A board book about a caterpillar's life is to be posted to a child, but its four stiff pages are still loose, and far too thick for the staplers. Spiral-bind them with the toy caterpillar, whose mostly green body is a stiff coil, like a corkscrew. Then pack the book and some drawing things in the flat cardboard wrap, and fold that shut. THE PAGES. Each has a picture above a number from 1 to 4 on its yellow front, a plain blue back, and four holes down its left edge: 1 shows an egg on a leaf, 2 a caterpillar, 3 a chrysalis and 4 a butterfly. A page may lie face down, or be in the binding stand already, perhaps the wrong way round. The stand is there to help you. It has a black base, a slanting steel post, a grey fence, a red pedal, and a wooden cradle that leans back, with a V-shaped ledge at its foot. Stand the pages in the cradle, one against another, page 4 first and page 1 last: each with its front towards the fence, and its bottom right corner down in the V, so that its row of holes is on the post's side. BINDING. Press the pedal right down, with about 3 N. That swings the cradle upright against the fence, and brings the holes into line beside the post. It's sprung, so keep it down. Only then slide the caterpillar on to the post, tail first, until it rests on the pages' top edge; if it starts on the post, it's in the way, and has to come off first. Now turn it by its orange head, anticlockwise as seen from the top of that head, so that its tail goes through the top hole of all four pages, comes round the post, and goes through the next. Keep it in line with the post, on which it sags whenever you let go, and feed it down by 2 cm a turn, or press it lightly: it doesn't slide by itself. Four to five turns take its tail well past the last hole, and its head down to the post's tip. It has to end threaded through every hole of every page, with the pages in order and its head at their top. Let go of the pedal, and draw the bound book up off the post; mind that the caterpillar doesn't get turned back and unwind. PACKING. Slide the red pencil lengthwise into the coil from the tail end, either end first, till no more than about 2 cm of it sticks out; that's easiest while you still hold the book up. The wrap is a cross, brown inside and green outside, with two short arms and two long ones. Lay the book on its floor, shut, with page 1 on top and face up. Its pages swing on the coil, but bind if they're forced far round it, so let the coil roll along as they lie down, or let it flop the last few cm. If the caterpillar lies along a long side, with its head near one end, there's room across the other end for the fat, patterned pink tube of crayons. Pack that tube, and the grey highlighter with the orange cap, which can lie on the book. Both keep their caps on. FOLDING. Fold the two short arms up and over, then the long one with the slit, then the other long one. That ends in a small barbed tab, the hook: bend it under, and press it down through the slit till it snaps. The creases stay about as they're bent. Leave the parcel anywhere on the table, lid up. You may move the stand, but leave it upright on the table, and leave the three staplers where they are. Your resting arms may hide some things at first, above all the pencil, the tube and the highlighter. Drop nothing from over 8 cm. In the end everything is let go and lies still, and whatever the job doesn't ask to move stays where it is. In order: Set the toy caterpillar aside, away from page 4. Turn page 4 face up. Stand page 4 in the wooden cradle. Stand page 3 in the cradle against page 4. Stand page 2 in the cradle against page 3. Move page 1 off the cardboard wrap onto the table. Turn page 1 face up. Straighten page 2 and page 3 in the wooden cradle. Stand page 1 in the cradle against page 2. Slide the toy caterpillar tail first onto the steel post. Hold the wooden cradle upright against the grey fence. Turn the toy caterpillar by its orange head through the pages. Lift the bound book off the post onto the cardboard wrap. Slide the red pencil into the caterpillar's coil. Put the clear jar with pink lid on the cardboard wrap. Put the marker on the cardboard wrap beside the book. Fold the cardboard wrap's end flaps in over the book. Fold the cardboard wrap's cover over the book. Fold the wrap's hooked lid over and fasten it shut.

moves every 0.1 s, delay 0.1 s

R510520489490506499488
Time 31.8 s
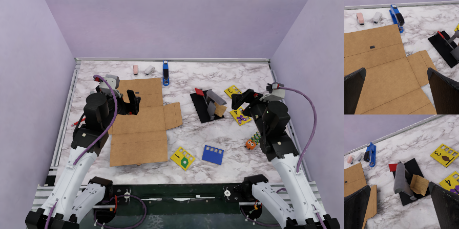C560 R569674369490520598592538502086 L458674368534524591593479470086

R520539479481511498488
R530557469473517496491
R535565464468520496500
R538571461466522495500
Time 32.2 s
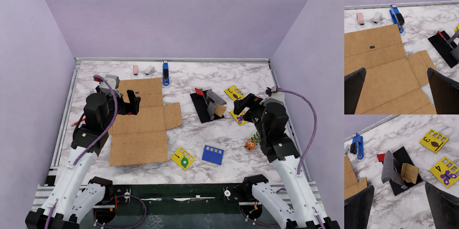C560 R573683364498534594593536489075 L458674368534524591593479470086

R539574459464522495500
R541575458464523494500
R541574457463523494500
R539570456464523494500
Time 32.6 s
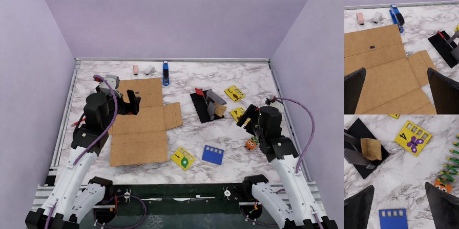C560 R583702354516562577590523462075 L458674368534524591593479470086

R538568456465522494500
R529560464474517495500
R521551474483512496500
R512530485492507497500
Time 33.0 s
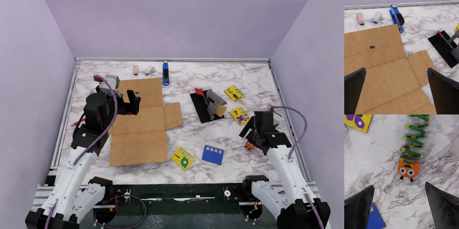C560 R592723343531582548581503442075 L458674368534524591593479470086

R509512496498505497500
R507500503502504497500
R507497504502503497500
R506498502501503497500
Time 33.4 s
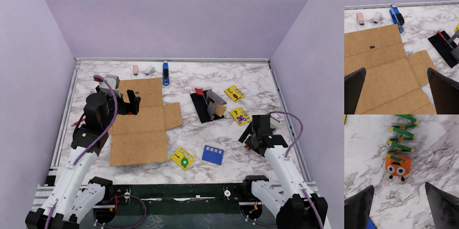C560 R593729340532584543580500440075 L458674368534524591593479470086

R506499501500503497500
R506499501500503497500
R506499501500503497500
R506498501501503497500
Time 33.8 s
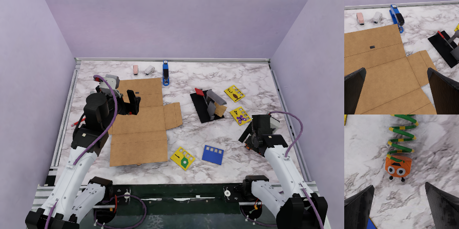C560 R593729340533584543580500440075 L458674368534524591593479470086

R506498501501503497500
R505498501501502498500
R504498501
R504499501
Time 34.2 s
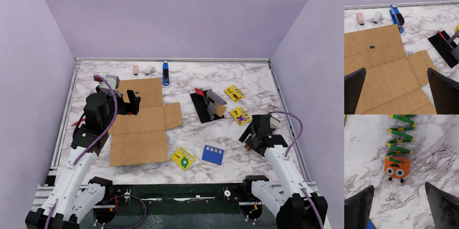C560 R594729340534584543579499439075 L458674368534524591593479470086

R503499501
R503499501
R503499500
R503499500
R503499500
R503499500
R503499500
R503499500
R503499500
R502499500
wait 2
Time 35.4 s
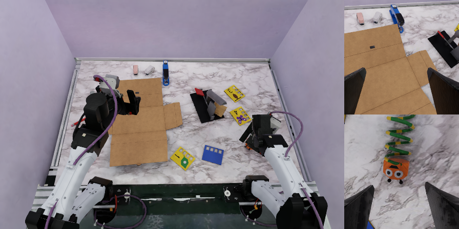C560 R595729340535583543578499438075 L458674368534524591593479470086

hold
R502507504500503500500
R504514507500506500500
R505519509500508500500
R505521509500509500500
R505516509501508500500
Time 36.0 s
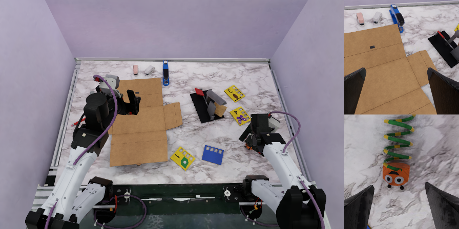C560 R596732342538584540575497434075 L458674368534524591593479470086

R504510508502506500500
R504508506502505500500
R503508504502504500500
R503510503501504500500
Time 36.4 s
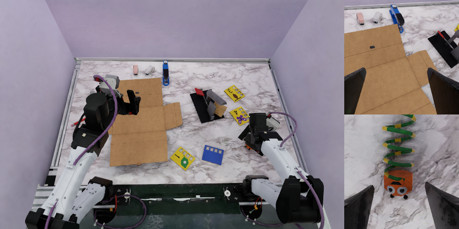C560 R597736344540583538572498430075 L458674368534524591593479470086

R503511503500504500500
R503511503500504500500
R503509503500504500500
R502506501500503500500
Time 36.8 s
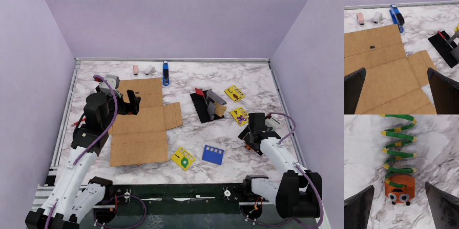C560 R597738345541583537569498428075 L458674368534524591593479470086

R501504500
R501503499
R501503498
R501503497
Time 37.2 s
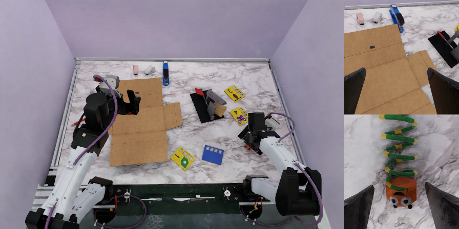C560 R598739346542583537568499427075 L458674368534524591593479470086

R501503497
R501503497
R500503497
R500503497
R500503497
R500503497
R500503497
R500503497
R500503497
R500502497
hold
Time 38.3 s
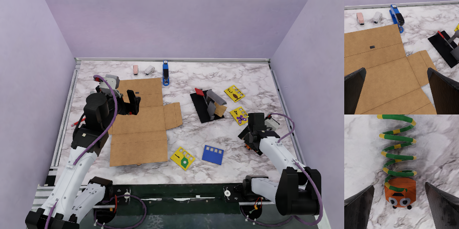C560 R598739346542583537568498426075 L458674368534524591593479470086

hold
hold
hold
R500500500500500500460
R500500500500500500460
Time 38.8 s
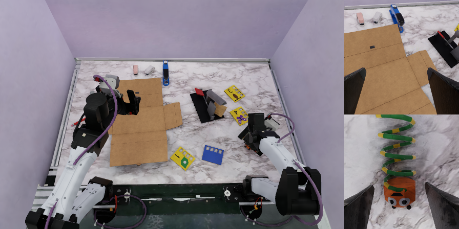C560 R598739346542583536568498426070 L458674368534524591593479470086

R500500500500500500460
R500500500500500500460
R500500500500500500460
R500500500500500500460
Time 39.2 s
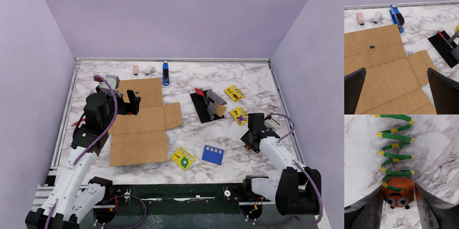C560 R598739346542583536568498426044 L458674368534524591593479470086

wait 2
R500485500
R500469500
R503458504500498500490
R506449511502497500490
R514462522502492500490
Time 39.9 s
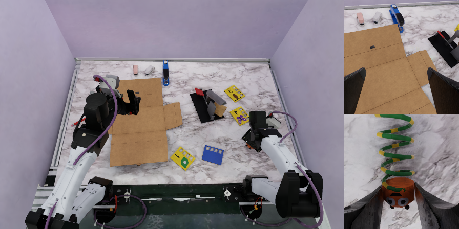C560 R598734346542583536567498426044 L458674368534524591593479470086

R520480527500486500490
R523494533498481501490
R516497534500481502490
R516491544504479502490
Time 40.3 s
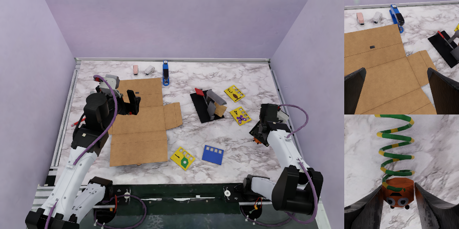C560 R606730349541585534570494429044 L458674368534524591593479470086

R518486552507478501490
R523486557508477501490
R520487550508480501490
R519488550508479501490
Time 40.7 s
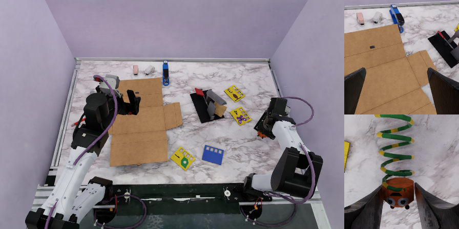C560 R612732358534586537579495439044 L458674368534524591593479470086

R519487551508478501490
R524487556508477500490
R520486550509480500490
R520487549509479500490
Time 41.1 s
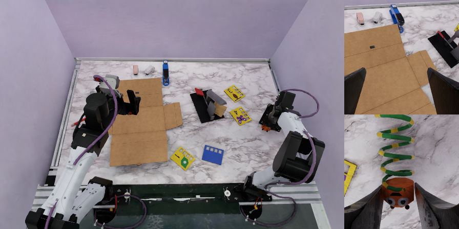C560 R619733368527587541587496451044 L458674368534524591593479470086

R519488547508479500490
R521488548508480500490
R518489542508482500490
R510494533508485500490
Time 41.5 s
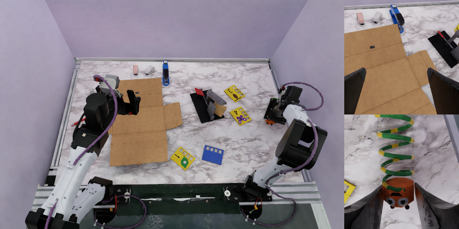C560 R626735377521587545593497463044 L458674368534524591593479470086

R504497526508488500490
R502499523508490500490
R501496521508492501490
R501496518507494501490
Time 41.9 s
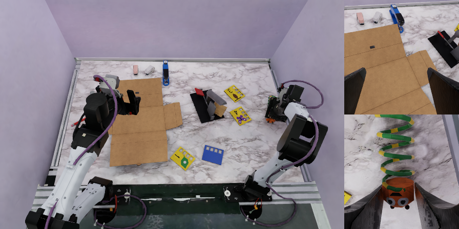C560 R628737381517587547595497470044 L458674368534524591593479470086

R500498515507495501490
R499500514506495501490
R499503513506495501490
R498505511505495502490
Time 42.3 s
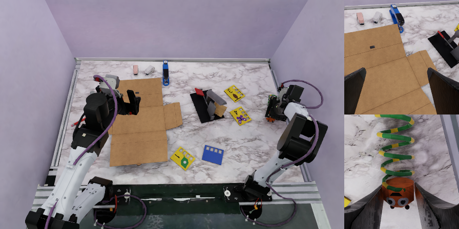C560 R629738383518585549595497470044 L458674368534524591593479470086

R497506510504495502490
R496504508503495502490
R495503506503495502490
R495503504502495503490
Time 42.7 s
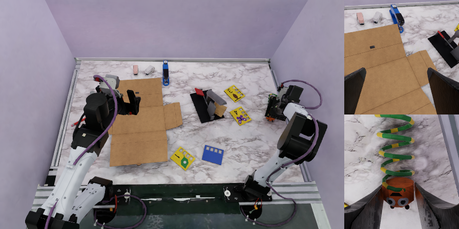C560 R629739384518584551595497470044 L458674368534524591593479470086

R494502504502495503490
R494502504502495503490
R494502504502496503490
R494502504502496503490
R494502504502496503490
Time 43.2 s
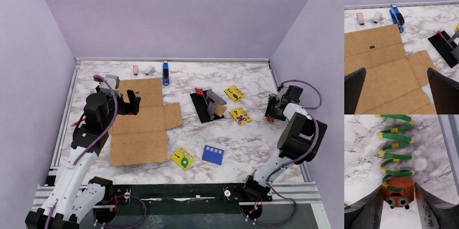C560 R630739384518584551596497471044 L458674368534524591593479470086

R494501504502496503490
R494502503501496503490
R494501503502496503490
R494501503502495503490
R494501504502495503490
R494501503501496503490
R494501503501496503490
R494501503501496503490
R494501503501496503490
R494501503501496503490
R494501503501496503490
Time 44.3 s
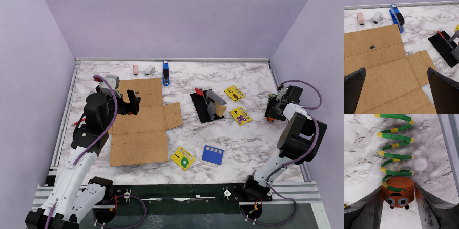C560 R630739384518584551596497471044 L458674368534524591593479470086

R495501503501496503490
R497501502501497502490
R498501502
R498501502
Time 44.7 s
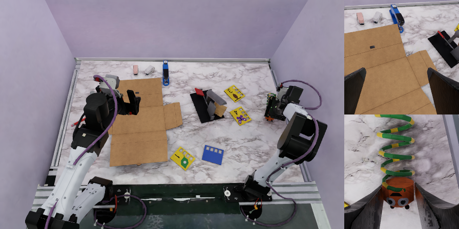C560 R629739385516584552596499473044 L458674368534524591593479470086

R498501502
R498501502
R498501502
R498501502
R498501501
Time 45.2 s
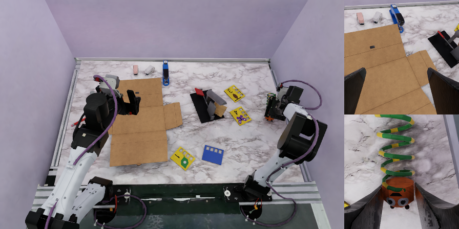C560 R628739385515584553596499474044 L458674368534524591593479470086

hold
hold
R499501500500500501529
R499500500500500500529
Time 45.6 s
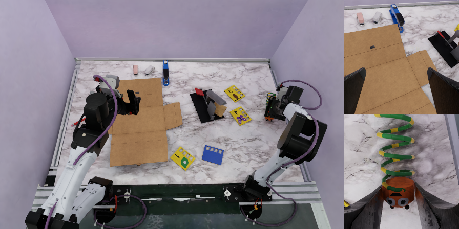C560 R628739385514583553597500474044 L458674368534524591593479470086

R499501500500500500528
R501498500
R502496500
R502496500
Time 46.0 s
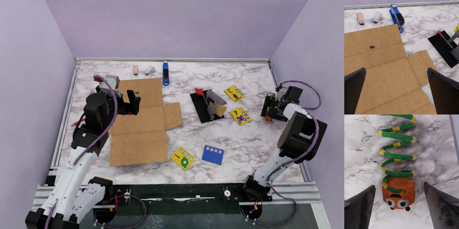C560 R628741385513584553597501475071 L458674368534524591593479470086

R502496500
R501477496
R500458492
R494443484503498499506
R491427482508496498506
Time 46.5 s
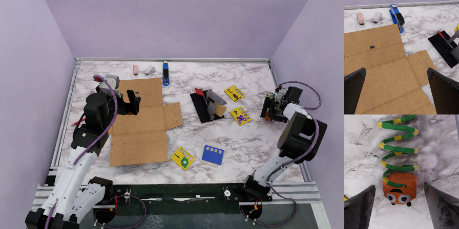C560 R626740382511586550597502475072 L458674368534524591593479470086

R476431474518487498513
R460447464524479500510
R446474462528470502507
R441489471532465503500
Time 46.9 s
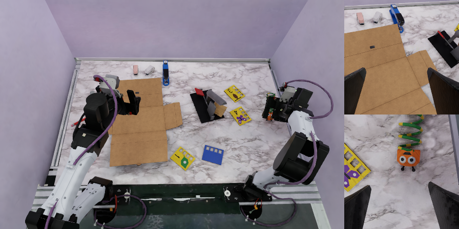C560 R619723373505578563599505486085 L458674368534524591593479470086

R446496496537462502500
R449499511541460501500
R458505528540462500500
R466508538540465499500
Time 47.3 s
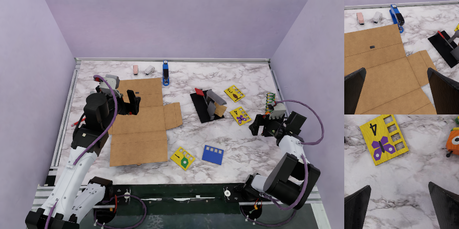C560 R602729365477558578597513519085 L458674368534524591593479470086

R479510538532475497500
R487509531525484495500
R493492524521491493500
R496484518516494494500
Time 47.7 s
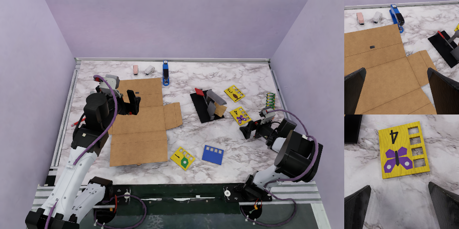C560 R596739371459541581591511541085 L458674368534524591593479470086

R498483511511496496500
R498486507508497497500
R497490504505498499500
R497492504504498499500
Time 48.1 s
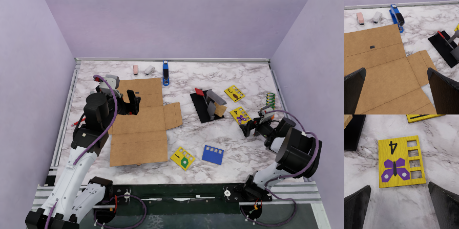C560 R596737374458535583590504544085 L458674368534524591593479470086

R497493503504498499500
R496493502503498500500
R496494502503498500500
R496494502
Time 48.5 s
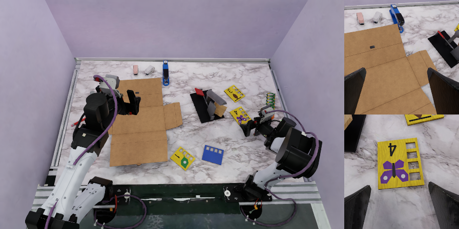C560 R596737374458535584590503544085 L458674368534524591593479470086

R496494502
R496495502
R496495502
R496495501
R496495501
R496495501
R496495501
R496495501
R496495501
R497495501
R497496501
R498497501
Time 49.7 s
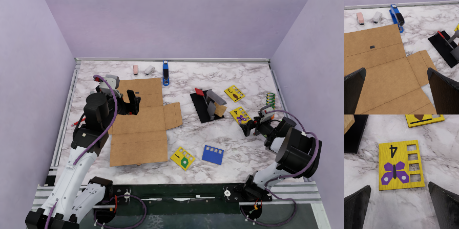C560 R596736375457534584589502545085 L458674368534524591593479470086

R498497501
R499498500
R499498500
R499501503501499500500
R499503507501498500500
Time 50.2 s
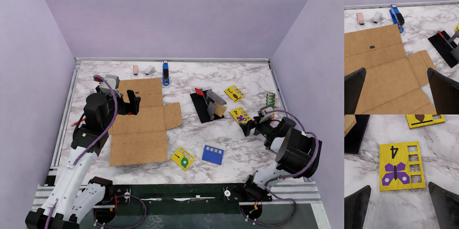C560 R595736375457533584589502545085 L458674368534524591593479470086

R498506509
R498508510501497500500
R501502510502498499500
R503500511504499498500
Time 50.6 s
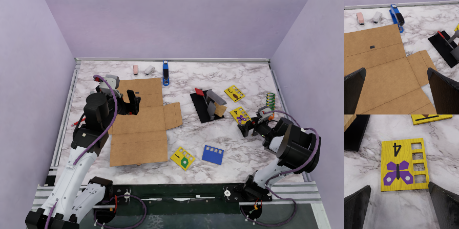C560 R594739375454533582588503547085 L458674368534524591593479470086

R503502510
R503502509
R502504508
R502507507
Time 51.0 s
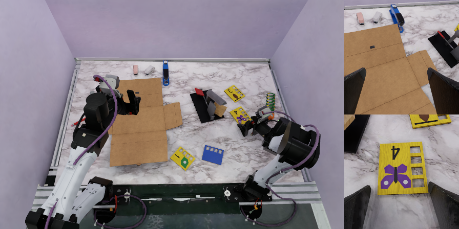C560 R594739377454531583587500549085 L458674368534524591593479470086

R501507506
R502507505
R502506503497502501500
R503503504
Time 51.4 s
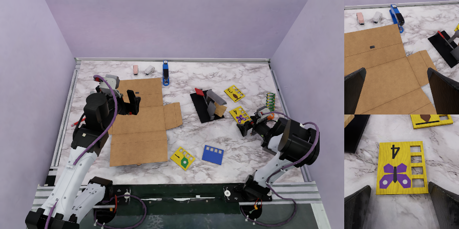C560 R594741377453530583587500549085 L458674368534524591593479470086

R503503504498502500500
R503503504
R504503504498502500500
R504503504498502500500
R504503504498502500500
R504503504498502500500
R504503504498502500500
R504503504498502500500
R504503503498502500500
R503503501498502500500
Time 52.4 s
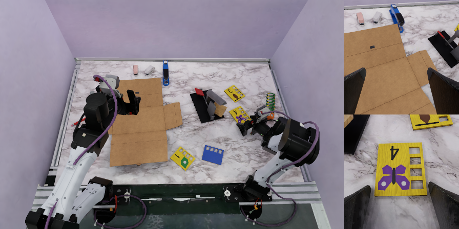C560 R594741378453530583587500550085 L458674368534524591593479470086

R502503500
R502503499
R502503499
R502503499
R502503499
R502503499
R502503499
R501503499
R501503499
R501503499
R501503499
R501503499
R501503499498501501460
R501503499498501501460
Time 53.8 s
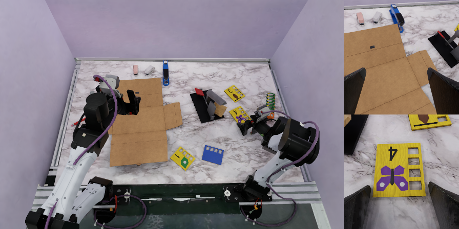C560 R594741379453530583587500549080 L458674368534524591593479470086

R500503498498501501460
R500503498498501501460
R500503498498501501460
R500503498
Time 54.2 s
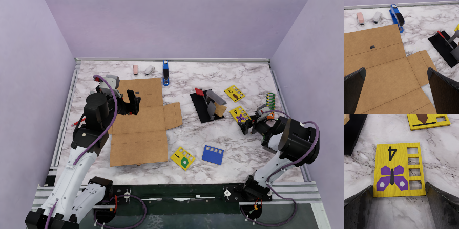C560 R594741379454531583587500549076 L458674368534524591593479470086

R500503498
R500491495
R501479493499501500490
R501467494
R502456497501500498490
R500444513504497495490
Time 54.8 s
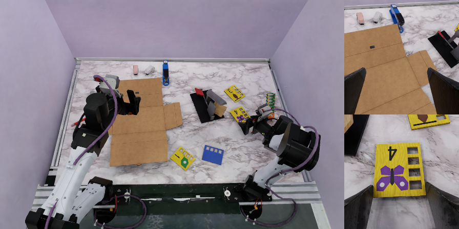C560 R594737377455534583588502547076 L458674368534524591593479470086

R498437528505494492490
R495433537505491490490
R490433539505489489490
R485435530505487485490
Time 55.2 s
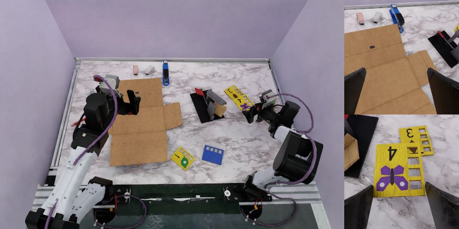C560 R594719387453534582586496551076 L458674368534524591593479470086

R482435523506484482490
R476456496507481478490
R472474472508478475490
R473505446506480477490
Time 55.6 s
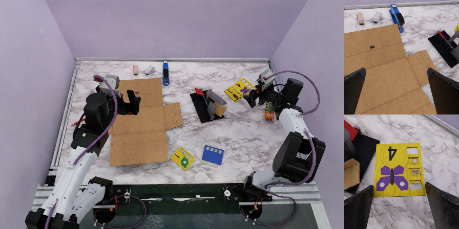C560 R590703395448538576576480562076 L458674368534524591593479470086

R475520435507481479490
R478532438507484484490
R481535448507486487490
R483529475508489491490
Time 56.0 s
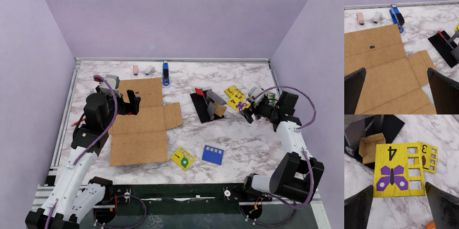C560 R583708379444546569562469572075 L458674368534524591593479470086

R483523494508492493490
R483518512509494495490
R484516521510496496490
R491510519509498498490
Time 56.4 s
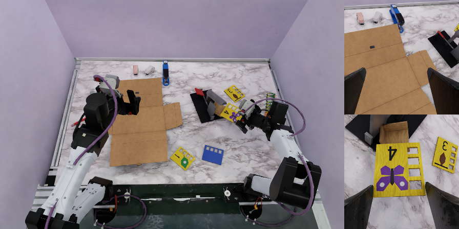C560 R577720371442551563553465577075 L458674368534524591593479470086

R496501514509499499490
R500491510509500500490
R500489507509499500490
R499491504507499500490
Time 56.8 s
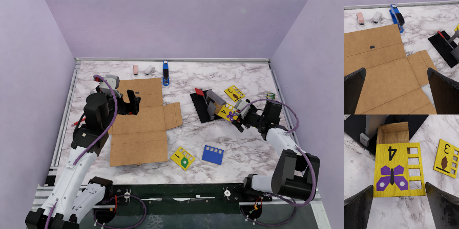C560 R576723374443551564553463577075 L458674368534524591593479470086

R498492504507499500490
R498492504507499500490
R498492504507498501490
R498492503507498500490
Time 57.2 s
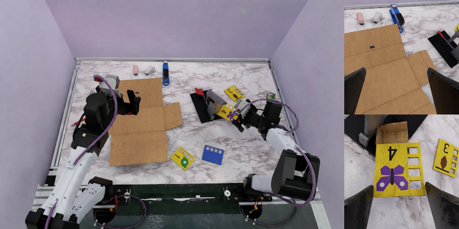C560 R576723375443551564553463576075 L458674368534524591593479470086

R498492503507498500490
R498492503507498500490
R498492504507498500490
R498492503507498500490
R498492504507498500490
R498492504507498500490
R495495508507497501490
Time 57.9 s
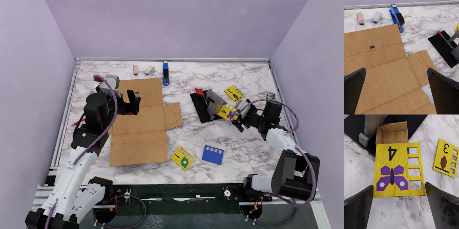C560 R576723375443551565553463576075 L458674368534524591593479470086

R491498513507497501490
R489501517507496501490
R487503520507496501490
R486501519508495501490
R485498517508495501490
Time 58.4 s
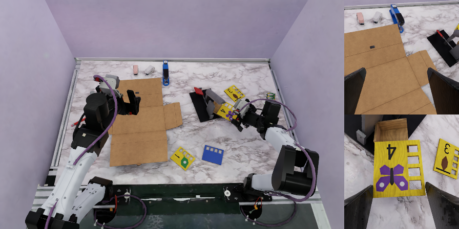C560 R576726377443550565554463576076 L458674368534524591593479470086

R484496515508495501490
R484495514507496501490
R483495514507496501490
R483495514507496501490
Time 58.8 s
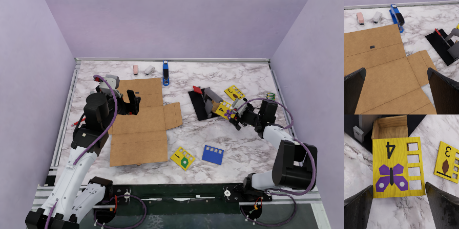C560 R575728379443550565553463576076 L458674368534524591593479470086

R483494513507495501490
R484492511507495501490
R485491509507495501490
R486489508507495502490
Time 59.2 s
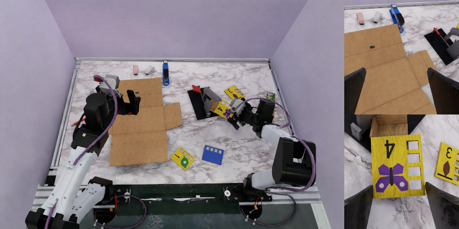C560 R574729380444551565553462576075 L458674368534524591593479470086

R486489508507495502490
R486489508507495502490
R486489508507494502490
R486489508507494502490
R486489508507494502490
R485488509507494502490
R483487510507494502490
R482485511507494502490
R481484512507494503490
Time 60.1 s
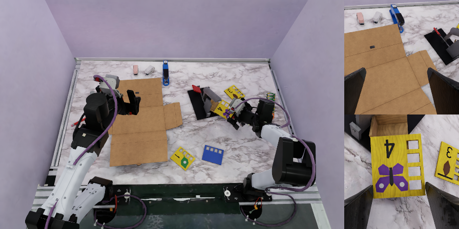C560 R574729381444552565554462575075 L458674368534524591593479470086

R481484512508494503490
R482484511508494503490
R482484511508494503490
R483483511508494503490
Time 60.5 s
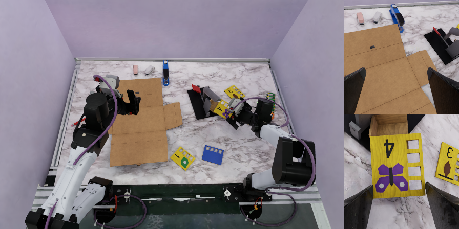C560 R573730381445552565554462575075 L458674368534524591593479470086

R483483510508493503490
R484483510508493503490
R484483510508493503490
R484483510508493503490
R484483510508493503490
R484483510508493503490
R489480505508495503490
R494478500508496502490
R499475494507497502490
R504473489507498502490
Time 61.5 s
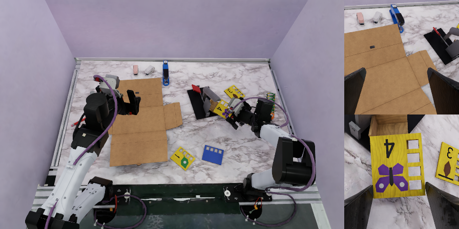C560 R573729381445552566554462575075 L458674368534524591593479470086

R503477489506498502490
R501479490504498502490
R498481491502497502490
R495476492502496502490
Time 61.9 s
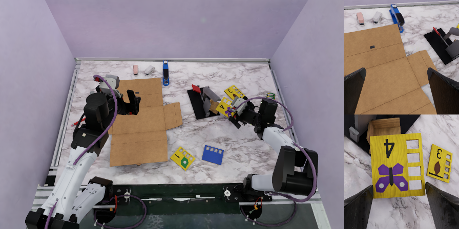C560 R574723380446549569555459573075 L458674368534524591593479470086

R495468496503496502490
R495468500505496501490
R496471503506496501490
R496479502506496501490
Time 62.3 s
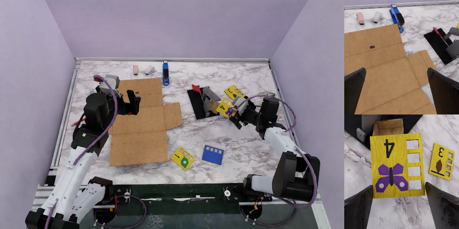C560 R574720377446551567555462574075 L458674368534524591593479470086

R497484502505497501490
R497482504506497501490
R497481504507497501490
R497481505507497501490
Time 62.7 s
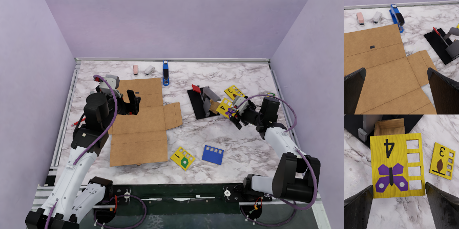C560 R574720377446552566555463575075 L458674368534524591593479470086

R497481505507497501490
R497481505507497501490
R498481505507497501490
R498481505507497501490
R498481505507497501490
R497481505507497501490
R497481505507497501490
R497482505507497501490
R497483505507497501490
R497483505507497501490
R497483505507497501490
R497483505507497501490
R497484505506497501490
R497484505506497501490
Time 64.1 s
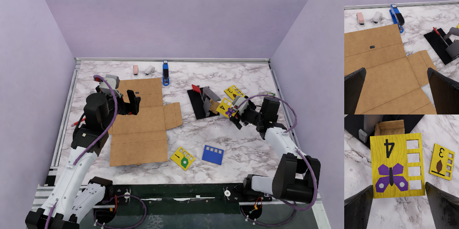C560 R573719376445551566555462575075 L458674368534524591593479470086

R498485505506497500490
R499487505505498500490
R499488504505498500490
R499488504505498500490
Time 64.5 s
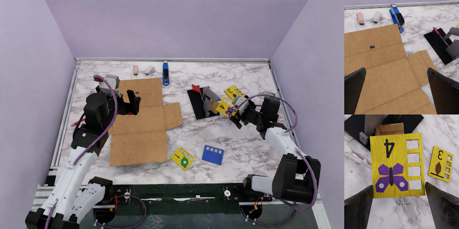C560 R573718377444550566555462575075 L458674368534524591593479470086

R499489504505498500490
R499489504505498500490
R499489504505498500490
R499489504505498500490
R500489504505498500490
R500490504504499500490
R501491504504499500490
R501494503
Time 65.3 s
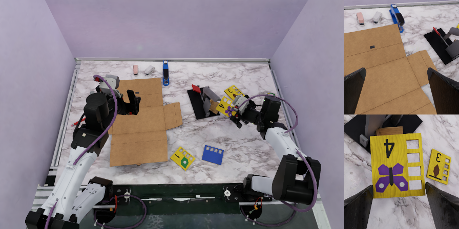C560 R573717377443548567554461575075 L458674368534524591593479470086

R501495503
R501496503
R501496502
R501496502
R522502492498505502490
R544508482495509504490
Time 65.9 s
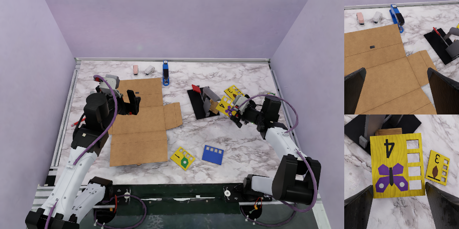C560 R573716377443547567554460574075 L458674368534524591593479470086

R562517474490515507490
R563527468484517510490
R546538475478519515490
R534546485474522519490
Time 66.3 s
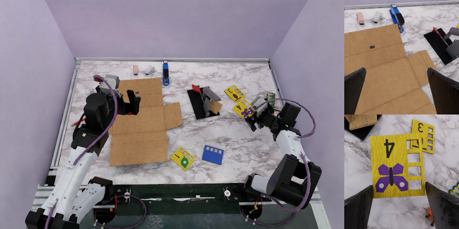C560 R594718373455549575569466564075 L458674368534524591593479470086

R507547507474523521490
R488544523475526520490
R484537526481523513490
R487531525487519508490
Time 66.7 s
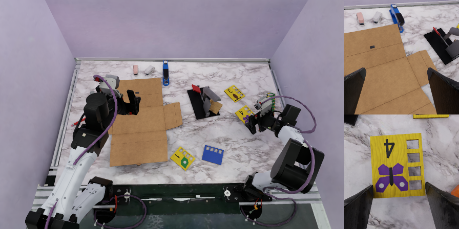C560 R595731373458559569583495555075 L458674368534524591593479470086

R502527517493516504490
R508527511496512501490
R508522505498508500490
R505518500497506500490
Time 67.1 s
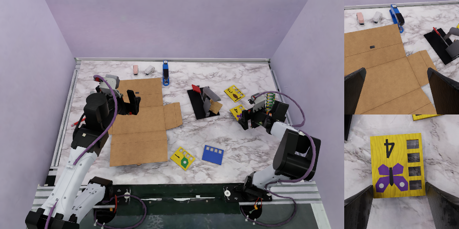C560 R593736379463561570589502546075 L458674368534524591593479470086

R502515495497505500490
R501516493496504500490
R501517492495503500490
R500517491495503500490
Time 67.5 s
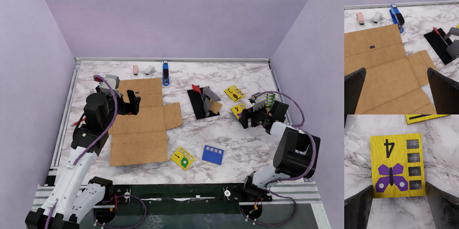C560 R594737381464559572590501544075 L458674368534524591593479470086

R500517491494503500490
R500517491494503500490
R500517491494503500490
R500517491494503500490
R500517491494503501490
R499516491495502501490
R498512493496502501490
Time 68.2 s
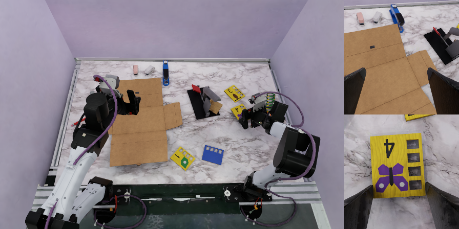C560 R594738380465561571590501543075 L458674368534524591593479470086

R499507496
R499505497
R499505498
R499505498
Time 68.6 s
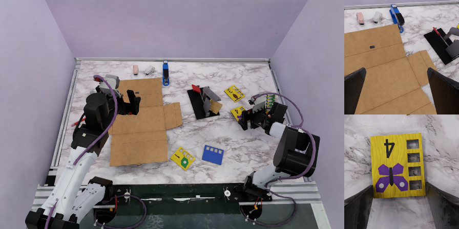C560 R594739379466562571591502542075 L458674368534524591593479470086

R499505498
R499505497
R498505497
R498505497
R499504498
R499503498
R499503498
R499503498
R499503498499500500514
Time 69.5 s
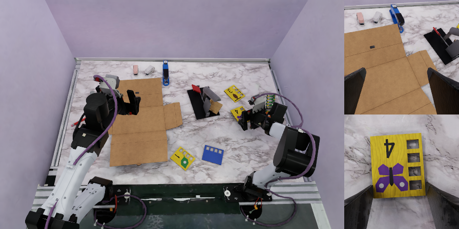C560 R594740379466562571591502542075 L458674368534524591593479470086

R499503498499500500512
R499503498499500500511
R499503498
R499503498
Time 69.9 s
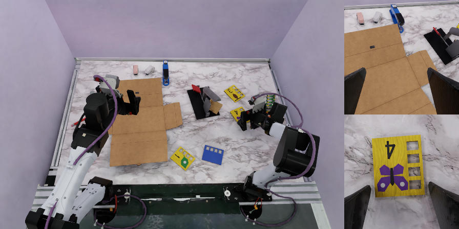C560 R594740379466562571591502542085 L458674368534524591593479470086

R499503498
R499503499
R499502500
hold
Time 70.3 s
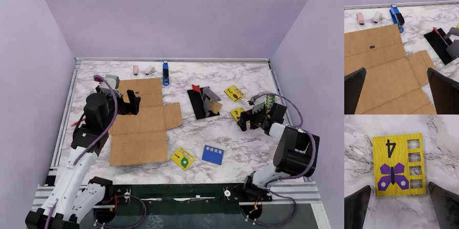C560 R594740378466563570591503541085 L458674368534524591593479470086

R500493499504500502500
R501487498508500503500
R502484496518499508500
R501481495526498512500
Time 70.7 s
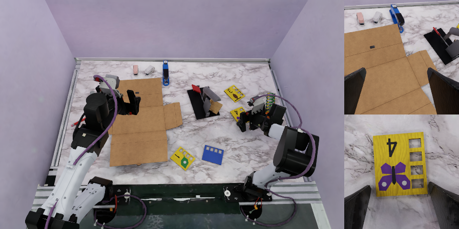C560 R594741378466561571591502542085 L458674368534524591593479470086

R502478496533498515500
R501476498536497515500
R499477503529496511500
R498477506520495506500
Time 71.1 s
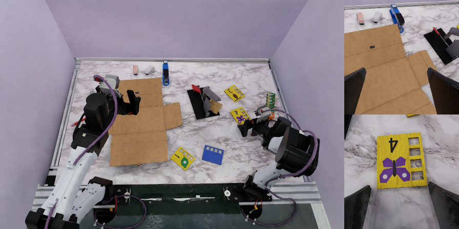C560 R595740374461537585592504540085 L458674368534524591593479470086

R498478506512496503500
R499480506509497500500
R499486504506497500500
R499490502504498500500
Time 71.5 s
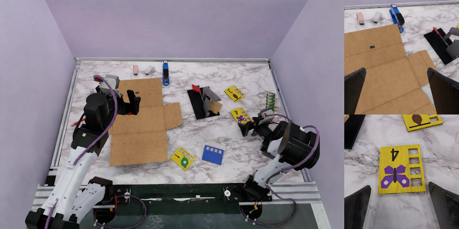C560 R595737376459526588591503541085 L458674368534524591593479470086

R500492501503498500500
R500493500503498500500
R500494500502498501500
R500494500502498500500
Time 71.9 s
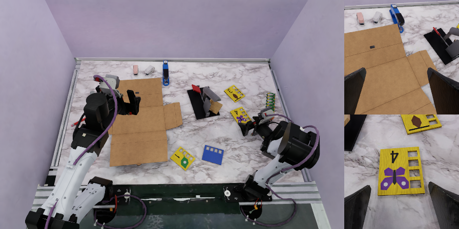C560 R595736376459525588591502542085 L458674368534524591593479470086

R500494500
R500494500
R500494500
R500494500
R500494500
R500495500
R500495501
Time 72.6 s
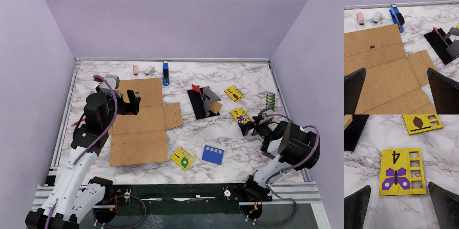C560 R594736376458524587590503543085 L458674368534524591593479470086

R501495501
R502496501
R502496502
R502496502
R502496502
R502496502
R502496502
R502496502
R504500503502501499500
R505504504503502499500
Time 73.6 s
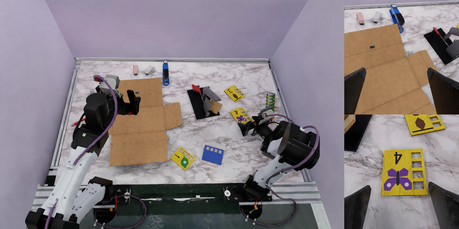C560 R594736376457524587590503544085 L458674368534524591593479470086

R505507505503502499500
R505511505502503500500
R504509503
R503507503
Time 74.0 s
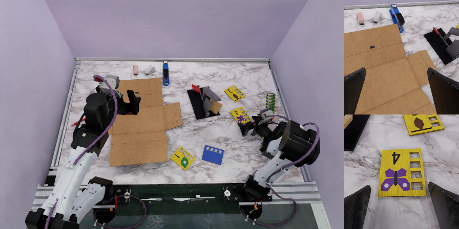C560 R594737376457522587590502544085 L458674368534524591593479470086

R503508504
R502509503
R502512502
R503511503
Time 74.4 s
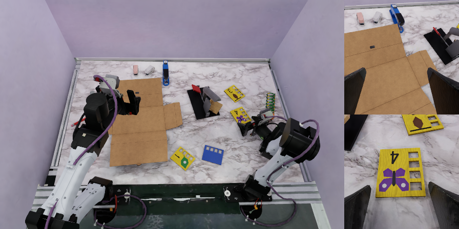C560 R594738377457521588590501543085 L458674368534524591593479470086

R503509503
R503508503
R503505503
R503504502
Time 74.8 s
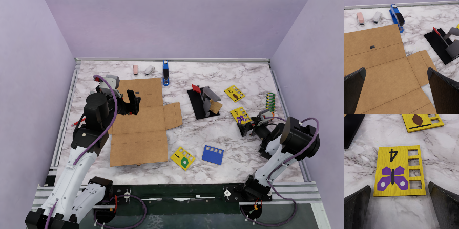C560 R595740377458521588590501543085 L458674368534524591593479470086

R502505502
R502505502
R502505502
R502506502
R502506502
R502506502
R502506502
R502506501
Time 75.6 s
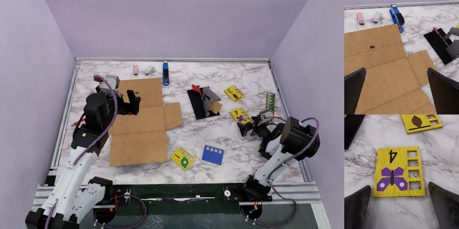C560 R595740377458521588590501543085 L458674368534524591593479470086

R502505501
R501503501
R501503500
R500503500
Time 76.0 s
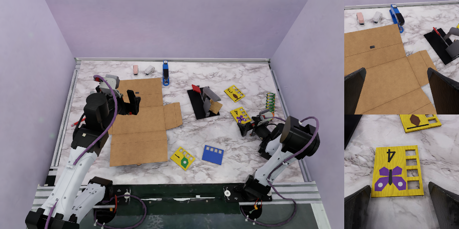C560 R595740378459521589591500542085 L458674368534524591593479470086

R500503500
R500503500
R500503500
R500503500
R500503500
R500502500
R500502500
R500502499
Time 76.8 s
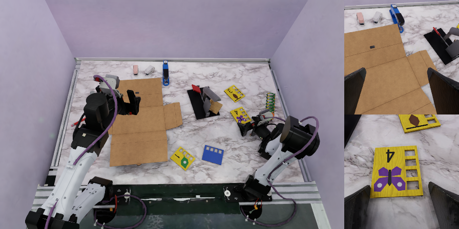C560 R595740378460521589591500541085 L458674368534524591593479471086

R500502499
R500502499
R499502499499500500460
R500502499499500500460
R499502499499500500460
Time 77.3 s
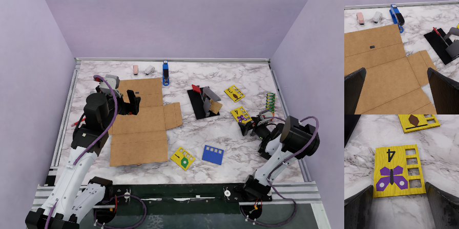C560 R596740378460521589591500541076 L458674368534524591593479471086

R499502499499500501460
R499502499499500501460
R499502499
R499502499
R499491495
R500479492
R499466493499499499490
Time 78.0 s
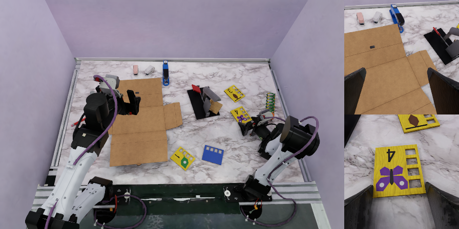C560 R595740378460521589591501541076 L458674368534524591593479471086

R500456496
R497452514500496495490
R497453531498495494490
R496450546497494491490
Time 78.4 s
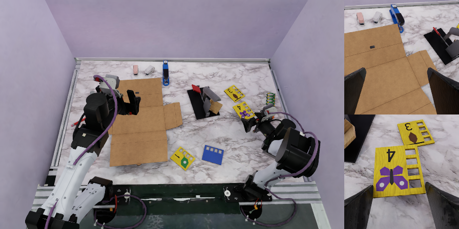C560 R595728377460520589591498541076 L458674368534524591593479471086

R494449549497494490490
R491448543496493487490
R489447539496491484490
R479452518497486477490
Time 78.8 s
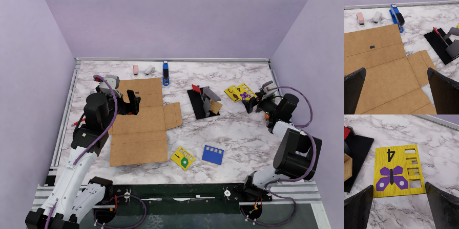C560 R593710396454524586586489549076 L458674368534524591593479471086

R470461497497481472490
R467492463496481472490
R469508438497482474490
R475518425500484479490
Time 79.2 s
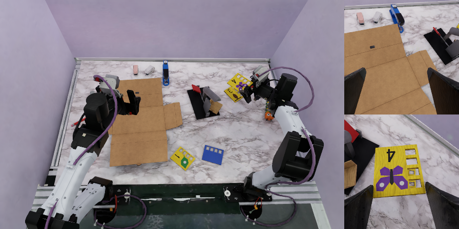C560 R585699401448535578574474561076 L458674368534524591593479471086

R479527423502486482490
R482531446502489487490
R483532468502491490490
R484528493502494494490
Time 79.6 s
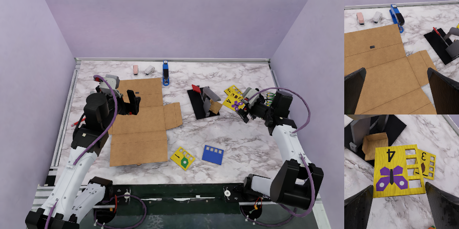C560 R577707377445545570559463571075 L458674368534524591593479471086

R487526507504496495490
R493514511505498497490
R498505510506499497490
R501495507506500498490
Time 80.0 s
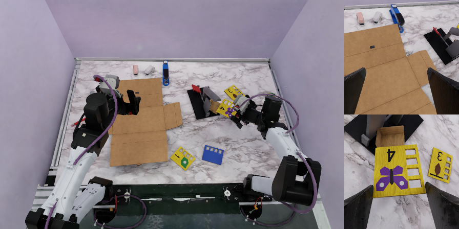C560 R573716376443549566555463575075 L458674368534524591593479471086

R501492505506499499490
R500494502504499499490
R499495501503499500490
R499496500503499500490
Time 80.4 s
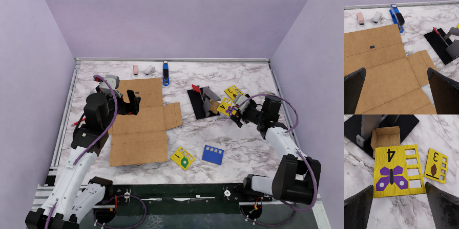C560 R573716378444548568555460573075 L458674368534524591593479471086

R499496500503499500490
R499496500503499500490
R499496500503499500490
R499496500
R499497500
R499496499
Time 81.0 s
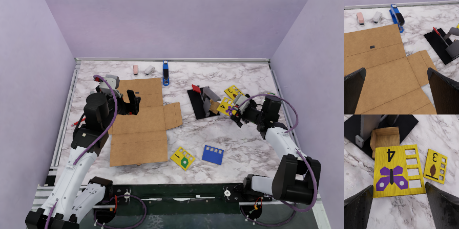C560 R573716378444548568555459573075 L458674368534524591593479471086

R499497499
R499497499
R499497499
R499497499
R499496499
R499497499
R499497499
R499497499
R499496499
R499497499
R499496499
R499496499
R495501504
R492506509504500501490
R488511512504500502490
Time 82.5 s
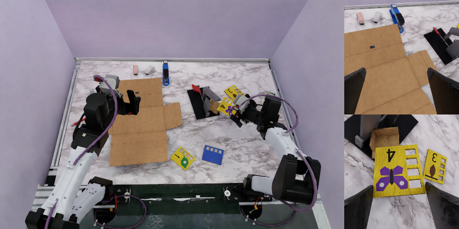C560 R573716378444547568554458573075 L458674368534524591593479471086

R488516514503501502490
R490513515503501501490
R493508516504501500490
R495504513504501500490
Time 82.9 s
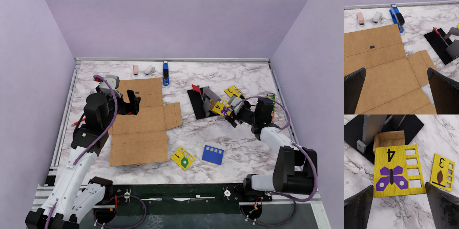C560 R569722380443546568554459573075 L458674368534524591593479471086

R495503511503501500490
R495503509503501500490
R495503508
R497502506
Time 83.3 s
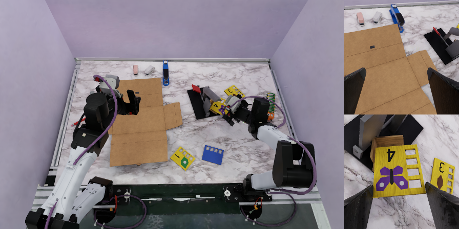C560 R567724384443545569554458572075 L458674368534524591593479471086

R497502506
R496501507
R495502507
R497501505
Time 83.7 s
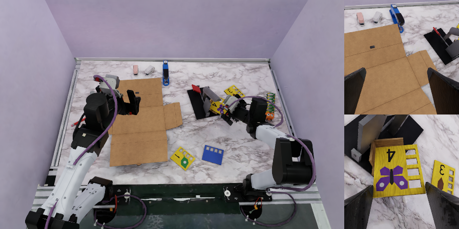C560 R566725385443545569555457572075 L458674368534524591593479471086

R499498505
R500497504
R500497503
R500497503
R500497503
R500497503
R500497503
R500497503
R500497503
R499498503
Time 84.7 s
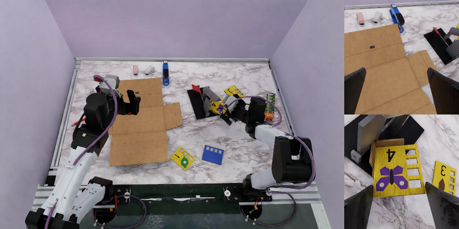C560 R565726386444544570555457572075 L458674368534524591593479471086

R500498502
R500498502
R500498502
R500498502
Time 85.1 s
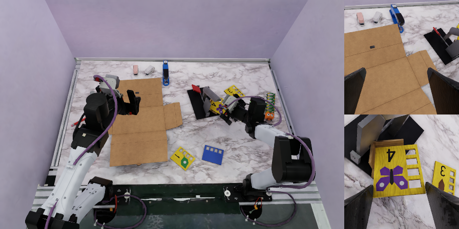C560 R565726386444544570555457572075 L458674368534524591593479471086

R500498502
R500498501
R500498501
R500498502
R500498502
R500498501
R500498501
R500498501
R500498501
R500498501
R500498501500500500514
R500498501500500500511
R500498501500500500511
R500498501
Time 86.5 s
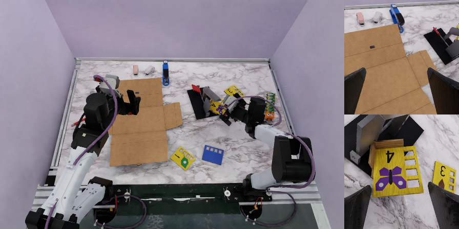C560 R565726386444544570555457572084 L458674368534524591593479471086

R500498501
R500498501
R500498501
R500498501
R500498501
R501493497
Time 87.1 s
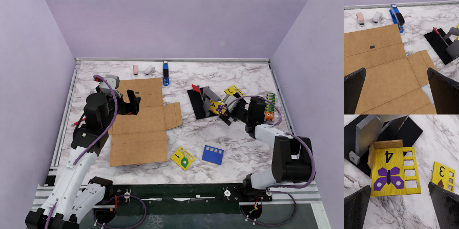C560 R565725386444544570555457571085 L458674368534524591593479471086

R502488492
R510478485
R518467480
R534470486500501503500
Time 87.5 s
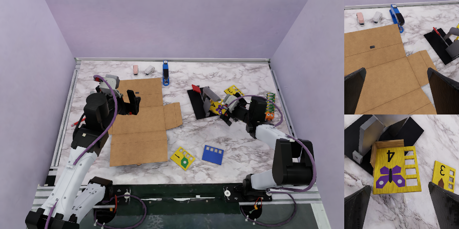C560 R566723384444545570555458572085 L458674368534524591593479471086

R547480492499502506500
R555501503496502511500
R556515511494501515500
R550523523494501520500
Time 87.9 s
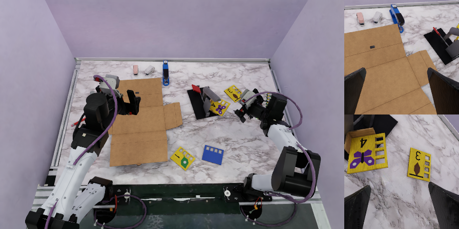C560 R583715386449541575564460565085 L458674368534524591593479471086

R546522531495501524500
R530518542498504528500
R517515552499507532500
R494513547500508529500
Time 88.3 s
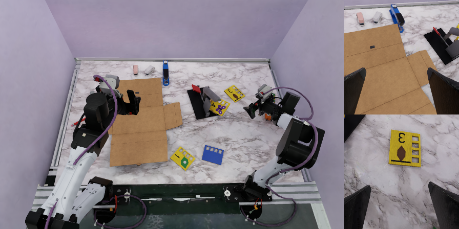C560 R599726396447537577576481562085 L458674368534524591593479471086

R478511541501507525500
R474509528503503516500
R482510521504502509500
R497508511504503504500
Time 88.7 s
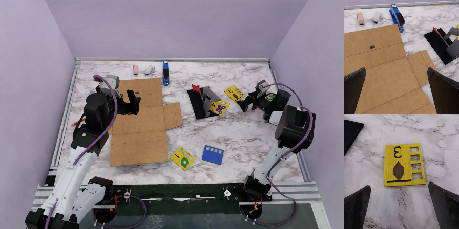C560 R593733408444527579582502558085 L458674368534524591593479471086

R504503506503503502500
R505497504503502500500
R505497502503502500500
R504499501
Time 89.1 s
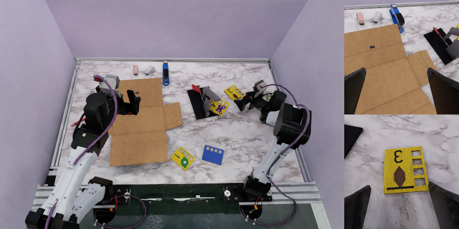C560 R592735410444524580582504556085 L458674368534524591593479471086

R505499500
R505501499
R505502499
R504502499
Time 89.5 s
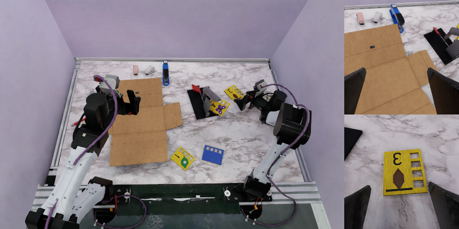C560 R593734410445523580583503556085 L458674368534524591593479471086

R504503499
R504503498
R504503498
R504503498
R504503498
R504503498
R503503498
R502504498
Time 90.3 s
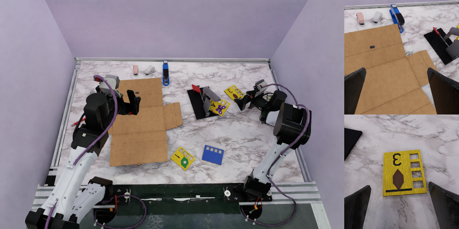C560 R593733410445522580583503556085 L458674368534524591593479471086

R502504498
R501504498
R501504498
R501504498
R501504498
R501504497
R501504497
R501503497
R501503497
R501507500500499500500
R502511503500498499500
R502514505
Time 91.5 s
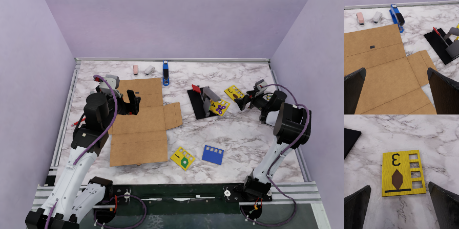C560 R593734411445522581583502556085 L458674368534524591593479471086

R502511507501497499500
R502502508503497498500
R501500506503497498500
R500502504503497499500
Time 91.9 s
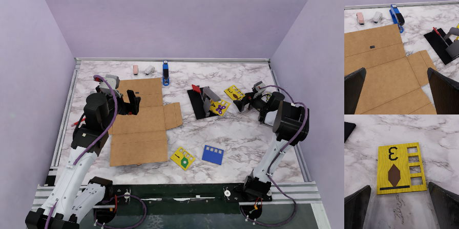C560 R593739412445524580583504556085 L458674368534524591593479471086

R499501504503497499500
R498503505503497499500
R498505504502497499500
R497506503
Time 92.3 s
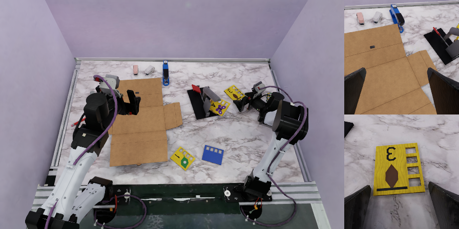C560 R594740413445522580583502556085 L458674368534524591593479471086

R497506501
R497506499
R498505499
R498505499
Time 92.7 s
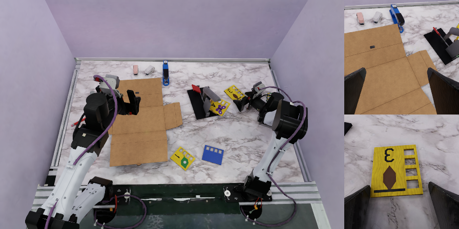C560 R594740414445521581582500557085 L458674368534524591593479471086

R498505499
R498505499
R498505499
R498505498
R498505498
R498505498
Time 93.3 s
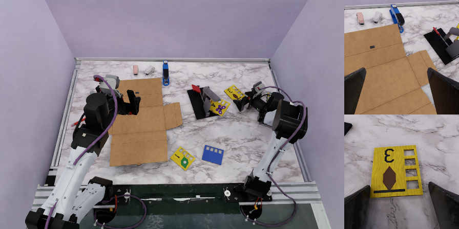C560 R594740414444521580582500557085 L458674368534524591593479471086

R498505498498499501460
R498505498498499501460
R498505498498499501460
R498505498498499501460
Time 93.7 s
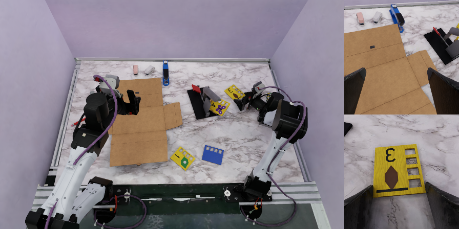C560 R594740414444521580582500557076 L458674368534524591593479471086

R498505498498499501460
R498505498
R498505498
R499493495
R501481492
R501468489499499499490
R499455486
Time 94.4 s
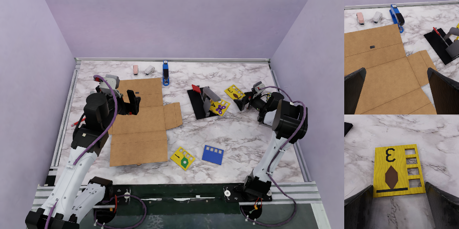C560 R594740413444522580582501557076 L458674368534524591593479471086

R495435484502497495490
R491421482504496491490
R484417475504494486490
R478419470504494483490
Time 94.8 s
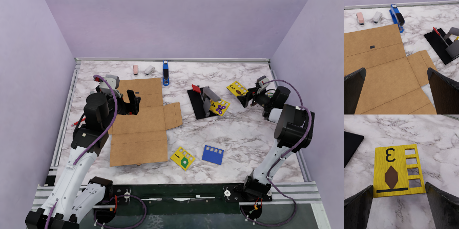C560 R593725410444524579581498558076 L458674368534524591593479471086

R474429460503493480490
R470438454502492477490
R469457442502490474490
R470472433502489472490
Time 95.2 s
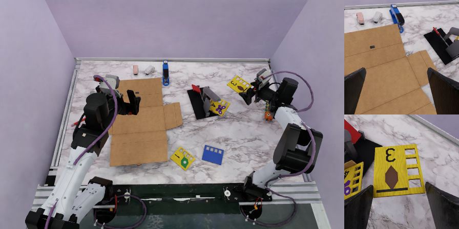C560 R586703400443531576575482564076 L458674368534524591593479471086

R474500430502489472490
R476526427500489474490
R481545446497492480490
R485548468497494485490
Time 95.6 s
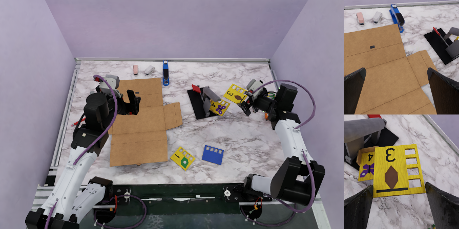C560 R578697383443539572562463569076 L458674368534524591593479471086

R487539494500497490490
R489532507503499493490
R494517512505500495490
R499505510506501497490
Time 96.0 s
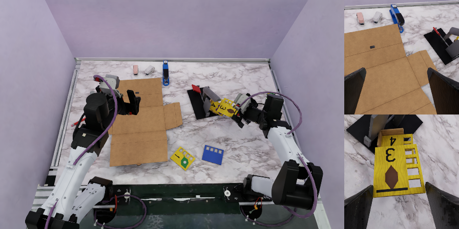C560 R573713375443550565553462576076 L458674368534524591593479471086

R502494507507501498490
R501492504506501498490
R500495502505501499490
R500496501504501499490
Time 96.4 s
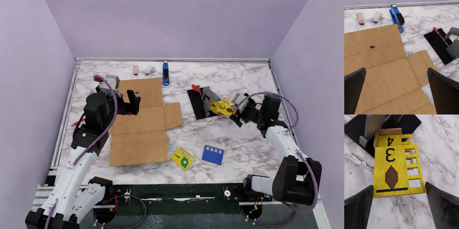C560 R572715377444550566553460575076 L458674368534524591593479471086

R499496500504500499490
R499496500503500499490
R499496499503500499490
R499496499503500499490
R499496499503500499490
R499497499
R499496499
R499497499
R499496499
R499496499
R499496499
R499496499
R499496499
R499496499
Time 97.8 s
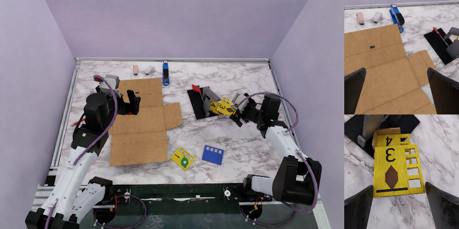C560 R573715377445550567553459574076 L458674368534524591593479471086

R499495500
R499496501
R499498501
hold
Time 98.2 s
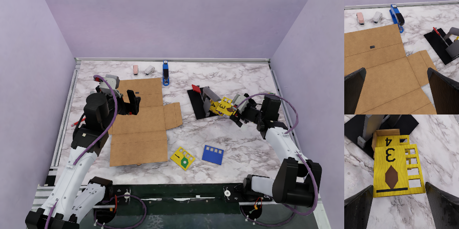C560 R572714377445549568552457574076 L458674368534524591593479471086

hold
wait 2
R497506504501502501490
R495512508502503502490
R492517512503504503490
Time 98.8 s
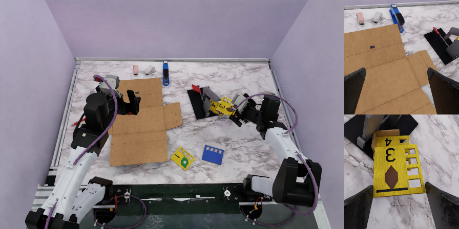C560 R572715378445548568552456573076 L458674368534524591593479471086

R493520516502505503490
R493519518502504503490
R494515518502504502490
R495510515502503502490
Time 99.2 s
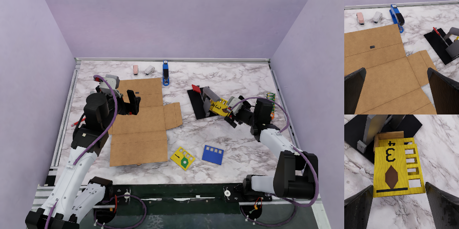C560 R568721380446547570554456572076 L458674368534524591593479471086

R495507513501503501490
R496506511
R496507510
R498507508
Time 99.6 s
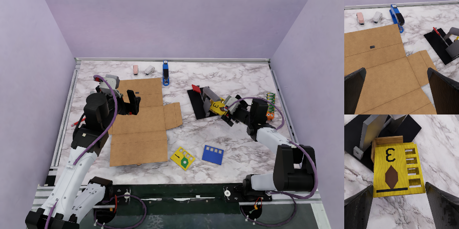C560 R566723383446545571555455570076 L458674368534524591593479471086

R498507508
R497506509
R496506509
R497505508
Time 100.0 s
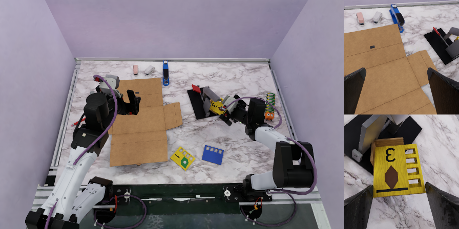C560 R565724384447545571556455570076 L458674368534524591593479471086

R499502506
R500501505
R500501505
R500500505
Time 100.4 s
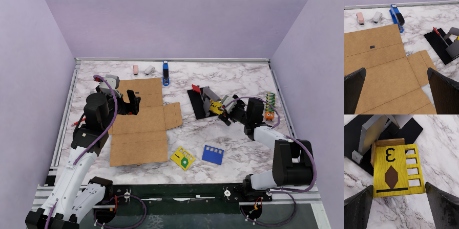C560 R565725385447546572556455570076 L458674368534524591593479471086

R500501505
R500500505
R500501505
R500501505
R500501505
R500501505
R500501505
R500500504
R500498504
R500497503
R500497503
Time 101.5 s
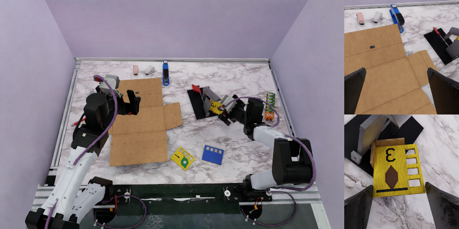C560 R565726385447546572556456570076 L458674368534524591593479471086

R500497503
R500498503
R500498503
R500497503
R501497502
R501497502
R501498502
R501498502
R501498502
R501498502500500500514
R501497502500500500511
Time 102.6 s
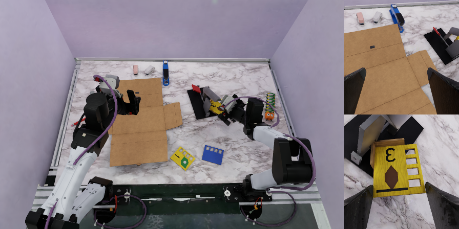C560 R564726385447546572557456570076 L458674368534524591593479471086

R501497502500500500511
R501498501
hold
hold
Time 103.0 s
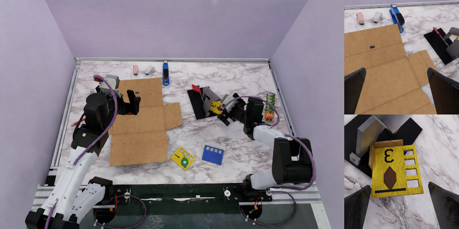C560 R564726386447545572557456570085 L458674368534524591593479471086

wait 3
R502493496
R502486492
R510474483
R517462477
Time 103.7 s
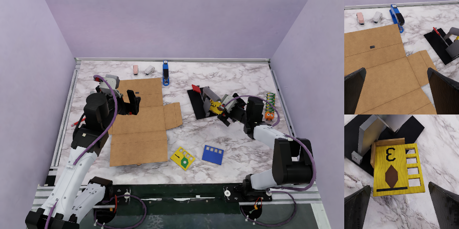C560 R565725385447547571557457571085 L458674368534524591593479471086

R507462462493497493500
R491472449483494487500
R469495433470491480500
R461519421461492475500
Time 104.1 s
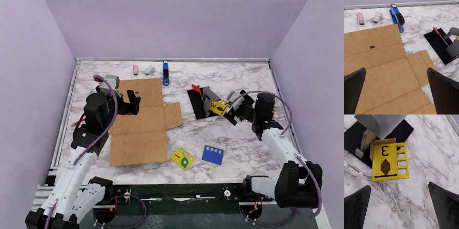C560 R566710378449550570554455571085 L458674368534524591593479471086

R465541413455495471500
R475549411454498467500
R482551416456501466500
R485550421459502466500
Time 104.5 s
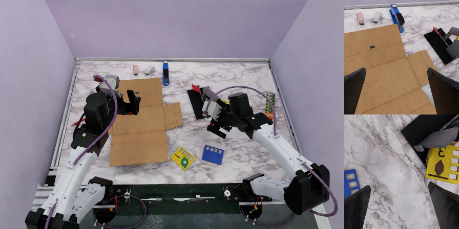C560 R548715356457581539532474591085 L458674368534524591593479471086

R490550432466504470500
R494548442472504474500
R502543463483505482500
R506538479491505489500
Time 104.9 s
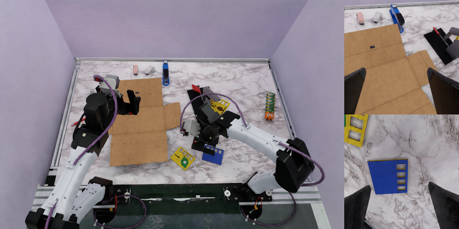C560 R540730337481598507525498597085 L458674368534524591593479471086

R508524491496504494500
R509517493498503496500
R508511494498502497500
R509509494499501497500
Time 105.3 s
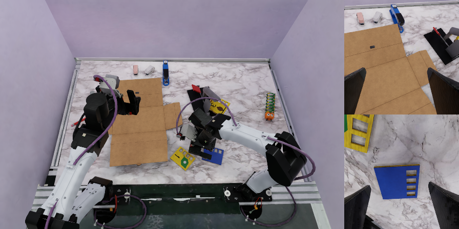C560 R540735335486599504528500596085 L458674368534524591593479471086

R510509493498500496500
R510509492498500496500
R511509491498500496500
R511509491498500496500
R511509491497500496500
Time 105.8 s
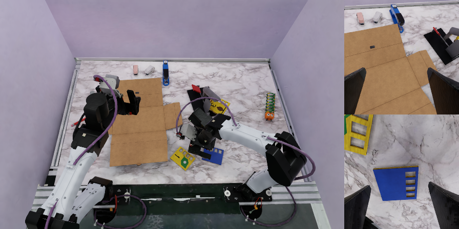C560 R539735335485599505529500596085 L458674368534524591593479471086

R510508491498500496500
R510508492498500496500
R510508492498500496500
R510508492497500496500
R510508492497500496500
R510508491497500496500
R510508491498500496500
R510508491497500496500
R510508491497500496500
R510508491497500496500
R510508491497500496500
R510508491497500496500
R509507492498500496500
R508505494498500497500
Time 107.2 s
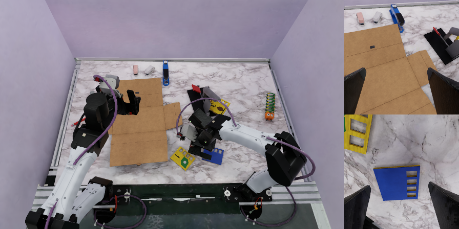C560 R540736334487599504529500596085 L458674368534524591593479471086

R505502497
R503501497
R503501498
R502506498500499499500
R502510498500498500500
R501514498
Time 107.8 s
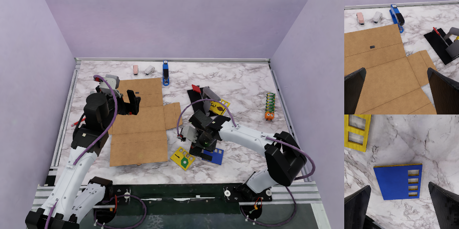C560 R541738333488599503529501596085 L458674368534524591593479471086

R499515499501498502500
R497511501501498502500
R496510502501498502500
R496508503501498502500
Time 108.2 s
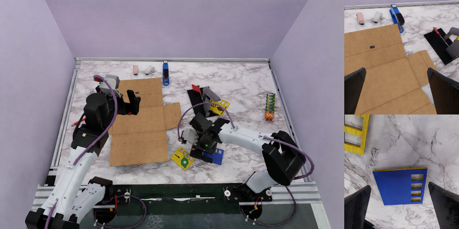C560 R542741332488599503529501596085 L458674368534524591593479471086

R496509502
R498509500
R497510501
R497509501
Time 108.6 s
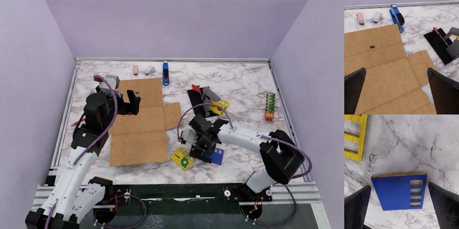C560 R542743333488599503529500596085 L458674368534524591593479471086

R497507500
R497507500
R497507500
R497507501
R497507500
R497507500
R497507500
R497507500
R497507500500498501460 L514515486496506494460
R497507500500498501460 L529531472491512488460
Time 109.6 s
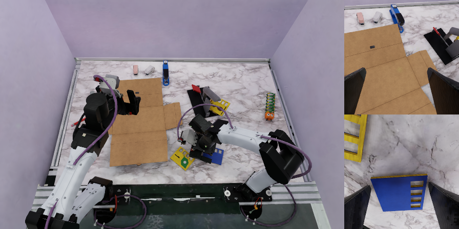C560 R542744333488599504529500596080 L458674368534524591593479471081

R498507499499498501460 L542545459487517483461
R498507499499498501460 L550549452486520480487
R498507499499498501460 L552546452486521478492
R498507499 L552543453486520477500
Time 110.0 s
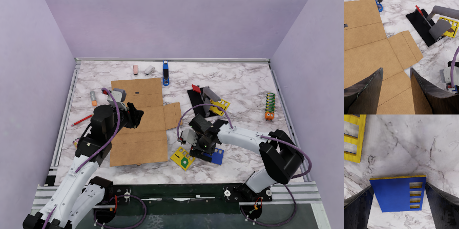C560 R542744333488599504529500596075 L467686359547529583587467463037

R498507499 L548534466488517479500
R498506499 L545526479491514482500
R498507499 L539513500496509486500
R498507499 L536506514499505490500
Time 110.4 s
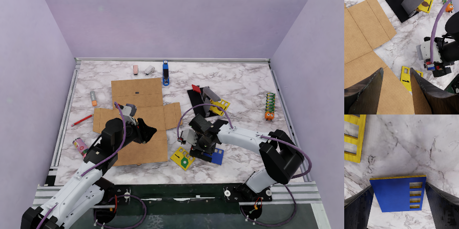C560 R542744333488599504529500596075 L482701347566530568571446455037

R498495499 L525499515501502493500
R498483499 L515495509502501495500
R497471500500499503490 L506485505505500495500
R495459503501500505490 L503484503505500495500
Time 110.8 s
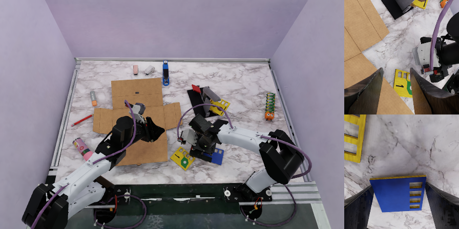C560 R542743333488599503529500596075 L489706350570531564568442455037

R483445513503507513490 L503488502504500496500
R472437522503514520490 L502490501503500497500
R462436529503522527490 L501491501502499497500
R457439533502527532490 L501493500
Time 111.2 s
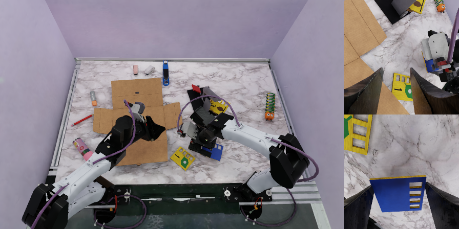C560 R538731337480598508535500594075 L489705350570528565567441454037

R454443533502530535490 L501493500
R449444537503531538490 L501493500
R444443542505532540490 L502493500
R442442546507533541490 L501494500
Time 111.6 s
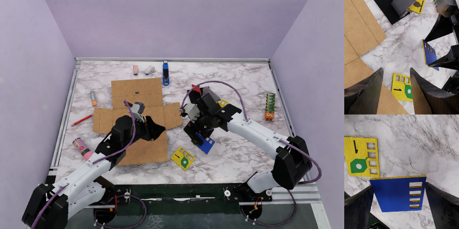C560 R527720346460590517560512579075 L489704350570528565566441454037

R440442549509533542490 L501494500
R440442551510534543490 L501493500
R445449550510532541490 L502494500
R451459546509530538490 L502494500
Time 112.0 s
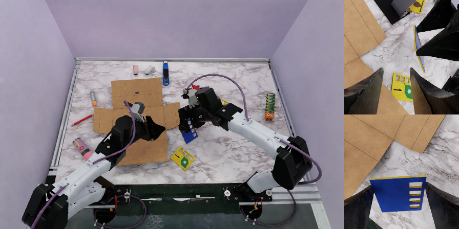C560 R513711358443573537576531557075 L489704350570528565566441454037

R465471533507521528490 L501494500
R477478524506513519490 L501494500
R487481516506507512490 L501494500
R491482512506504508490 L501494500
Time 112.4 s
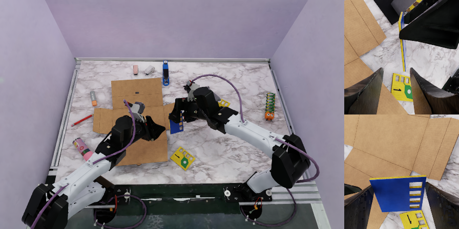C560 R505707365437559551578546543075 L489704350570528565566441454037

R493486509506502505490 L501494500
R495488507505501504490 L501494500
R495489506505501504490 L501495500
R495489506505501504490 L501498500
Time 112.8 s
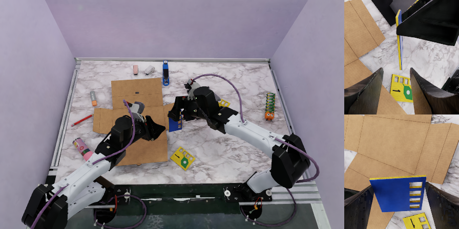C560 R504705366437556553577548541075 L489703350570527566566441454037

R495489506505501503490
R495490505505500503490
R495490505505500503490
R495489505505500503490
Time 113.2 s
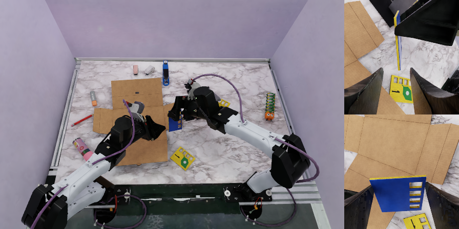C560 R504705366437556554578548541075 L490703351571526566565441453037

R495490505505500503490
R495490505505500503490
R495489505505500503490
R495490505505500503490
R495490505505500503490
R495490505505500503490
R495489505505500503490
R495490505505500503490
R495491504505500503490
R496491504504500503490
R497492504504500502490
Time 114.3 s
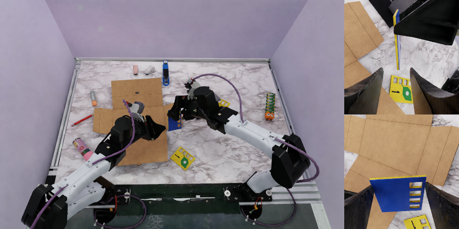C560 R503704367437555555577548541075 L490703351571526566565441453037

R497493503503500502490
R497493503503500502490
R497493503503500502490
R497493503503500502490
R497492503503500502490
R497493503503500502490
R498494502503500501490
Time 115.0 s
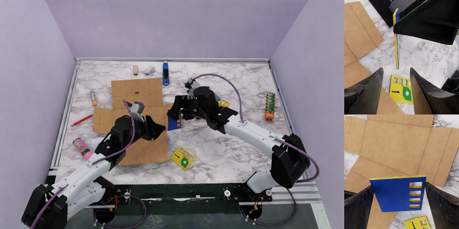C560 R503704367436554555577549541075 L490703351571526566565441453037

R498495502
R499496502
R499496502
R499496502
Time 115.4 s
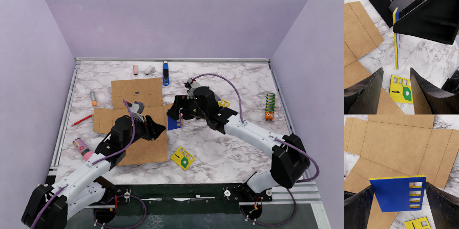C560 R503703367436553555577549542075 L490703351571526566565441453037

R499496502 L504502503
R499496501 L508504507
R499496501 L511505510499501500492
R499497501 L512502513500500500492
R500497501 L512496515501500498491
R500497501 L514490516503500497500
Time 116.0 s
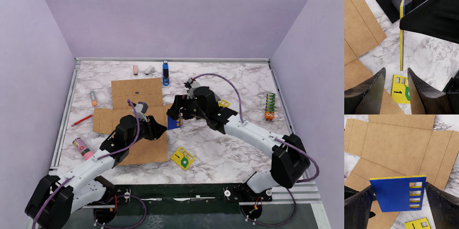C560 R503703368436553556577548542075 L492708352570530564567440455029

R500497500 L516486518503500496494
R499497500 L517483519504500496500
R499497499 L513482516504500496500
R499497499 L508482512504499497500
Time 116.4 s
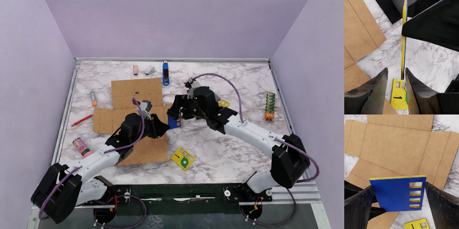C560 R503703368437553557577548542075 L495710355571531563566439456023

R499497499 L505481509504499497500
R498497499 L504481508504499497500
R498497499 L504482507504500497500
R498497499 L504482507504500497500
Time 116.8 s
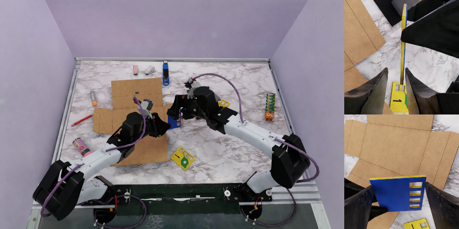C560 R503703368437553557577548542075 L496710356571531564566439456023

R498497499 L504483507504500497477
R498497499 L503483506504500498477
R499497499 L502485507504499498486
R499498498 L500489507
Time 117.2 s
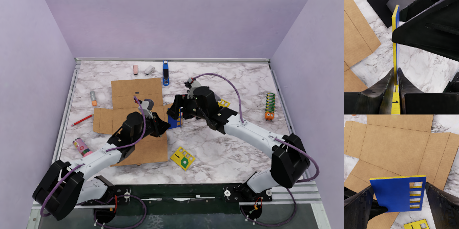C560 R503703368437552557578547542075 L498709356572528563564438454004

R499498498 L500489507
R499498498 L500489507
R499498498 L499489507
R499498498 L499489508
R499498498499499501514 L499489508502498499497
R499498498500499501512 L499489508502498499497
R499498498500499501511 L500489507
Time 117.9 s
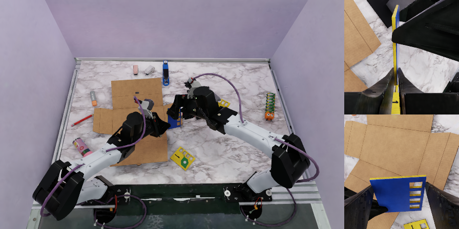C560 R503703368437552557577548542080 L498709356572528563564438454004

R500498499 L500489507
L500489506
L500489506
L501489506
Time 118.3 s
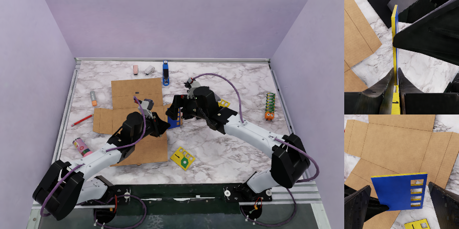C560 R502703368436552556577548542085 L498709356572528563564439455004

L501489506
L501489506
R511491491 L500489506
R521484482 L500489506
R532478474502493498500 L501489505
R540477470504486496500 L501489505
R544483469508474491500 L501489505513503507497
R548495468510465485500 L501489504523507515497
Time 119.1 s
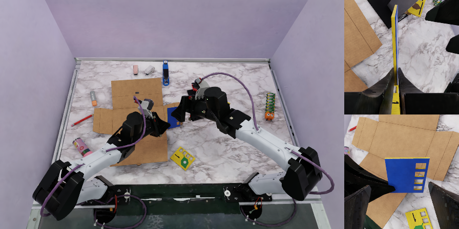C560 R510692362431547555572547550085 L498709356572528564565439454004

R530512472508466485500 L501489504532510522497
R510520477505470487500 L501489503538512526497
R488523487503479492500 L501487503541514528497
R477526496501486495500 L500487504543514528497
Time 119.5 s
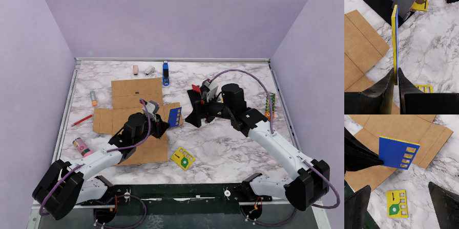C560 R519692357424550541562535570085 L498709356572528563569464437004

R480522500500492497500 L498489503543514529497
R487514502501496498500 L498490502543514529497
R496506503 L497493500543513530497
R499505502 L497493500543513530497
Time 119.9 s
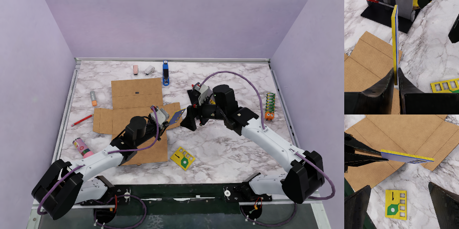C560 R514697356422552535556534576085 L499708356575525562562508422004

R500507501 L497493500543513529497
R500507501 L498491500543514529497
R501507501 L498491500542514529497
R501507501 L499491500542514529497
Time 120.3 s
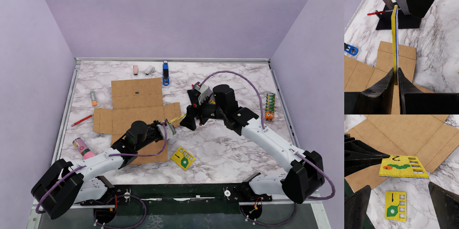C560 R514697356422551535556533576085 L499708356576524560543551425004

R501508501 L499492499539513526497
R501508500 L499493499536512524497
R501508500 L500494498526509517497
R501507501 L502494498517507511497
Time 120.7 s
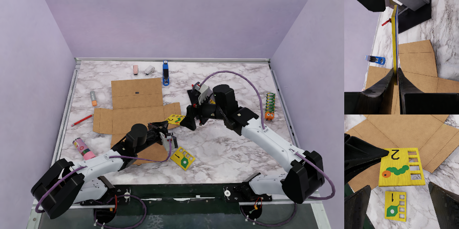C560 R514697356422551535556533576085 L498707356577523559519580444004

R501508501 L502495497510505505497
R500508500 L502497497506504503497
R501508500 L502497496504503501497
R501508500 L502499496502503501497
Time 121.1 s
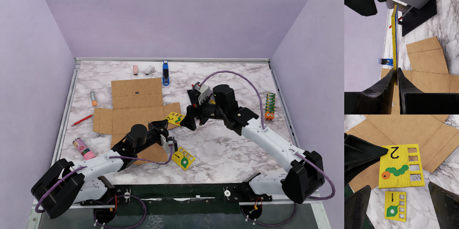C560 R514697356422551535556533576085 L498706356577523559512587452004

R501508500 L502499496502503500497
R501508500 L502499496502503500497
R501508500 L502499496501503500497
R501507500 L502500496
R500507500 L502500496
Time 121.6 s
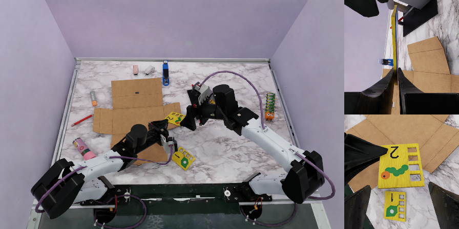C560 R514697356422552535556533576085 L498706356577522559511587452004

R500505501 L502500496
R500505501 L502500496
R500505501 L502500496
R500505501 L502500496
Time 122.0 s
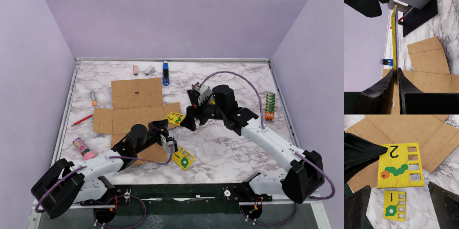C560 R514697356422552535555532577085 L498706356577522559511587452004

R500504501 L501500496
R500505501 L501500497
R500505501 L501500497
R500504501 L501500497
R501504501 L501500497
R500504501 L500500497
R500504501 L500500497
R500504501 L500500497
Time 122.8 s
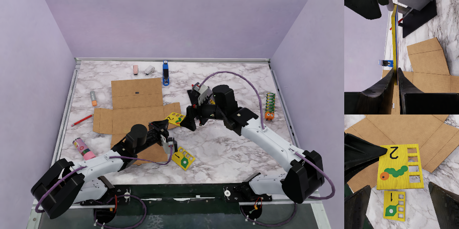C560 R514697356422552535555532577085 L498706356578522558511587452004

R500504501 L500500498
R500504501 L500500498
R501504501 L500500498
R501503501 L500500498
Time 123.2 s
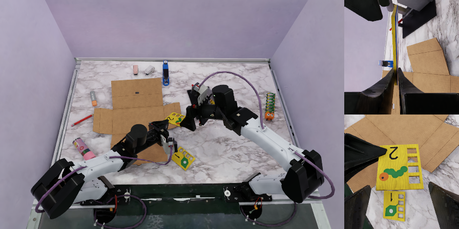C560 R514698356422552534556532577085 L499706356578522558511587452004

L500500498
L500500498
hold
hold
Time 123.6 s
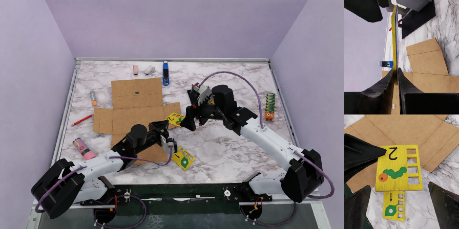C560 R514698356422553534556532576085 L499706356579522558510587452004

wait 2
R496502500497500495500
R492505499496499489500
R490505500495499488500
R490500501497499490500
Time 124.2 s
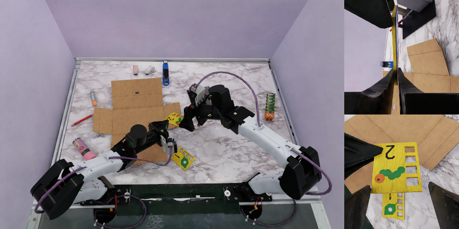C560 R512701356425558532557532576085 L499706355579522558510588453004

R497496501499501494500
R498496502500501496500
R496496502
R495494503
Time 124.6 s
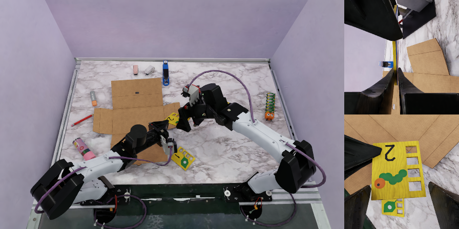C560 R511704356430564530559529575085 L499706355579522558510588453004

R494494504
R493493505
R493491505
R493489505502500502500
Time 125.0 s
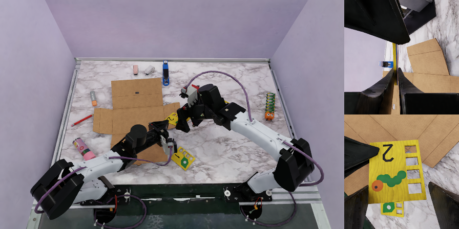C560 R510706356431566529560529575085 L499706355579522558510588453004

R494487505503500503500
R494486505503500503500
R494485505503500503500
R495486505503500503500
R495486505503500503500
R495486505503500503500
R495486505503500503500
R495486505503500503500
R495486504502500503500
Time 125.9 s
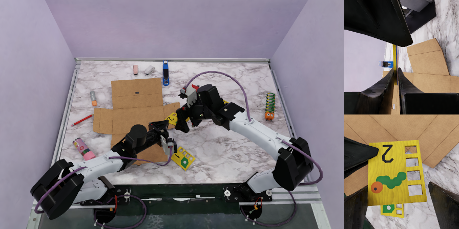C560 R510706356431566529559529575085 L499706355579522558510588453004

R495488503502500502500
R497493501
R499498500
hold
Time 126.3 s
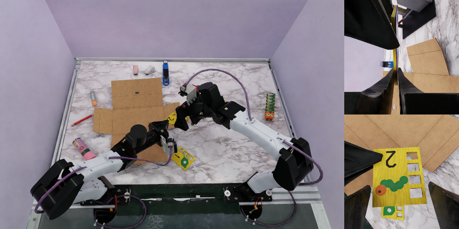C560 R509703357430564531559528576085 L499706355579522558510588453004

hold
R500499500499501501460
R500499500499501501460
R500499500500501500460
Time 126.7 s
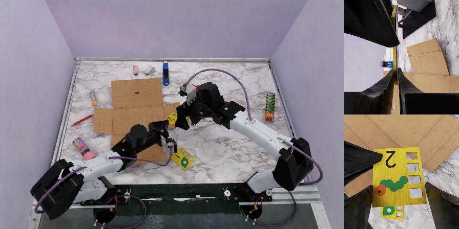C560 R509703357430564531559528576075 L499706355579522558510588453004

R499499499499500501460
R500499499499500501460
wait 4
L500500500500500500527
L500500500500500500527
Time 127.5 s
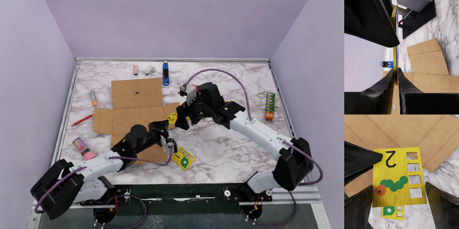C560 R509703357430564531559528576075 L499706355579522558510588453005

L500500500500500500523
hold
hold
hold
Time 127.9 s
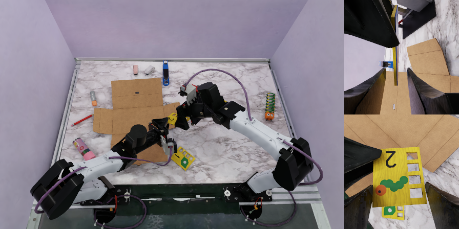C560 R509703357430564531559528576076 L499706355579522558510588453029

hold
L487497491
L474494481
L462492475498498499500
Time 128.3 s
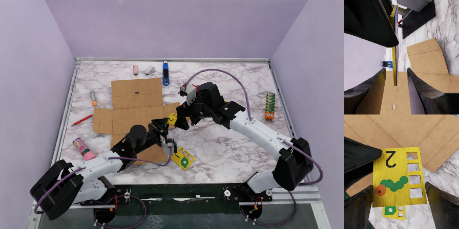C560 R508703357429564530558529576076 L497706354579522557510588453029

L459490475495496499500
L461497487483488497500
L464507495469481496500
R520500487504500498490 L466511502459475494500
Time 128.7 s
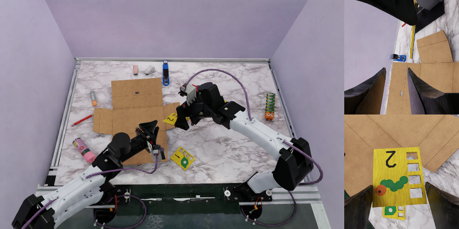C560 R508703357429564530558529576076 L487697346579515560518587454029

R540501474508500497490 L464501508456469491500
R560503466512500495490 L460496509456466489500
R572502467516500493490 L458499507455464488500
R576504478518500490490 L458501505455464488500
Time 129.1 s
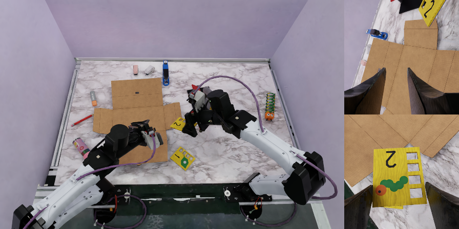C560 R519702349429561535558524578076 L479694348566532568538564433029

R578514482517499487490 L459500502455464487500
R579521489517498485490 L460499500455465487500
R578524493517496484490 L461498498456465487500
R574523503518494483490 L466498495459468488500
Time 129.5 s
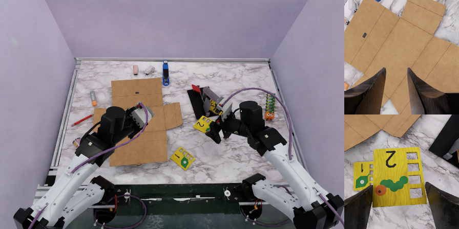C560 R543699347435556552564502577076 L467690352548552571566531432029

R568522512518491483490 L472499490462472488500
R557521525518489484490 L483500488473482490500
R548521535519488486490 L491503488482489493500
R531518547519487488490 L497504489489495496500
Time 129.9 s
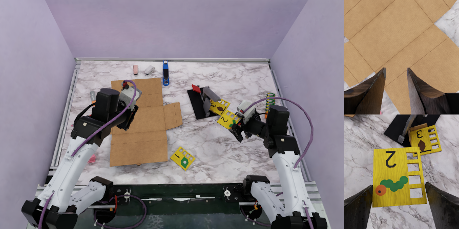C560 R568701354446552566566478572076 L459689352536569563584505446029

R519515558519488489490 L499500493493497498500
R505515554516490492490 L499497498496498498500
R496514546514493494490 L499495501498498498500
R489518534510495496490 L499495502
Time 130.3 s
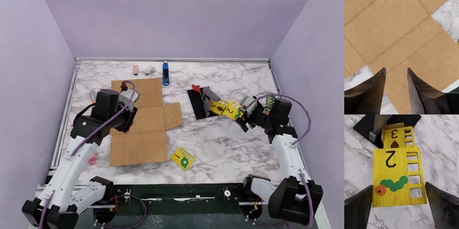C560 R575708370445549568558464573076 L459691350536572559585501447029

R485525525506496498490 L499495502
R491524514502499498490 L499495503
R497519507 L499495503
R501511502 L498495503
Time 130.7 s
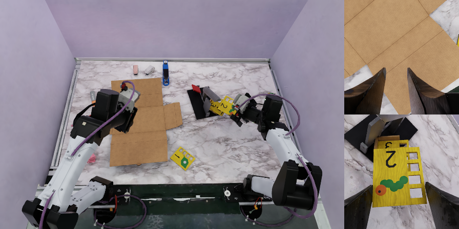C560 R571712377442545568553457573076 L459691350536572559585500447029

R501510500 L499495503
R501512497497501499490 L499495503
R500514496497501500490 L498495503
R500514496496501500490 L498495503
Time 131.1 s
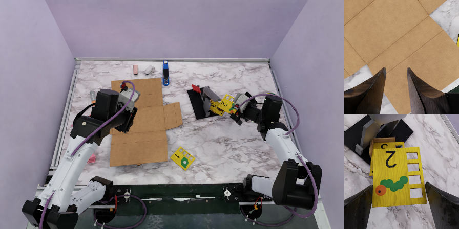C560 R571711378443544570553455572076 L459691350537572559585500447029

R500514496496501500490 L499495503
R500514495496501500490 L499495503
R500515495496501500490 L499495503
R500515495496501500490 L498495503
R500515495495501500490 L499495503
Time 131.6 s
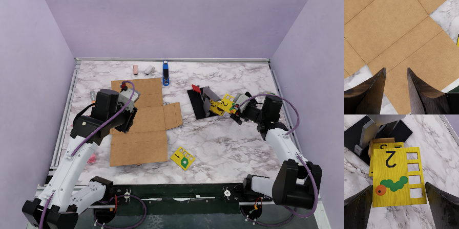C560 R572711379443543570553454571076 L459691350537572559585500447029

R500515494495501500490 L499495502
R500515495495501500490 L499495502
R500515495495501500490 L499495502
R500515494495501500490 L499495502
R500515495495501500490 L499496502
R500515494495501500490 L499496502
R500515494495501500490 L499497502
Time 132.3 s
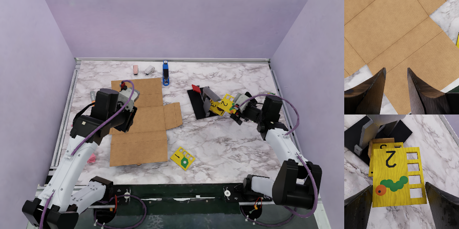C560 R572711379443543570553454571076 L459690350536572559585500448029

R500515495495501500490 L499498501
R500515494495501500490 L499498501
R500515495495501500490 L499498501
R500515495495501500490 L499498501
R500515495495501500490 L499498501
R500515494495501500490 L499498501
R500515495495501500490
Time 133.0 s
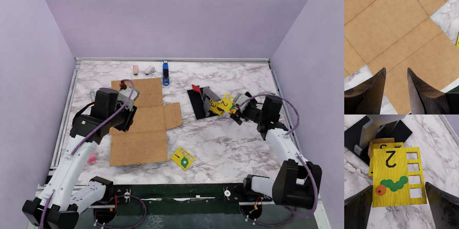C560 R572711379443543570553454571076 L459689350536572559586499448029

R500515495495501500490
R500514495495501500490
R500514495495501500490
R500514495495501500490
R500514495495501500490
R500514495495501500490
R500513495496501500490
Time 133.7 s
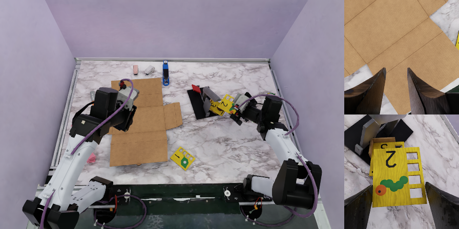C560 R572711378443543570553455572076 L458689350536572559586499449029

R500509496497501500490
R500505498
hold
hold
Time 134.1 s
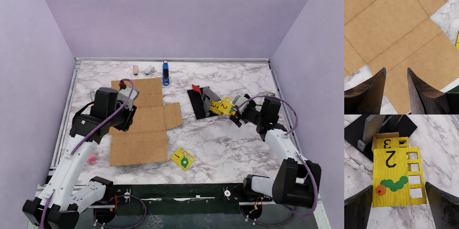C560 R572714377444545569554457572076 L458689350536572559586499449029

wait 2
R495506504499502498490
R492511509498503496490
R490515513497504495490
R492515517498506494490
R495512519500507495490
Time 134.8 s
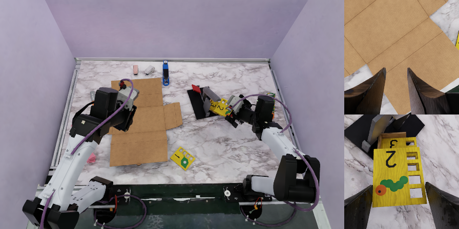C560 R568719378445551567553459575076 L458689350536572559586499449029

R496507522503507495490
R496504522505505497490
R497501521505504498490
R499500518505504499490
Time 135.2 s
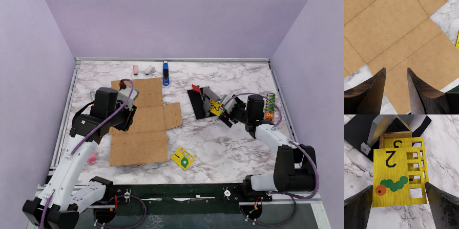C560 R564725382449554567553459574076 L458689350536572559586499449029

R500500516504504499490
R501500514503504498490
R501501513503503498490
R503501511502503498490
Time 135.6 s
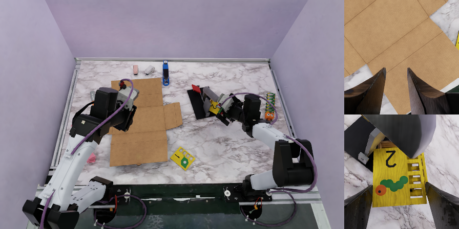C560 R562726384449552568554458573076 L458689350536572559586499449029

R502502512502503498490
R500503512501503497490
R499503513501503497490
R500503511501502497490
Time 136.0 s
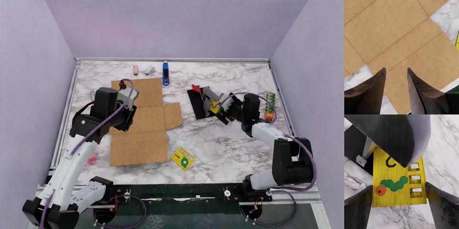C560 R562726386449551569555458572076 L458689350536572559586499449029

R501503510501502497490
R501503508500501497490
R501503507500501497490
R501503507500501497490
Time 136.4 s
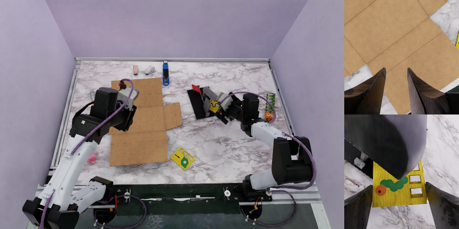C560 R562726386449551570555457572076 L458689350536572559586499449029

R501503507500501497490
R501504507500501497490
R501504507500501497490
R503502506500501497490
R504500505500501497490
R506499504501501497490
R507497503500501497490
R507497503500501497490
R507498503500501497490
R507498503500501497490
R507498503500501497490
R507498503500501497490
R506498503500501497490
R506498503500501497490
R505498503500501497490
R505498503501501497490
R505498503501501497490
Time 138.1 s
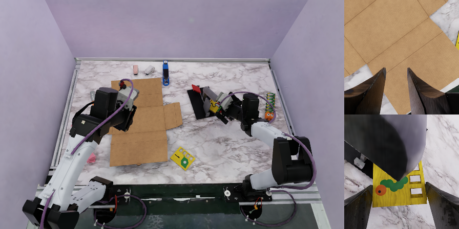C560 R562726386449551569555457572076 L458689350536572559586499449029

R505498503501501497490
R505498503501501497490
R505498503501501497490
R506498503501501497490
R506498503501501497490
R505498503
R505498502
R504498502
R505498503
R504498502
R505498502
R505498502
R505498502
R505498502
R504498502
R504498502
R504498502
R505498502500501498514
R505498502500501498511
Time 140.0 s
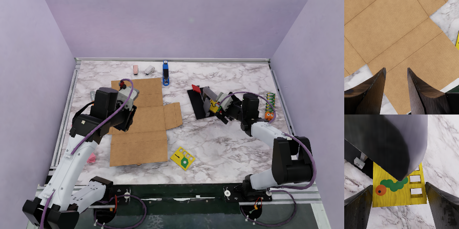C560 R562726386449551569554457572076 L458689350536572559586499449029

R504498502500501498511
R502495504
R500492505
R499491506503500501500
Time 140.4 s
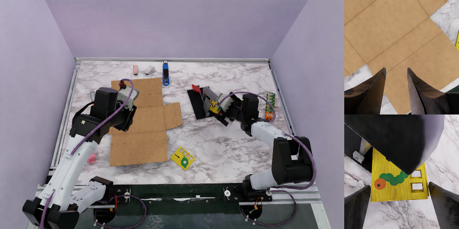C560 R563728385452555569554457572085 L458689350536572559586499449029

R499490506503500501500
R498490506504500502500
R498490506504499502500
R499483502504499502500
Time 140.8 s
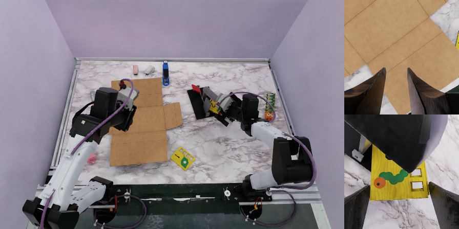C560 R564728385453556569554457572085 L458689350536572559586499449029

R499477497504499502500
R507466489504499502500
R514457481504499502500
R505462472502499503500
R489474464498498505500
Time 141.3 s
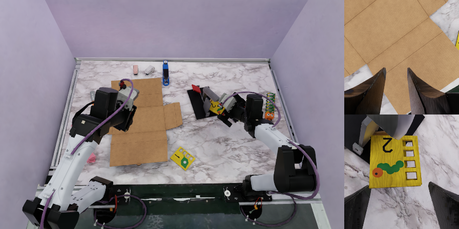C560 R566724383455556569555456571085 L458689350536572559586499449029

R478488466496497506500
R471502462492498506500
R471512460489500506500
R469515458488502506500
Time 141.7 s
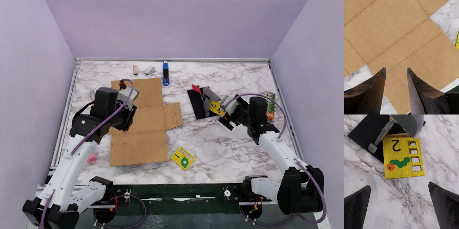C560 R563716373453555569555457572085 L458689350536572559586499449029

R477510468491503506500
R479508469491504506500
R479509469491505506500
R473510463490505507500
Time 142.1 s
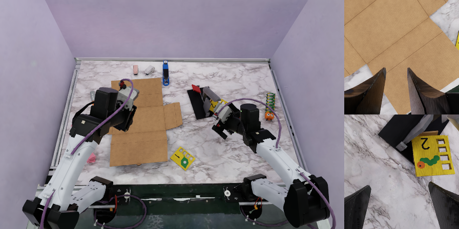C560 R555719363451560564556465575085 L458689350536572559586499449029

R477509469492504506500
R480508470492505506500
R480509470491506506500
R474510464490506506500
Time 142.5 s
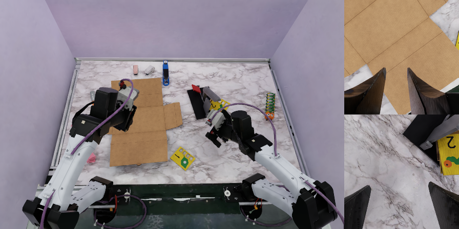C560 R548720354450563560556471577085 L458689350536572559586499449029

R479508471492505506500
R481508472492507506500
R481509472492508506500
R476510467491507506500
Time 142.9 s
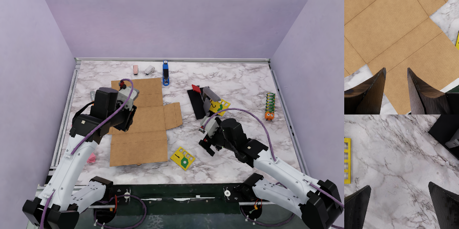C560 R540723344449567555558479579085 L458689350536572559586499449029

R479508472492506506500
R481508474492508506500
R480509474491509506500
R476510469491508506500
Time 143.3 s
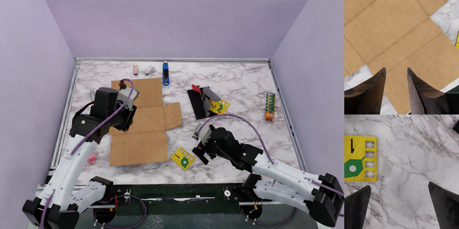C560 R533724334448569551559486580085 L458689350536572559586499449029

R479510473492506505500
R483509480493508505500
R485509485494508505500
R484509486495507505500
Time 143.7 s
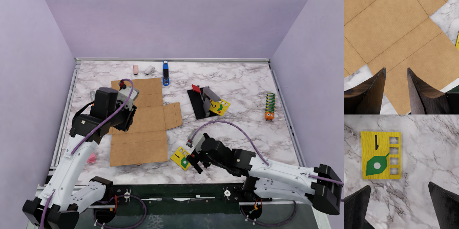C560 R527728325448572546560492579085 L458689350536572559586499449029

R483507488496506506500
R486503494497505507500
R488503499499505507500
R491505502499504507500
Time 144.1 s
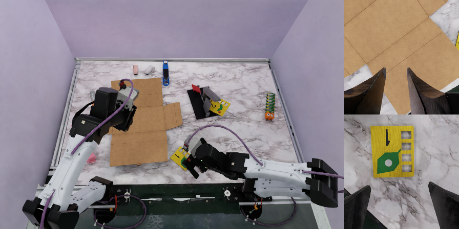C560 R524731321450574544562495578085 L458689350536572559586499449029

R492508502500503506500
R493510501500502505500
R492508502500502505500
R491507502500502505500
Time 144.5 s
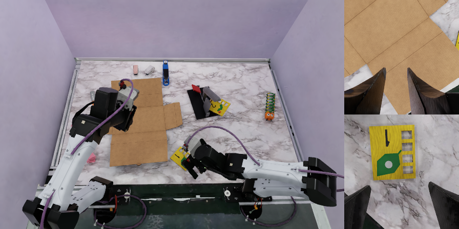C560 R524734321450574545563496577085 L458689350536572559586499449029

R491504502501502505500
R492502502501502505500
R493500502501502505500
R494499501500502505500
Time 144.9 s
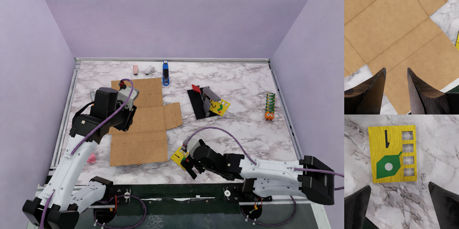C560 R523735321450574545564496577085 L458689350536572559586499449029

R495500501500502505500
R495500500500501505500
R495500500500501505500
R495500500500501504500
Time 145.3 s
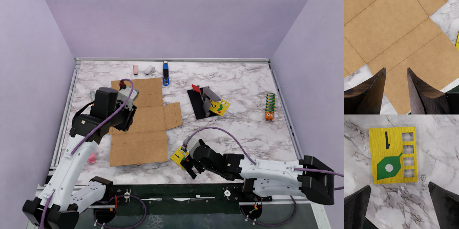C560 R523735322449573545564496577085 L458689350536572559586499449029

R495499500500501504500
R495499500500501504500
R495499500500501504500
R495499500500501504500
R495499500500501504500
R496499500500501504500
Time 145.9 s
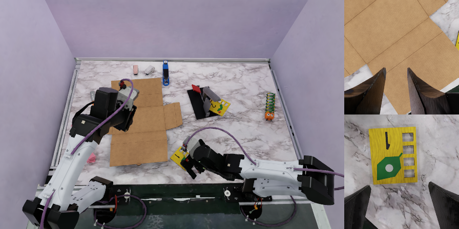C560 R522735322449573546564497577085 L458689350536572559586499449029

R497500500500501503500
R498500500
R498499500
hold
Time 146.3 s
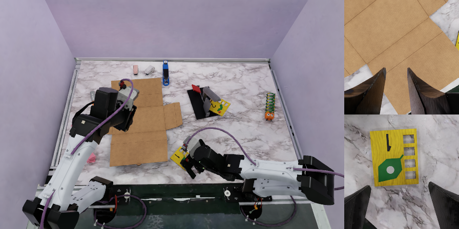C560 R522735322448572546565498576085 L458689350536572559586499449029

hold
hold
R496504500
R494507501500499501500
R492511502
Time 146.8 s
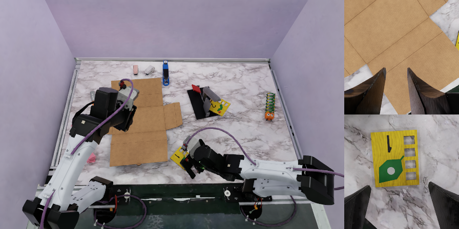C560 R521736322447571546565499576085 L458689350536572559586499449029

R492511502
R492507502
R493505502
R494505502
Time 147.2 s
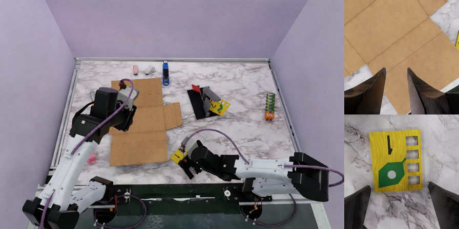C560 R520739322448572546565498576085 L458689350536572559586499449029

R496506501
R497507501
R497507501
R496506501
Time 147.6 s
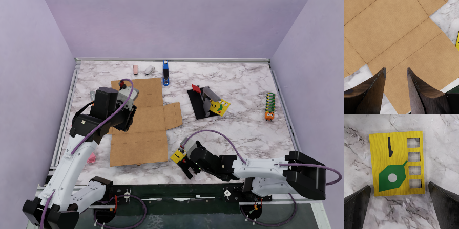C560 R519741323447572546565499576085 L458689350536572559586499449029

R497504501
R499504500
R501504499
R502504499
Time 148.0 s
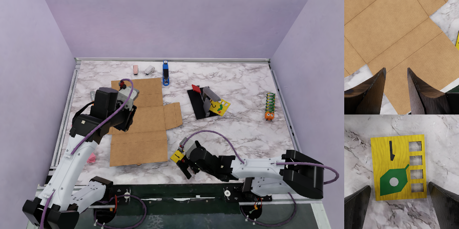C560 R518742323446570547565499576085 L458689350536572559586499449029

R502504499
R502503499
R503504499
R503504499
R503504499
R503504499
R503504499
R503504499
R502503499
R502503498
R502503498
R502503498
R502503498
R502503498
R502503498
R502503498
R502503498
R502503498
R502503498
R502503498
R502503498
R502503498500498499460
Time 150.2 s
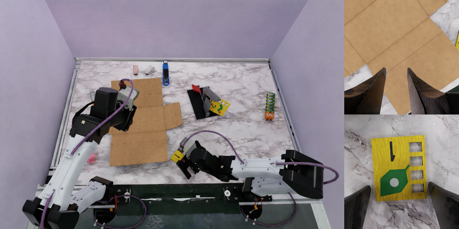C560 R518742323446570547565500576085 L458689350536572559586499449029

R502503498500498499460
R502503498500498498460
R503503498499499498460
R503503498499499498460
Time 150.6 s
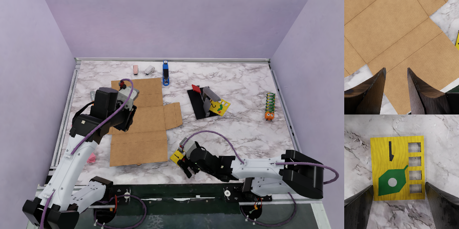C560 R517742323445569547564500576075 L458689350536572559586499449029

R503503498
R503503498
R503503498
R505492497
R507480495
R513471495
R516462497500500499490
R522465504501501501490
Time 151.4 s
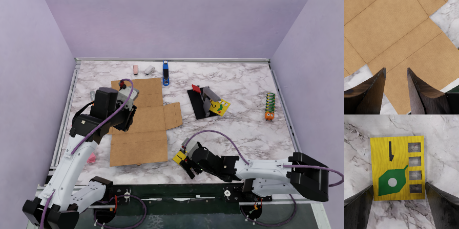C560 R521740322447571546564499577075 L458689350536572559586499449029

R532475509501502501490
R542486513500503500490
R546495512500502498490
R547502510498501496490
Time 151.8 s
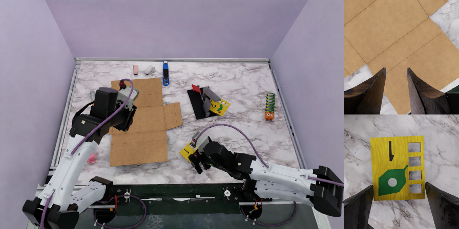C560 R530731326447568550569500573075 L458689350536572559586499449029

R546504509498499496490
R533503505498498497490
R531502505498497498490
R530501507499496499490
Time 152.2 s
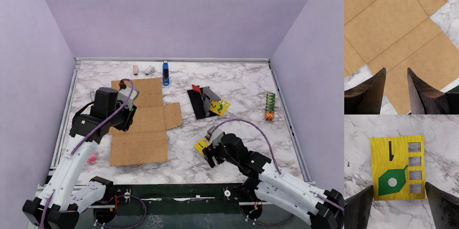C560 R545732332453570554574499567075 L458689350536572559586499449029

R534500511499497500490
R528499509
R523498508500495501490
R522498510500494501490
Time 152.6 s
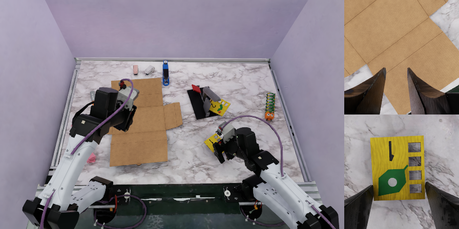C560 R557733337457571556578499562075 L458689350536572559586499449029

R527497516500496502490
R522495515501496502490
R518491518502495502490
R518484525505495503490
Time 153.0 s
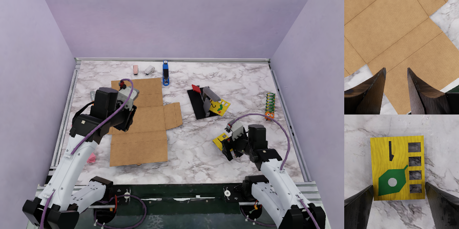C560 R567736340461574554582501558075 L458689350536572559586499449029

R523479534507497503490
R520480532507498503490
R519480534509497502490
R519480538509498502490
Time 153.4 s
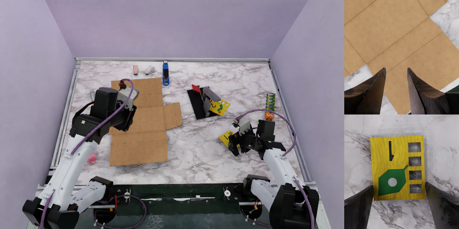C560 R576738345461576552583504555075 L458689350536572559586499449029

R525480544509500502490
R522481540509500501490
R520480542509500501490
R519481544509501501490
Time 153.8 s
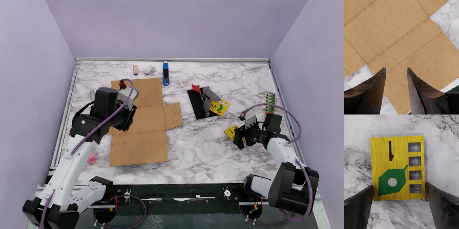C560 R583738353463576554585505552075 L458689350536572559586499449029

R522481550508503501490
R519482544508503501490
R514482546508504501490
R509482547507505501490
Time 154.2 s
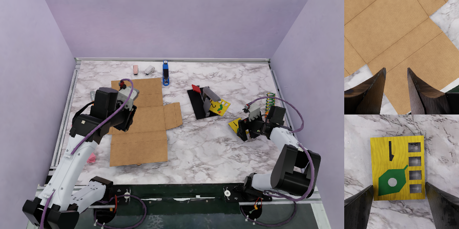C560 R589738363465575556587504549075 L458689350536572559586499449029

R508484549506506501490
R508484546506507500490
R505484535506505500490
R502489528505504500490
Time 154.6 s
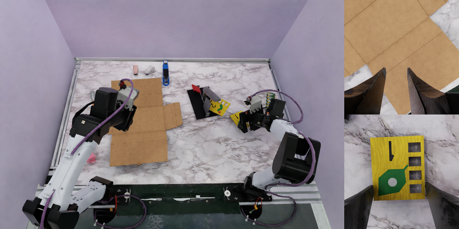C560 R592738372467574559589504545075 L458689350536572559586499449029

R500493523505503500490
R499496522505502500490
R499493519505501499490
R500493516505501499490
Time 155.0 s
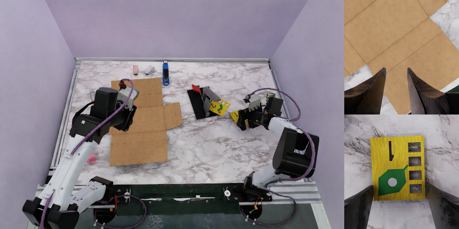C560 R592740376469574560590504542075 L458689350536572559586499449029

R500494514505501500490
R500497512504501500490
R499500510503500500490
R498502508
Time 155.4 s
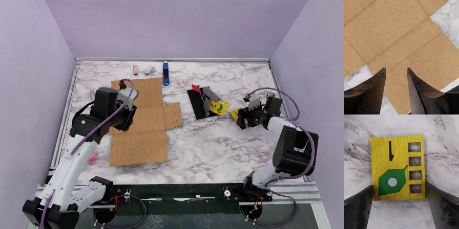C560 R592740378470573562591502542075 L458689350536572559586499449029

R498500506
R497499505
R497499503
R497498502
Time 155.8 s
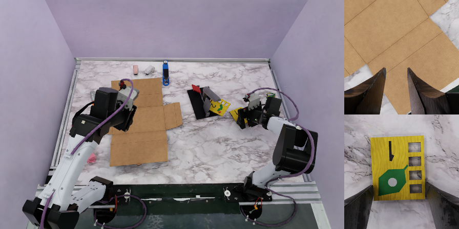C560 R593741379471572563591501542075 L458689350536572559586499449029

R497498502
R497498502
R496498502
R496498502
R497498502
R497498502
R496498502
R497498502
R497498502
R497498502
R497498502
R497498502
R497498502
R497498502
R498498502
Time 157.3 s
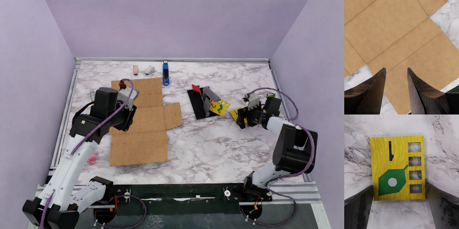C560 R592741380470572563591501542075 L458689350536572559586499449029

R499498501
R500498501
hold
R500498501
R500498501
R500498501
R500498501501500501514
R500499501501500501512
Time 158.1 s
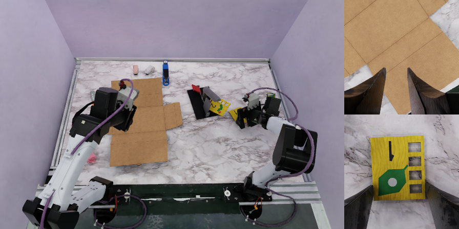C560 R592741380470572563591501542075 L458689350536572559586499449029

R500499501501500501511
hold
hold
hold
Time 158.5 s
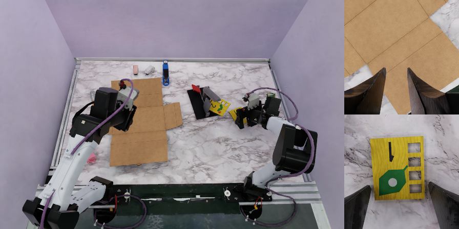C560 R592741380470572563591501542085 L458689350536572559586499449029

hold
hold
hold
R499493499502500501500
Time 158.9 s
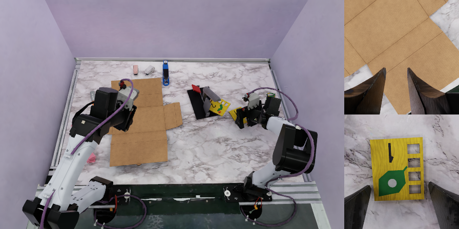C560 R592741380470571563591501542085 L458689350536572559586499449029

R499487498505500503500
R501486495513500506500
R503484493522500510500
R505482494530500512500
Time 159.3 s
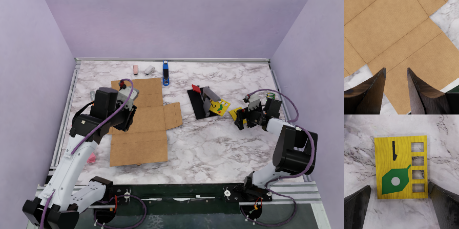C560 R591741378467568566591503542085 L458689350536572559586499449029

R504479499534499512500
R503478501536498512500
R502477502536498512500
R502477506528498508500
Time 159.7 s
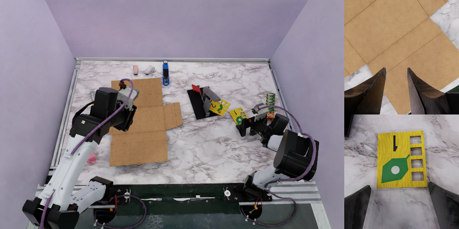C560 R593740374462543582591505540085 L458689350536572559586499449029

R501478508520498504500
R501479509512499501500
R502483507509499499500
R501491504504500499500
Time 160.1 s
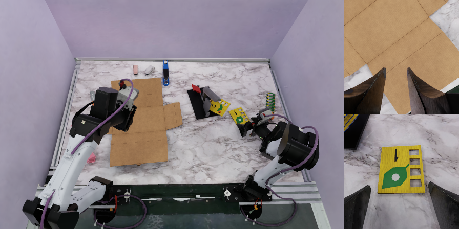C560 R593736375459525587591503542085 L458689350536572559586499449029

R501496502
R501498501
R502498501
R502499501
R502498501
R502498501
R502499501
R502499501
R501498501
R501498501
R502498501
R502499501
R502499501
R502498501
R502498501
R502498501
R501498501
R502499501
R502498501
R502498501
R502502501501502500500
R501506501502504499500
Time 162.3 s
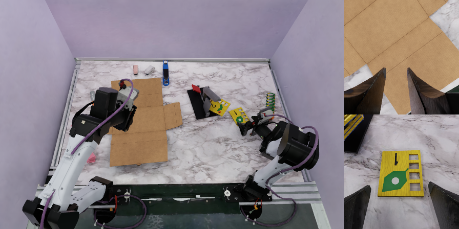C560 R593735376458523588590502543085 L458689350536572559586499449029

R501510501502505499500
R502512501502505499500
R504505504502505498500
R505502507503504497500
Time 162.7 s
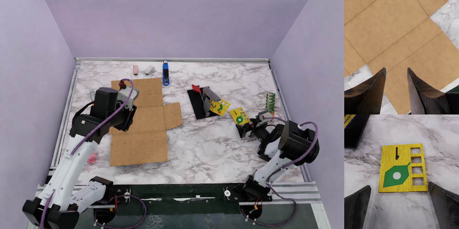C560 R592739374460523589591504541085 L458689350536572559586499449029

R504503507502504498500
R503504506501503498500
R503507505501503499500
R503505506501503498500
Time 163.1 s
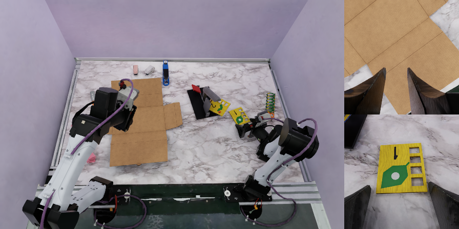C560 R592740375460522589592503540085 L458689350536572559586499449029

R503505506501503498500
R503504505500503499500
R503504504
R504504503
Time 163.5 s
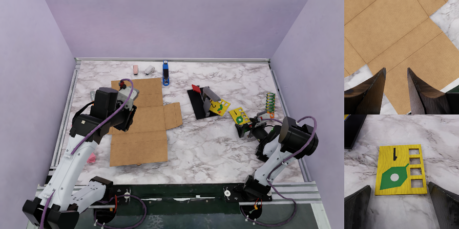C560 R592740376461521590592501540085 L458689350536572559586499449029

R504504503
R503504503
R504504503499503500500
R504504503499503500500
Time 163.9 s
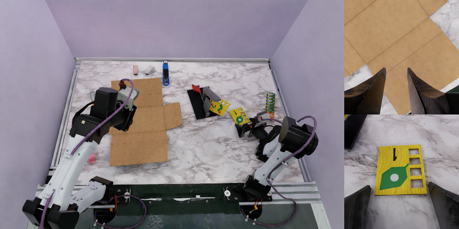C560 R592740376461520590592501540085 L458689350536572559586499449029

R504504503499503499500
R503503503498503500500
R503503503498503500500
R503503503498503500500
R503504502498503500500
R503504502498503500500
R503504502498503500500
R503503503498503500500
R503504503498503500500
R503503502
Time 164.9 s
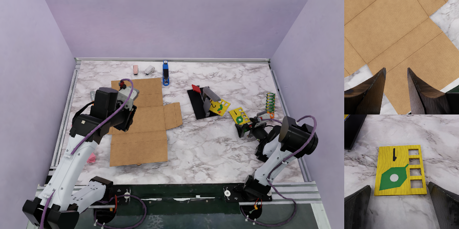C560 R592740376461520590592500540085 L458689350536572559586499449029

R503503502
R503503502
R503503502
R503503502
R502503501
R502503501
R502503501
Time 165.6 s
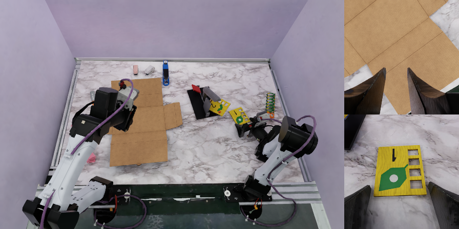C560 R592740376462520590592500539085 L458689350536572559586499449029

R502503501
R502503501498501500460 L517507515501500500480
R502503501498501500460 L534513530502501499480
R501503500498500500460 L548519545503501499485
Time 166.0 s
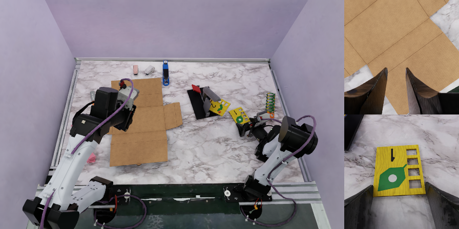C560 R593740377463520591592500538075 L459689351536572559586499449025

R501503500498500501460 L553521552504501498500
R500503500498500501460 L552518555506499497500
R501503500 L552512557508498495500
R501503500 L555506559510499494500
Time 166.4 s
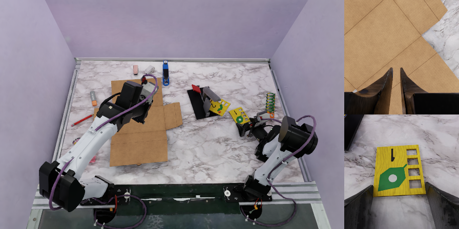C560 R593740377463520591592500538075 L476701364539575554583498444009

R500503500 L557502560511499494500
R501503500 L558502560511499494500
R501503500 L558503558510500494500
R501491496 L557505557509500494500
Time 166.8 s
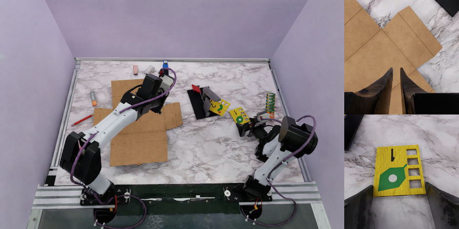C560 R593740377463520591592500538075 L490707378541572557582498443009

R502479493499500500490 L556507556508500494500
R504468495499500499490 L556507555508500495500
R506461499500499497490 L557508553508500495500
R514462517499496495490 L557509552507501496500
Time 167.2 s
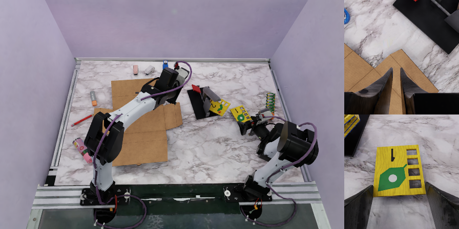C560 R593734376463520591593499538075 L509713397545567559581498441009

R522464536497494493490 L557510551507501496500
R526462552497491490490 L552509547506501496500
R523462553497490488490 L547511541505500497500
R508462542496484483490 L529506524
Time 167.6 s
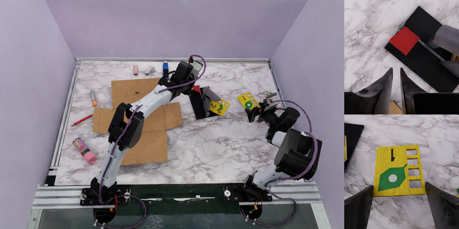C560 R601718389463521590591491540075 L526718413549561562579499439009

R496463533494480478490 L515502510
R470469502495476475490 L503500498
R452477476496474475490 L501495498
R443497447496477479490 L501494499
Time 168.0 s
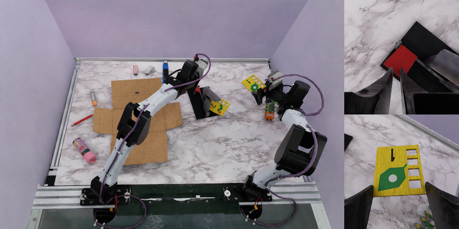C560 R601704401455531584581473553075 L531721418550560563579499439009

R443499435499480481490 L501495499
R447505431501484484490 L502495499
R451511433501487486490 L502495499
R462518455501490489490 L502495499
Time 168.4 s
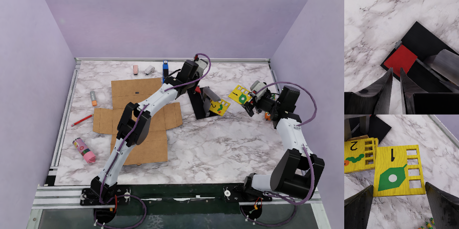C560 R583703383446542573563462568075 L531721418550560563579499439009

R471523475501493492490 L501495499
R482528498501497495490 L502495499
R488532511501499496490 L502495499
R494519515504500497490 L502495499
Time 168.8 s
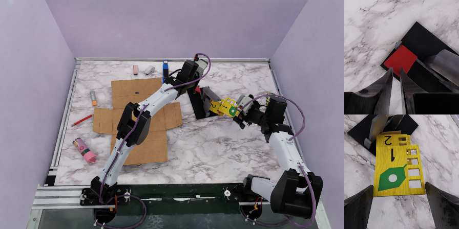C560 R573709373444547568555460573075 L531721418550560563579499439009

R499506514505500499490 L502495499
R501495510507501499490 L501496499
R501492508507500500490 L502497498
R500494506505500500490 L501499498
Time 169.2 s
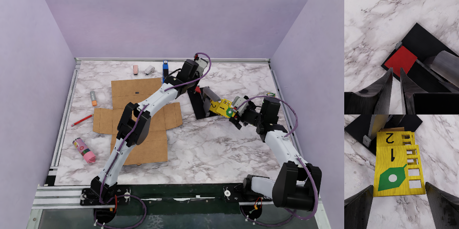C560 R572715375445549568554459573075 L531720418549560563579499439009

R499495504504499500490 L501500498
R499496503504499500490
R499496503504499501490
R499496503504499501490
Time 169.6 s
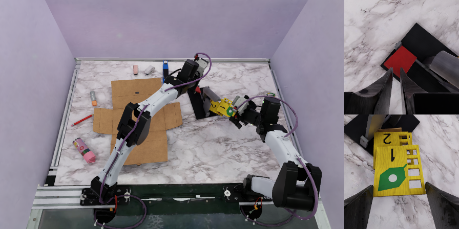C560 R572715376446548569555458573075 L531720418549560564580499439009

R499496502503498501490
R499497502503498501490
R498497502503498500490
R498497502503498500490
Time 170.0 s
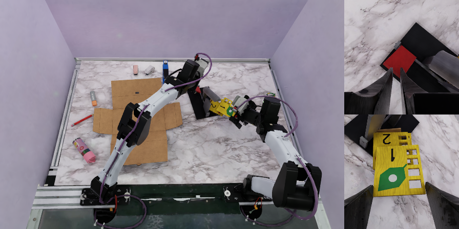C560 R572715376446548569555458572075 L532720417549560564580499439009

R499497502503498501490
R499497502503498501490
R499497502503498500490
R498497502503498500490
R498497502503498501490
R499497502503498501490
R499497502503498501490
R498497502503498500490
R499497502503498500490
R499497502503498501490
R499497502503498501490
R498497502503498500490
R507485497502499501490
R515474491501500501490
R534472491500503505490
R547468495503504509490
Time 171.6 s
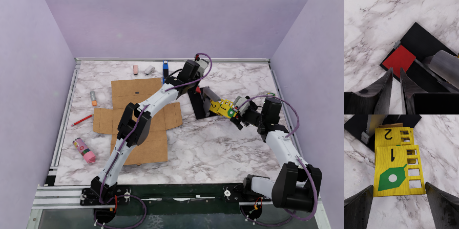C560 R575714374447550569557461572075 L532720417549560563580499440009

R556484500504507517490
R557503501503508523490
R541527506502511530490
R526540510505514534490
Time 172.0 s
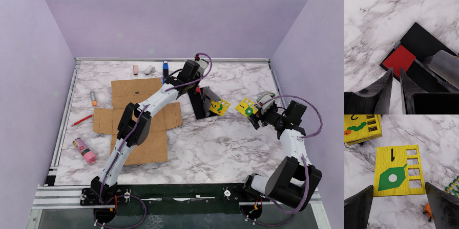C560 R593711373453546576571468563075 L532720417549560563580499440009

R495548511507514533490
R477544514509514529490
R478525518513511518490
R480516520514508511490
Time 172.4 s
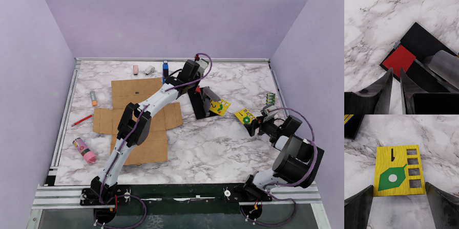C560 R598732372456537581588499548075 L532720417549560563580499440009

R489513516513507506490
R499508514513505502490
R503502508508504500490
R503498504505503500490
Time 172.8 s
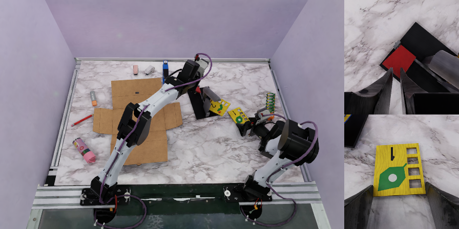C560 R592740377457526586590504544075 L532720417549560563580499440009

R502497501503502500490
R501498499
R500498499
R499498499
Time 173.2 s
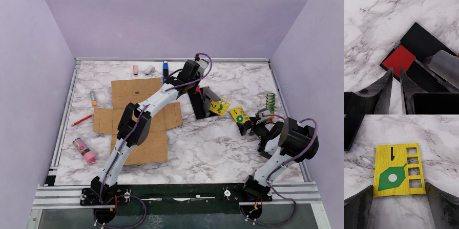C560 R593740378459524588591503541075 L532720417549560563580499440009

R499498499
R499498499
R499498499
R499498499
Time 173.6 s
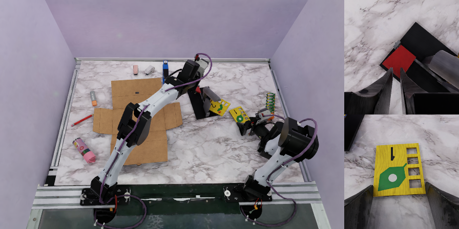C560 R593740378459524588591504541075 L532720417549560563580499440009

R499498499
R500498500
hold
hold
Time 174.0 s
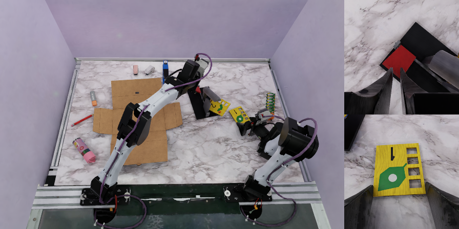C560 R593740377460523588591502541075 L532720417549560563580499440009

hold
hold
R500499500500499500514
R500499499500499500512
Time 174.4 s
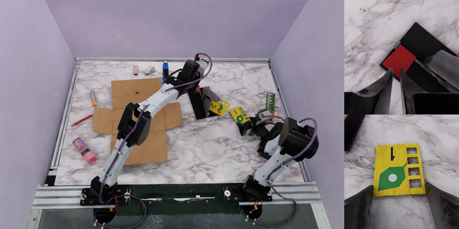C560 R593740377460523589591502541075 L532720417549560563580499440009

R500499499500499500511
R499499499
hold
hold
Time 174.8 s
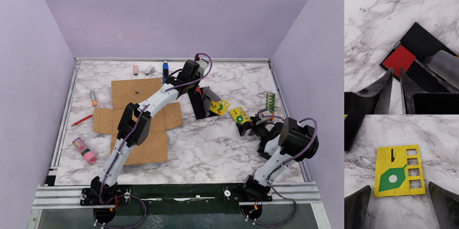C560 R593740377460523589591502541085 L532720417549560563580499440009

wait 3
R498485500
R497470500500499499500
R481455499500492491500
R466448499500485483500
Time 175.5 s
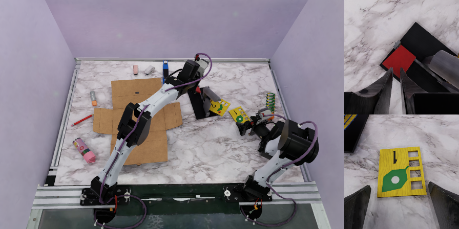C560 R592735377459523588591502542085 L532720417549560563580499440009

R449453498497478476500
R443462497493476472500
R447478494489479472500
R453489492487482472500
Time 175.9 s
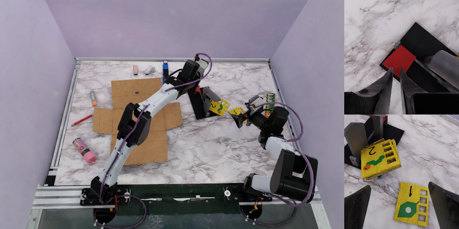C560 R578715379446524580578480559085 L532720417549560563580499440009

R471512497488490479500
R487527504490497485500
R501527505493502491500
R506519507495503494500
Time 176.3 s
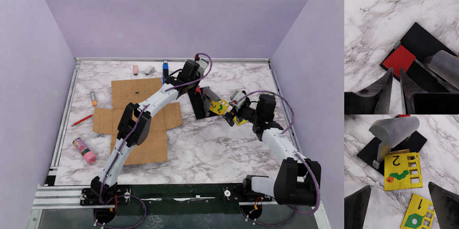C560 R563711378437540567560470574085 L532720417549560563580499440009

R505506505499503496500
R503500505501502497500
R503499505501502497500
R502499505501501497500
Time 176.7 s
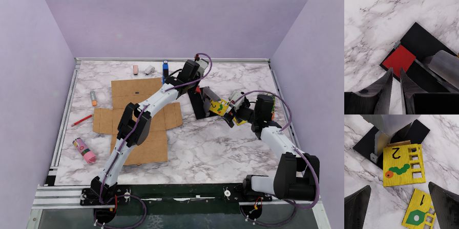C560 R565717378440546566561472574085 L532720417549560563580499440009

R502499504
R502499504
R502499504
R502499504
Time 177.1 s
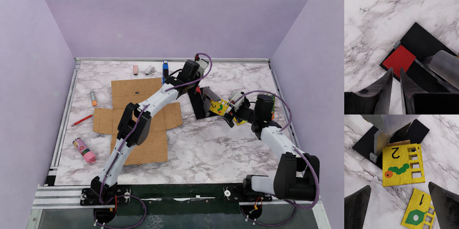C560 R565717378441546566561471574085 L532720417549560563580499440009

R501499504
R501499504
R501498504
R501498503
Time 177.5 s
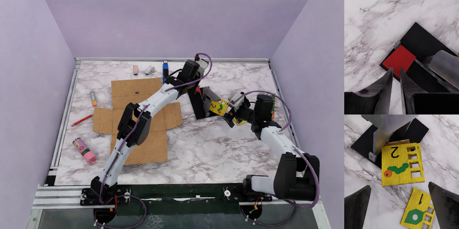C560 R565717378441546566560470574085 L532720417549560563580499440009

R500498503
R500498504
R500498504
R500497504
R500497503
R500497503
R500497504
R500497504
R500497504
R500497504
R500497504
R499502507501498499500
R499506510500496499500
R499507509500496499500
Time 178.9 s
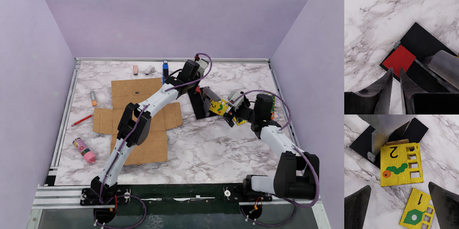C560 R565717379442547566560470574085 L532720417549560563580499440009

R497507508501496500500
R497502507502495500500
R496501508503495501500
R496499508503495501500
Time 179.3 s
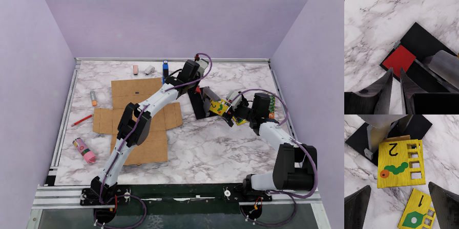C560 R566722381442551563558471576085 L532720417549560563580499440009

R495499507504496502500
R494499507504496502500
R494498507504497502500
R494497505504497502500
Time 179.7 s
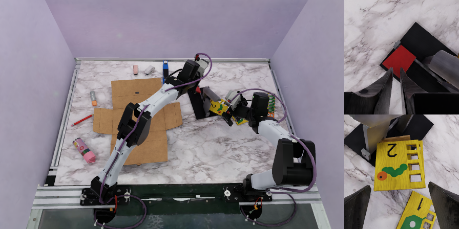C560 R565724383441551563557471577085 L532720417549560563580499440009

R494495504504497502500
R495493503504497502500
R495495502503497502500
R495495501502497502500
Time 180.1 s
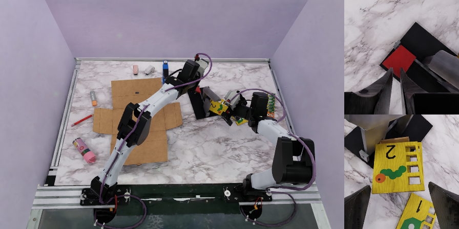C560 R565724384441550563557470577085 L532720417549560563580499440009

R495495501502497502500
R495495501502497502500
R495495501502497502500
R495495501502497502500
R496496501502498502500
R497496501
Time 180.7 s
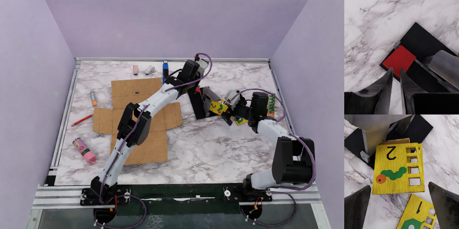C560 R565724384440550562556470577085 L532720417549560563580499440009

R498497501
hold
hold
hold
R500501499
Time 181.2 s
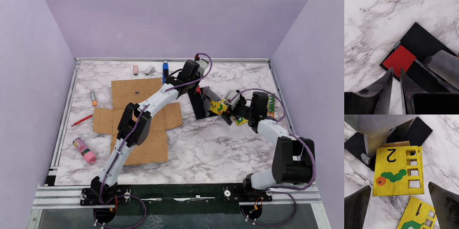C560 R564723384439548563555470578085 L532720417549560563580499440009

R500502499501499501500
R501504498
R502506497501499501500
R503508496
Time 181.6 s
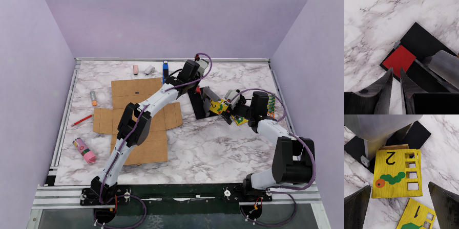C560 R564722385438547563555469578085 L532720417549560563580499440009

R503509495
R503510494
R503511493
R503512493497501500500
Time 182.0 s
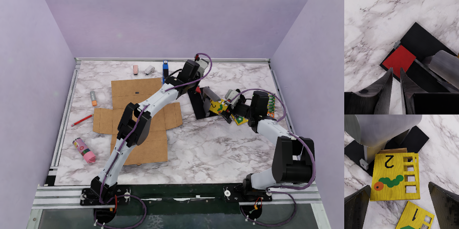C560 R563721386437544563554467577085 L532720417549560563580499440009

R503512492497501500500
R503512492497501500500
R504513492497501500500
R504513492496501500500
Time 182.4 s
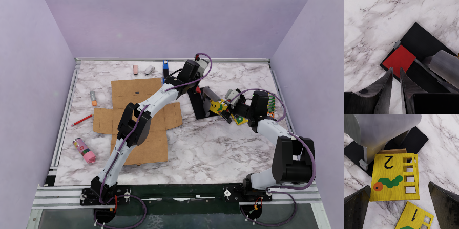C560 R563721386436544563554467577085 L532720417549560563580499440009

R504513492496501500500
R504514492496501500500
R503514492496501499500
R503513492496501499500
R503513492496501499500
R505513492496502500500
R505513492496502500500
R505513492496502500500
R504513492496502499500
R504513492496502499500
R504511493497501499500
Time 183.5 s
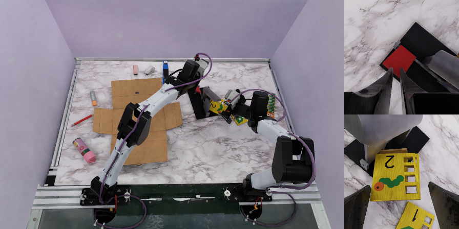C560 R563721386436544563554467578085 L532720417549560563580499440009

R505509494497502500500
R505509494497502499500
R503509494497501500500
R503509494497501499500
R503509494497501500500
R503509494497501500500
R503509494497501499500
R503509494497501499500
R503509494497501500500
R503509494497501500500
R503509494497501500500
R503509494497501500500
R503509494497501500500
R503509494497501500500
R503508495
R503505497
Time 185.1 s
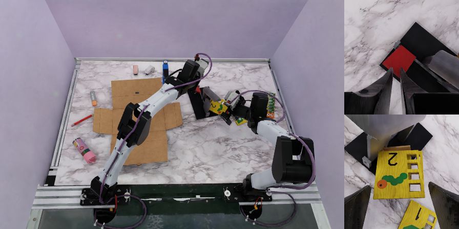C560 R563723384436545562554468578085 L532720417549560563580499440009

R502503499
R501502499
R501502499
R501503499
R502504499
R502504499
R502504499
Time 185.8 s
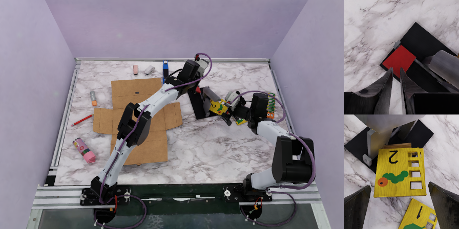C560 R564724384437546562554469578085 L532720417549560563580499440009

R501503499
hold
hold
hold
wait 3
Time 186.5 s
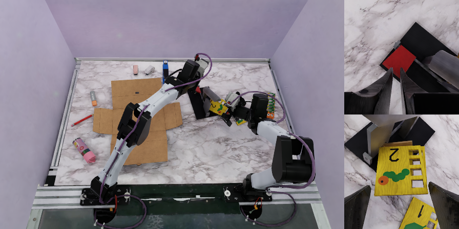C560 R564725384437546562554469578085 L532720417549560563580499440009

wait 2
R501499502
R502498503
R502498504
R503496506
R501495505
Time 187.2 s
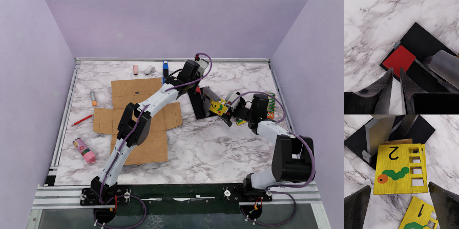C560 R564726384437547562554470578085 L532720417549560563580499440009

R501493505
R500492505501500500460
R500492505502500500460
R498493504500500500460
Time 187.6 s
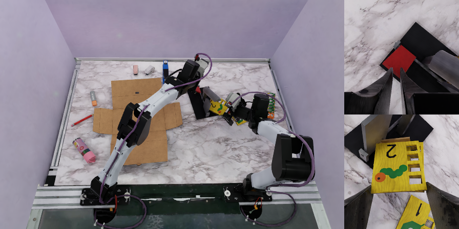C560 R566726384438546563555469578076 L532720417549560564580499440009

R497495503500500500460
R497495502500500500460
R497495502
R497495502
R496494503501501499490
R495493503502503498490
R495493503504504496490
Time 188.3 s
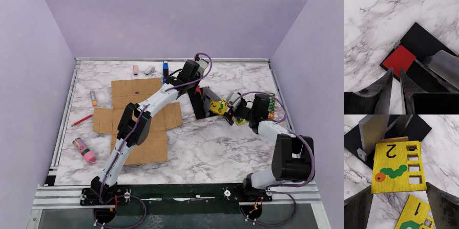C560 R566725384438546563555468577076 L532720417549560564580499440009

R498493504506505495490
R499494503507503494490
R500494504508502494490
R500495504506502495490
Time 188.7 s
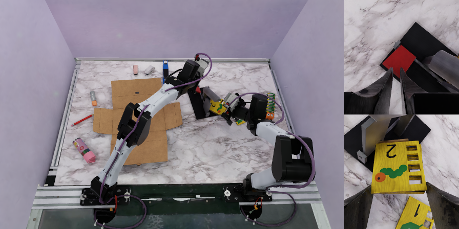C560 R565726385440547565555465576076 L532720417549560564580499440009

R501495504505502496490
R501495503504502497490
R501495502503502497490
R502495502503502497490
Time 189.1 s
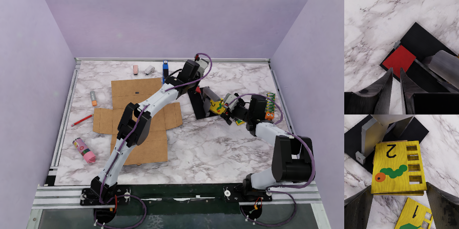C560 R564725385441546566554462575076 L532720417549560564580499440009

R502495502503502497490
R502495502503502497490
R502495502503502497490
R502495502503502497490
R502495502503502497490
R502496502503502498490
R502496502502502498490
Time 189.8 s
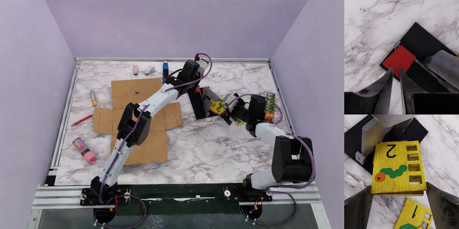C560 R564725385441546567554460574076 L532720417549560564580499440009

R502497502
R502497502
R500496501
R500496501
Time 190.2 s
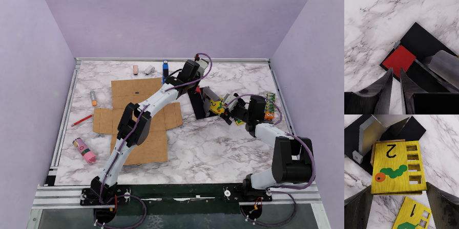C560 R565725386443546568554459573076 L532720417549560564580499440009

R499496501
R499496500
R499496500
R499496500
R499496500
R499496500
R499497500
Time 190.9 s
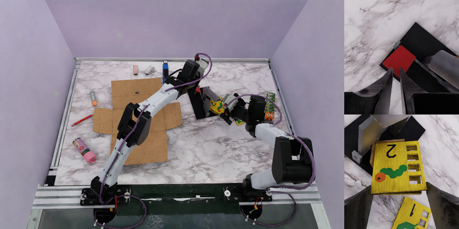C560 R565725386443546568554458573076 L532720417549560564580499440009

R499498500
hold
hold
R499499500500499501514
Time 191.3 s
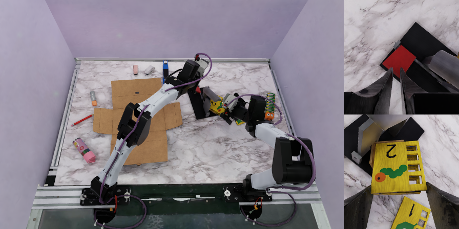C560 R565725386443546569554458573076 L532720417549560564580499440009

R499499500500499501511
R499499500500499501511
hold
hold
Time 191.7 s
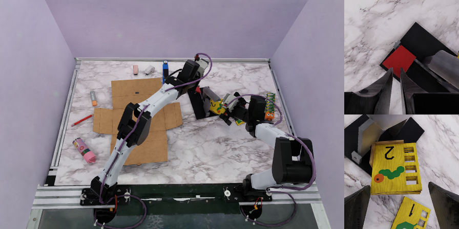C560 R565725386443546569554458573085 L532720417549560564580499440009

hold
hold
hold
hold
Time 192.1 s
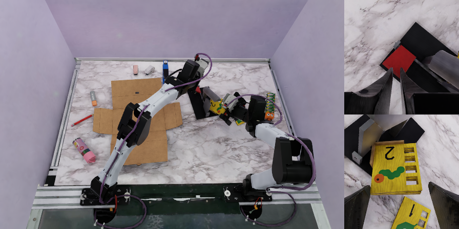C560 R565725386443546568554458573085 L532720417549560564580499440009

R500494496
R501489491
R507480485
R513475480
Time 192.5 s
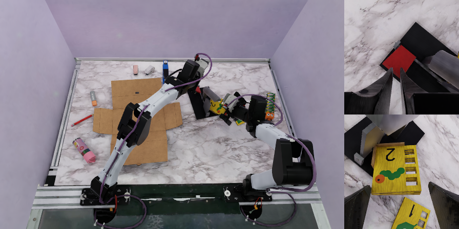C560 R564722385442544568553457573085 L532720417549560564580499440009

R525482477497504504500
R533491477495507509500
R540511480493513519500
R542529480491518528500
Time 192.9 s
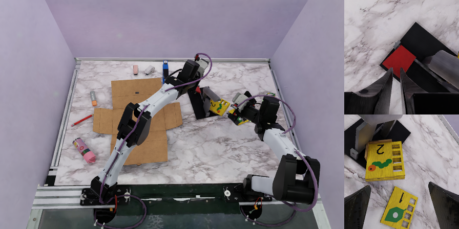C560 R573713381445539573559456568085 L532720417549560564580499440009

R543540482490522535500
R543536488493523537500
R536527497497521533500
R529521502501517528500
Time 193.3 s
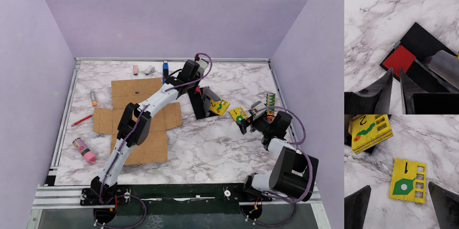C560 R586725374452534581581481556085 L532720417549560564580499440009

R514517507503510518500
R505517510505505510500
R500508509505502504500
R500501506504501501500
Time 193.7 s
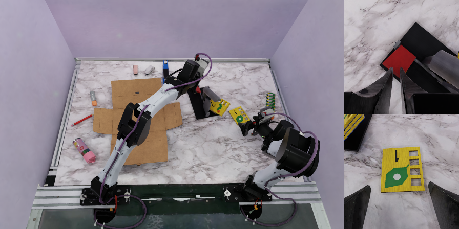C560 R594734375458526587590502543085 L532720417549560564580499440009

R500496503503501501500
R499498501
hold
R498502499
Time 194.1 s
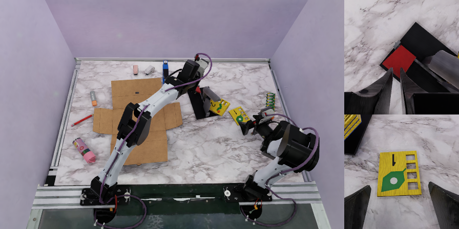C560 R594733376459522588591500542085 L532720417549560564580499440009

R498504499
R498504498
R498505498
R498505498
R498505498
R498505498
R498505498
R498505498
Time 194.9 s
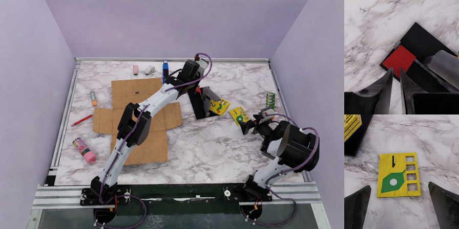C560 R594733376459522589591500542085 L532720417549560564580499440009

R499505498
R499504499
R500503500
R500502500
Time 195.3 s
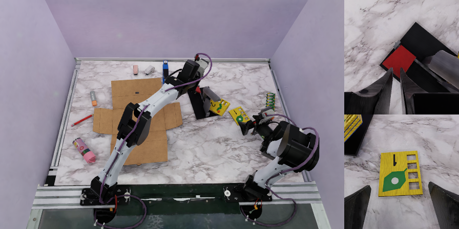C560 R594734376459522588591502542085 L532720417549560564580499440009

R500502500
R500502500
R500502500
R500503500
R500503500
R500502500
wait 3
R500505502
R499509503501500499500
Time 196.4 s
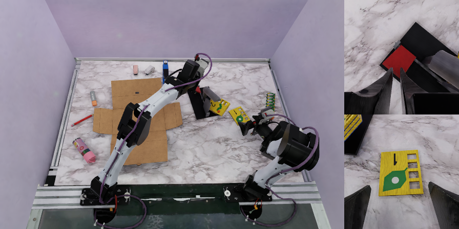C560 R594734376459522588591502542085 L532720417549560564580499440009

R499512503
R500512504
R502505504503501498500
R503502505503502497500
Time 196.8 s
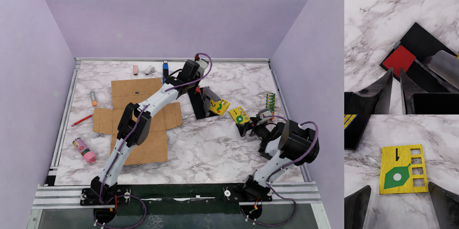C560 R592739376457523587590504543085 L532720417549560564580499440009

R504503505503502498500
R503504505502502498500
R503506504
R503508504
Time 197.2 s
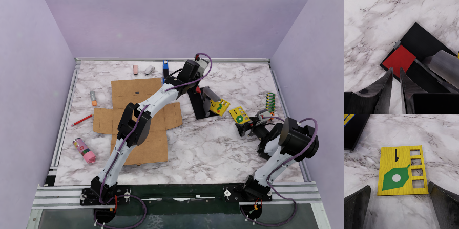C560 R592739377457521588590501543085 L532720417549560564580499440009

R503509503
R503508502
R503508501497502501500
R503507501496502501500
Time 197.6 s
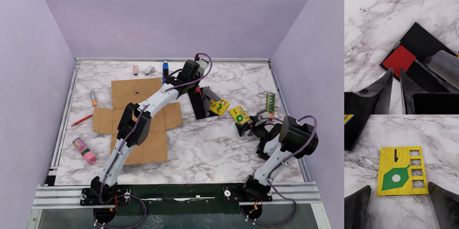C560 R592740378457519588590498544085 L532720417549560564580499440009

R503507501496502501500
R503507501496502501500
R503508501496502501500
R503507501496502501500
R503507501496502501500
R503507501496502501500
R503504502
R503504502
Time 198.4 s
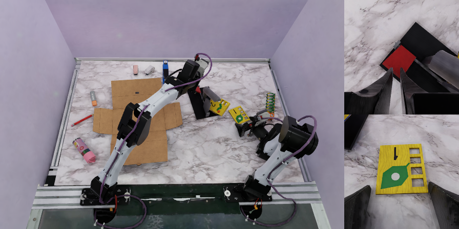C560 R592740377458521588590500543085 L532720417549560564580499440009

R503504502
R503504502
R503504502
R502504502
R502504501
R502504500
R501504499
R501504499
R501504500498501501460
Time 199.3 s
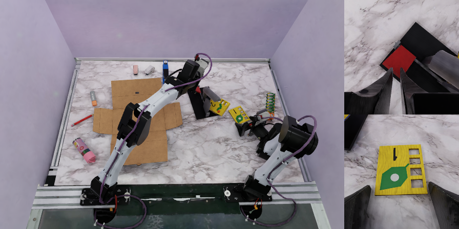C560 R592740378458521588590500543085 L532720417549560564580499440009

R501504500498501501460
R501504499498501501460
R501504499499501501460
R501504499499501501460
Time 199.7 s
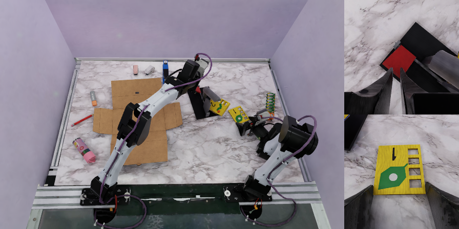C560 R592740378458521588590500543076 L532720417549560564580499440009

R501504499
R501504499
R502491496
R503478494
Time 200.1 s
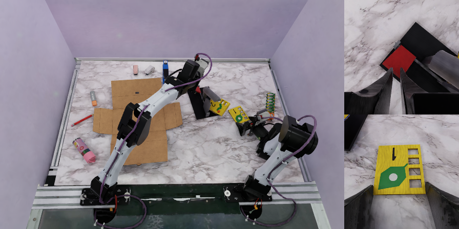C560 R592740378458520588590500543076 L532720417549560564580499440009

R502468485499500499490
R501459478501499496490
R494462456502495492490
R485471437500491489490
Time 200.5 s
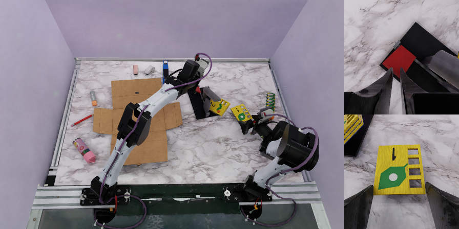C560 R593733376459522589591500542076 L532720417549560564580499440009

R470472429498484483490
R460470431497478478490
R450467459495473474490
R447462484492470471490
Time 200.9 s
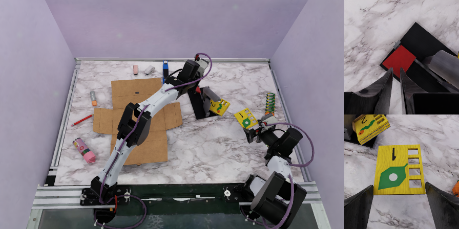C560 R590718360458526587586479547075 L532720417549560564580499440009

R452461517494472472490
R468471541496480474490
R486498546495491482490
R493510543498497486490
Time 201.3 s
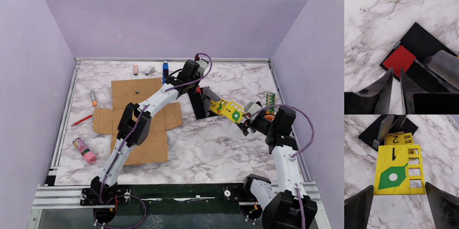C560 R575704363442539572561462570075 L532720417549560564580499440009

R494511533504499490490
R492505530510500493490
R496495527512500496490
R499490520511500498490
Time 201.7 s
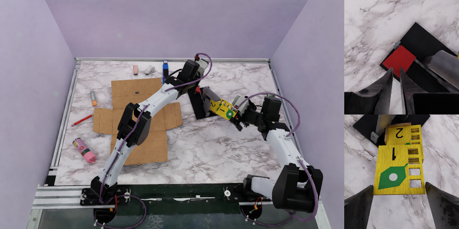C560 R571715372445554564555466577075 L532720417549560564580499440009

R501487512510501499490
R500487508508500500490
R500489506507500500490
R499489505507499501490
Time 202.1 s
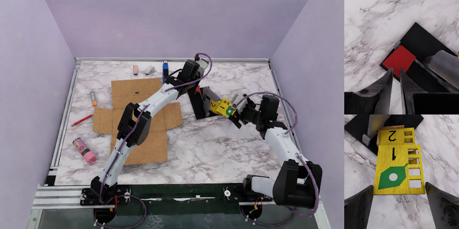C560 R572715375447553566554461575075 L532720417549560564580499440009

R498489505507499501490
R498489505507499501490
R498490504507499501490
R498490504506499501490
R498490504506499501490
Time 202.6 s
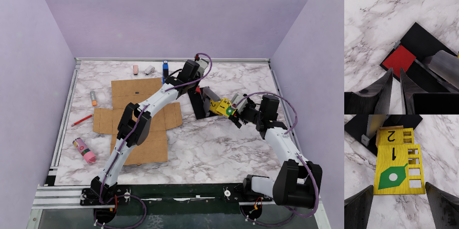C560 R572715376447552567554461574075 L532720417549560564580499440009

R498490503506499501490
R498490503506499501490
R498490503506499501490
R498490503506499501490
R498490503506499501490
R498491503505499501490
R498491502505499501490
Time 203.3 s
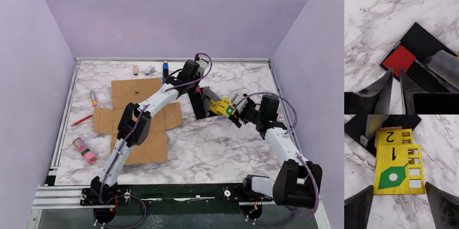C560 R572715376447551567554460574075 L532720417549560564580499440009

R498492502504499501490
R498494500503499501490
R498495500
R498496499
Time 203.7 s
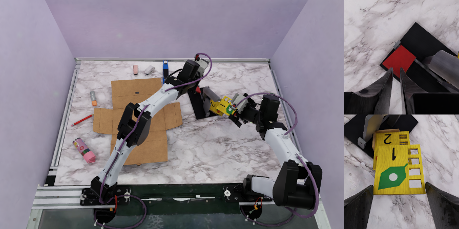C560 R572714377447550569554458573075 L532720417549560564580499440009

R498496499
R498496499
R498496499
R494501504501497501490
R491507508501496501490
R487513512501496501490
R485518514500496501490
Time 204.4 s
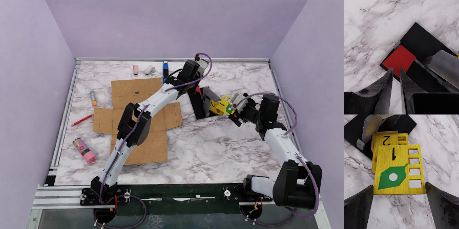C560 R571713378447549569554457572075 L532720417549560564580499440009

R486519514499497501490
R489515514
R493511513
R495509512
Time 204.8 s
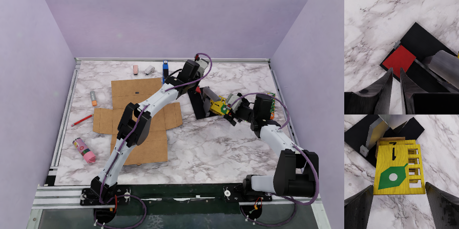C560 R567719381443549566551458575075 L532720417549560564580499440009

R496508511
R497509510
R498508508
R498508508
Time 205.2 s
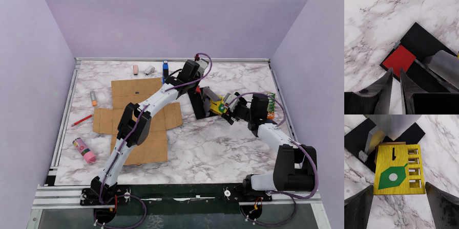C560 R564720383442548566551458575075 L532720417549560564580499440009

R498508508
R497509508
R499508507
R500506506
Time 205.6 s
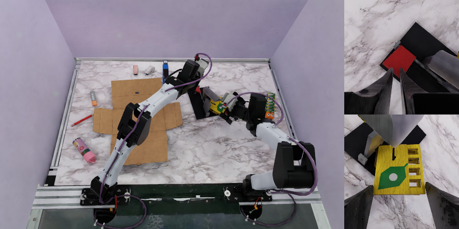C560 R563722384442548566551458575075 L532720417549560564580499440009

R501504505
R502504504
R502504504
R502505503
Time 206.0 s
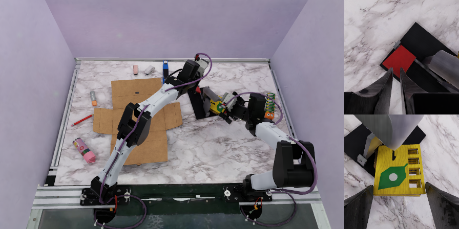C560 R563722385443548567551457575075 L532720417549560564580499440009

R502505503
R502505503
R502505503
R502505503
R501504503
R501502503
R500499502
R500498502
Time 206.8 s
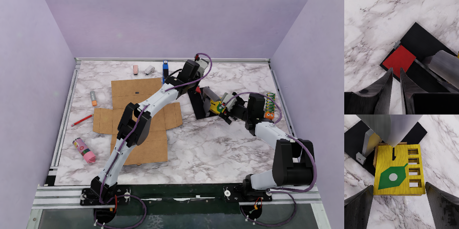C560 R564723385444549566552458575075 L532720417549560564580499440009

R500498502
R499497502
R499498502
R499498502
R499498502
R500497502
R500498502
R500498502
R500498502
R500498502
R500497502
R500497502501500500514
R500497502501500500512
R500497502501500500511
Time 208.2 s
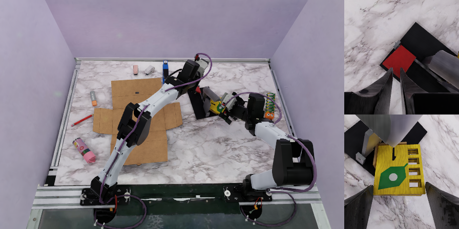C560 R564724385444549567552458575080 L532720417549560564580499440009

R500498502
R500498501
R500498501
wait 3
R500492497
R500486492
R508476485
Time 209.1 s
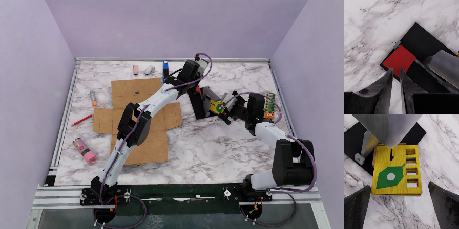C560 R564723385444549567552457574085 L532720417549560564580499440009

R516466478
R531469479501509503489
R542478482501516507489
R550496487501525512491
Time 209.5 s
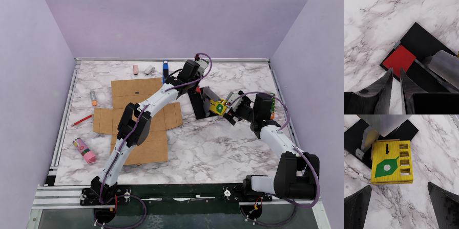C560 R569714382447546571556456570079 L532720417549560564580499440009

R553513487499532517500
R556519490500537520500
R559512496504540520500
R563503501508543519500
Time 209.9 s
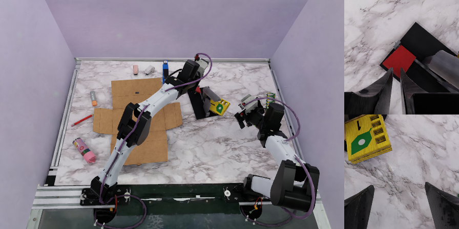C560 R585719377465543583580467550075 L532720417549560564580499440009

R565499503509544518500
R567501502509545518500
R568505501508545519500
R569509498507546519500
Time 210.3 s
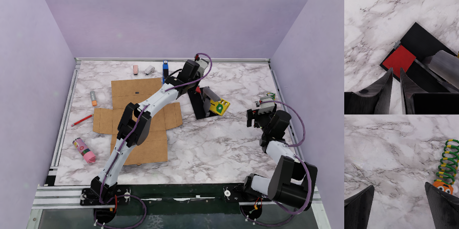C560 R600720378492536593596478517075 L532720417549560564580499440009

R568509496507546518500
R553515496507536513500
R539520496506527509500
R524513497506516504500
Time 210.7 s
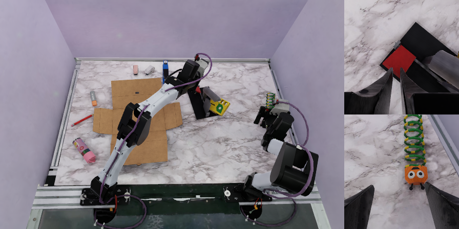C560 R618727379526535590596496473075 L532720417549560564580499440009

R515505496505510501500
R510494496505506499500
R509491497505504498500
R507496496502504499500
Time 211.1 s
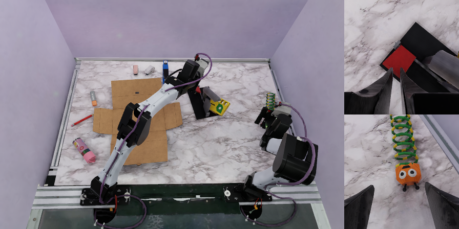C560 R621730379532535588594500465075 L532720417549560564580499440009

R507497495502503499500
R506499495501503499500
R506499495501503499500
R505499495
R505499495
R505499495
R505499495
R505499495
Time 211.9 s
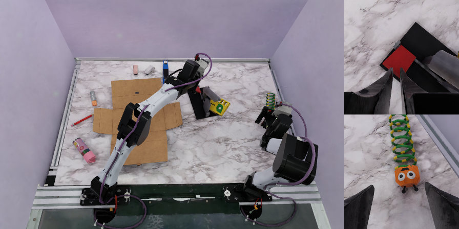C560 R622729379533533588593501464075 L532720417549560564580499440009

R504499495
R504499496
R502498498
R502497499
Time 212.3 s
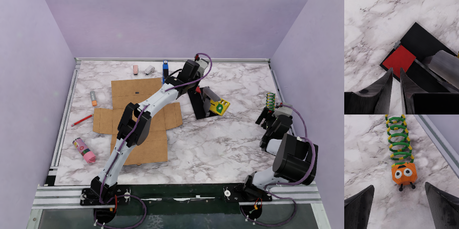C560 R623730378535533588593500463075 L532720417549560564580499440009

R501497499
R501497499
R501498499
R501498500
R501497500
R501498500
R501498499
R501498499
R504503505501498499500
R507509510501496499500
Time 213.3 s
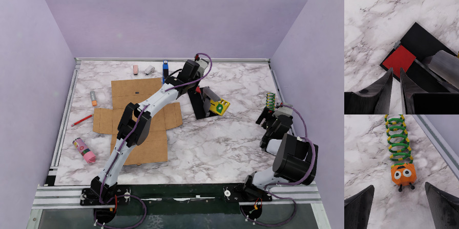C560 R623730378535533588593500462075 L532720417549560564580499440009

R509514514500494499500
R507514516500493499500
R506503520503491498500
R504492520505492496500
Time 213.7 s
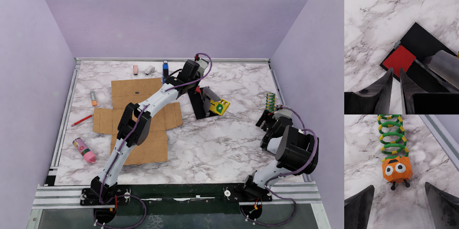C560 R626737378534537586593501463075 L532720417549560564580499440009

R504491519505493496500
R503493517504493497500
R504496517503493497500
R504499516502493497500
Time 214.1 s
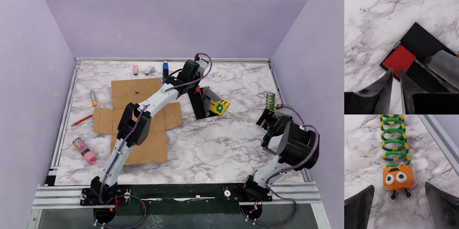C560 R627737381531535588594502466075 L532720417549560564580499440009

R504499515502493497500
R503498515502494497500
R502496513503495497500
R502494511503495497500
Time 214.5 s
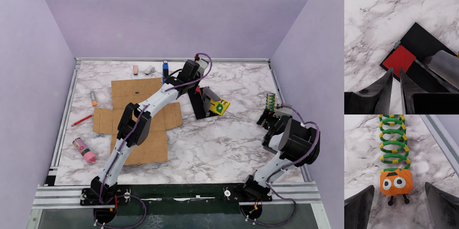C560 R628739383529535589595502468075 L532720417549560564580499440009

R501493510503496498500
R501493509502496498500
R501494509502496498500
R501494509502496498500
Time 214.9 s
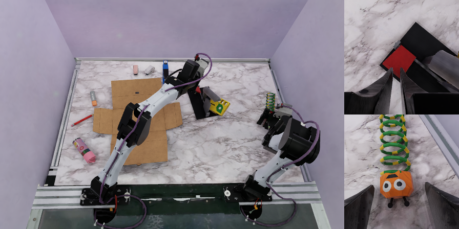C560 R628739383529534590595502469075 L532720417549560564580499440009

R501494509501496498500
R501494509501497498500
R501495508501497498500
R500496508501497498500
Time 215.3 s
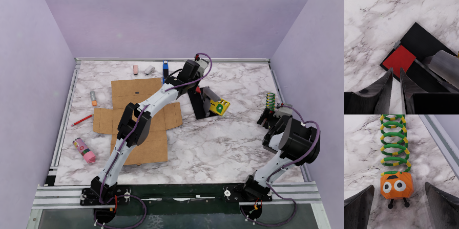C560 R628739383528533590595502469075 L532720417549560564580499440009

R500496507501497498500
R500496507501497498500
R500496507501497498500
R500496507501497498500
R500496507501497498500
R500496507501497498500
R500497506501497499500
R499500503
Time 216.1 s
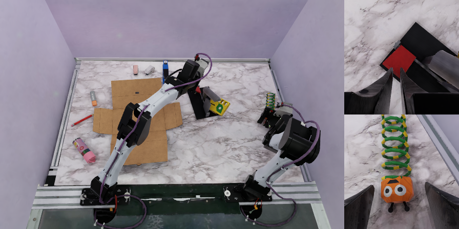C560 R628738385528532591596501471075 L532720417549560564580499440009

hold
hold
hold
hold
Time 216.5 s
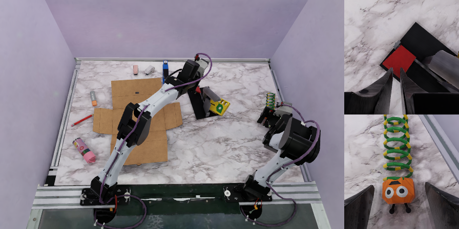C560 R628738385526532591596501472075 L532720417549560564580499440009

hold
R501499501500500500460 L499507502
R501499500500500500460 L498513504499500501500
R501499500500500500460 L498520504
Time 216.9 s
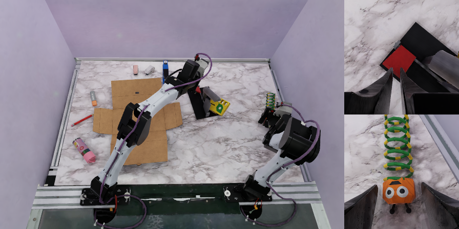C560 R628738385526532591596501472054 L532720417549560564580499440009

R501500500500501500460 L499526504
R500500500500501500460 L499532503498500502500
R500500500500500500460 L497537501497500503500
L496540500496500503500
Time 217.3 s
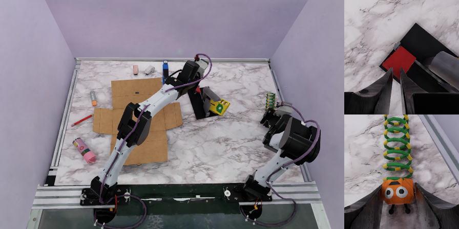C560 R628738385526532591596501472044 L532721418549559564580499440009

L495542499496500504500
L496543499496500503500
L495548497494501504500
R500483500 L496553494493501505500
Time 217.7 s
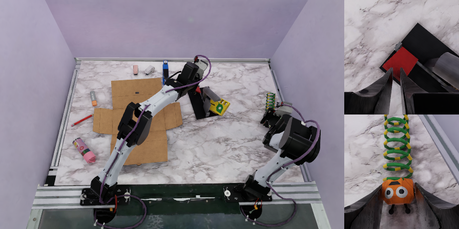C560 R628738385526532591596501472044 L532723419549558565580500440009

R500468500 L497558490491502505500
R496455494499499497490 L497563488490502506500
R491445489499498495490 L497567486489502507500
R475451471494493486490 L495569483488502508500
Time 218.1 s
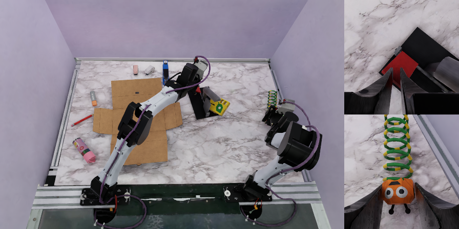C560 R628730385526530592596499473044 L533725420551555566580499440009

R461464456489488480490 L493569481487502509500
R449475445484485473490 L490571479485502510500
R441487439479483469490 L488574477484501511500
R440494440476482467490 L488572477484501511500
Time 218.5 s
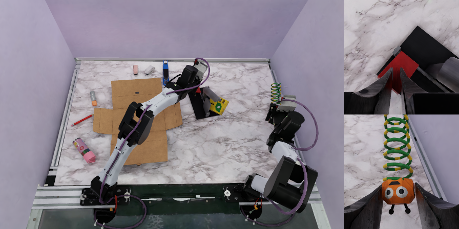C560 R618708376522522595596477483044 L533727420551555566579499439009

R444498440473484465490 L487570477484501511500
R448502441471485463490 L487568477484501511500
R451497444471486460490 L488566478484501511500
R455487447473487456490 L488565478485501511500
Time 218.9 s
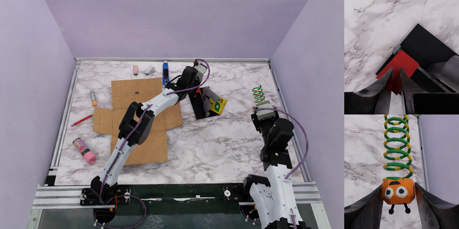C560 R599698364510526596586448506044 L533729420551555566579499439009

R461481448475488453490 L488564478485501511500
R468477451478491450490 L488563478485501511500
R476476455480494447490 L488563478485501511500
R482472463484495445490 L488563478485501511500
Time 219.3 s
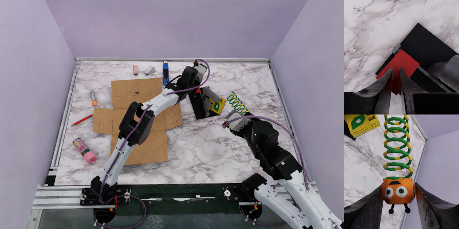C560 R572686349491542591548422540044 L533729420551556566579499439009

R485467469487495445490 L488563478485501511500
R495471483492497452490 L488563478485501511500
R501475495496498458490 L488561478485501510500
R513492509499501471490 L488554479486501509500
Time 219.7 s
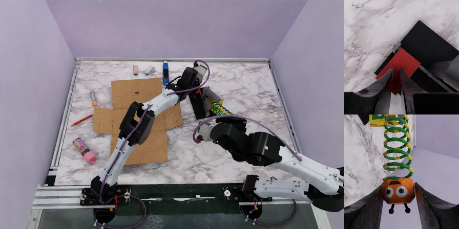C560 R555677342499557582502418557044 L533732420550557565580499439009

R515501518502501480490 L489549479487502509500
R516503516503502487490 L489547479487502509500
R512503510503501491490 L490546480487502509500
R507501502502500493490 L490545480487502508500
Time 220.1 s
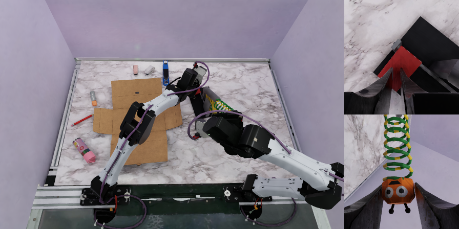C560 R557677347509558581490419558044 L533734419550558565580499439009

R507501499502500494490 L490545480487501508500
R509502498501501494490 L490545480487501508500
R509503498501501494490 L490545480487502509500
R509503497501501494490 L490545480487502509500
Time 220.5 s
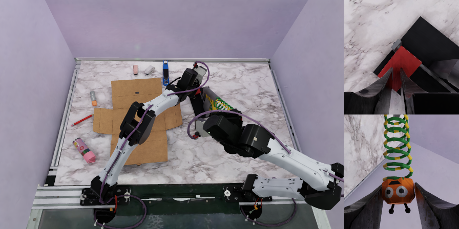C560 R557677348508557582488419557044 L533734419550558565580499439009

R509503497501502495490 L490545480487502509500
R510503497501502495490 L490545480487502508500
R510503497501502495490 L490545480487501508500
R510503497501502494490 L490545480487501508500
R510503497501502494490 L490545480487502509500
R510503497501502494490 L490545480487502509500
R510503497501502494490 L490545480487502509500
R510503497501502494490 L490545480487502508500
R509503497501502495490 L490545480487502508500
R508501497501501496490 L490545480487501508500
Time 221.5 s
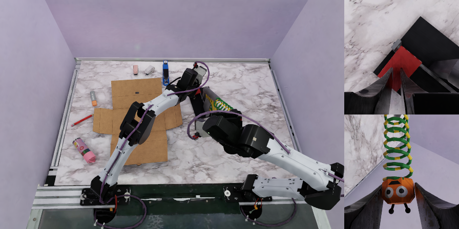C560 R557677348509557582487419558044 L533734419550558565580499439009

R507499498501501497490 L490545480487502508500
R506498498 L490545480487502509500
R506498498 L490545480487502509500
R505498498 L490545480487502509500
R505498498 L490545480487502508500
R505498498 L490545480487502508500
R505498498 L490545480487501508500
R505498498 L490545480487502508500
R505498499 L490545480487502509500
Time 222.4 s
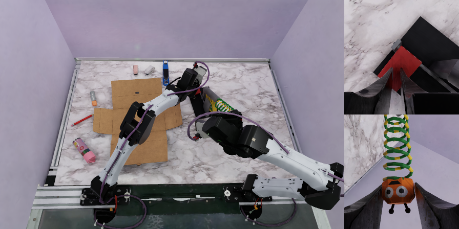C560 R558678347511557582485420558044 L533734419550558565580499439009

R504499499 L490545480487502509500
R502499500 L490545480487502509500
L490545480487501508500
L490545480487501508500
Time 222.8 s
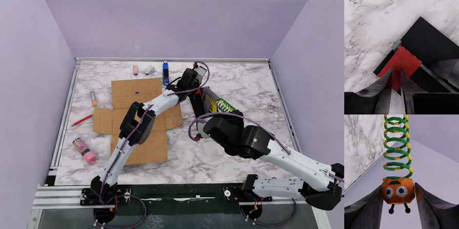C560 R559677347511556582485419557044 L533734419550558565580499439009

L490545480487501508500
R499501503 L490545480487502509500
R498502506500502500490 L490545480487502509500
R497503508 L490545480487502509500
R496505510 L490545480487502508500
R495506511 L490545480487501508500
R495507512 L490545480487501508500
R493507512 L490545480487502509500
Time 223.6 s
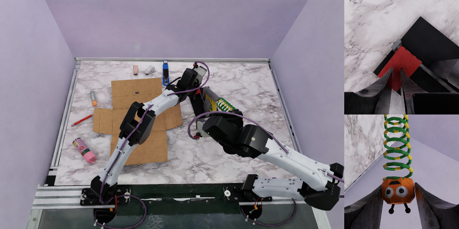C560 R559678348513556582485419557044 L533734419550558565580499439009

R492507513 L490545480487502509500
R491509514 L490545480487502509500
R491510515 L490545480487502508500
R490514518 L490545480487501508500
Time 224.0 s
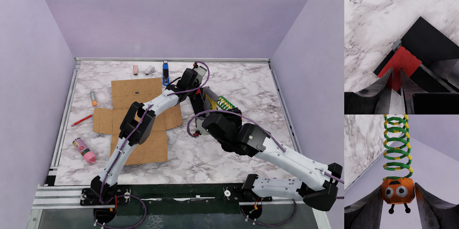C560 R559679350514555583485419556044 L533734419550558565580499439009

R488517521499498502490 L490545480487501508500
R486519523498497503490 L490545480487502509500
R484519524498496503490 L490545480487502509500
R480521525498496505490 L490545480487502509500
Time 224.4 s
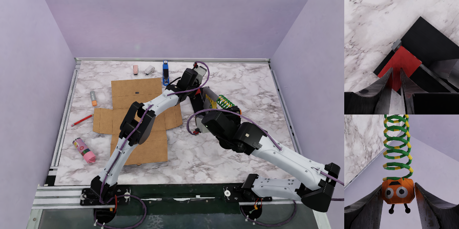C560 R560681354518554582482419556044 L533734419550558565580499439009

R476523526499496507490 L490545480487502508500
R472519522499495510490 L490545480487501508500
R468518520499494512490 L490545480487501508500
R465518518499487506490 L490545480487502509500
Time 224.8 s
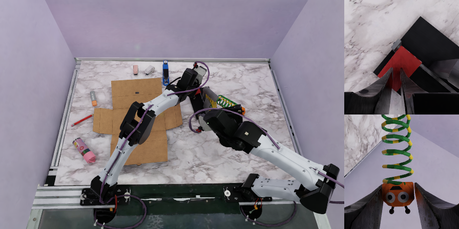C560 R564682356524551582479420556043 L533734419550558565580499439009

R464518516500481499490 L490545480487502509500
R464519516501475492490 L490545480487502509500
R463520515500472488490 L490545480487502508500
R461519515499469484490 L490545480487501508500
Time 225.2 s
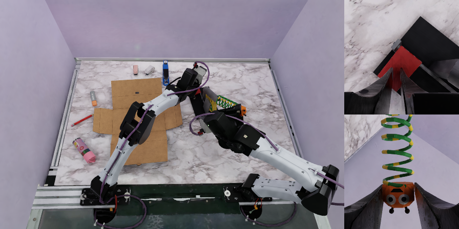C560 R566683357527546585469421553043 L533734419550558565580499439009

R460519513497467481490 L490545480487501508500
R467516509495472484490 L490545480487502509500
R470516507493477490490 L490545480487502509500
R470518506491481495490 L490545480487502509500
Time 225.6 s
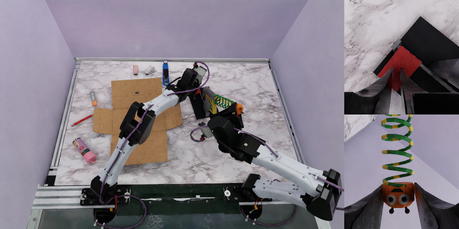C560 R563683360520536591447426541043 L533734419550558565580499439009

R472520505491484498490 L490545480487502508500
R473521504491485501490 L490545480487502508500
R473521504491486502490 L490545480487501508500
R474521504491486502490 L490545480487502509500
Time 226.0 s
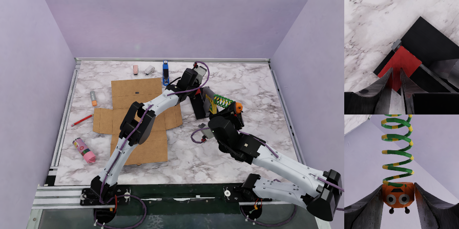C560 R562682360519536591442429540042 L533734419550558565580499439009

R474521504491486502490 L490545480487502509500
R478517502492488502490 L490545480487502509500
R483513501494491502490 L490545480487502508500
R488509500495493502490 L490545480487501508500
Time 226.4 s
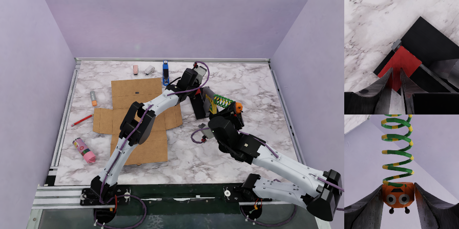C560 R562682360519536591442429540042 L533734419550558565580499439009

R492505499497495501490 L490545480487501508500
R496501497498498501490 L490545480487502509500
R499498496499499500490 L490545480487502509500
R497499495501502500490 L490545480487502509500
R494499495502503499490 L490545480487502508500
R491501495503505498490 L490545480487501508500
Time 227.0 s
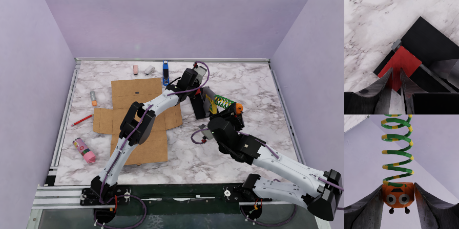C560 R562682359520535592441429540042 L533734419550558565580499439009

R490502496504507497490 L490545480487502508500
R492501498502505498490 L490545480487502509500
R492500498502505499490 L490545480487502509500
R492500498502505499490 L490545480487502508500
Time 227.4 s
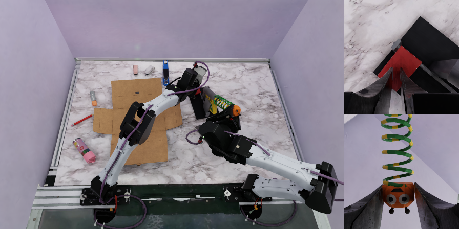C560 R560683357527529592441430540042 L533734419550558565580499439009

R492500498502505499490 L490545480487502508500
R492500498502505498490 L490545480487501508500
R492500497503505499490 L490545480487502509500
R493499498502505499490 L490545480487502509500
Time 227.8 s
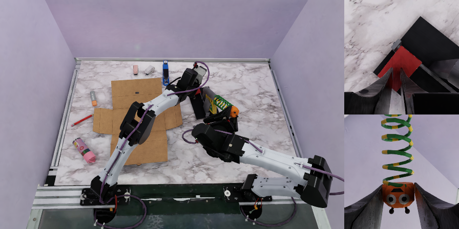C560 R559683356532526591441430541042 L533734419550558565580499439009

R494499499502503499490 L490545480487502509500
R497498500 L490545480487502508500
R498497500 L490545480487502508500
R498497500 L490545480487502508500
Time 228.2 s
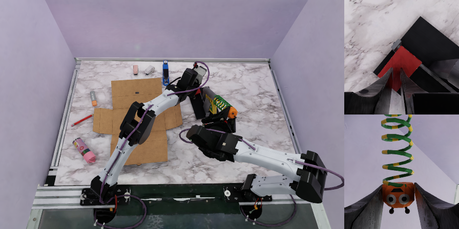C560 R558684356535524591441430541042 L533734419550558565580499439009

R498497500 L490545480487502508500
R498497501 L490545480487502509500
R498497501 L490545480487502509500
R498497501 L490545480487502508500
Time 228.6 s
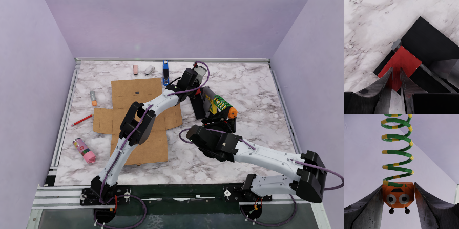C560 R558684356535523591442430541042 L533734419550558565580499439009

R498497501 L490545480487501508500
R498497501 L490545480487501508500
R498497501 L490545480487502509500
R498497501 L490545480487502509500
R498497501 L490545480487502509500
R498498501 L490545480487502508500
R498499501 L490545480487501508500
R498500501 L490545480487502508500
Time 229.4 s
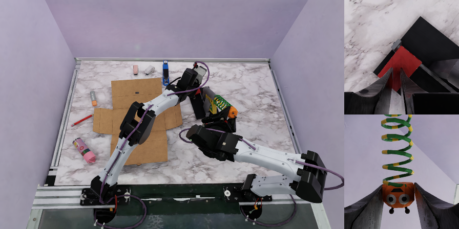C560 R558683356536524590441430541042 L533734419550558565580499439009

L490545480487502509500
L490545480487502509500
L490545480487502508500
L490545480487501508500
R498501502 L490545480487502508500
R498502503 L490545480487502509500
R498503505 L490545480487502509500
R498504506 L490545480487502509500
R498505507 L490545480487502508500
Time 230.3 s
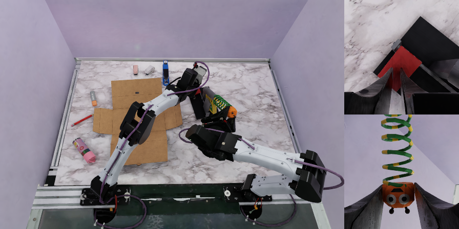C560 R557683356536523590440431541042 L533734419550558565580499439009

R497506508 L490545480487501508500
R497508508 L490545480487501508500
R497510508 L490545480487502509500
R497511508500500504490 L490545480487502509500
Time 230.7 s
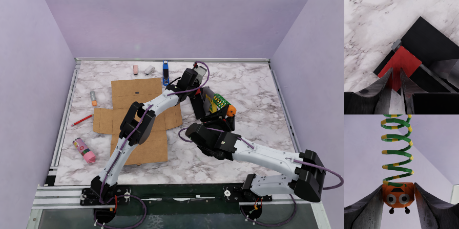C560 R556683357536523591439432541042 L533734419550558565580499439009

R498511509500500505490 L490545480487502509500
R498511509500500505490 L490545480487502508500
R498510509501500505490 L490545480487502508500
R498510509501500505490 L490545480487502508500
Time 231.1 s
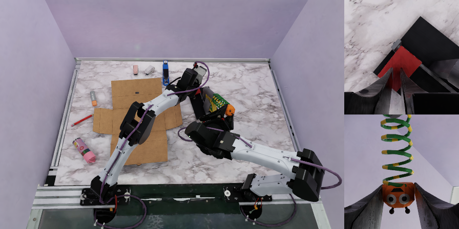C560 R556684359536524590439433542042 L533734419550558565580499439009

R498510509501500505490 L490545480487502508500
R498509508501500505490 L490545480487502509500
R498508506501499505490 L490545480487502509500
R499507504501499504490 L490545480487502508500
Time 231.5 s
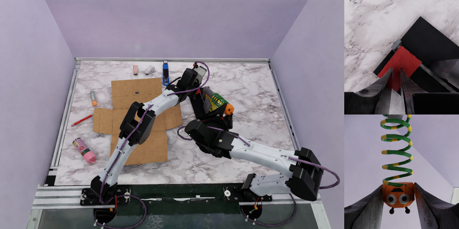C560 R555685360536524590439433542042 L533734419550558565580499439009

R499506503501499504490 L490545480487501508500
R499506503501499504490 L490545480487501508500
R500506503501499505490 L490545480487502509500
R500506503501499505490 L490545480487502509500
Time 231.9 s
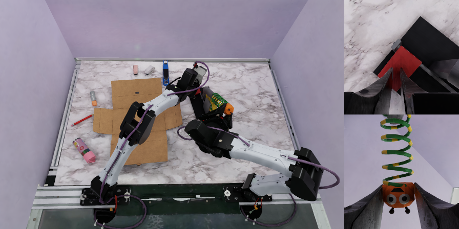C560 R555686361536524590439433542042 L533734419550558565580499439009

R500506502501499505490 L490545480487502509500
R500506502501499505490 L490545480487502508500
R499506502501499505490 L490545480487501508500
R500505502501500505490 L490545480487501508500
R500505502501500505490 L490545480487502509500
R500505502501500505490 L490545480487502509500
R500505502501500505490 L490545480487502508500
R500505502501500505490 L490545480487502508500
R500505502501500505490 L490545480487502508500
R500505502501500505490 L490545480487502509500
R500505502501499504490 L490545480487502509500
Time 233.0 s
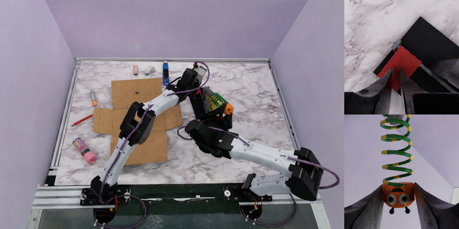C560 R555686361536524590439433542042 L533734419550558565580499439009

R499505502501499504490 L490545480487502509500
R499504502501499503490 L490545480487502508500
R499502501 L490545480487502508500
L490545480487501508500
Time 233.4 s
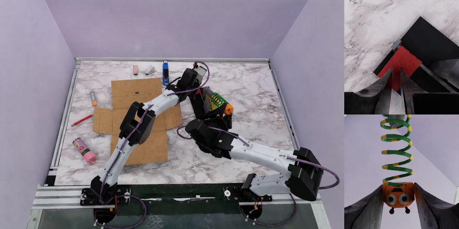C560 R556687361536523590442430541042 L533734419550558565580499439009

L490545480487502508500
L490545480487502509500
R499501500499499500540 L490545480487502509500
R499501500499499500540 L490545480487502509500
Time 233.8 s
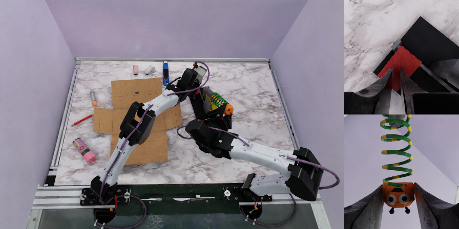C560 R556687361536523590442430541042 L533734419550558565580499439009

R499501500499499500540 L490545480487502508500
R501501500498499499507 L490545480487501508500
R501501499498499498500 L490545480487502508500
R502502499497499497500 L490545480487502509500
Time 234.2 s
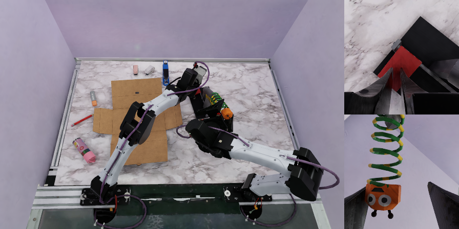C560 R555687362535523591444427540083 L533734419550558565580499439009

R502502499497499497500 L490545480487502509500
R502502499497499496500 L490545480487502508500
R502504495493499507500 L490545480487502508500
R503505492489500517500 L490545480487501508500
R504506490485502529500 L490545480487502509500
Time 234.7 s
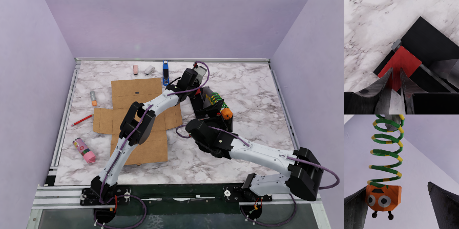C560 R555687362534525591447426541083 L533734419550558565580499439009

R505505488483504538500 L490545480487502509500
R507509485482506545500 L490545480487502509500
R509512483482507549500 L490545480487502508500
R507510483484508553500 L490545480487502508500
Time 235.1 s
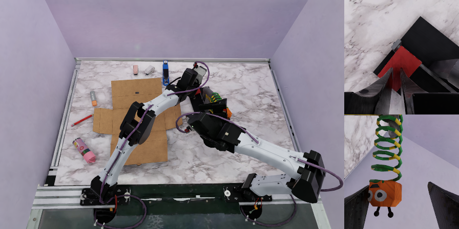C560 R554687361523546586479416550083 L533734419550558565580499439009

R504507485486509556500 L490545480487502508500
R500504487489511560500 L490545480487502508500
R496503489492512562500 L490545480487502509500
R492501490496514564500 L490545480487502508500
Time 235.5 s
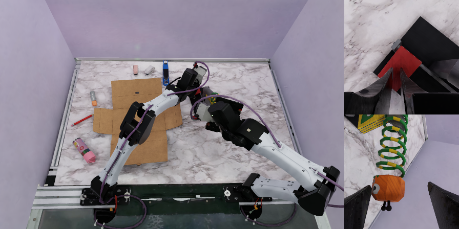C560 R558688359504560580530423556083 L533734419550558565580499439009

R488501492500515565500 L490545480487502509500
R487506494501519564500 L490545480487502508500
R487506496501523564500 L490545480487502508500
R487503499498529563500 L490545480487501508500
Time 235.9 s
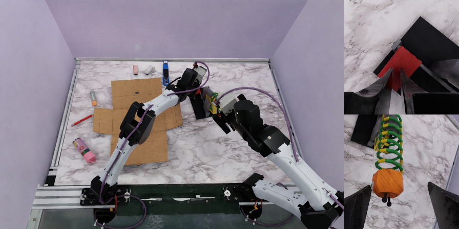C560 R559687357485554583579456543083 L533734419550558565580499439009

R489501501494533562500 L490545480487502508500
R491500501490536562500 L490545480487502509500
R494503501488538561500 L490545480487502509500
R496506499486539562500 L490545480487502509500
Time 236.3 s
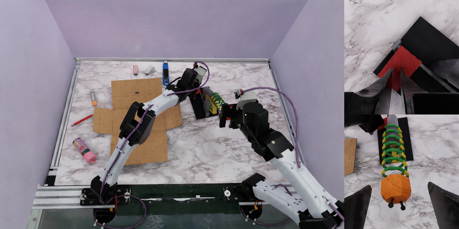C560 R557687358485547587599509512083 L533734419550558565580499439009

R498508498485540562500 L490545480487502508500
R500511497484542563500 L490545480487501508500
R501513496483543563500 L490545480487502508500
R501515494482544563493 L490545480487502508500
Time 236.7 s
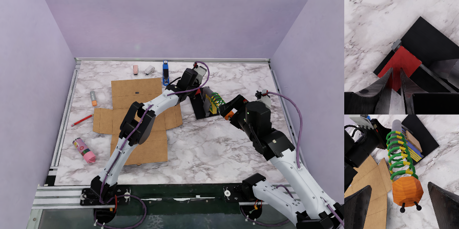C560 R557686360490548587580556478083 L533734419550558565580499439009

R503515495481545564493 L490545480487502509500
R505515494485534546494 L490545480487502509500
R506514495489522528500 L490545480487502509500
R506512494492512513500 L490545480487502508500
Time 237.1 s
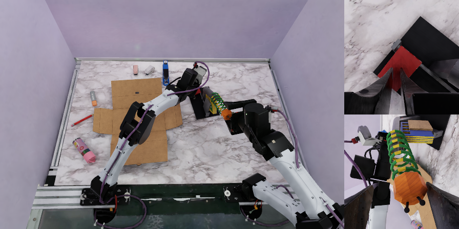C560 R556687360493555583518583447077 L533734419550558565580499439009

R505511494494506505500 L490545480487501508500
R505511494494504501500 L490545480487502508500
R505511494495502499500 L490545480487502509500
R505512494495501498500 L490545480487502509500
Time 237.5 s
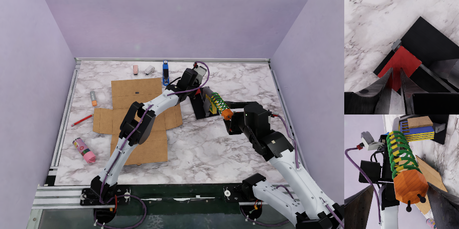C560 R556687360494556583507583445077 L533734419550558565580499439009

R505512494495501498500 L490545480487502509500
R505511494495501498500 L490545480487502508500
R505511494495501497500 L490545480487501508500
R505512494495501497500 L490545480487501508500
R505511494495501497500 L490545480487502508500
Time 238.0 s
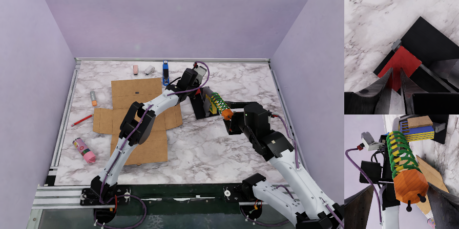C560 R557687360494556583505583444077 L533734419550558565580499439009

R505512494495501497500 L490545480487502509500
R505511494495501497500 L490545480487502509500
R505511494495500497500 L490545480487502509500
R505511494495500497500 L490545480487502508500
R505512494495500497500 L490545480487501508500
R504511493495500497500 L490545480487501508500
R504511493495500497500 L490545480487502509500
R504511493495500497500 L490545480487502509500
R504511493495500497500 L490545480487502509500
R504511493495500497500 L490545480487502508500
R504511493495500497500 L490545480487501508500
R503510494496500497500 L490545480487502508500
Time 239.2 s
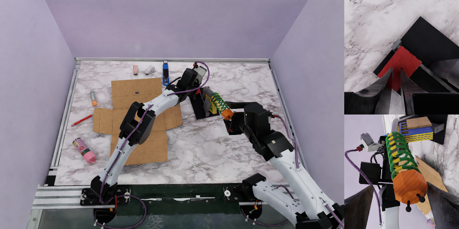C560 R557688360494557582505582443077 L533734419550558565580499439009

R503508496497500498500 L490545480487502509500
R502505497 L490545480487502509500
R502504499 L490545480487502509500
R501503499 L490545480487502508500
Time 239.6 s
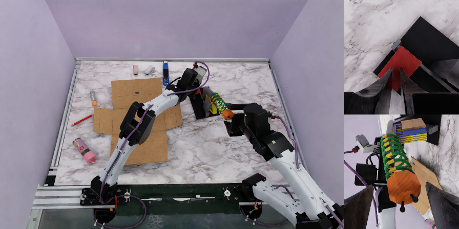C560 R557689359495559581506581441077 L533734419550558565580499439009

R501503499 L490545480487501508500
R501503499 L490545480487502508500
R501503499499500499460 L490545480487502509500
R501503500500500499460 L490545480487502509500
R501503500500500499460 L490545480487502508500
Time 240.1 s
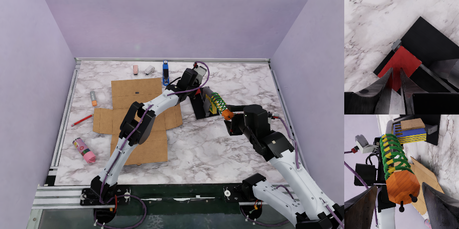C560 R558689358495559580506581441055 L533734419550558565580499439009

R501502500500500499460 L490545480487501508500
R500502500500500499460 L490545480487501508500
R500502500500500499460 L490545480487502509500
R499499504505485479490 L490545480487502509500
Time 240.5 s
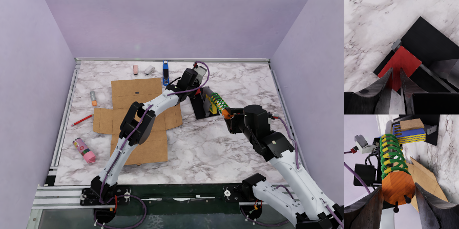C560 R558689358495559580506580441044 L533734419550558565580499439009

R499497509509471458490 L490545480487502509500
R497495511513458440490 L490545480487502508500
R494492513515450431490 L490545480487501508500
R491489512516445426490 L490545480487502508500
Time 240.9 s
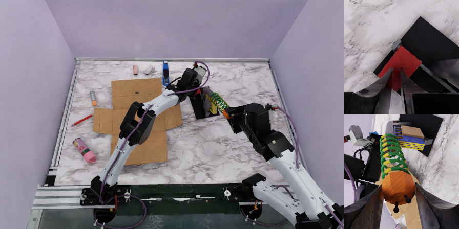C560 R558689359496555584544576452044 L533734419550558565580499439009

R490490513517443424490 L490545480487502509500
R489492510518440422490 L490545480487502509500
R488494508518438419490 L490545480487502509500
R487496507518436418490 L490545480487502508500
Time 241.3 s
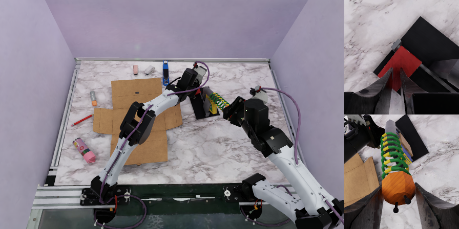C560 R558687361491549587594534491044 L533734419550558565580499439009

R486499505518435415490 L490545480487501508500
R486502503517433413490 L490545480487501508500
R486505502517433412490 L490545480487502509500
R487507501516432411490 L490545480487502509500
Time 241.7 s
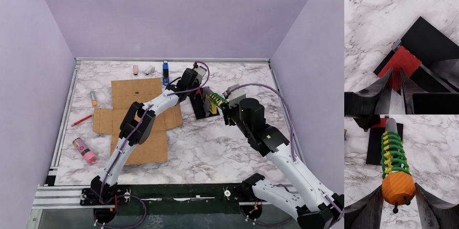C560 R557687362481547586587467537044 L533734419550558565580499439009

R488509500516432410490 L490545480487502509500
R489512498515432409490 L490545480487502508500
R491514497515432408490 L490545480487501508500
R492515496511447428490 L490545480487501508500
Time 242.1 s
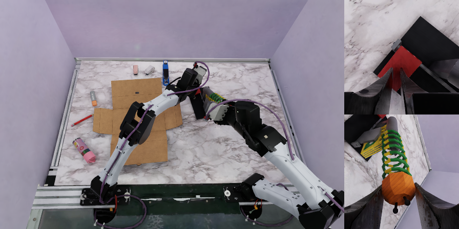C560 R556686363473552581519421558043 L533734419550558565580499439009

R493515496506461448490 L490545480487502508500
R494515495501475467530 L490545480487502508500
R496515495498486482530 L490545480487502509500
R496515495496492489528 L490545480487502509500
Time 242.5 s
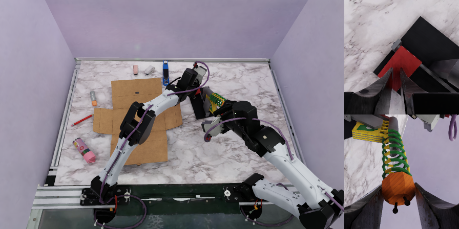C560 R555687363471557577464419547044 L533734419550558565580499439009

R495510497497494494500 L490545480487502508500
R494507499498495497500 L490545480487502508500
R494505499499496498500 L490545480487502508500
R494504500499497499500 L490545480487502509500
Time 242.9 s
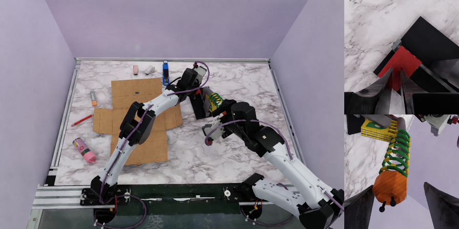C560 R556689362473562574455424547072 L533734419550558565580499439009

R494503499495512520500 L490545480487502509500
R494502499490526541500 L490545480487502508500
R494502499487539559500 L490545480487502508500
R493498501486547570500 L490545480487501508500
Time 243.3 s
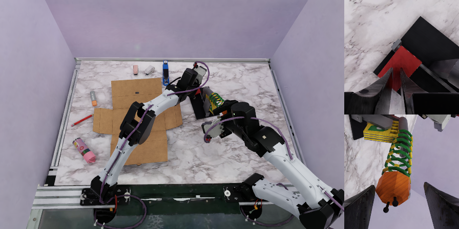C560 R556690361473561574474421556072 L533734419550558565580499439009

R494496503486551575500 L490545480487502509500
R495495505486554578500 L490545480487502509500
R496493505486555579500 L490545480487502508500
R497492506487556580500 L490545480487502508500
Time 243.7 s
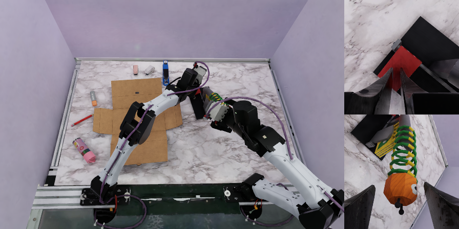C560 R555691361472556578540433562072 L533734419550558565580499439009

R497492505487556581500 L490545480487502508500
R497491505488557581500 L490545480487502509500
R498492504488557581500 L490545480487502509500
R499493504488558581500 L490545480487502508500
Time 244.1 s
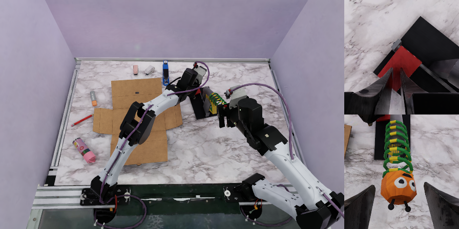C560 R556691361481552583595488529072 L533734419550558565580499439009

R499497503487559582500 L490545480487502508500
R500500501485559582500 L490545480487502508500
R501503499484559582500 L490545480487502508500
R502504498483560583500 L490545480487502508500
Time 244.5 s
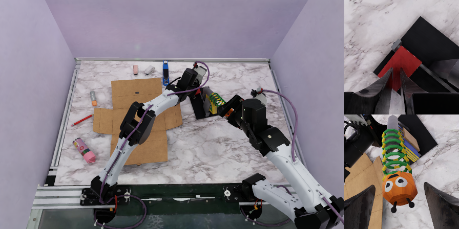C560 R556690362491552585576559472072 L533734419550558565580499439009

R503504499487547564500 L490545480487502509500
R503503500491534545500 L490545480487502509500
R504502501494521526500 L490545480487502509500
R503501501497512513500 L490545480487502508500
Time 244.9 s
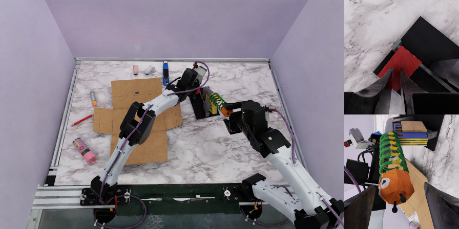C560 R556691361494558581519580443072 L533734419550558565580499439009

R503501501499506506460 L490545480487501508500
R503501501499504503460 L490545480487501508500
R502501501500502501460 L490545480487502509500
R503503499499502500460 L490545480487502509500
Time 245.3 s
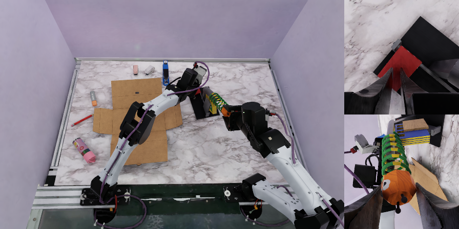C560 R556690362494559581508581442046 L533734419550558565580499439009

R503503499499502500460 L490545480487502509500
R503503499499502500460 L490545480487502508500
R502501502504487479490 L490545480487502508500
R501499505508472459490 L490545480487501508500
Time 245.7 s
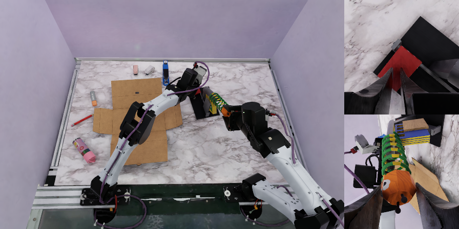C560 R556690362494559581508581442046 L533734419550558565580499439009

R500497507513459440490 L490545480487502508500
R498495509515451429490 L490545480487502509500
R496494511517447424490 L490545480487502509500
R494493511517444422490 L490545480487502509500
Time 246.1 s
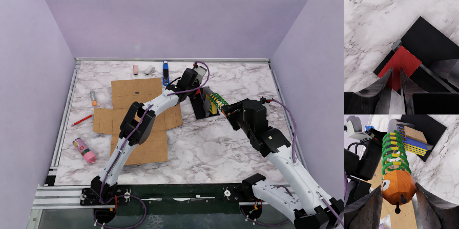C560 R556690362493554584552574457046 L533734419550558565580499439009

R494494509518443420490 L490545480487502508500
R493496507519440417490 L490545480487502508500
R491498506519438416490 L490545480487501508500
R490499505519436414490 L490545480487502508500
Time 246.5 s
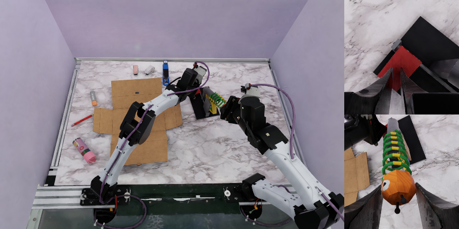C560 R556689364487548586598519505046 L533734419550558565580499439009

R490500504519435413490 L490545480487502509500
R489501503518433412490 L490545480487502509500
R489503501518432411490 L490545480487502509500
R489505500517432410490 L490545480487502508500
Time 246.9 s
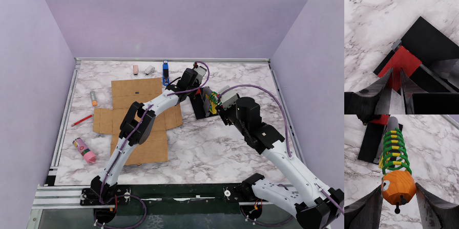C560 R556690365478549584574452547046 L533734419550558565580499439009

R489507498517431409490 L490545480487501508500
R490510498516431408490 L490545480487501508500
R491511497511446428490 L490545480487502508500
R492513497507460448490 L490545480487502509500
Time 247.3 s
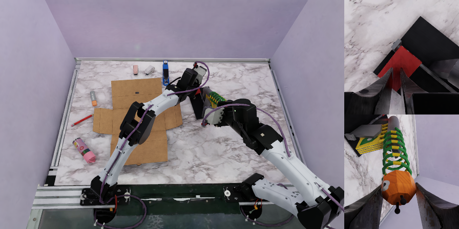C560 R555689365473555579498418557046 L533734419550558565580499439009

R493513496502474467527 L490545480487502509500
R494514496499485482527 L490545480487502509500
R495513496497491490526 L490545480487502508500
R494510497497494495500 L490545480487501508500
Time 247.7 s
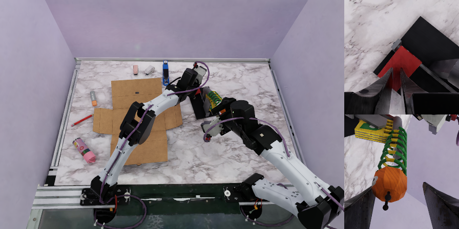C560 R555690365473560575458422547070 L533734419550558565580499439009

R494507498498495498500 L490545480487501508500
R493507499498496499500 L490545480487502509500
R493506499498496500500 L490545480487502509500
R493505499494511521500 L490545480487502508500
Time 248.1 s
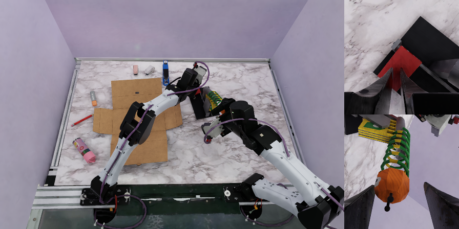C560 R556690365474561574455424547071 L533734419550558565580499439009

R493503498490525541500 L490545480487502508500
R493502499486538560500 L490545480487502508500
R492499501485546570500 L490545480487502509500
R492497503486550576500 L490545480487502509500
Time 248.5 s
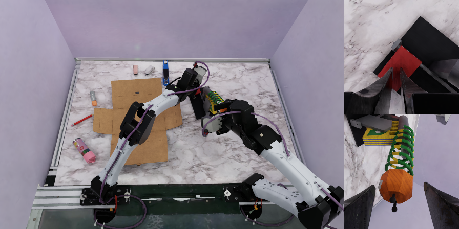C560 R556692364473560575482420558071 L533734419550558565580499439009

R492494505486552579500 L490545480487502509500
R494493506487554580500 L490545480487502508500
R497492507486556580500 L490545480487501508500
R497492506487556581500 L490545480487501508500
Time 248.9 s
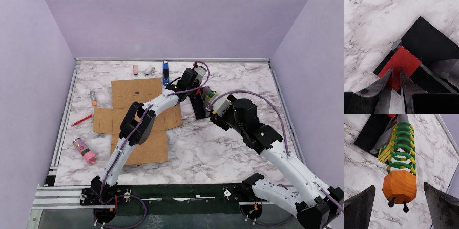C560 R555693363474554580559443558071 L533734419550558565580499439009

R497492505487557581500 L490545480487502509500
R497491505488558581500 L490545480487502509500
R498492504488558582500 L490545480487502509500
R500494503487559582500 L490545480487502508500
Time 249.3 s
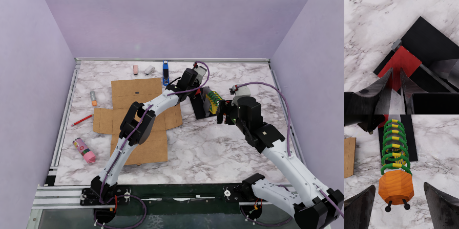C560 R555693364484551584599513510071 L533734419550558565580499439009

R501497501486560583500 L490545480487501508500
R501501499484560583500 L490545480487501508500
R501504498483560584500 L490545480487502509500
R503504499486547564500 L490545480487502509500
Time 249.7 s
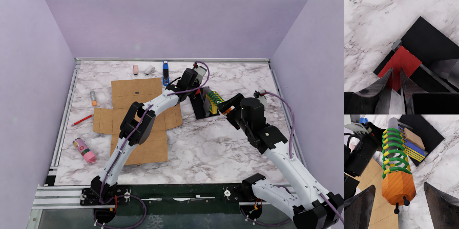C560 R555691364492554584562569462071 L533734419550558565580499439009

R504503500490534545500 L490545480487502509500
R504501501494522527500 L490545480487502508500
R503501501497512514500 L490545480487502508500
R503501501499507507500 L490545480487501508500
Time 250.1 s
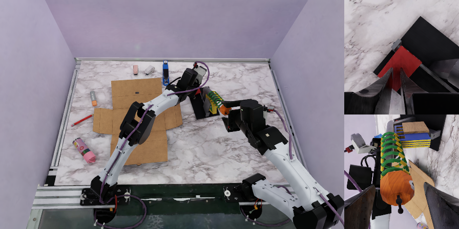C560 R556692364494559580513580442071 L533734419550558565580499439009

R502501500500504503500 L490545480487502508500
R502502500 L490545480487502509500
R502502500 L490545480487502509500
R503502500 L490545480487502509500
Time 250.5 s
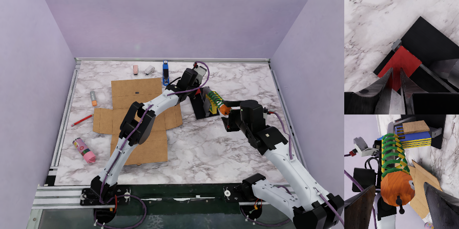C560 R556692364495559580508580441071 L533734419550558565580499439009

R502501500 L490545480487502508500
R502501500 L490545480487501508500
R501501500 L490545480487501508500
R502501500 L490545480487502508500
R502501500 L490545480487502509500
R502501500 L490545480487502509500
R501501500 L490545480487502509500
R501501500 L490545480487502508500
R502501500 L490545480487501508500
R502501500 L490545480487501508500
R502501500 L490545480487502508500
L490545480487502509500
R501502500 L490545480487502509500
L490545480487502508500
R501502500 L490545480487502508500
R502501500 L490545480487501508500
R502501500500501500460 L490545480487502509500
R502501500500501500460 L490545480487502509500
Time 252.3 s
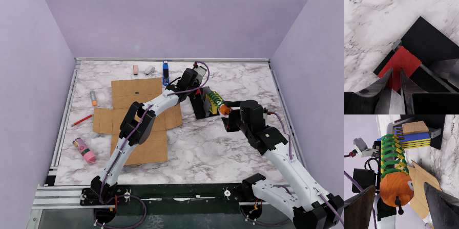C560 R556692364495559580507580441066 L533734419550558565580499439009

R501500501500500500460 L490545480487502509500
R501502499499500499460 L490545480487502508500
R501502499499500499460 L490545480487501508500
R501502499499500499460 L490545480487501508500
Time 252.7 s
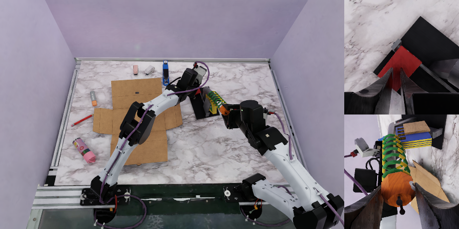C560 R556692364495559581507581441044 L533734419550558565580499439009

R501499502504485479490 L490545480487502509500
R500495505508471459490 L490545480487502509500
R499494507513458440490 L490545480487502508500
R497492509515450430490 L490545480487502508500
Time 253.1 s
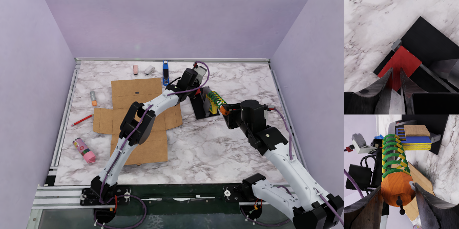C560 R556691365495557582527580447044 L533734419550558565580499439009

R494493509516446425490 L490545480487501508500
R493493509517444422490 L490545480487502509500
R492494508517442420490 L490545480487502509500
R492495506518440418490 L490545480487502509500
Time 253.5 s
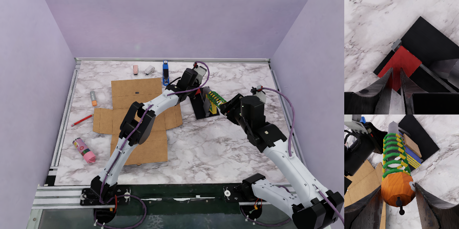C560 R556691366492551586580555475044 L533734419550558565580499439009

R491497505518438416490 L490545480487502508500
R491498504518436415490 L490545480487501508500
R491499503518435413490 L490545480487501508500
R491501502518434412490 L490545480487502509500
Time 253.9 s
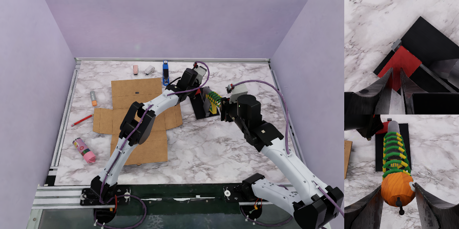C560 R555691367482548586595485529043 L533734419550558565580499439009

R491502501518433410490 L490545480487502509500
R491504500518433410490 L490545480487502509500
R492506499518432409490 L490545480487502508500
R493508498517432408490 L490545480487501508500
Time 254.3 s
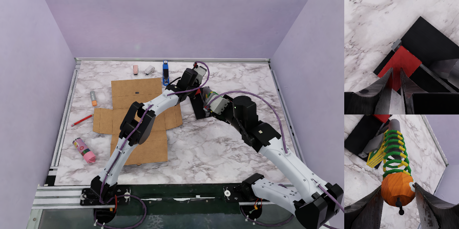C560 R555691367473552581540429558043 L533734419550558565580499439009

R493508498513446428490 L490545480487501508500
R493509498508460447490 L490545480487502509500
R494510498504474466530 L490545480487502509500
R495510497500485482530 L490545480487502509500
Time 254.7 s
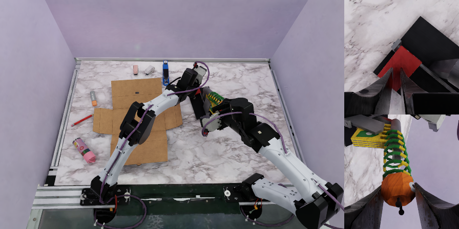C560 R554690368472559576468420550043 L533734419550558565580499439009

R495510497498491491528 L490545480487501508500
R495507498499494495500 L490545480487501508500
R494506499499496498500 L490545480487502508500
R494505499499497499500 L490545480487502509500
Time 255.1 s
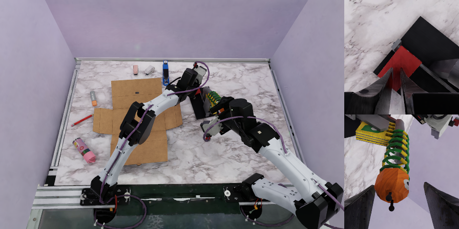C560 R555691367473562574456424547071 L533734419550558565580499439009

R494504500499497500500 L490545480487502509500
R494502499495512520500 L490545480487502508500
R494501499490526541500 L490545480487501508500
R494500500487539559500 L490545480487502508500
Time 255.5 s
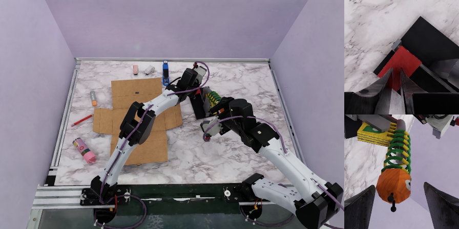C560 R555692366473562574462423551071 L533734419550558565580499439009

R493496503486547570500 L490545480487502509500
R493493505486551575500 L490545480487502509500
R494491506487553578500 L490545480487502509500
R495489507487555579500 L490545480487502508500
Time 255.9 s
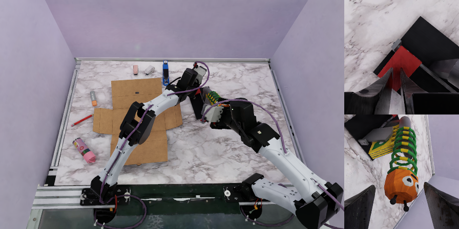C560 R555694365472557577530429564071 L533734419550558565580499439009

R495488508488556580500 L490545480487501508500
R495487508488557581500 L490545480487501508500
R496487508489557582500 L490545480487502509500
R496487507489558582500 L490545480487502509500
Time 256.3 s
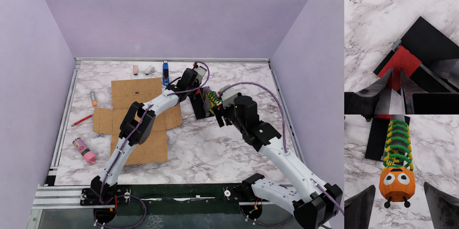C560 R555695365480553582591479536071 L533734419550558565580499439009

R497487507489559583500 L490545480487502509500
R497488505489559583500 L490545480487502508500
R499491503488560584500 L490545480487501508500
R500496501486560584500 L490545480487501508500
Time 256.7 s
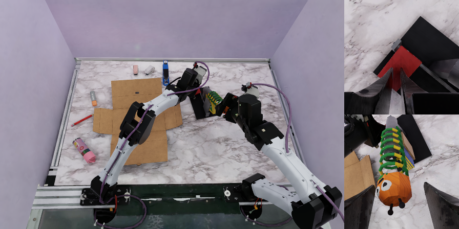C560 R555693367489552585588544484071 L533734419550558565580499439009

R501500499484561585500 L490545480487502509500
R501502499487547565500 L490545480487502509500
R502501500490534546500 L490545480487502509500
R503500501494521528500 L490545480487502508500
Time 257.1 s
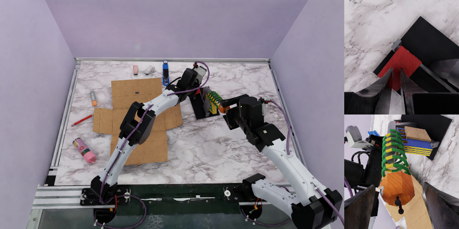C560 R555692367494557582537578449071 L533734419550558565580499439009

R503499501498512514500 L490545480487501508500
R502498501499506507460 L490545480487501508500
R501499500500503504460 L490545480487502509500
R501499500500502502460 L490545480487502509500
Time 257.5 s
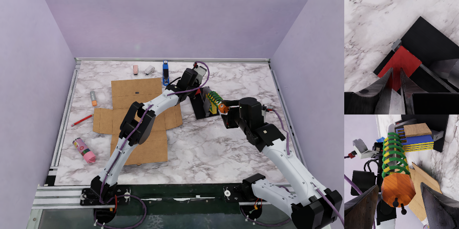C560 R556693367495560580509580441054 L533734419550558565580499439009

R501500500500501501460 L490545480487502509500
R501500500500501501460 L490545480487502508500
R501500500500501501460 L490545480487501508500
R500499502504486481490 L490545480487501508500
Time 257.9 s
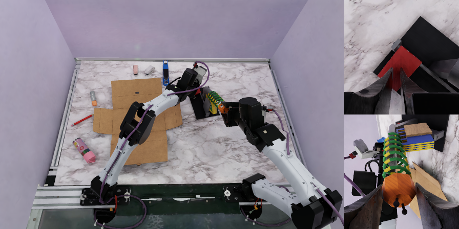C560 R556692367495560580509580441046 L533734419550558565580499439009

R500497504509472460490 L490545480487502509500
R498496506513458442490 L490545480487502509500
R496495507515451431490 L490545480487502509500
R495495508516446426490 L490545480487502508500
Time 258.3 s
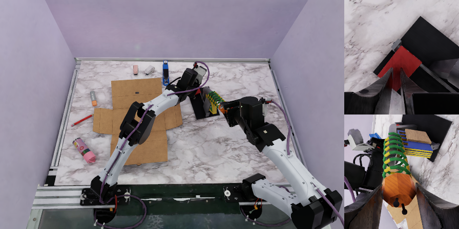C560 R556692368495555583544576452046 L533734419550558565580499439009

R494495508517444423490 L490545480487501508500
R493497507517442420490 L490545480487501508500
R492497505518440418490 L490545480487502509500
R491499504518438415490 L490545480487502509500
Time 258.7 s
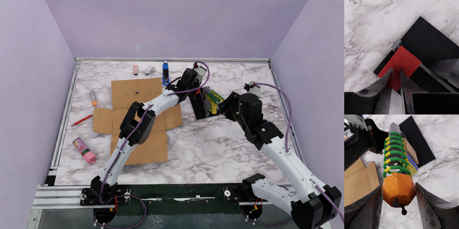C560 R555692369488549587593535493046 L533734419550558565580499439009

R491500503518436413490 L490545480487502509500
R491501502518435412490 L490545480487502508500
R492503501518434410490 L490545480487501508500
R492504500518434409490 L490545480487501508500
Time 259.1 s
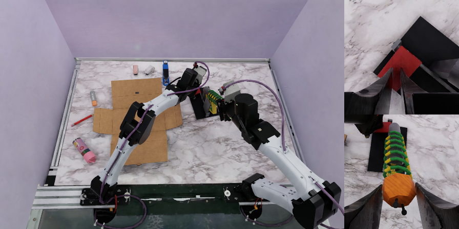C560 R554692369479547585587469539046 L533734419550558565580499439009

R493506499518433408490 L490545480487502509500
R494508499518432407490 L490545480487502509500
R495510499517432406490 L490545480487502509500
R495510499513446426490 L490545480487502508500
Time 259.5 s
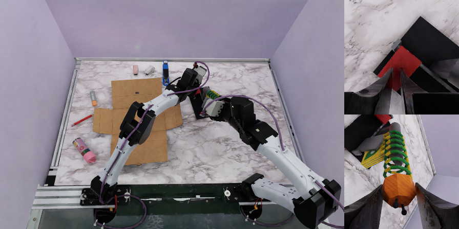C560 R553692369471553580521423560046 L533734419550558565580499439009

R496510499509460445490 L490545480487501508500
R497510499505474464527 L490545480487501508500
R498509499501486480527 L490545480487502508500
R499509499499492489526 L490545480487502509500
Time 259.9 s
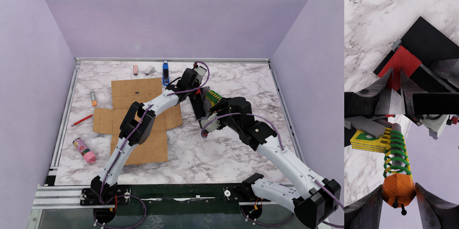C560 R553692369471560574462421548057 L533734419550558565580499439009

R498507500499495494500 L490545480487502509500
R497505500499497497500 L490545480487502509500
R496505500 L490545480487501508500
R497505500 L490545480487501508500
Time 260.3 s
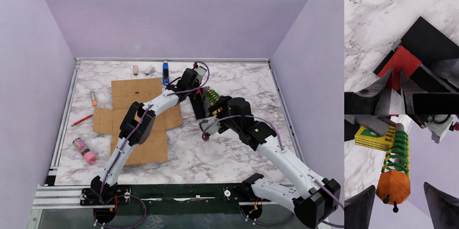C560 R554693369472562573455424547071 L533734419550558565580499439009

R497503500495513520500 L490545480487501508500
R497501500490527540500 L490545480487502509500
R497500501487540559500 L490545480487502509500
R496497503486548570500 L490545480487502509500
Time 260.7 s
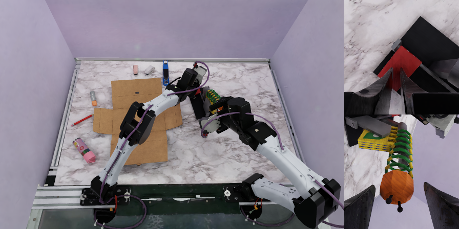C560 R554694368472562574473421556071 L533734419550558565580499439009

R495494505486552575500 L490545480487501508500
R495492506486554578500 L490545480487501508500
R496491507486555579500 L490545480487502508500
R496490508487556580500 L490545480487502509500
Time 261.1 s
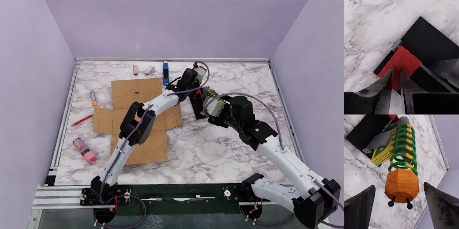C560 R554696367473556579549438561071 L533734419550558565580499439009

R496488508488557581500 L490545480487502509500
R496488508488558582500 L490545480487502509500
R496488507488558582500 L490545480487501508500
R497488507489559583500 L490545480487501508500
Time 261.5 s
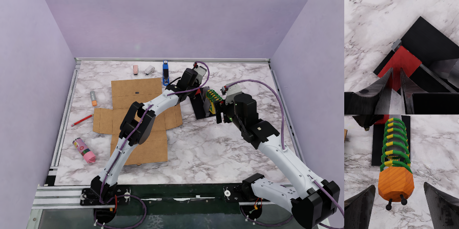C560 R555696368482553583597495523071 L533734419550558565580499439009

R497489505488560583500 L490545480487502508500
R499491503487560584500 L490545480487502509500
R500495501486561584500 L490545480487502509500
R501499499484562585500 L490545480487502509500
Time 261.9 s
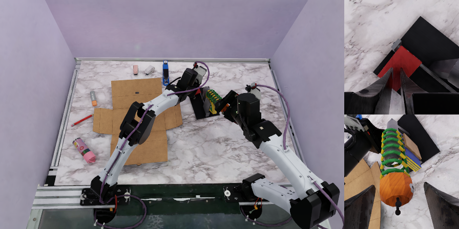C560 R555694369490553584583551478071 L533734419550558565580499439009

R501500499487548566500 L490545480487502508500
R502501500491534547500 L490545480487501508500
R503500501495522528500 L490545480487501508500
R503499501498512515500 L490545480487502509500
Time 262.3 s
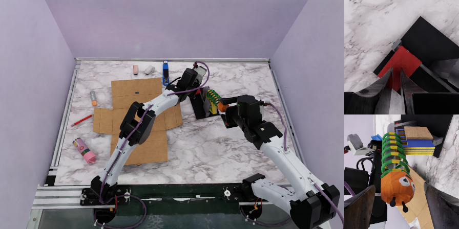C560 R554694369494559581523579444071 L533734419550558565580499439009

R502498501499506508500 L490545480487502509500
R502498500500503504500 L490545480487502509500
R502499500 L490545480487502508500
L490545480487501508500
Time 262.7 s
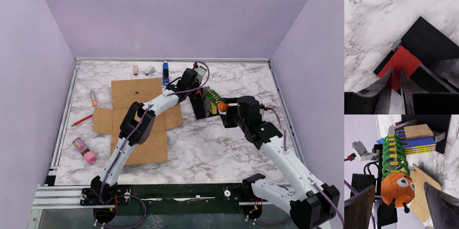C560 R555694369495560580508580441071 L533734419550558565580499439009

L490545480487501508500
L490545480487502509500
R501499500500501501460 L490545480487502509500
R500499500500501501460 L490545480487502509500
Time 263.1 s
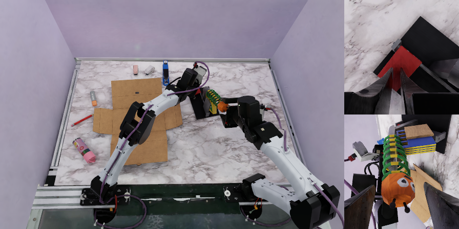C560 R555694369495560580508580441066 L533734419550558565580499439009

R500500500500500500460 L490545480487501508500
R500500500500500500460 L490545480487501508500
R500500500500500500460 L490545480487502508500
R500500500500500500460 L490545480487502509500
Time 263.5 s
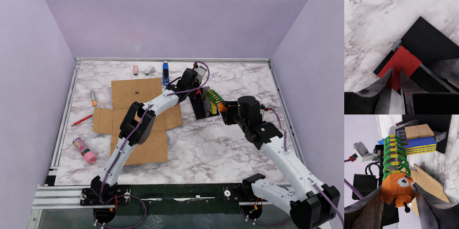C560 R555694369496560580507580441043 L533734419550558565580499439009

R499499503505485479490 L490545480487502509500
R498497505509471459490 L490545480487502509500
R497496507513458441490 L490545480487501508500
R495496508515450431490 L490545480487501508500
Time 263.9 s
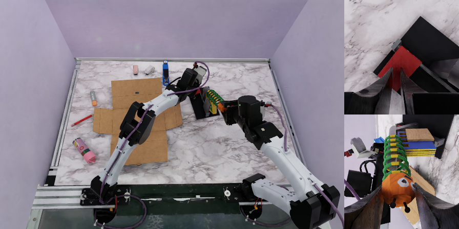C560 R555694370496558581520580444043 L533734419550558565580499439009

R494496509516446425490 L490545480487501508500
R494496508517444422490 L490545480487502509500
R492497507517442419490 L490545480487502509500
R491498506518440416490 L490545480487502509500
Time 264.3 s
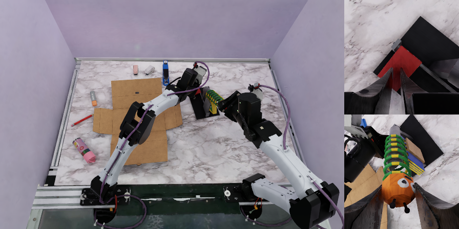C560 R555693371490550586585550481043 L533734419550558565580499439009

R491500505518438414490 L490545480487502508500
R491501504518436412490 L490545480487501508500
R491502503518435411490 L490545480487501508500
R491503502518434409490 L490545480487502509500
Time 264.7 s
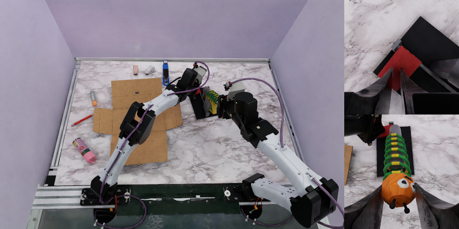C560 R554693372481547586595487529043 L533734419550558565580499439009

R492504502518433408490 L490545480487502509500
R492506501518432407490 L490545480487502509500
R494507500518432406490 L490545480487502508500
R495508500518431405490 L490545480487501508500
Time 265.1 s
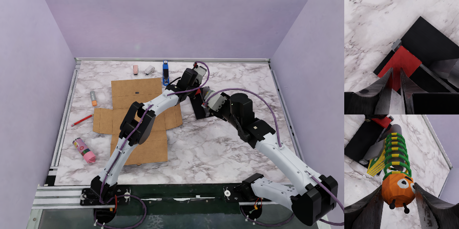C560 R553694372472551581542431559043 L533734419550558565580499439009

R495508499514445424490 L490545480487501508500
R496508500510459444490 L490545480487502509500
R496508499506473463530 L490545480487502509500
R497507500502485480531 L490545480487502509500
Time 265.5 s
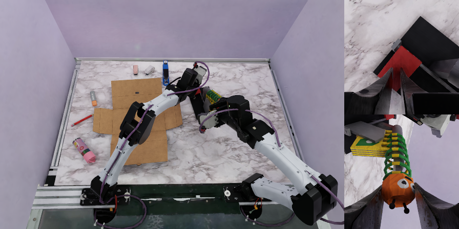C560 R552694372470560575469420552042 L533734419550558565580499439009

R497507500500491489529 L490545480487502508500
R496505501500495494500 L490545480487501508500
R496504501500496496500 L490545480487501508500
R496504501499497498500 L490545480487502509500
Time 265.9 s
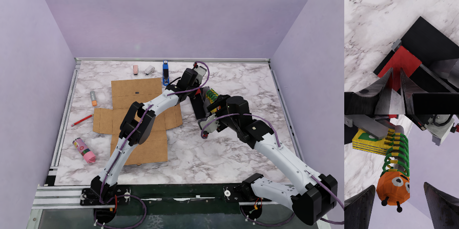C560 R553695371471562573456424547072 L533734419550558565580499439009

R496504501499498498500 L490545480487502509500
R496503500494512519500 L490545480487502509500
R495502500490527540500 L490545480487502508500
R496500502486540558500 L490545480487501508500
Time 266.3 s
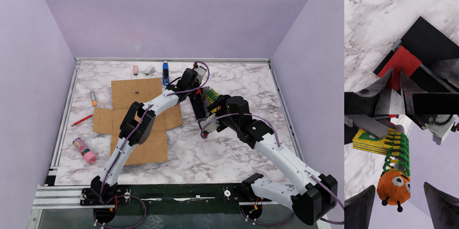C560 R553695371471562573461423550072 L533734419550558565580499439009

R495497504486548569500 L490545480487501508500
R495493506486552575500 L490545480487502509500
R495491508486554577500 L490545480487502509500
R496490508487555579500 L490545480487502509500
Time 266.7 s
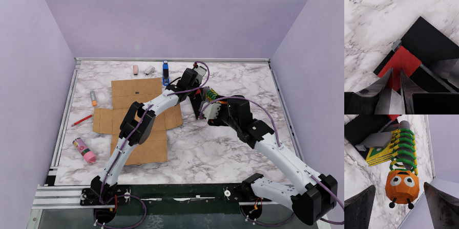C560 R553697370472557577531429563072 L533734419550558565580499439009

R495489509487555580500 L490545480487502508500
R494487509488556580500 L490545480487501508500
R495487509488557581500 L490545480487501508500
R495487508488557581500 L490545480487502509500
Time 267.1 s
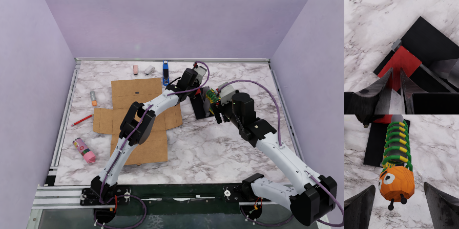C560 R554697370480553583591480535072 L533734419550558565580499439009

R496487508489558582500 L490545480487502509500
R496488507488559582500 L490545480487502509500
R497490504487559582500 L490545480487502508500
R499494501486560583500 L490545480487501508500
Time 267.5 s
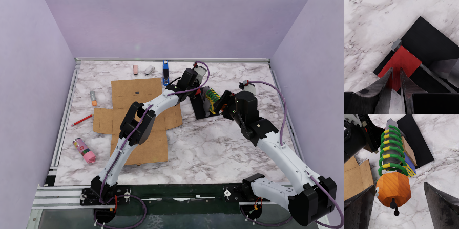C560 R554696372489553584588545483072 L533734419550558565580499439009

R500496500485561583500 L490545480487501508500
R501498500488547564500 L490545480487502509500
R502500500491533545500 L490545480487502509500
R502500501495520527500 L490545480487502509500
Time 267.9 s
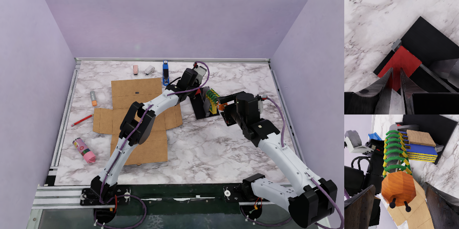C560 R554695372494557582535578448072 L533734419550558565580499439009

R502499501498511513500 L490545480487502508500
R501498500499505507460 L490545480487501508500
R501499500500503503460 L490545480487501508500
R501499500500502502460 L490545480487502509500
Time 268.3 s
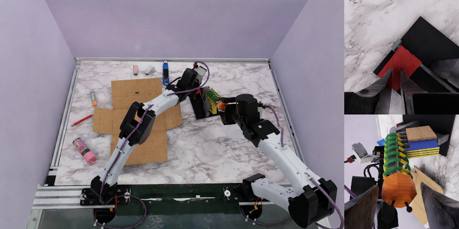C560 R554695372495560580509580441061 L533734419550558565580499439009

R500499500500501501460 L490545480487502509500
R500499500500501501460 L490545480487502509500
R500499500500501500460 L490545480487502508500
R500498502505486480490 L490545480487501508500
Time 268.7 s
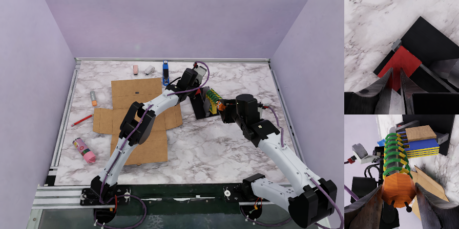C560 R555695372495560580507580440046 L533734419550558565580499439009

R499497504510471459490 L490545480487501508500
R498496505514458441490 L490545480487502509500
R497496507516450430490 L490545480487502509500
R495496507516446425490 L490545480487502509500
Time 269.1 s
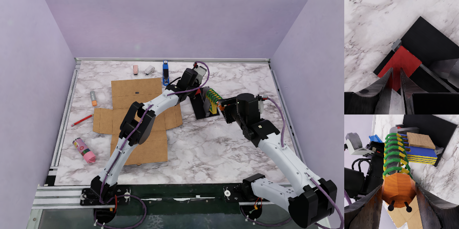C560 R555695373495555583544576452046 L533734419550558565580499439009

R494496508517444422490 L490545480487502508500
R493497507517442419490 L490545480487501508500
R493498506518440416490 L490545480487501508500
R492499504519438414490 L490545480487502509500
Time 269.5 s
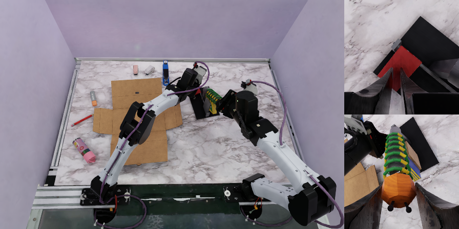C560 R554695374489549586589543487046 L533734419550558565580499439009

R492499503519436412490 L490545480487502509500
R492501503519435410490 L490545480487502509500
R492503503519434409490 L490545480487501508500
R492504502519433407490 L490545480487501508500
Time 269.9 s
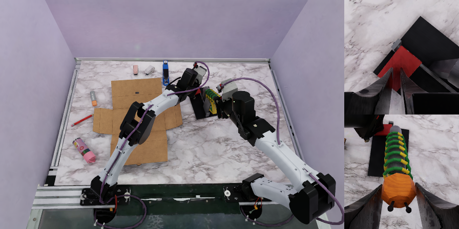C560 R553695374478548585587471539046 L533734419550558565580499439009

R492506501519432406490 L490545480487502508500
R493507500519431405490 L490545480487502509500
R495509500519431404490 L490545480487502509500
R496509500514445423490 L490545480487502509500
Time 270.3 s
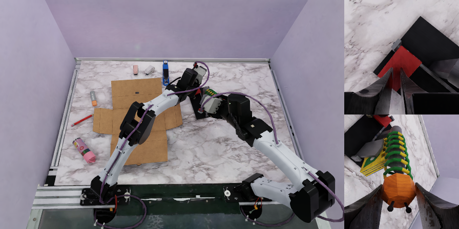C560 R552695374471553579524424560045 L533734419550558565580499439009

R496509500510458442490 L490545480487502508500
R496508500506472461527 L490545480487501508500
R496507500502484478528 L490545480487501508500
R496507500500490488526 L490545480487502509500
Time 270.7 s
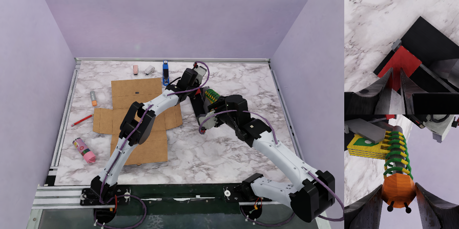C560 R552696374471560575465421550045 L533734419550558565580499439009

R496506501500494494500 L490545480487502509500
R496505501499496497500 L490545480487502509500
R495505501499497498500 L490545480487501508500
R495505501499497499500 L490545480487501508500
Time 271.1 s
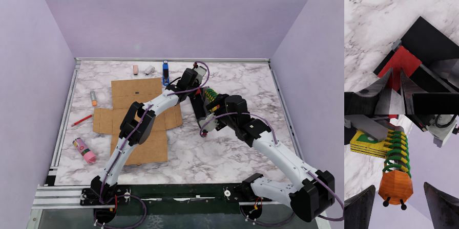C560 R552697373472562573455424547071 L533734419550558565580499439009

R495503500495512519500 L490545480487501508500
R495501500490527540500 L490545480487502509500
R495500501486540559500 L490545480487502509500
R495496504486548569500 L490545480487502509500
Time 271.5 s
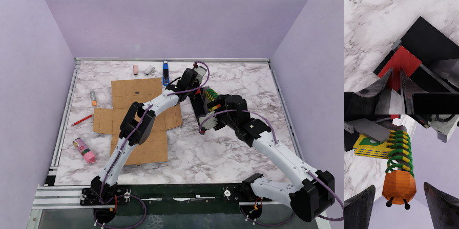C560 R553698373472561574474421556071 L533734419550558565580499439009

R494493507486551575500 L490545480487501508500
R494490509487554578500 L490545480487501508500
R495489510487555579500 L490545480487501509500
R495488510487556580500 L490545480487502509500
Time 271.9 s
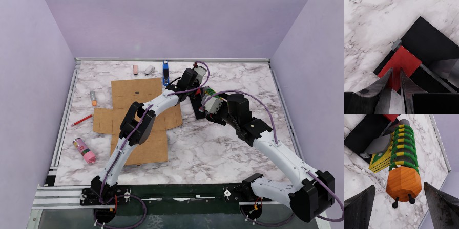C560 R553699372473556579550438560071 L533734419550558565580499439009

R494487509488556580500 L490545480487502509500
R495486510488557581500 L490545480487502509500
R495486509489557581500 L490545480487501508500
R495486509489558582500 L490545480487501508500
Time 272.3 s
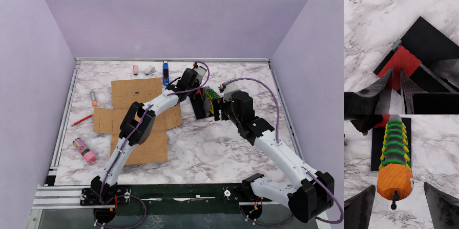C560 R554699372481553583595488529071 L533734419550558565580499439009

R496487508488559582500 L490545480487501508500
R497489506488559583500 L490545480487502509500
R499492503486560583500 L490545480487502509500
R500494501485561584500 L490545480487502509500
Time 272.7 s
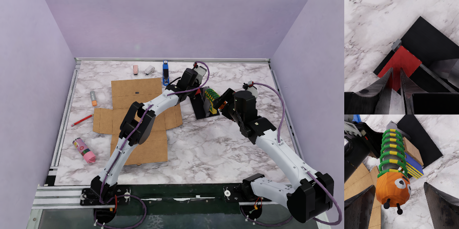C560 R554698374491554584576558471071 L533734419550558565580499439009

R500496500488547564500 L490545480487501508500
R501499500491533545500 L490545480487501508500
R502500501495520526500 L490545480487501509500
R502500501498511513500 L490545480487502509500
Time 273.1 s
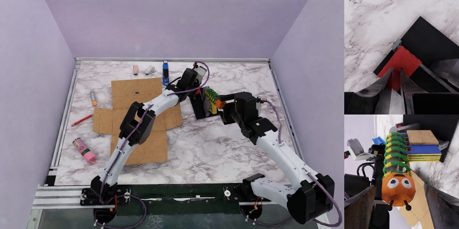C560 R554697375495559581518580443071 L533734419550558565580499439009

R502499501499506507500 L490545480487502509500
R502499500500503503500 L490545480487502509500
L490545480487501508500
L490545480487501508500
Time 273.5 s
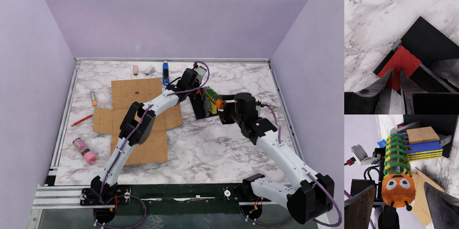C560 R554697375495560580508580441071 L533734419550558565580499439009

L490545480487501508500
R501500500500501500460 L490545480487502509500
R501500500500501500460 L490545480487502509500
R501500500500501500460 L490545480487502509500
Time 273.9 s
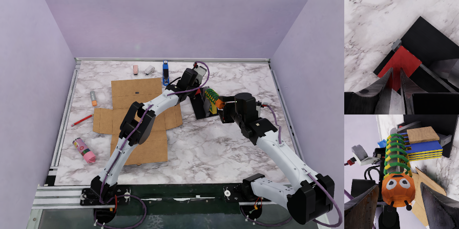C560 R554697375495560580508580441052 L533734419550558565580499439009

R501500500500501500460 L490545480487501509500
R500500500500501500460 L490545480487501508500
R500500500500500500460 L490545480487501508500
R501498502504486480490 L490545480487502509500
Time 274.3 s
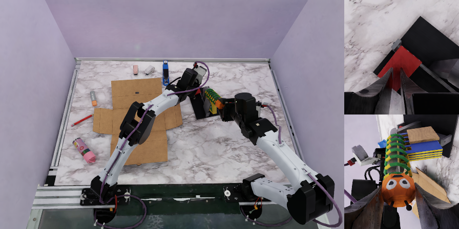C560 R554697375495560580507580441042 L533734419550558565580499439009

R501497504509472460490 L490545480487502509500
R499496505513460443490 L490545480487502509500
R498496506515453433490 L490545480487501508500
R496496507516449428490 L490545480487501508500
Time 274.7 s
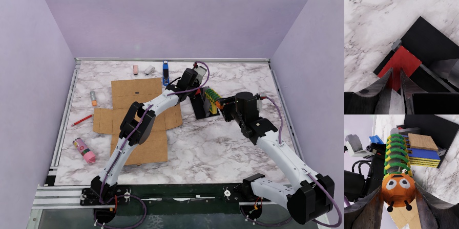C560 R554696375494555583542577452042 L533734419550558565580499439009

R496497508516447425490 L490545480487502508500
R495497507517446423490 L490545480487502509500
R494497506517444421490 L490545480487502509500
R494498505518443420490 L490545480487502509500
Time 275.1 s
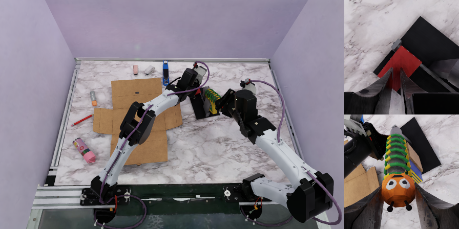C560 R553696376487549586592538493042 L533734419550558565580499439009

R494499505518442419490 L490545480487501508500
R493500505518441418490 L490545480487501508500
R493502504518440417490 L490545480487501508500
R493503503518440416490 L490545480487502509500
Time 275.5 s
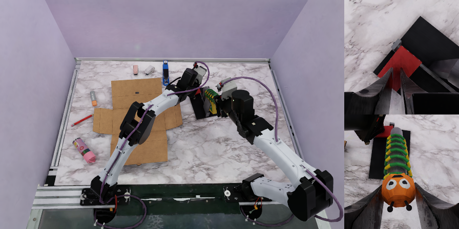C560 R552696376477547585588473539042 L533734419550558565580499439009

R494504502517440415490 L490545480487502509500
R495506502517439415490 L490545480487502509500
R496507502517439415490 L490545480487502509500
R497507502513453434490 L490545480487501508500
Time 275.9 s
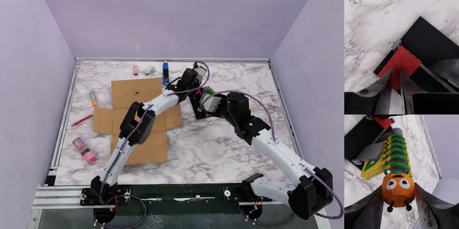C560 R552697376471552580536428560042 L533734419550558565580499439009

R496506501508466453490 L490545480487501508500
R496506501505479471531 L490545480487502509500
R497505501502489484531 L490545480487502509500
R497505502501493491529 L490545480487502509500
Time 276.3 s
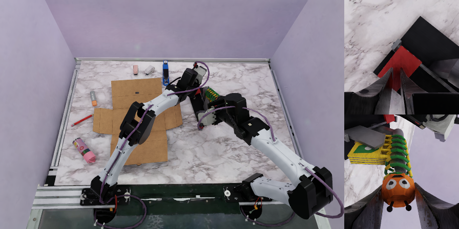C560 R552698376470560574473420553055 L533734419550558565580499439009

R496505501500496495500 L490545480487501508500
R496505501499497497500 L490545480487501508500
R495505501499497498500 L490545480487501508500
R496505501499497499500 L490545480487502509500
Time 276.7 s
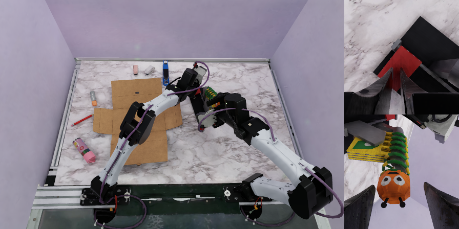C560 R552698376471560574468421552071 L533734419550558565580499439009

R496504501498516504500 L490545480487502509500
R496504501498534510500 L490545480487502509500
R498503502495551514500 L490545480487501508500
R500496504494560518500 L490545480487501508500
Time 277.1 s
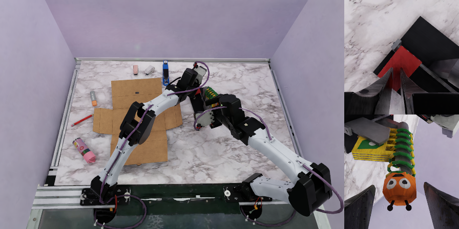C560 R551701375481562576477422558071 L533734419550558565580499439009

R507488506498550515500 L490545480487502509500
R511489502501534511500 L490545480487502509500
R511496495501518505500 L490545480487502509500
R505498495501509502500 L490545480487501508500
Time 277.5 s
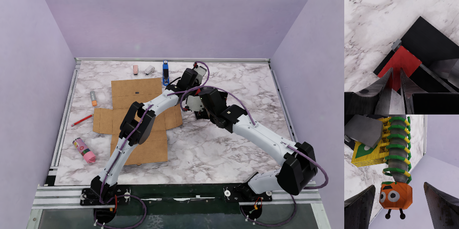C560 R551699378506564577510423563071 L533734419550558565580499439009

R499496499501505502460 L490545480487501508500
R497495501501502502460 L490545480487501509500
R495495501501501502460 L490545480487502509500
R494495501501500501460 L490545480487502509500
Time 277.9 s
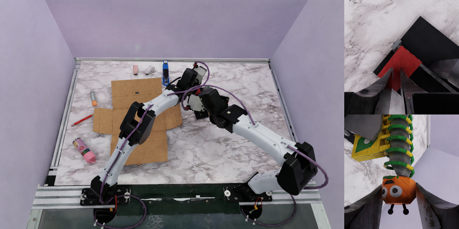C560 R553700376511564576515424563045 L533734419550558565580499439009

R494495501501500501460 L490545480487502509500
R494495502501500501460 L490545480487502509500
R494495503504490487490 L490545480487501508500
R494496504507479473490 L490545480487501508500
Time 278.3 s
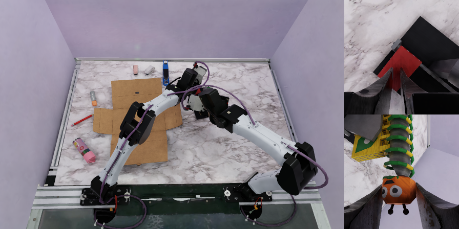C560 R553700376511564576515424563045 L533734419550558565580499439009

R494496504507480474490 L490545480487501508500
R494496504505485482490 L490545480487502509500
R493496504502492491490 L490545480487502509500
R493497503502495495490 L490545480487502509500
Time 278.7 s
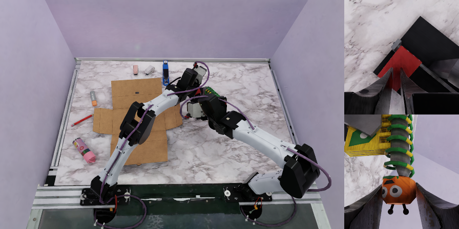C560 R554699377512558580490420560045 L533734419550558565580499439009

R493497503502497498490 L490545480487501509500
R493497502502497499490 L490545480487501508500
R493497502502498499490 L490545480487501508500
R493497502 L490545480487502509500
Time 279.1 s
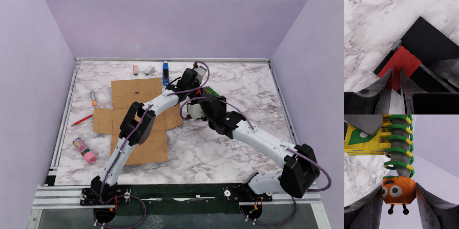C560 R554699377512558580487421560045 L533734419550558565580499439009

R493497502 L490545480487502509500
R493497502 L490545480487502509500
R493497502 L490545480487501508500
R494498502 L490545480487501508500
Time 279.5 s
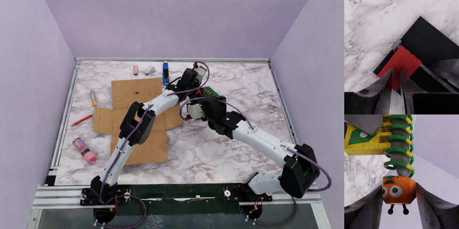C560 R554699377512558581486421559045 L533734419550558565580499439009

R494498502 L490545480487502508500
R494499503 L490545480487502509500
R494499503 L490545480487502509500
R494499503 L490545480487502509500
R494499503 L490545480487501509500
R494499503 L490545480487501508500
R494499503 L490545480487501508500
R495499503 L490545480487502509500
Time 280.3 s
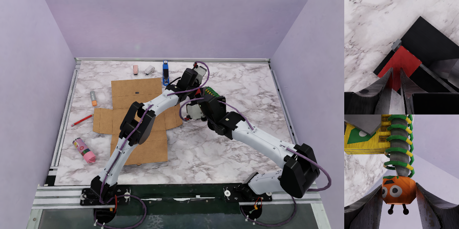C560 R553699377513557581485421559045 L533734419550558565580499439009

R495499502 L490545480487502509500
R495498502 L490545480487502509500
R495498502 L490545480487501508500
R495498502 L490545480487501508500
R495498502 L490545480487501509500
R495498502 L490536484490501507500
R496498502 L491527488492501506500
R496498502 L492519491493501505500
R496498502 L492511494495500504500
R496498501 L492505494495500504500
R496498502 L493498495495500504500
R496498502 L494492495496500503500
R496498501 L494485496496500503500
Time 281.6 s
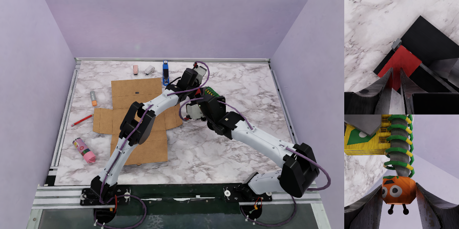C560 R553699377513557581485420559045 L533734419550558564580499439009

R496498501 L495479498498500502500
R496498502 L496473499
R496498502 L498468501501500500500
R496498502 L498463503
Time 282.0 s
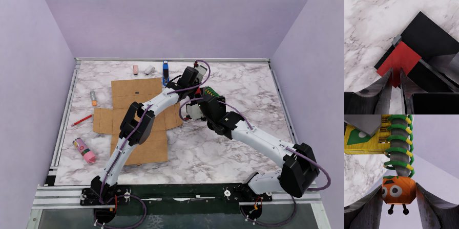C560 R553699377513557581485420559045 L532732418548562562580499439009

R497493494 L492453502503500498500
R499488487 L486442502503500498500
R501483480 L466438501503500502527
R503478473 L446433502504499506527
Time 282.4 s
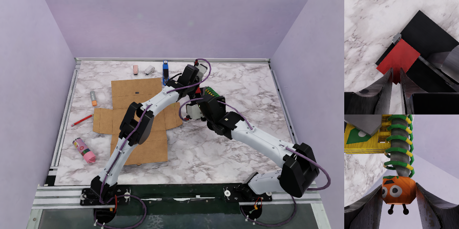C560 R553699376514557581484421559045 L531730417547565560579499439012

R506471466501499503490 L426435506505499510520
R507467462501499504490 L416439509505499511500
R509464458501500503490 L413448508505500513500
R511461456501501503490 L414457505504501514500
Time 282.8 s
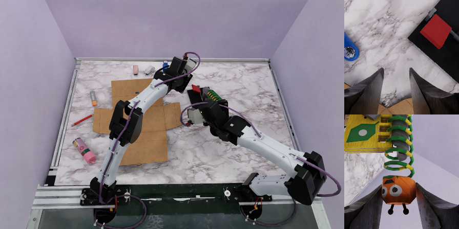C560 R554693368512557581482420558045 L510721417538572559580506441035

R513458456501502503490 L417465498502502515500
R517457455501503503490 L419467495501503515500
R520456455501505502490 L419466493501504514500
R524456455502506501490 L418465491500505514500
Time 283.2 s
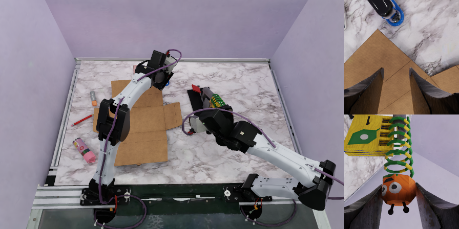C560 R553686357507558581481421558045 L487721417526579555580514441035

R528458456502507499490 L418466488500505513500
R533459456503508498490 L420467486499506512500
R528472471505504498490 L422471480497507511500
R520485486507499498490 L424472478496507511500
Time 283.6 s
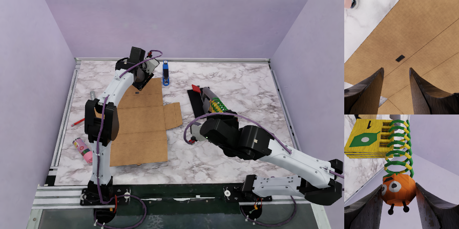C560 R550673343498558581486420558045 L458719414513587548576522439035

R504502506510491500490 L425475474495508510500
R488513519512484503490 L426477471495508509500
R472518528514478505490 L428479466494509508500
R459518533514474509490 L429480464493509507500
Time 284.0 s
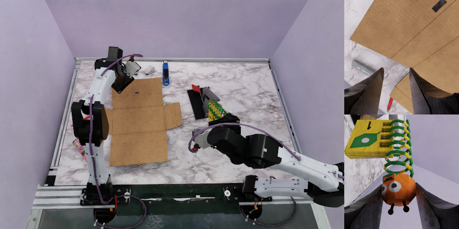C560 R549676342486553583483416551045 L434720406505593537572522435035

R449514535515471512490 L432482461492510506500
R443512534515469514490 L435484459492511505500
R441508533515467516490 L438489454491511504500
R440506531516466517490 L441490451490512502500
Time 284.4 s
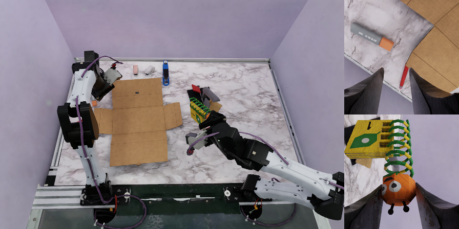C560 R537687352461545581479411540045 L411722394501597523568517429035

R439506530516465518490 L444494449490512500500
R438506528516464518490 L447497447489512499500
R438504526516464519490 L456507450490512497500
R439499524517463521490 L464514455490512495500
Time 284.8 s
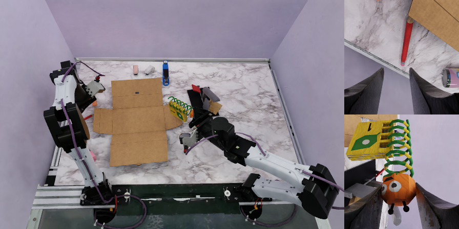C560 R521698362435534568481406528045 L392727378502600507564505423035

R441495522518463522490 L480520473495511496500
R444493521519464523490 L491524487499509497500
R450488517519466522490 L500518499502507498500
R453478517519469522490 L501508506504505499500
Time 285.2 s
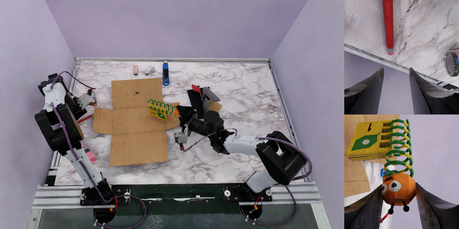C560 R504711370413520545487403519045 L384735367505600497559494420035

R469463511518477519490 L499498511505503500500
R484459505515486515490 L499495510505502499500
R497465499509493510490 L500495507504502499500
R501475501505496506490 L501495506504502499500
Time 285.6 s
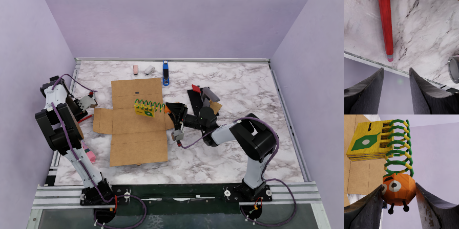C560 R494709373404502527499400505045 L384737367505600498557495418035

R503484504502499503490 L501495506503501499500
R504488506 L501495506503501499500
R504489508 L502495505503501499500
R504489508 L502495505503501499500
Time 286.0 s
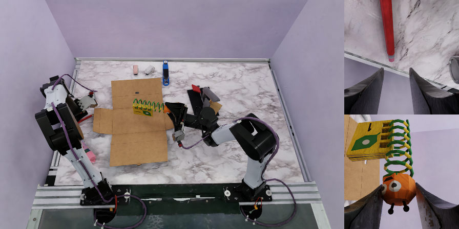C560 R493707372403499523501400502045 L384737368505600498557496418035

R504489508 L501495505503501499500
R505489508 L502495505503501499500
R505489508 L502495505503501499500
R504490508 L502495505503501499500
R504490507 L502495504503501498500
R504490507 L502495504503501498500
R504491506 L502495504
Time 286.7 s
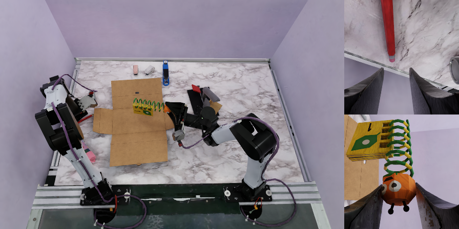C560 R493706373403499524502400502045 L384737368505600499557496418035

R504491506 L501495504
R504491506 L501495504
R504491506 L500495503
R504491506 L500494503
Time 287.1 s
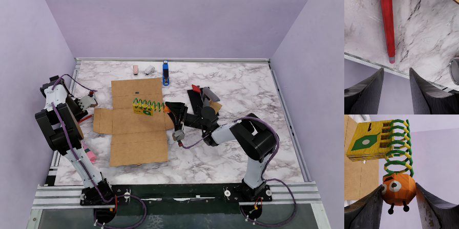C560 R493706373403499524502400502045 L384737368506600499557496418035

R503491506 L500494503
R502492504 L500494503
R501494501 L500494503
R500497500 L500494503
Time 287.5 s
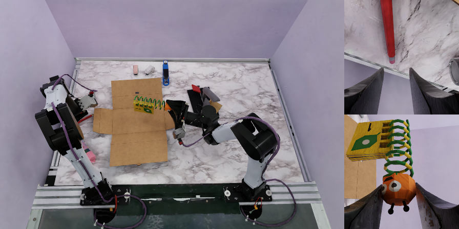C560 R494705374403498525503400502045 L385737368506600499557496418035

L500495503
L500495503
L499495503
L499495503
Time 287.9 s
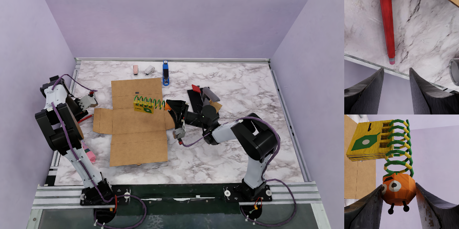C560 R494705374403498525503400502045 L385737368507600500556496417035

L498494502
R500498500 L498494502
L498495502
L499495503
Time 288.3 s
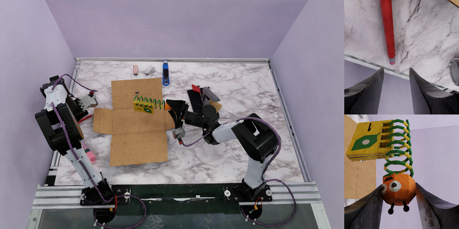C560 R494704374403498525503400502045 L385737368507600500556496417035

L499495503
L499495503
L499500505
L499504506501499501500
L499506507
L498509506
L499512506
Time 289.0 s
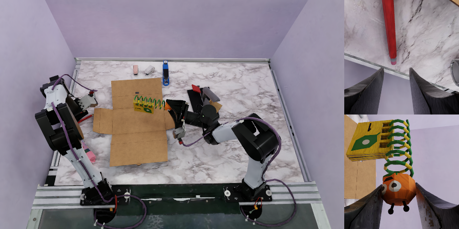C560 R494704374403498525503400502045 L385738369507600501556497417035

L499513505
L500512504
L501512502
L501513501
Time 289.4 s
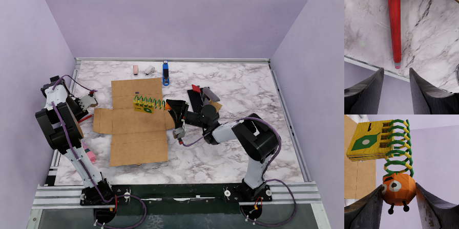C560 R494704374403498525503400502045 L384739370506600502556498417035

L502514500
L502513498
L503511498
L503509498
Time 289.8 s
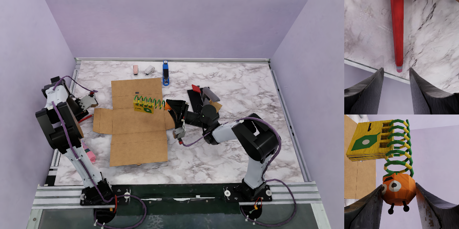C560 R494704374403498525503400502045 L384741371506600502556498417035

L503508498
L503508498
L503507498
L503507498
L503507498
L502507498
L502507498
L502507498
L502507498
L502507498
L502507498
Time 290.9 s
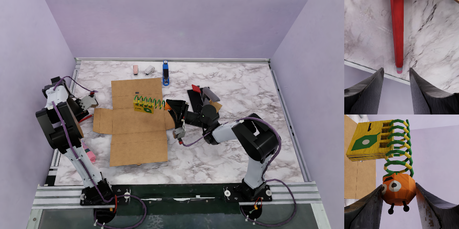C560 R494704374403498525503400502045 L384741371506600502556499417035

L502505498
L501502498
hold
hold
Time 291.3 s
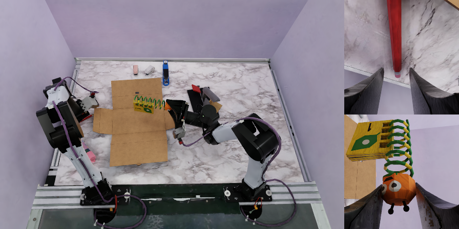C560 R494704374403498525503400502045 L384743371507600501556497418035

hold
L500502499
L500504499
L500504500
L500502500
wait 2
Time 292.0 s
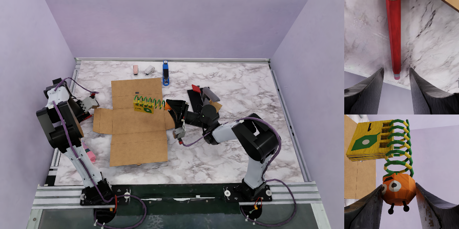C560 R494704374403498525503400502045 L384744371507600501557497418035

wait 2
L500503500
L499504500
L499504500
L499504500
L499504500
L499504500
L499504500
L499504500
L499504500
L499504500
L499504500500500501465
L499504500500500501465
L500504499500500500477
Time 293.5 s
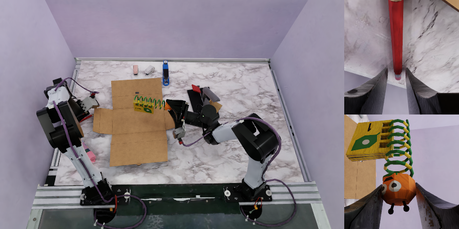C560 R494704374403498525503400502045 L384744371506600502557498418024

L500504499500500500491
L500504499500500500491
L500504499500500500491
L500504499
L500504499
L498488499
L497473499
L496459498
L494444500
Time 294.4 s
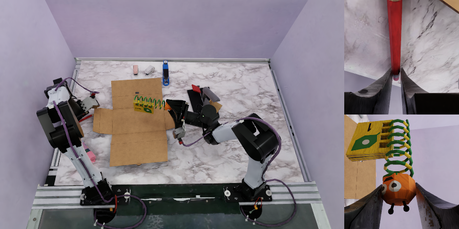C560 R494704374403498525503400502045 L384743371506600501558497418010

L498435501502503501491
L504431500503506501491
L524429503506516503491
L540424507511524505491
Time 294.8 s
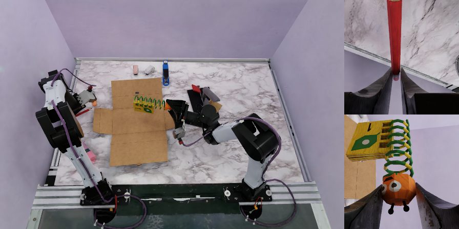C560 R494704374403498525503400502045 L384732373506600501556498417010

L555419514515532507491
L560418518518536508491
L557424515517536508491
L553429514516535508491
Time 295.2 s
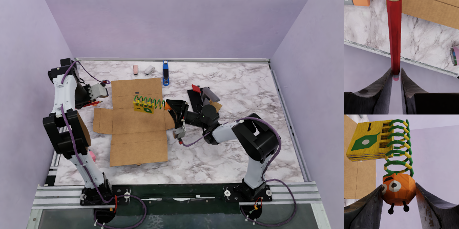C560 R494704374403498525503400502045 L400714379502599512529511405010

L550432515516534508491
L549430517517533508491
L539444509514524506491
L529459501511515505491
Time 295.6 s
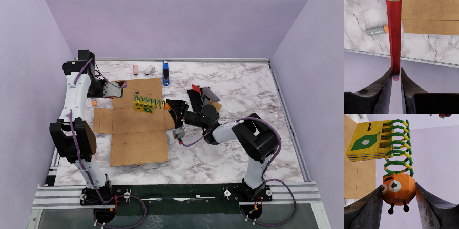C560 R494704374403498525503400502045 L418701385504597523496523403010

L519475494507507503491
L515484492506503503491
L514489492506501502491
L516490494506500502491
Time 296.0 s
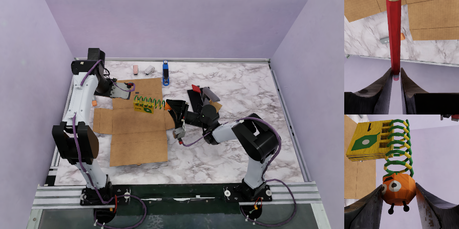C560 R494704374403498525503400502045 L426700385504597524485525404010

L510484497508498501491
L503479499508497501491
L497477499508497501491
L495476499508498501491
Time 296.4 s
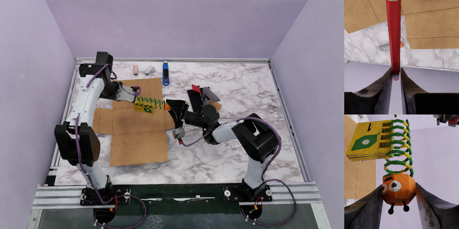C560 R494704374403498525503400502045 L430702384504597524484524404010

L496476498508498501491
L496476498507498501491
L496477497507499501491
L496477497507499501491
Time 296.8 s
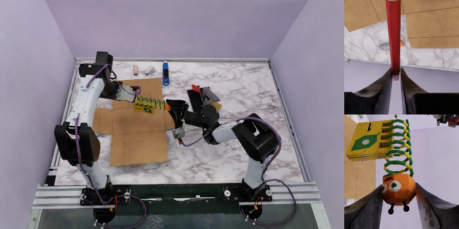C560 R494704374403498525503400502045 L430702384504597524485525404010

L496477497507499501491
L496477497507499501491
L496478497507499501491
L496478497506499501491
L497480498506499501491
L497484499504499501491
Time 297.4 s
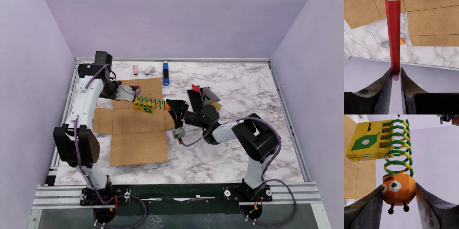C560 R494704374403498525503400502045 L430700384503596526485526405010

L498486499504499501491
L498486499504499500491
L498487499504499500491
L498487499504499500491
L498487499504499500491
L498487499504499500491
L498487499504499500491
L498487499504499500491
L499489499
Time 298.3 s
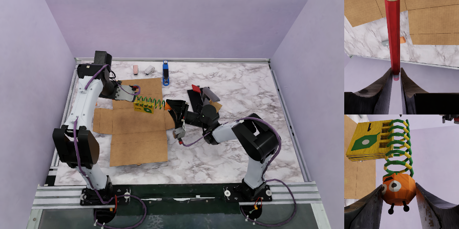C560 R494704374403498525503400502045 L430698383503596528485528405010

L499493500
L499497501
L499499502
L499499502
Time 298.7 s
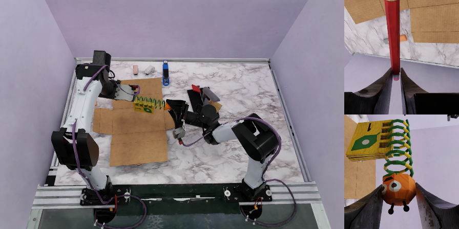C560 R494704374403498525503400502045 L430697383503595530485530406010

L500501503
L501504503
L502506504
L503509504
L506508503
L510507502
L513505502
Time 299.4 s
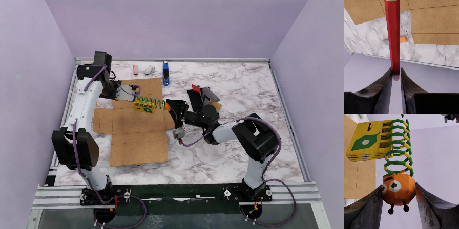C560 R494704374403498525503400502045 L430698384503595530486531406010

L514505501
L515505500
L515505499
L520506498
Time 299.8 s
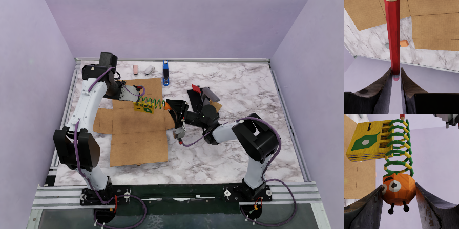C560 R494704374403498525503400502045 L435698384503595531485531406010

L524506497
L528506496
L529506496
L527506497
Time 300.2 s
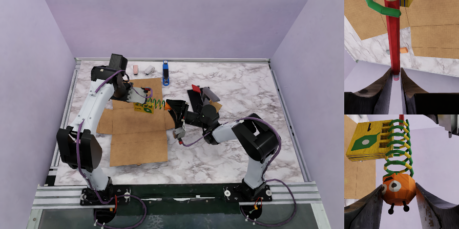C560 R494704374403498525503400502045 L441699383503595530484531406010

L522506498
L518507498
L511507500
L509508500
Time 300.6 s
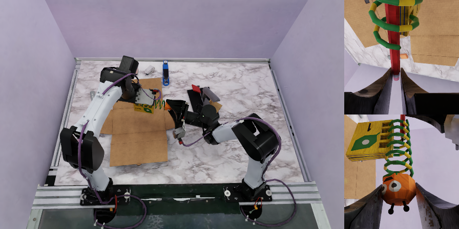C560 R494704374403498525503400502045 L450699381504595531484532406010

L508508501
L509509501
L511509501
L511510501
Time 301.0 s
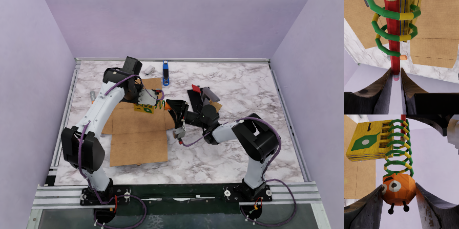C560 R494704374403498525503400502045 L453699381503595532486532406010

L511510501
L508510502
L505510503
L502510504
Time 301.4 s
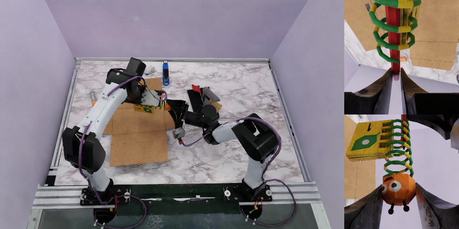C560 R494704374403498525503400502045 L455699380503595532486532406010

L502510504
L502510504
L502510504
L502510504
L502510504
L502510504
L502506503
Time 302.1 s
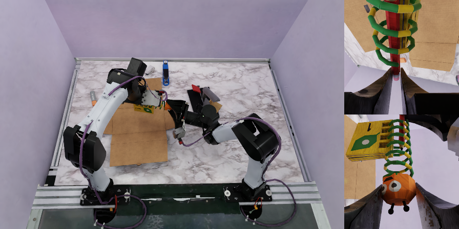C560 R494704374403498525503400502045 L455701380503595531486531406010

L501502502
hold
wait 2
L501500500500501500514
L501500500500501500508
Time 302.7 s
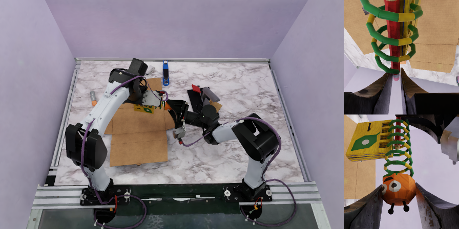C560 R494704374403498525503400502045 L456702381503595530486530406010

L501501500500501500524
L501502500500501500515
L501502500500501500512
L501502499
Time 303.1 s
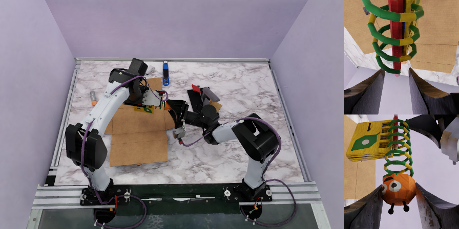C560 R494704374403498525503400502045 L456702381503595531486531406033

L489495498
L477487497
L460486499499493498476
L448485499498487494476
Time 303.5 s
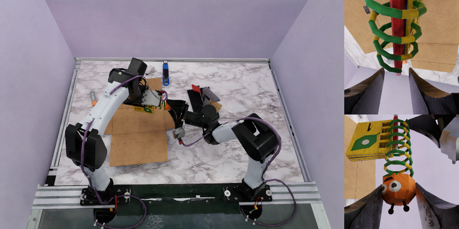C560 R494704374403498525503400502045 L455702381502595531486531406033

L447488502498475488479
L452493502498468484495
L467499502497462480500
L477508501495458478500
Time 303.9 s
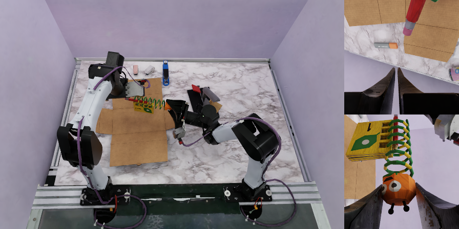C560 R494704374403498525503400502045 L436700384501595530513530406002

L489513501493456477500
L495513499493454477500
L504510498494453477500
L509508498495452477500
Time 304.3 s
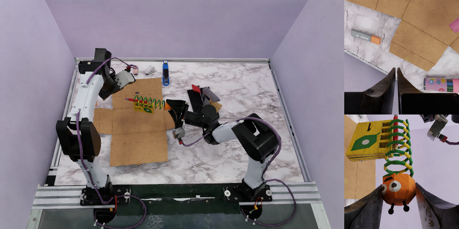C560 R494704374403498525503400502045 L430704385505596527550521416002

L520507498496451476500
L527507500496450476500
L538506500497454478500
L546508499497459480500
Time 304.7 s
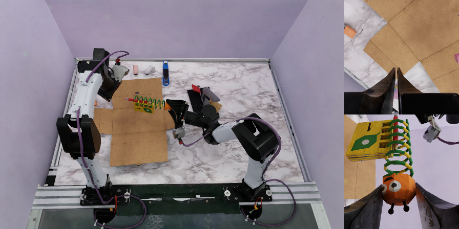C560 R494704374403498525503400502045 L433707384510596527588504452002

L545509497497471486500
L542506496498483490500
L534500498500490493500
L528499498501494496500
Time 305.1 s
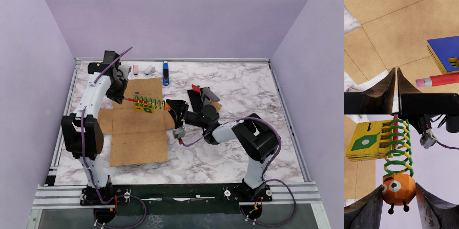C560 R494704374403498525503400502045 L444710383513595527597493476002

L525499497501496497500
L525500496501497498500
L524500496
L523499496
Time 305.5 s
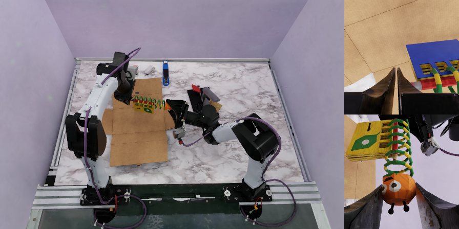C560 R494704374403498525503400502045 L452711383515595527597490480002

L515498497
L507498498
L507498497500500499505
L506498496500501498505
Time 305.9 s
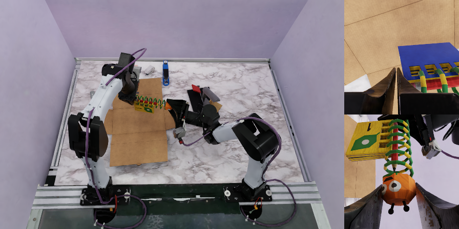C560 R494704375403498525503400502045 L457711383514595529598491482001

L491497497500501498505
L476496499500501498505
L460497492498497498540
L449498484497492499540
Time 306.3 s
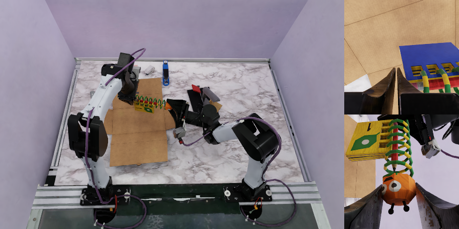C560 R494704375403498525503400502045 L454711383514595529598491483007

L445502464494484499540
L447501448493478499533
L448499439493473499528
L447499438493469499515
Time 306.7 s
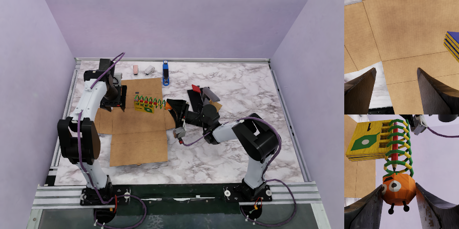C560 R494704375403498525503400502045 L439716376510597523600491497057

L446503438492466500500
L446508437490466500500
L447510435489466501500
L448510435489466501500
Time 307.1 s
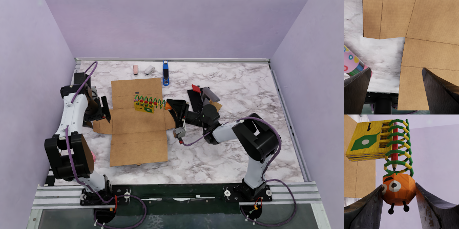C560 R494704375403498525503400502045 L422717358504598518595491531071

L452511438489469501500
L457512442490472501500
L473520459493482500500
L488528474495490500500
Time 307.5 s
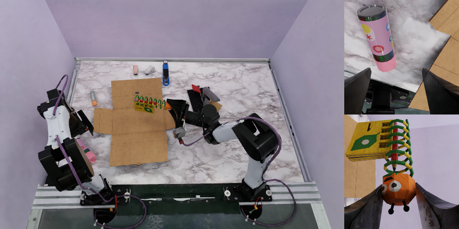C560 R494704375403498525503400502045 L405722341499600509578496562071

L498520488498497501500
L499510498
L497502501
hold
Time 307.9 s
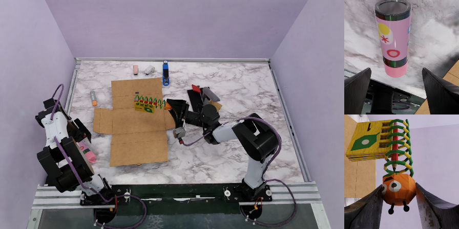C560 R494704375403498525503400502045 L402729335499600504572498569071

L500500497
L501500496
L501499495
L501499495
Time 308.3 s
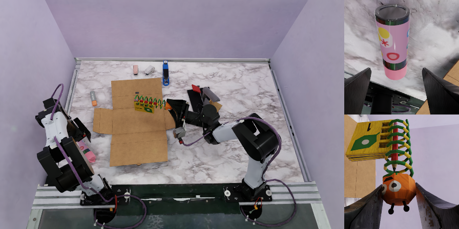C560 R494704375403498525503400502045 L402729336498600505572498569071

L501499495
L501500495
L501499495
L501499495
L502499495
L502499495
L502500495
L502499496
L502499495
L502499496
L502499496
L502499496
L502499495
L502499496
L502499496
L502499496
L502499496
L501506496
L501513496
L500519497
L497519500
L495515503
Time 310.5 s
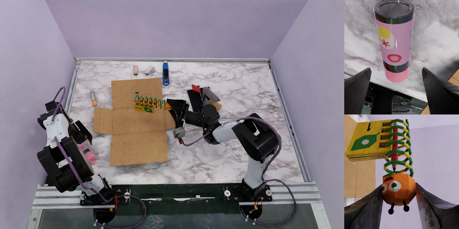C560 R494704375403498525503400502045 L403732334499600503572499569071

L494514504
L495514504
L496514502
L497513502
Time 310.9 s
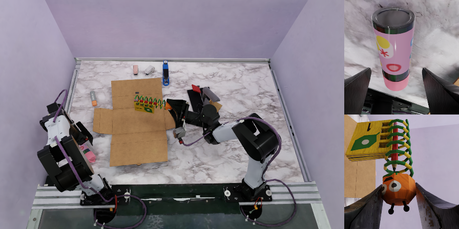C560 R494704375403498525503400502045 L402736334498600504572499569071

L497512502
L497513502
L497512501
L498510500
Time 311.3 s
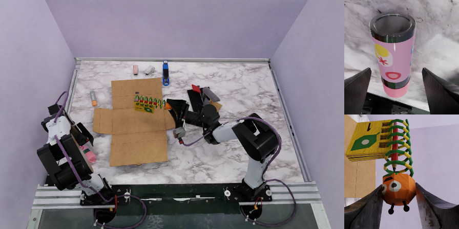C560 R494704375403498525503400502045 L402738334498600504572499569071

L497506501
L497505501
L498504501
L498504500
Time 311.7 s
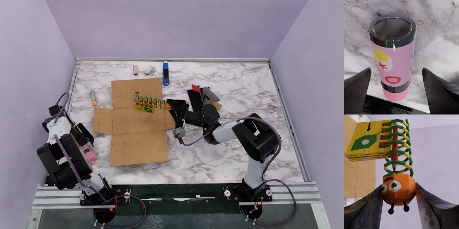C560 R494704375403498525503400502045 L402739334497600505572499569071

L498504500
L498504500
L498504500
L498504500
L498504500
L498504500
L498502500
hold
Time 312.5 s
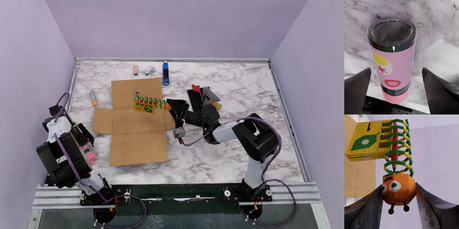C560 R494704375403498525503400502045 L402740335498600504572499569071

hold
hold
hold
R490505494491494499490 L499500499500501500460
R479511489483489497490 L499500499500501500460
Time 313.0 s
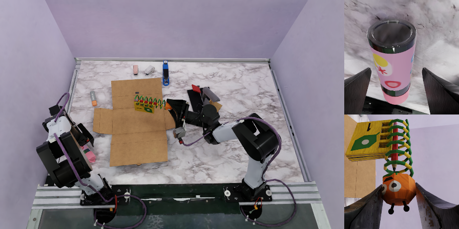C560 R494704375403498525503400502045 L402741335498600504572499569066

R469516484476484495490 L500500499500501500460
R461518481472480494490 L500500500500500500460
R467525482474482493490 L500500500500500500460
R475534484476485493490 L500500500500500500460
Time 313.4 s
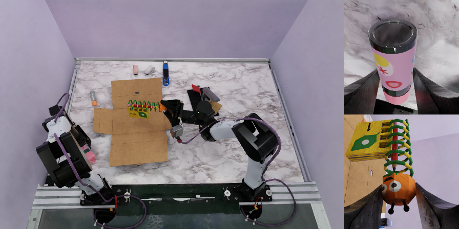C560 R487704372401502513500402517045 L402741334498600504573499568045

R486545488481490493490
R492547491486494494490
R495541494489496496490
R496534496492497498490
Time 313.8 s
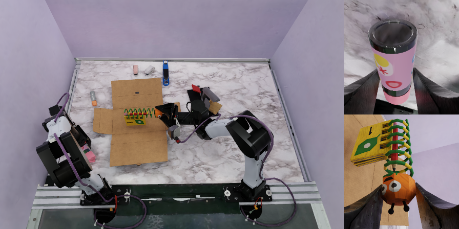C560 R483714369400509505493406532045 L402741334498600504573499568045

R496525498489497499490 L500484500
R496520501485497499490 L500469501
R496514504480497499490 L501453506500502500490
R496510508478498499490 L501440513502504500490
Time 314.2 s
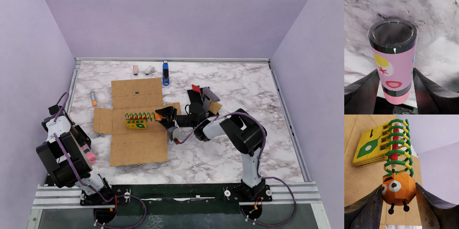C560 R482722369401511503492409541045 L402738334499600502573499568045

R497513510475498498490 L508436527503510501490
R499519512472498496490 L517438534501515500490
R500522514470498495490 L531450543499521499490
R500523514469498494490 L537464546497524498490
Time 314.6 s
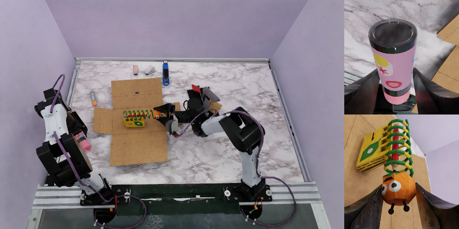C560 R481721372400509501493416553045 L401723342496600507577499564045

R500523513469498494490 L543484544495524498490
R500523511469498493490 L546494543496524498490
R501525510468498493490 L548504541498523499490
R501527509468498492490 L549511541499522499490
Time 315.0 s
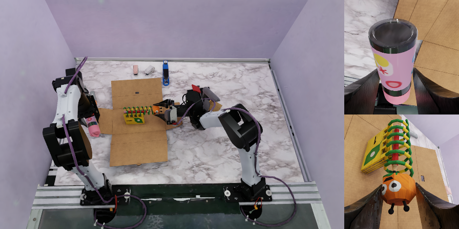C560 R480723378401512499491431572045 L414718361499600505592499539045

R502529509467498492490 L547519536500519500490
R502530508467498492490 L544524535502517500490
R502531506466498492490 L538527531504514500490
R503531504466498493490 L533527529505512500490
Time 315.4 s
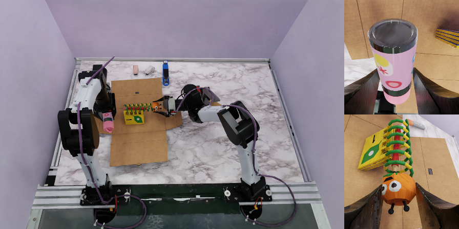C560 R479725383401514497490446584045 L427725369500600500598500521045

R503531502465497493490 L521516523506508500490
R503531501465497493490 L512507516505504499490
R503530501464497493490 L505499509504502499490
R503529500464498493490 L503496505503501500490
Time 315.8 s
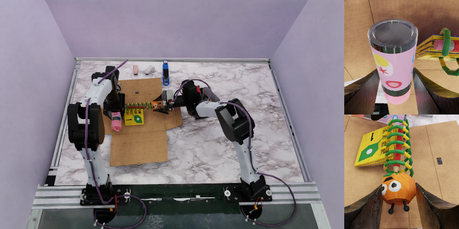C560 R478729387402516494489468594045 L435733375501600502599499511045

R504525496471498494490 L503496503
R505521492478497495490 L503496502
R505518489484497496490 L503496502
R504516489488496497490 L503495501
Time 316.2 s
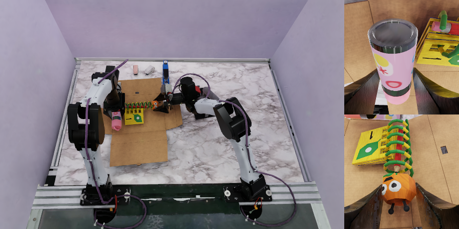C560 R478732390402518492490488599045 L435733375501600503599499510045

R504515490489496497490 L502496501
R504515490490496497490 L502496501
R504515491490496497490 L502496501
R504515491491496497490 L502496501
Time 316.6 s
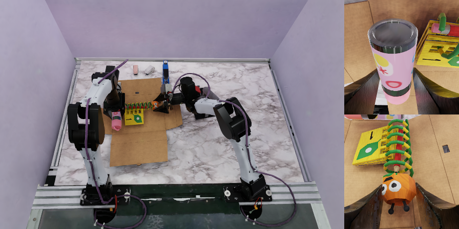C560 R478732390402518492490490599045 L435733376501600503599499510045

R504515491491496497490 L501496501
R504515491491497497490 L501496501
R504515491491497497490 L501496501
R504515491491497497490 L501496501
R504515491491496497490 L501496501
R504515491491496497490 L501496501
R504515491491497497490 L501496501
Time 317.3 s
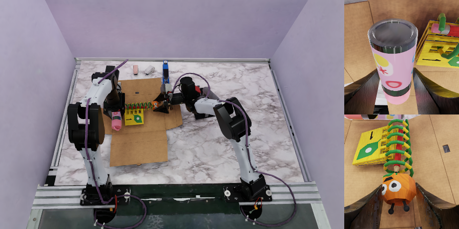C560 R478732389402518491490491599045 L435733376501600503599499510045

R504515491492497498490 L501496501
R504515491492497498490 L501496501
R504515491492497498490 L501496501
R504515491492496498490 L501496501
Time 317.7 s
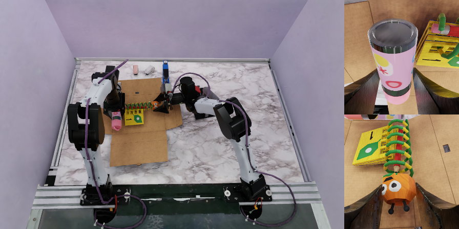C560 R478732389402518491490492599045 L435733376501600503599499510045

R504515491492496498490 L501496501
R504515491492496498490 L501496501
R504515491492497498490 L501496501
R504515491492497498490 L501496501
R504515492492497498490 L500497501
R504515492493496498490 L500497501
R504515492493496498490
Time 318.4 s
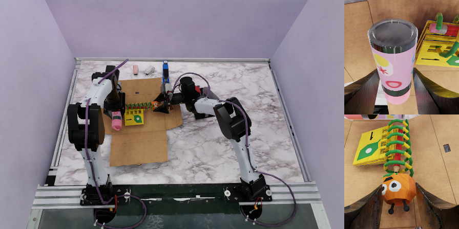C560 R478732389402518491490492599045 L436733376501600504599499510045

R504515492493496498490
R504515492493496498490
R504515492493497498490
R504515492493496498490
R504514492493497498490
R504514493494497498490
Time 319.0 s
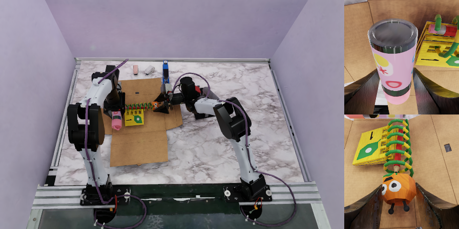C560 R478732389402518490489493599045 L436732376501600505599499510045

R503513493494498497490
R503513493494498497490
R503513493494498497490
R503513493493498497490
R503513493494498497490
R503513493494498497490
R503513493494498497490
R505514491494498497490
R507514488494498497490
R507514488494498498490
R509515486494498498490
R510515484494498498490
R510514484494498497490
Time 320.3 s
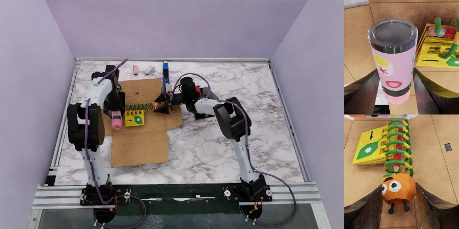C560 R479733388402517490488493599045 L436732376501600504599499510045

R509512485494498497490
R507509487494499497490
R506507488495499497490
R506507488495499498490
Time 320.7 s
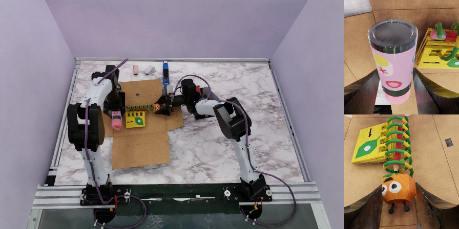C560 R480735387402518489488494599045 L436732376501600504599499510045

R505505489495499498490
R506505490495499498490
R505504490496499498490
R505504491496499498490
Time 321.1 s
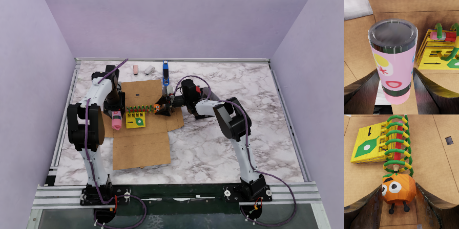C560 R480735387402518489488495599045 L436732376501600504599499510045

R505504490496499498490
R505504491495499498490
R505504491495499498490
R505503491496499498490
R505504490496499498490
R505504490496499498490
R505503491496499498490
R505503491496499498490
R505503491496499498490
R505503491496499498490
R504503491496499498490
R504502491496499498490
R503500493497499499490
R502498495
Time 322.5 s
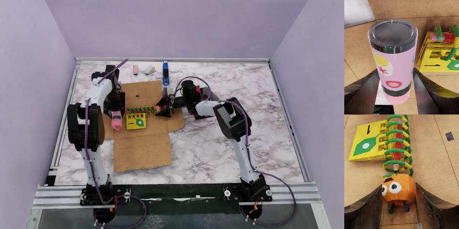C560 R481737386402519488488497599045 L436732376501600504599499510045

R502498495
R502497496
R502497496
R502496496
R501497496
R501496496 L501506495500499500490
R501496496 L501511491500497499490
R502496497499499499522 L502516487500496499490
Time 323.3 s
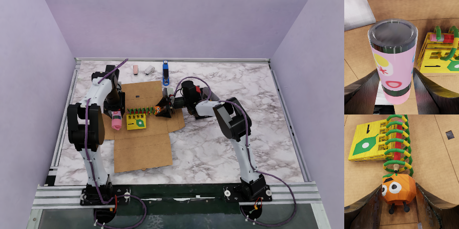C560 R481737385403519488488498599045 L436732376501600505599499510045

R502496497499499499522 L503519483500494500490
R501496497499499500521 L503519487500495500490
R500494499 L502518493501496500490
R500492500 L502513498
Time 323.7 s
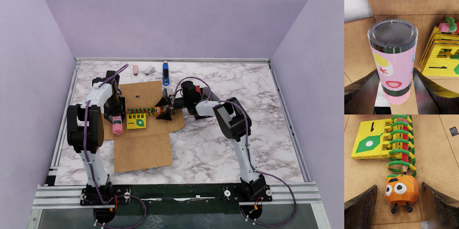C560 R482738384403520487487500599065 L436737371501600503599499514045

R500493500 L502509498
R510482502 L502507497
R520471503 L501506495
R525464505 L501506494
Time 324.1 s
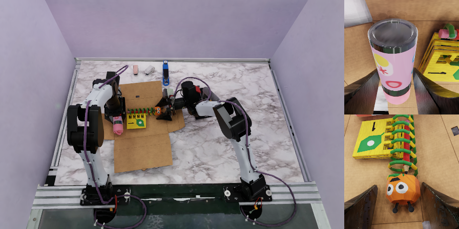C560 R482738384403520486486501599065 L436738372501600505599499516045

R531455507503501501492 L501506494499500500514
R532454507503500501492 L501506494499500500513
R533460502501499500494 L501506494499500500513
R539462505501500500482 L501506494
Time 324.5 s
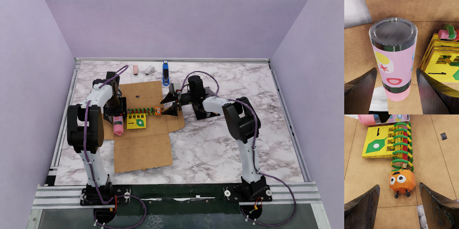C560 R489728385403519486486500599058 L436738372501600505599499516056

R545461509501501501482 L501506494
R547459511502501501487 L501505494
R536466509 L501503496
R523474507 L501501499
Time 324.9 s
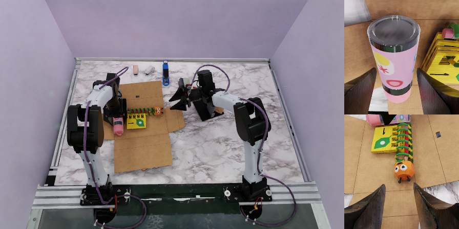C560 R499721385403520486486501599041 L436740371501600504599499516056

R509484502
R501491498
R498490499
R498490499 L501485499
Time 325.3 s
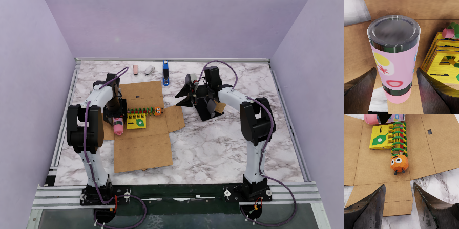C560 R506717388403520488488500599041 L436740371501600504599499516056

R498490499 L501470499
R498490499 L501463499
R498490499 L497454506502499501500
R498490499 L493452508503499501500
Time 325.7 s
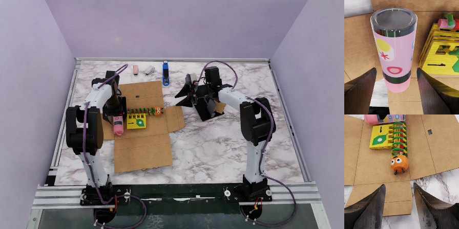C560 R506717388403520488488500599041 L436736371501600504599499516056

R498491500 L491457506
R498491501 L483462510503498502494
R498491501 L476467515504497502494
R498492501 L468469520506496503495
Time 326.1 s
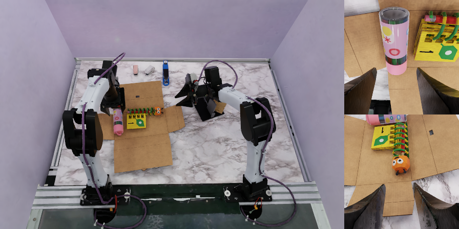C560 R506716388403520487487501599041 L435722376501599511599498516054

R498493501 L472476517505498503500
R498493502 L471485521505499504500
R498493502 L470494523505499504500
R498493502 L465496531507498504500
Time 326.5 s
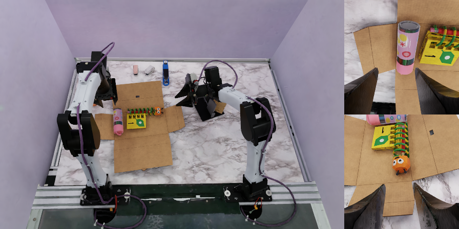C560 R506716388403520487487501599041 L428712382498598521598498521051

R498492502 L468500528505498503500
R498493502 L467507533507499504500
R498493501 L467511536508499504500
R498494501 L464513542511499504500
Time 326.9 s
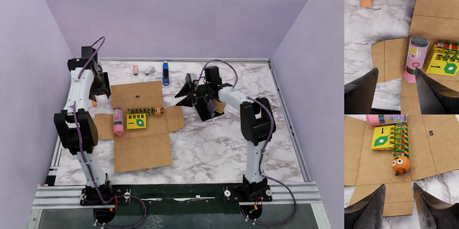C560 R506716388403519487487501599041 L420710388495596527597498524051

R498494501 L467512538510499504500
R498494501 L467516540511498504500
R498494501 L468519541511499504500
R498494501 L465525544512498504500
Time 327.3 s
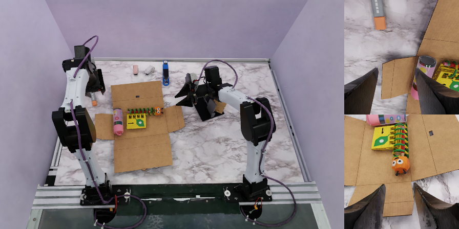C560 R506716388403519487487501599041 L413712394492594534596498527051

R498495501 L469525537510499504500
R499496501 L472531533508499503500
R499497500 L477534527507500503500
L479538525506500502500
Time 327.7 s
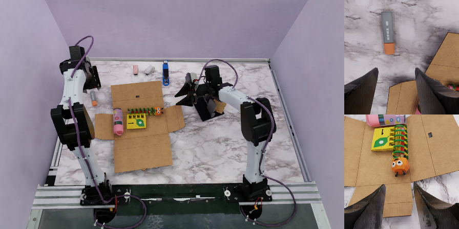C560 R505715388403519487487500599041 L405716403488589543596498529051

L480539521504500502500
L483531518503500502500
L487527515503501502500
L490525512
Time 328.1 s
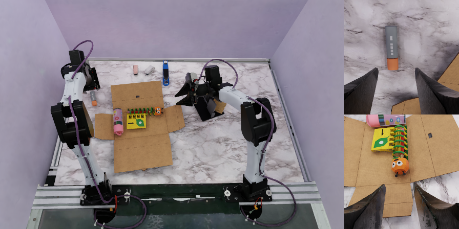C560 R505715388403519487487500599041 L402723407487587547595498530051

L492526509
L492525508
L492526507
L492527506
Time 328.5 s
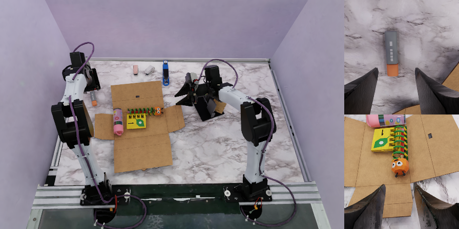C560 R505714388403519487487499599041 L401726409486586549595498530051

L493528505
L492526504
L493523504
L493520504
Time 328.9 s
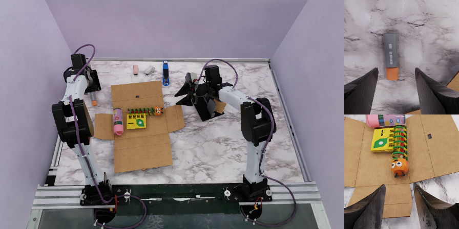C560 R505714388403519487487499599041 L401729409486586549595498530051

L492518504
L493518504
L493518503
L493518503
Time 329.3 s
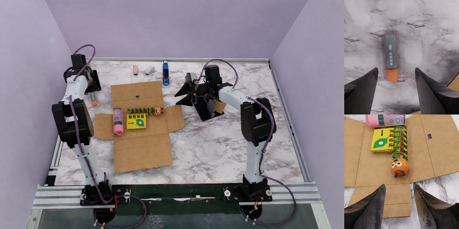C560 R505714388403519487487499599041 L401729410486586550595498530051

L493518503
L493518503
L493518503
L493518503
L494517502
L495510502
L498502502
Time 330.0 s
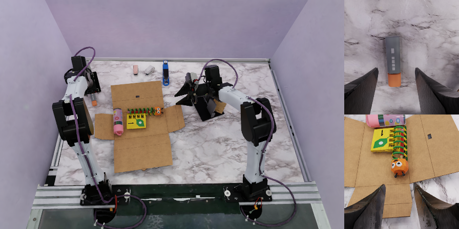C560 R505714388403519487487499599041 L399734410486587548595499530051

L500497502
L500497502
L500497501
L500497501
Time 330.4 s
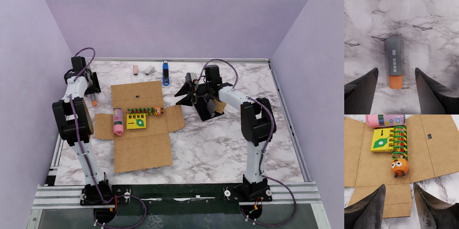C560 R505714388403519487487499599041 L399734410486587548596500530051

L500497501
L500497501
L500497501
L500498501
L500498501
L500497501
L500497501
L500498501
L498504501501499499500
L497509502
L496511502501498499500
L497514501
L499515501
L500514501
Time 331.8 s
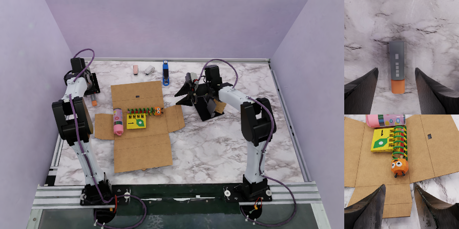C560 R505714388403519487487499599041 L398736410485586548595500530051

L500510501
L501509501
L501509501
L501510500
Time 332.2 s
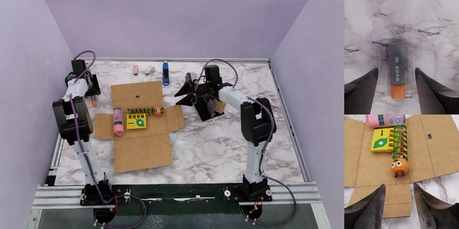C560 R505714388403519487487499599041 L398739411485586548595500530051

L501510499
L501507499
L501504500
L501503500
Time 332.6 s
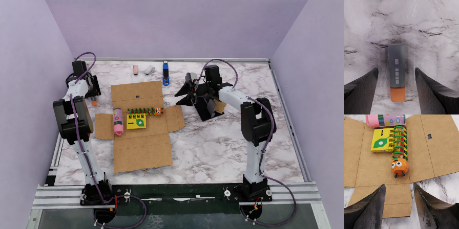C560 R505714388403519487487499599041 L398741410485586548595500530051

L501503500
L501503500
L501503499
L501503499
L501503499
L501503499
L501503499
L501503499
L501503499
L501503499
L501502500
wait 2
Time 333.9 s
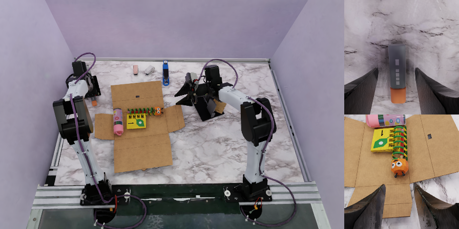C560 R505714388403519487487499599041 L397741410485586548595499531051

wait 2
L501501501
L501503501
L501503501
L501503500
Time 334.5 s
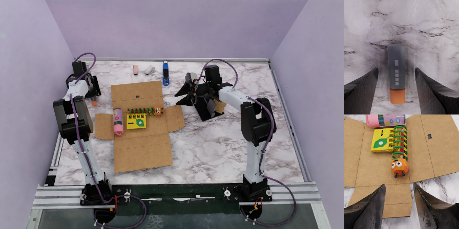C560 R505714388403519487487499599041 L398742411485586548595499531051

hold
hold
hold
hold
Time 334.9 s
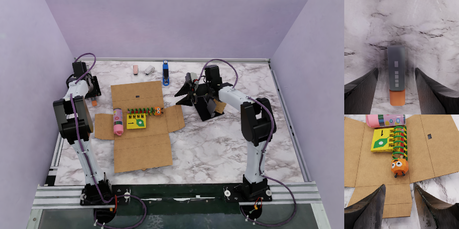C560 R505714388403519487487499599041 L398742411485586549595499531051

L501501499500500500460
L501501499499500500460
L500501498499499501460
L501501498499499500480
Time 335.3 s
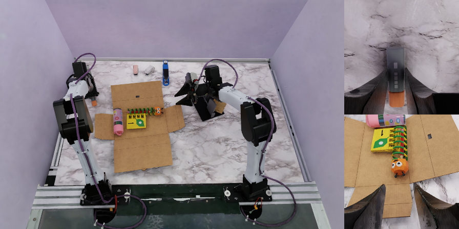C560 R505714388403519487487499599041 L398742411485586550595498531021

L500501497499499500480
L501501498499500500480
L500501497
L500501497
L500485497
L500470497
L503455496498502501490
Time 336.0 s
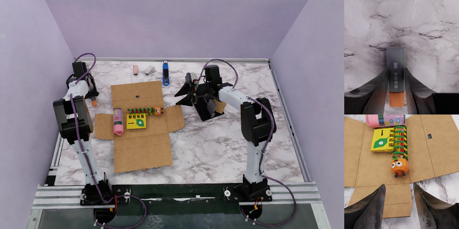C560 R505714388403519487487499599041 L398742411485586549595498531021

L505441495499503501490
L519432490501513502490
L534428481503522501490
L549431471503533501490
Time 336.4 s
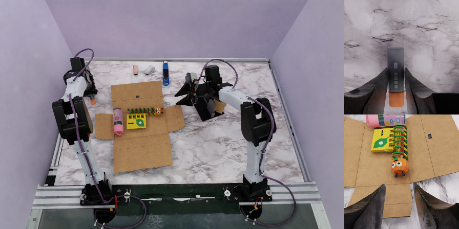C560 R505714388403519487487499599041 L399735409488588546596498529021

L560438466504540501490
L567454460502544501490
L569468458500546501490
L568478457500547501490
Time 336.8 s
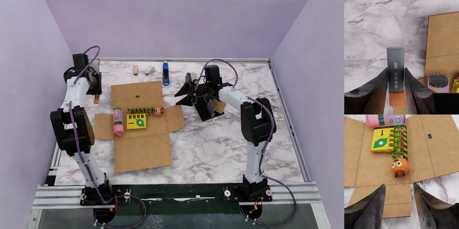C560 R505714388403519487487499599041 L414720401504586550600498496021

L567481457501548501490
L567485456502548500490
L567487457503548500490
L567493457503548499490
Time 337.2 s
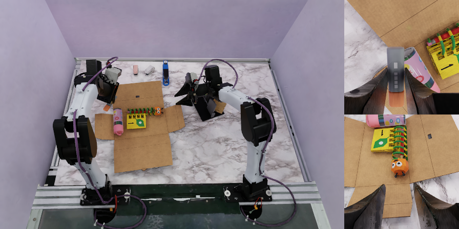C560 R505714388403519487487499599041 L433719389524587542589497455021

L566499457503548499490
L563507457502546499490
L560512458502544498490
L552515464503539498490
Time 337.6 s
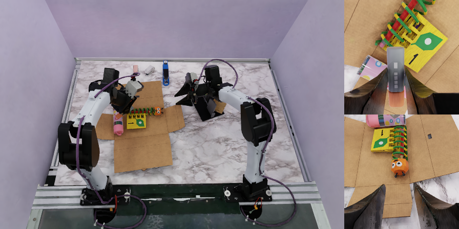C560 R505714388403519487487499599041 L453723377540588528562496422021

L545516470504534497490
L529505483505524497490
L518496494506515497490
L510489501506509497490
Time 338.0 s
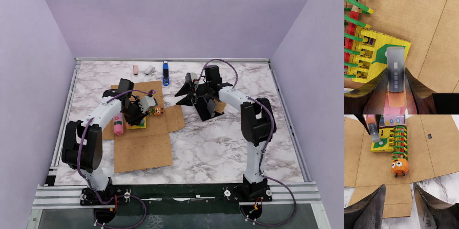C560 R505714388403519487487499599041 L464730368546588513537494407021

L508489501504506497490
L506489499503505497490
L506490498502504497490
L506490498502504497490
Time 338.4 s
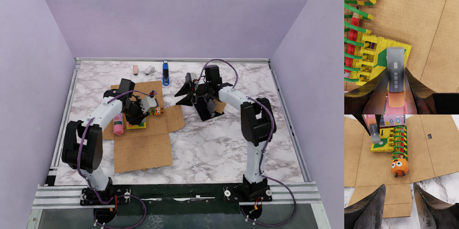C560 R505714388403519487487499599041 L465730368546587514535497406021

L507490498502504497490
L506490498502504497490
L506490498502504497490
L506490498502504497490
L506490497502504497490
L507490497502504497490
L505490498502503498490
L504491498502502498490
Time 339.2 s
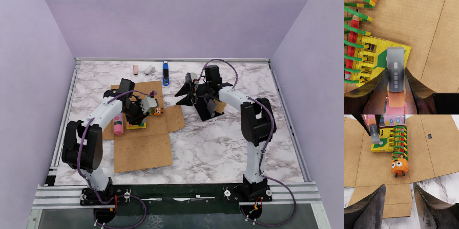C560 R505714388403519487487499599041 L465730368548587514533497406021

L503491498502502498490
L503491498502502498490
L504491498502502498490
L504491498502502498490
L504491498502502498490
L503491498
L503491498
L503491498
L502492498
L502493498
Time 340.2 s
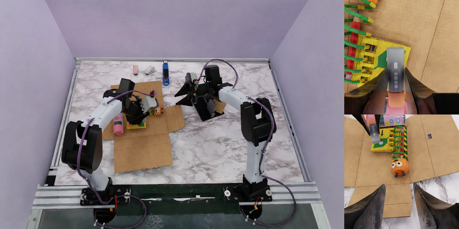C560 R505714388403519487487499599041 L466729369548586514533497406021

L502493498
L502493498
L502493498
L502493498
L502494498
L501496498
L501499498
L500501497
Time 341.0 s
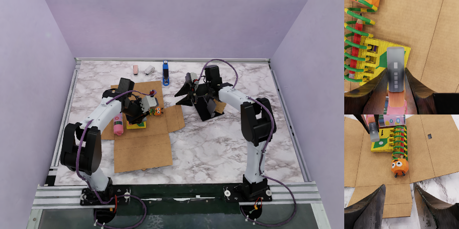C560 R505714388403519487487499599041 L466728369550585516532499405021

L500501497
R491498495499501500500 L500506499
R482496489498501499500 L499511500
R487493489490508493466 L499516501
R496488494483515487466 L499519503
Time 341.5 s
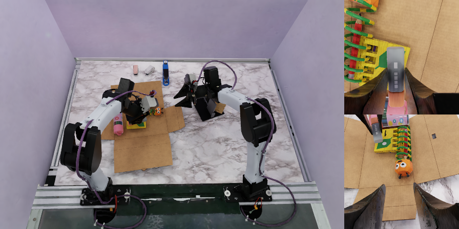C560 R504715386403519486486501599041 L466728369550585515532499405021

R511490502475524481477 L500520504
R522497505469529477500 L500522504
R527508505464532474500 L500520503
R529515506462534472500 L500517502497500501490
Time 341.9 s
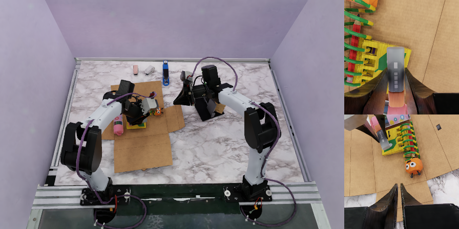C560 R503710382404529493499518598004 L466730369550585516531500405021

R530517507463535471500 L500513502497500501490
R531516506465536470500 L500511502
R533517505468537470500 L500511502497500501516
R534521504469538469500 L500510502497500501516
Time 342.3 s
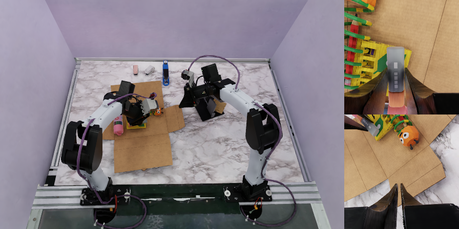C560 R510715381417555505537549579004 L466732369550585516531499405021

R535527504471540468500 L500510502497500501515
R535532504472540467500 L500510502
R531541505476536470500 L500509502
R528552504479532472500 L500509502
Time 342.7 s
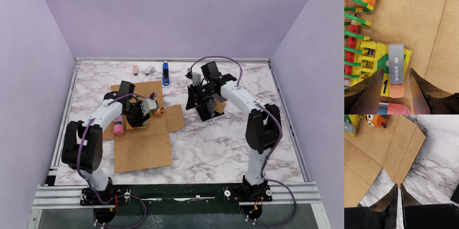C560 R518718381435575511569552551004 L466732369550585515531499405035

R521559504485523479500 L500509502
R514559505491515485500 L500509502
R509545505495509491500 L500490503498500500500
R505533507498506494500 L500469504
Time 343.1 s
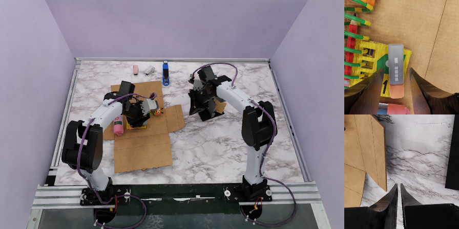C560 R524731380454589509587542525004 L466733369550586514531498405035

R503521509500504495500 L491448504498495499474
R502516510501504496500 L482436501496490499474
R503516508501503496500 L458444492487478499478
R502516508501503496500 L440452484479468498500
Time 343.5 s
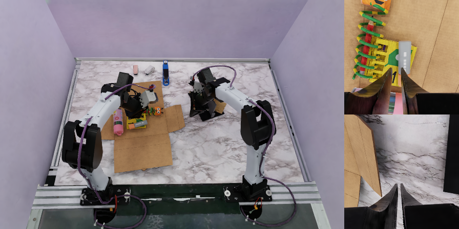C560 R524734380456589509588541523004 L464721373550585516534498406010

R503516507501503496500 L428467480473461498500
R503516507500503496500 L426479476470458497500
R503516506500502496500 L430495474468458496500
R503515506500502496500 L432507475466458495500
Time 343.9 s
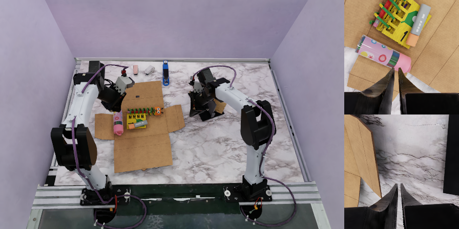C560 R524734380456589510588541523004 L441710372545587520566483427005

R503515506500502496500 L433517476466458495500
R503515506500502496500 L432521479467458496500
R503515506500503496500 L434529480469459497500
R502514506500502496500 L435535482470460498500
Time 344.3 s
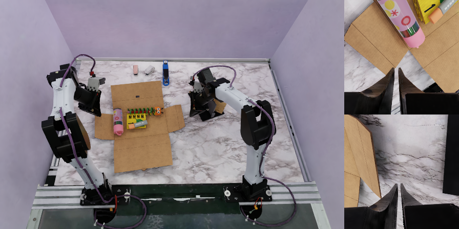C560 R524734380456589510588541522004 L419715368544589513587462468005

R502513505500502497500 L447542484475467499500
R502513505500502497500 L458545486479474500500
R501513505500502497500 L477543490486484502500
R502513504499502497500 L488542493491491503500
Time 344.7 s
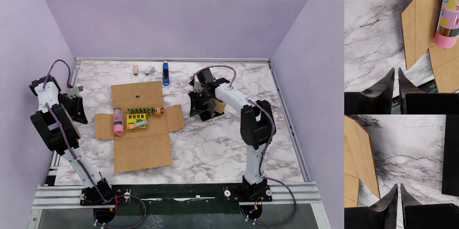C560 R524735381457590511589540522004 L402728365544589508589455506005

R502513504499502497500 L496531494494496503500
R502513504499501497500 L497520494495497502500
R502513504499501497500 L496510495495498502500
R502512504499501497500 L497506494495498502500
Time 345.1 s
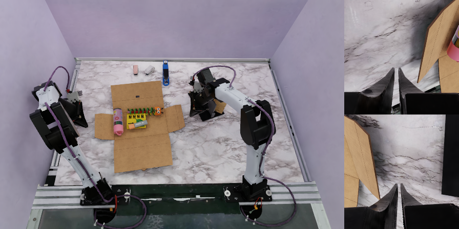C560 R524735381457590511589540522004 L401736365543590508589456511005

R501511504500502497500 L499505492494499501500
R501510504500502497500 L499505492494499501500
R501510504 L499505492494499501500
R502510504 L499505492494499501500
R502510504 L499505492495499501500
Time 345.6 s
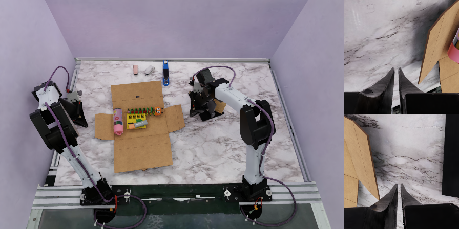C560 R524735381457590510589540522004 L400737366543590508589456511005

R502510504 L499504492495499501500
R502510504 L500502493496499501500
R502510504 L501501494496499501500
R502510504 L501501494497499500500
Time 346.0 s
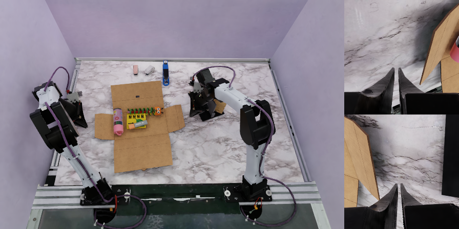C560 R524735381458590511589540522004 L400737365542591507590458512005

R502510504 L501501494497500500500
R501509503 L501501494
R500505501 L501501495
L501501495
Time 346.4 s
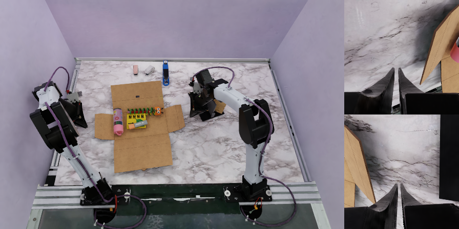C560 R525738381459591511590538521004 L400737365542591507590458513005

L501501495
L501501495
L501501495
L501501495
L501500495
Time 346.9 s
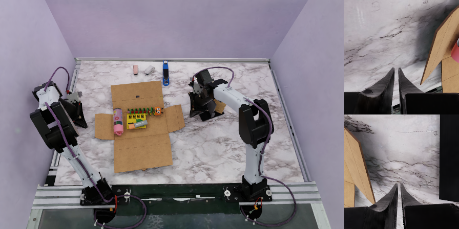C560 R525738381460591511590538521004 L400738365541591506590458513005

L502500496
L502500497
L502500498
L501500498
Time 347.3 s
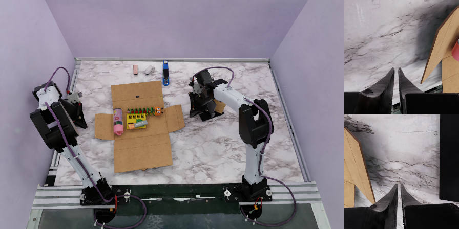C560 R525738381460591511590538521004 L400738364541591505590458513005

R492503500 L511503499
R484505499 L520507501
R476508498 L528508502
R473508499 L530506507502500500500
R475499502 L525493511505499495500
R478488506 L521481513508497491500
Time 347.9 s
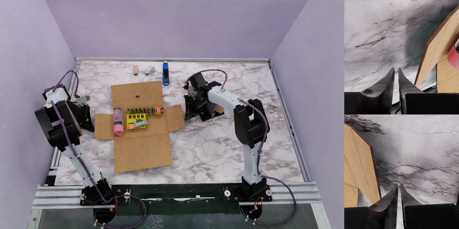C560 R518741378461592508590537521004 L408742362544590498589457514005

R481476509503502502500 L519470514510497486500
R482471507502502502500 L521463513509497483500
R481472502498504505500 L526459513509498484500
R479473499495506509500 L529458514509499487500
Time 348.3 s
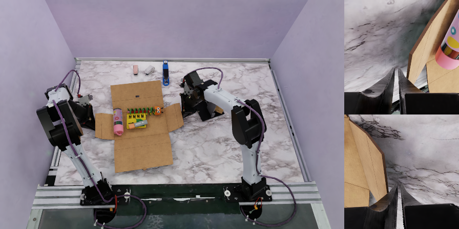C560 R514738380461591511591537521004 L412741363550587500586451515004

R478476497491509513500 L530462512508499490500
R476476496488512518500 L531461512508499492500
R474474496487512521500 L533466513509499489500
R473473498488511522500 L533473512509499485500
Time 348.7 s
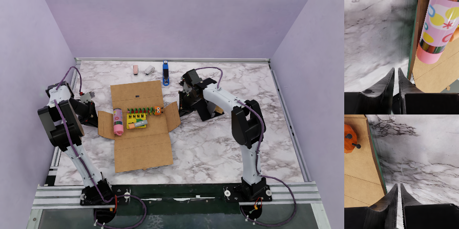C560 R509734379455589509589544510004 L418735365557582502581443515004

R475475499491507522500 L531482511509498481500
R477477499493504520500 L530488510508498479500
R483481499496501516500 L525491507507498482500
R486482499497500514500 L520497507506499486500
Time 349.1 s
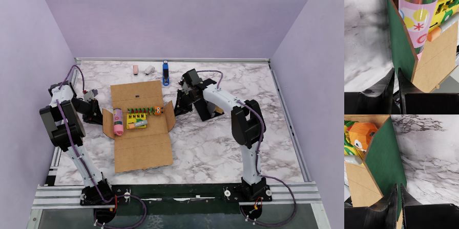C560 R503731378443582505582557499004 L424732366566575506574434514004

R487482500498499514500 L516502507505500489500
R487483500499498513500 L514505507505500491500
R488483500499498513500 L513506507505500492500
R490484500499498511500 L512503506505500494500
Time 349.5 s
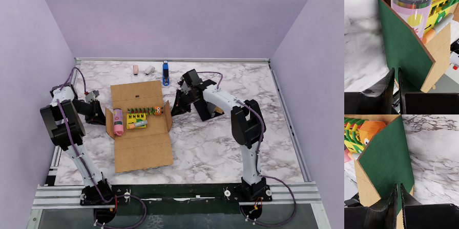C560 R500729378438578504578562497004 L427734366571570507569429515004

R491485500499498512500 L510499507506500494500
R489485499499497512500 L509497507505500495500
R488485499499497513500 L509496506505500495500
R489485499499497512500 L509496506505500495500
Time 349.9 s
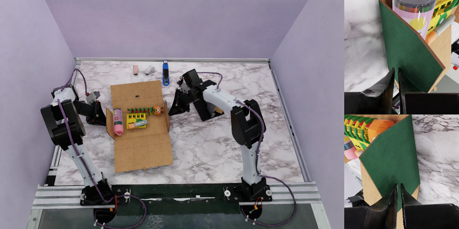C560 R498728378434575503575566497004 L427735367571570507569429514004

R493488499499498510500 L509496506505500495500
R495490499499498508500 L509495506505500495500
R497491499499498507500 L509495505504501495500
R498490500499498506500 L509495505504501495500
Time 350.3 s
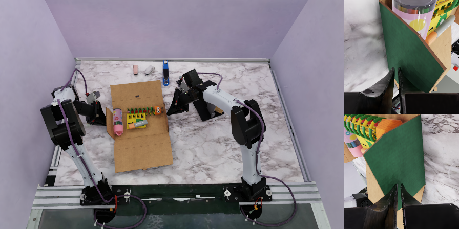C560 R496727378430572503572570497004 L427735367571570508569429514004

R498491500499499506500 L509495505504500495500
R498491500499498506500 L509495505504500495500
R498491500499498506500 L509495505504500495500
R498491500500498506500 L509495505504500495500
R498491500500498505500 L509495505504500495500
R498491500500498505500 L508495505504501495500
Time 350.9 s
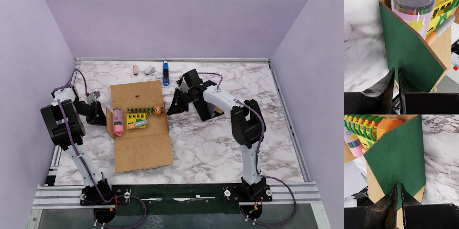C560 R496727378430571503571570497004 L428735367571570508568428514004

R498491500500499505500 L507495505504501496500
R498491500500499505500 L505495504503500497500
R498491500500499505500 L504496503502500497500
R498491500500498505500 L503496503502500497500
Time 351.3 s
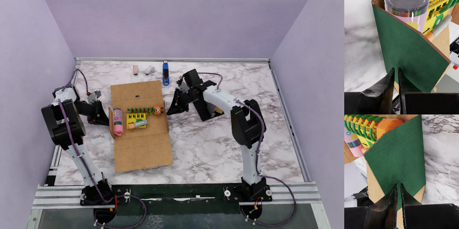C560 R496727378430571503571570497004 L429735367573568508567427512004

R498491500500498505500 L503496503502500497500
R498491500500498505500 L503496503502500497500
R498491500500498505500 L503497503
R498492500500498505500 L502497503
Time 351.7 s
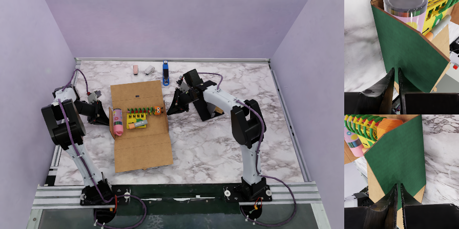C560 R496727378430571503571570497004 L429735367573568509567427511004

R498492500500498505500 L502497502
R498492500500499504500 L502497502
R498492500500499504500 L502497502
R498493499500499504500 L502497502
R498492499500498504500 L502497502
R498493499500498504500 L502497502
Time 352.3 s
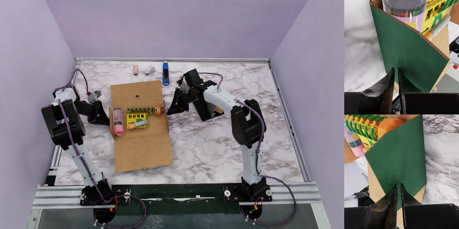C560 R496727378429571503570571497004 L429735368574567509566426511004

R498492499500498504500 L501498502
R498492500500498504500 L501498501
R498492499500499504500
R498492499500499504500
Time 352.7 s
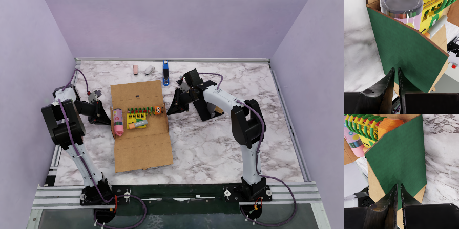C560 R496727378429570503570571497004 L430734368575566510565425510004

R498492499500499504500
R498492499500498504500
R498492499500498504500
R498492499500498503500
R498492499500498503500
R498492499500499503500
R492493498497500506500 L502498500
R487493496493501510500 L505497500499500499500
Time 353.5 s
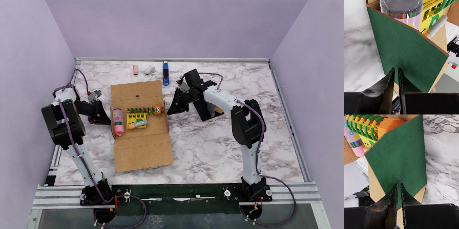C560 R496727378429570502570571496004 L430734368575566510565425510004

R481494495490502513500 L507496500499499497500
R476493493489502515500 L509495500498499496500
R471493492488502516500 L509495500498499497500
R469493491488501517500 L509495500498500497500
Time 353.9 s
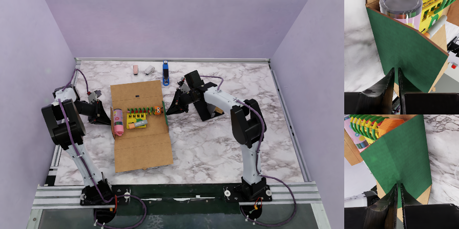C560 R495727378426567502566574488004 L430734368575566510565425510004

R468495490488501516500 L509495500498500497500
R469500488487501515500 L508496499499500497500
R477510488489500509500 L507496499498499497500
R486518491491500504500 L505497499
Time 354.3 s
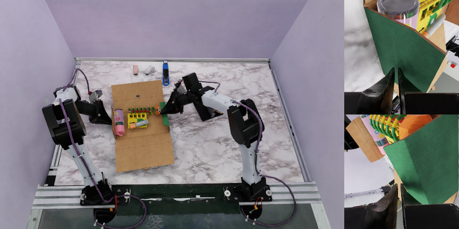C560 R487724377416554498553582477004 L431734368576564509564423510004

R494521496494501500500 L501499499
R500526498495502497500
R503531497495502494500 L496501498498499501500
R505537496495502493500 L492502498499499502500
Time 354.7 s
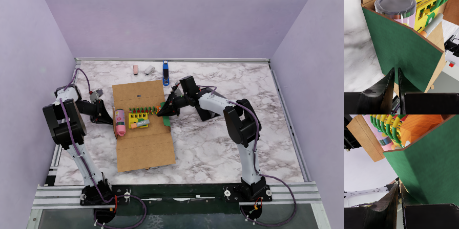C560 R484726376413550496549583474004 L432733368577563509563423510004

R507540496495503491500 L488502498499499503500
R509543496494503490500 L485502498499499504500
R509540496494503490500 L485495498499499504500
R509539495494503490500 L485490498500499504500
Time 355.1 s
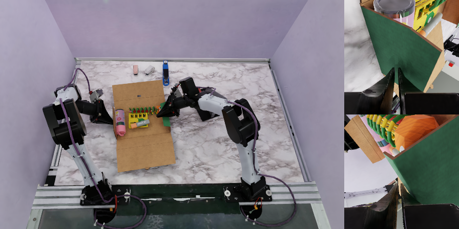C560 R484728376413549496549583474004 L432733368577563509563423510004

R509539495494503490500 L486484498500499504500
R509539495494503490500 L487480497500500505500
R510525498494503491500 L488476497500500505500
R510511500495503493500 L488474497501500505500
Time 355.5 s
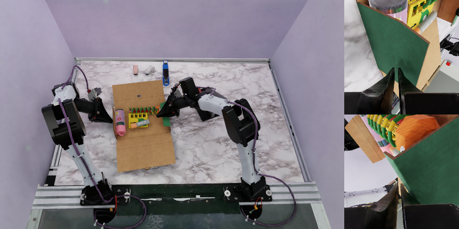C560 R484728376413549496548584474004 L431730369577563509562422511004

R510497502496503495500 L488479496501500505500
R511484504497502496500 L489484495502500505500
R518484505502500493500 L490491496502500506500
R525483506507498490500 L491495497503500506500
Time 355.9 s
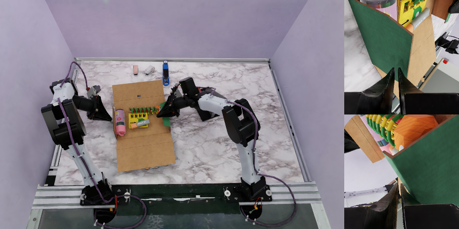C560 R484728375413549495549583474004 L431725369578562507561422512004

R532485509515495487500 L492498498503500506500
R537486511521494485500 L493499498503500506500
R536490511522493485500 L494501499503500506500
R535494509522493485500 L495503499503500506500
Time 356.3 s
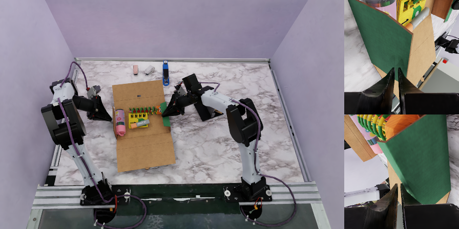C560 R492728376419559495558579481004 L431725369578562507561422512004

R524502507517494488500 L494503498503499506500
R517511506512496491500 L494502497503499506500
R510519506508499493500 L494500498502499506500
R508525505506500494500 L494498499503499506500
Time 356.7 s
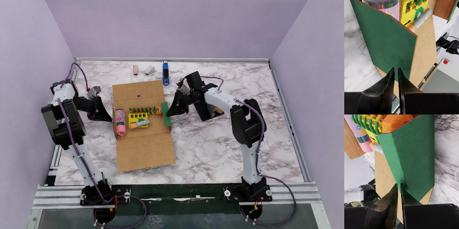C560 R496727377422563498563577494004 L431726369578562508561422512004

R503525504505501493500 L493498499503500506500
R499525504504501493500 L493498498503500506500
R498523504504502492500 L499498498500498502500
R497522502503501493500 L504498499497495498500
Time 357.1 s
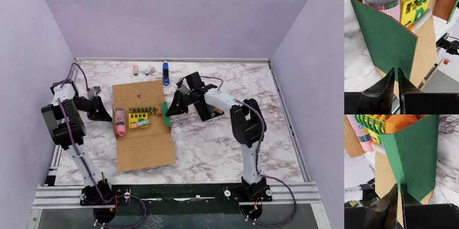C560 R495727377421561498561579497004 L431726369578563508561422512004

R496520501502501494500 L509498499494493495500
R496518500501500495500 L512500499492492492500
R498518499500501494500 L515501500491492491500
R500518499500501494500 L518501500490491488500
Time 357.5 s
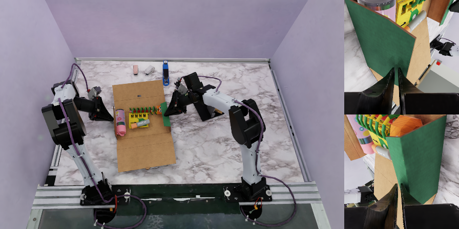C560 R493728377421562500562579500004 L433726369580559509557420518004

R501517500499501494500 L519502501489491487500
R502516500499501495500 L519504500488492487500
R503514500499501495500 L513510500491494492500
R503512500500501496500 L508514499494496496500
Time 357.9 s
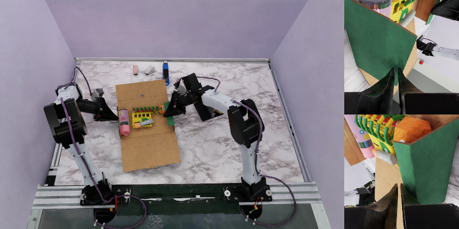C560 R492729377422563500563578499004 L439725369586549511545415529004

R503510500500500496500 L503518498497498501500
R502510500500500496500 L500521498498500503500
R507511502500501496500 L498524497499501505500
R511513503500502495500 L497526497499501506500
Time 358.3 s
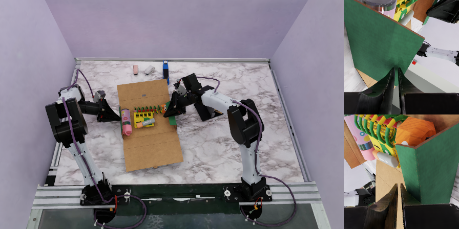C560 R492730377423563500563577499004 L441726370588546511541415532004

R515513504500502494500 L496528496499501507500
R519514506500502494500 L494529495499502507500
R520496504501500494500 L494526495498502507500
R524480502502499494500 L494523495498502507500
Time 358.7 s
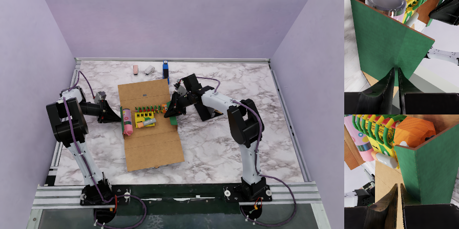C560 R493731377423564500564577499004 L441729370588547512541415532004

R521465488511490491500 L494520494498502507500
R516450476522480490500 L494516494498502507500
R504445469532471490500 L492504494498501506500
R494445467538465491500 L491493495498500505500
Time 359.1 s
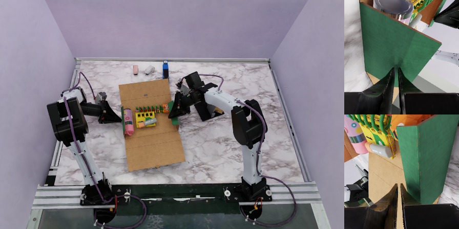C560 R498726374428569498569572509004 L441731370588547512541415531004

R484456468541462491500 L489481496498499504500
R484471470540462489500 L487470497498499503500
R484483476540463488500 L484457498500499504500
R483486481541463488500 L482447497502499504500
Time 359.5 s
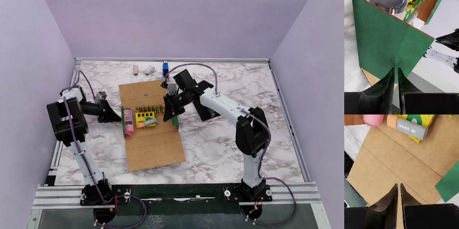C560 R491715362432574496560558556004 L441727370588546510540415534004

R479488486542463489500 L493433496504499506500
R475490490542463490500 L506423497506499507500
R471498495542463490500 L513423510509498509500
R468507499542464489500 L515427525512496510500
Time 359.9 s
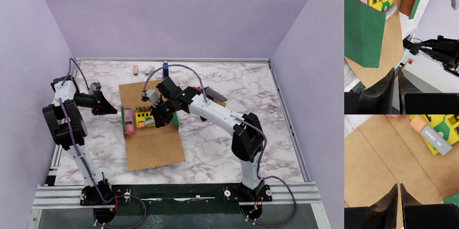C560 R481714353439579499534528590004 L440709372587547514542414531004

R461523505541464488500 L500461545513495511500
R455535510541464488500 L484494557512493511500
R462540515534472491500 L468529562511492510500
R472539518527480495500 L458556564509492510500
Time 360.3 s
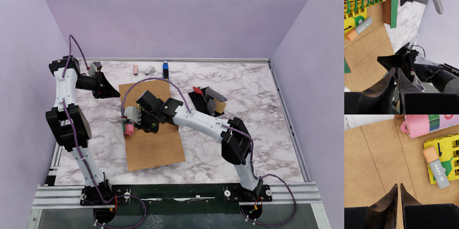C560 R471720349445583503503498600004 L444693381584550521547414519004

R486520520519490498500 L453569559508493510500
R493507519513495500500 L449568557510494511500
R498501515509498500500 L449563552512495512500
R501501513506500499500 L450561547512496513500
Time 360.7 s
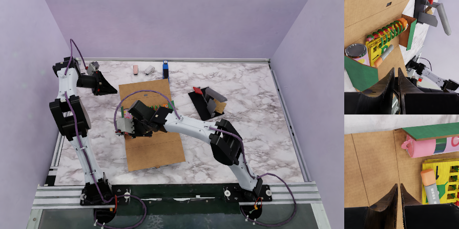C560 R464730350446584509485480597004 L435712399582550527547414518004

R502503510505500498500 L453559540511497513500
R504503509504500498500 L455557536510497512500
R504503509504501498500 L456555532509497512500
R504503509503501498500 L456555530508497512500
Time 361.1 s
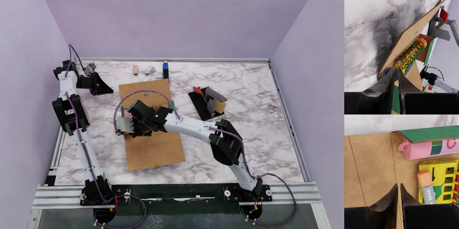C560 R463729351445583510485478596004 L426729410580550532549414514004

R504504508503501498500 L463539522506498511500
R504504508503501498500 L471525513504498510500
R504504508503501498500 L480512503501498509500
R504504508503501498500 L483504500501498509500
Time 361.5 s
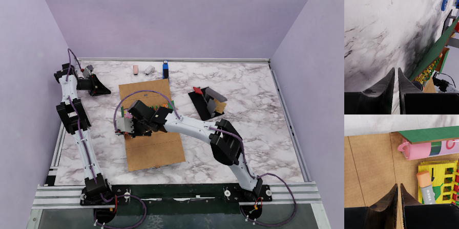C560 R463729351445583511485478596004 L420740417579551535551414510004

R505504508503501497500 L483503501501498509500
R505504508503501497500 L483504501501498509500
R504504506502500498500 L483503501501498509500
R504504505 L483504501502498509500
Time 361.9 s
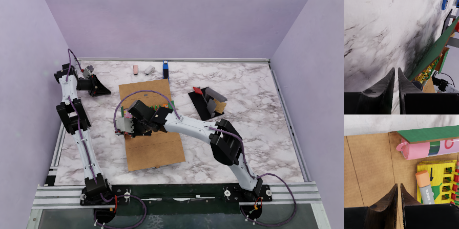C560 R463729352445583512485477596004 L420740416579551535550414510004

R503504505 L483503502502498509500
R503504504 L483504502502498509500
R503504504 L483503502502498509500
R503503504 L483502502503498509500
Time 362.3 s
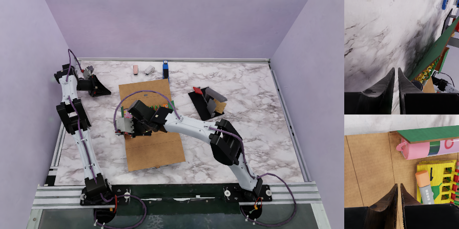C560 R463729352446583512485477596004 L420740416579551534550414511004

R503503504 L483502502503498509500
R503504504 L483502502503498509500
R503503504 L482499504504498510500
R503504504 L481498505504498510500
R503504504 L483497504504498509500
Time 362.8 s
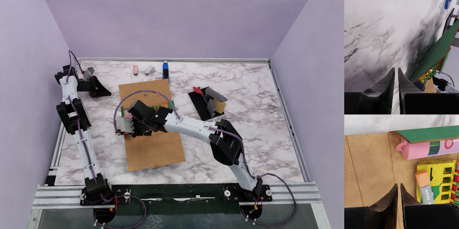C560 R463729352446583512485477596004 L420742415579551534551415512004

R503503504 L484495504504498508500
R503504504 L485495504504498508500
R503504504 L485494504503498508500
R503503504 L486494503503498508500
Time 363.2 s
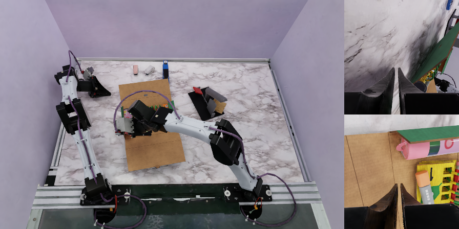C560 R463729352446583512485477596004 L420742416578552534551415512004

R503504504 L486493504503498507500
R503504504 L486493504503498507500
R503503504 L486493504503498507500
R503503504 L486493504503498507500
R503504504 L486492504503498507500
R503504504 L486492504503498507500
R503504504 L487492504504498507500
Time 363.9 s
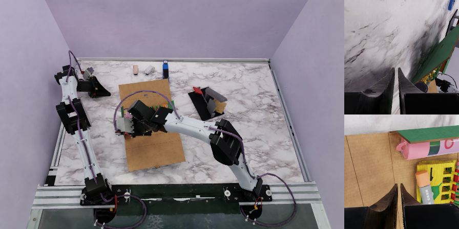C560 R463729352446583512485477596004 L419743416578553534552416512004

R503504504 L489492504503499506500
R503503504 L490492503503499505500
R503504504 L491492503503499505500
R503503503 L491495502502499504500
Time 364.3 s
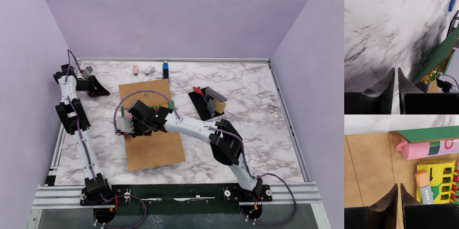C560 R463729352446583512484476596004 L418742416577554535554416511004

R503503503 L492496501502499504500
R502503503 L492496501502499504500
R502503503 L492496501502499504500
R514505506 L487482494502499504500
R526507510501499498500 L483467488502499504500
R536508512 L492460470500501505500
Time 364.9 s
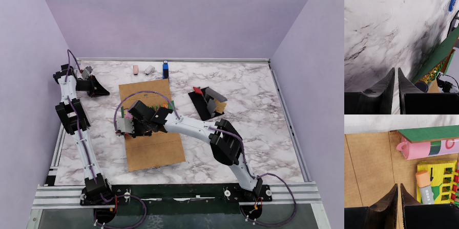C560 R465732352447584511483477596004 L418741416576554535554417511004

R536495514502497502500 L504459454497503505500
R519483512504497507500 L521466437494506506500
R504480508505496510500 L529472436496509508500
R493487503504496509500 L531483435496510508500
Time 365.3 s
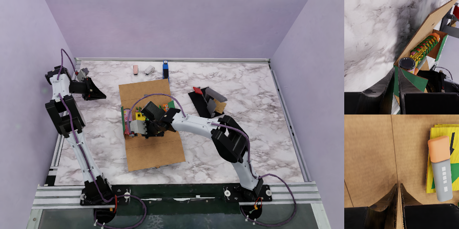C560 R478741355454588509483481597004 L418730403577556532554417515004

R493497499502496506500 L534490435495511508500
R495499497501497504500 L536493434494511507500
R497499496500498503500 L535491433493511507500
R500501495499498501500 L525503450495508507500
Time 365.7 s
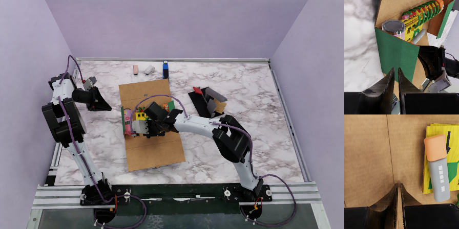C560 R479742357450586511482477596004 L429723382577561521559421515004

R502503493498498500500 L516516466497506506500
R505507491497499499500 L511521484498504504500
R506510490496499498500 L510521495498502503500
R508514489495499497500 L513513502499502503500
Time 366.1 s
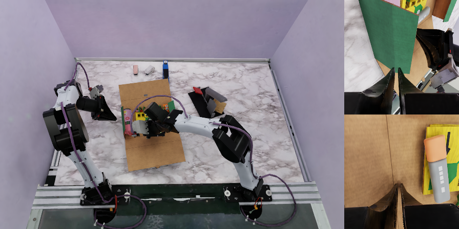C560 R478742357450586512482477596004 L437723368576564514562423514004

R510517488494499495500 L515508503499501503500
R512521486494499494500 L511506501498500502500
R514524485493499494500 L506505499498499502500
R516528484492499493500 L501503499498499502500
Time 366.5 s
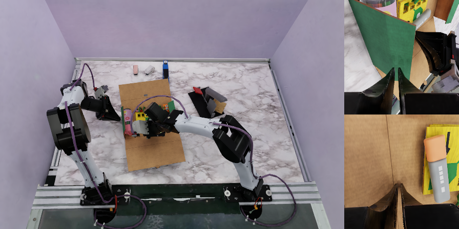C560 R478742357449585512483476596004 L441725369575565512564424511004

R518531482491499492500 L500503499498499502500
R520534481491499490500 L500503498497499502500
R522538479490499489500 L500503498497499502500
R524541478489499488500 L500503498498499502500
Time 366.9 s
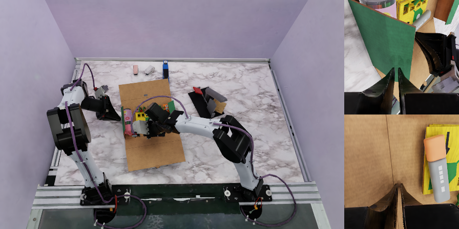C560 R478742357448585512483475595004 L441725369575565513564424512004

R526545477488500487500 L500503498
R526545477488500487500 L500503498
R526545477488499487500 L500503498498499502500
R525544477488499487500 L500503497497499502500
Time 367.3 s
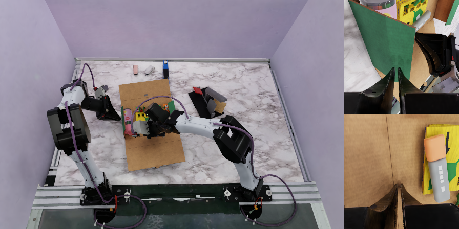C560 R478742357448585513483475595004 L441725370575565513564424512004

R526545477488499487500 L501503497
R525545477488499487500 L501502498
R525545477488499487500 L501502498
R525545477488499487500 L501502498
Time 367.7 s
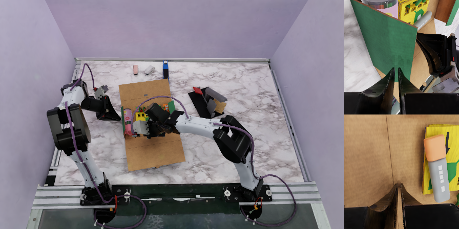C560 R478742357448584513483475595004 L441725369575565513564424513004

R525544477488500487500 L501502498
R526545477488499487500 L501502498
R526545477488499487500 L501502498
R525544477488499487500 L501502498
R525545477488499487500
R525545477488499487500
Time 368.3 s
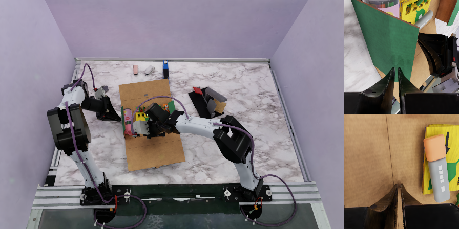C560 R478742357448584513483475595004 L441726369574566512565425514004

R525545477488499487500
R525545477488500487500
R525545477488499487500 L505500501498498496500
R525544477488499487500 L510500501495496492500
R526545477488499487500 L514499502493494489500
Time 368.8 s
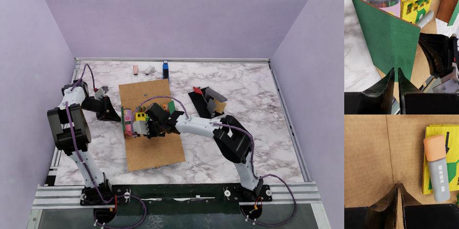C560 R478742357448584513483475595004 L441726369574566512565425515004

R526545477488499487500 L518499503492493485500
R525545477488499487500 L520499504491492483500
R525545477488499487500 L520500505490492482500
R525544477488499487500 L521501505489492481500
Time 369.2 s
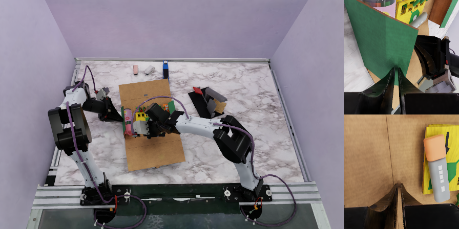C560 R478742357448584513483475595004 L444726369577562513559422523004

R525545477488500487500 L523501505489492480500
R526545477488500486500 L519507504491494484500
R525544477488499487500 L516510502493496487500
R525544477488499487500 L511515502495499492500
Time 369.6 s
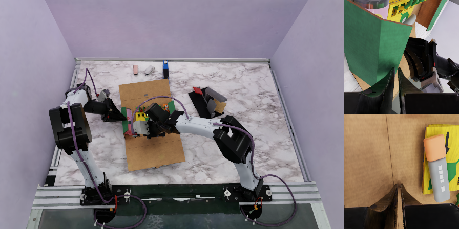C560 R478742357448584513483475595004 L448725369583554515548418532004

R526545477488499486500 L507518501496500495500
R525545477488499487500 L505520501496500497500
R525545477488499487500 L504521500497501498500
R525545477488499487500 L502522500497501498500
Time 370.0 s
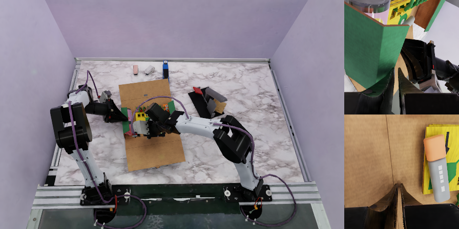C560 R478742357448584513483475595004 L449727369584553515546418534004

R526545477488500486500 L501522499497501499500
R526545477488500486500 L501521499497501499500
R525545477488499487500 L501520499497501499500
R526545477488499487500 L500518499497501499500
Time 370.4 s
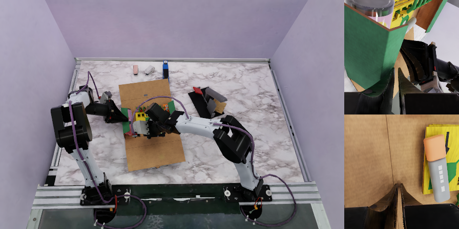C560 R478742357448584513483475595004 L449728369584552515545417534004

R526545477488499486500 L500518499497501499500
R526545477488499486500 L500509500497500498500
R525545477488499486500 L499499501497500497500
R525544477488500487500 L498490502498500496500
R525544477488499487500 L496481503498499496500
R526545477488499486500 L486473504500499496500
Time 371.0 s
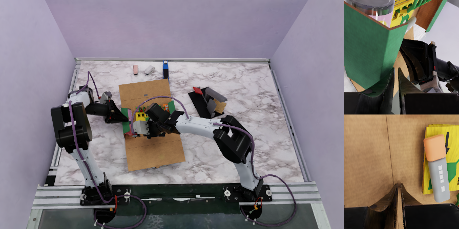C560 R478742357448584513483475595004 L449727369584552514545418535004

R526545477488499486500 L477466503501499496500
R525544477488499486500 L472468515504499498500
R525545477488500486500 L473474527506498500500
R526545477488500486500 L478483535506499501500
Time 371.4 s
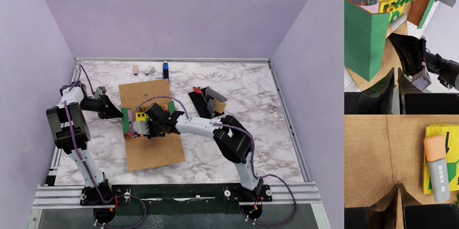C560 R478742357448584513483475595004 L445720371584552516545417534004

R526544477488499486500 L482498539505499502500
R526544477488499486500 L482508541504498502500
R525545477488499486500 L482513543505498503500
R526545477488499486500 L485512536504498502500
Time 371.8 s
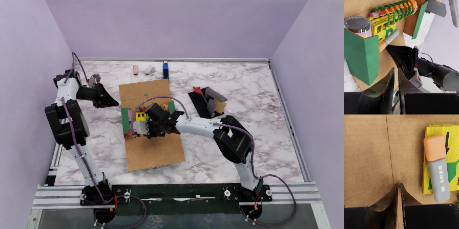C560 R478742357448584513483475595004 L438714384582553523548416525004

R525544477488500487500 L484515538505497503500
R526545477488500486500 L484518540505497504500
R526545477488499486500 L481521547507497505500
R526545477488499486500 L483521542506497504500
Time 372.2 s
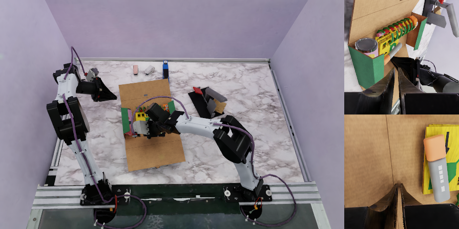C560 R478742357448584513483475595004 L435715392580554527550416522004

R525544477488499486500 L483525540506497504500
R525545477488500486500 L483528540506497504500
R525544477488500487500 L481530545508497505500
R526545477488499486500 L483528539507497504500
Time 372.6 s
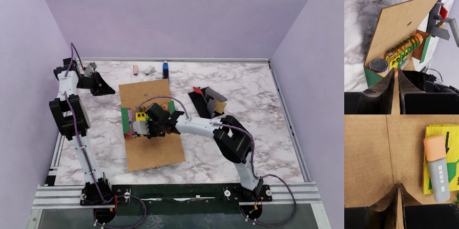C560 R478742357448584513483475595004 L431719403576556533553417518004

R526545477488499486500 L486532531505498503500
R526545477488499486500 L489532524504498502500
R525544477488499486500 L489532522504498502500
R525544477488499487500 L490530519504498502500
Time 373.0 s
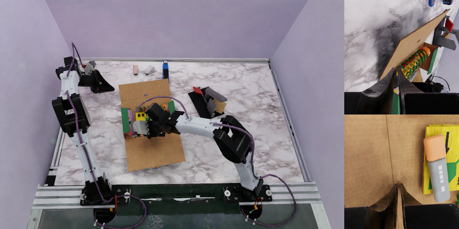C560 R478742357448584513483475595004 L428727412574556538556418514004

R525545477488500486500 L492528515503499501500
R525544477488500486500 L493527511
R525545477488499486500 L494526508
R526544477488499486500 L495526506
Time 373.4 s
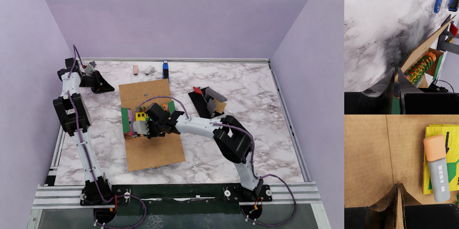C560 R478742357448584513483475595004 L427731415573556540557418512004

R526545477488499486500 L496527505
R526544477488499486500 L497528503
R526544477488500486500 L497531502
R525545477488500486500 L497529501
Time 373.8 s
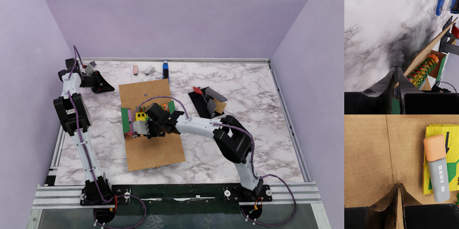C560 R478742357448584513483475595004 L426733416572556541557419511004

R525545477488499486500 L497526501
R526545477488499486500 L497523501
R526544477488499486500 L497521501
R526545477488499486500 L497520501
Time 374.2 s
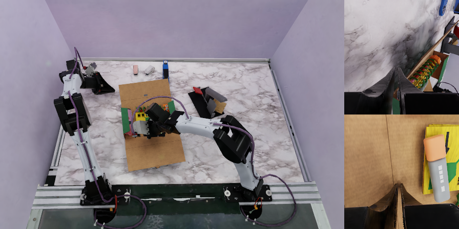C560 R478742357448584513483475595004 L426735416572556541557419511004

R525545477488500486500 L497520501
R525545477488500486500 L497520501
R525544477488499486500 L497520500
R526544477488499486500 L497520500
R525544477488499486500 L497520501
R525545477488499486500 L497520501
R525545477488500487500 L497520500
R526544477488500487500 L497520501
R526545477488499486500 L497520501
R526545477488499486500 L497519501
R525545477488499486500 L497519501
R525544477488499486500 L497519501
R526545477488500486500 L497519501
R525545477488500486500 L497519501
R526545477488499486500 L497519501
R525544477488499486500 L498517501
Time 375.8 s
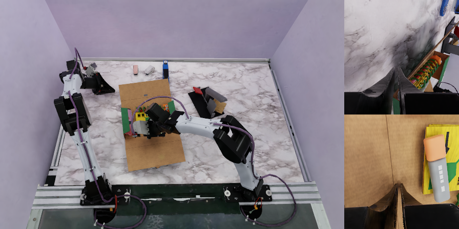C560 R478742357448584513483475595004 L426736416572556540557419511004

R526545477488499486500 L499510501
R525545477488499486500 L499500502
R526545477488499486500 L499495503
R525545477488500486500 L499495502
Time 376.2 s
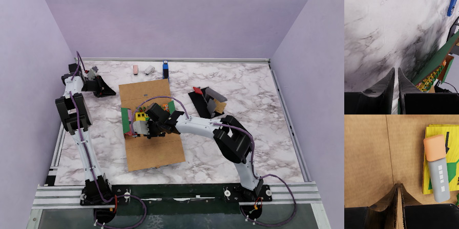C560 R478742357448584513483475595004 L426741416573556539556418514004

R526545477488500486500 L499495502
R525544477488499486500 L506495503
R525544477488499486500 L513495504
R525544477488499486500 L519495505
R526545477488499486500 L523493505
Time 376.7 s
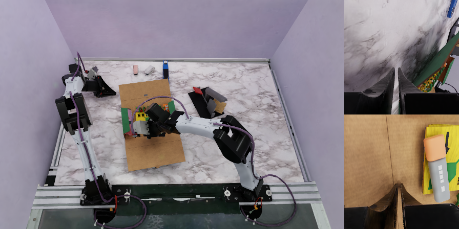C560 R478742357448584513483475595004 L427742416573556539556418514004

R526545477488500486500 L525488508503500501500
R525544477488500486500 L524487508504500503500
R526545477488500486500 L523484506503500503500
R525544477488499486500 L521482505503500503500
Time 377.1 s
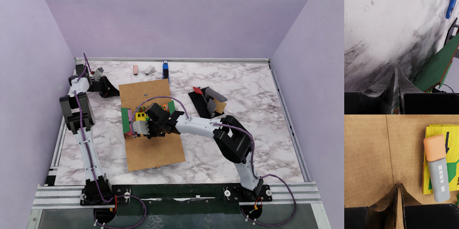C560 R478742357448584513483475595004 L434743417574555538554417515003

R525544477488499486500 L516474499503501501500
R526545477488499486500 L512466494502502499500
R526545477488499486500 L509458489502503498500
R525545477488499486500 L509451485502504496500
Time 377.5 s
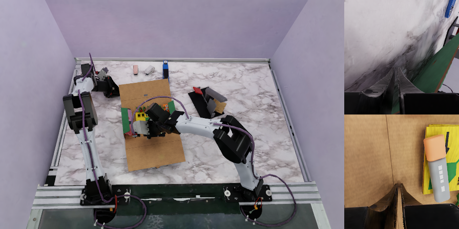C560 R478742357448584513483475595004 L439743417574556536554418516003

R526545477488500486500 L512447479501506496500
R525545477488500486500 L514446474501507495500
R526545477488499486500 L516447470501508494500
R525544477488499486500 L518449468500508494500
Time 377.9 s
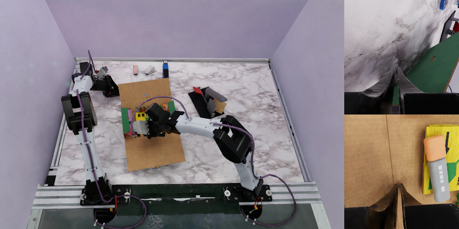C560 R478742357448584513483475595004 L439737413575557534555418516003

R526545477488499486500 L520452465499509494500
R526545477488499486500 L522454463498509494500
R525545477488499486500 L523457461498509495500
R526545477488500486500 L525460459498508496500
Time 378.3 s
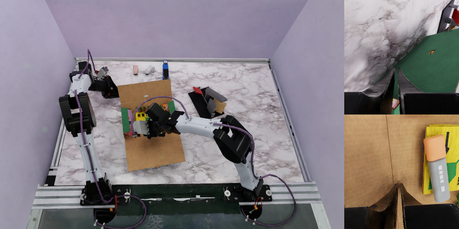C560 R478742357448584513483475595004 L441732407576558529556419516003

R526545477488500486500 L526462459498509497500
R526544477488499486500 L526464459498509498500
R526545477488499486500 L526466461497509500500
R525545477488499486500 L524470460495509502500
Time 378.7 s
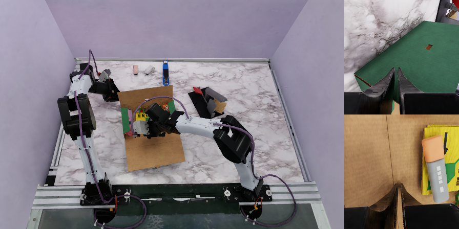C560 R478742357448584513483475595004 L445727397578558523557419515003

R525544477488499486500 L522474461493509506500
R525545477488500486500 L521478462492509509500
R526545477488500486500 L520486461490509511500
R525545477488499486500 L521492456487510512500
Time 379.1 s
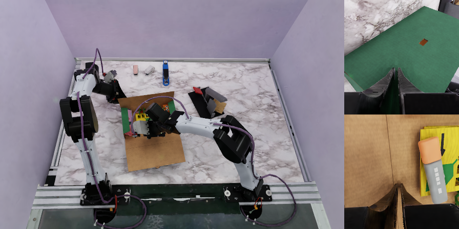C560 R478742357448584513483475595004 L450723392575564516562423513003

R525545477488499486500 L522499453484510511500
R525545477488499486500 L522506449481510510500
R525545478488500486500 L519511448479508508500
R525544478488500486500 L516514448479507506500
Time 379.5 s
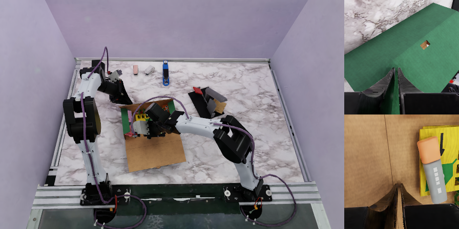C560 R478742356448584512483475595004 L453724390568572513572431508003

R525544478488500486500 L514518448478507505500
R525545478488500486500 L513522448478506505500
R525544478488500486500 L510519453480506505500
R525544478488500486500 L505515463484504505500
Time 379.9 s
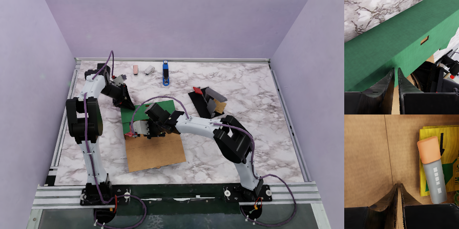C560 R478742356448584512483475595004 L456727385567574506573432510003

R525544478488500486500 L499513474489504507500
R525544478488500486500 L497513478491504507500
R525545478488500486500 L498501480493503506500
R525544478488500486500 L499489483494503505500
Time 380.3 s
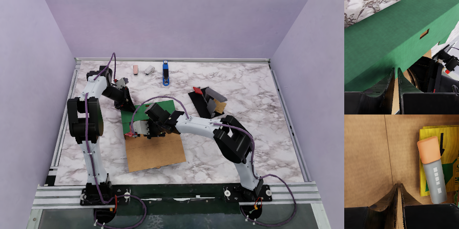C560 R478742356448584512483475595004 L459727381569572501572432514003

R525544478488500486500 L499480488495502505500
R525544478488500486500 L500471494498502504500
R525544478488500486500 L501473511500501505500
R525544478488500486500 L502481522501500506500
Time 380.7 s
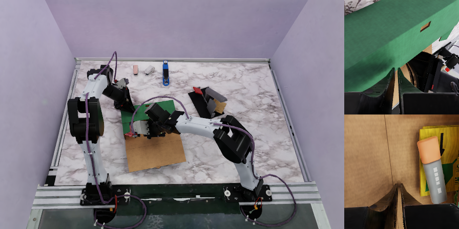C560 R478742356448584512483475595004 L458724379566575497574435516003

R525544478488500486500 L503491529500499507500
R525544478488500486500 L503502528497498508500
R525545478488500486500 L503505527495498508500
R525544478488500486500 L502503527496497509500
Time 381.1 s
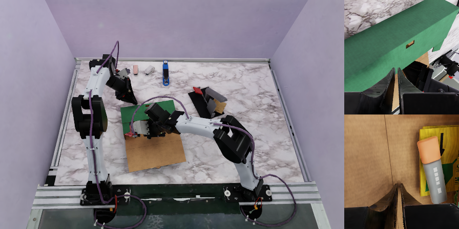C560 R478742356448584512483475595004 L459722391562579501578438513003

R525545478488500486500 L501505519497498507500
R525544478488500486500 L500510508496498506500
R525544478488500486500 L500514496495499504500
R525545478488500486500 L500514495496499503500
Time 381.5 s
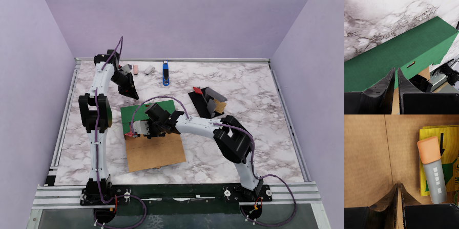C560 R478742356448584512483475595004 L460725398558582502581443514003

R525544478488500486500 L500513495
R525544478488500486500 L501510496
R525544478488500486500 L501508497
R525545478488500486500 L501506498
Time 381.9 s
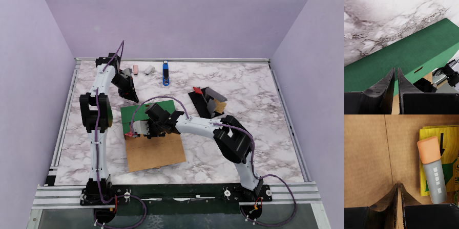C560 R478742356448584512483475595004 L460730397556583499581445517003

R525544478488500486500 L501507498
R525544478488500486500 L501505498
R525544478488500486500 L501504498
R525545478488500486500 L501503498
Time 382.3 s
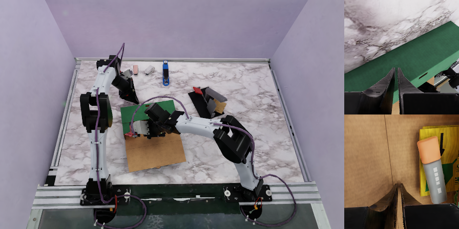C560 R478742356448584512483475595004 L460733397556583499582445517003

R525544478488500486500 L501500498
R525545478488500486500 L501496499
R525544478488500486500 L501495498
R525544478488500486500 L501495497
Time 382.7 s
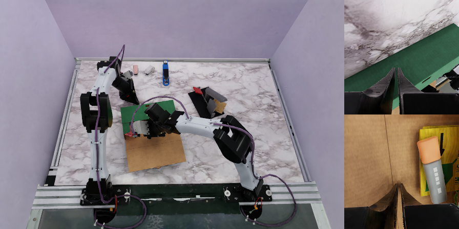C560 R478742356448584512483475595004 L460735397556583499582445517003

R525545478488500486500 L501494497
R525544478488500486500 L501493497
R525544478488500486500 L501493497
R525545478488500486500 L501493497
R525544478488500486500 L501493497
R525544478488500486500 L501493497
R525544478488500486500 L501493497
R525545478488500486500 L501493498
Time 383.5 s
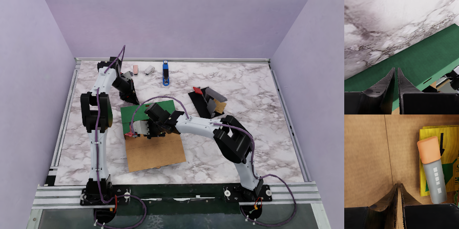C560 R478742356448584512483475595004 L460736397556583499582445517003

R525544478488500486500 L500492499
R525544478488500486500 L500491500
R525545478488500486500 L500491500
R525544478488500486500 L500491500
R525545478488500486500 L500491500
R525545478488500486500 L500491500
R525544478488500486500 L500491500
R525544478488500486500 L500492500
R525545478488500486500 L500493500
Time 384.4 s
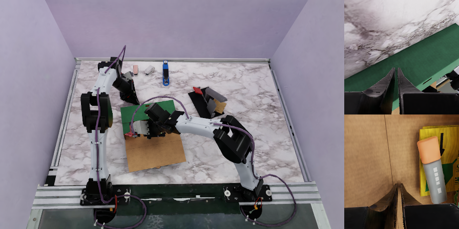C560 R478742356448584512483475595004 L460736396556583499582446517003

R525544478488500486500 L500496499
R525545478488500486500
R526545478488500486500
R525544478488500486500
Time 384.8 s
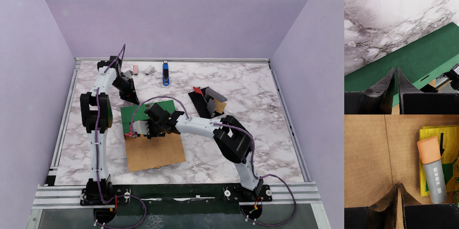C560 R478742356448584512483475595004 L460734396556583500582445517003

R520536482490499489500 L500499497
R514527486492499492500 L501498494
R509518489494499494500 L501498493
R503510493496499497500 L501498493
R498501496498499499500 L501498495
R493492500499498501500 L501500496
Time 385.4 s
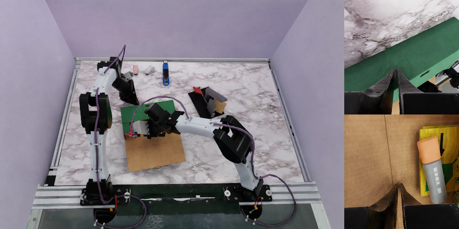C560 R478742356448584512483475595004 L460733394556583498582446518003

R493477498
R494463496
R494462496
R496453493 L501502500
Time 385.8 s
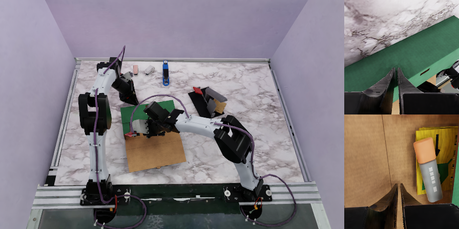C560 R478739357448585512482476595004 L460733393555583499582446517003

R498446489
R498447489500499503500
R498444478498499505540
R501445467496499505540
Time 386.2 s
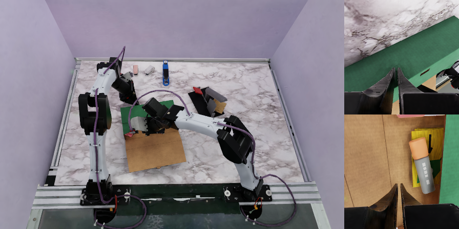C560 R478734356450586511482477596004 L460733393555583499582446517003

R502448459494499505535
R504452453492499505508
R506456449491499505505
R510462447489500504500
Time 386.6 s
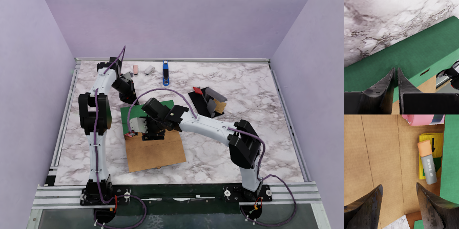C560 R478722347447584508481479596049 L460733393555583499582446517003

R510472457490500502500
R510473457490500502500
R510473455489501502500
R512471449488501502500
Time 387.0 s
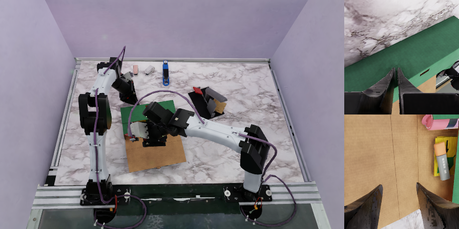C560 R479715337445583502481485597049 L460733393555583499582446517003

R510472456490500502500
R510470456490500503500
R512471457490500502500
R513473455489500501500
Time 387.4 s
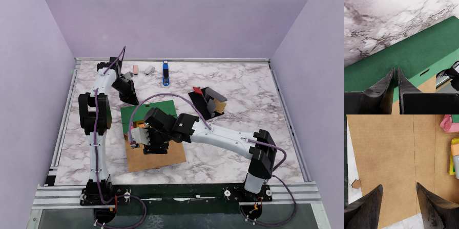C560 R480709326443582497481491598049 L460733393555583499582446517003

R512474457490500502500
R511486465492500502500
R510498473493501501500
R508503481494501501500
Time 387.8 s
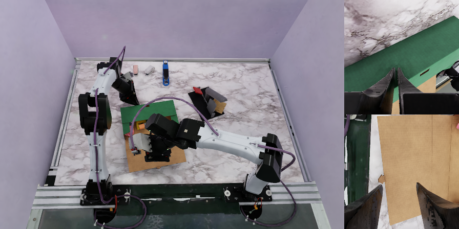C560 R483706316443582492481497598049 L460733393555583499582446517003

R502502487496501502500
R499497491497500504500
R497495492498500505500
R497495492499499505500
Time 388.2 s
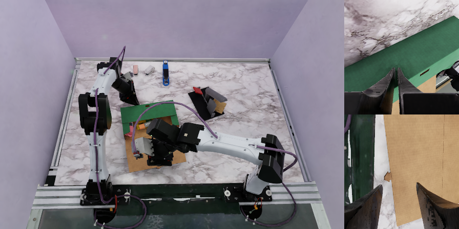C560 R485710314446583490482500598049 L460733393555583499582446517003

R498496492499499505500
R497495492499499505500
R497493493499499505500
R497489493499499505500
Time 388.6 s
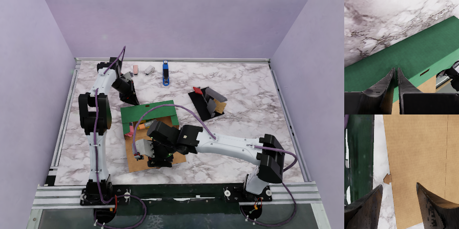C560 R485714314446583490482501598049 L460733393555583499582446517003

R497487493499499505500
R497486493499499505500
R498487492499499504500
R499487492498499504500
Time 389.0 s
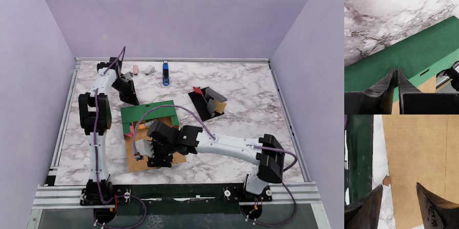C560 R485715314445583490482500598049 L460733393555583499582446517003

R499487492498499504500
R499487492498499504500
R499487493499499504500
R499487493499499504500
R500487493499499504500
R500487493499499504500
R500487493499499503500
R499486493499499504500
R499485493499499504500
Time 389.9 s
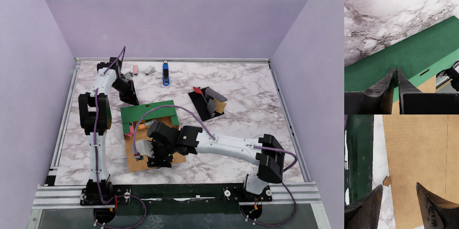C560 R485715314445583490482500598049 L460733393555583499582446517003

R499485493499499504500
R499485493499499504500
R499485493499499504500
R499485493499499504500
R499486493499499504500
R499490494
R499496497
hold
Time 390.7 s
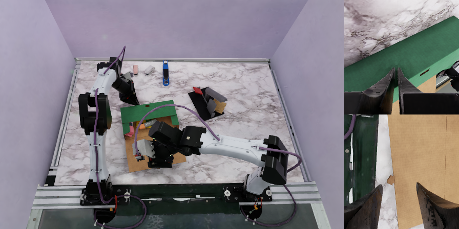C560 R484711312442581489481500598049 L460733393555583499582446517003

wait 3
R501509498
R501516496
R502523494499499499495
R502522493499499499495
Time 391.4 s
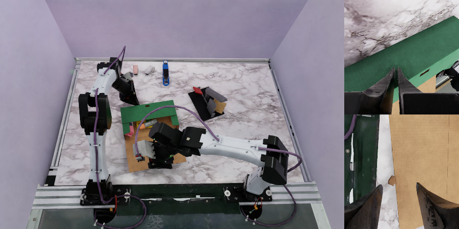C560 R485714312442581488481501598049 L460733393556583499582445517003

R499515495
R497512498
R497511499
R498512500
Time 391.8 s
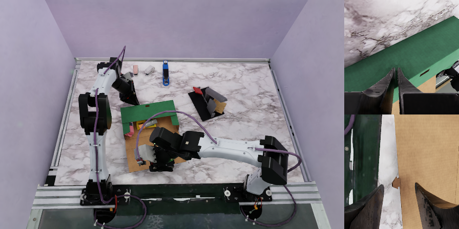C560 R486718310443581487481502598045 L460733393556583499582445517003

R499510499
R499510499
R499510500
R499512500
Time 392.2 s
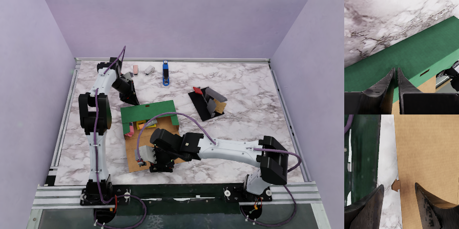C560 R486720310442581488481501598045 L460733393556583499582445517003

R499511500
R499509500
R499507500
R500507500
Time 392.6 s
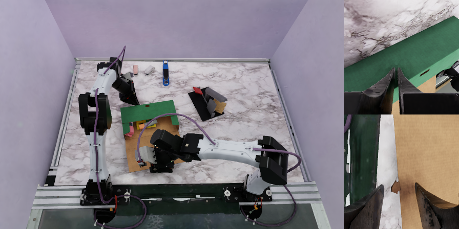C560 R485721310442580488481501598045 L460733393556583499582445517003

R500507499
R501507499
R500506500
R500506500
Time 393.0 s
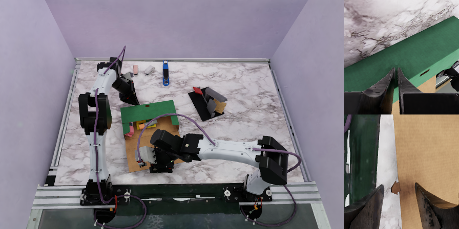C560 R485722310441580488481501598045 L460733393556583499582445517003

R500506500
R501506500
R501506500
R501506500
R501505500
R501505500
R501505500
R501505500
R500505500
R501505500
R501505500
R500504500
R500504500
R500503500
R500503500
R500503500
R500503500
R501503500500499499489
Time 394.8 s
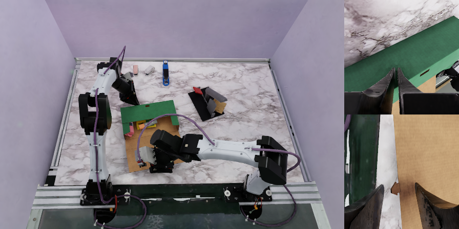C560 R485722310442580488481501598045 L460733393556583499582445517003

R500503500500499499489
R501502500500499500482
R501501500500500500489
R501501500500500500482
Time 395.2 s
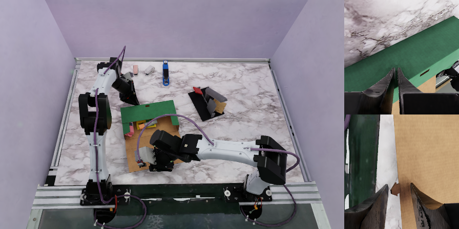C560 R485723310442581488481501598029 L460733393556583499582445517003

R501501500501500500489
R501501500501500500485
R502502500501500500492
R502501501501500500488
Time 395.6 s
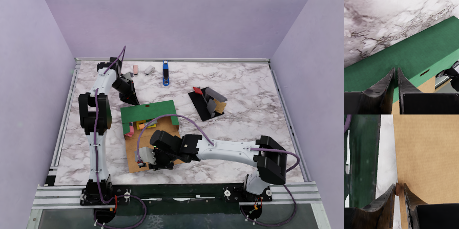C560 R485723309442580487480501598009 L460733393556583499582445517003

R502501501501500499494
R502500501
R502500502
R502500502
R502500502
R502500502
R502499502495500498498
R502499502489500497498
R501498502484500496498
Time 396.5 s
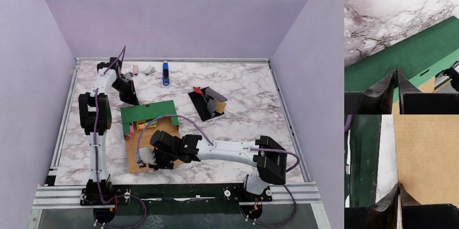C560 R485724309442580486480503598003 L460733393556583499582445517003

R501497501480499495498
R501496501479499495498
R502496501479499495498
R502496501478500495498
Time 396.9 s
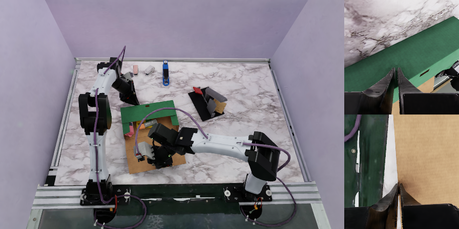C560 R485724309445579472481521596003 L460733393556583499582445517003

R502495501478500496498
R502495500478500496498
R502495500478500496498
R502494500484500497498
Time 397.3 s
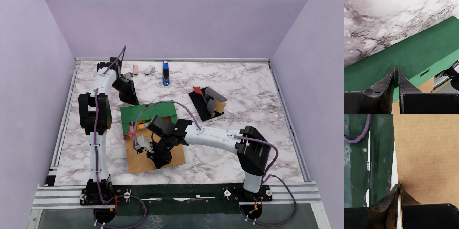C560 R484724310448574457482540590003 L460733393556583499582445517003

R502495500489500498498
R503495499493500498498
R503496499494500499498
R503496499494500499498
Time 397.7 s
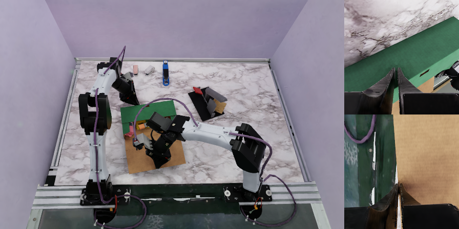C560 R484724310449571452483547587003 L460733393556583499582445517003

R503496499495500499498
R503496499495500499498
R503496499495500499498
R503496499495500499498
R503496499495500499498
R503497499495500499498
R503497498496500499498
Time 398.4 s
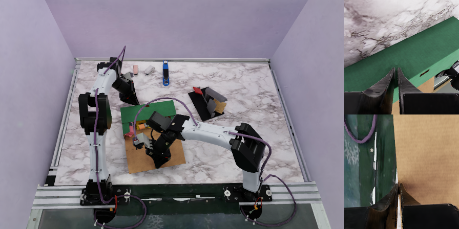C560 R484723310449571451483548586003 L460733393556583499582445517003

R502498498497500499498
R502498498
R501498498
R501498498
R501498499
R501498498
R501498498
R501498498
R501498499
R501498499
R501498498
R500498498
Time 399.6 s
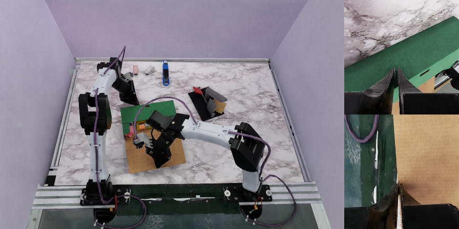C560 R484723310450570449483549585003 L460733393556583499582445517003

R500498498
R500499498
R500498498
R500498499499500500514
R500496500499500500511
R500495500499500500521
R498495503501500500511
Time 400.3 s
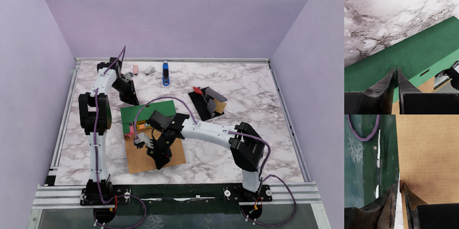C560 R485723310451569448484552584014 L460733393556583499582445517003

R497494504502500501521
R496494505503500502514
R496496504508500503516
R496497503513500504507
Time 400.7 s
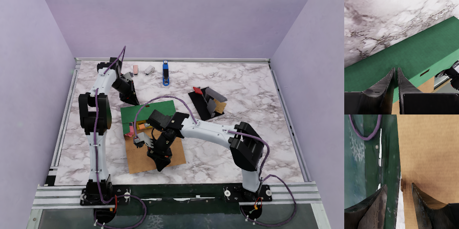C560 R486722310451569447484553583037 L460733393556583499582445517003

R496498502521500506509
R498499504527501507505
R498496502532501508507
R495494505535501510500
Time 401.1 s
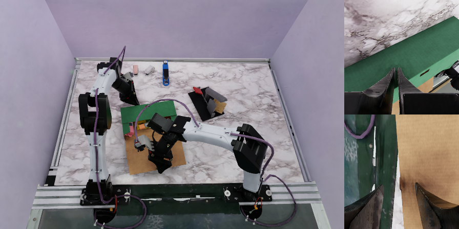C560 R486724309451573452483546587046 L460733393556583499582445517003

R493496510536502510505
R492498515536503511500
R490498519536504511500
R490499523537503511500
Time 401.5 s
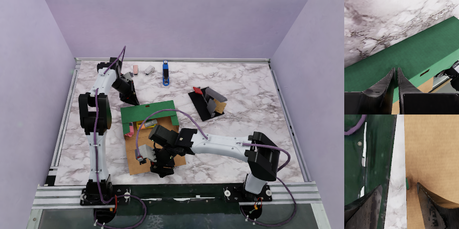C560 R488726306448581472478520596051 L460733393556583499582445517003

R489495522530503510500
R489494523529503511500
R489492523530503511500
R491491520526503511500
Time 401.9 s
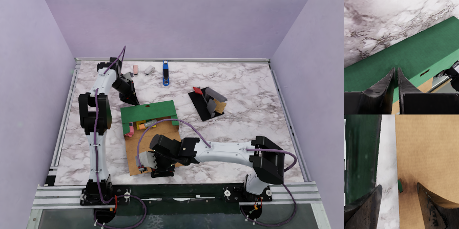C560 R487729308446583487477501597051 L460733393556583499582445517003

R490489518528502511500
R489488519530502512500
R490487518526503512500
R490483516521503511500
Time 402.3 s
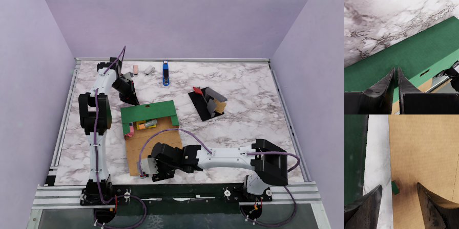C560 R487732310443582503476480595051 L460733393556583499582445517003

R490480516515504510500
R491479515512504510500
R492480512510503509500
R493481510509503508500
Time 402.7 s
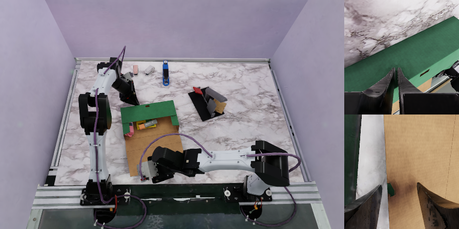C560 R486732312441580509476472593051 L460733393556583499582445517003

R494482509509503508500
R494482509508503508500
R494482509508503508500
R494482508508502507500
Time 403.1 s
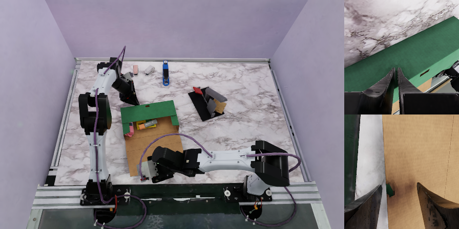C560 R486732312441580509476472593051 L460733393556583499582445517003

R494482509508503507500
R494482509508503508500
R494482508508503508500
R494482509508503508500
R495482508508503507500
R495482508508503507500
R495482508508503507500
R495482508508503507500
R495482508508503507500
R495484508507502507500
R496489507506502505500
R497496505504501503500
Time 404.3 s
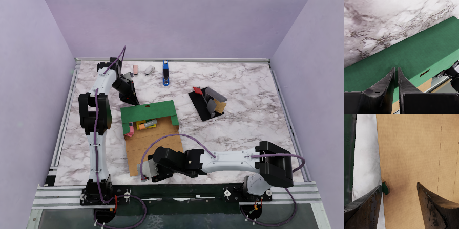C560 R485729313438577513478467592051 L460733393556583499582445517003

R498500504503501501500
R498499504
R498499504
R498499504
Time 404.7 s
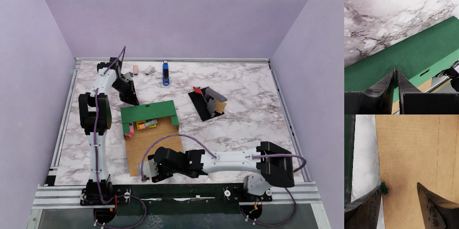C560 R485728313437576514479465591051 L460733393556583499582445517003

R498502504508501502500
R499506504515501504500
R499503507517501504500
R498496510516501504500
R493480518510502505500
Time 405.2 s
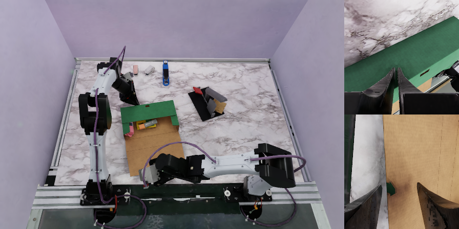C560 R486731312436575520477457587051 L460733393556583499582445517003

R492470522505503504500
R493465524501502502500
R492461527498502501500
R492457534497502502500
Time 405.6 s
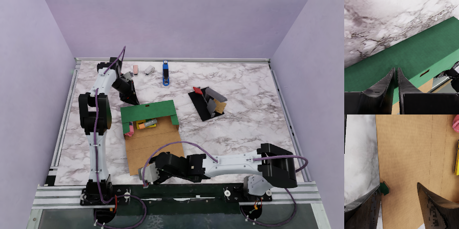C560 R485727315435573523478454586051 L460733394556583500582445516003

R494456539496502501500 L500499496
R496458543497501501500 L500499495
R497461546498501500500 L500499493
R497468549 L500499493497500500500
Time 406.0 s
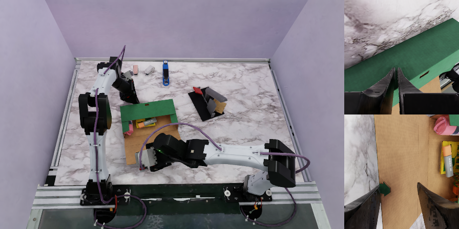C560 R483714323434573519480459589052 L460733395555583503582445515003

R498476550500501497500 L500499493497500499500
R499492536500500495500 L500499493497500499500
R500498535500500494500 L500499493497500500500
R500500538500500494500 L501499492497500500500
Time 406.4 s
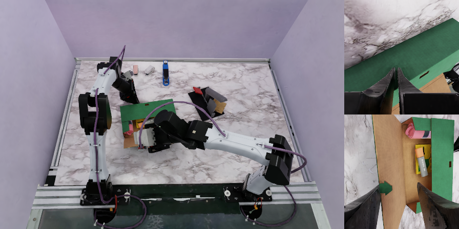C560 R481703335431570519482458589052 L460733395555583503582445515003

R500501533499500495500 L501499492497500499500
R497497538500500496500 L500499493497500499500
R497498540500500497500 L500499492497500500500
R493498547500500497500 L500499492497500500500
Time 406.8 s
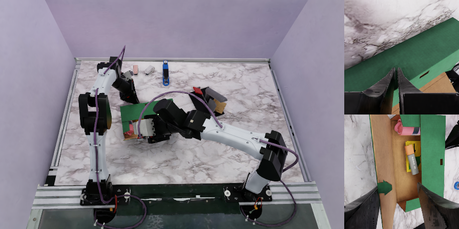C560 R480701344434572519481459589052 L460733395555583503582445515003

R491500553 L500499492497500499500
R492504552 L500499492497500499500
R492510549501499497500 L500499492497500500500
R493515546501499498500 L501499492497500500500
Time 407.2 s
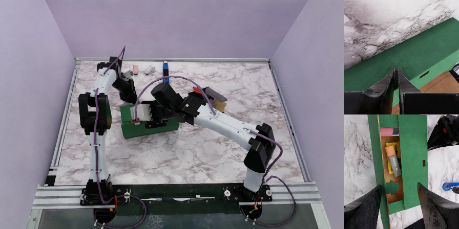C560 R477698358433572521482458589052 L460733395555583503582445515003

R493519544502499498500 L500499492497500499500
R494524542502499498500 L500499492497500499500
R493527542503499498500 L500499492497500500500
R494530540503499498500 L501499492497500500500
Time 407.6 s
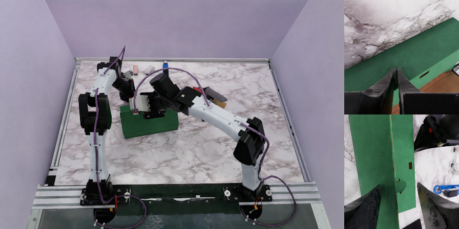C560 R475700368433571522482456588052 L460733395555583503582445515003

R494531539503500499500 L501499492497500499500
R495531535503500499500 L500499492497500499500
R496530531 L500499492497500500500
R497525524 L500499492497500500500
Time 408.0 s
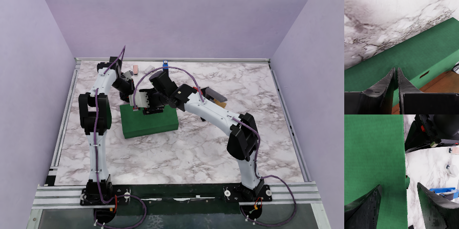C560 R474706377433570524481453586052 L460733395555583503582445515003

R497523522 L500499492497500499500
R498522520 L500499492497500499500
R498522520 L500499492497500500500
R498520519501501500500 L501499492497500500500
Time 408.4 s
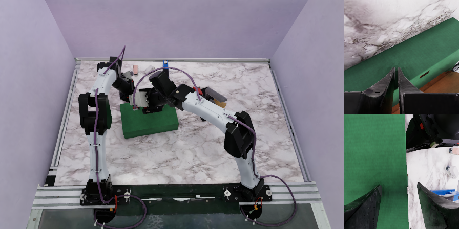C560 R473709380433571524481452586052 L460733395555583503582445515003

R498519518 L501499492497500499500
R498519518 L500499492497500499500
R499522519 L500499492497500500500
R500524518 L500499492497500500500
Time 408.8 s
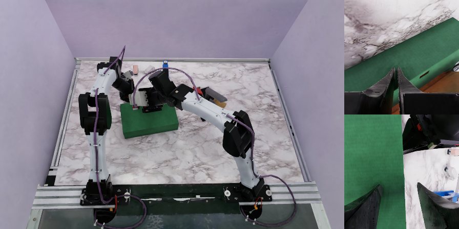C560 R472710382433570525481451585052 L460733395555583503582445515003

R500523517 L500499492497500499500
R501520515 L500499492497500499500
R501518514 L500499492497500499500
R501516513 L501499492497500500500
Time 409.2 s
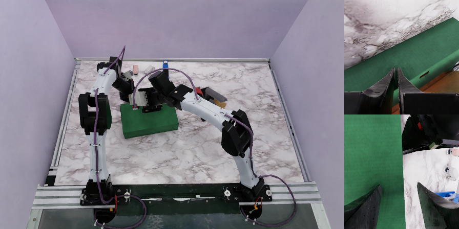C560 R472712383433570525481451585052 L460733395555583503582445515003

R501516513 L501499492497500500500
R501516513 L501499492497500500500
R502517513 L500499492497500499500
R501516512 L500499492497501499500
R502516512 L500498493
R502517512 L501497494
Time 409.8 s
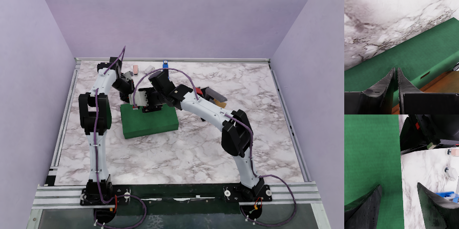C560 R472712383433569525481451585052 L460734395555583502582445516003

R502517512 L500497494
R502517512 L500497494
R502517512 L500497494
R502517512 L501497494
R502515510 L500497494
R502510508 L501497494
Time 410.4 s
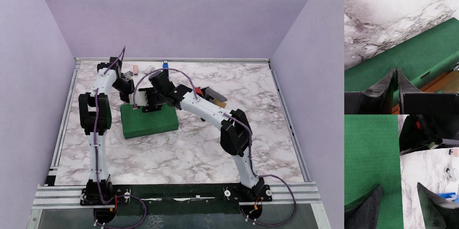C560 R472715384433570525481451585052 L460734395555583502582445516003

R502503504 L500497494
R501498501 L501497494
R500497500 L500497495
R500497499 L501497496
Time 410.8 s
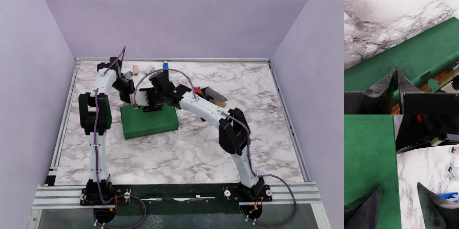C560 R472717386433570525481452586052 L460734395555583501582445516003

R500497499 L500497496
R500497499 L501497496
R500497499 L500497496
R500497499 L501497496
R500497499 L500497497
R499499500 L501498496
R498501501 L500498497
R497503502 L501498499
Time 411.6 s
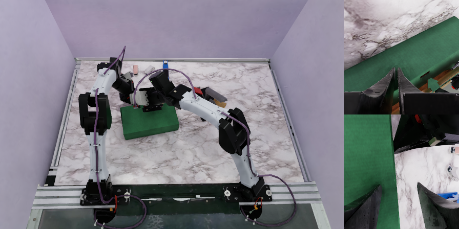C560 R472717386433570525481451585052 L460734394555583500582445517003

R497505502 L501498499
R497507502 L501498499
R498508502 L500498499
R499508502 L500498499
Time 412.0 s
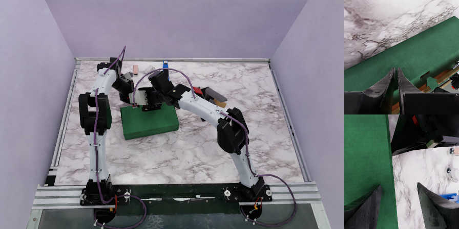C560 R471717387433570526482451585052 L460734394555583500582445517003

R499506501 L501498499
R500505500 L501498499
R500504500 L501498499
R500504500 L501498499
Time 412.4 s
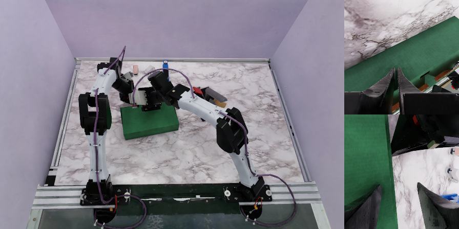C560 R471718388433570526481451585052 L460734394555583500582445517003

R500504500 L501498499
R500504500 L500498499
R500504500 L500498499
R500504500 L501498499
R500504500 L501498499
R500504500 L501498499
R500503500 L501498499
L501498499
L501498499
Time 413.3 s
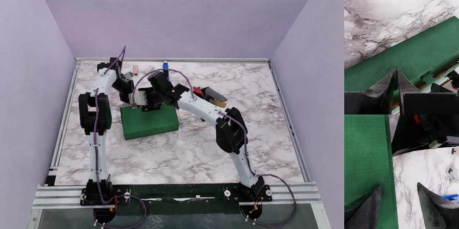C560 R471719388434570525481451585052 L460734394555583500582445517003

L500498499
L501498499
L501498499
L501498499
L501498499
L501498499
L501498499
L501498499
L500498499
L501498499
L500498499
R501504498499500499500 L501498499
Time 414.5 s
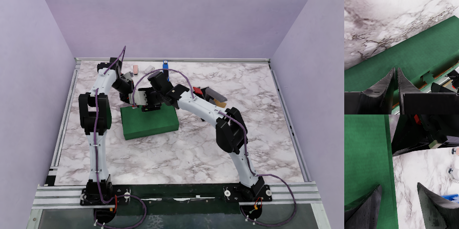C560 R471719388434570525481451585052 L460734394555583500582445516003

R501509498 L501498499
R503513496498500498500 L501498499
R505517495497500497500 L501498499
R507521494496500496500 L501498499
R509525492495500495500 L501498499
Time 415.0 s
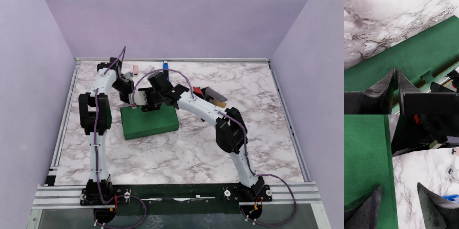C560 R471720388433570526481451585052 L460734394556583500582445516003

R510529491494500494500 L500498499
R512532490493501493500 L500498499
R514534489493501492500
R515538488492501491500 L501498499
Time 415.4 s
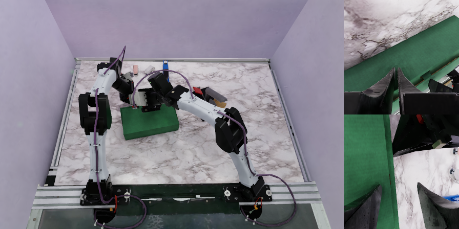C560 R471721388433570525481451585052 L460734394556583500582445516003

R517542487491501490500 L501498499
R518543486490501489500 L501498500
R518541486491501489500
R519545485490501489500
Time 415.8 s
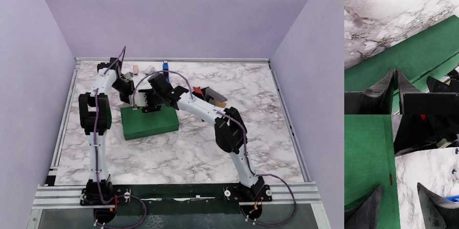C560 R471722388434571525481452586052 L461734393556583500582445516003

R520548484489501488500
R521550483489501487500
R522553483488501487500
R523555482488502486500
R524558481487502485500
R525559481487502485500
R524559481487501485500
R524558481487501485500
R524558481487501485500
R524558481487502485500
R524558481487502485500
R525558481487502485500
R524558481487501485500
R524558481487501486500
R524558481487501485500
R524558481487502485500
R525558481487502485500
R525558481487502485500
R521544483489501487500
R518529486490501489500
R516522487491501490500
R513507490493501492500 L499499501
R510493493495501494500 L497498502
R507485495497501496500 L496497504
R505471497500500500500 L492495509
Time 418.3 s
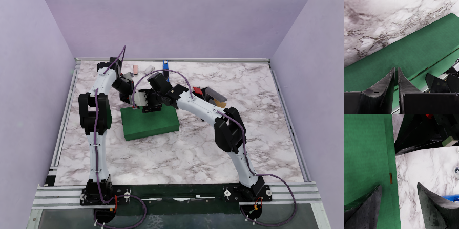C560 R472722387436573524480454587052 L461733393557582499581444517003

R502457499502500503500 L488494513
R501457498503500504500 L487498514
R515449491503500504509 L481496512505498503508
R530448481502499503509 L477492508508496503508
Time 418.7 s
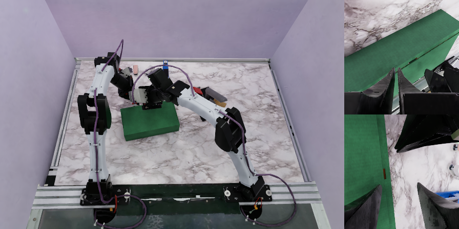C560 R472717389436573524481454587053 L460726395558582500581443515004

R546442472502499502515 L473480508514495503518
R537443475503499503510 L478481508514496503513
R537440473503498505507 L477468512521496504509
R533450472502497504510 L476470514523496504522
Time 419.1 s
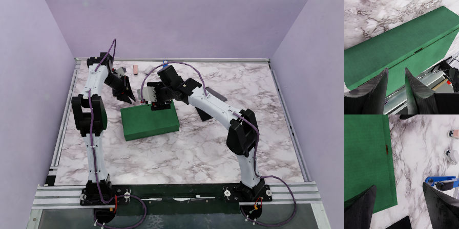C560 R483707385437573527482453586068 L454721393558582504580443518022

R539463468499497502509 L473476510521496504521
R538464469499497502506 L470480510520496504515
R537462470499497502509 L468484511519496504523
R534463469499497503509 L471488510518497504522
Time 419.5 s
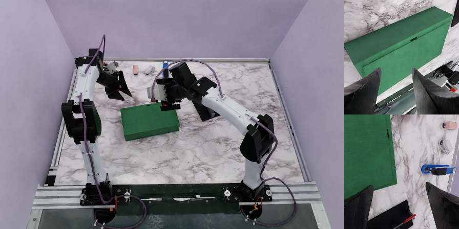C560 R492699381437572527483452586077 L449713392557581516580441514043

R530467469499496502507 L474489510517498504516
R527473470498496502500 L477490511516498504500
R518481475498496501500 L483493513514499504500
R511488479498497501500 L483495512513499503522
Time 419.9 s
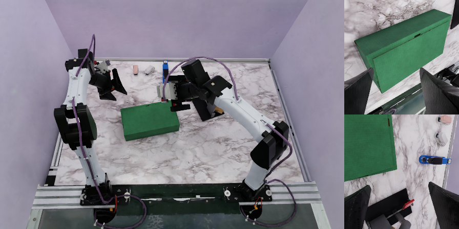C560 R502690377436571528483451585085 L442708390556579525580440510064

R505492482498497501500 L483495511512499503522
R503493483498497502500 L482495510512498504516
R503491484499497502500 L482494510512498504500
R503491484499497502500 L484493510512498504500
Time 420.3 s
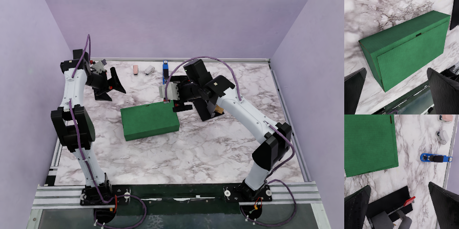C560 R503689376436572528483452586085 L440707390556578528579440509085

R502490484499497502500 L484494511512499504500
R502489485499497502500 L484495511512499504500
R502489485499497503500 L484496511512499504500
R502489485499497503500 L486498511510499504500
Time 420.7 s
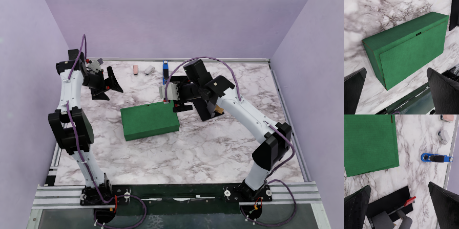C560 R503690376436572527482452586085 L437705389556577532579439507085

R502489485499497503500 L489498511510499504500
R502489485499498503500 L491499512509499504500
R502489485499498502500 L492500512509499504500
R502489486499498502500 L491500513508499504500
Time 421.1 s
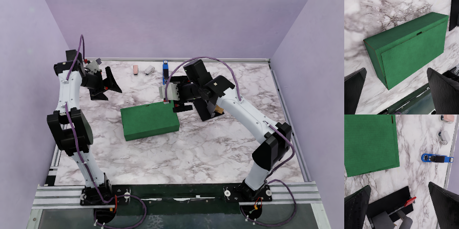C560 R503690376436572527482452586085 L436704389556576534579439506085

R502489486499498502500 L491500512508499505500
R502489486500498503500 L491500512508499505500
R502489486500498503500 L491500512508499505500
R502489486500498503500 L491500512508499504500
R502487487500497503500 L491500513508499504500
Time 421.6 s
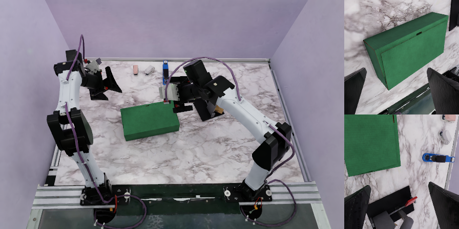C560 R503691376437573526482453586085 L436704389556576534579439506085

R501485487500497503500 L491500512508499504500
R501485487500498503500 L491500512508499505500
R501485487500498503500 L491500512508499505500
R501485487500498503500 L491500512508498505500
R501485487500498503500 L491500513508498505500
R501485487500498503500 L491500512508498505500
R501485487500498503500 L491501512507498504500
R501485488501498503500 L491501512507498504500
R501487490501498503500 L491501512507498504500
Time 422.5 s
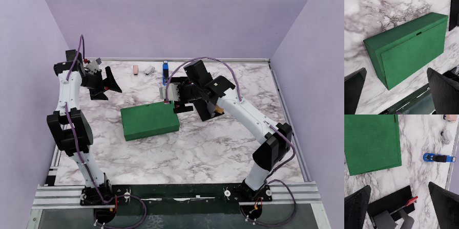C560 R504690375437573526482453586085 L436704389556576534579439506085

R501494494 L491501512507498504500
R500502497 L491501512507498504500
R499507498 L492501512507499504500
R499507498 L493500511506499504500
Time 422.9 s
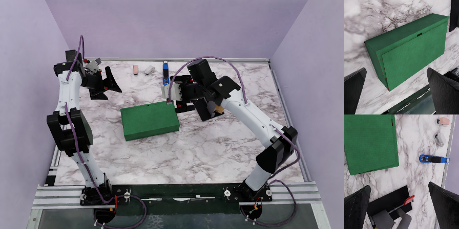C560 R504685373434570527482450585085 L435704389555575535579439505085

R499507498 L494499509505499504500
R500507498 L495500507504499503500
R500507498 L495500506503499503500
R500507499 L495500506503499503500
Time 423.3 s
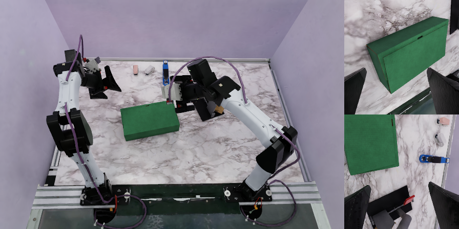C560 R504685373434570527482450585085 L435704391555575537580440504085

R500507498 L495501505503499503500
R499507498 L495501505503499503500
R499507498 L495501505503499503500
R500507498 L496501506503499503500
R500507499 L496501506503499503500
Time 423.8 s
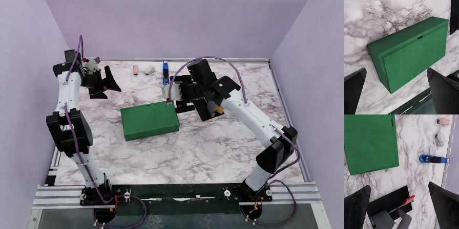C560 R504685373434570527482450585085 L435704391555575538580440503085

R500507498 L496501505502499503500
R499507498 L496501504501499503500
R499507498 L496501503
R500507498 L496501503
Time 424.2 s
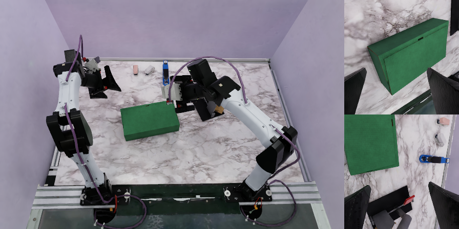C560 R504685373434570527482450585085 L435704391554574539580440503085

R500507499 L497501503
R500507499 L497501503
R499507498 L497501503
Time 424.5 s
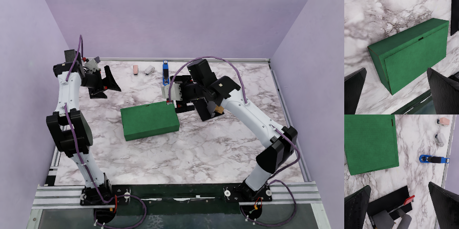C560 R504685373434570527482450585085 L435704391554575539580440503085

done
